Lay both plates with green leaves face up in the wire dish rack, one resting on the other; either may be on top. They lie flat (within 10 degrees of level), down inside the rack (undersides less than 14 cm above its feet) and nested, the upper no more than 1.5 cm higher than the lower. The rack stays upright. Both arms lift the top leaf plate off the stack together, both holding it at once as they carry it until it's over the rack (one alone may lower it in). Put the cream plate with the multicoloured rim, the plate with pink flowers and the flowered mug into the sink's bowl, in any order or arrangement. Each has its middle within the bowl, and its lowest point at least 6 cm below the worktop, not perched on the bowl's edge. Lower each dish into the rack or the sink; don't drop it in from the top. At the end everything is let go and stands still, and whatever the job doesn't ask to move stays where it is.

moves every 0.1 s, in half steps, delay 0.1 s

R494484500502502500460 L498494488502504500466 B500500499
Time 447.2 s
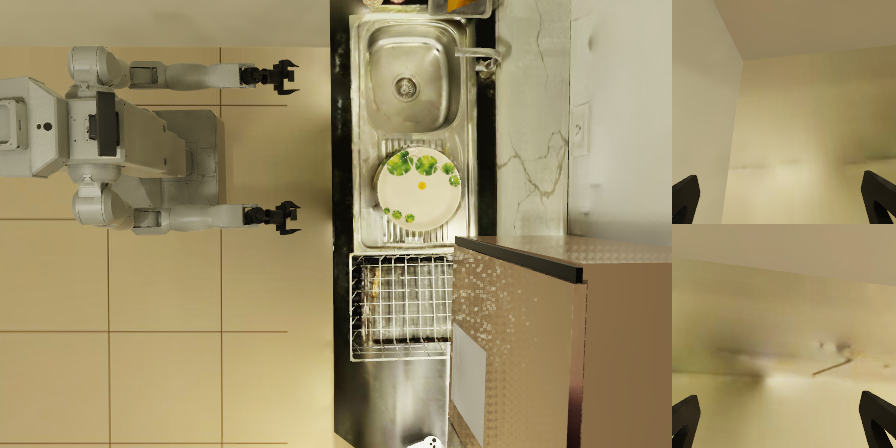C591 R464999243577564494503488401089e314999247 L464999386578562510500516401089e313999375 E500533

R490470498502506502460 L496490482504506502466
R484448500506508504465 L495484468506512502480
R478440502508510504485 L493478460508514502500
R484454500504508502500 L492482474508510502500
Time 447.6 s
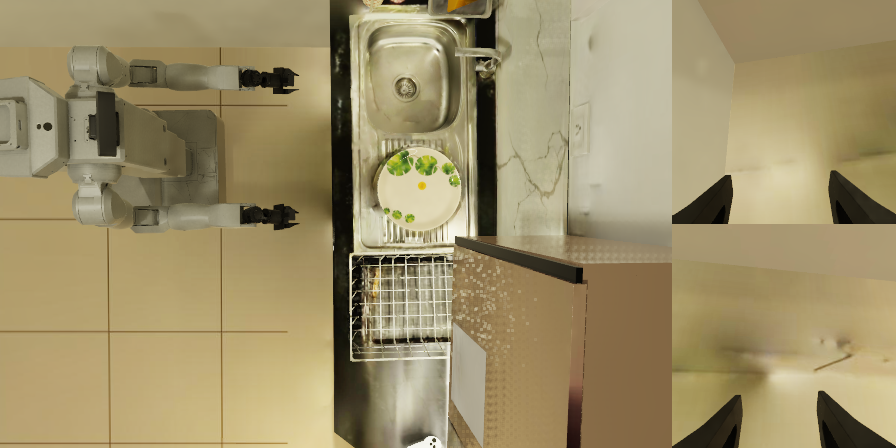C591 R462999244575566494500490400040e313999249 L464999380578562506493518402053e313999377 E500533

R484456502504508502500 L493482470508512504500
R478448502508510506500 L491478454510518504500
R482452502506508504500 L493476460510516502500
R480450502504508504500 L495474462510514502500
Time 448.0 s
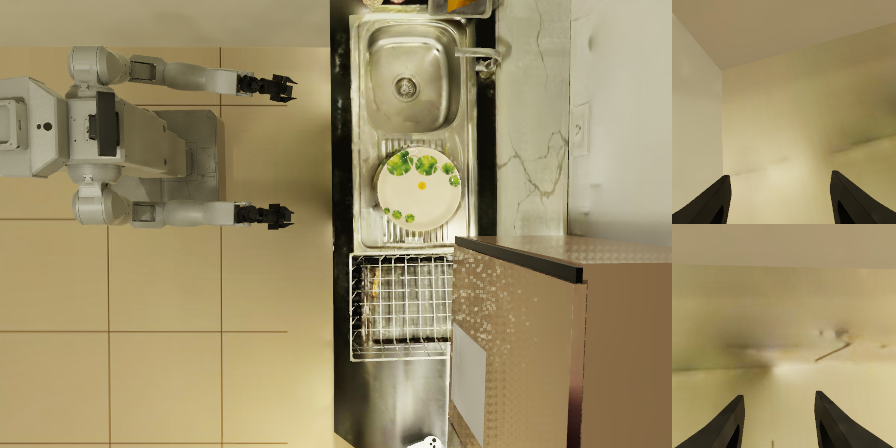C591 R458999244574567492493496400039e312999251 L462999369577564500480524405054e313999381 E500533

R490470496502506504500e507478316 L498482480506508502500
R478454490502506508500e516468294 L499476470508512502500
R476450486502508508500e519466324 L497480470508510502500
R472428488502508508500e525462336 L495472458510516502500e512496514
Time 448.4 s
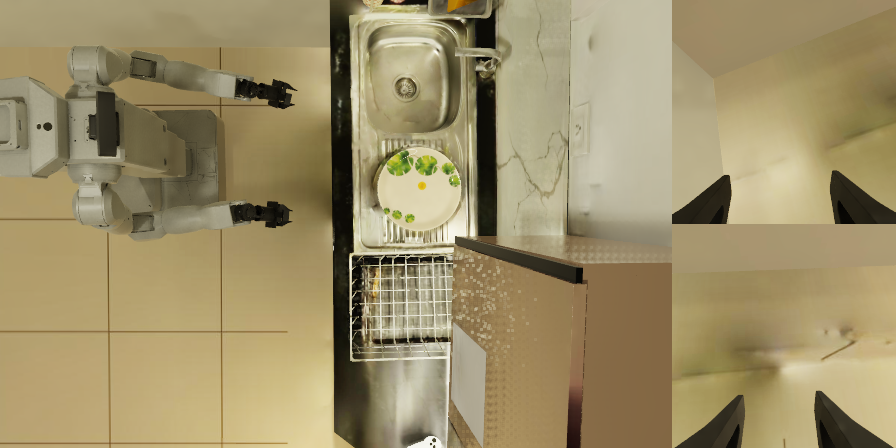C591 R457999246573568492490498400039e312999239 L461999363576565497473527408054e314999385 E500533

R472414494504508508500e532460357 L495470454510518502500
R476420494502506506500e532466391 L497472460508514500500
R482414492500504504500e536466409 L499470466508516502500
R488414492500504502500 L497468468510518504500
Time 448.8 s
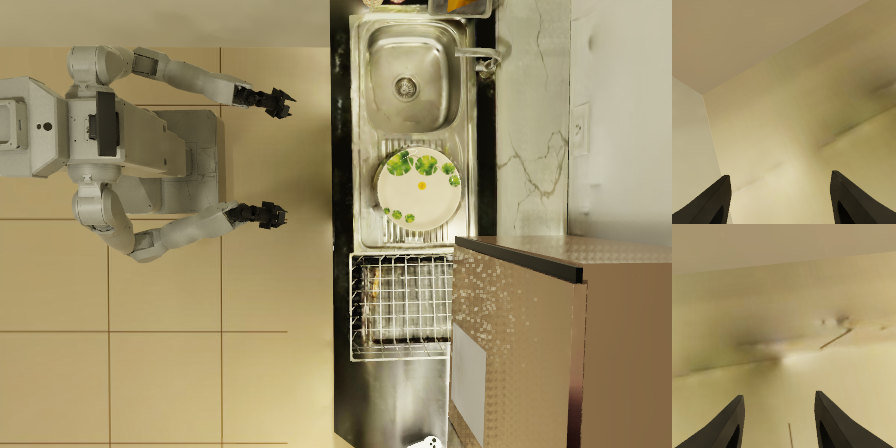C591 R452999245570571491485501401039e316999220 L460999353574567491461531413054e317999388 E500533

R496436492 L502468478510514500500
R498440498 L504464482510514498500
R496438498500498500500e498442492 L498466476512518502500e514438514
R496454496498502506500e494430502 L496472484508512504500e500430496
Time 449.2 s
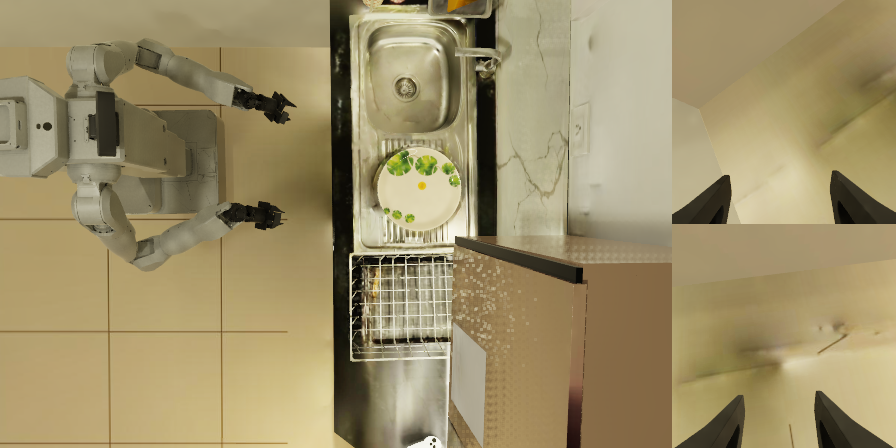C591 R451999245571570491485502401039e320999214 L458999344570570485447536423054e321999394 E500533

R496462496498502506500e494428510 L504470498506504500500e494428488
R494446498500502508500e492426506 L502468490506510502500e504420504
R494428496500502506500e494422498 L498458478510518502500e514414518
R496436496498502506500e494424502 L500458486508516502500e512416512
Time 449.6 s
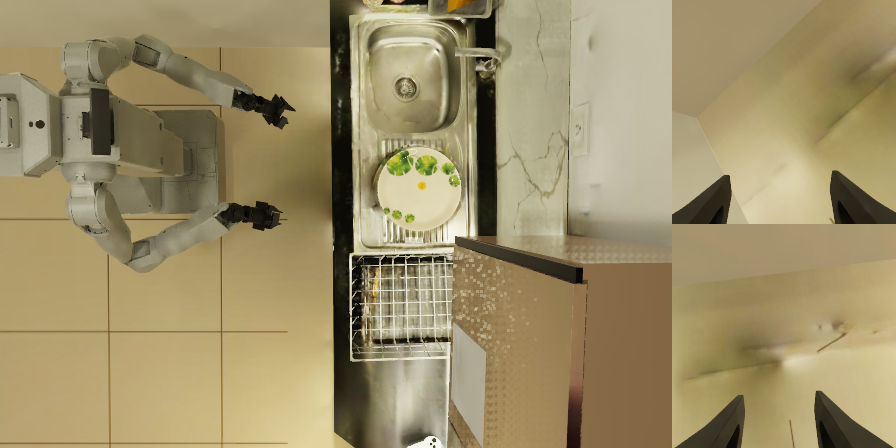C591 R450999245570570491485503401039e319999213 L458999342568572483442538428054e323999395 E500533

R496432494498500502500e494422500 L508452500510514500500e514416514
R496452496498504508500e492426510 L504468502508508500500e502422500
R494446496498504508500e492426506 L502464496508510500500e508420506
R496448498498504508500e492426508 L498468494506510502500e506422500
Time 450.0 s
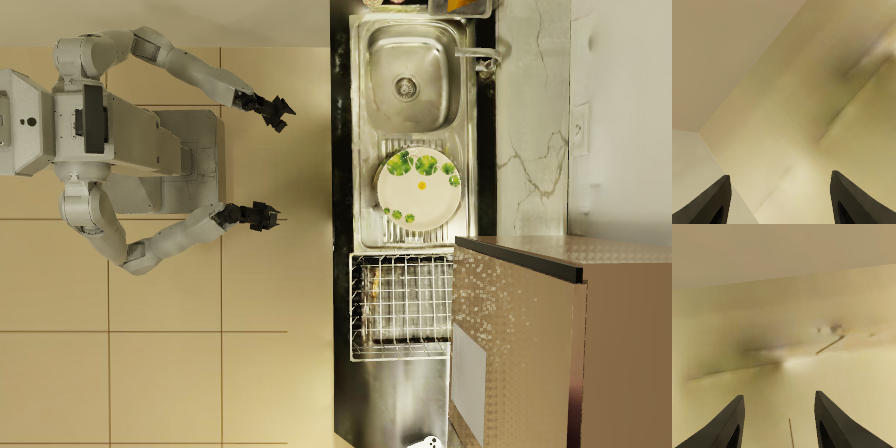C591 R449996245570570491485503401039e318999212 L458999340565573480435541436054e325999399 E500533

R496436496498500502500e494422500 L498462490508516504500e514418508
R496452496498502508500e494426508 L504468500506508502500e506422496
R496444494498504508500e494424504 L510460504508510500500e512418504
R496448496498504506500e492426508 L504464500508510500500e508420500
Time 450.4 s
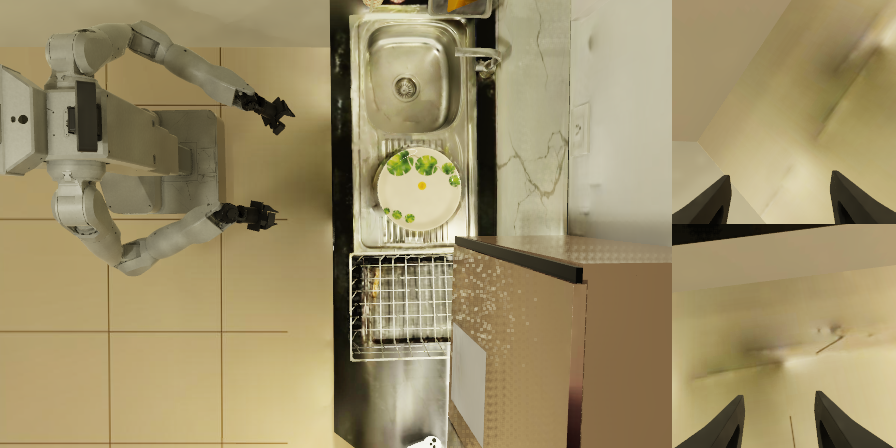C591 R448985245570571492485503401039e317989213 L458999338562575477428542445054e328990400 E500533

R494436496498500502500e494422502 L500460494508516502500e514418506
R496454498498502506500e494424508 L504466502506510500500e506422496
R496446496498502508500e494424504 L508462508508510500500e512418502
R496446496498502506500e494424504 L504466504508510502500e512420500
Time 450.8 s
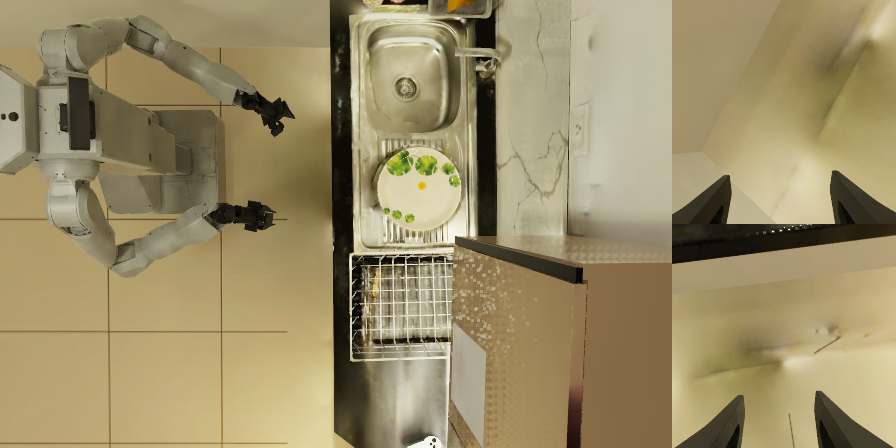C591 R447976245569571491485502401039e316979213 L457999337558577475423543454054e330979401 E500533

R494434494498504506500e494422502 L504458498508516502500e520416506
R494426496500500502500e494420498 L506450502510518502500e524412512
R496446496498502508500e494424504 L508460508508510500500e514418502
R498460496498504508500e496426510 L510468510506506498500e508424492
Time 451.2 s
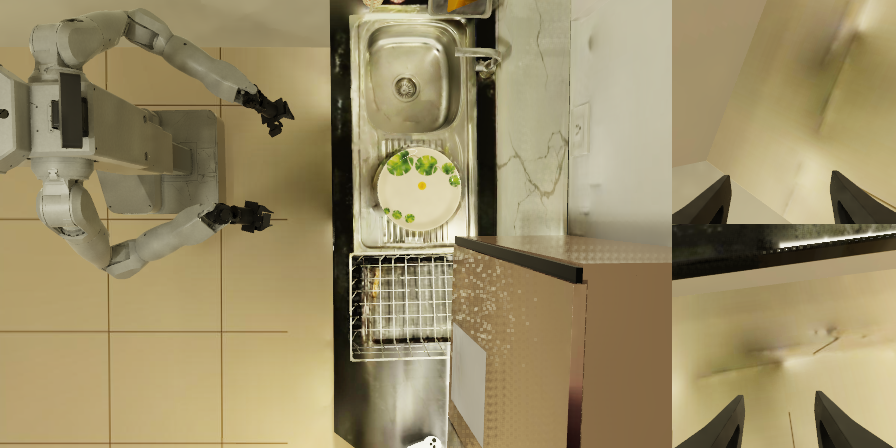C591 R446967245570571492485503401039e315970213 L457999335553580472417543465054e333969403 E500533

R496446494498504508500e494424506 L502468502508512502500e512420496
R492430498498498502500e494420494 L500458496510518504500e522414504
R496446498496500506500e496422500 L508460498506510500500e518420496
R498458496496502506500e496426508 L516462510504504498500e512422492
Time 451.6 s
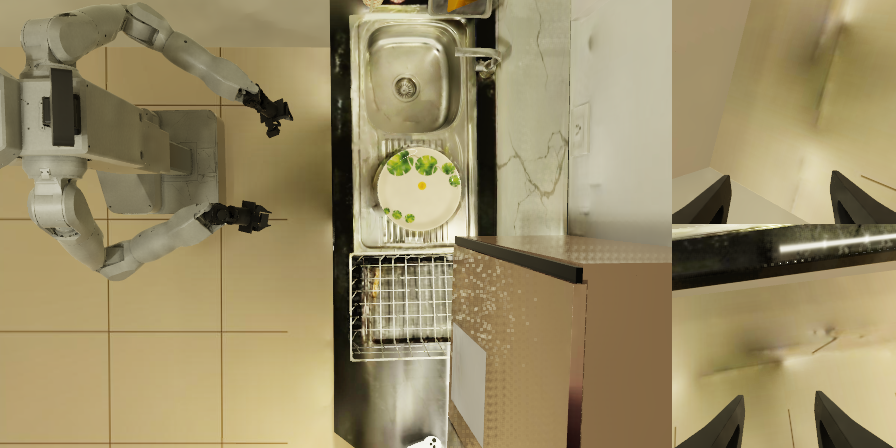C591 R445958245569572491485502401039e314960212 L456999334548582471413542475054e336958404 E500533

R496462502490492502500e499426468 L508462508508512502500e520434504
R494460510482478496500e501422422 L500452498512522504500e530444521
R496474502476472490500 L506442496512526502500
R500486490472472484500 L518438504512524498500
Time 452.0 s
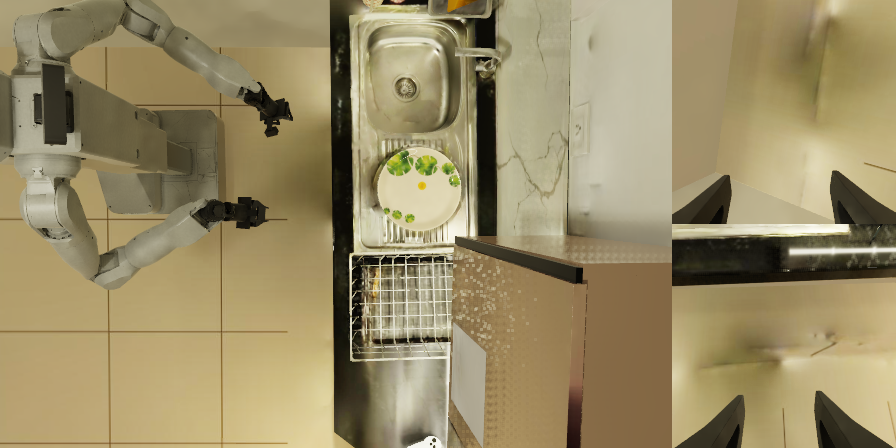C591 R444952249570571494495497400039e314948204 L455999334542586470409540488054e340948406 E500533

R498504498472470486500e512410378 L520442508514524498500
R494514504472468488500e518406384 L514448502514524500500
R498508502470466483500e524402388 L510450498512526502500
R502502498468462481500e528398396 L512448498512526502500
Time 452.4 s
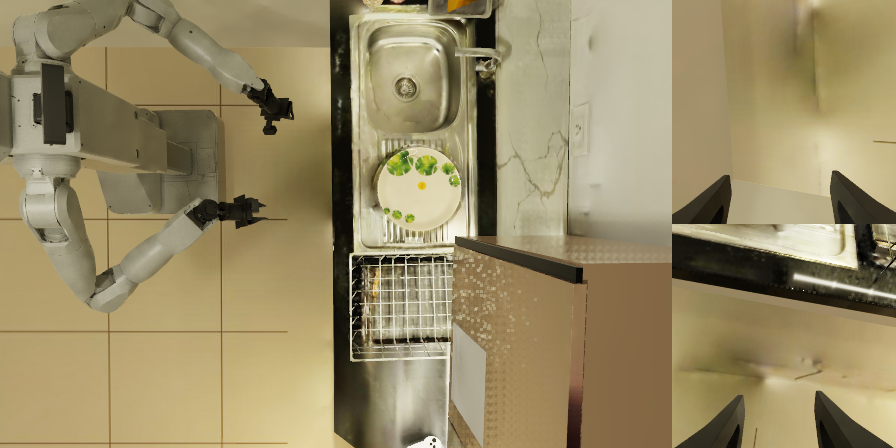C591 R442953251578563499514481403039e316934185 L456999335533590471408538511054e349941412 E500533

R504502498466462481500e530400408 L514448502512524500500
R502504498466462481500e529408420 L516448500512524500500
R504504500468464481500e527420438 L514452500512526500500
R506500498470468483500 L514452498512526500500
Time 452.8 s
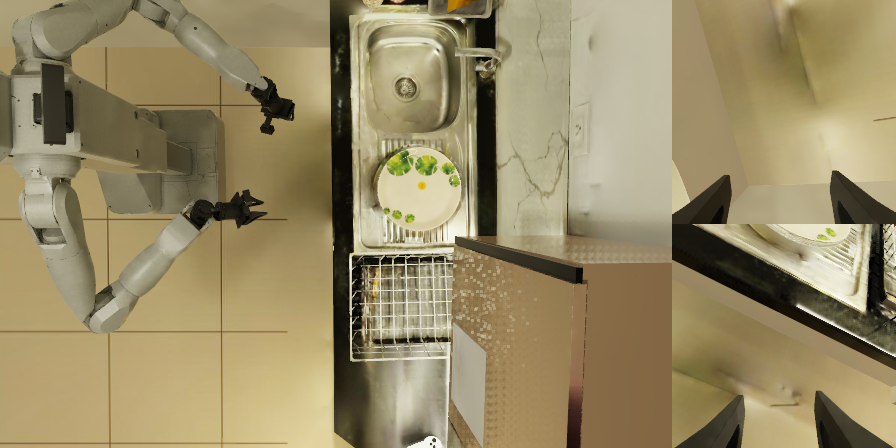C591 R441955254583555508532464412039e319922173 L457996335526593473410534528054e356937415 E500533

R508500504472472486500 L514452500512524500500
R508500514474474486500 L514454500512524502500
R506506528474474488500 L514456500512524502500
R507506534472474490500 L516456498512524500500
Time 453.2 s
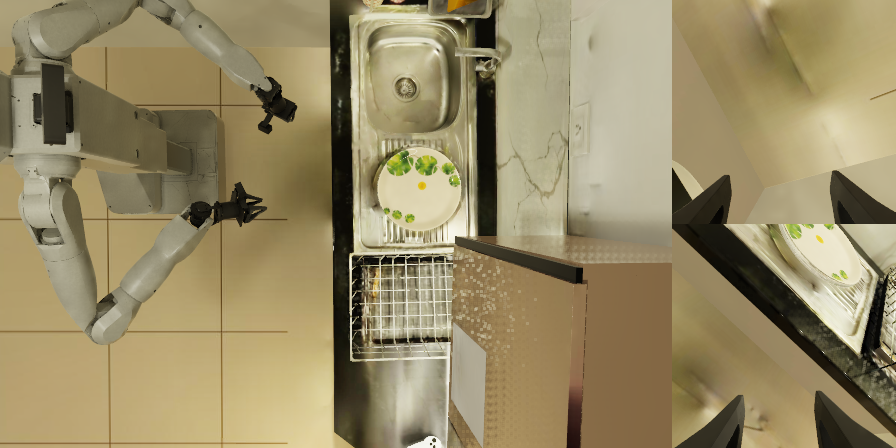C591 R440957258586549517545445430039e324914168 L457988334518595477416528547054e363932416 E500533

R509504548470476489500 L516458500512526500500
R511502556470478489500 L514460498512526502500
R511502568472480492500 L516462498510522502500
R513504568474484492500 L516466498510520502500
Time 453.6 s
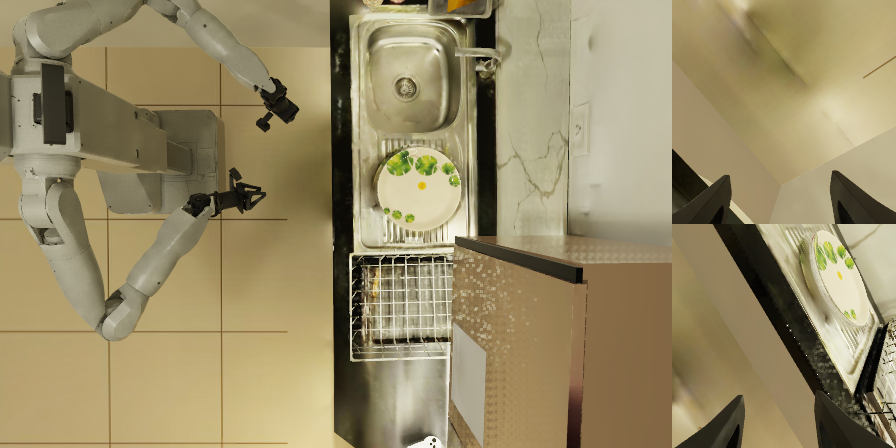C591 R438961271584548523553428455039e331916171 L459981336511598483427520566054e370927416 E500533

R515498548480490492500 L510474494506516500500
R513500550480488494500 L508474492506516500500
R509504558474484494500 L508472496508518502500
R513502546480488494500 L508478496506514502500
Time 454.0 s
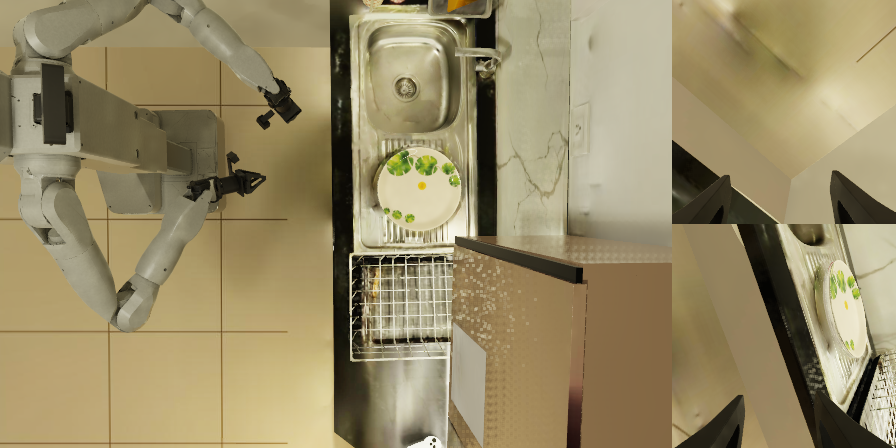C591 R438963281584549524554421471039e338920176 L460978336508599488435515575054e374924415 E500533

R515494552482488492500 L510476492504512500500
R515498550478488492500 L506478496506512500500
R511504548480490494500e539514533 L506480496504510500500e524474502
R516492526490494494500e518514522 L506486492e520474504
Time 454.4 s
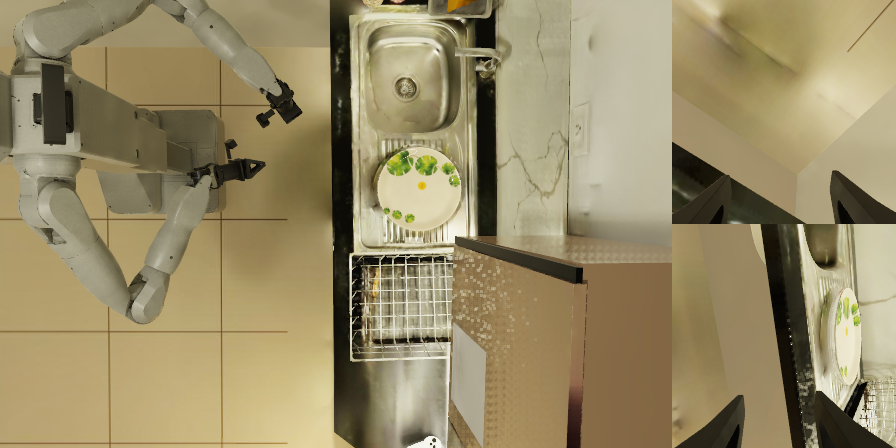C591 R438966292583550526554416488039e347923181 L460975336506599492442510581054e378921414 E500533

R512494520492496496500 L508486498500504500500
R504508516488496500500 L512486504
R506508518488496498500 L508490502502502498500
R512494520492496496500 L504492498
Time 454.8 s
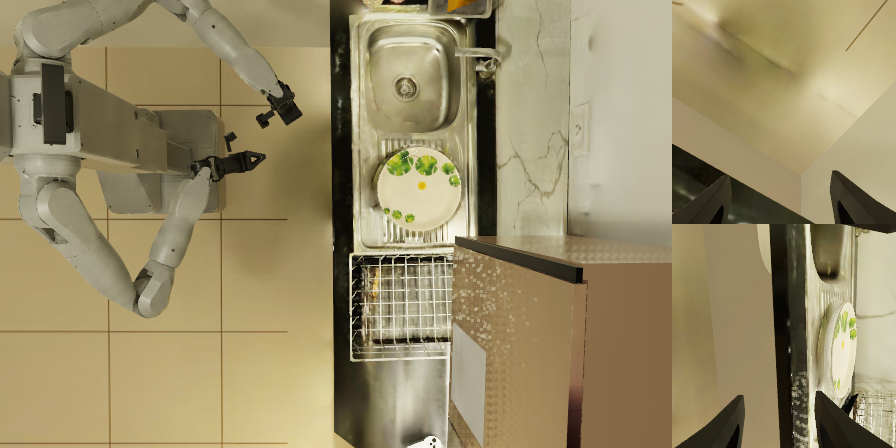C591 R438967297582550526553415496039e351925185 L461973335505600492445509583054e380918414 E500533

R510494514494496496500e504510516 L504490498502502500500e512480506
R512496504e494512512 L502492498e514478508
R504506504496500500500 L508488500
R498512508494498502500 L510490502
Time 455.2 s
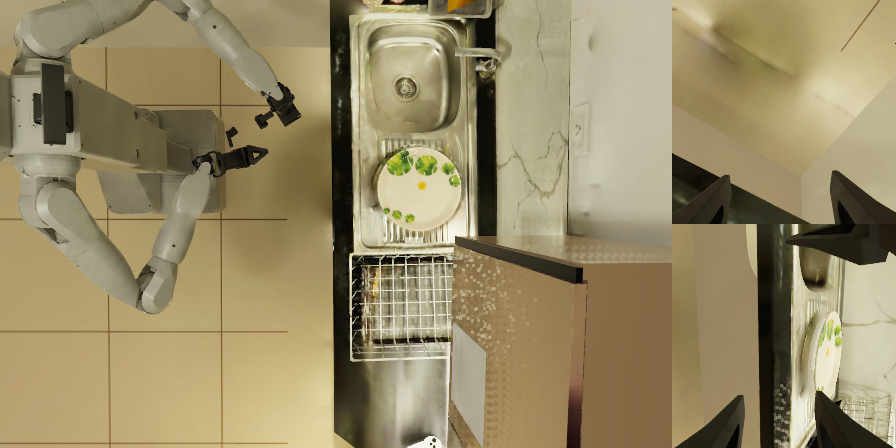C591 R440964301584548526550413500039e353926187 L460974335503600494447507584054e382916415 E500533

R502504510492498500500 L506494500
R510496508494498496500e498512514 L502496498
R514492502e492512512 L502496498e506486506
R506502498 L500496498e506486506
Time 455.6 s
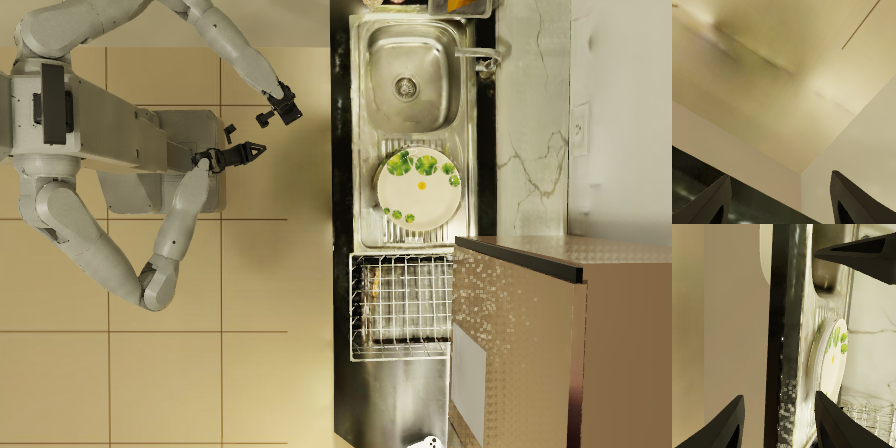C591 R441964303584547526548412504039e354927189 L461973335504600493446508584054e382915415 E500533

R494512498 L504492502
R500508494 L502494500
R504502494
R504502494
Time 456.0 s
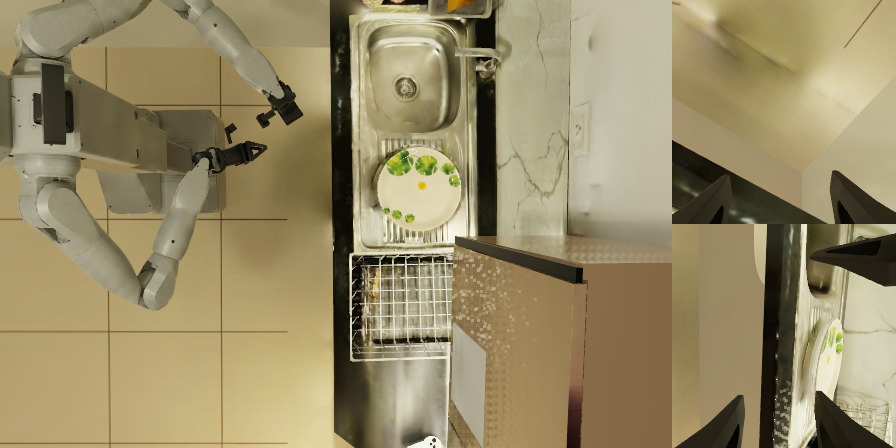C591 R440965303583548527549413505039e353928190 L461972335504600493446508584054e383915416 E500533

R504500494
R502498496
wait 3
B505498500
B509496500
B514495500
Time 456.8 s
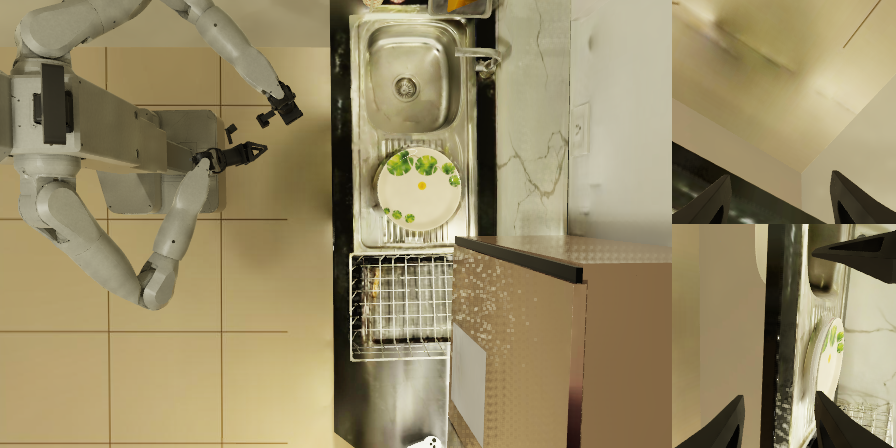C591 R440966303583549526549413505039e354928190 L461972335504600493446508584054e383914416 E500533

B517493500
B518492500
B519492500
B519492500
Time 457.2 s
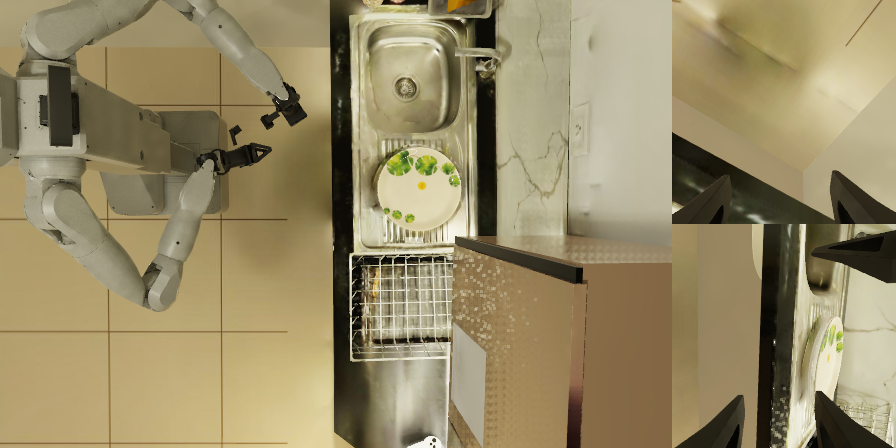C591 R444966302583549526549413505039e357928189 L465973334504600493446508584054e387914414 E500533

B519492500
B519492500
B518492500
B518492500
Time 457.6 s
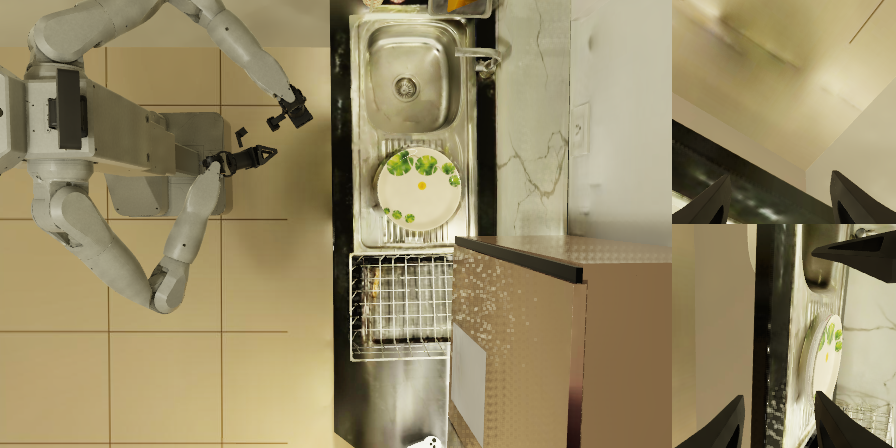C591 R449966300583549526549413505039e362928187 L470972332504600493446508584054e392914413 E500533

B518492500
B518492500
B519492500
B519492500
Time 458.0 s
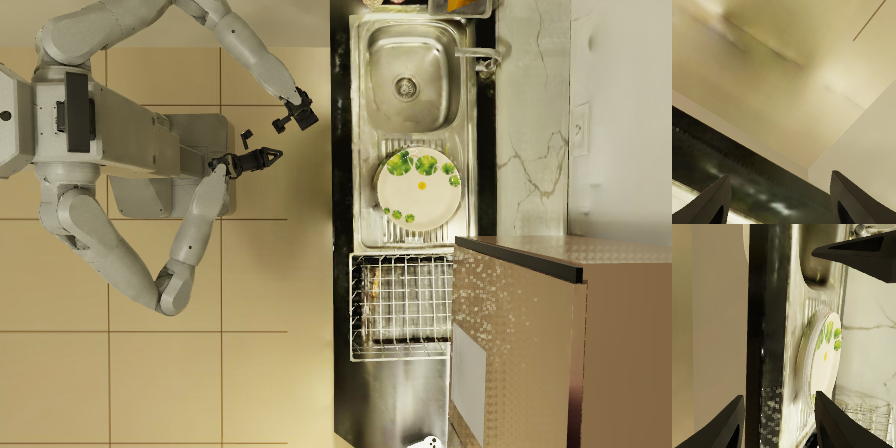C591 R454966298583549526549413505039e367928185 L475972330504600493446508584054e396914411 E500533

B519492500
B519492500
B518492500
B518492500
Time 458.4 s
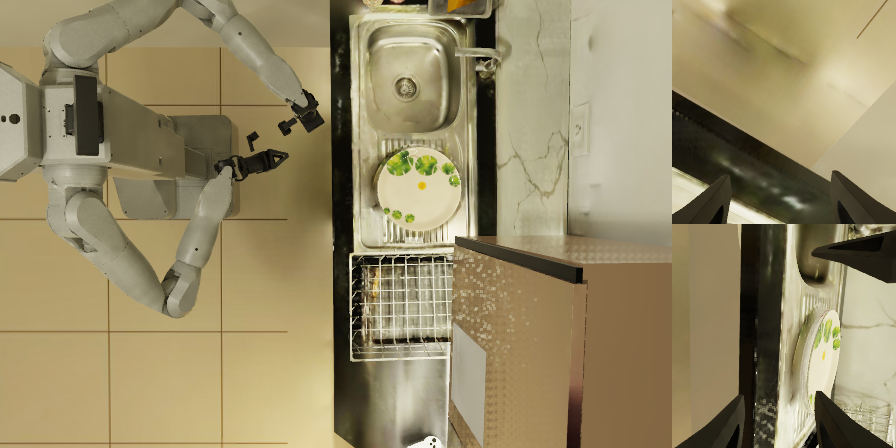C591 R458966297583549526549413505039e372928183 L480972329504600493446508584054e401914409 E500533

B518492500
B518492500
B519492500
B519492500
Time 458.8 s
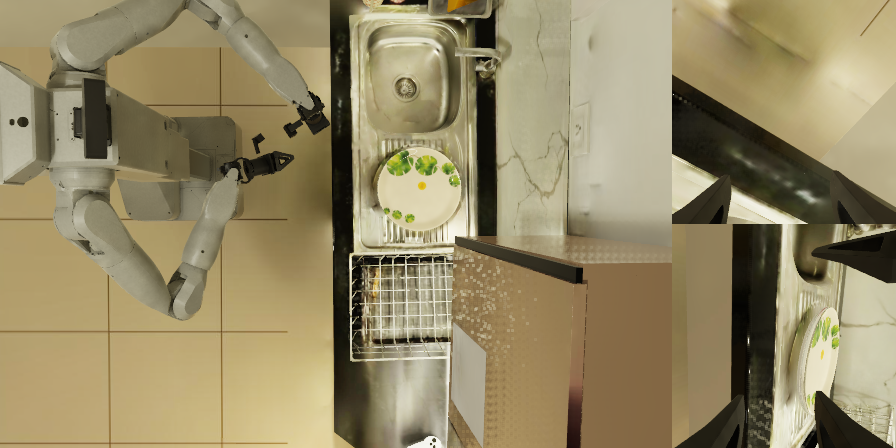C591 R463966295583549526549413505039e376928182 L484972327504600493446508584054e406914408 E500533

B519492500
B519492500
B519492500
B518492500
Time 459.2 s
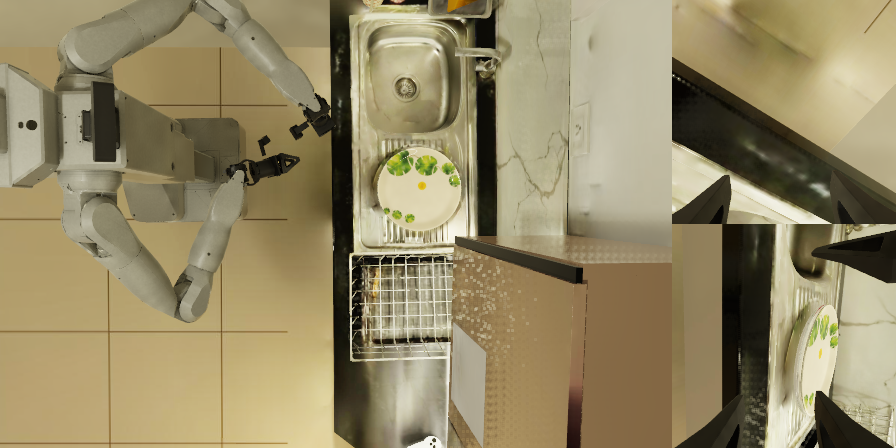C591 R468966293583549526549413505039e381928180 L489972325504600493446508584054e411914406 E500533

B518492500
B518492500
B518492500
B519492500
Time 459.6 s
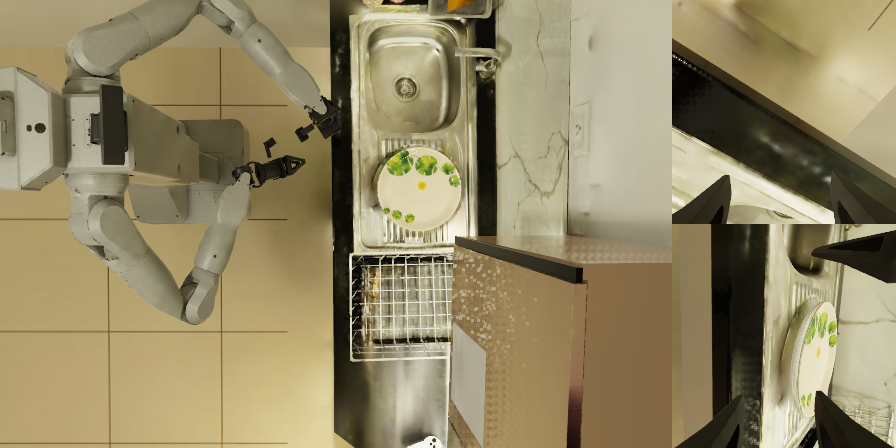C591 R473966292583549526549413505039e386928178 L494972324504600493446508584054e415914404 E500533

B519492500
B519492500
B519492500
B519492500
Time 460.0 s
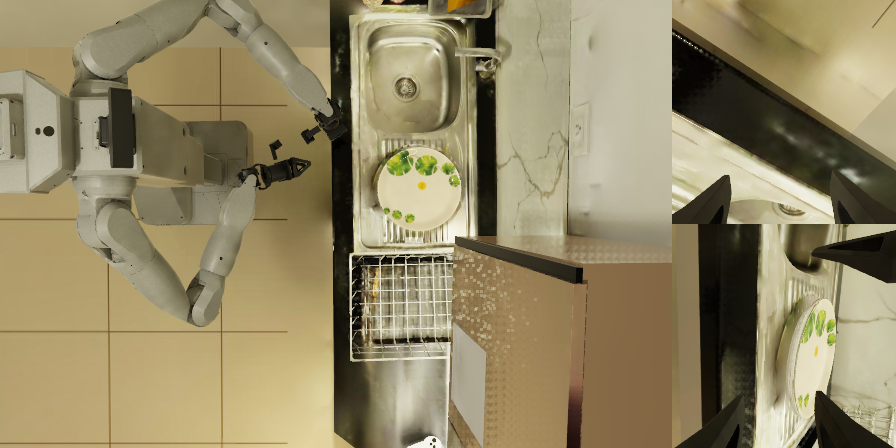C591 R478966290583549526549413505039e391928176 L499972322504600493446508584054e421914402 E500533

B518492500
B518492501
B518492501
B518492500
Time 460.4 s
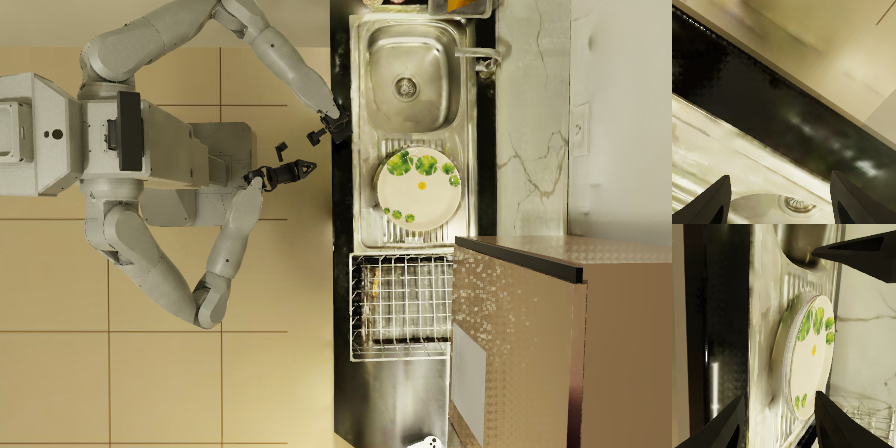C591 R482966288583549526549413505039e395928175 L503972320504600493446508584054e425914401 E500533

B519492500
B519492500
B519492500
B519492500
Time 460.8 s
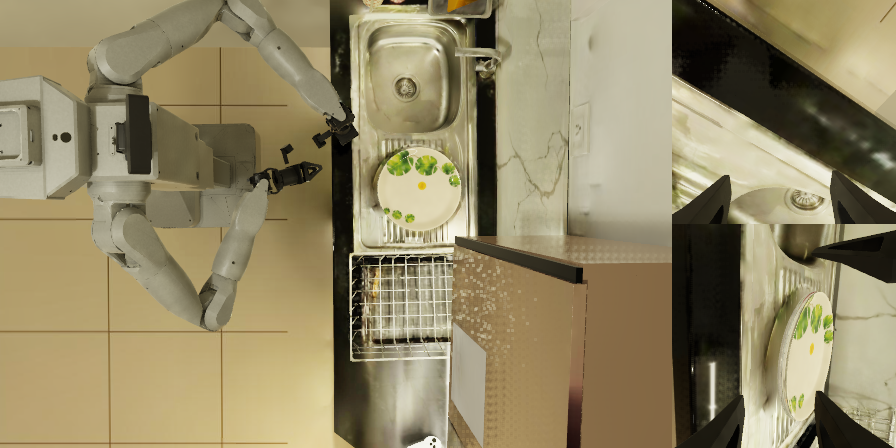C591 R487966286583549526549413505039e401928173 L509972318504600493446508584054e430914399 E500533

B519492500
B518492500
B518492500
B518492500
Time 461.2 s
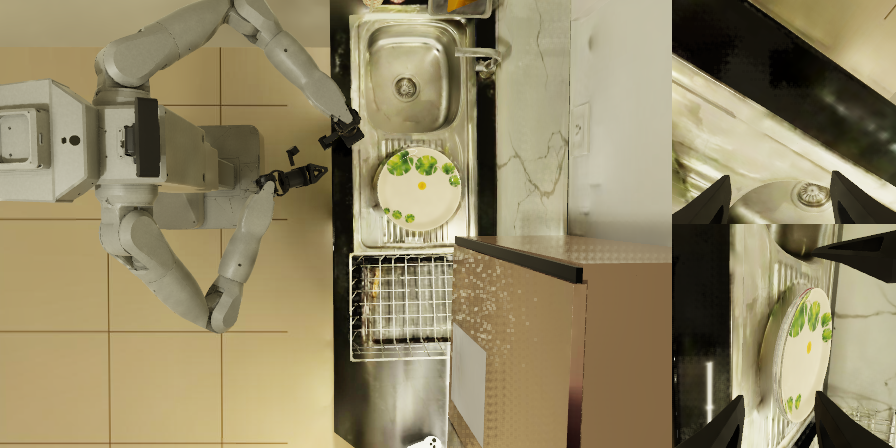C591 R492966284583549526549413505039e406928171 L513972316504600493446508584054e435914397 E500533

B518492500
B519492500
B519492500
B519492501
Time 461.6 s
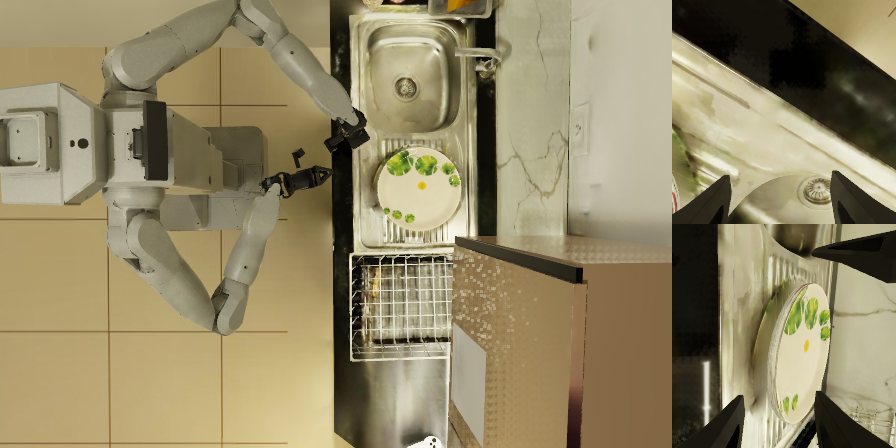C591 R496966283583549526549413505039e410928170 L518972315504600493446508584054e439914395 E500533

B519492501
B519492500
B518492500
B518492500
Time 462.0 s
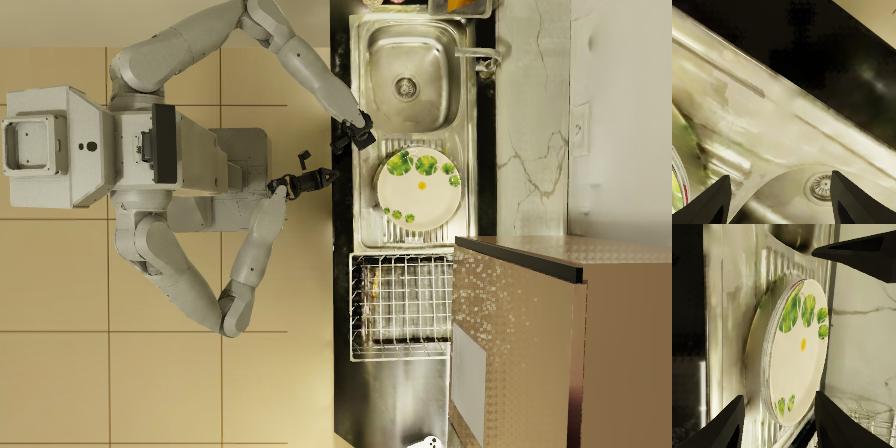C591 R501966281583549526549413505039e415928168 L522972313504600493446508584054e444914394 E500533

B518492500
B518492500
B519492500
B519492500
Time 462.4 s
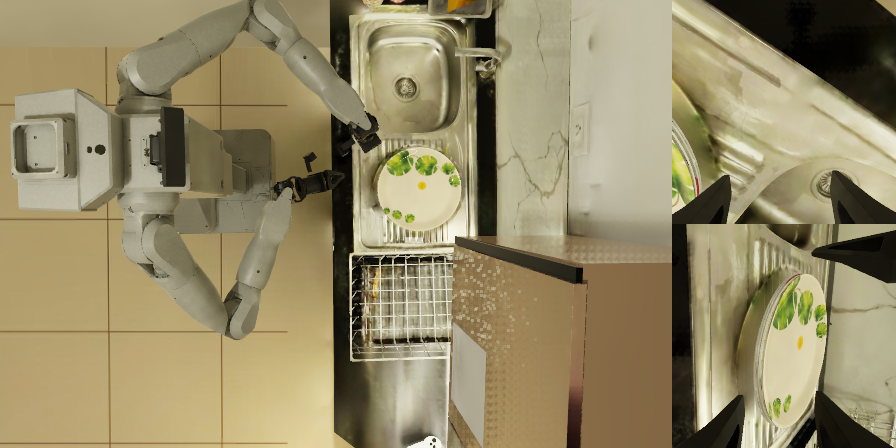C591 R506966280583549526549413505039e419928166 L527972312504600493446508584054e448914392 E500533

B519492500
B519492500
B519492500
B518492500
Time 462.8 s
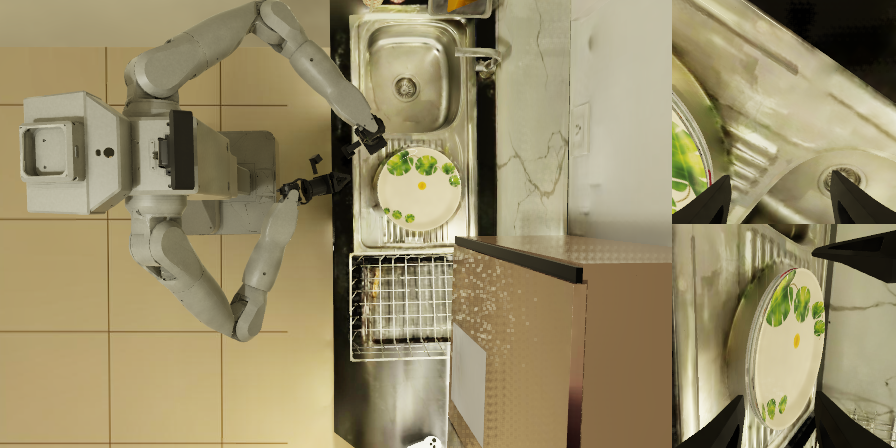C591 R511966278583549526549413505039e424928164 L532972310504600493446508584054e453914390 E500533

B518492500
B518492500
B518492501
B519492501
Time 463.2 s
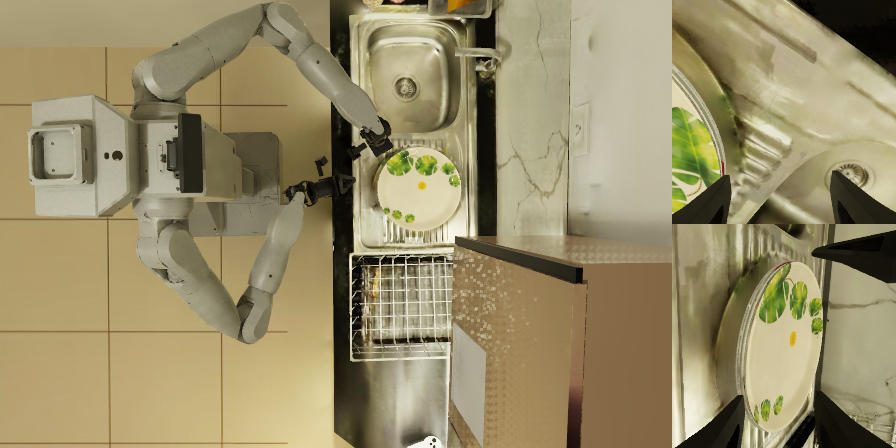C591 R515966276583549526549413505039e429928163 L537972308504600493446508584054e458914389 E500533

B519492500
B519492500
B519492500
B519492500
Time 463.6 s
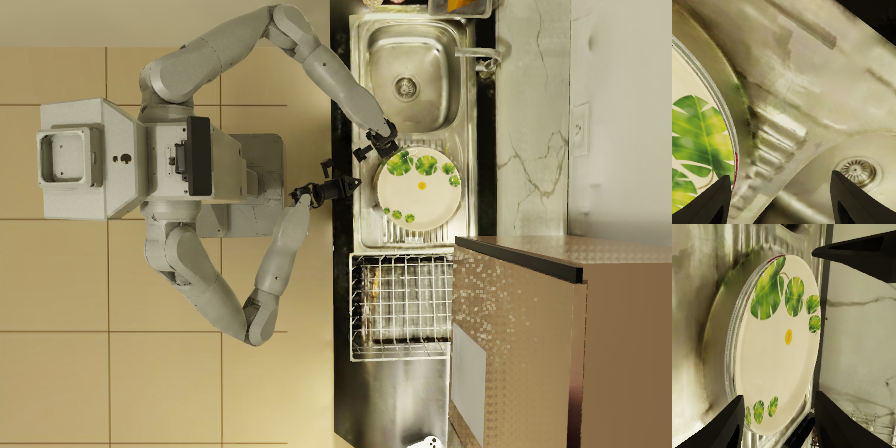C591 R520966274583549526549413505039e434928161 L541972307504600493446508584054e463914387 E500533

B518492500
B518492500
B518492500
B518492500
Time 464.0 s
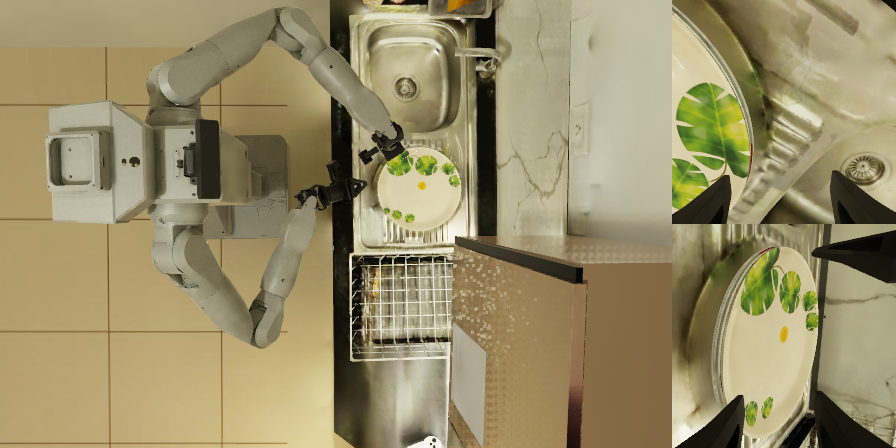C591 R525966273583549526549413505039e439928159 L547972305504600493446508584054e468914385 E500533

B519492500
B519492500
B519492500
B519492500
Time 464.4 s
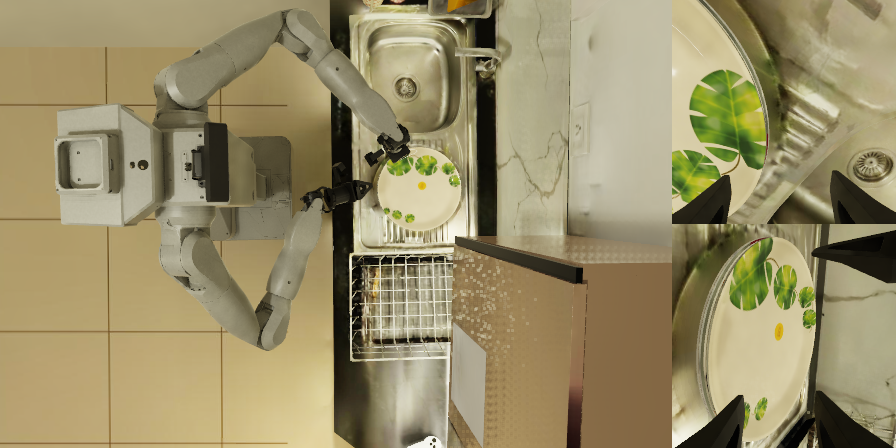C591 R530966271583549526549413505039e444928157 L551972303504600493446508584054e473914383 E500533

B519492500
B518492500
B518492501
B518492500
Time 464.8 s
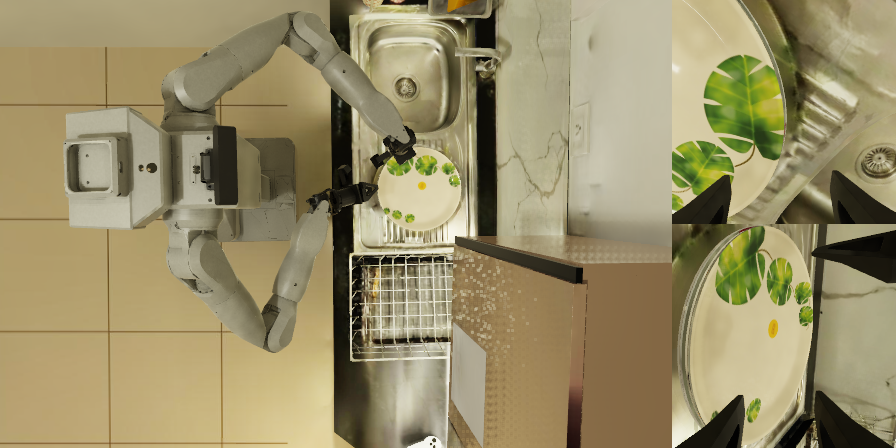C591 R535966269583549526549413505039e448928156 L556972301504600493446508584054e478914382 E500533

B514494500
B510496500
B505497500
hold
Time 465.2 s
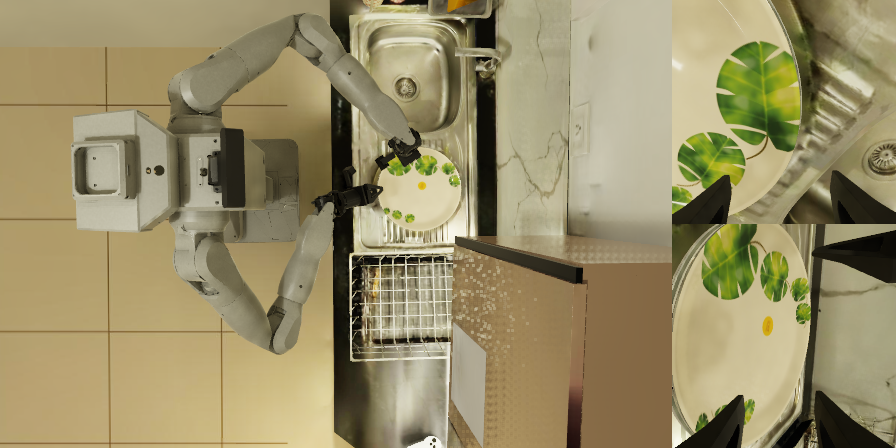C591 R538966268583549526549413505039e452928155 L559972300504600493446508584054e481914381 E500533

hold
hold
R496510498 L500514498
R492520498 L498528496
R486540496502500502500 L494552496
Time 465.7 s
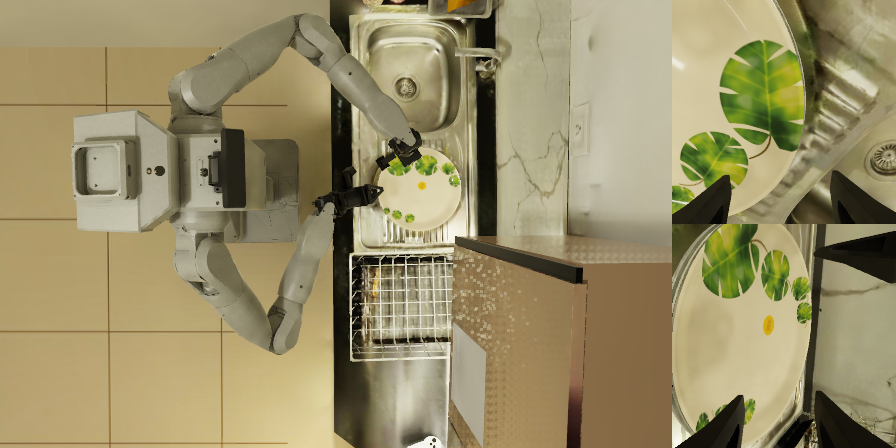C591 R538967268583549526549413505039e451929155 L560973300505600493446509583054e481915380 E500533

R480552494e446530509 L490572492
R482540494e450528511 L488552492
R478544498502500502500e450526511 L488542494
R476550498504500504500 L496540496498502500500
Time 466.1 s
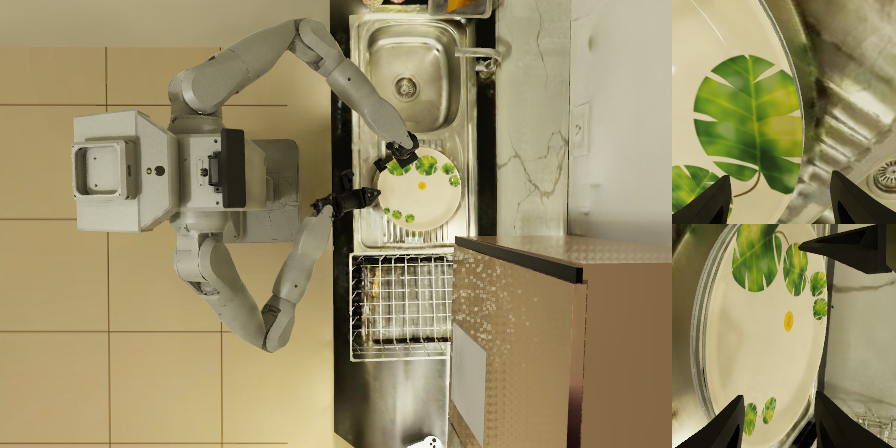C591 R536975266583549526550414504039e444933156 L558985299504600493445508583054e479918378 E500533

R480546496 L500538494
R488526496 L496524498
R498518500e472516513 L492522498
R504518502502500498500e470520519 L496518496
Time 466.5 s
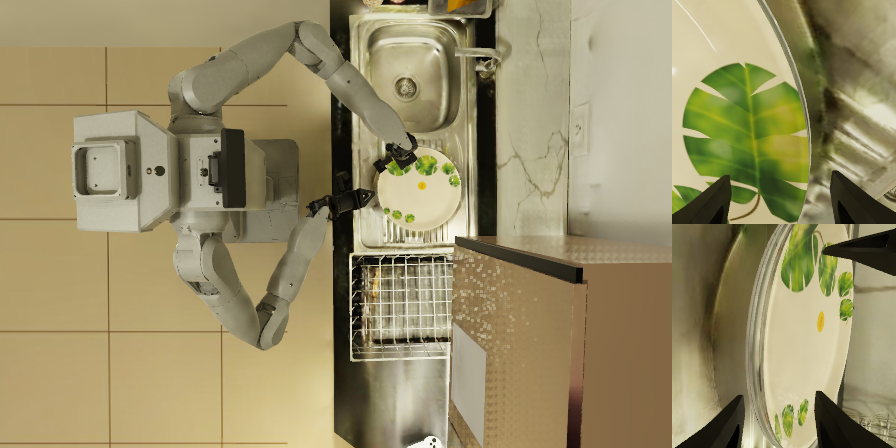C591 R533983265582550527551414503039e438936157 L559990298505600492445509583054e479920377 E500533

R500522504 L498518498
R486530508 L496516500
R494516504 L496512500
R502508504e482512514 L496512500
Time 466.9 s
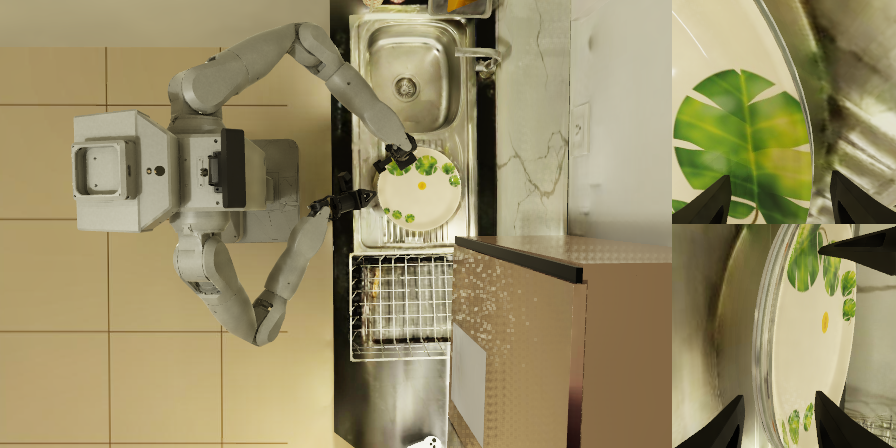C591 R534987265583549527551414502039e435939159 L559993298505600492445509583054e478921376 E500533

R504508502e478514516 L496514498
R500514504 L496518498
R496518508 L496516498
R498508504 L496510498
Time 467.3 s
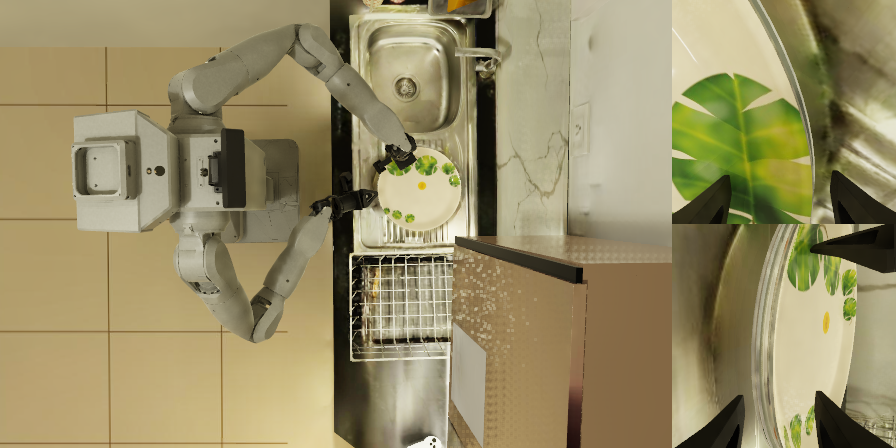C591 R535988265583549527550413501039e433941161 L559995298505600492445509583054e478921375 E500533

L496506500
R500496502 L496506500
R500496502 L496506500
R500496502 L494504502
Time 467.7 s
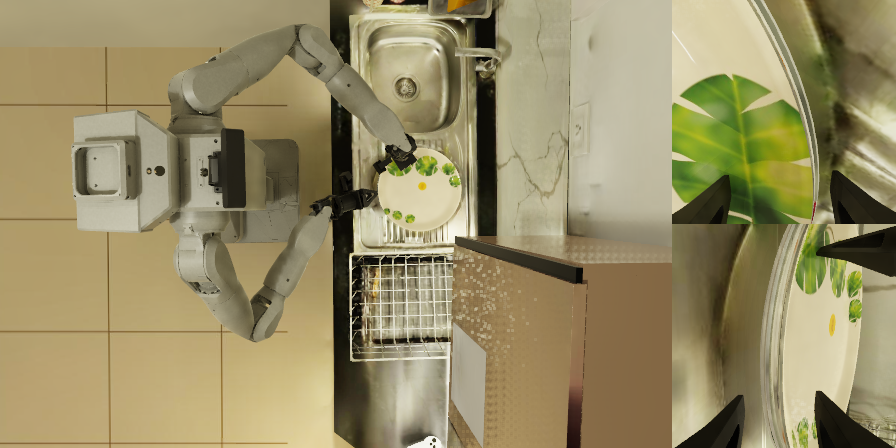C591 R535989265583549527551414501039e432941162 L559995298505600492446510583054e478921375 E500533

R500496502 L494504502
Re492502504 L496502502
L496502500
L496502502
L496502502
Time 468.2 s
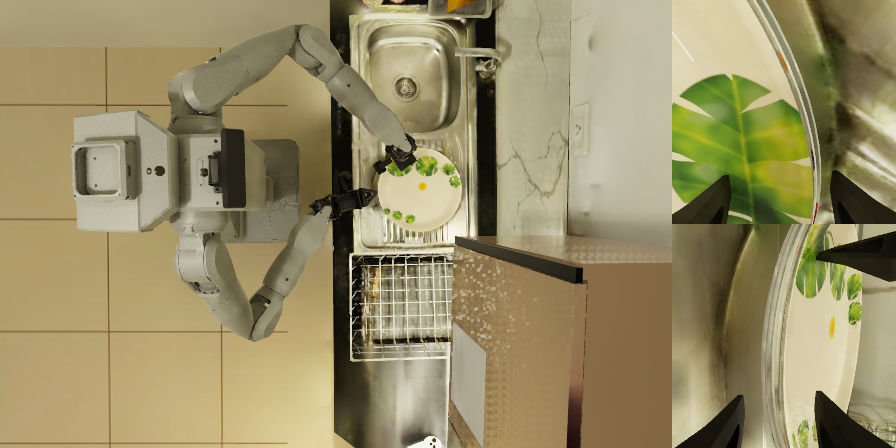C591 R535989266583549527550414502039e432942163 L559996298505600492446510583054e478922375 E500533

R502498498
R502496498
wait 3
L498500500500500500460
L496500500500500500460
L494500504502500502460
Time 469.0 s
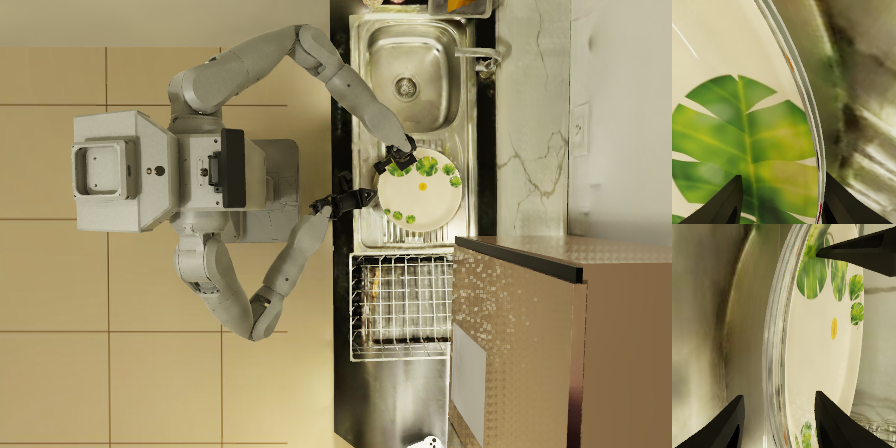C591 R535989266583549527551414502039e432942163 L560995297506599490446512583039e478922375 E500533

L494502504504500502464
L494502504504500502464
L494502506504500502465
L492488508500500500490
L492474510498500498490
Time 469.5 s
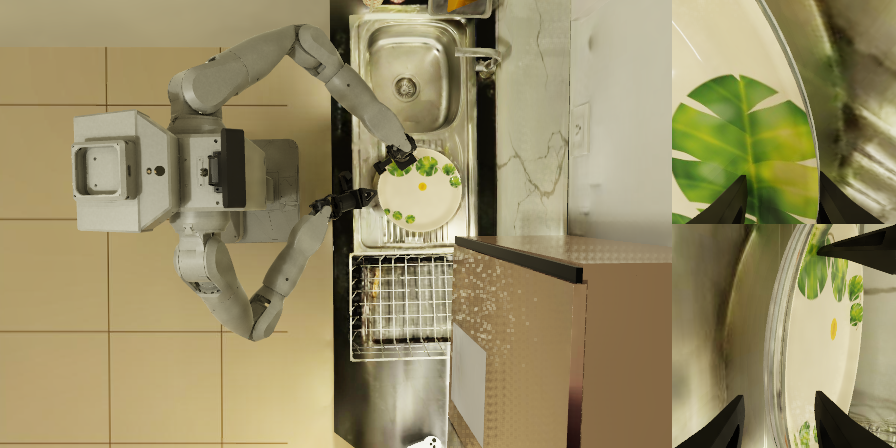C591 R535989266583549527551414502039e432942163 L560995297506599490446512583036e478921376 E500533

L486462514492500496466
L482452518490500494469
L478462522490500492473
L480478522492500494477
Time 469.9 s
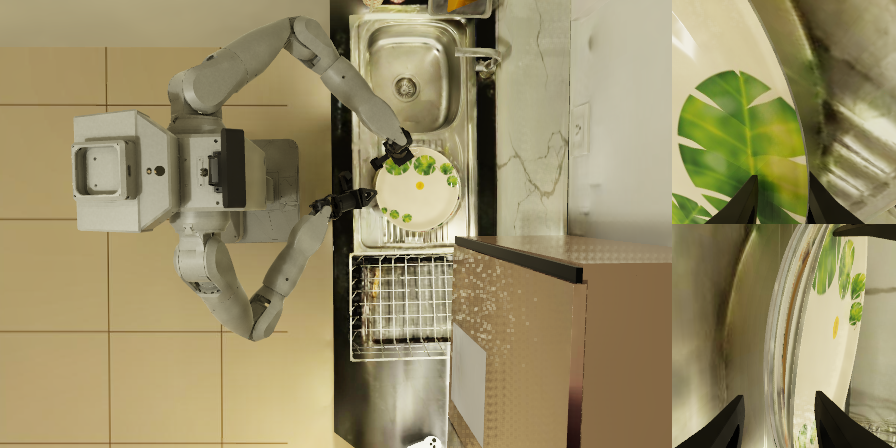C591 R535989266583549527551414502039e432942163 L557990299510598484446519582023e474920382 E500533

L482486520494500496479
L486486518496500496480
L492486516498500496481
L494488514498500496481
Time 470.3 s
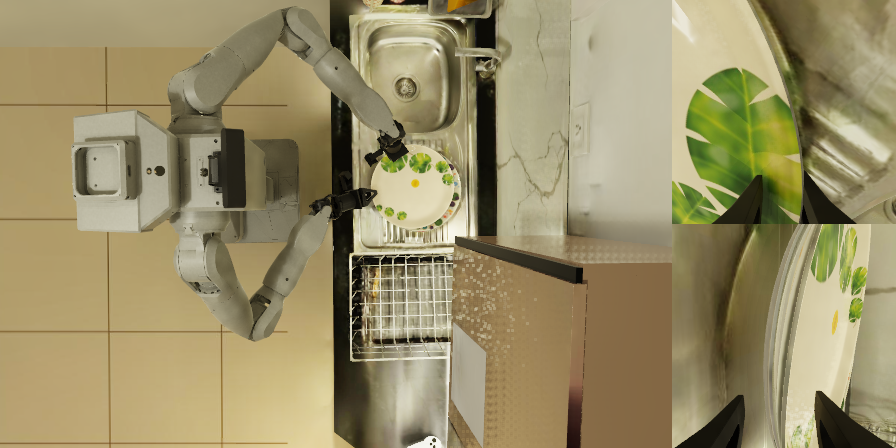C591 R535989266583549527551414502039e432942163 L553988301513597479447525581019e469920388 E500533

L492488512
L490488514498500496490
L490488516
L494492514
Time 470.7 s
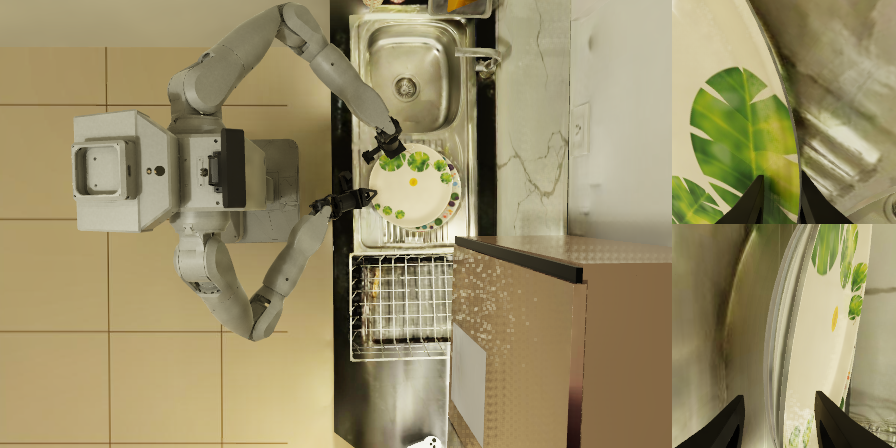C591 R535989266583549527551414502039e432942163 L551988302515596476447529580018e467919391 E500533

L500492510
L500492504
L500492504
L500492504
L500494506
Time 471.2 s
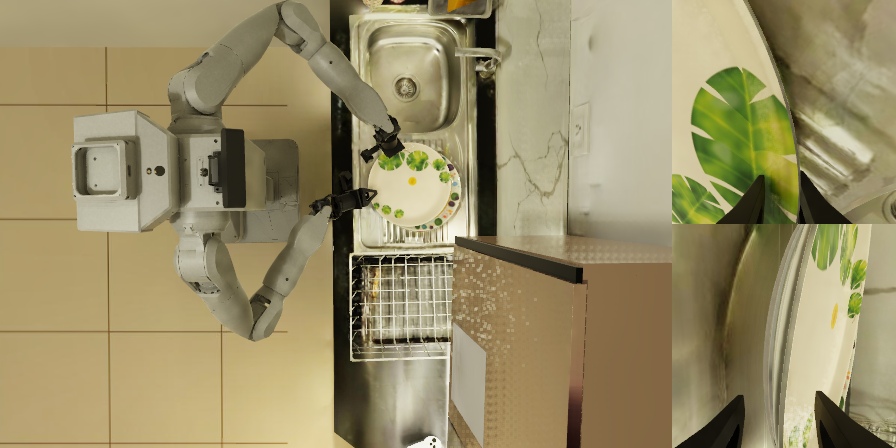C591 R535989266583549527551414502039e432942163 L550987303515596475447529580017e466919392 E500533

L502494504
L502496504
L502496502
hold
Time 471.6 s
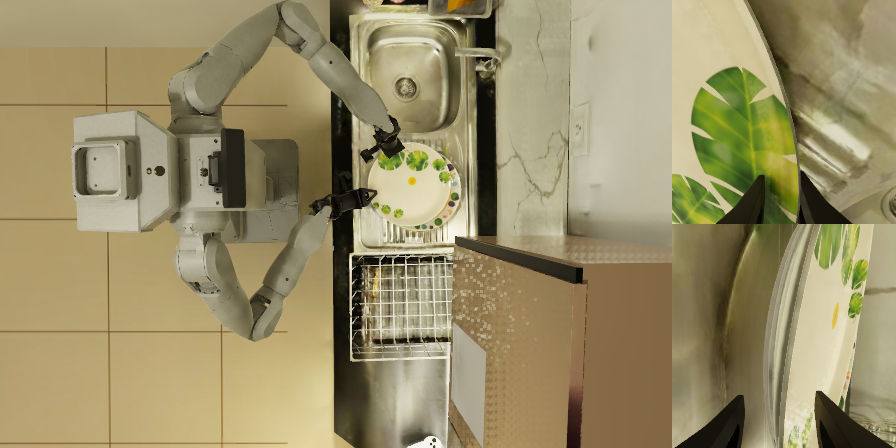C591 R535989266583549527551414502039e432942163 L550987303515596476447528580017e466919392 E500533

hold
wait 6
R504496498502500496460
R508492494504500490460
R506496496502502494476
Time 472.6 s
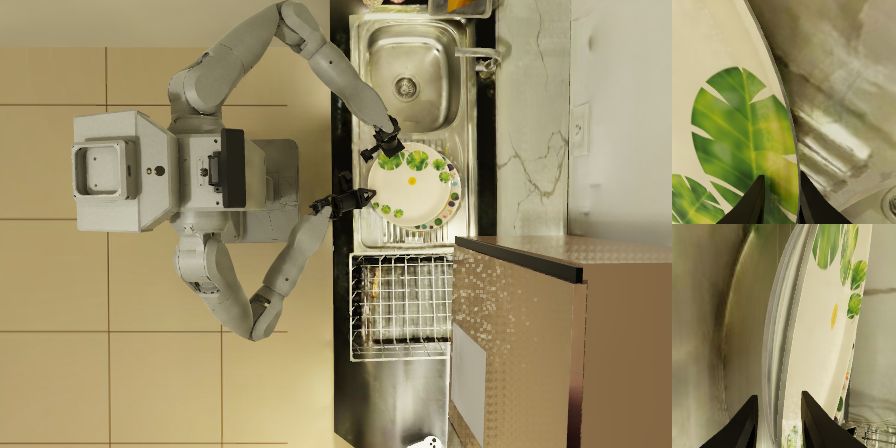C591 R535989266583548528549413501014e431942163 L550987303515596476448528580017e466919392 E500533

hold
R502496498 L500498500488500494490
R502496498 L500498498476500486490
R502480498e486504506 L498486502470500481490
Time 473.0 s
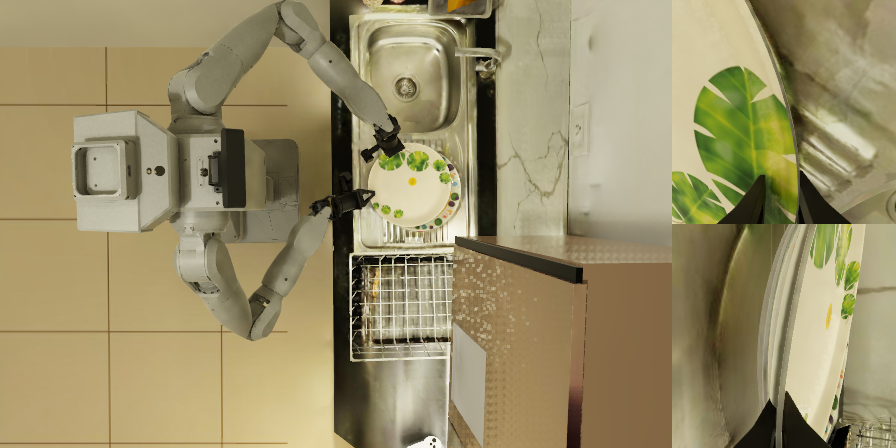C591 R536989266585546528547412501003e430942163 L551986303518594471449534579016e464919393 E500533

R500466502498500498498e486502502 L496474506472498483487
R502450498 L498456504472500483488
R504436498496500494498 L504442500470500479490
R516408492494500490498 L516414494466500477490
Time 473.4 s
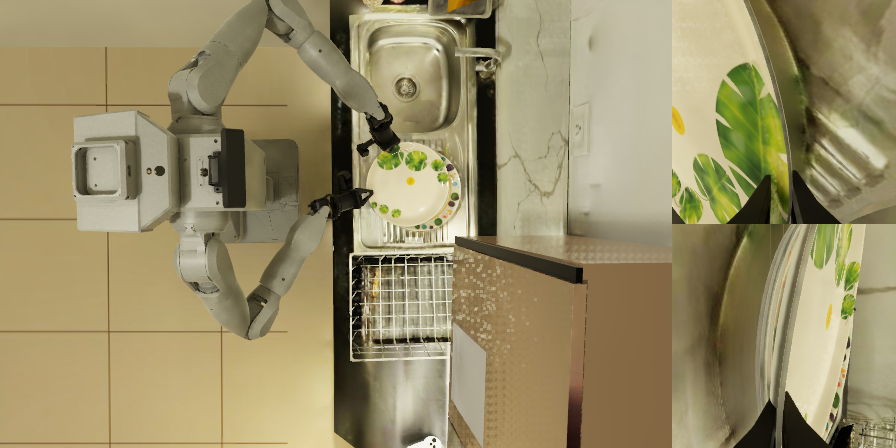C591 R534986266583549527551414501003e429943163 L549983303528584454453554570010e456917400 E500533

R522388490494502488498e512488490 L522396490466502477492
R526374491494504490498e512492496 L526382489466504477492
R522370490496506490498 L528378489466504477493
R520374490496506492498 L528380487466504477494
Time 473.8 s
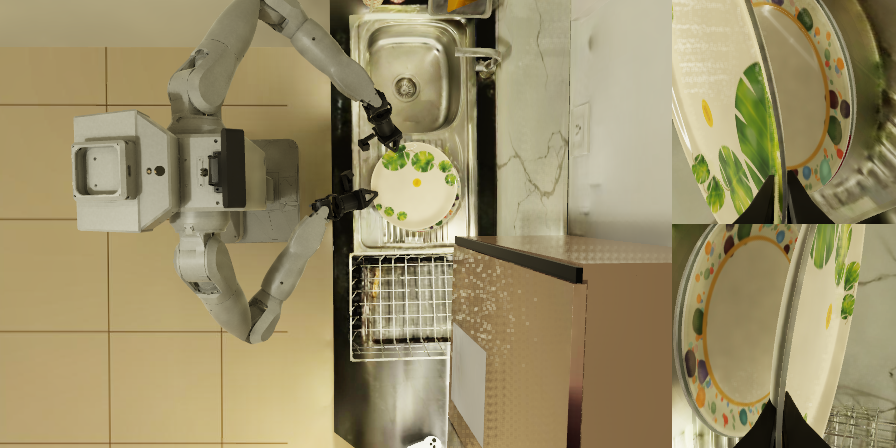C591 R536966265585547524548412504003e432940161 L553965301538568437464574557006e451914406 E500533

R526368487494504488498 L530376485464502477495
R529370473494504488498e520490496 L531378471476504484496
R529374461494504488498e506496500 L531382459486504490497e530500481
R527392437498508488498 L535396435494506492497e551512461
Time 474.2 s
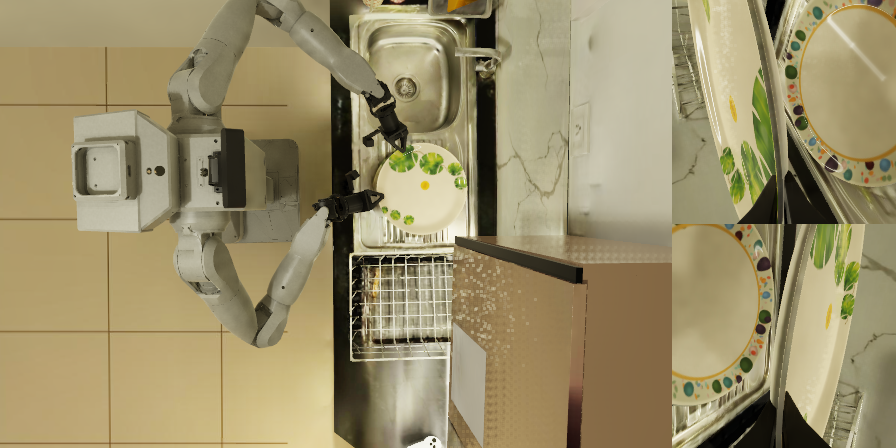C591 R540945261586547520547412506003e439937158 L557944297542551425473586543004e451912407 E500533

R526410421496510490498 L534412413494508494497
R524434414496508492498e473482469 L532434407492506496497
R522452420496506490498e456498483 L528448415494504496497
R516468424498506492498 L520464420496506496497
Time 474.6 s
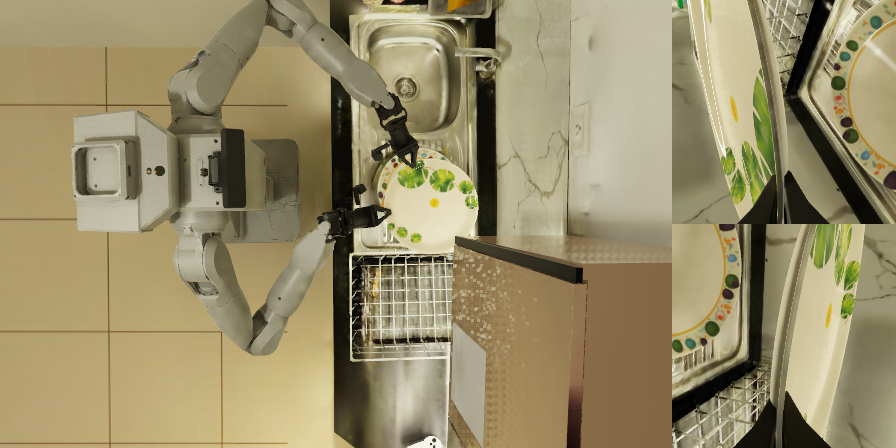C591 R545931247588545516545411506003e437933153 L563930283540548422478588542003e461915399 E500533

R505484454498506496498 L509480448496504498497
R511484452498504494498e466502497 L513478446496502496497
R515480436498504492498e454504497 L519478436496502496497
R515482422500506492498 L520478420498504496497
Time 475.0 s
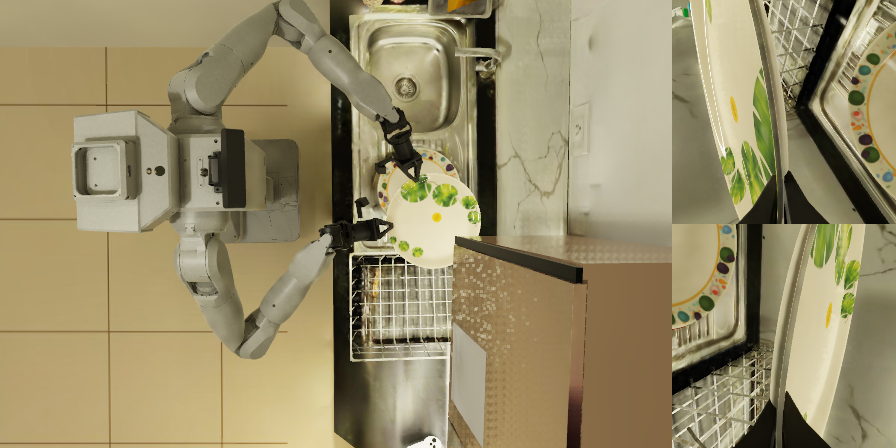C591 R546930237588545514545411505003e430933151 L565929272538548421478588543003e468917391 E500533

R507490448500504496498 L513484442
R509486448498504494498 L515480444496502498497
R513482438498504494498e466494491 L519480436496504498497
R515482426498506494498e462492489 L519480422496504496497
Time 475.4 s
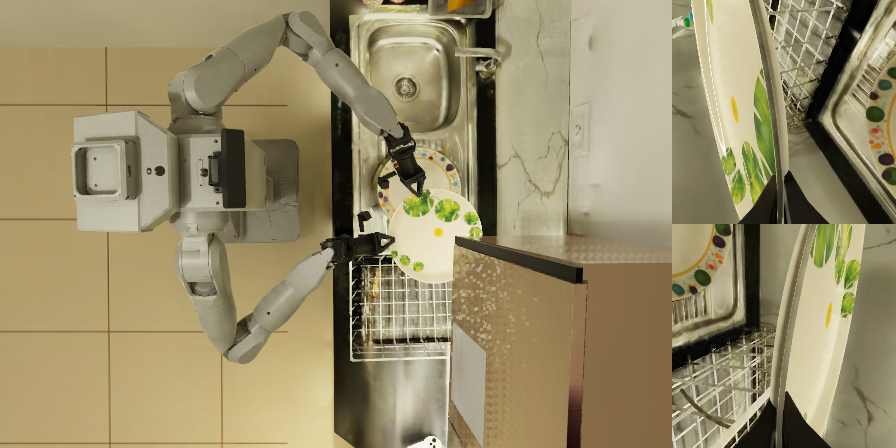C591 R547930225588545512545411503003e423932148 L567929260536548420479588543003e474919382 E500533

R511484448498504494498 L515480444496502496497e523512450
R509488452498504494498 L513482444496502498497e521510450
R511486438498504494498 L515486434496504498497
R513486424498504494498 L519482420496504498497
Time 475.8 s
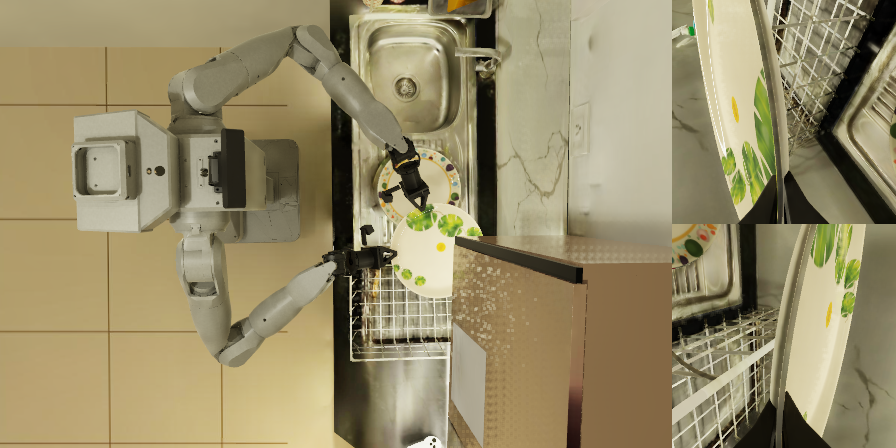C591 R549930215589545510545411502003e417931146 L570929249534548419480588544003e480921373 E500533

R511482448496504494498 L515478444
R511482450496504494498 L515478446
R511484442498502494498 L517484438496502498497
R515482424498504494498 L517482420496504496497
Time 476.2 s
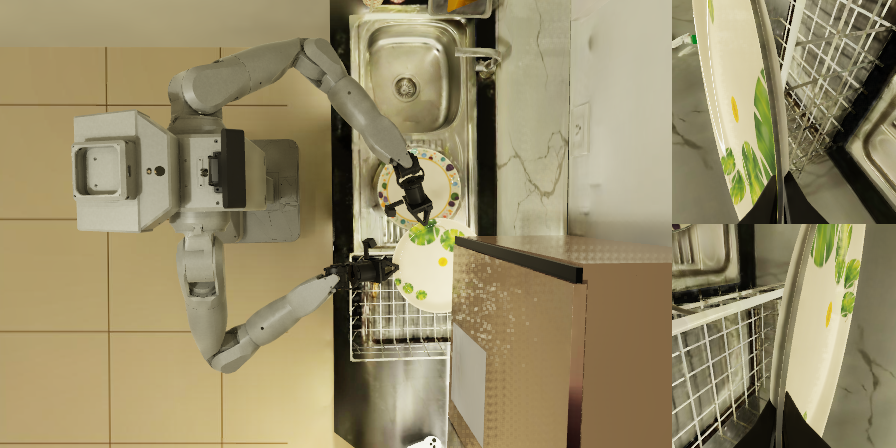C591 R550931202589545508545411501003e413927142 L572929236532548418481588544003e485922362 E500533

R511482446496504494498 L515478444496504496497
R511482450498504494498 L515476444496504496497
R511484442498504494498 L517482436
R513484430498504494498 L519482426496502498497
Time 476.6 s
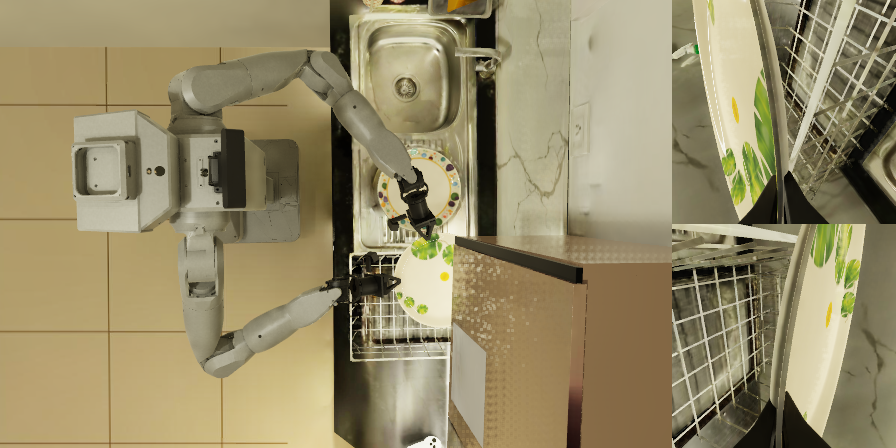C591 R552930193589545506545411500003e410924140 L574929226530548418482588545003e489922353 E500533

R513482448496504494498 L515478446
R511482460498504494498 L513478456496502496497
R509482464498502494498 L513480460
R509482462498502494498 L513480460
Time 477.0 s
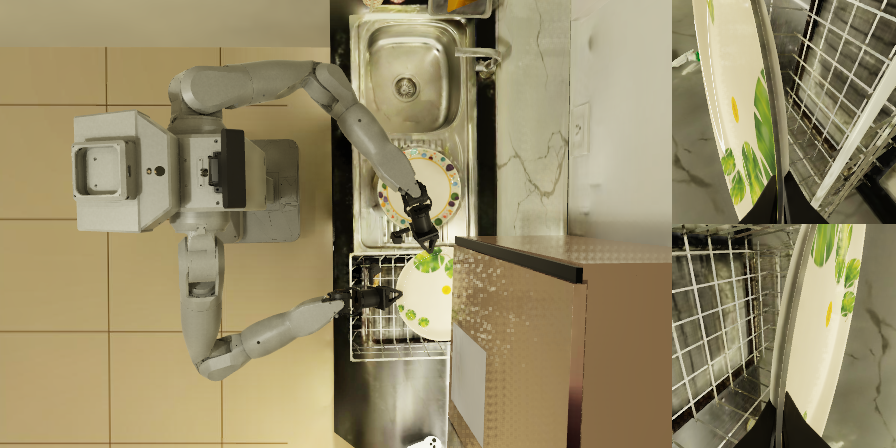C591 R553931182589545504545411499003e407922138 L576929215529548417483588545003e492920343 E500533

R509482466498502494498 L513478464496502498497
R508482474498502494498 L509478470
R508482484498502494498 L508478482
R508480488496500494498 L506478484
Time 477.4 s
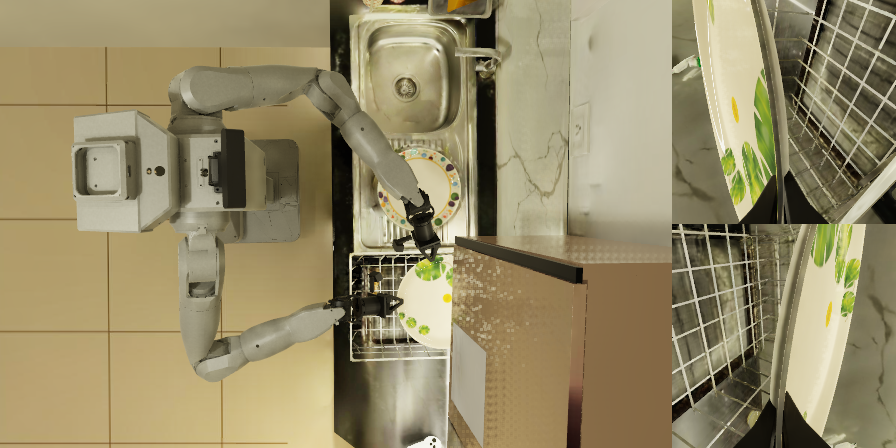C591 R554930178589545503545411498003e406922138 L577929210528548417483588545003e494919339 E500533

R508482484 L506478482
R508482480 L508480480
R506480480498502494498 L508478478
R506480480498502494498 L508478480
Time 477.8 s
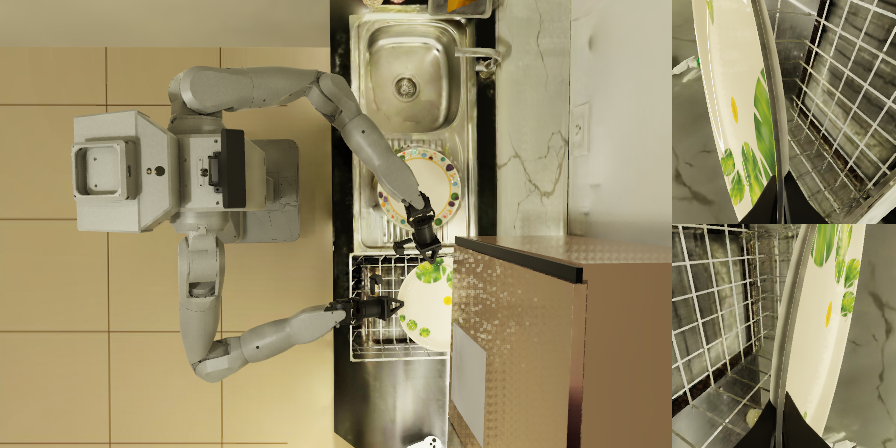C591 R554931175589545502545411499003e405921137 L577929207528548417483588545003e494919337 E500533

R506480488 L508478486
R506482492 L508480492
R506482496 L508480494
R506482496 L508480496
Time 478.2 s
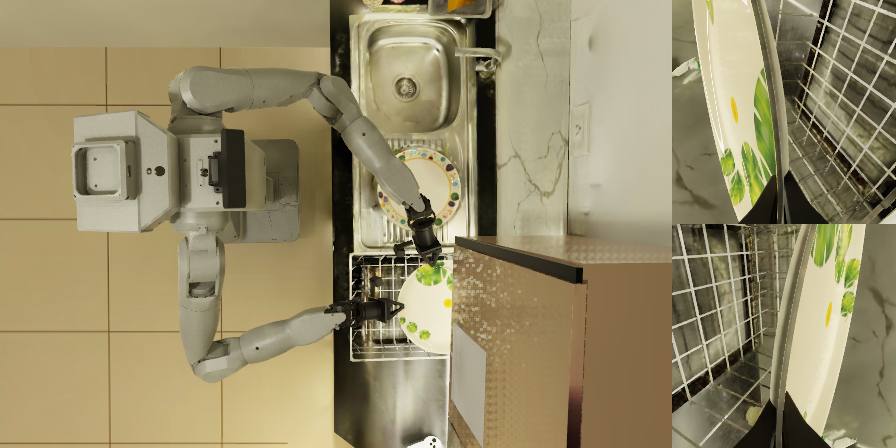C591 R554930174590544502545410498003e405921137 L578929206528548417483588545003e495919335 E500533

R506482496 L506482496
R506482496 L502486498
R504484498 L502490498
R504488498 L500494498
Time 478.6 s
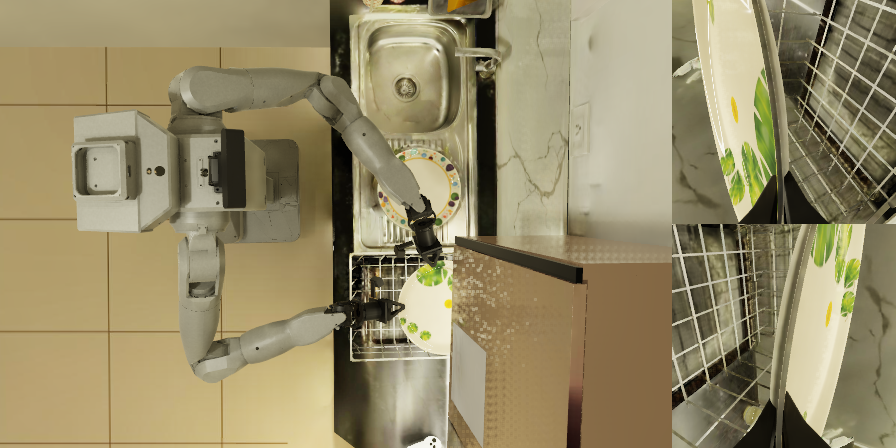C591 R555930174590543502544410499003e405921137 L578928206528548417484588545003e495918335 E500533

R502490498 L498494498
R502492500 L498496498
R502494500
R500494500
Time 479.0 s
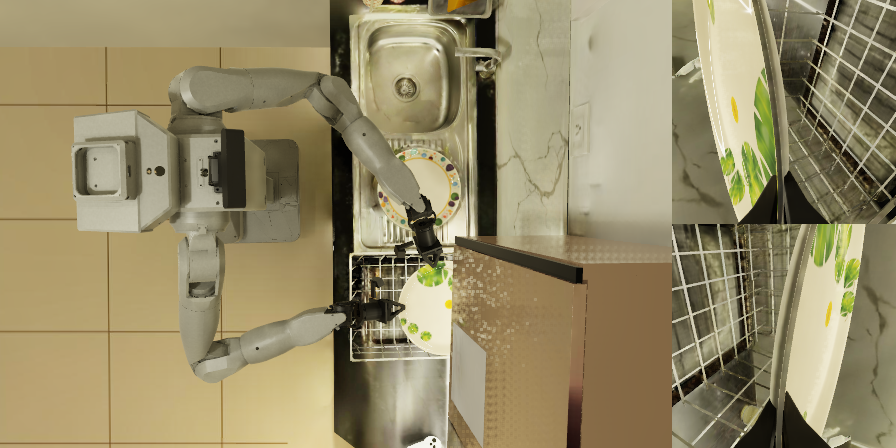C591 R555929173590543502543410499003e405921137 L578927206529547416485588544003e495918335 E500533

R500494500
R500496500
R500496500
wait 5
L500498502500502500540
L500496500500502500540
L502496500500500500540
R498502502 L502498502500500500522
R498502502 L500498500500500500509
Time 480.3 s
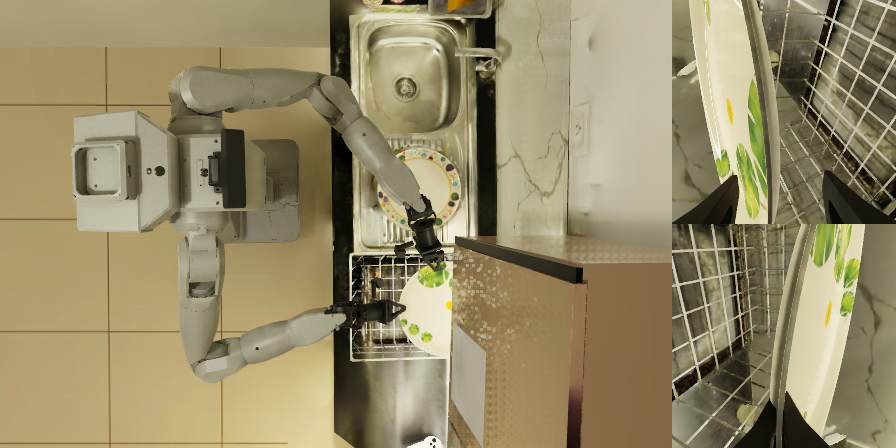C591 R555928173591542501542409499003e405921137 L578927206528547416485588544052e495918335 E500533

R498502502
hold
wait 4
L496490516
L491482530
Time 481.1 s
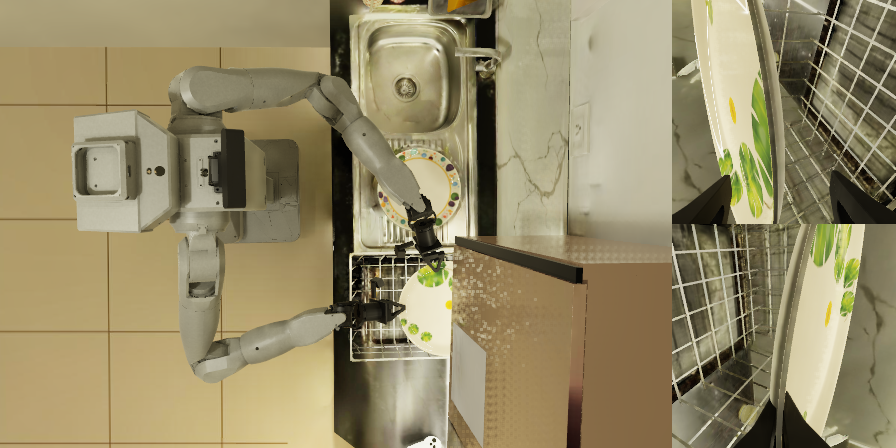C591 R555928173591542501542409499003e405921137 L578927206528547416485588544054e495918336 E500533

L485474550
L485470566502498500500
L487482554
L485494556508498504500
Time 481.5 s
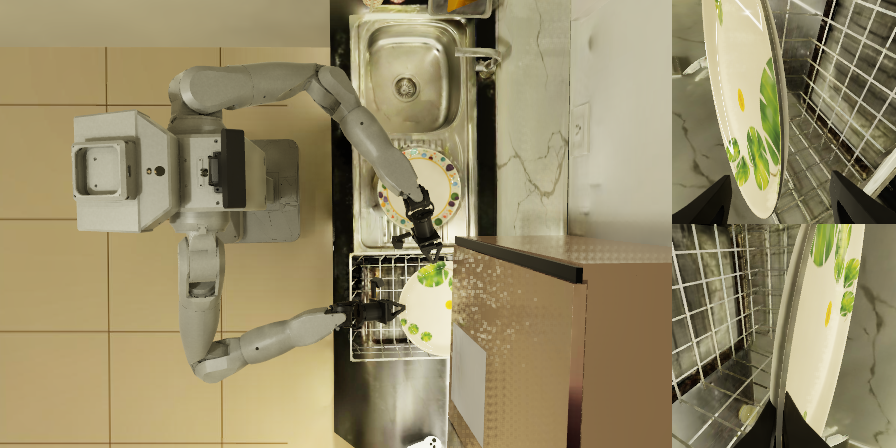C591 R555928173591542501542409499003e405921137 L576922214528547417485588545054e494918343 E500533

L477496564512498506500
L471492569514498506500
L487494554508496504500
R502502500500500504498 L489504554510496504500
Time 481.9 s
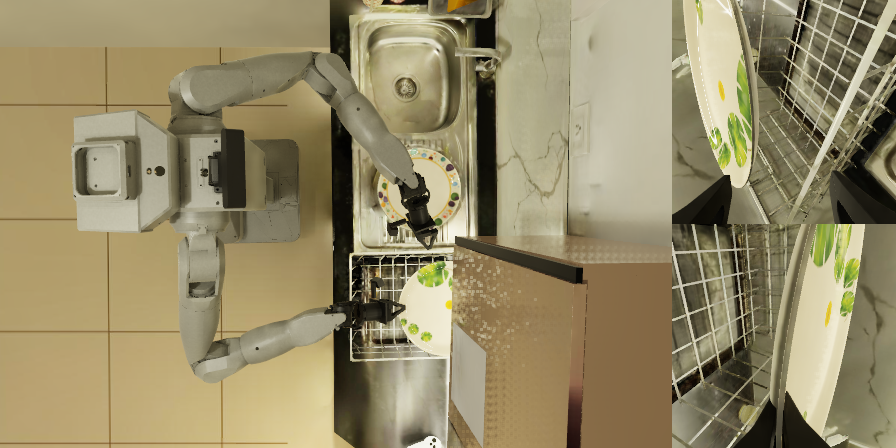C591 R555928173591542501542409499003e405921137 L571921226527555421481583552054e492917353 E500533

R504506500500500508498 L479512560516496508500
R506504496500500508498 L473512569520496510500
R508494492 L487508554514496506500
R508498492498502506498 L491516550512496504500
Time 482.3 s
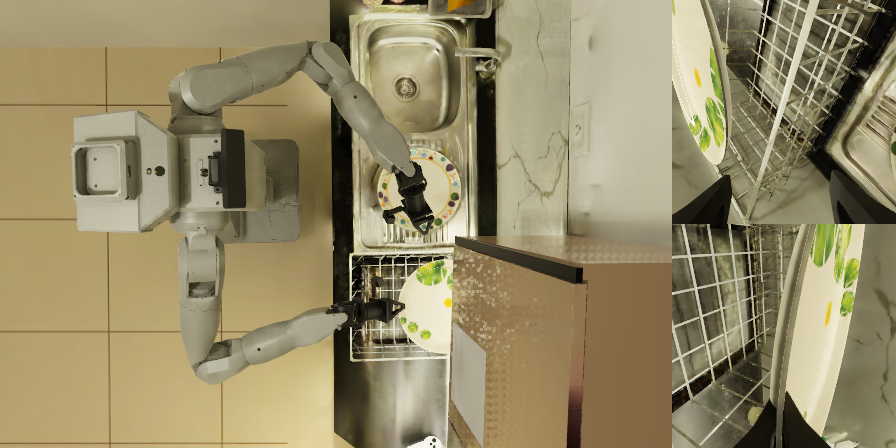C591 R555930174588547502547412499003e407920136 L568924238526565428475576560054e491916361 E500533

R508508494500502514498 L487524556516496506500
R512510492500500516498 L479530564520496510500
R512498490500500508498 L489520550514496506500
R514500490498500510498 L495524546512496504500
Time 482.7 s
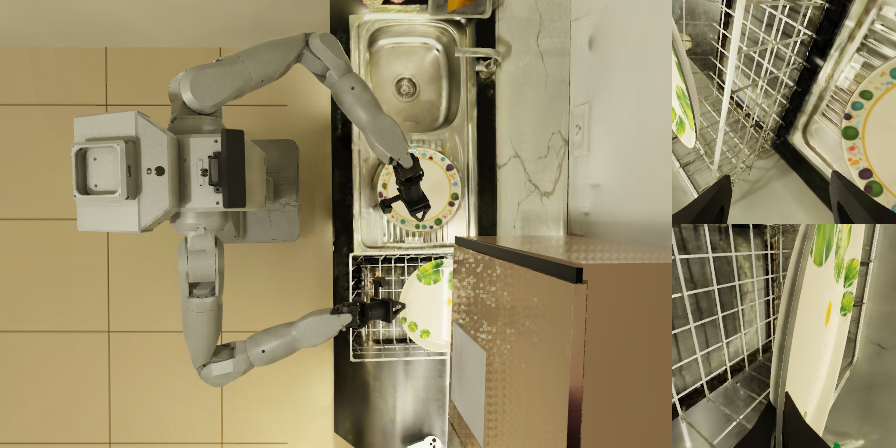C591 R556933173584555502555416499003e411918134 L565929248524574437469568567054e489915367 E500533

R512512492500500518498 L491534550514496506500
R516514490500502522498 L487546556518494508500
R516498488498502510498 L491530540512496506500
R518500488498502510498 L495536540512496506500
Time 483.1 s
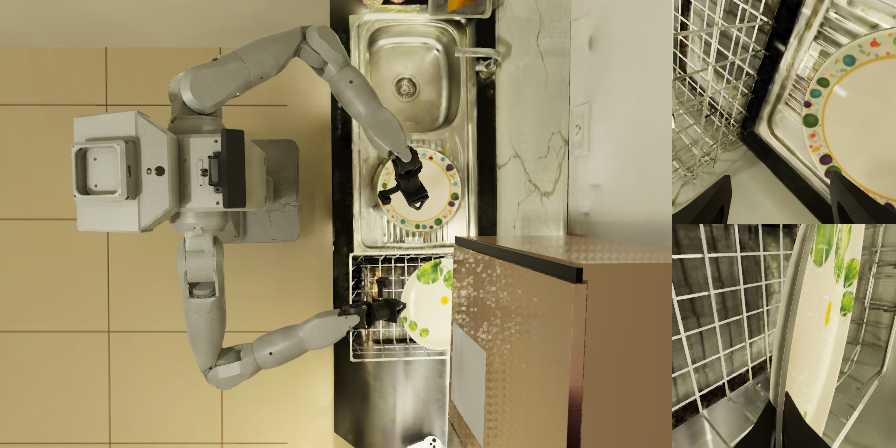C591 R557938173575566502566424500003e416916133 L564936257523580445465560572054e487914372 E500533

R516518490500500516498 L493548544516496508500
R516528488500500520498 L491560550518496508500
R514516490500500512498 L493540536512496506500e486508508
R514514488500502506498 L497542542512496506500e486508508
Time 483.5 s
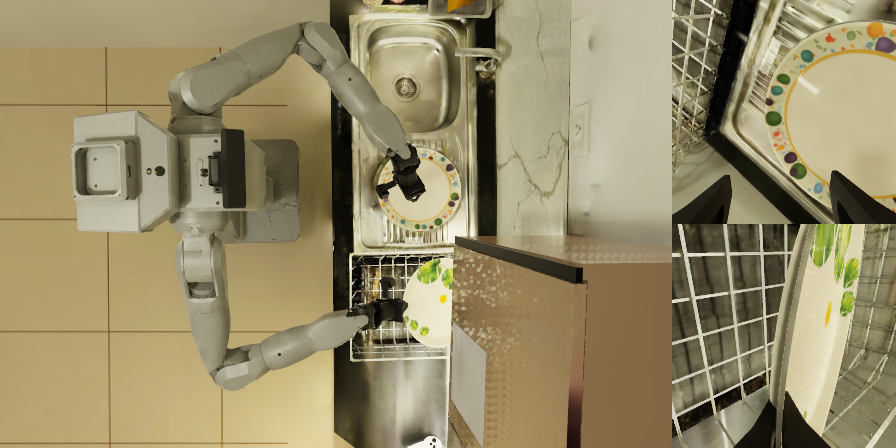C591 R558943172567574502574433501003e422915133 L562944264520586453461551577054e485914374 E500533

R514524494500502506498 L493550544514496508500
R510542494500500510498 L493558550518494508500
R508528496500500508498 L495542540514496506500
R504522496500502506498 L495540538512496506500
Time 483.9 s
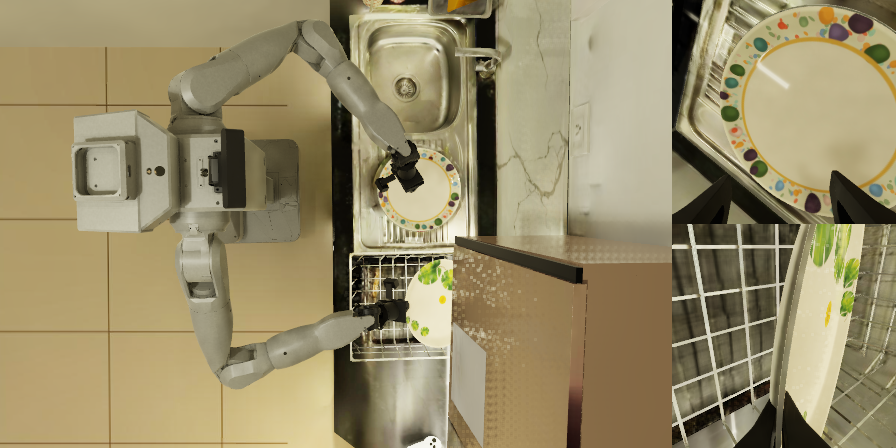C591 R560949171563578502578437501003e425915134 L561953272517591462457541580054e483915376 E500533

R504520496500502504498 L495548544514496508500
R502530494498500506498 L495556554518496508500
R500524496 L495542540514496506500
R496526498500502512498 L493540536512496506500
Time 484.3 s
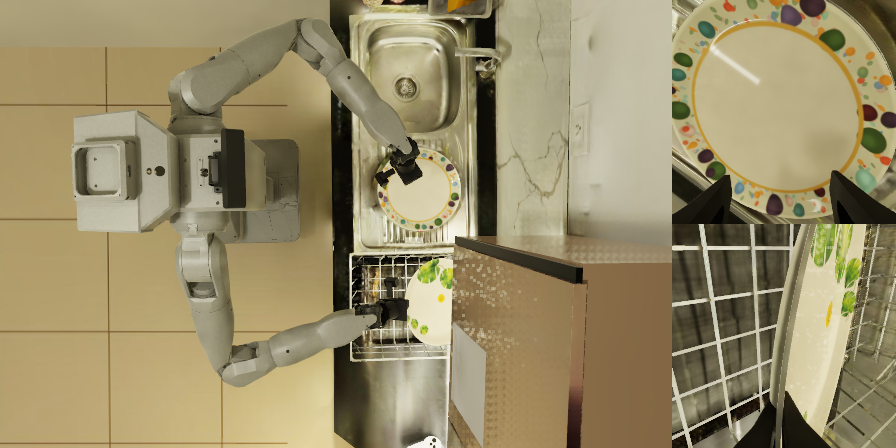C591 R561953171561579501579439502003e427917135 L561962281513595472453531582054e482915377 E500533

R488536498502502520498 L493548544514496508500
R486540496502502524498 L495556554518496508500
R484538496500502518497 L493540536512496506500
R480548494500502522497 L493532530510498504500
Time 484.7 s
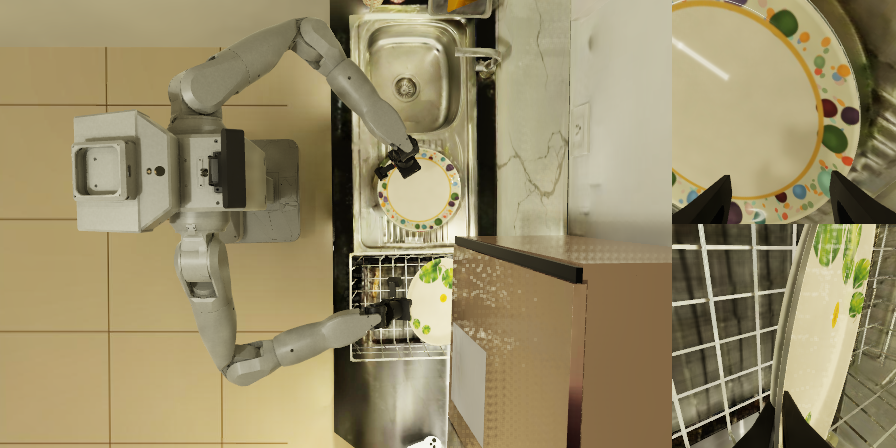C591 R562954171558582501582442502003e430917136 L560972288509598481449521584054e481916378 E500533

R472558495501502528497 L495532532510498504500
R472560493499502530496 L495532532510498504500
R472556493499502526495 L497526528508498504500
R470556493501504526494 L496518520506498504500
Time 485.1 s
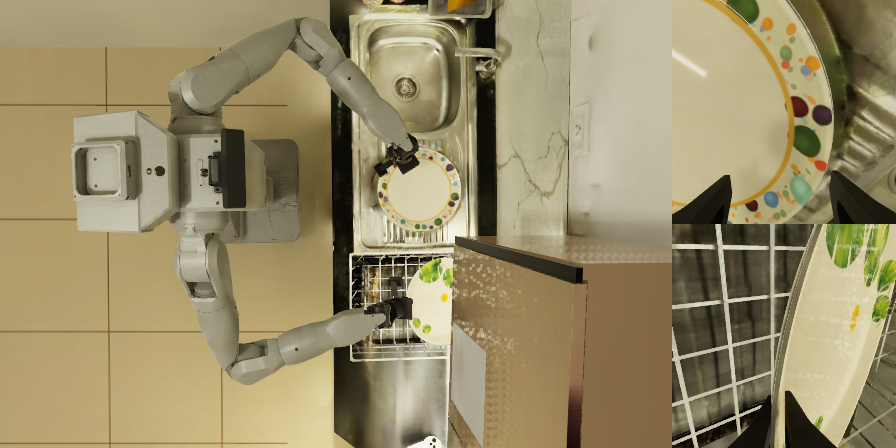C591 R562957171551586501586449503006e433917136 L559977294507599487447514584054e481916378 E500533

R468558493501504528494 L496516516506498504500
R466558495501502528493 L496514514
R466556495499502526492 L496512512
R464554495500504524492 L496510508504500502500
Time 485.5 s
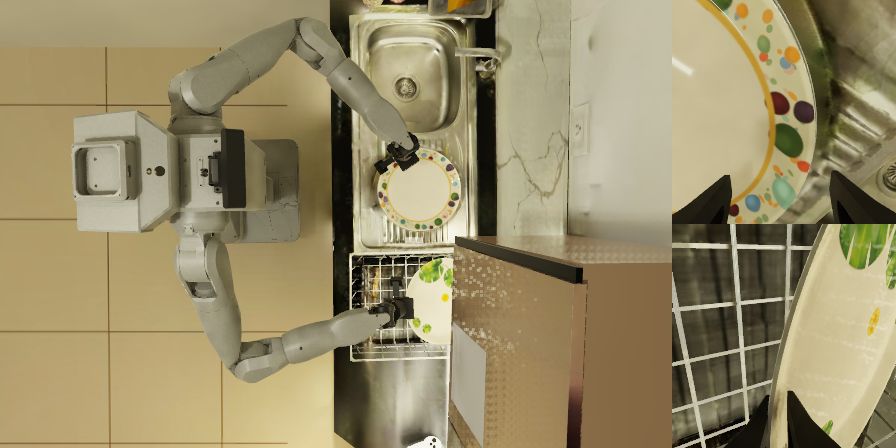C591 R562960171545589501589455503009e435918138 L559980296505599490446511583054e480916378 E500533

R462556495500504524491 L496508508
R462558495501504526491 L498502504
R462558495501504526491
R462550495500502522490
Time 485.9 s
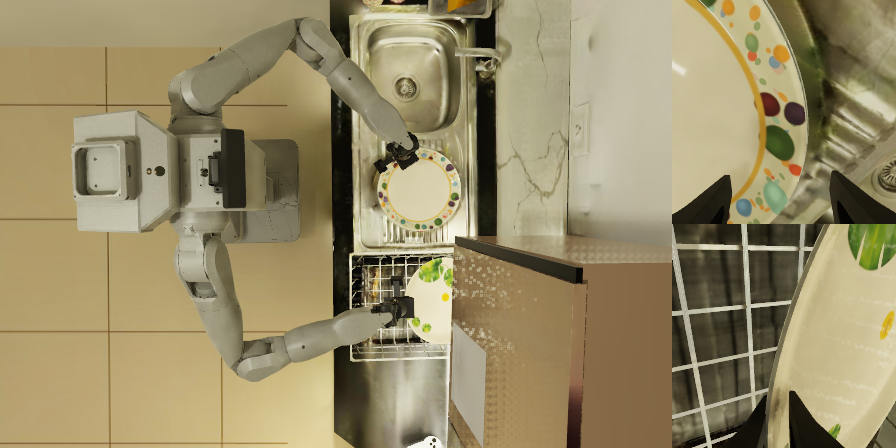C591 R561963171540592500592460503011e437918138 L559982298504600492446509583054e480917378 E500533

R464544493500502520490
R464542493500502520490
R464542495502502518490
R464542495502504518490
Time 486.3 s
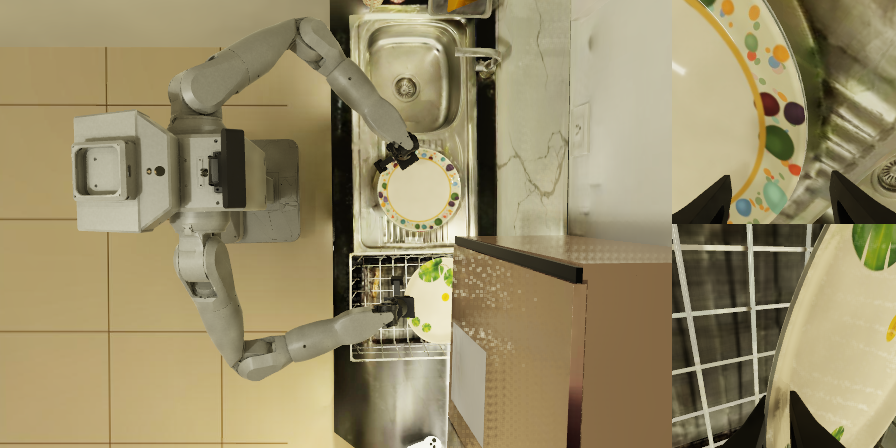C591 R561964171539592500592461503011e438919139 L559982298504600492446509583054e480917378 E500533

R464542493500504518490
R468534495500502516490
R478520496500502510487
R484514498500502508487
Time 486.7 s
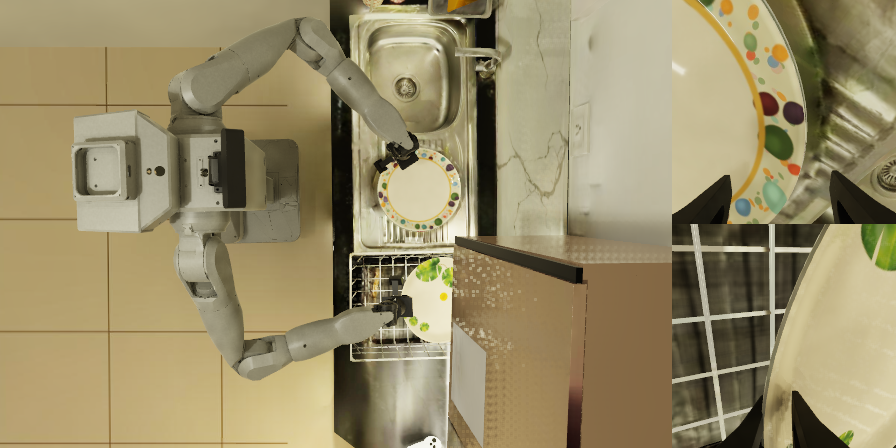C591 R559967171535594500594465503014e437919139 L559982298504600492446509583054e480917379 E500533

R488510500500502506487
R492506498
R496502498
hold
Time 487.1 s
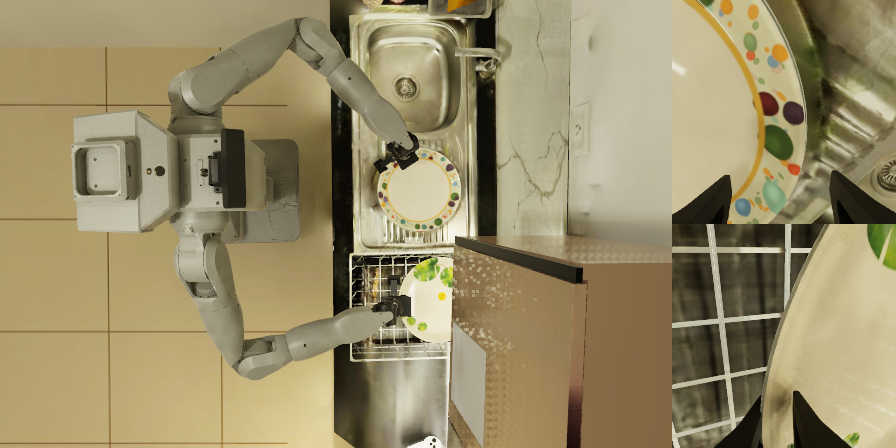C591 R557969171532595500595468502015e437919139 L559982298504600492446509583054e480917379 E500533

hold
hold
R500498500500500500533 L498512500
R500496500500500500533 L496528498
R508476502500498492525 L492548496
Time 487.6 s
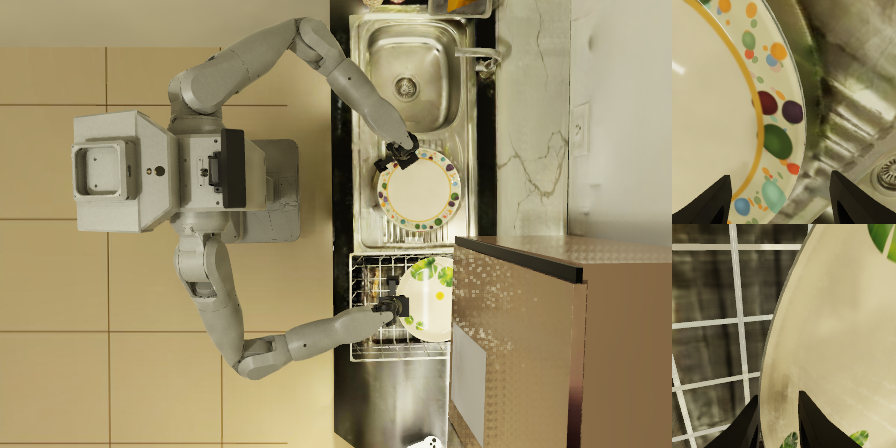C591 R552975169524597499597476500040e437919139 L559983299505600493446508584054e480917378 E500533

R516442506500496486506 L488560494
R506424504500498486500 L490554494
R498418500500498486500 L496542496
R496414504500498482500 L500528496
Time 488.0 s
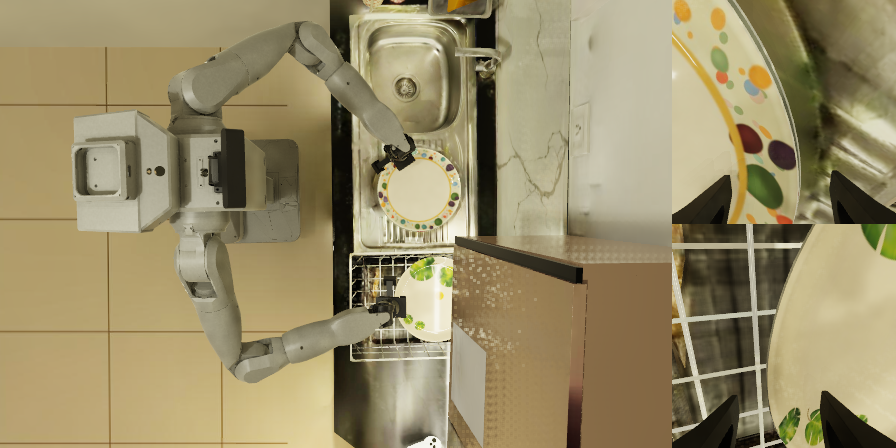C591 R552967170529596500596471500045e434917137 L557993298504600493446508584054e478920376 E500533

R500412506498498478500 L500520494
R504416508498496478500 L500516494
R504412508500496478500 L500510496
R504408510501498476500 L498506498
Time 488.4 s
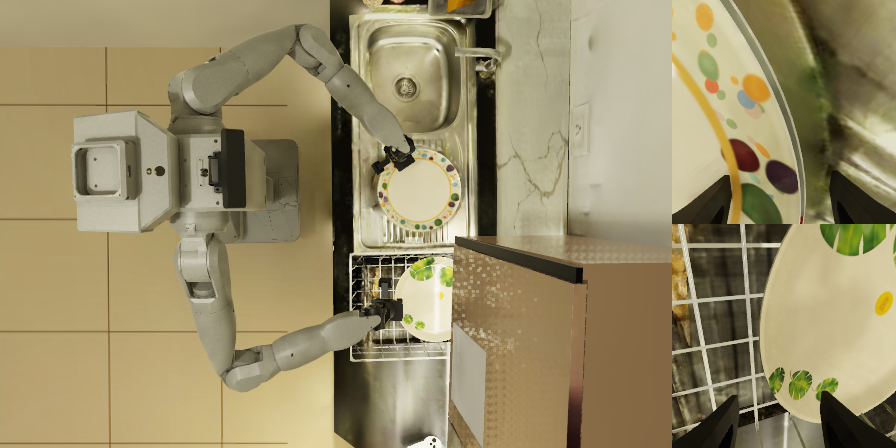C591 R549954170537593500593463500045e429911132 L558996298505600493446508584054e478921375 E500533

R502412510499498476500 L496506500
R502436510498496482500 L496506500
R502446510500496486500 L496506500
R506442508500496486500 L496504500
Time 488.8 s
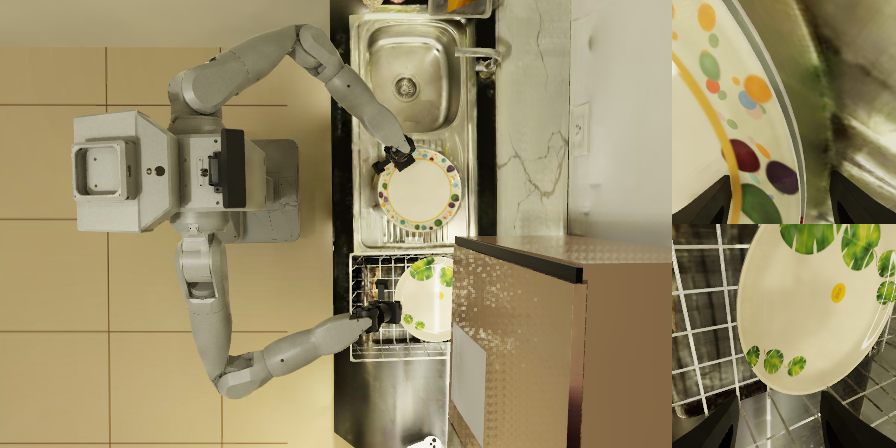C591 R548942171546589500589454500045e425907128 L558997298505600493446509584054e478921375 E500533

R508444508500498484500 L496504500
R510446508498498484500 L496504500
R506456508498498488500 L496502500
R508464506500498490500 L496504500
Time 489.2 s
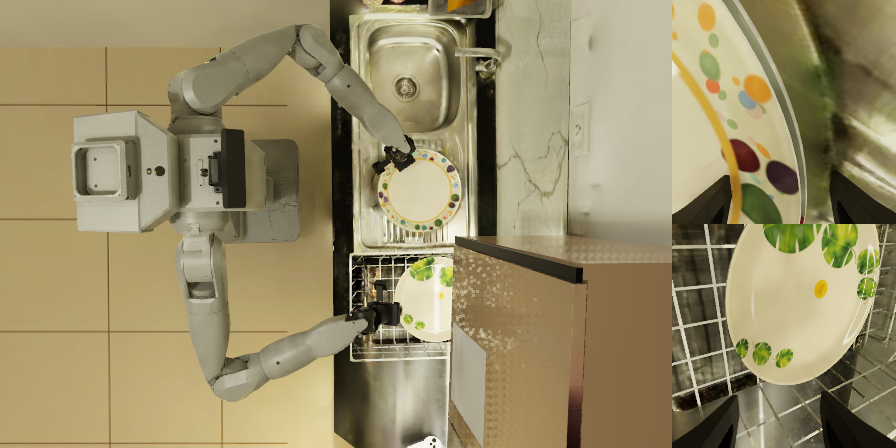C591 R547936171551586500586449500045e423905127 L558997298505600493446509584054e478921375 E500533

R508466508500496490500 L496502500
R510462506500496488500 L496502500
R510460508500498488500 L496504500
R510462508498498490500 L496502500
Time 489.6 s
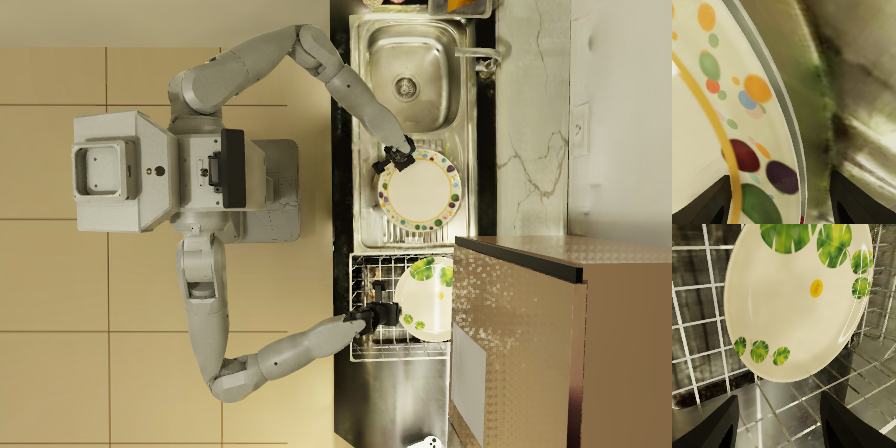C591 R547934171552585500585448500045e422904126 L558997298505600493446509584054e478921375 E500533

R510460508498496488500 L496502500
R510464506498496490500 L496502500
R510472506500498492500 L496502500
R510476506500498492500 L496502500
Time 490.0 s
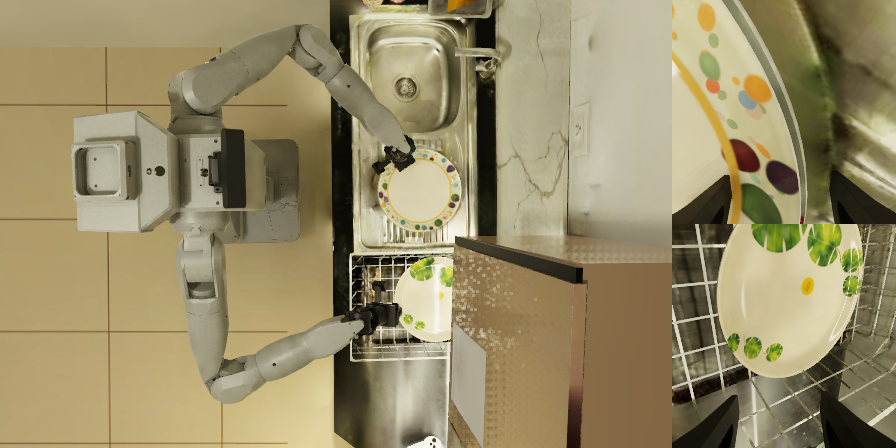C591 R547931171554584500584446500045e422904126 L558997298505600493446509584054e478921375 E500533

R510476508500498492500 L496502500
R510476506500498492500 L496502500
R512474506500496492500 L496502500
R508482506500498494500 L496502500
R506486502 L496502500
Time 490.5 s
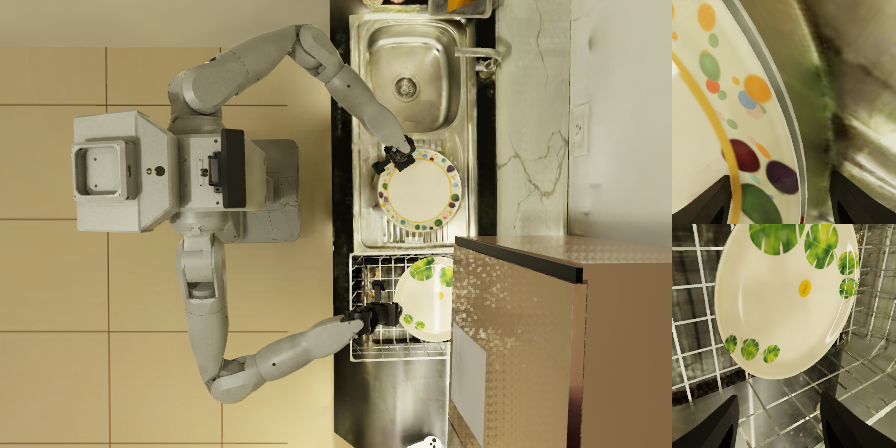C591 R547930172555584500583445501045e422904126 L558997298505600493446509584054e478921375 E500533

R504490502 L496502500
R502492500 L496502500
R502494500 L496502500
L496502500
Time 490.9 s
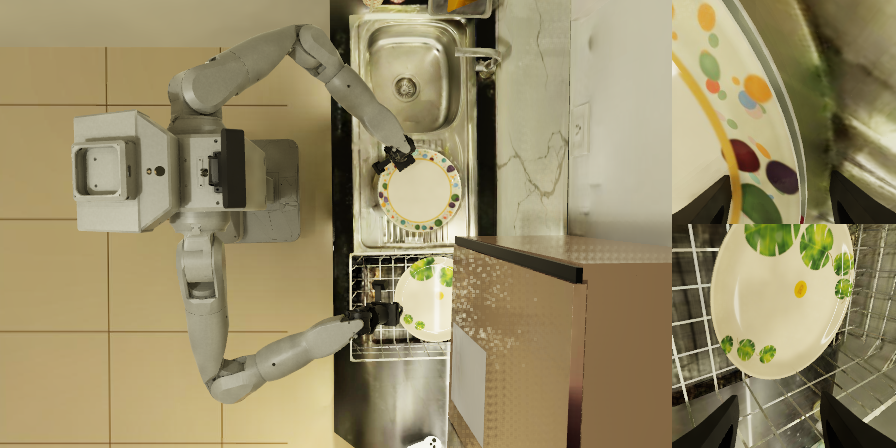C591 R548929172556583501583444501045e422904126 L558997298505600493446509584054e478921375 E500533

L496502500
L496502500
L496502500500500500460
L496502500500500500460
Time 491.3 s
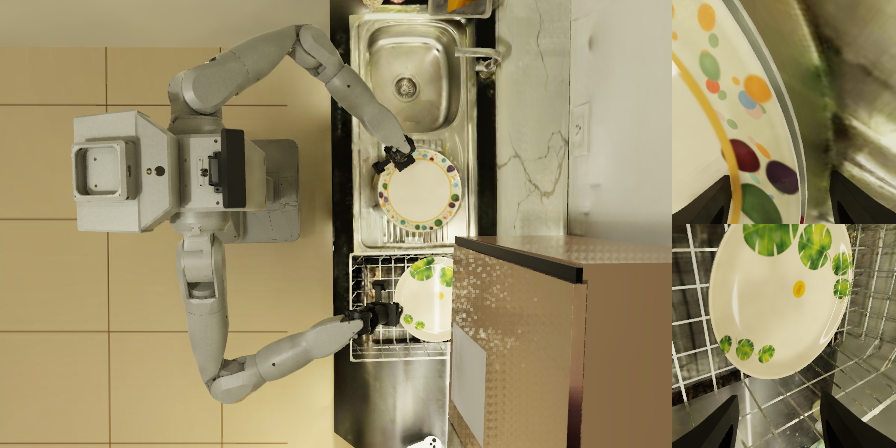C591 R548929172556583501583444501045e422904126 L559997296506599490446512583040e478921375 E500533

L492502508504500502461
L490504510504500504466
L490506510504500504466
L490504510504500502467
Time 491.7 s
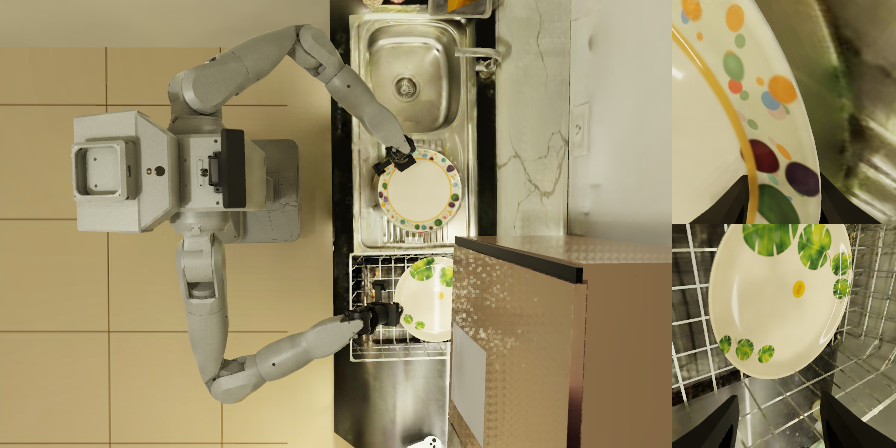C591 R548929172556583501583444501045e422904126 L559996296507599490446512583035e478921375 E500533

L490490512500500500490
L488476514496500498490
L490460516490500494490
L496448518484498490470
L502450518478498486475
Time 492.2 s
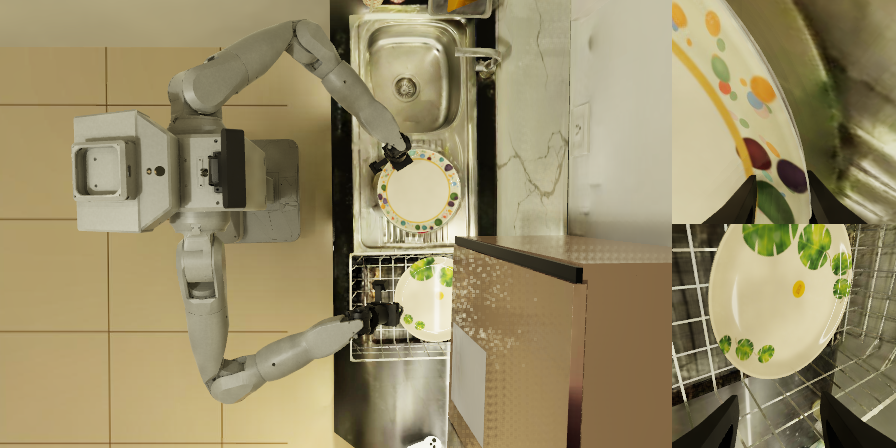C591 R548929172556583501583444501045e422904126 L556992295510598482448521583022e474921381 E500533

L506454516474498481479
L506456514472498479483
L506456512472498479485
L506456510472498479488
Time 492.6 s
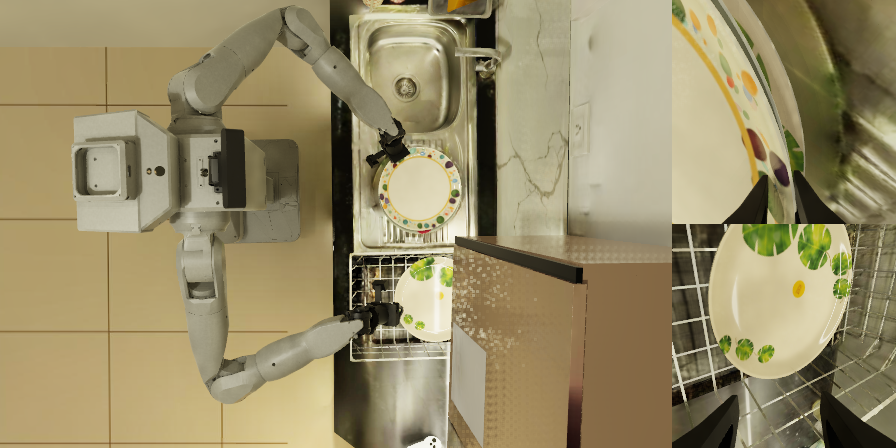C591 R548929172556583501583444501045e422904126 L556987296521591465451541577013e467920389 E500533

L508454508470498479489
L508454508470498479491
L506456508472498479493
L504458506472500479495
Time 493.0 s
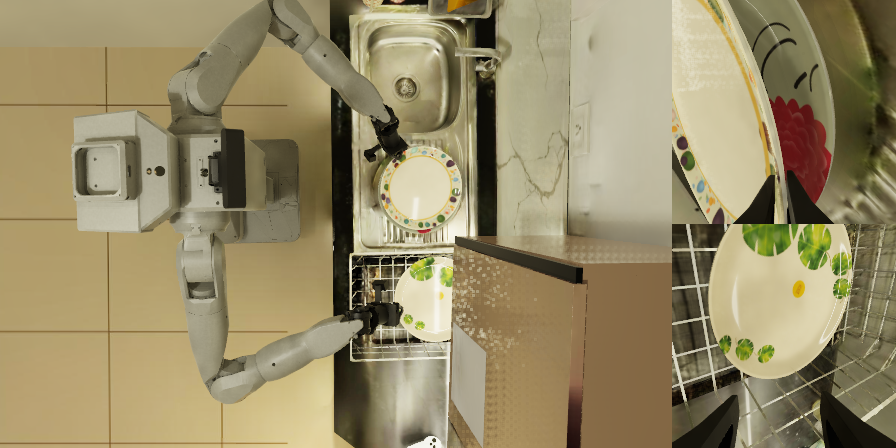C591 R548929172556583501583444501045e422904126 L557980296533578446457563565006e459920397 E500533

L504456504472500479500
L506460506478500484500
L506464504482500486500
L508466498488500490500
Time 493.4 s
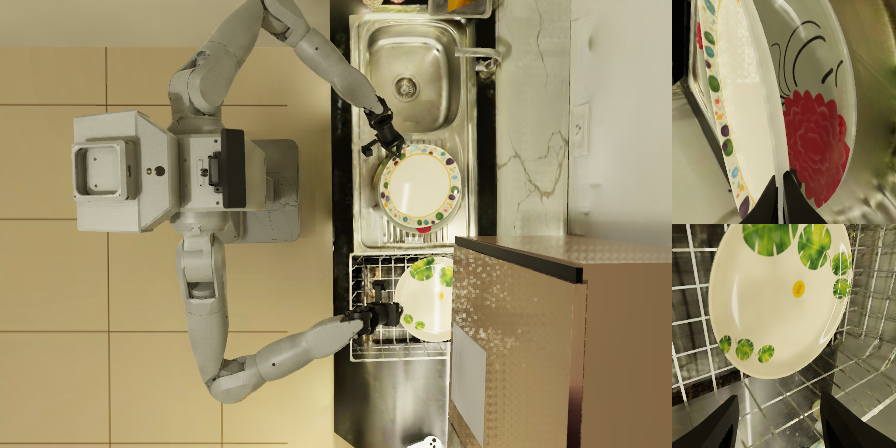C591 R548929172556583501583444501045e422904126 L556977298541564435464577553002e452920401 E500533

L512464496492500492500
L516462494494500494498
L516460492494500494498
L514462492494500494498
L514462492494500494498
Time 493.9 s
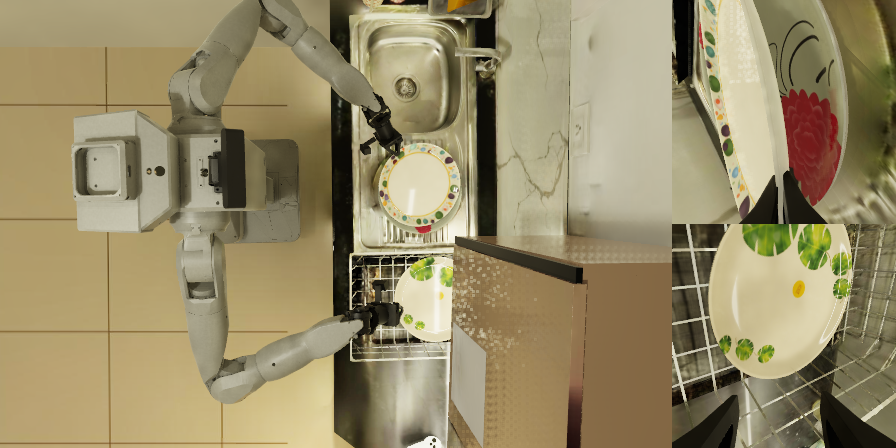C591 R548929172556583501583444501045e422904126 L556978299542562434466578552002e450920402 E500533

L512470494496500496498
L508480498
L504490500
L502494500
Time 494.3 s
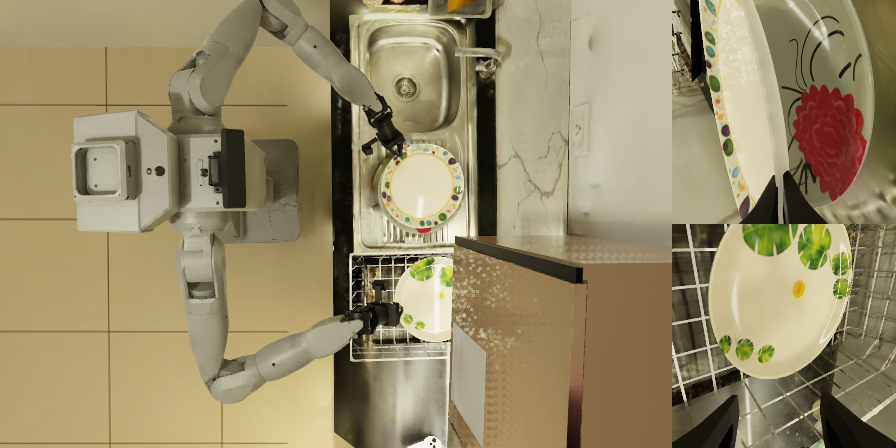C591 R548929172556583501583444501045e422904126 L557974297544560433467580550002e451919402 E500533

hold
hold
L502498516
L501498532
L505498558500502500498
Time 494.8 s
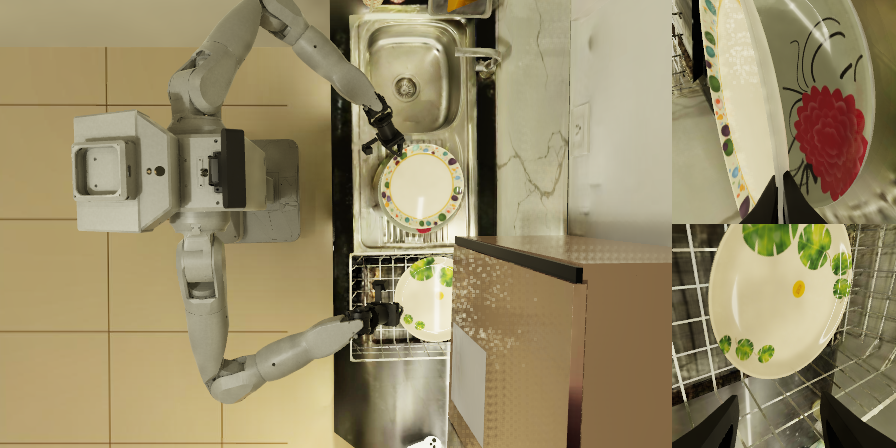C591 R548929172556583501583444501045e422904126 L557973298543560432468580550002e451918402 E500533

L506500578
L505502562
L505504562504500500498
L503504566
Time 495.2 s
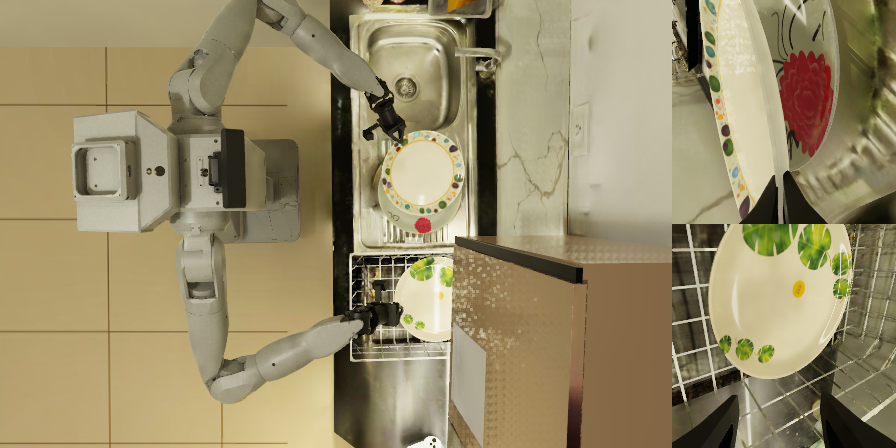C591 R548929172556583501583444501045e422904126 L558973311542560432468580551002e448914408 E500533

L503500572502502502498
L508500584
L508500588502500500498
L508498586
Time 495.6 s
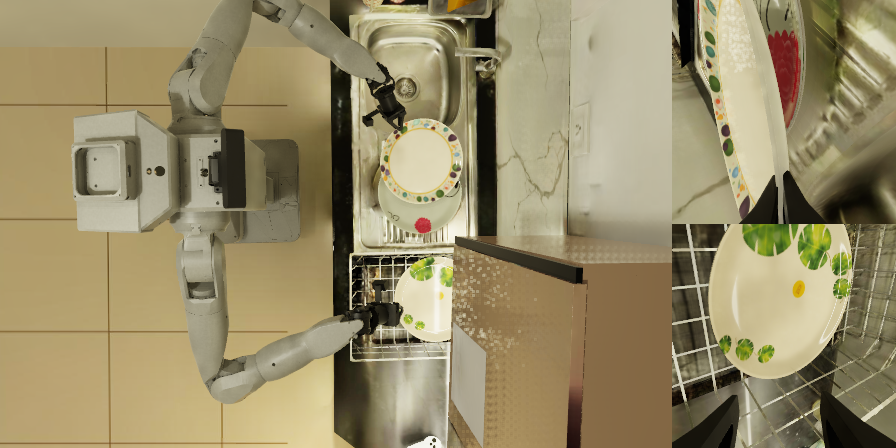C591 R548929172556583501583444501045e422904126 L558973322540561431469579552002e445910412 E500533

L505500556502500500498
L505498552
L505498560500504500498
L506498576
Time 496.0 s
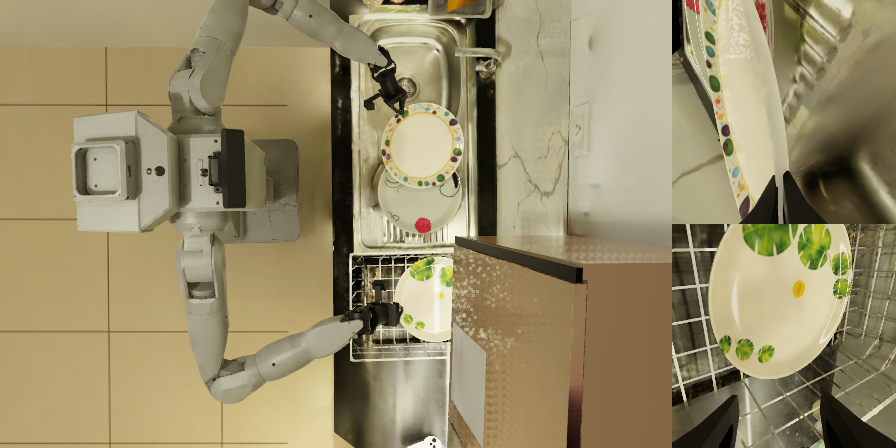C591 R548929172556583501583444501045e422904126 L558974334539561431469579553002e443906415 E500533

L509498560
L509498564504498500498
L505498568
L506494574
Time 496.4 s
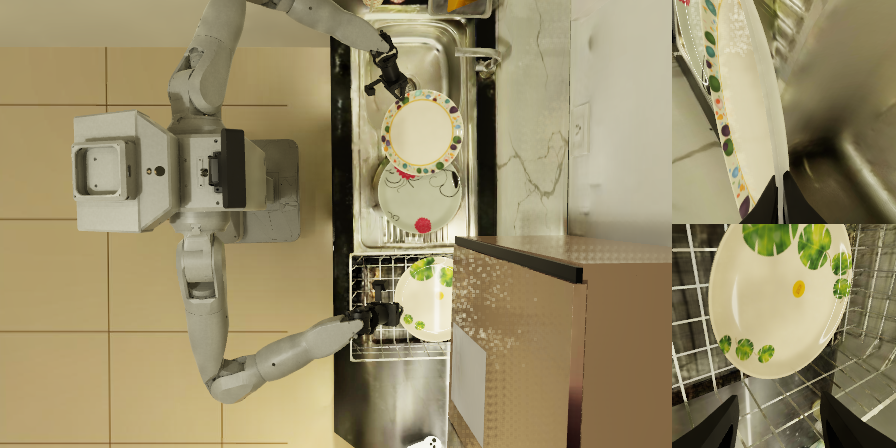C591 R548929172556583501583444501045e422904126 L559974347538563432470578555002e441903417 E500533

L507496556502498500498
L507498560502500500498
L507498570502502502498
L506496578
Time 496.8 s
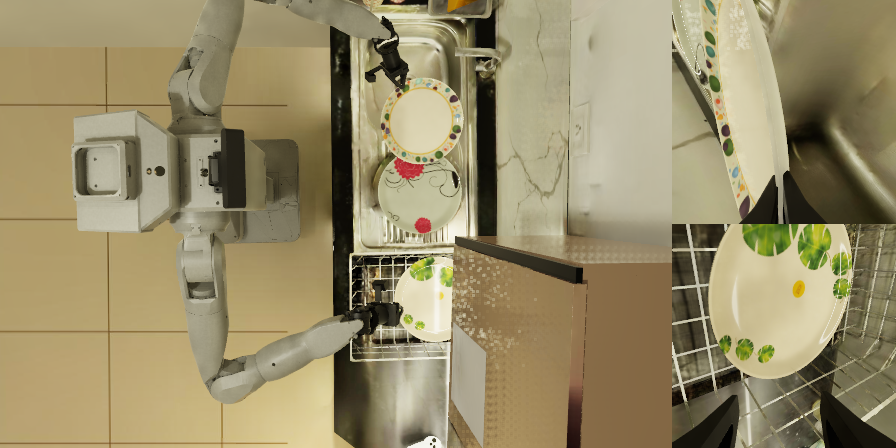C591 R548929172556583501583444501045e422904126 L559974358535563431471578556002e441900419 E500533

L509496554
L507496560502498500498
L505496566
L506496578500502500498
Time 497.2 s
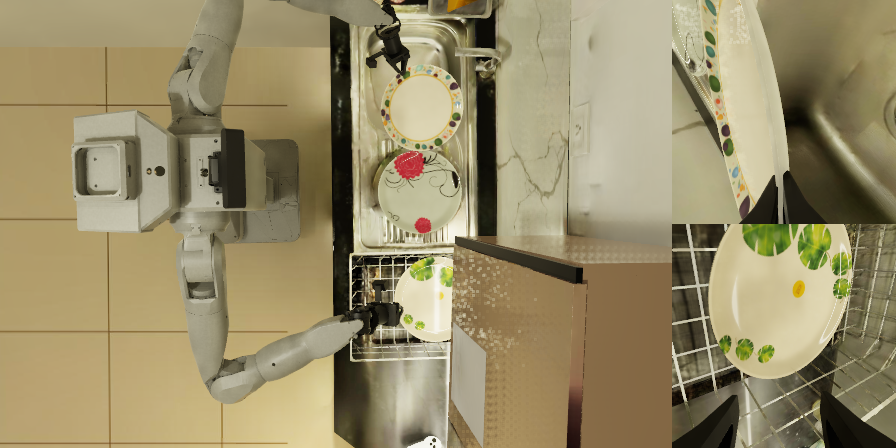C591 R548929172556583501583444501045e422904126 L560974369535564432471577557002e441899420 E500533

L507496554e510476506
L509506558508498502498e514476504
L513506564512500504498
L517508570510500504498
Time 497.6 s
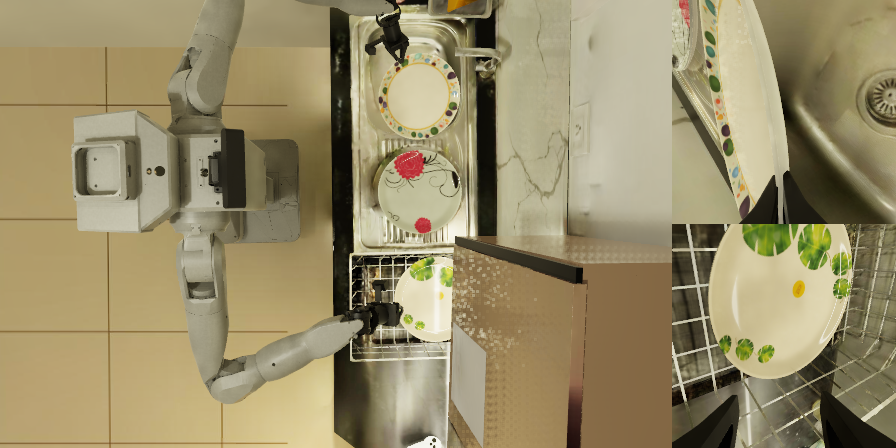C591 R548929172556583501583444501045e422904126 L559976381532567433470574560002e442896420 E500533

L515536558520498508498
L509556540530500513498
L508540512520502508498
L510538488512500508498
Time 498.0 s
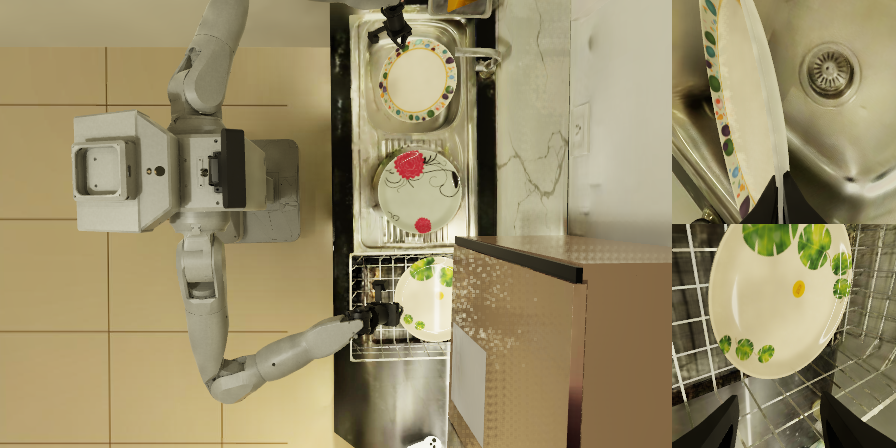C591 R548929172556583501583444501045e422904126 L560984393527580446465561572002e447896418 E500533

L510556492522498510498e536502481
L504550496520500510498e534496485
L508546498514500506498
L518548498508498502498
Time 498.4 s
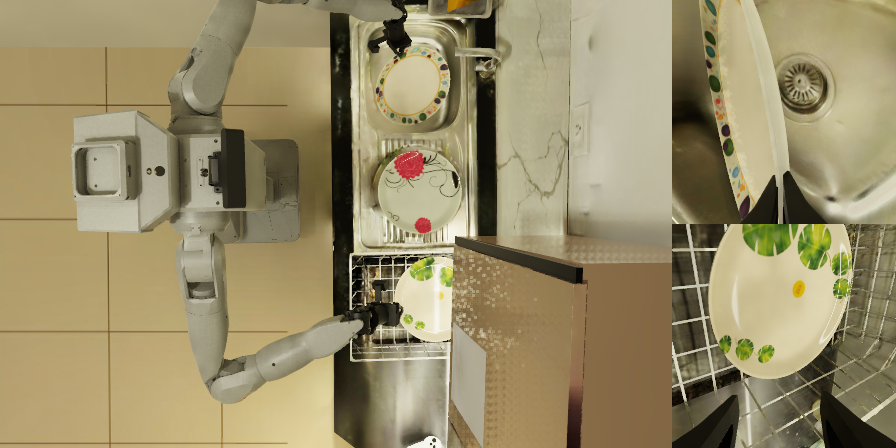C591 R548929172556583501583444501045e422904126 L560995390520587455463550578002e452898415 E500533

L512540502506498500498
L496554504506500504498
L492566500506500504498e526514477
L492576516512498506498e531514473
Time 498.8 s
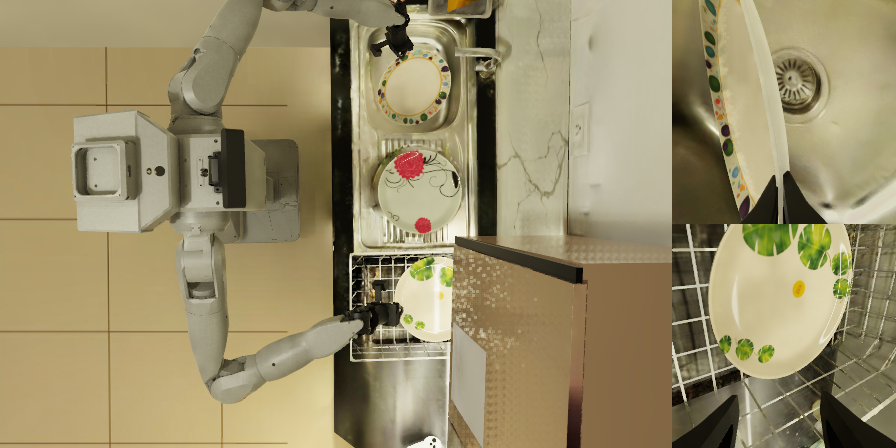C591 R548929172556583501583444501045e422904126 L563999390521588457462548579003e457902411 E500533

L487578526522500510498
L489576526524500510497
L490580520524500509500
L492580514524500509495
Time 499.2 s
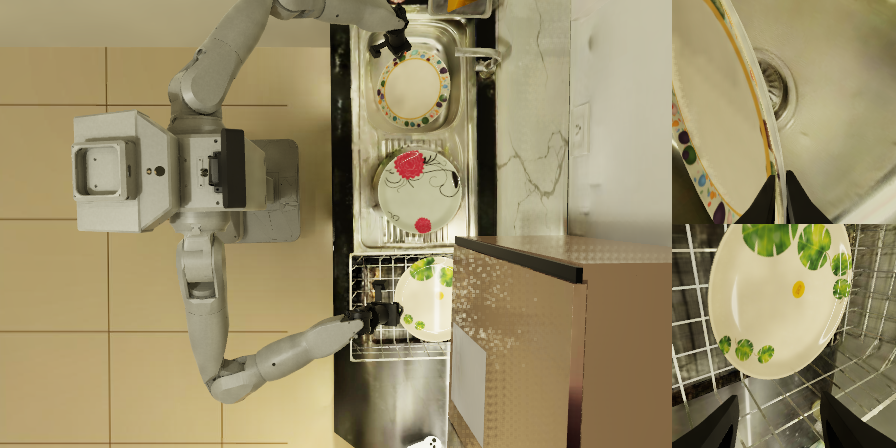C591 R548929172556583501583444501045e422904126 L561999395516592465459539582006e462905406 E500533

L492574508522500508495
L494552500516500506494
L496544500514500504493e525510471
L496542504514500504495e525508471
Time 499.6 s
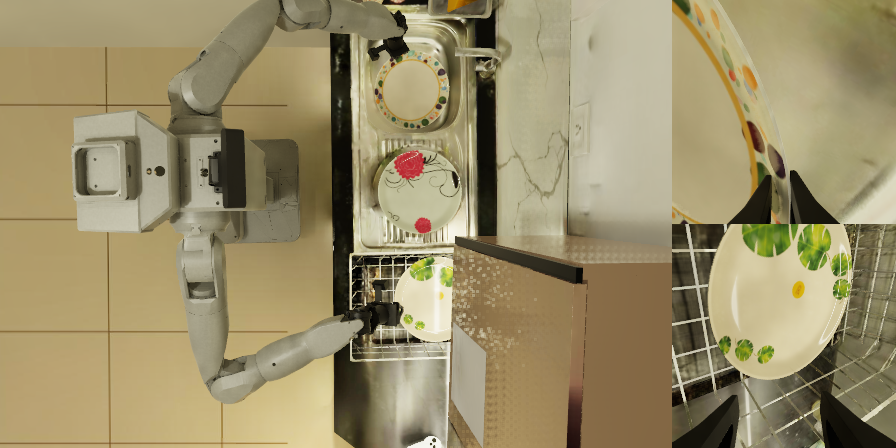C591 R548929172556583501583444501045e422904126 L559999397511596475457528586010e466910399 E500533

L502534504514502504495
L502526506512502504491
L500520504510500504490
L500518504510500502490
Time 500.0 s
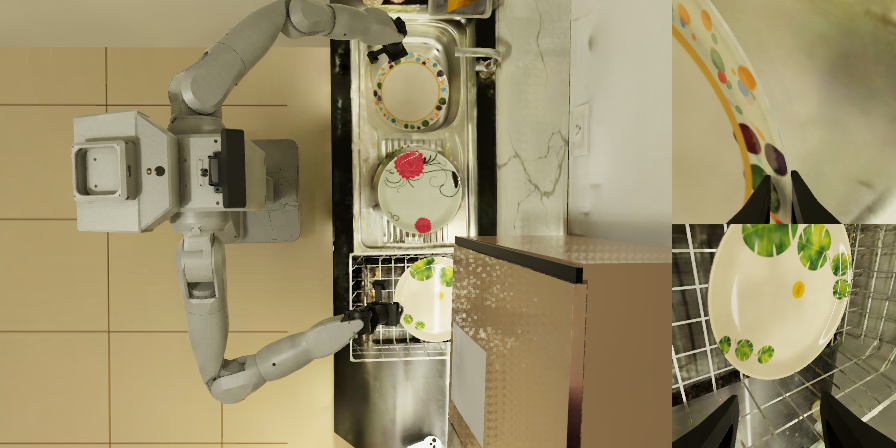C591 R548929172556583501583444501045e422904126 L558999397508598480457522588011e469912395 E500533

L500518504508500502490
L498522504508500502490
L498522504510498502490
L498520504508498502490
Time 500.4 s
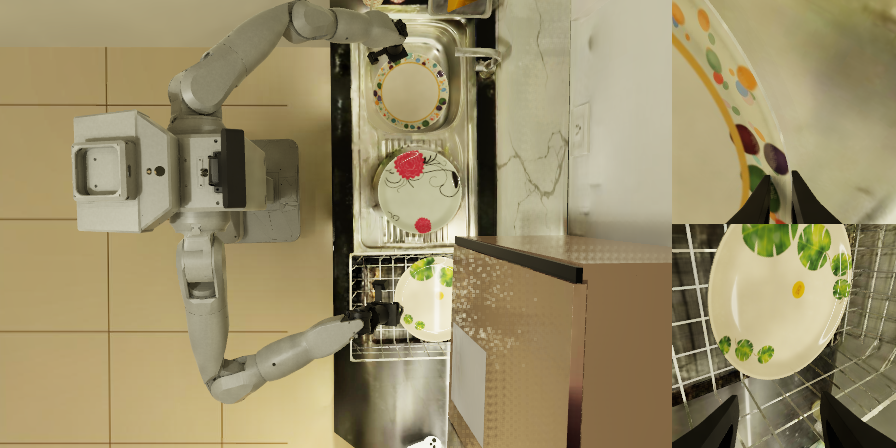C591 R548929172556583501583444501045e422904126 L558999398507598482457519588011e471914392 E500533

L498514504506500500490
L500508504
L498504508
L498504508
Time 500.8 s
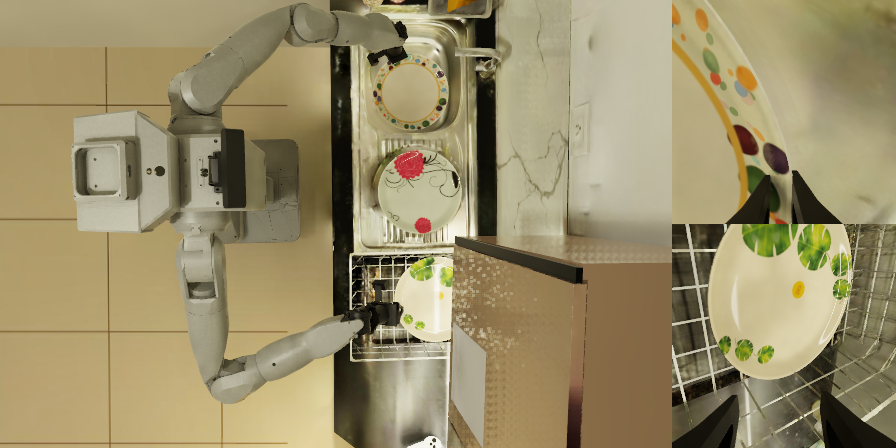C591 R548929172556583501583444501045e422904126 L558999398506598484457517589011e471915390 E500533

L498504508
L498504508
L498502504
hold
L500500504
L500500504
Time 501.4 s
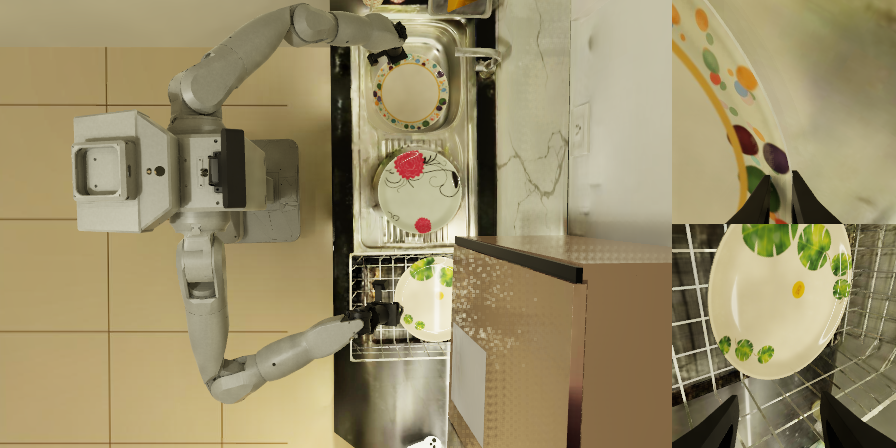C591 R548929172556583501583444501045e422904126 L558999398507599485457517589011e471915390 E500533

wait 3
L500498502
L500498502
hold
L500490500502500500537
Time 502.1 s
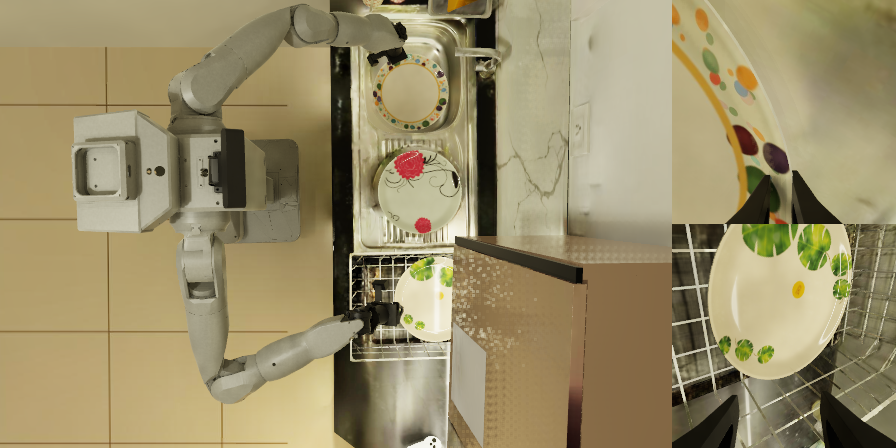C591 R548929172556583501583444501045e422904126 L558999398507599485457516589011e471915390 E500533

L500482498502500500537
L500466490496500502529
L500456494496500502509
L500434500
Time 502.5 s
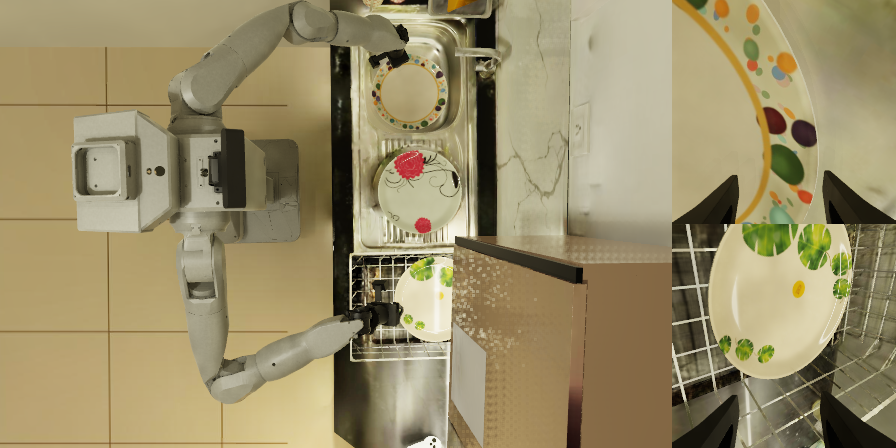C591 R548929172556583501583444501045e422904126 L560999396507599487456515589046e470912394 E500533

L498416498
L500394494
L504382496
L506376490
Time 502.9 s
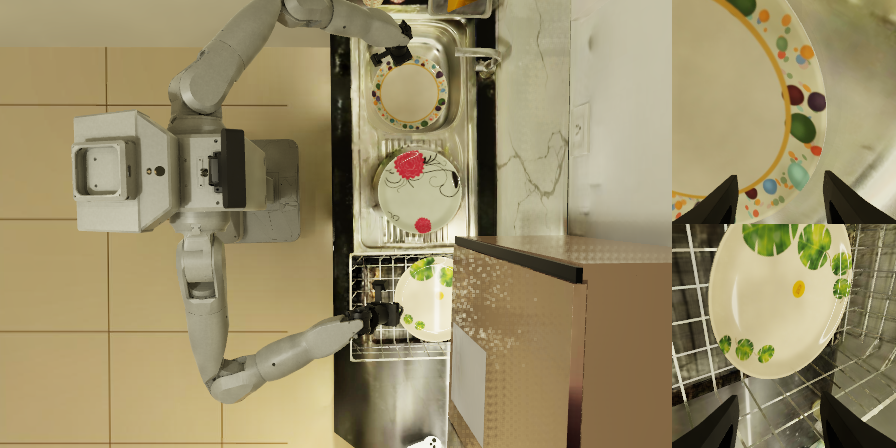C591 R548929172556583501583444501045e422904126 L561999393506599487456515589046e466903404 E500533

L504376484496502498500
L503382466
L501390456e487442534
L499406432498500500500e498452522
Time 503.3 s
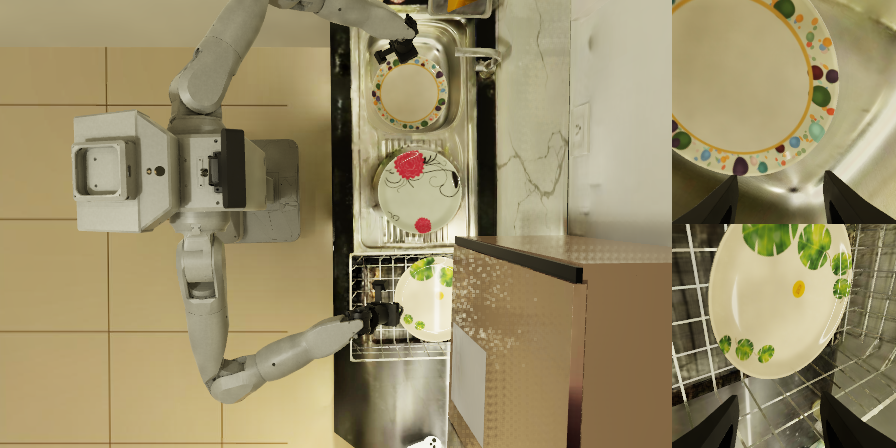C591 R548929172556583501583444501045e422904126 L562996389507599486455516588046e462894412 E500533

L504414414
L502442408498502500500
L496470418
L494484422500502502500
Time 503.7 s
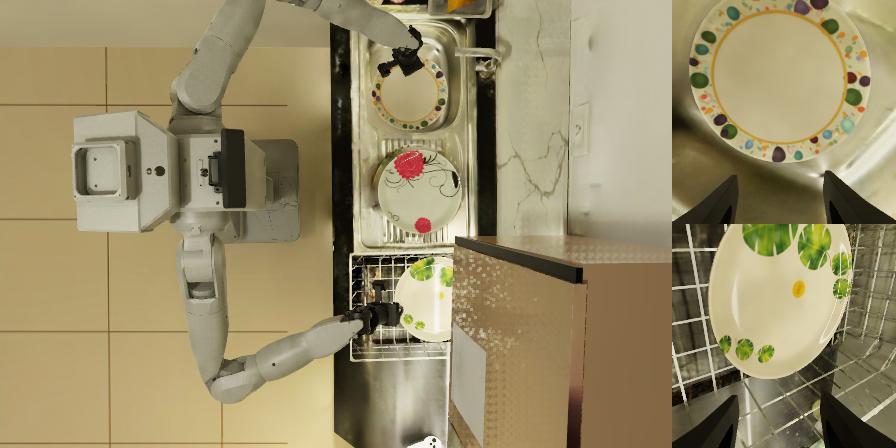C591 R548929172556583501583444501045e422904126 L564981372508599487454516587046e463889413 E500533

L493490448
L493496444
L493498436500500500500
L492500424
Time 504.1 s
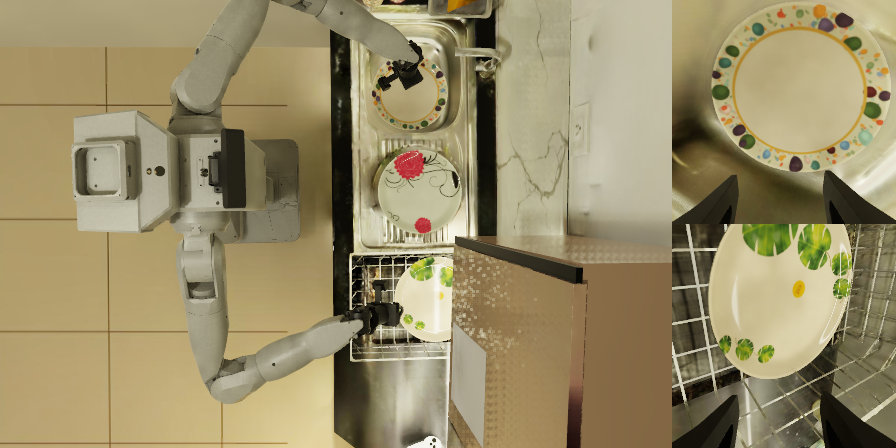C591 R548929172556583501583444501045e422904126 L563980362508599489451514586046e466890411 E500533

L491500436
L493502438498504502500
L491502436502500504500
L492504424
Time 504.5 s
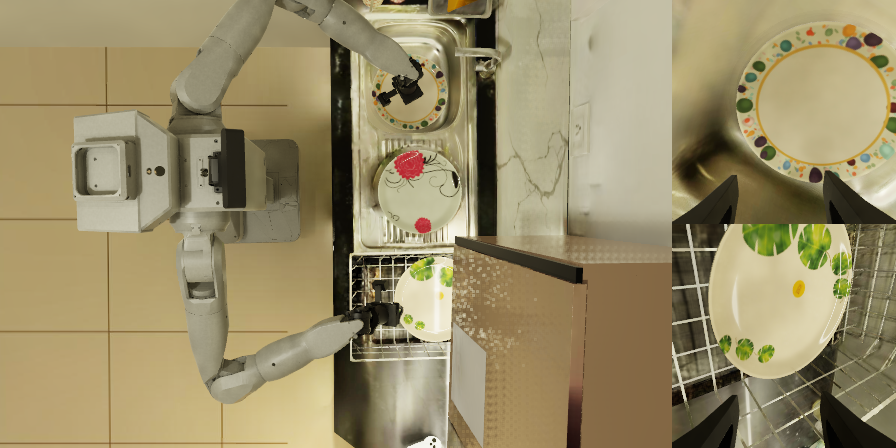C591 R548929172556583501583444501045e422904126 L563980351507599489451513586046e470892408 E500533

L493502436
L491502436498504500500
L491502436500500502500
L491504426e519526468
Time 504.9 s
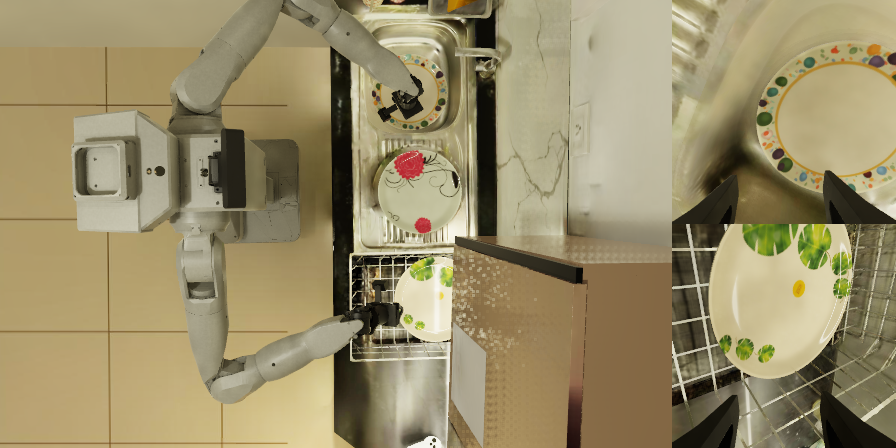C591 R548929172556583501583444501045e422904126 L563980339507599490450512585046e474894403 E500533

L491504440498502502500e510522476
L487508436
L487508436502502502500
L491506426
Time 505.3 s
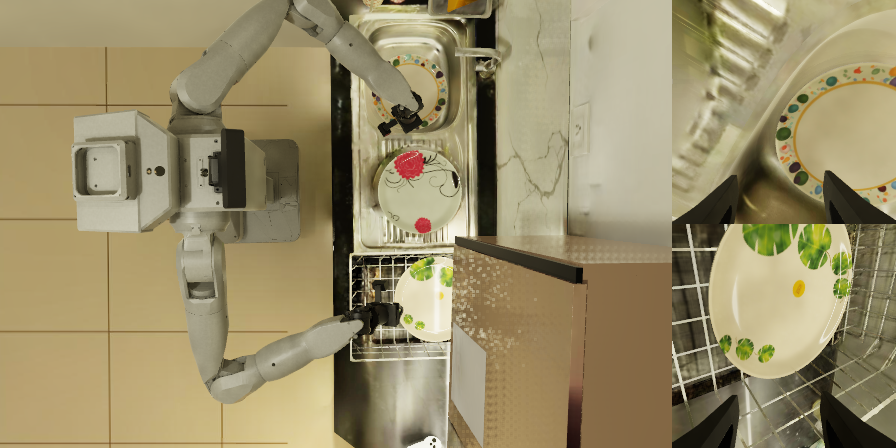C591 R548929172556583501583444501045e422904126 L563981327506599490448511585046e478898398 E500533

L491504440
L491504440498502500500
L491506440502498502500
L491506432
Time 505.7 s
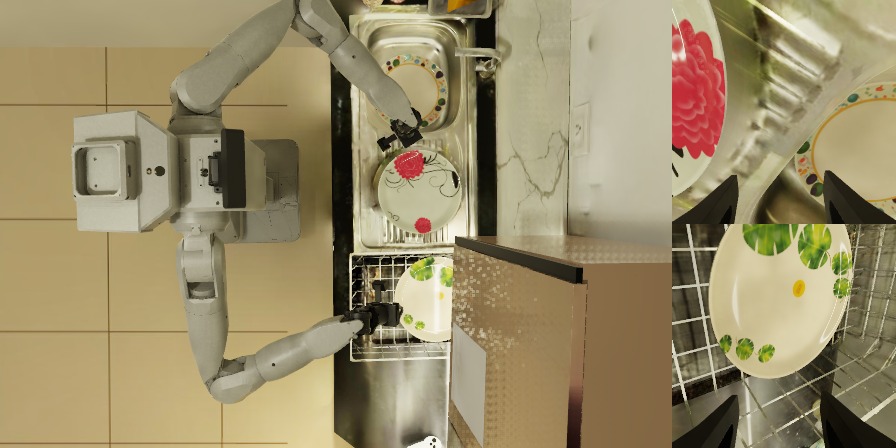C591 R548929172556583501583444501045e422904126 L562981314506600492446510584046e483901391 E500533

L493504442
L493504454
L495506466
L495506470500500502500
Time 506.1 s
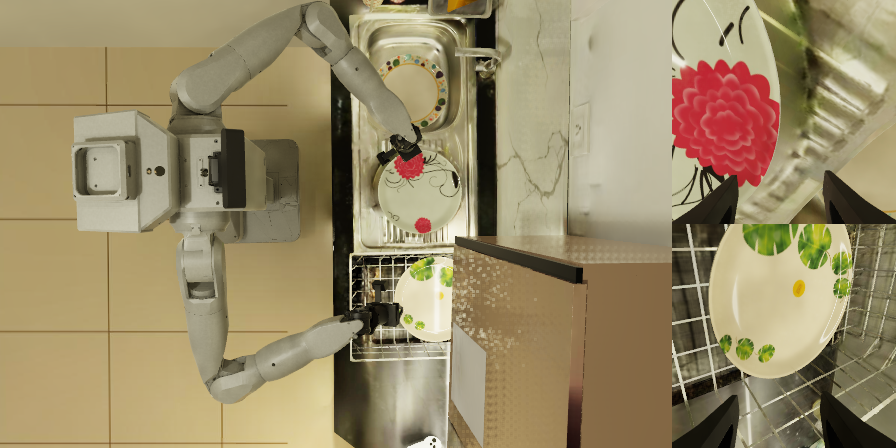C591 R548929172556583501583444501045e422904126 L562981304506599491447510584046e486903385 E500533

L495504470e502516480
L493504472e500514482
L492506484
L496506492
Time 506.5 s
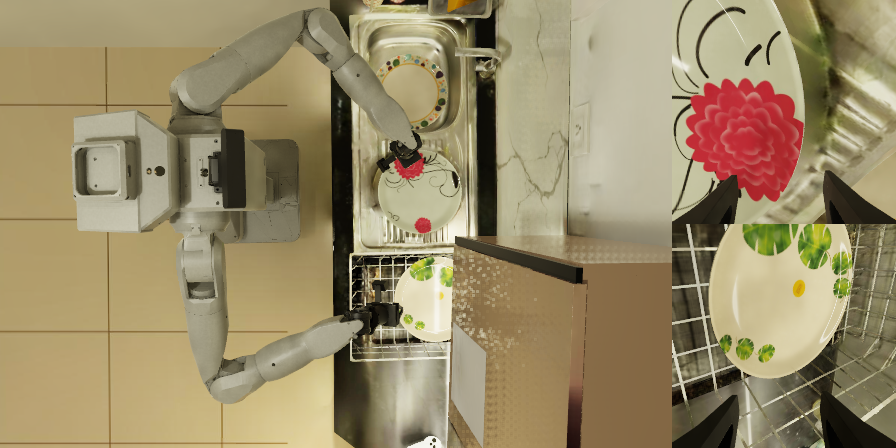C591 R548929172556583501583444501045e422904126 L561982298505599491446510584046e487905382 E500533

L498504492502502500500
L496502490
L496502484
L496502484
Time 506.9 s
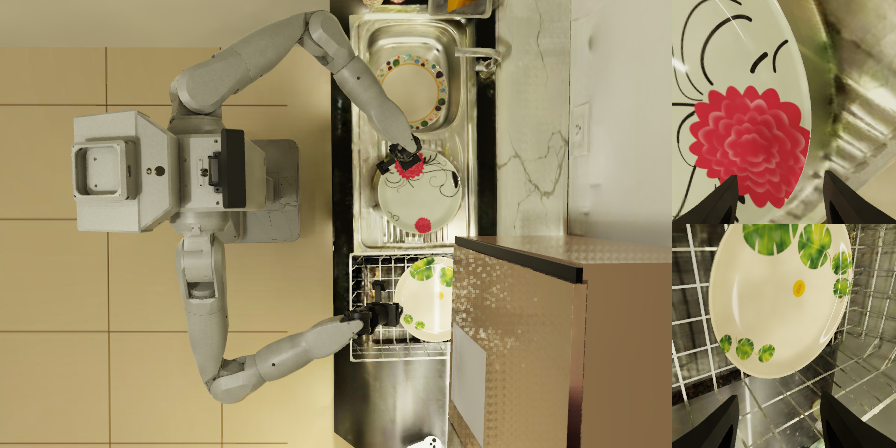C591 R548929172556583501583444501045e422904126 L561982296504600492446509583046e488905380 E500533

L498502492
hold
hold
L498502504
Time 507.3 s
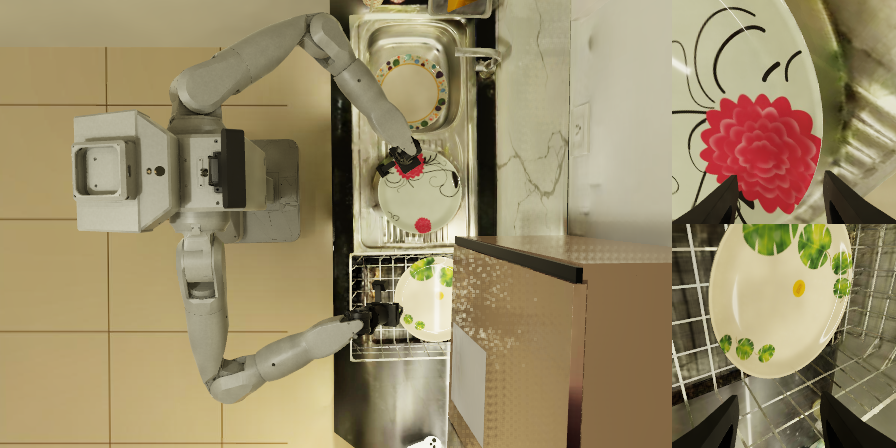C591 R548929172556583501583444501045e422904126 L561982294504600492446509584046e488906379 E500533

hold
hold
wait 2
L496512500500500500509
L496528502500498500509
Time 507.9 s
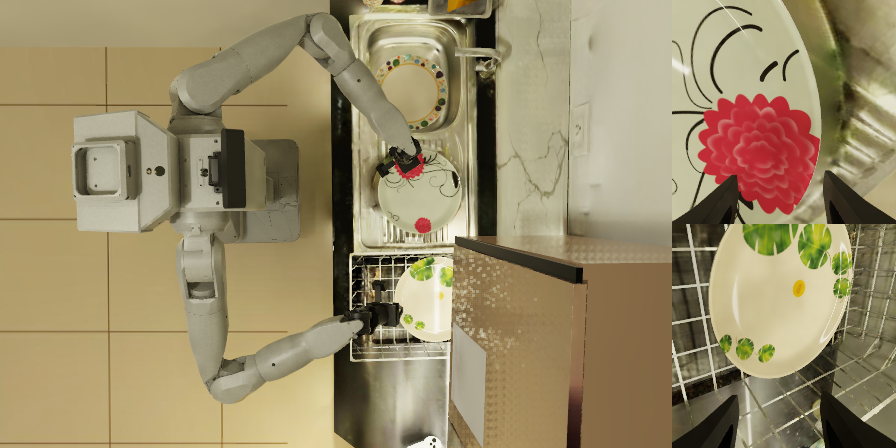C591 R548929172556583501583444501045e422904126 L561983295505600492446509584050e488906379 E500533

L492544504500498500505
L492546506
L492538502
L498518498
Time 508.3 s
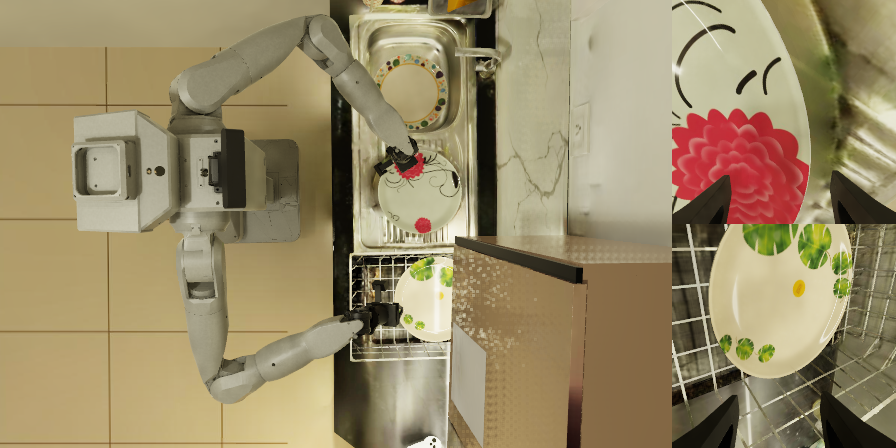C591 R548929172556583501583444501045e422904126 L559991296505600493445508583054e487908378 E500533

L500514496
L502516496
L502516498
L498514498
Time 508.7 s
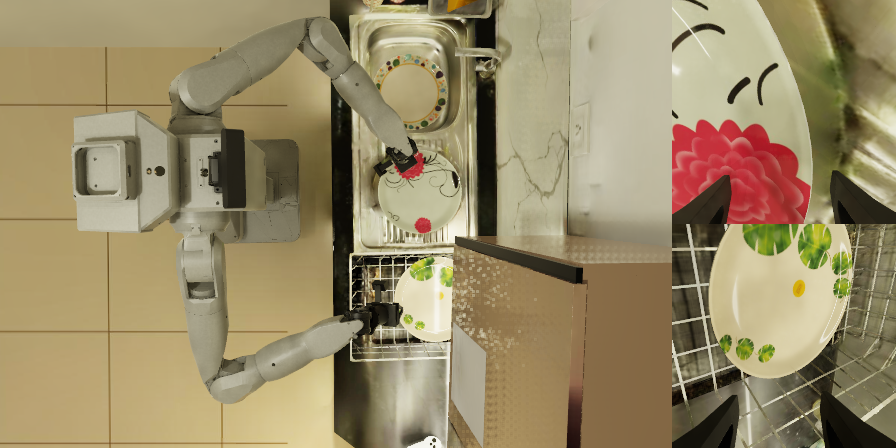C591 R548929172556583501583444501045e422904126 L559995296505600493445509583054e486910377 E500533

L500512498
L502512498
L500514496
L498512496
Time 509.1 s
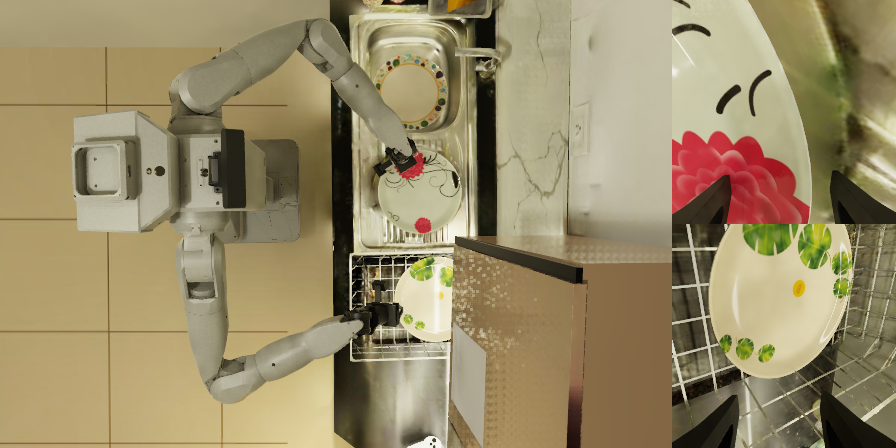C591 R548929172556583501583444501045e422904126 L560998296505600493445509583054e486911376 E500533

L498508498
L496506500
L496506500
L496506500
L496506498
L496508500
L496506500
L496506500
L496506500
L496506500
L494506500
L494506500
L494506500
L496504500500500502460
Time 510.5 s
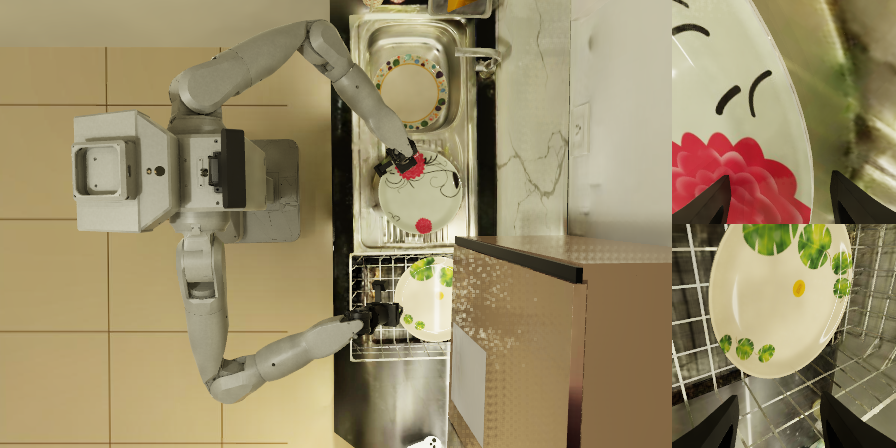C591 R548929172556583501583444501045e422904126 L560998296505600492446509583054e487911376 E500533

L496504500500500502460
L490506506504500502460
L490508510504500502466
L490506510504500504466
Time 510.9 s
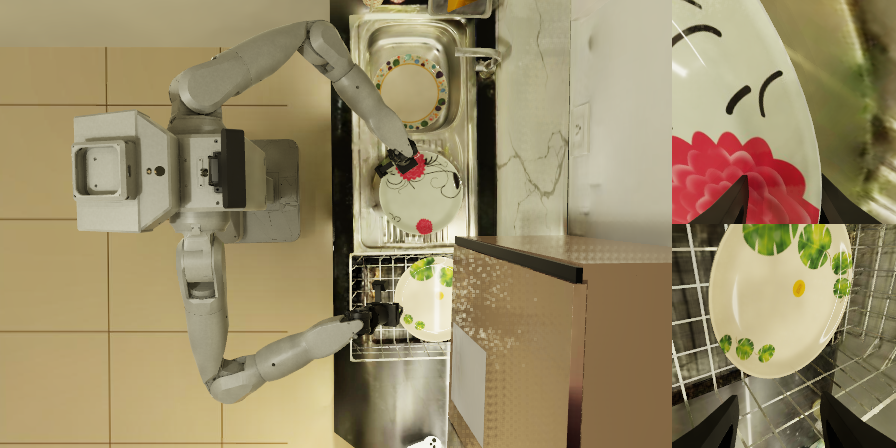C591 R548929172556583501583444501045e422904126 L561997294507599490446512583035e486911376 E500533

L490506508504500504466
L488492510500500500490
L488476514496500498490
L488462514488500494490
L496450518484498490471
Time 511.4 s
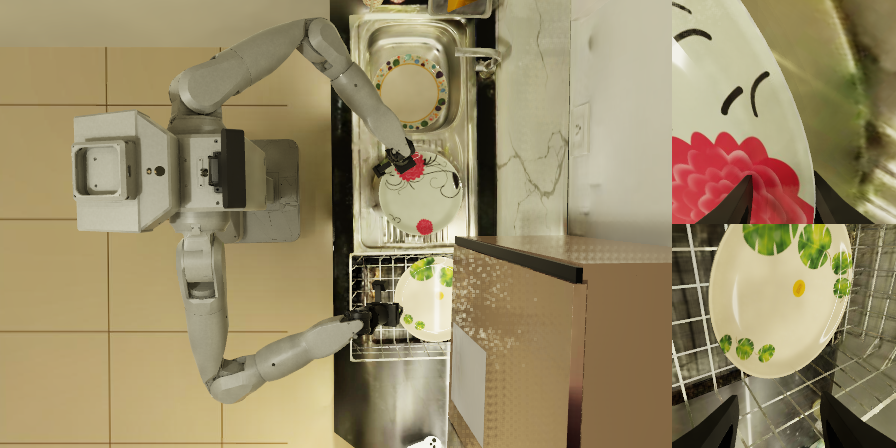C591 R548929172556583501583444501045e422904126 L559995293509599487448516584028e485911378 E500533

L502454518478498486476
L504458518474498484480
L506462514470496481483
L504464512470498481486
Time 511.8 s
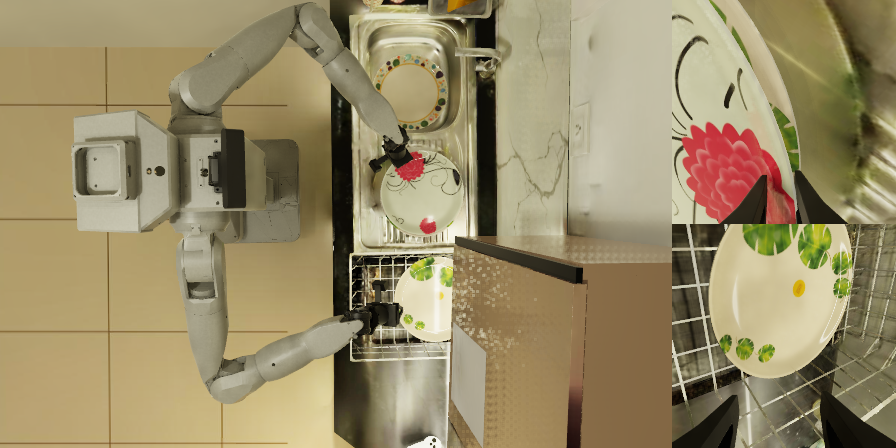C591 R548929172556583501583444501045e422904126 L558988294518594469450535579014e478909388 E500533

L504464512470498481489
L504462510470498481490
L506460510470498479492
L506458508470498479493
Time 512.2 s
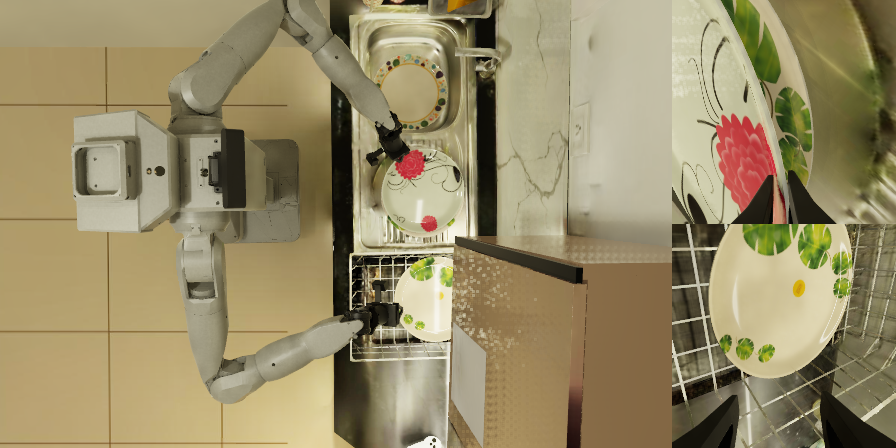C591 R548929172556583501583444501045e422904126 L558983294530582451456558569007e470909397 E500533

L506458506470498479495
L506458504472498479500
L506462504476498484500
L506464502478500488500
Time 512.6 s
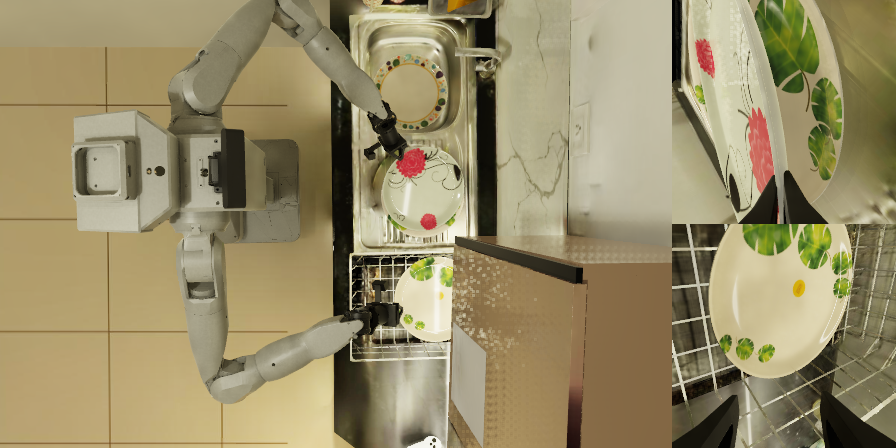C591 R548929172556583501583444501045e422904126 L558978295540566437464575556003e462910402 E500533

L508466498486500490500
L512468494492500492498e492502502
L516464492494500494498e498502498
L514466490494500494498
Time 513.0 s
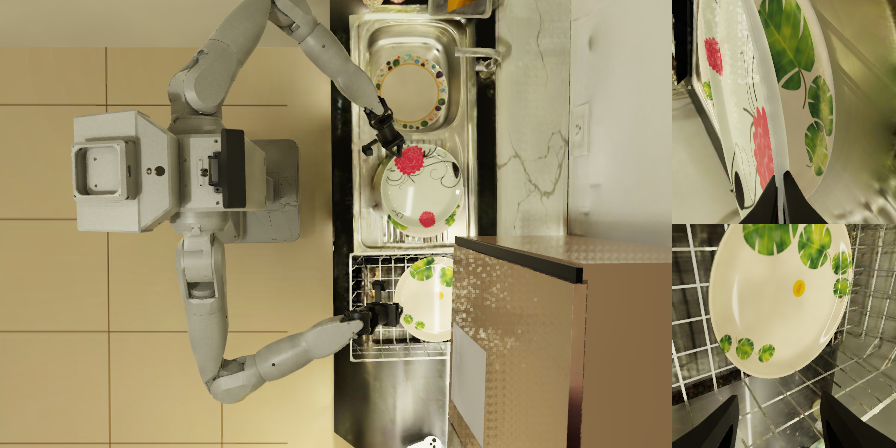C591 R548929172556583501583444501045e422904126 L558978298542562434466578552003e459910404 E500533

L510470488494500496498
L510468488494500496498
L512470488494500496498
L510478492
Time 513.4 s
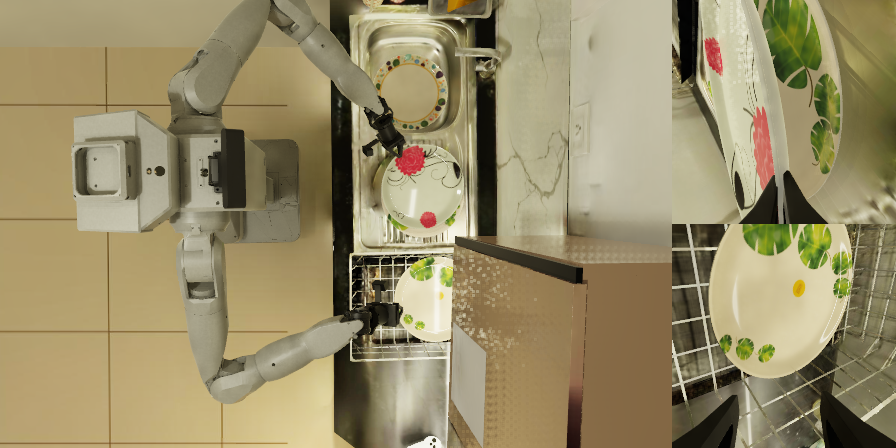C591 R548929172556583501583444501045e422904126 L558977297543561434467579551003e459911404 E500533

L506488498
L500496500
L500498500
hold
R500498500500500500492 L500498516
R500498500500500500492 L501498534
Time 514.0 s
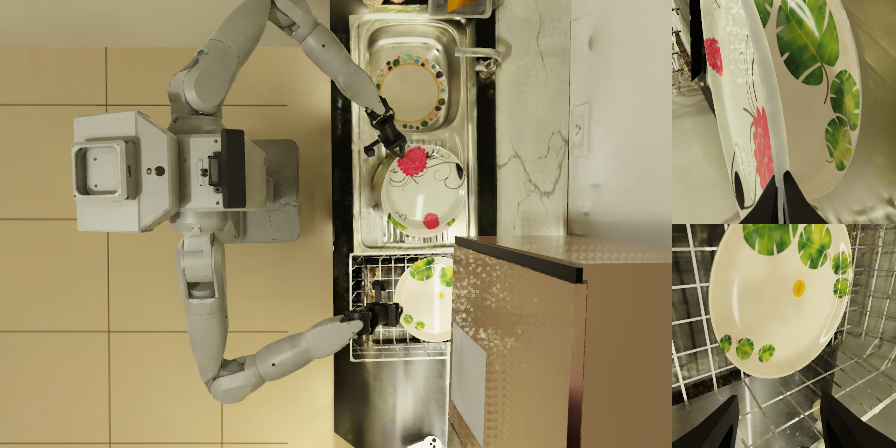C591 R548929172556583501583444501044e422904126 L559975296544560433468580550003e459910404 E500533

R500498500500500500493 L503498556502502500498
L506500582
L507500564
L509498566502500500498
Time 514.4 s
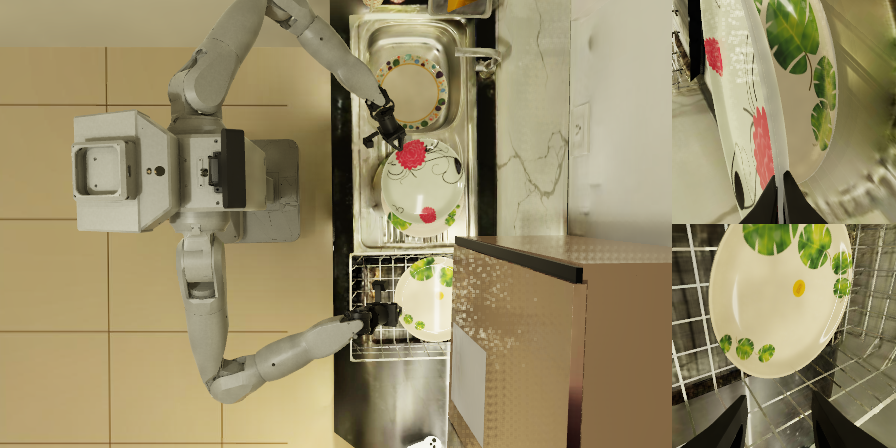C591 R548929172556583501583444501036e422904126 L558975305542560432468580551003e456907408 E500533

L507498572
L505496578502502500498
L508498588
L508498590504500500498
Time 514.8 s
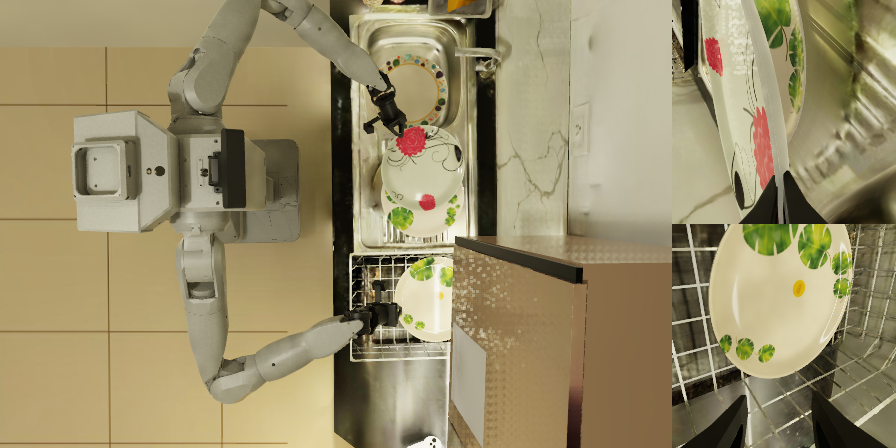C591 R548929172556583501583444501036e422904126 L558974316540560431469580552003e453904412 E500533

L508498590504502500498
L507498560
L509496556e484492510
L507496564e482492512
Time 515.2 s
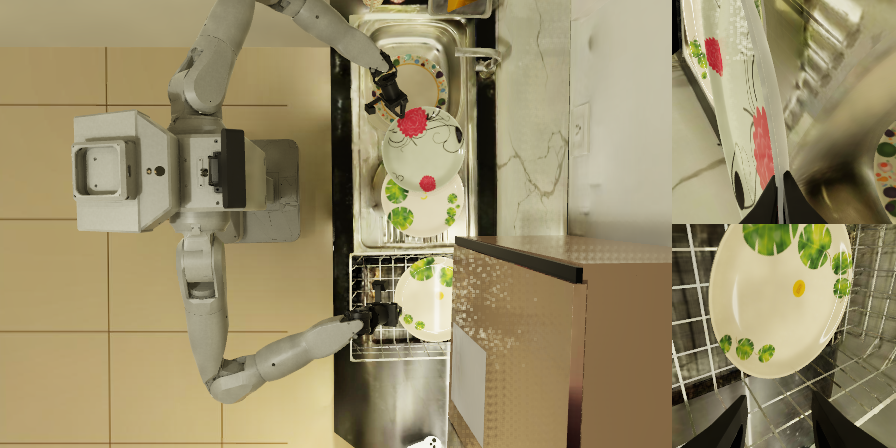C591 R548929172556583501583444501036e422904126 L560974333540562432469578554003e449899416 E500533

L501502576500502502498
L495512562
R498498510 L503506568
R496496522500498498500 L505500574502500500498
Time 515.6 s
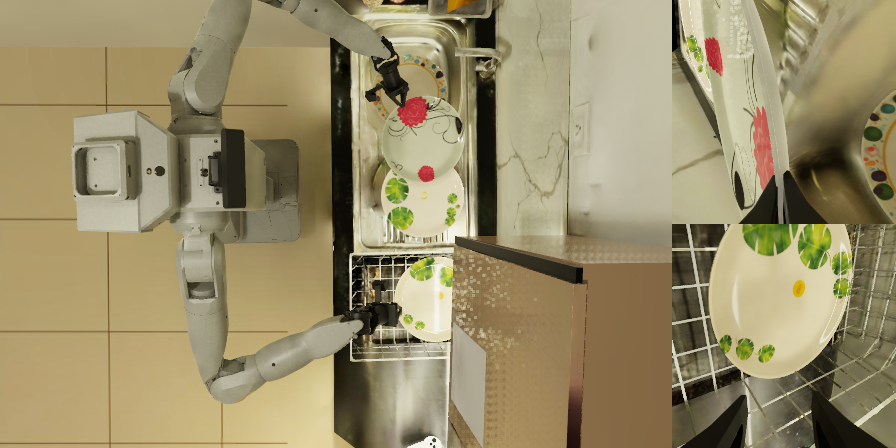C591 R548929172556583501583444500036e422904126 L560975344538562432469578555003e447898418 E500533

R495494530500496496500 L502498580
R498496520 L505498560
R495496528500498496500 L507496562502498500498
R495492544500498494500 L507496572502500500498
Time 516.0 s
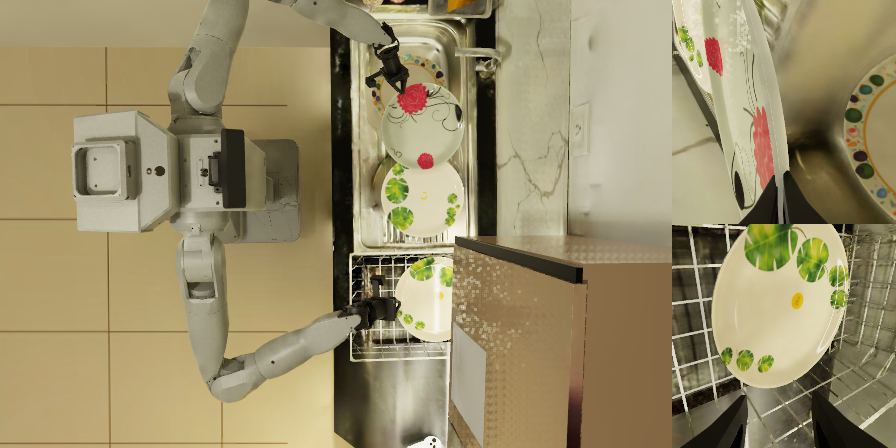C591 R547929177558582502582442502036e422905127 L560975353537563431470578555003e445896419 E500533

R491492560500494494500 L506494580502502502498
R495492538 L507494560
R497488540500498494500 L509494562
R493490558500496492500 L505494568502500500498
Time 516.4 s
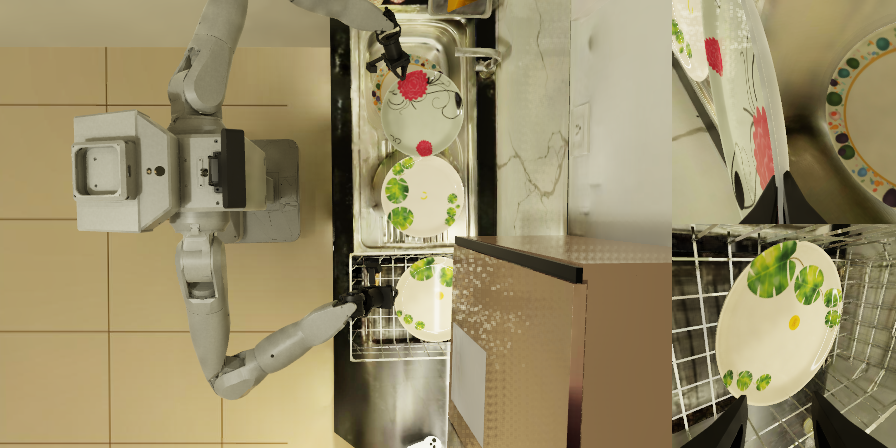C591 R545929186560580503580440504036e423907128 L560975365535564431470577556003e444894420 E500533

R491490576502494490500 L504496580
R491490554502496494500 L505496560
R495486548502496494500 L507504562506498502498
R495486560500496492500 L505510566510502504498
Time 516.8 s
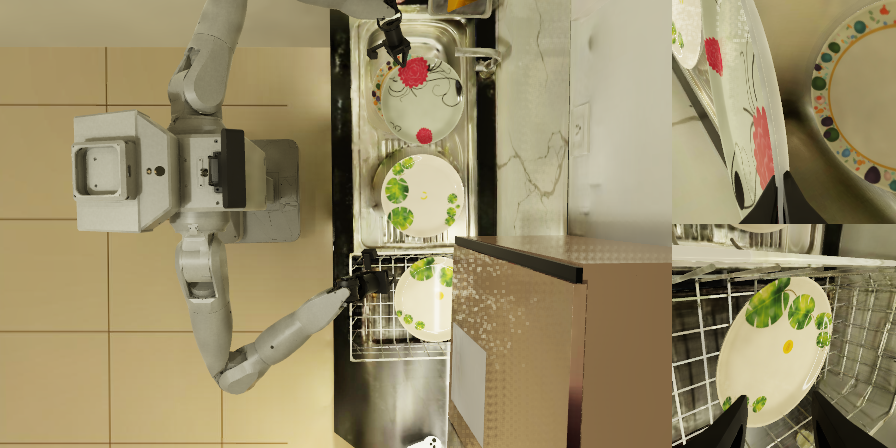C591 R543928198564576506576436505036e426912132 L560976378534565432471576559003e445893421 E500533

R493486572500494490500 L507512572510502504498e518484498
R491490558504494494500 L507508552506498502498e516482500
R495488550502496494500 L511510536512498504498
R495488558500496492500 L513518528518500506498
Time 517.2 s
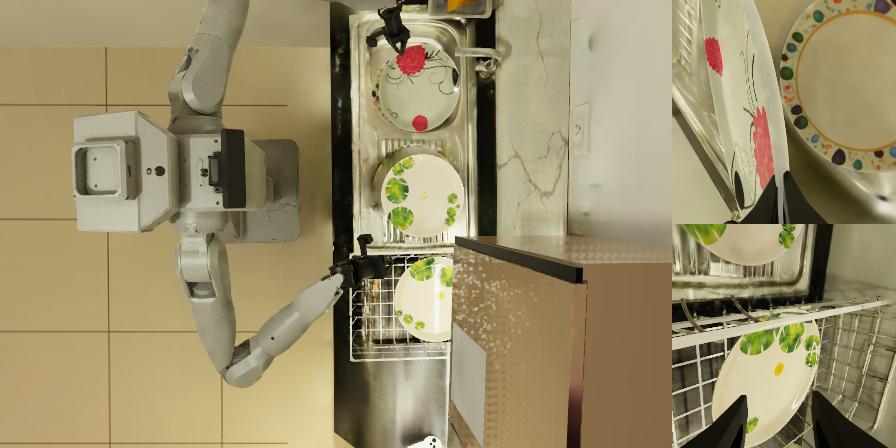C591 R542927210568573508572432507036e429917136 L560980389531572437468570564003e447892420 E500533

R491488574502494490500e519542540 L512530522520500510498
R491488556502496492500e509540536 L504526514514500508498
R491492554502496494500 L502528504514500508498
R489494562502496494500 L504534502518498508498e526492491
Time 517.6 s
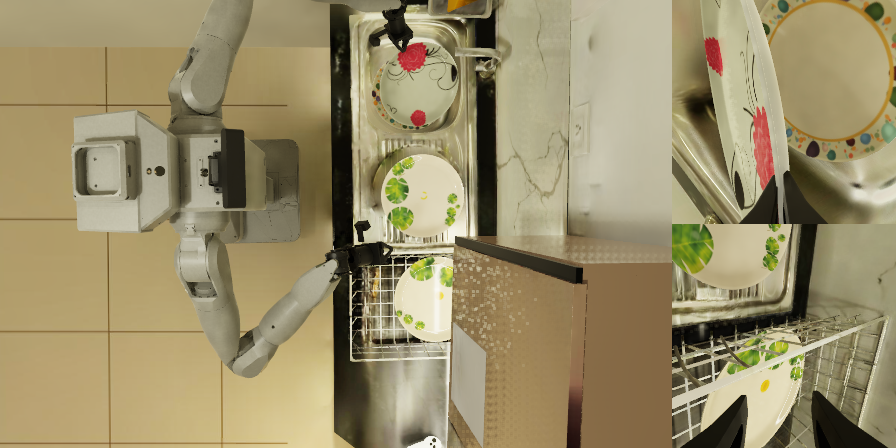C591 R541926221572569511568427509036e432923141 L561985391526579445466561571003e450893419 E500533

R491490572502496492500 L504544504522498510498e530492489
R493490554502496494500e511542546 L510520500514500504498
R495498552502496494500e501548552 L516518496508500500498
R493508562502496492500 L514532502506498500498
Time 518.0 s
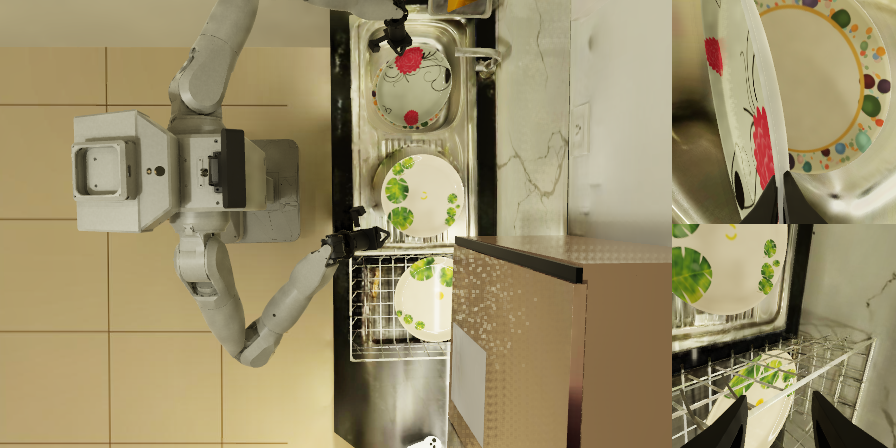C591 R540924232576563512563423510036e435930149 L562992389522586453463552577003e455893416 E500533

R482524580502492496500 L502552510510498504498
R491510548e493538548 L496542506508498504498
R499518532502498494500e477540548 L494540504506500504498e518502486
R497540538502498494500 L494544508506500504498e520504484
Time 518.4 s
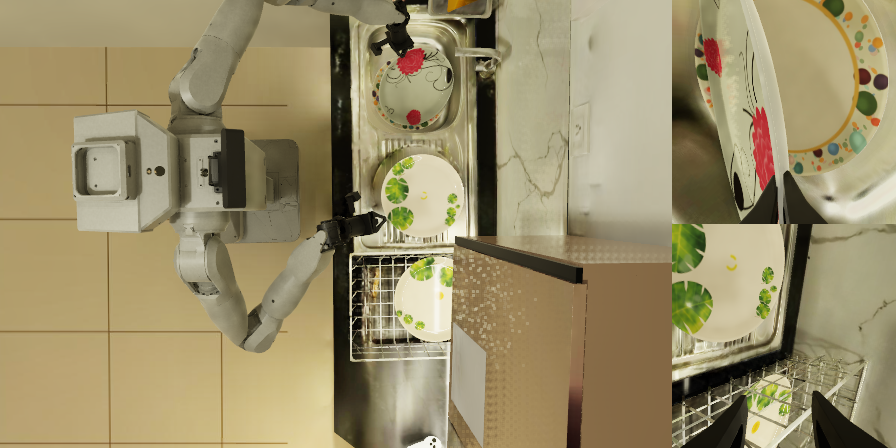C591 R538927243577561516560421512036e434937157 L562999390521588457462548579003e458896414 E500533

R481572554502496500500 L500546508508500504498
R487546532e467530539 L498536506508500504498
R496542514e461526533 L494544506512500504498
R500558508 L494552512514500504497
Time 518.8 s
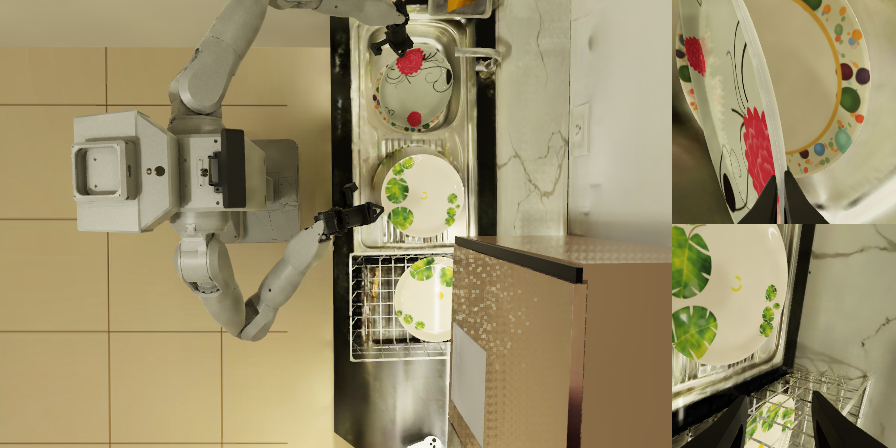C591 R536937251578559518558420512036e429943164 L562999392520588458460547579004e460897411 E500533

R496578512500498500500 L494558510516500506497
R492562506 L494546502512500504514
R492558502 L494544498512500504495
R496564500e464512519 L490548500512502506494
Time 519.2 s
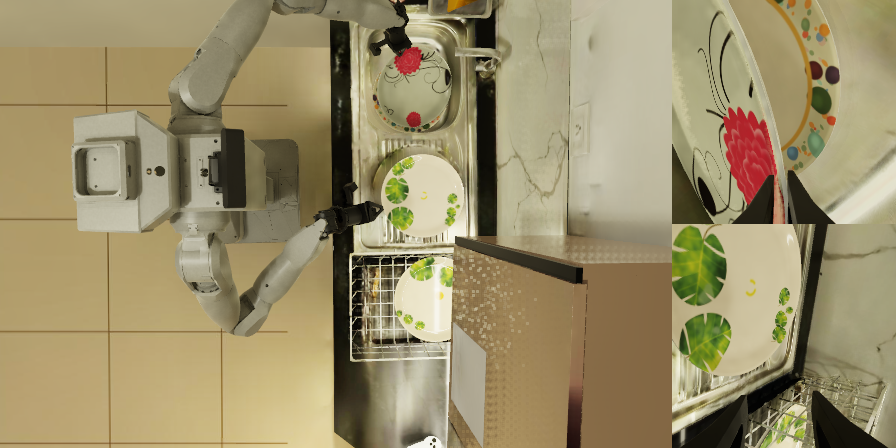C591 R536949251579559518557419512036e422946167 L561999395518592465459539582007e463900408 E500533

R498574500e462512521 L490550510514500508495
R490564502500500506500 L494538508514500504495
R492558502 L492542504514502504495
R498560500 L490548508516502506493
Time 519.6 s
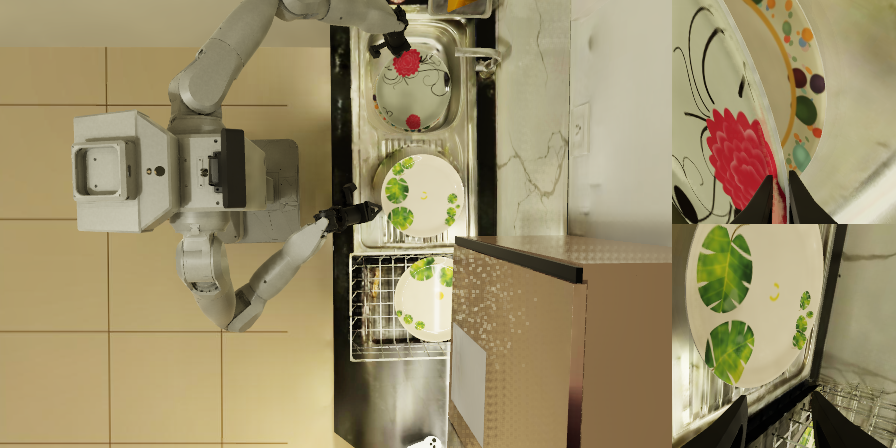C591 R536962252579559518557419513036e415948170 L561999397515594469458534584009e465904404 E500533

R498568500 L492552504516500508492
R492558498 L492542502514500506492
R492544500 L492540500514502504491
R496538502 L492540504514502506490
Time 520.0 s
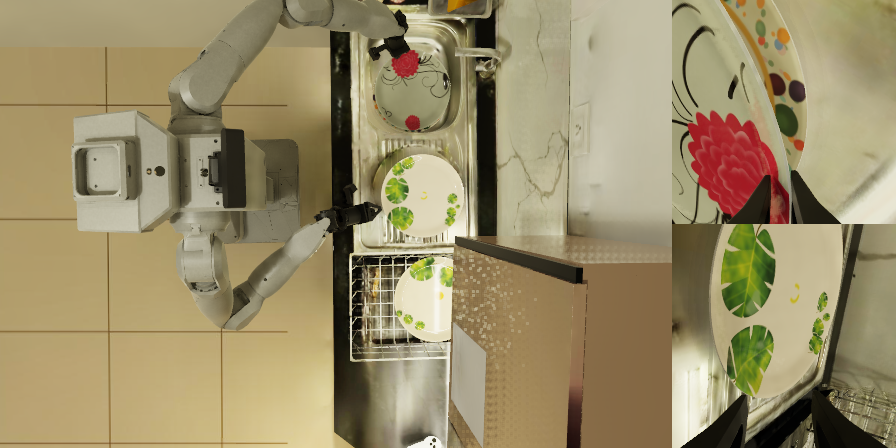C591 R537972251579559517557419513036e413949171 L560999398512596475457528586011e467907401 E500533

R498538502 L494538506514500506490
R496536502 L494534502512502506490e507526472
R496526502 L494528506512502504490e503522476
R496514502 L494522500508500502490
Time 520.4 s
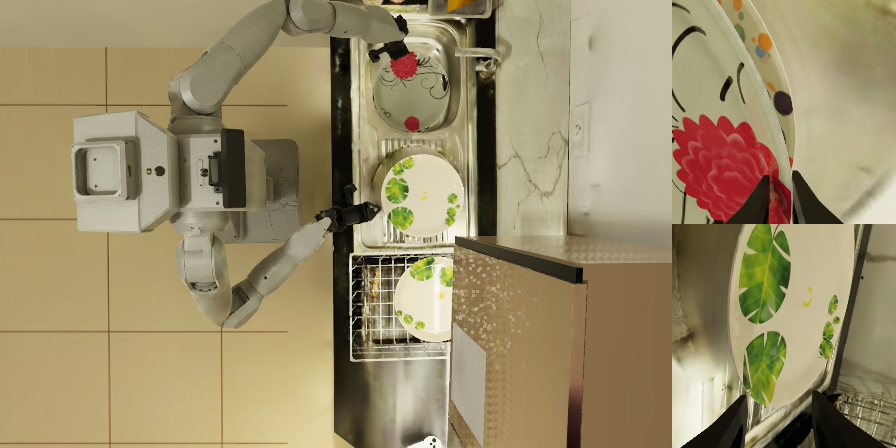C591 R537978251579558518557419512036e411950173 L559999398509597479457522588012e469910396 E500533

R496514502 L494518504508498502490
R496514502 L494518508510500504490
R496518502 L494522508510500504490
R496518502 L494524504510500504490
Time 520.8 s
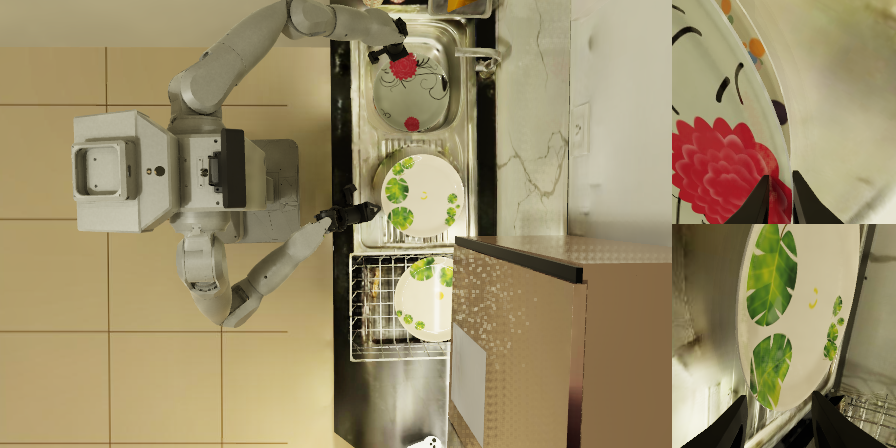C591 R537980251579558518557419512036e411950173 L559999398507598482457520588012e470912394 E500533

R496518502 L496522506510500502490
R494512502 L496514506508500502490
R494506502 L498508506506500502490
R496502502 L498506506
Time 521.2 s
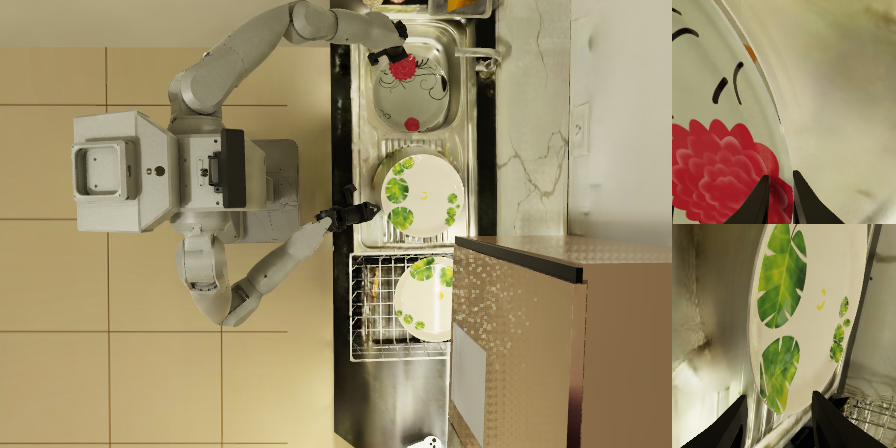C591 R537982251579559518557419512036e410950174 L558999398507598484457518588013e471914392 E500533

L498504506
L498504508
L498504508
L498502506
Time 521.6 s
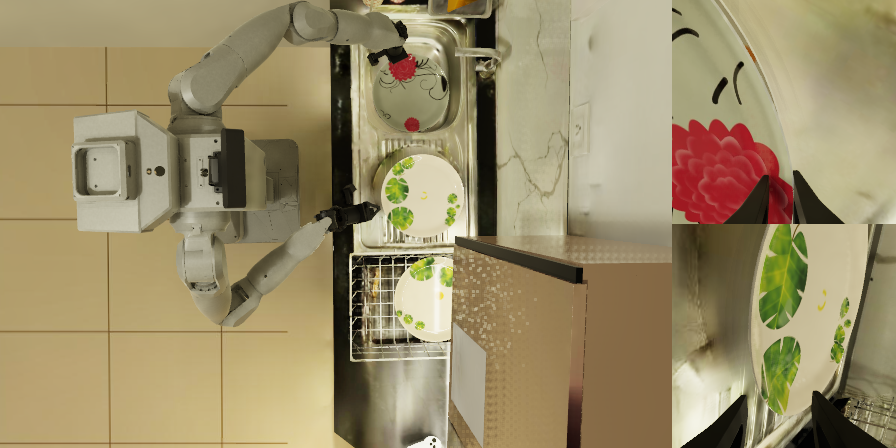C591 R537983251579559518557419512036e410950174 L558999398506598484457517589013e471914391 E500533

L498500506
L498500506
L498500508
L498500506
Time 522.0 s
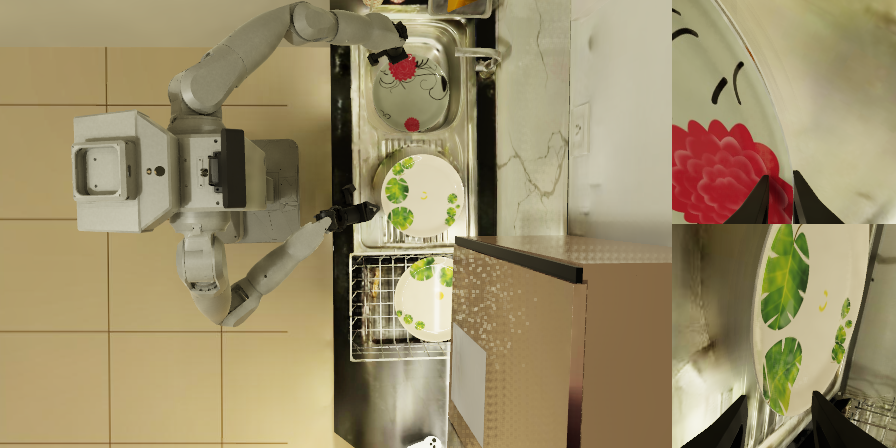C591 R537983251579559518557419513036e410950174 L558999398506599485457516589013e471914391 E500533

L500498504
L498498504
L498498504
L500498504
L500498504
L500498504
L500490502500500500535
L502482498500500500535
L502468494498500500528
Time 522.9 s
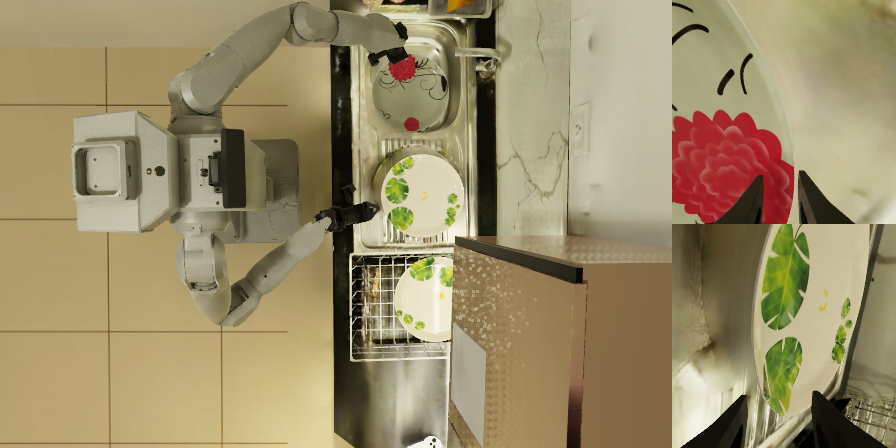C591 R536983251579559518558419512036e410950174 L559999398506599487456514589039e471913392 E500533

L500456492496500500508
L500438496
L500424500
L500440502
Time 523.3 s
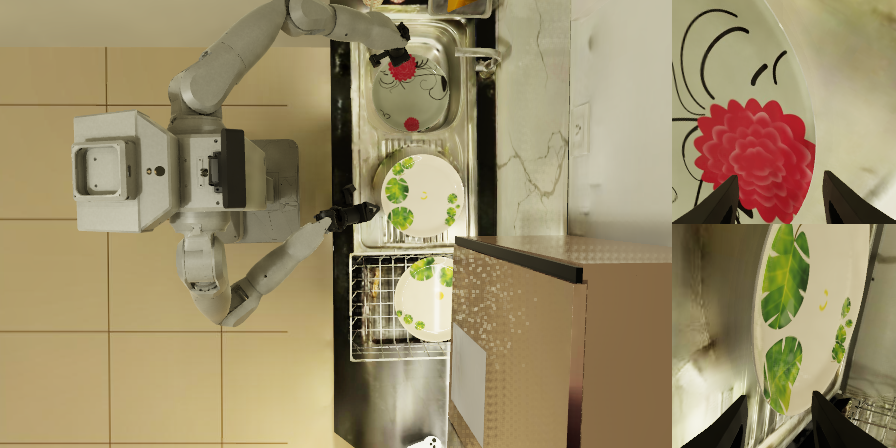C591 R536983251579559518558419512036e410950174 L559999396506599487456514589046e469909397 E500533

L502440500
L500432494
L498422482494504500500
L500444494
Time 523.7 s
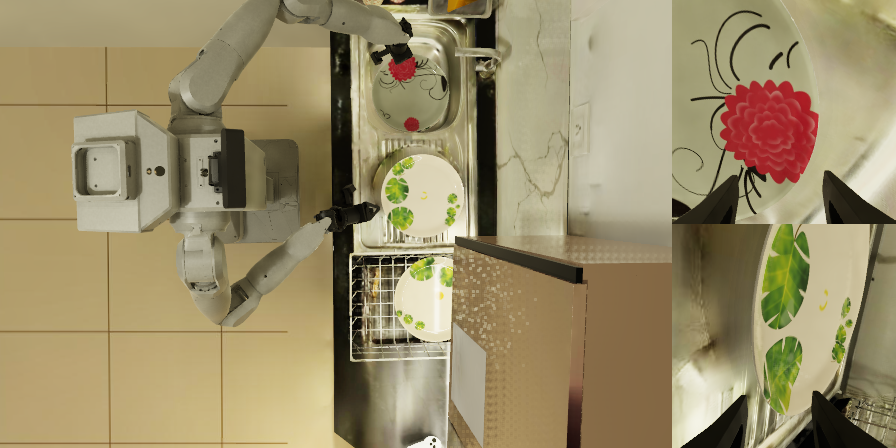C591 R536983251579559518558419512036e410950174 L560999395506599487456514589046e466903404 E500533

L502444500
L498434496
L498422484
L502444494
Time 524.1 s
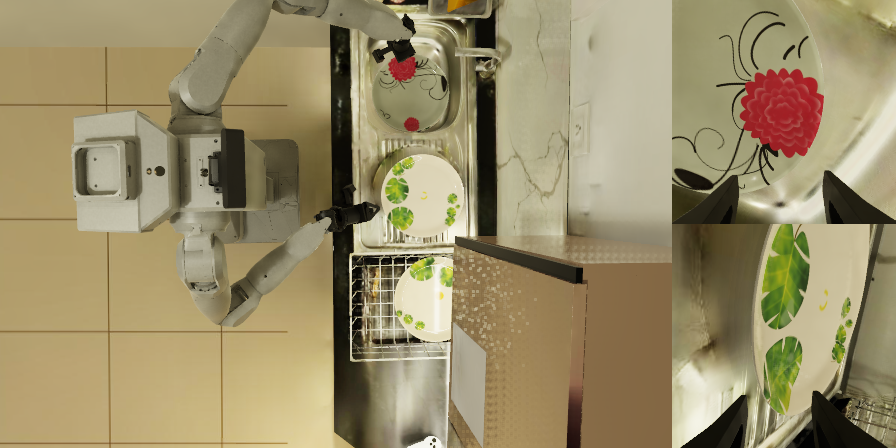C591 R536983251579559518558419512036e410950174 L561999393507599487456514589046e463897409 E500533

L502442500e494460522
L496434496496500500500e489454526
L498418492
L508434500
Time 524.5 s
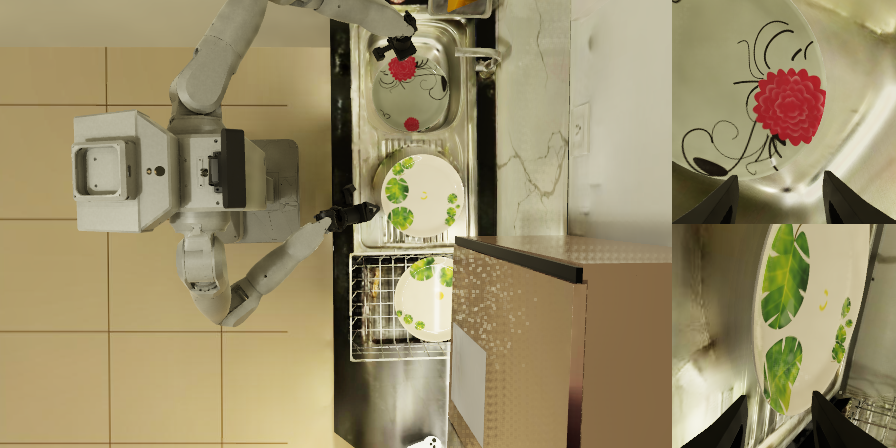C591 R536983251579559518558419512036e410950174 L561994392506599486456515588046e462891413 E500533

L502440508498496498500
L490438512500492500500
L486426510500490500500
L494446514500494498500
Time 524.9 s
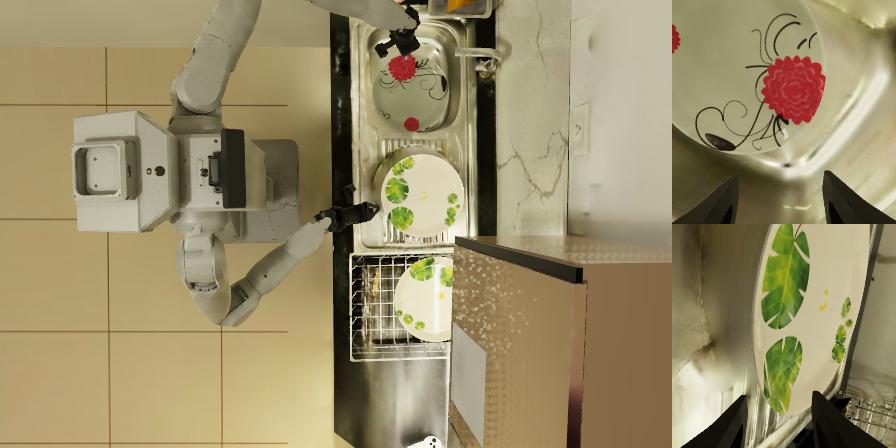C591 R536983251579559518558419512036e410950174 L561982393507599488451514586046e459886417 E500533

L493448526500488496500
L481450538502478498500
L475456532502480500500
L475462550506476498500
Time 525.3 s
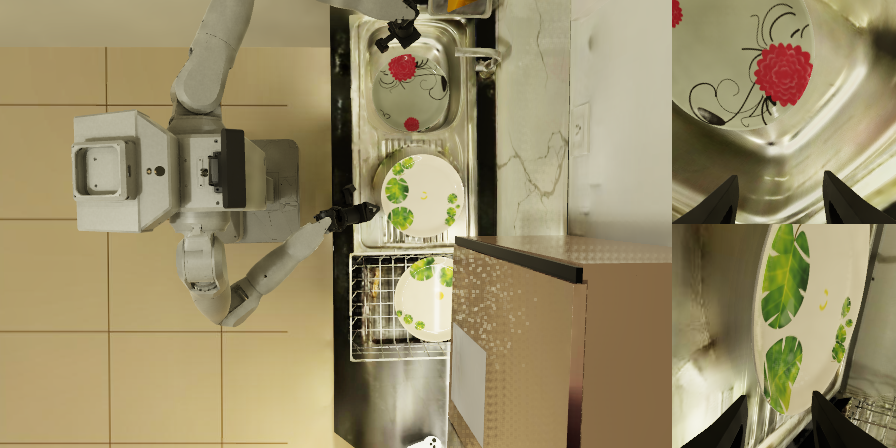C591 R536983251579559518558419512036e410950174 L558972399510599492439513578046e453880422 E500533

L475464556506470496500
L469472559504466496500
L467482565506466496500
L467490565508466496500
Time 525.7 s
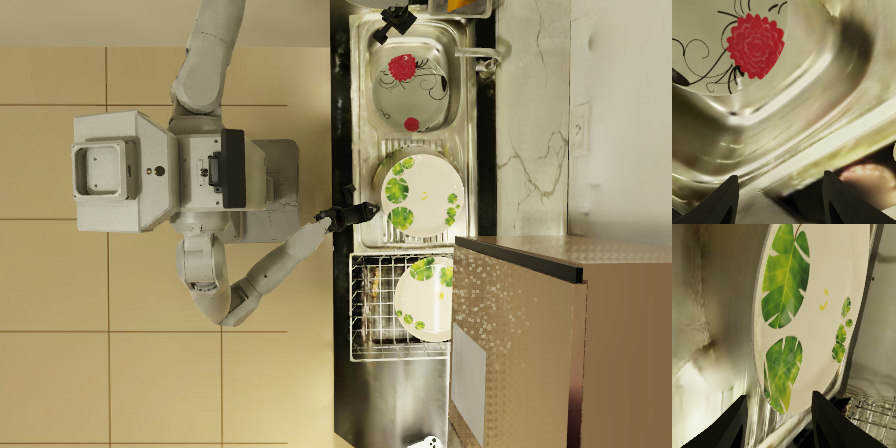C591 R536983251579559518558419512036e410950174 L555967410513599500424510564046e447877425 E500533

L469494561508466498500
R506508504 L467500559506468498500
R512518506 L467500559506468498500
R522530512 L467498565508466498500
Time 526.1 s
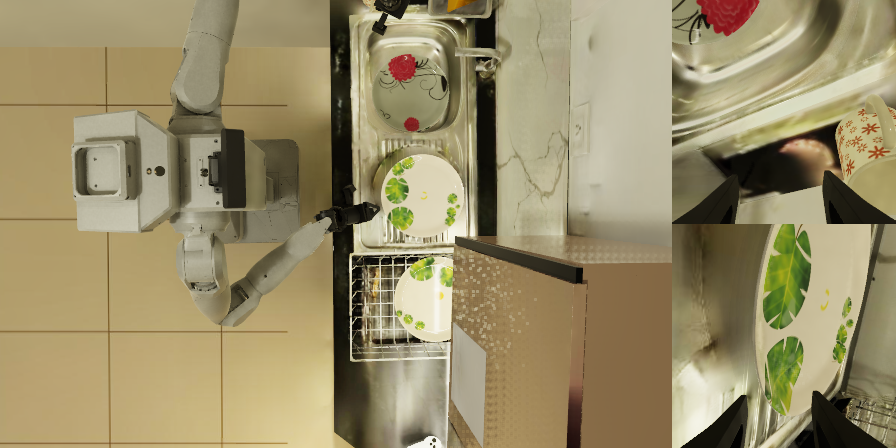C591 R537985251579559518558419513036e410950175 L549966422513599510410508542046e441875428 E500533

R528534517 L467498567508466496500
R534526515 L471498559506470496500
R530518513 L473500551506476498500
R526510511 L479500542506480498500
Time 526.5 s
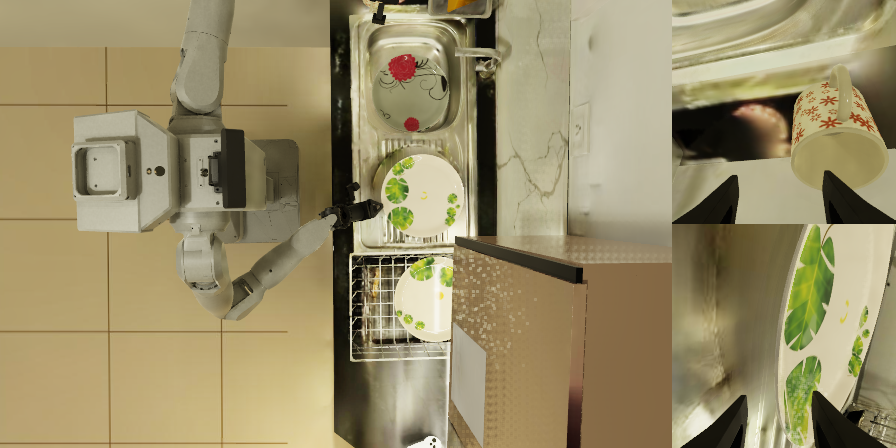C591 R541992254578560518558420513036e413952179 L544966434511598519402508520046e436874429 E500533

R524504508 L485500534504484498500
R520498506 L485500528502490498500
R518496504 L488498524502492498500
R514494504 L490498522502494498500
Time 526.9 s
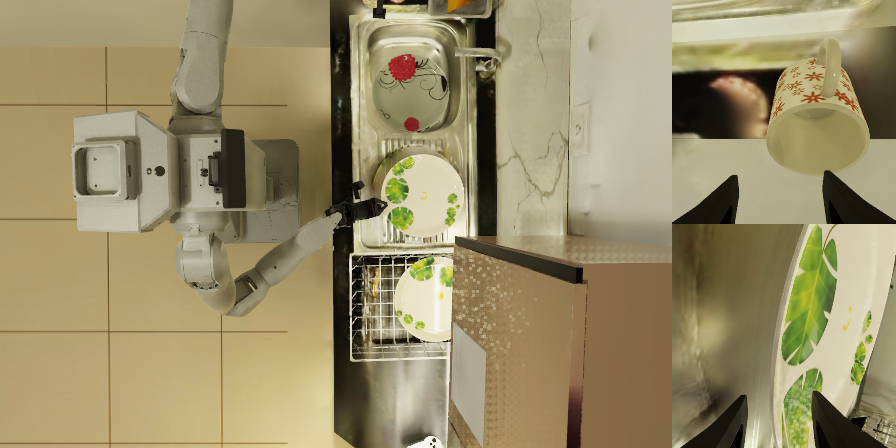C591 R545994255578559518558420513036e415953182 L541966439509597523401508508046e435873430 E500533

R512496504 L494500518500496498500
R514496504 L494500516500496498500
R516496504 L494498516502494498500
R518496504 L492498518502494498500
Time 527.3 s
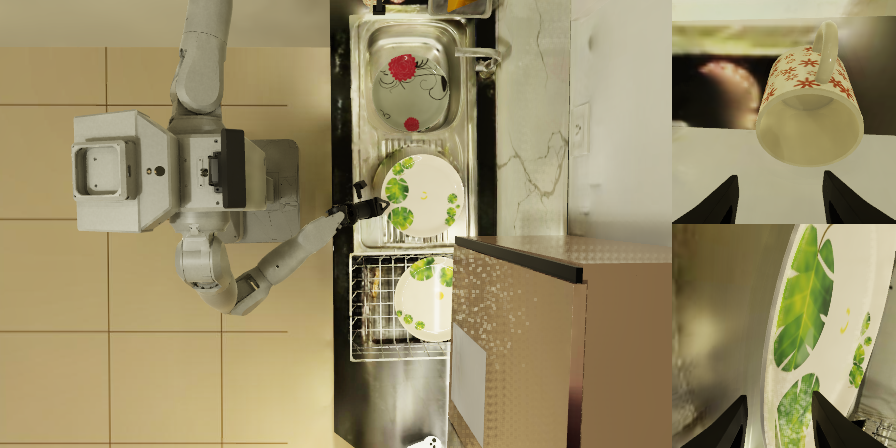C591 R547994255578559518558420513036e417954183 L540966442508597525400508503046e434873430 E500533

R514494504 L494498512
R508494504 L496498508
R502496502 L498498506
L500498504
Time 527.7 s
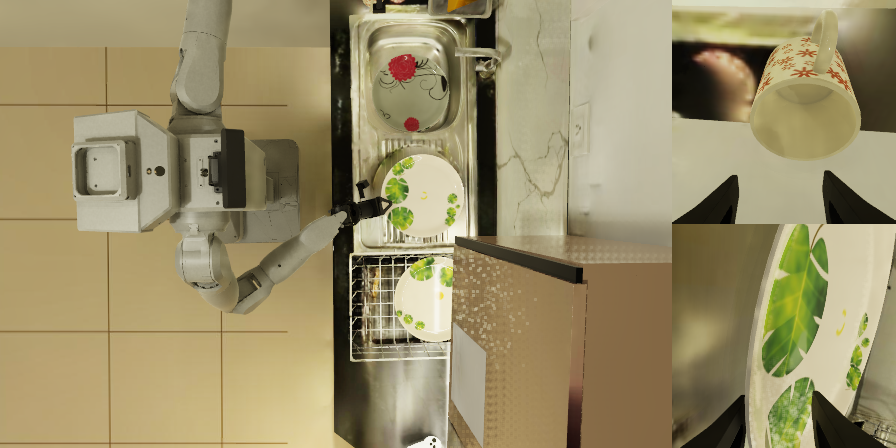C591 R548994256579559518558419512036e418954184 L539966444508596526400508500046e434873430 E500533

R502496500
R502496500
hold
R502496500
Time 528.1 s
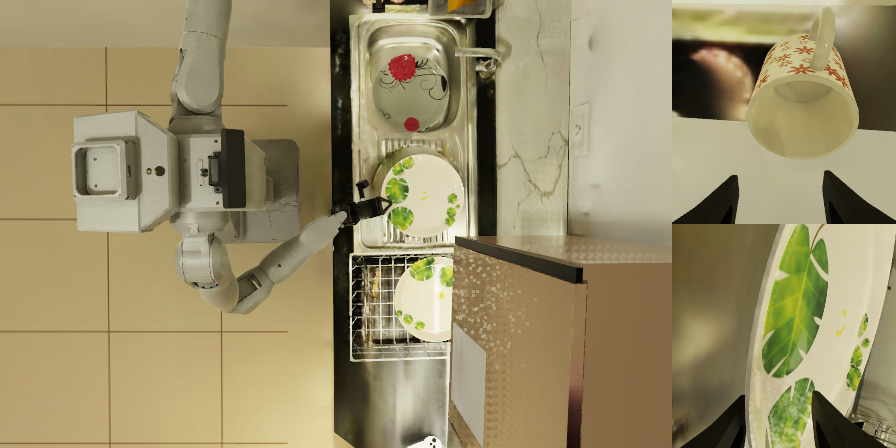C591 R549994256579559518558419512036e419954184 L538966444508596526400508500046e433873430 E500533

hold
hold
R496498500500500500464 L500498500500500500496
R494498500500500500464
R492496498500500500480
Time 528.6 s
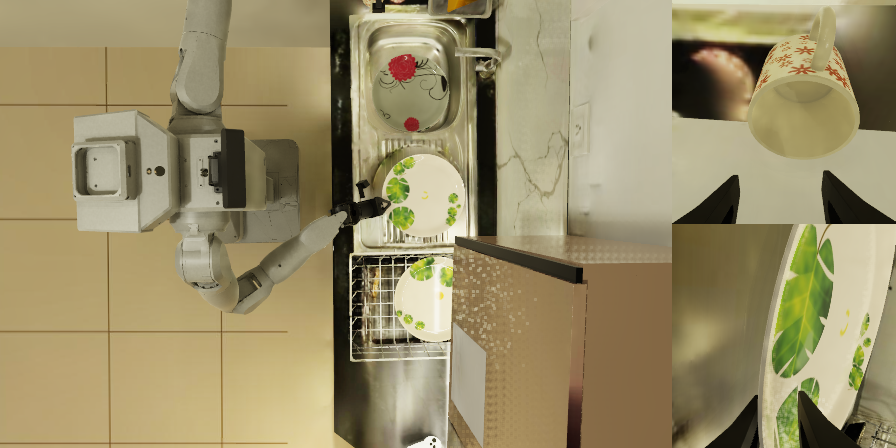C591 R549994256579559518558419512013e419954184 L538966444508596525400508501044e433873430 E500533

R490496498498500500495
R492490500500500496500
R492482502502500492500
R494460506502500486496
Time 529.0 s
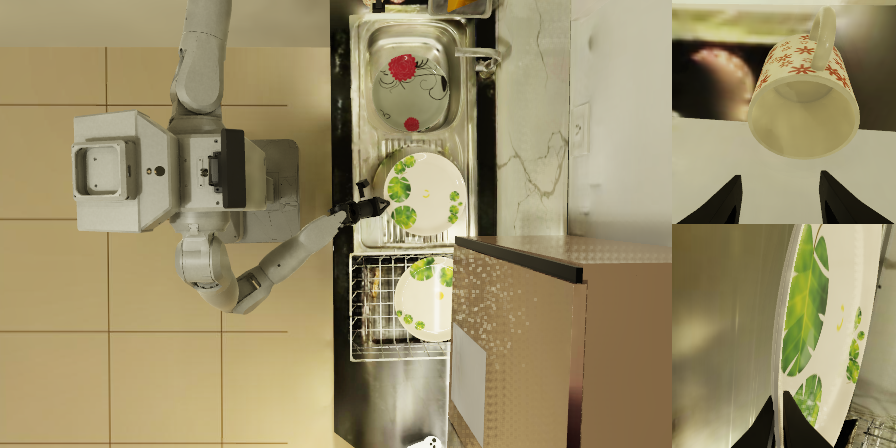C591 R549992257581556518555417511004e418954183 L538966444508596526400508501042e433873430 E500533

R496440508504500480497
R498426508502502484497 L492504500
R500418506500504488498 L484508500500500504500
R506408506500504490498 L478510502
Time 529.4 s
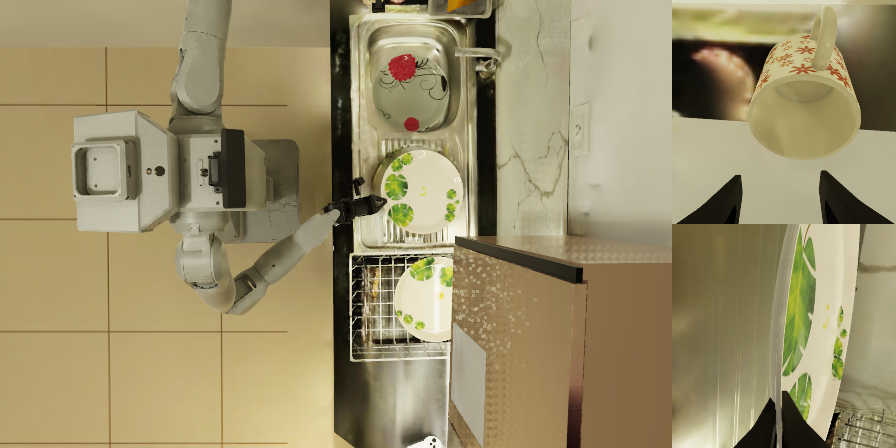C591 R545985259583552519551415509002e415954183 L538966445508596526400509501042e433873430 E500533

R514398504502504486498 L474516499500498506500
R514398504502504488498 L464524499500498508500
R510400502500504490498 L458528497500498510500
R510428500500504490498 L472516497500498506500
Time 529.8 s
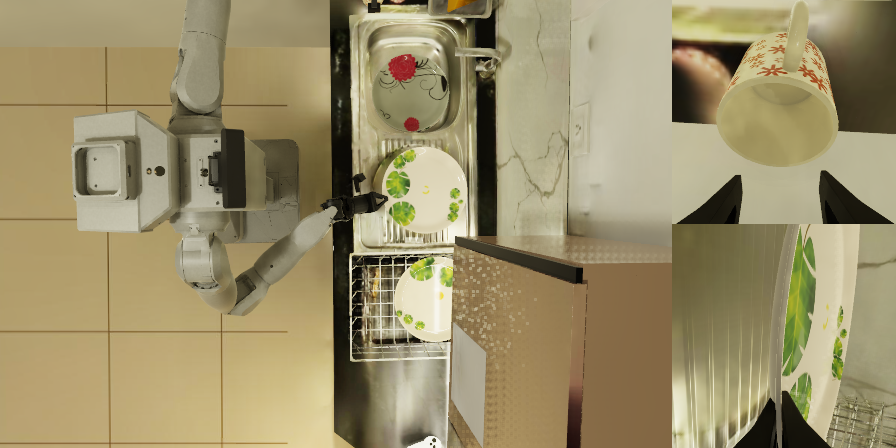C591 R545969260585550517550413507003e417954182 L532971445504597526400504500042e432873430 E500533

R512424500500504488498 L478518498500498504500
R506420502498504492498 L478526498500498504500
R508402506500504490498 L476532496500498506500
R512418502500502488498 L482522496
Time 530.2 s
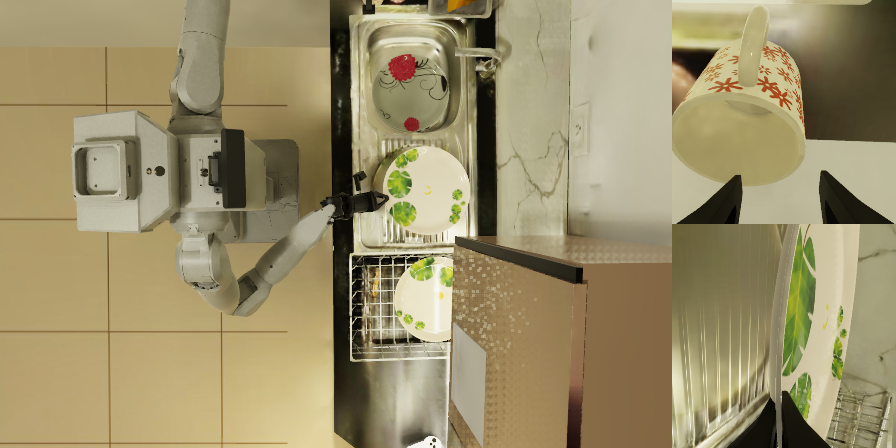C591 R545958261586549515548413507003e420953182 L528975446501597526400501499042e431873431 E500533

R512424500500504488498e510504520 L494520496
R506430500500504492498e505506526 L500520496
R506424506502504490498 L502522494
R504428508502502490498 L500518494
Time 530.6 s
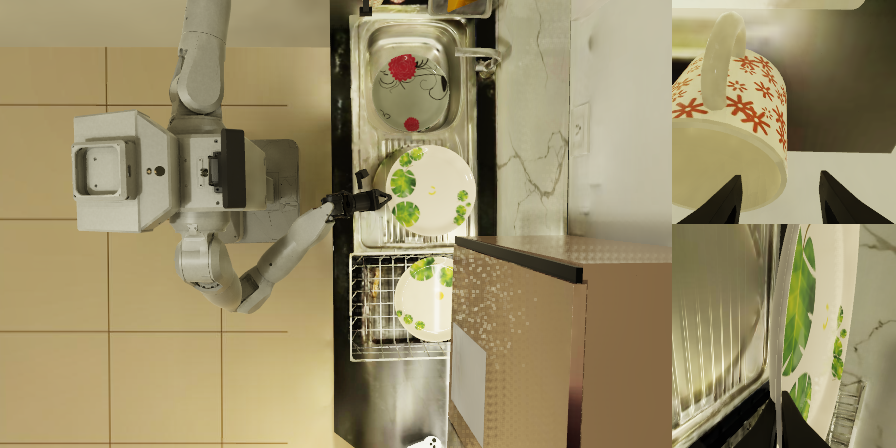C591 R546948262587547513547412506003e423954185 L527979445500597526400500499042e431874430 E500533

R508448500500502492498 L500512496
R508454498500502492498e500504522 L500510498
R506456498500502492498e495506528 L500508496
R504456500502502492498 L500510496
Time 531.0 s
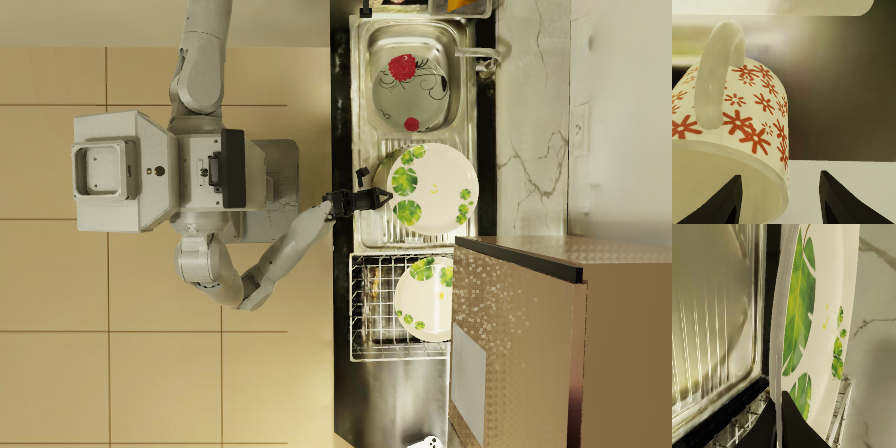C591 R547943262588546512546411505003e424955187 L527981446500597526400500499042e432875430 E500533

R502462502500502494498 L500510496
R504464496500504494498 L500508496
R506460498500502492498e502502518 L500506496
R506458500500502490498e498504520 L500506496
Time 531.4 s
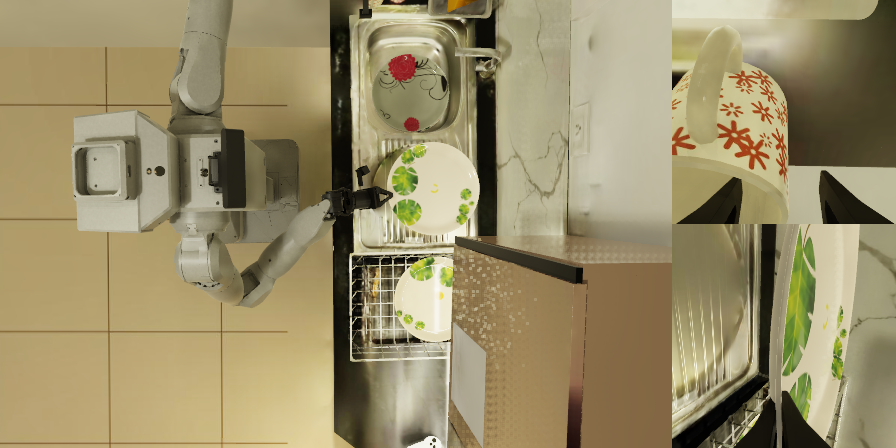C591 R546940263588546512546411505003e425955190 L527983445500597526400500499042e433876430 E500533

R504462498500502492498 L500506496
R502472498500502494498 L500504496
R504476496500502494498 L500502496
R506476494500502492498
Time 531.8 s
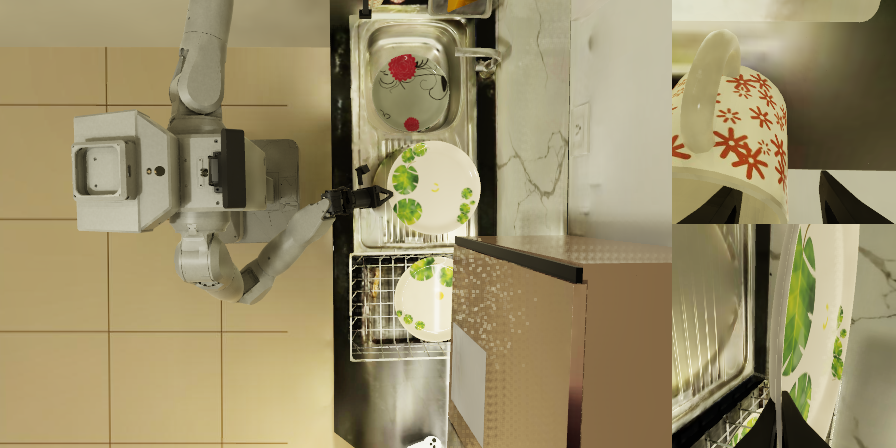C591 R546937263588545512545411505003e425956192 L527984445500597526400500499042e433876429 E500533

R506478496500502492498
R506478496500502494498
R506478496500502494498
R504482496
R504486496
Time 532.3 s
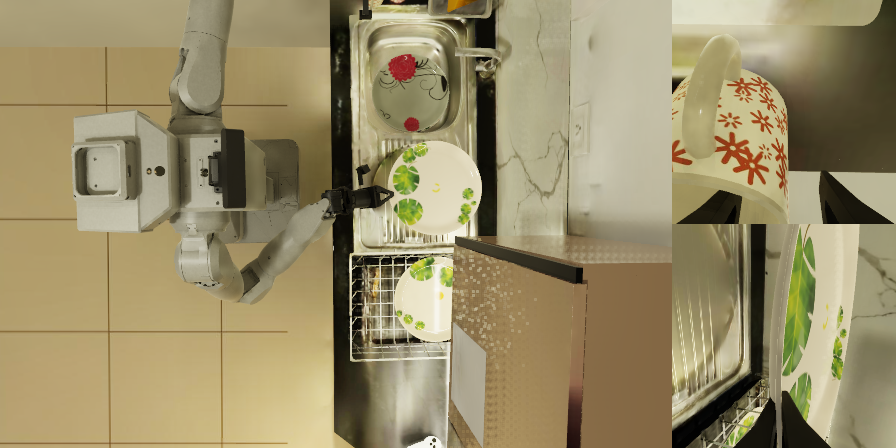C591 R547936263589544511544410505003e425956192 L527984445500597526400500499042e433876429 E500533

R502492496
R500496498
R500496500
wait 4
R500482498 L500498500500500500460
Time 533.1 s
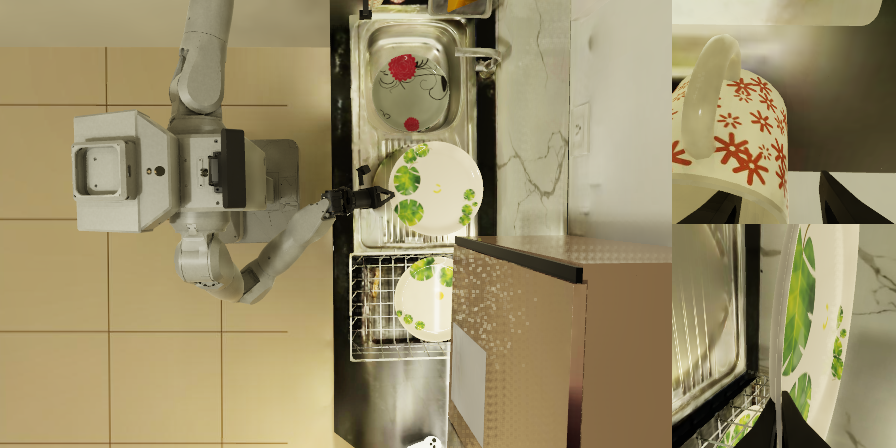C591 R547935263590543511543410504003e425956192 L527984445500597526400500498042e433876429 E500533

R500464496 L500498500500500500460
R502448476 L500498500500500500474
R507440456 L500498500500500500493
R505460464 L500498500500500500493
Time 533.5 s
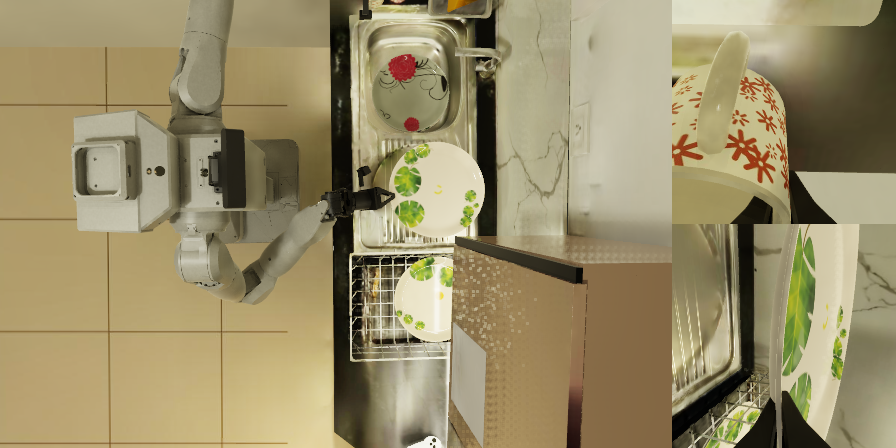C591 R547928260590543511543410503003e427956191 L527984445500597526400500498008e433876429 E500533

R503486456 L500498500500500500493
R501502444500500504498e481490470
R499502428498502504498e475488461
R499504450
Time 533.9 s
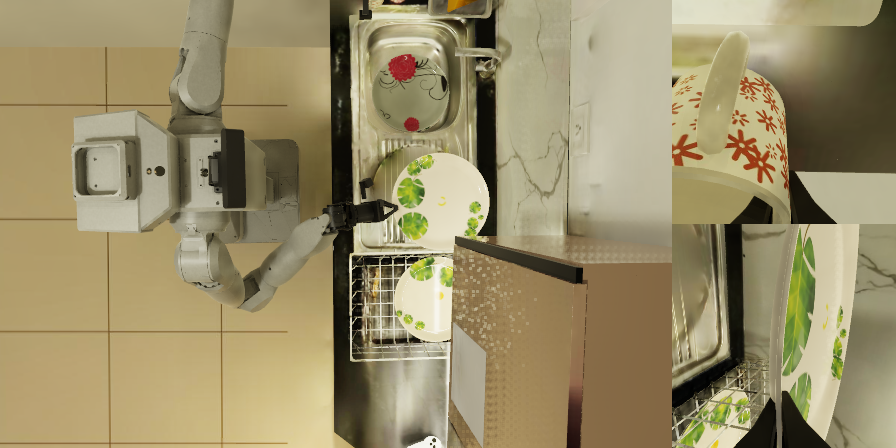C591 R549923250590542510542409503003e428954186 L527984445500597526400500498008e433876429 E500533

R497506458500500504498 L500488500
R501502446 L500478500
R501502426500502502498 L500470502
R501506446 L500474502
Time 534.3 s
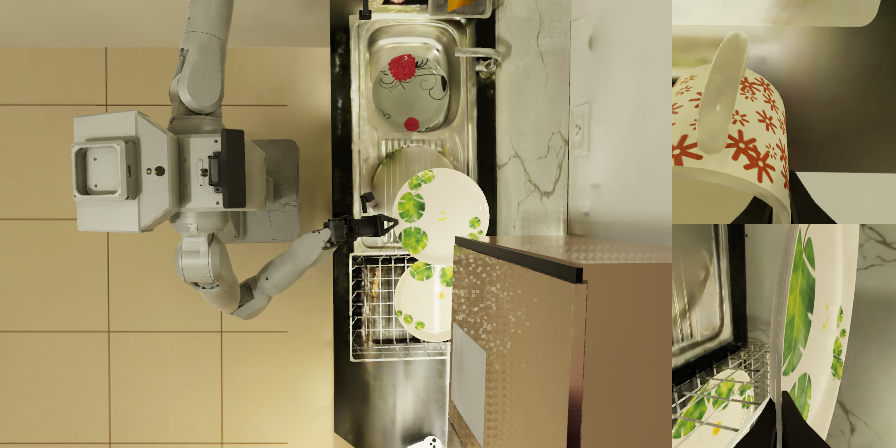C591 R549923238590543510543410502003e424952180 L526984445499597526400499498008e433876430 E500533

R499506454498500504498 L508460500
R499504446 L512448492
R501504426500502504498 L514438488
R501504446 L514452496
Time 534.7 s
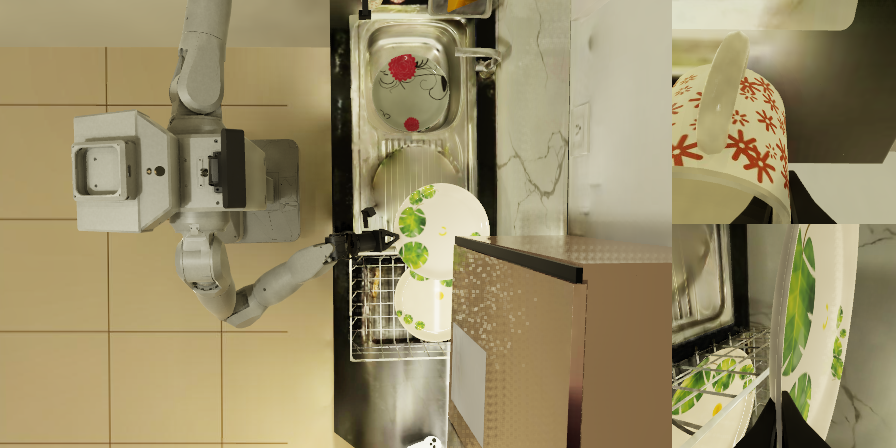C591 R550923227589545509545410502003e420950174 L526978443498597525400498498008e431874430 E500533

R499508456 L518468478
R501508446500500504498 L525478454
R504506424 L533478435
R503508446e485480468 L533482449
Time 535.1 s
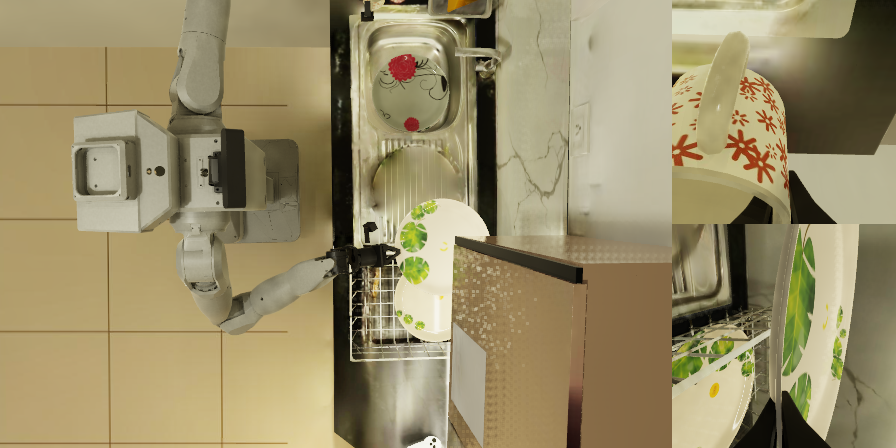C591 R550923215589545507545411501003e417947168 L527974438497597526400498496008e432874430 E500533

R501506454e485480468 L535484449
R499506444500500504498 L533486443
R502508422500504506498 L535486437
R503508446 L529486453e516516492
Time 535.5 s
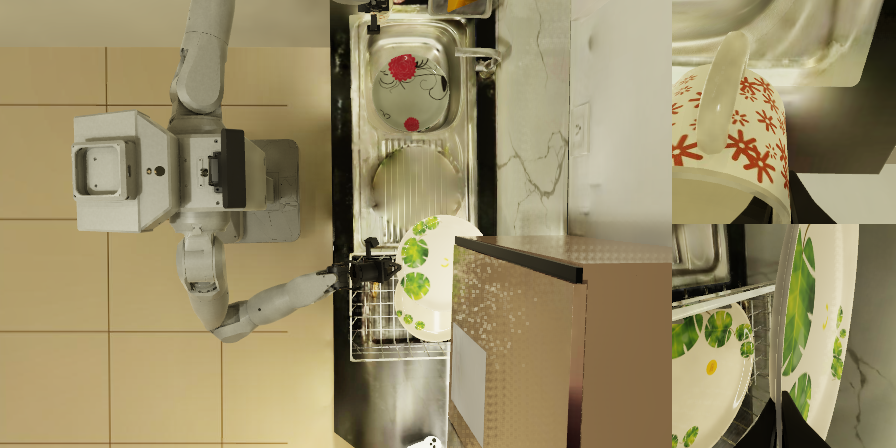C591 R551923203589546505546411501003e413944163 L532974428498597526400498497008e436876429 E500533

R501506454 L531486449e518518490
R501504444 L527494443
R503506422498502504498 L519504434
R501510446498504504498 L519498450
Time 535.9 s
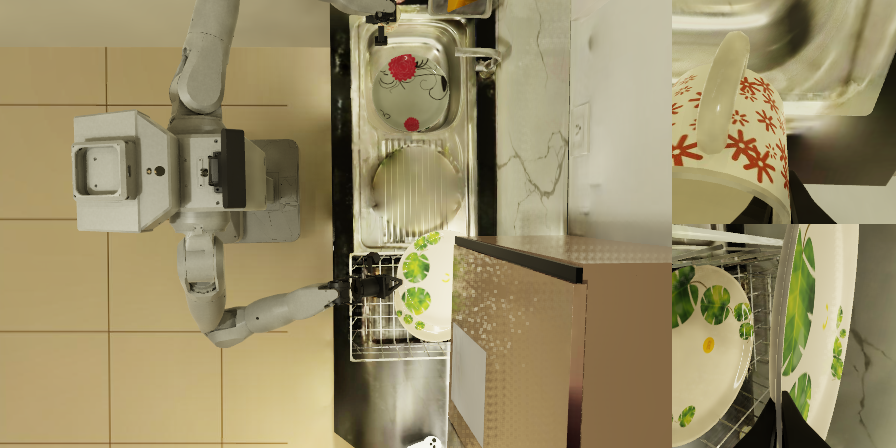C591 R552923192589546505546411501003e410942160 L538972418498597526400499497008e441879427 E500533

R501508454500502504498 L527490445
R503508444502500506498 L533486443
R505510422500502506498e491474470 L539484435
R505506446e494478474 L531486451
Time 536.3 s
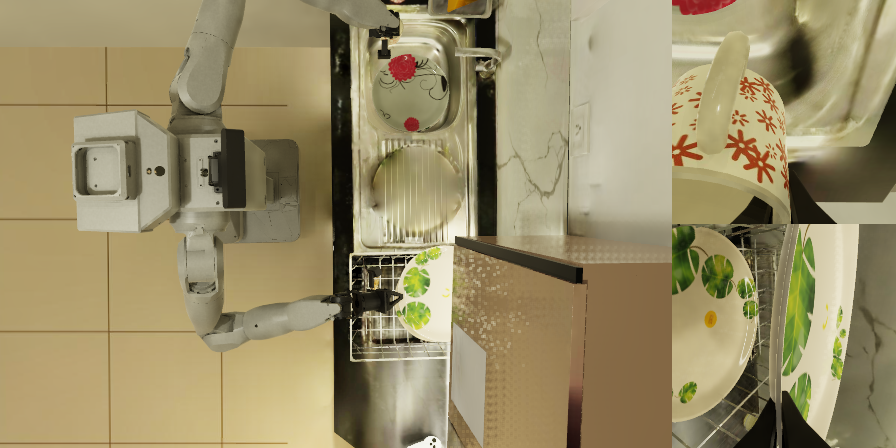C591 R553924180588548503548412500003e409940156 L541974407498597526400498497008e446882424 E500533

R509518470500500514498 L531486447
R514530480502500524498 L531486441
R521534472499500528498 L537484433
R516514476500500514498 L529486453
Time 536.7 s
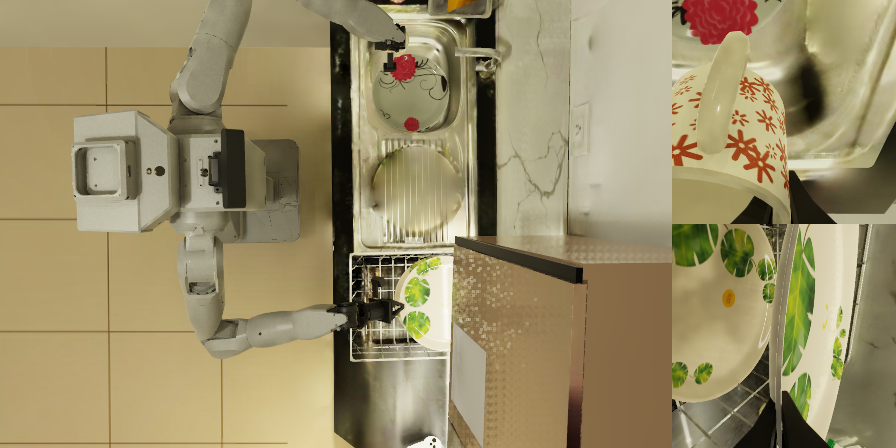C591 R554929174581558502558419500003e411936152 L546974396498597526400498497008e453885421 E500533

R518510486500500512498 L529492451
R518528498500500522498 L531494447
R520540498499500528498 L535496437
R520540494502500522498 L537510429e541532463
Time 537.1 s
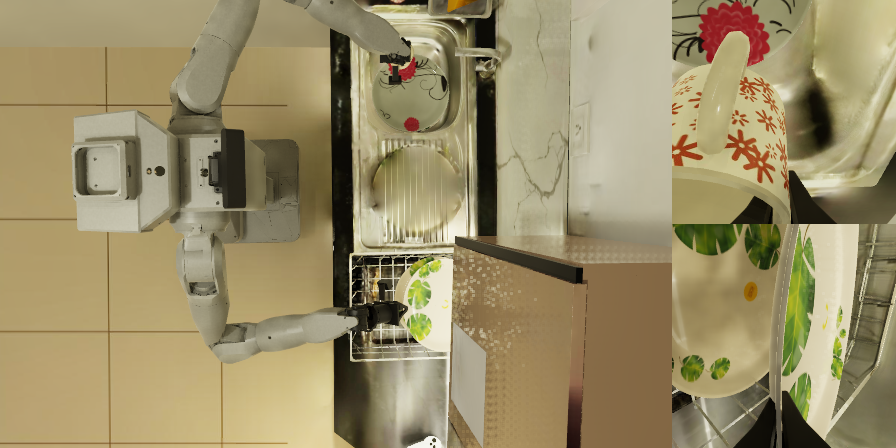C591 R557935172573569501569427501003e418934149 L551974386498597526400498497008e459888416 E500533

R520538490500502516498 L535524433e539536459
R516546492500502516498 L529536437
R508548496500500514498 L515554456
R504546496502500508498 L515560470
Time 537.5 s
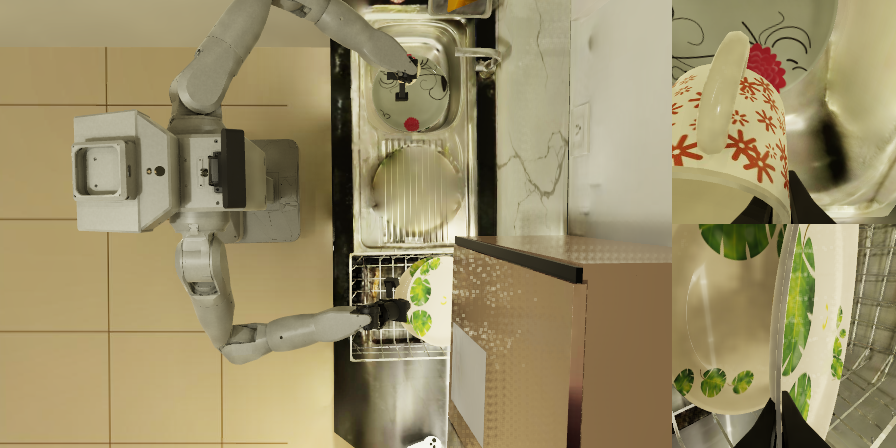C591 R560944172564576501576436501003e425933149 L557980373498597525400499498008e467894409 E500533

R502544496502500506498 L514564478
R496542498500500512498 L508566488
R490542500500500520498 L506566494
R486542498501500526498 L502568498
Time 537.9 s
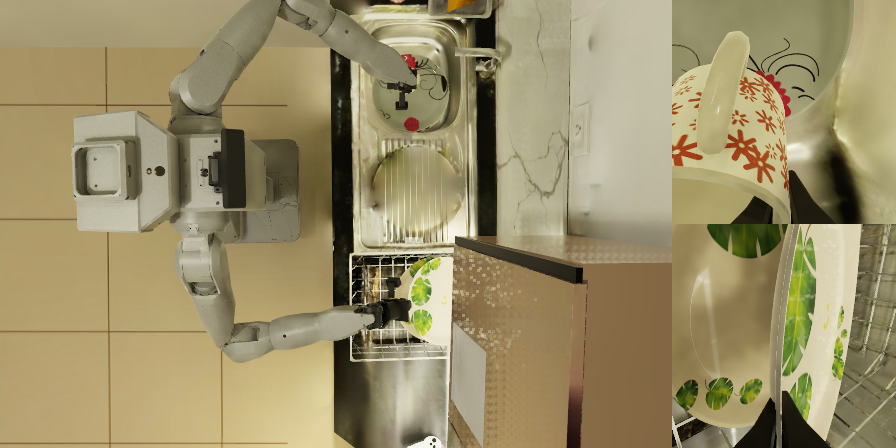C591 R562949171563578500578437501003e426933150 L558995370499597526400499498008e470902402 E500533

R484538498502500522498 L502540496
R478546498502500526497 L502540494
R470562499501500534497 L508548494
R470566499501500538496 L508560500
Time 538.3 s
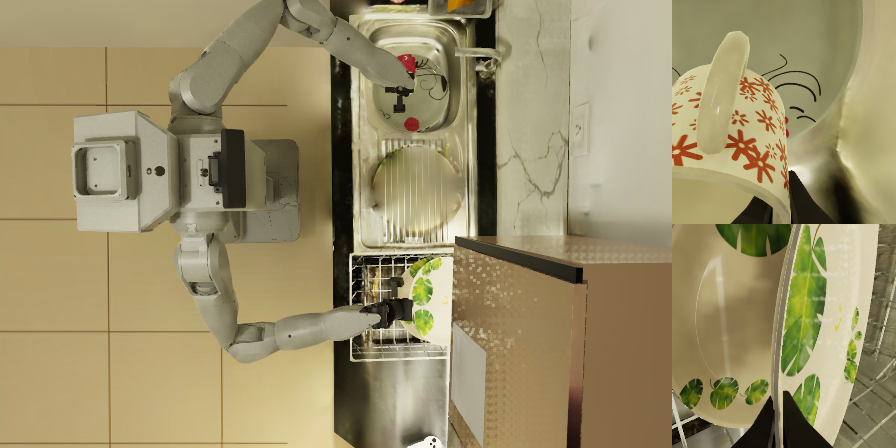C591 R563952171556583500583444502005e430932150 L558999370498597526400499498008e470907398 E500533

R470564499501500538495e526484492 L502562496e499538466
R468564501503500538494e526484494 L500552494e499534470
R466562499501500538493 L502542496
R466552499501500530492 L504520498
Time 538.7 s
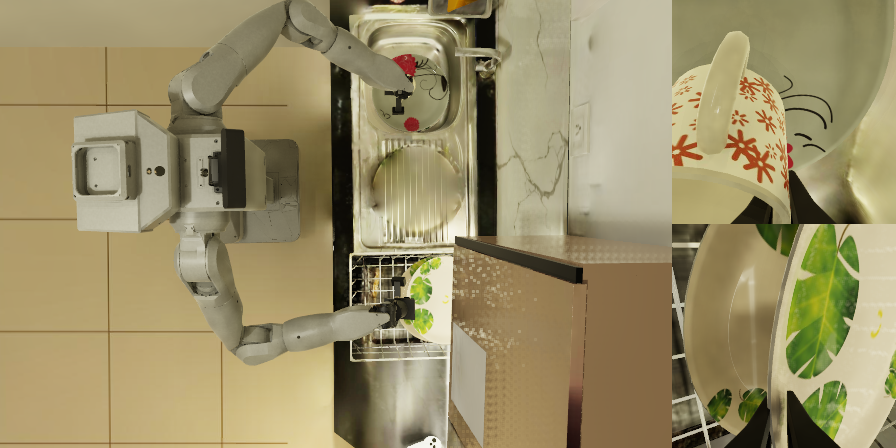C591 R562958171542591499591458501009e436930149 L558999370498597526400499498008e471914392 E500533

R466552503501500528491 L510510500
R464554503501500530491 L510510500
R464554503501500530491 L508514502
R466548505504500526490e510484490 L506510498
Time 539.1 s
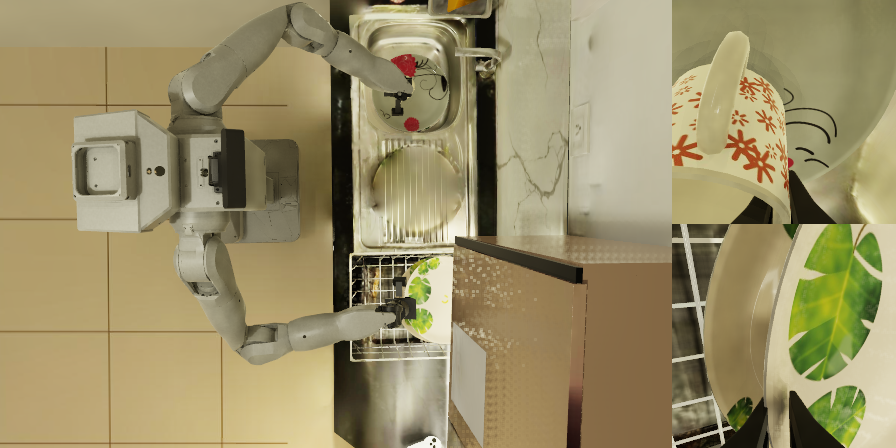C591 R561962170533595498595467501011e439929149 L558999370498597526400499498008e471916390 E500533

R466544505504498524490e506482486 L506508496
R466538505502498522490 L508506496
R466536503502498522490 L508506498
R466540505502498522490 L506506500
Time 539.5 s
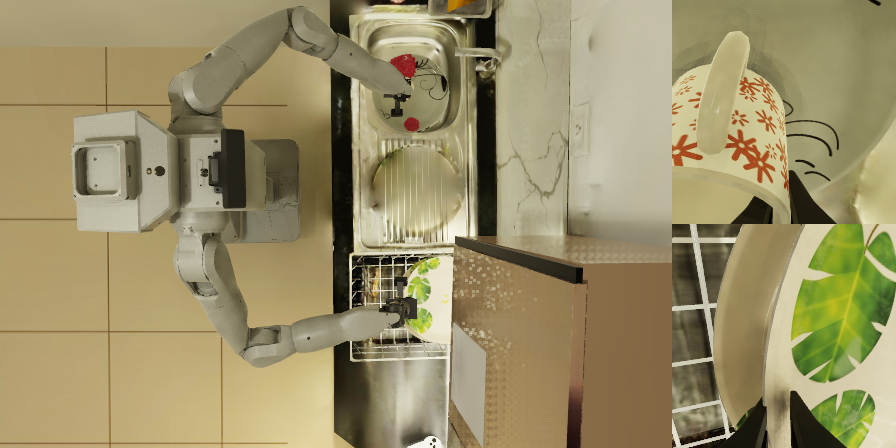C591 R560964170528596498596472501012e442927147 L558999369498597526400499498008e471918388 E500533

R464540505502498520490e500486490 L508500498
R464536507502498518490e498486488 L508496498
R466530507504498516490 L506494500
R470526507504498516490 L506494500
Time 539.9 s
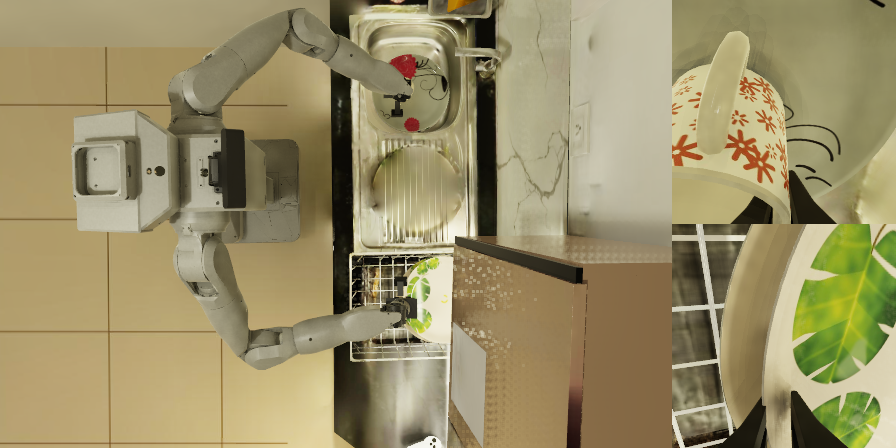C591 R560966170525597498597475501013e443925146 L558999369498597526400499498008e472919386 E500533

R470528507504498516490 L504494500
R470528507502498514490 L504494500
R472524507502498512490 L504494500
R480518508502498510490 L504494502
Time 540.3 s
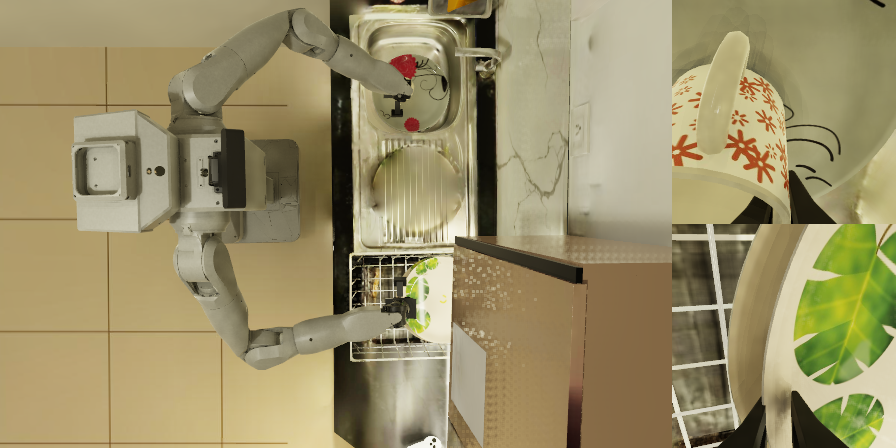C591 R558967169522598498598478501013e443925146 L558999369498597526400499498008e472919386 E500533

R488510508 L502494502
R498500506 L502496500
R500496504 L502496500
R502496504 L502496500
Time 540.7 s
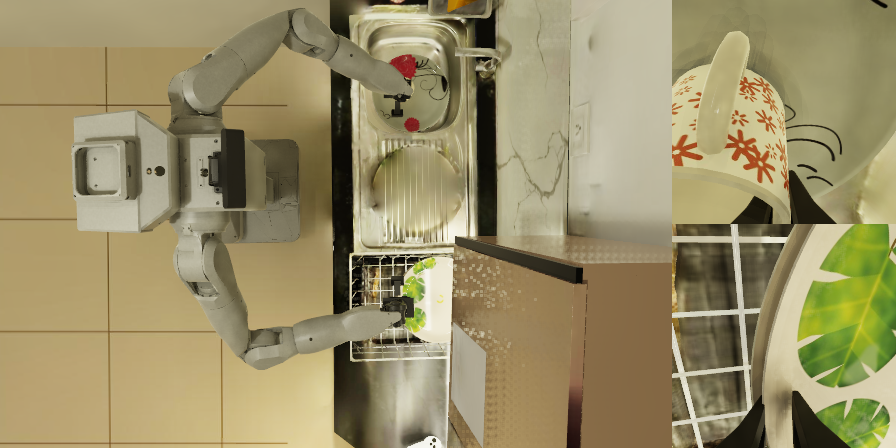C591 R556970170517598499598483501014e442925146 L558999369499597526400499498008e472919386 E500533

R502496502 L502496502
R502496502
R502496502 L502496500
R502496502 L502496500
R502496502
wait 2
R500498500500502498534 L500498500500500500540
R500496500500502498534 L500498500500500500540
R502496496500502498527 L498498500500500500531
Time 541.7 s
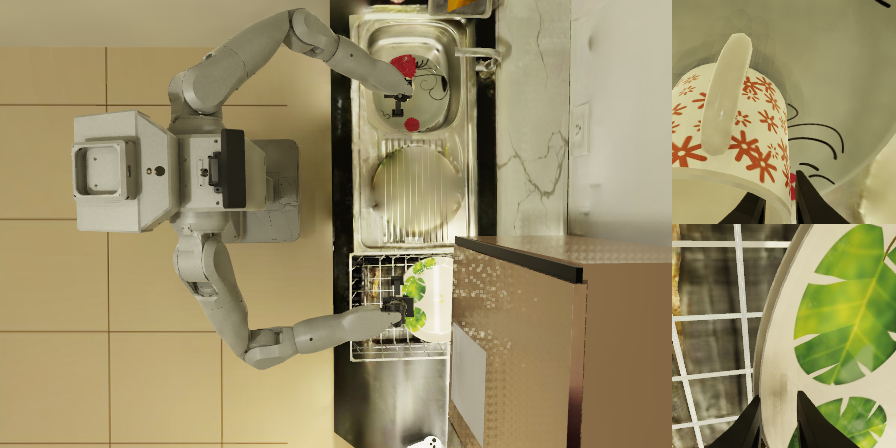C591 R555971171516599500599484502029e442925146 L559999369499597526400500498026e472918386 E500533

R510488484496502496507 L494502500500500500511
R512484482496502494500 L494502500
R510486488 L496502500
R506490490
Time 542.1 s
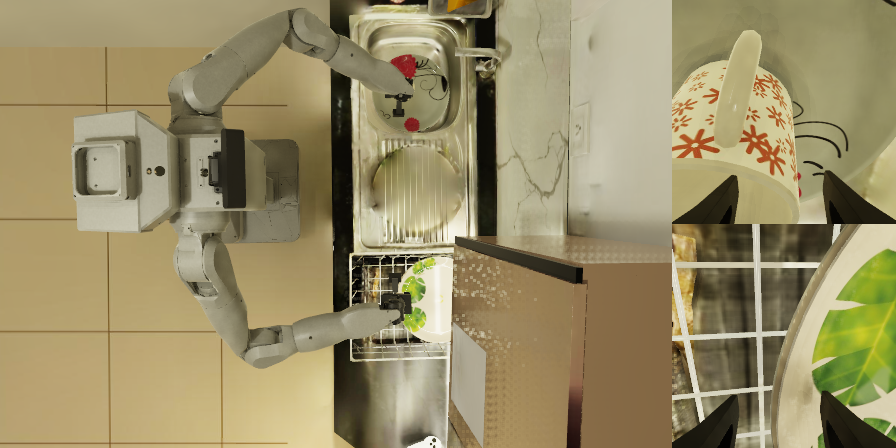C591 R554972172516599501599484502046e442926147 L560999369500597526400500498046e472918387 E500533

R496484496 L496484498
R486474500 L498466498
R480454500500500496500 L498442502
R478446498500500494500e477460458 L500424508
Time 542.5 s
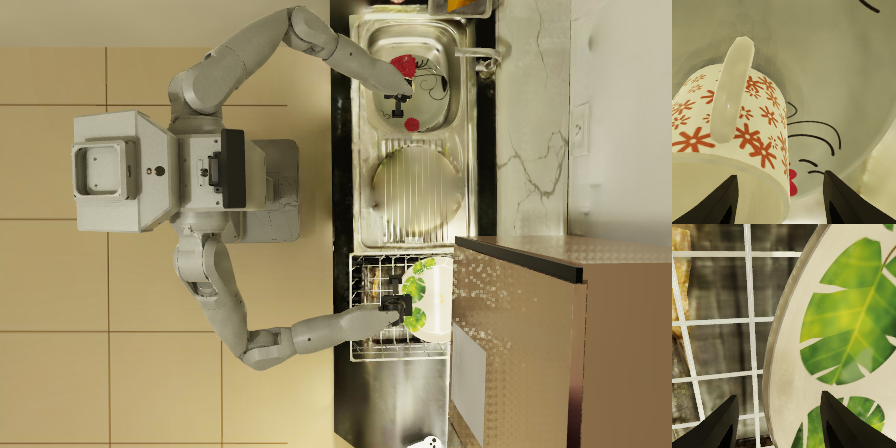C591 R554967171518598500598482502046e440924145 L558999368499597525400500498046e471917389 E500533

R480424500500500482500e463450447 L494400510
R486402494499500470500 L488384512
R482390498499500464500 L482378512
R478398504499498466500 L482378514
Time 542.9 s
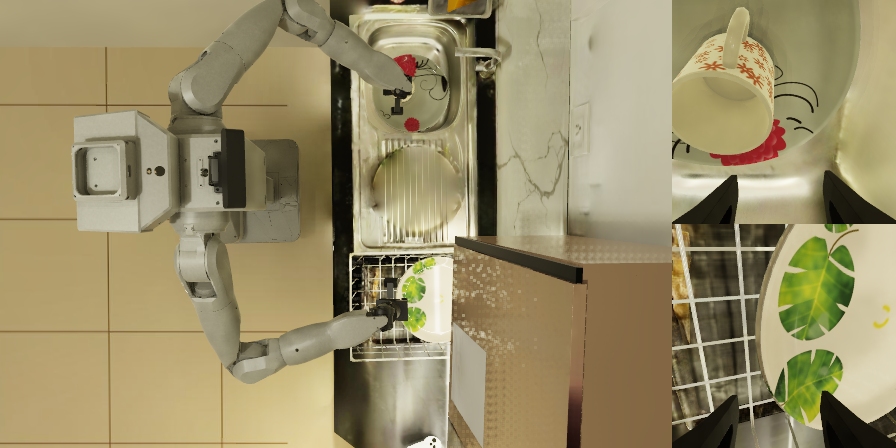C591 R552946170537593500593463500046e432916136 L555999368499597525400499498046e468907400 E500533

R476416508499498472500 L484392510
R478430508500498476500 L486406508
R484450508500498482500 L490430506
R488466506500500488500 L492448504e486486516
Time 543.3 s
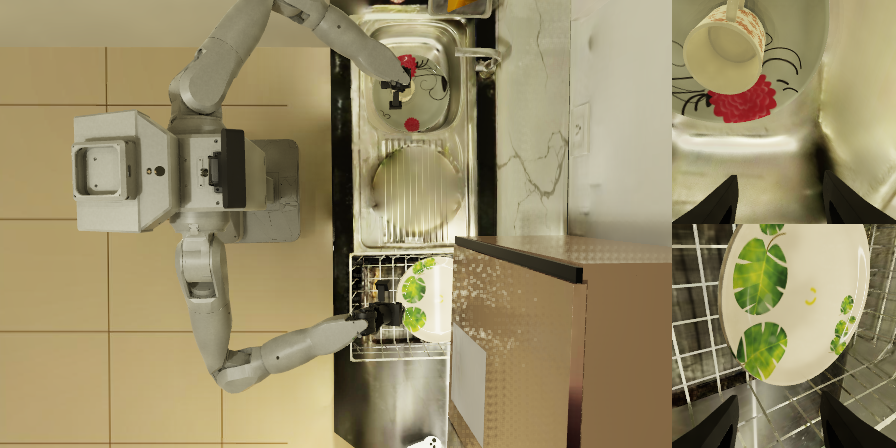C591 R549930171555583500583445501046e424912131 L552985369499597525400500498046e465899408 E500533

R492488506 L496472504e490498506
R496498502 L494494500
L490506500
L492502500
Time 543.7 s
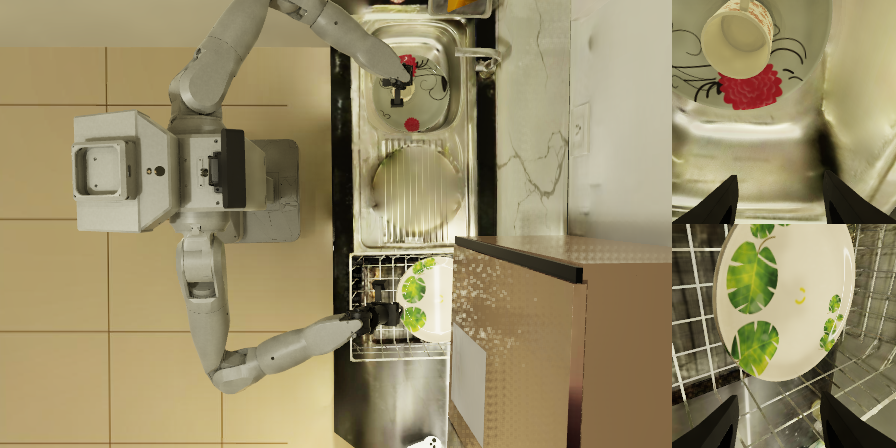C591 R548929172556583501583444501046e422912131 L553981370501597526400501498046e463898409 E500533

hold
hold
hold
hold
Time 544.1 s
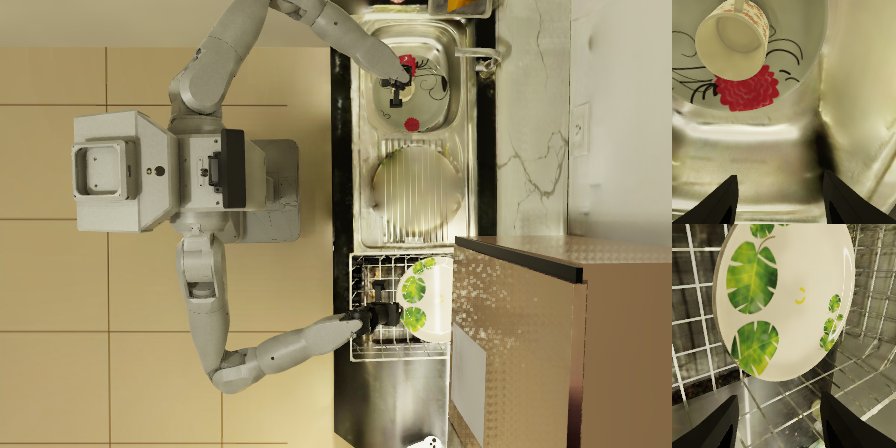C591 R548929172556583501583444501046e422912131 L552981369501597526400501498046e463898409 E500533

hold
hold
hold
hold
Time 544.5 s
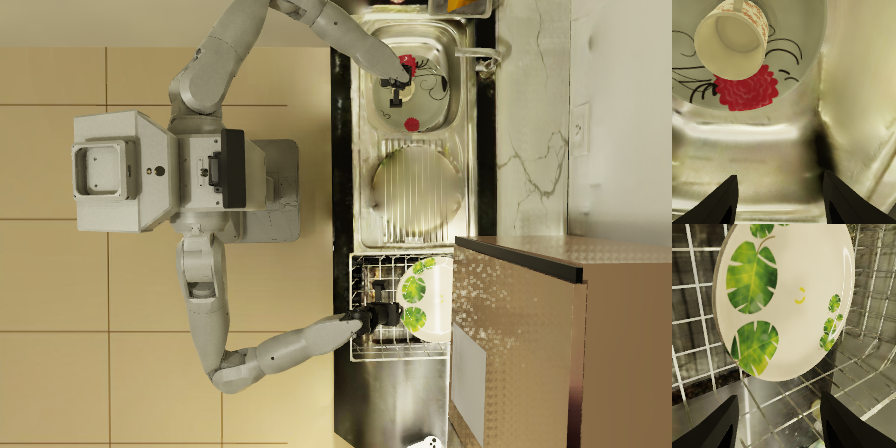C591 R548929172556583501583444501046e422912131 L552981370500597526400501498046e463898409 E500533

hold
hold
hold
hold
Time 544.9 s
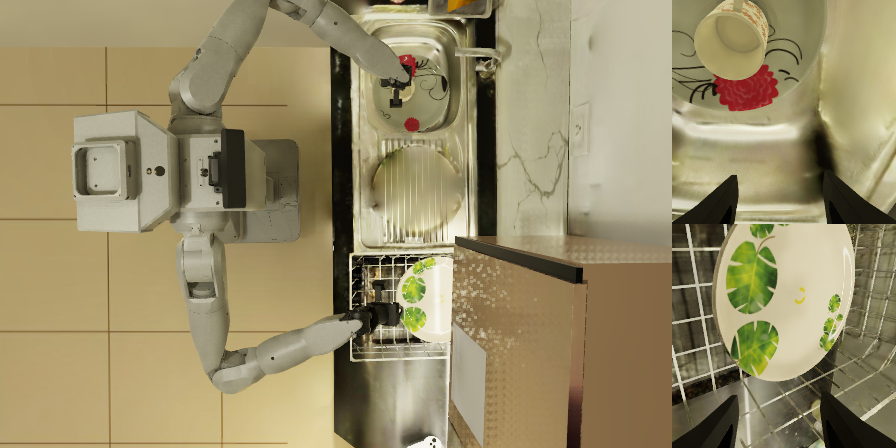C591 R548929172556583501583444501046e422912131 L552981370500597526400501498046e463898409 E500533

done
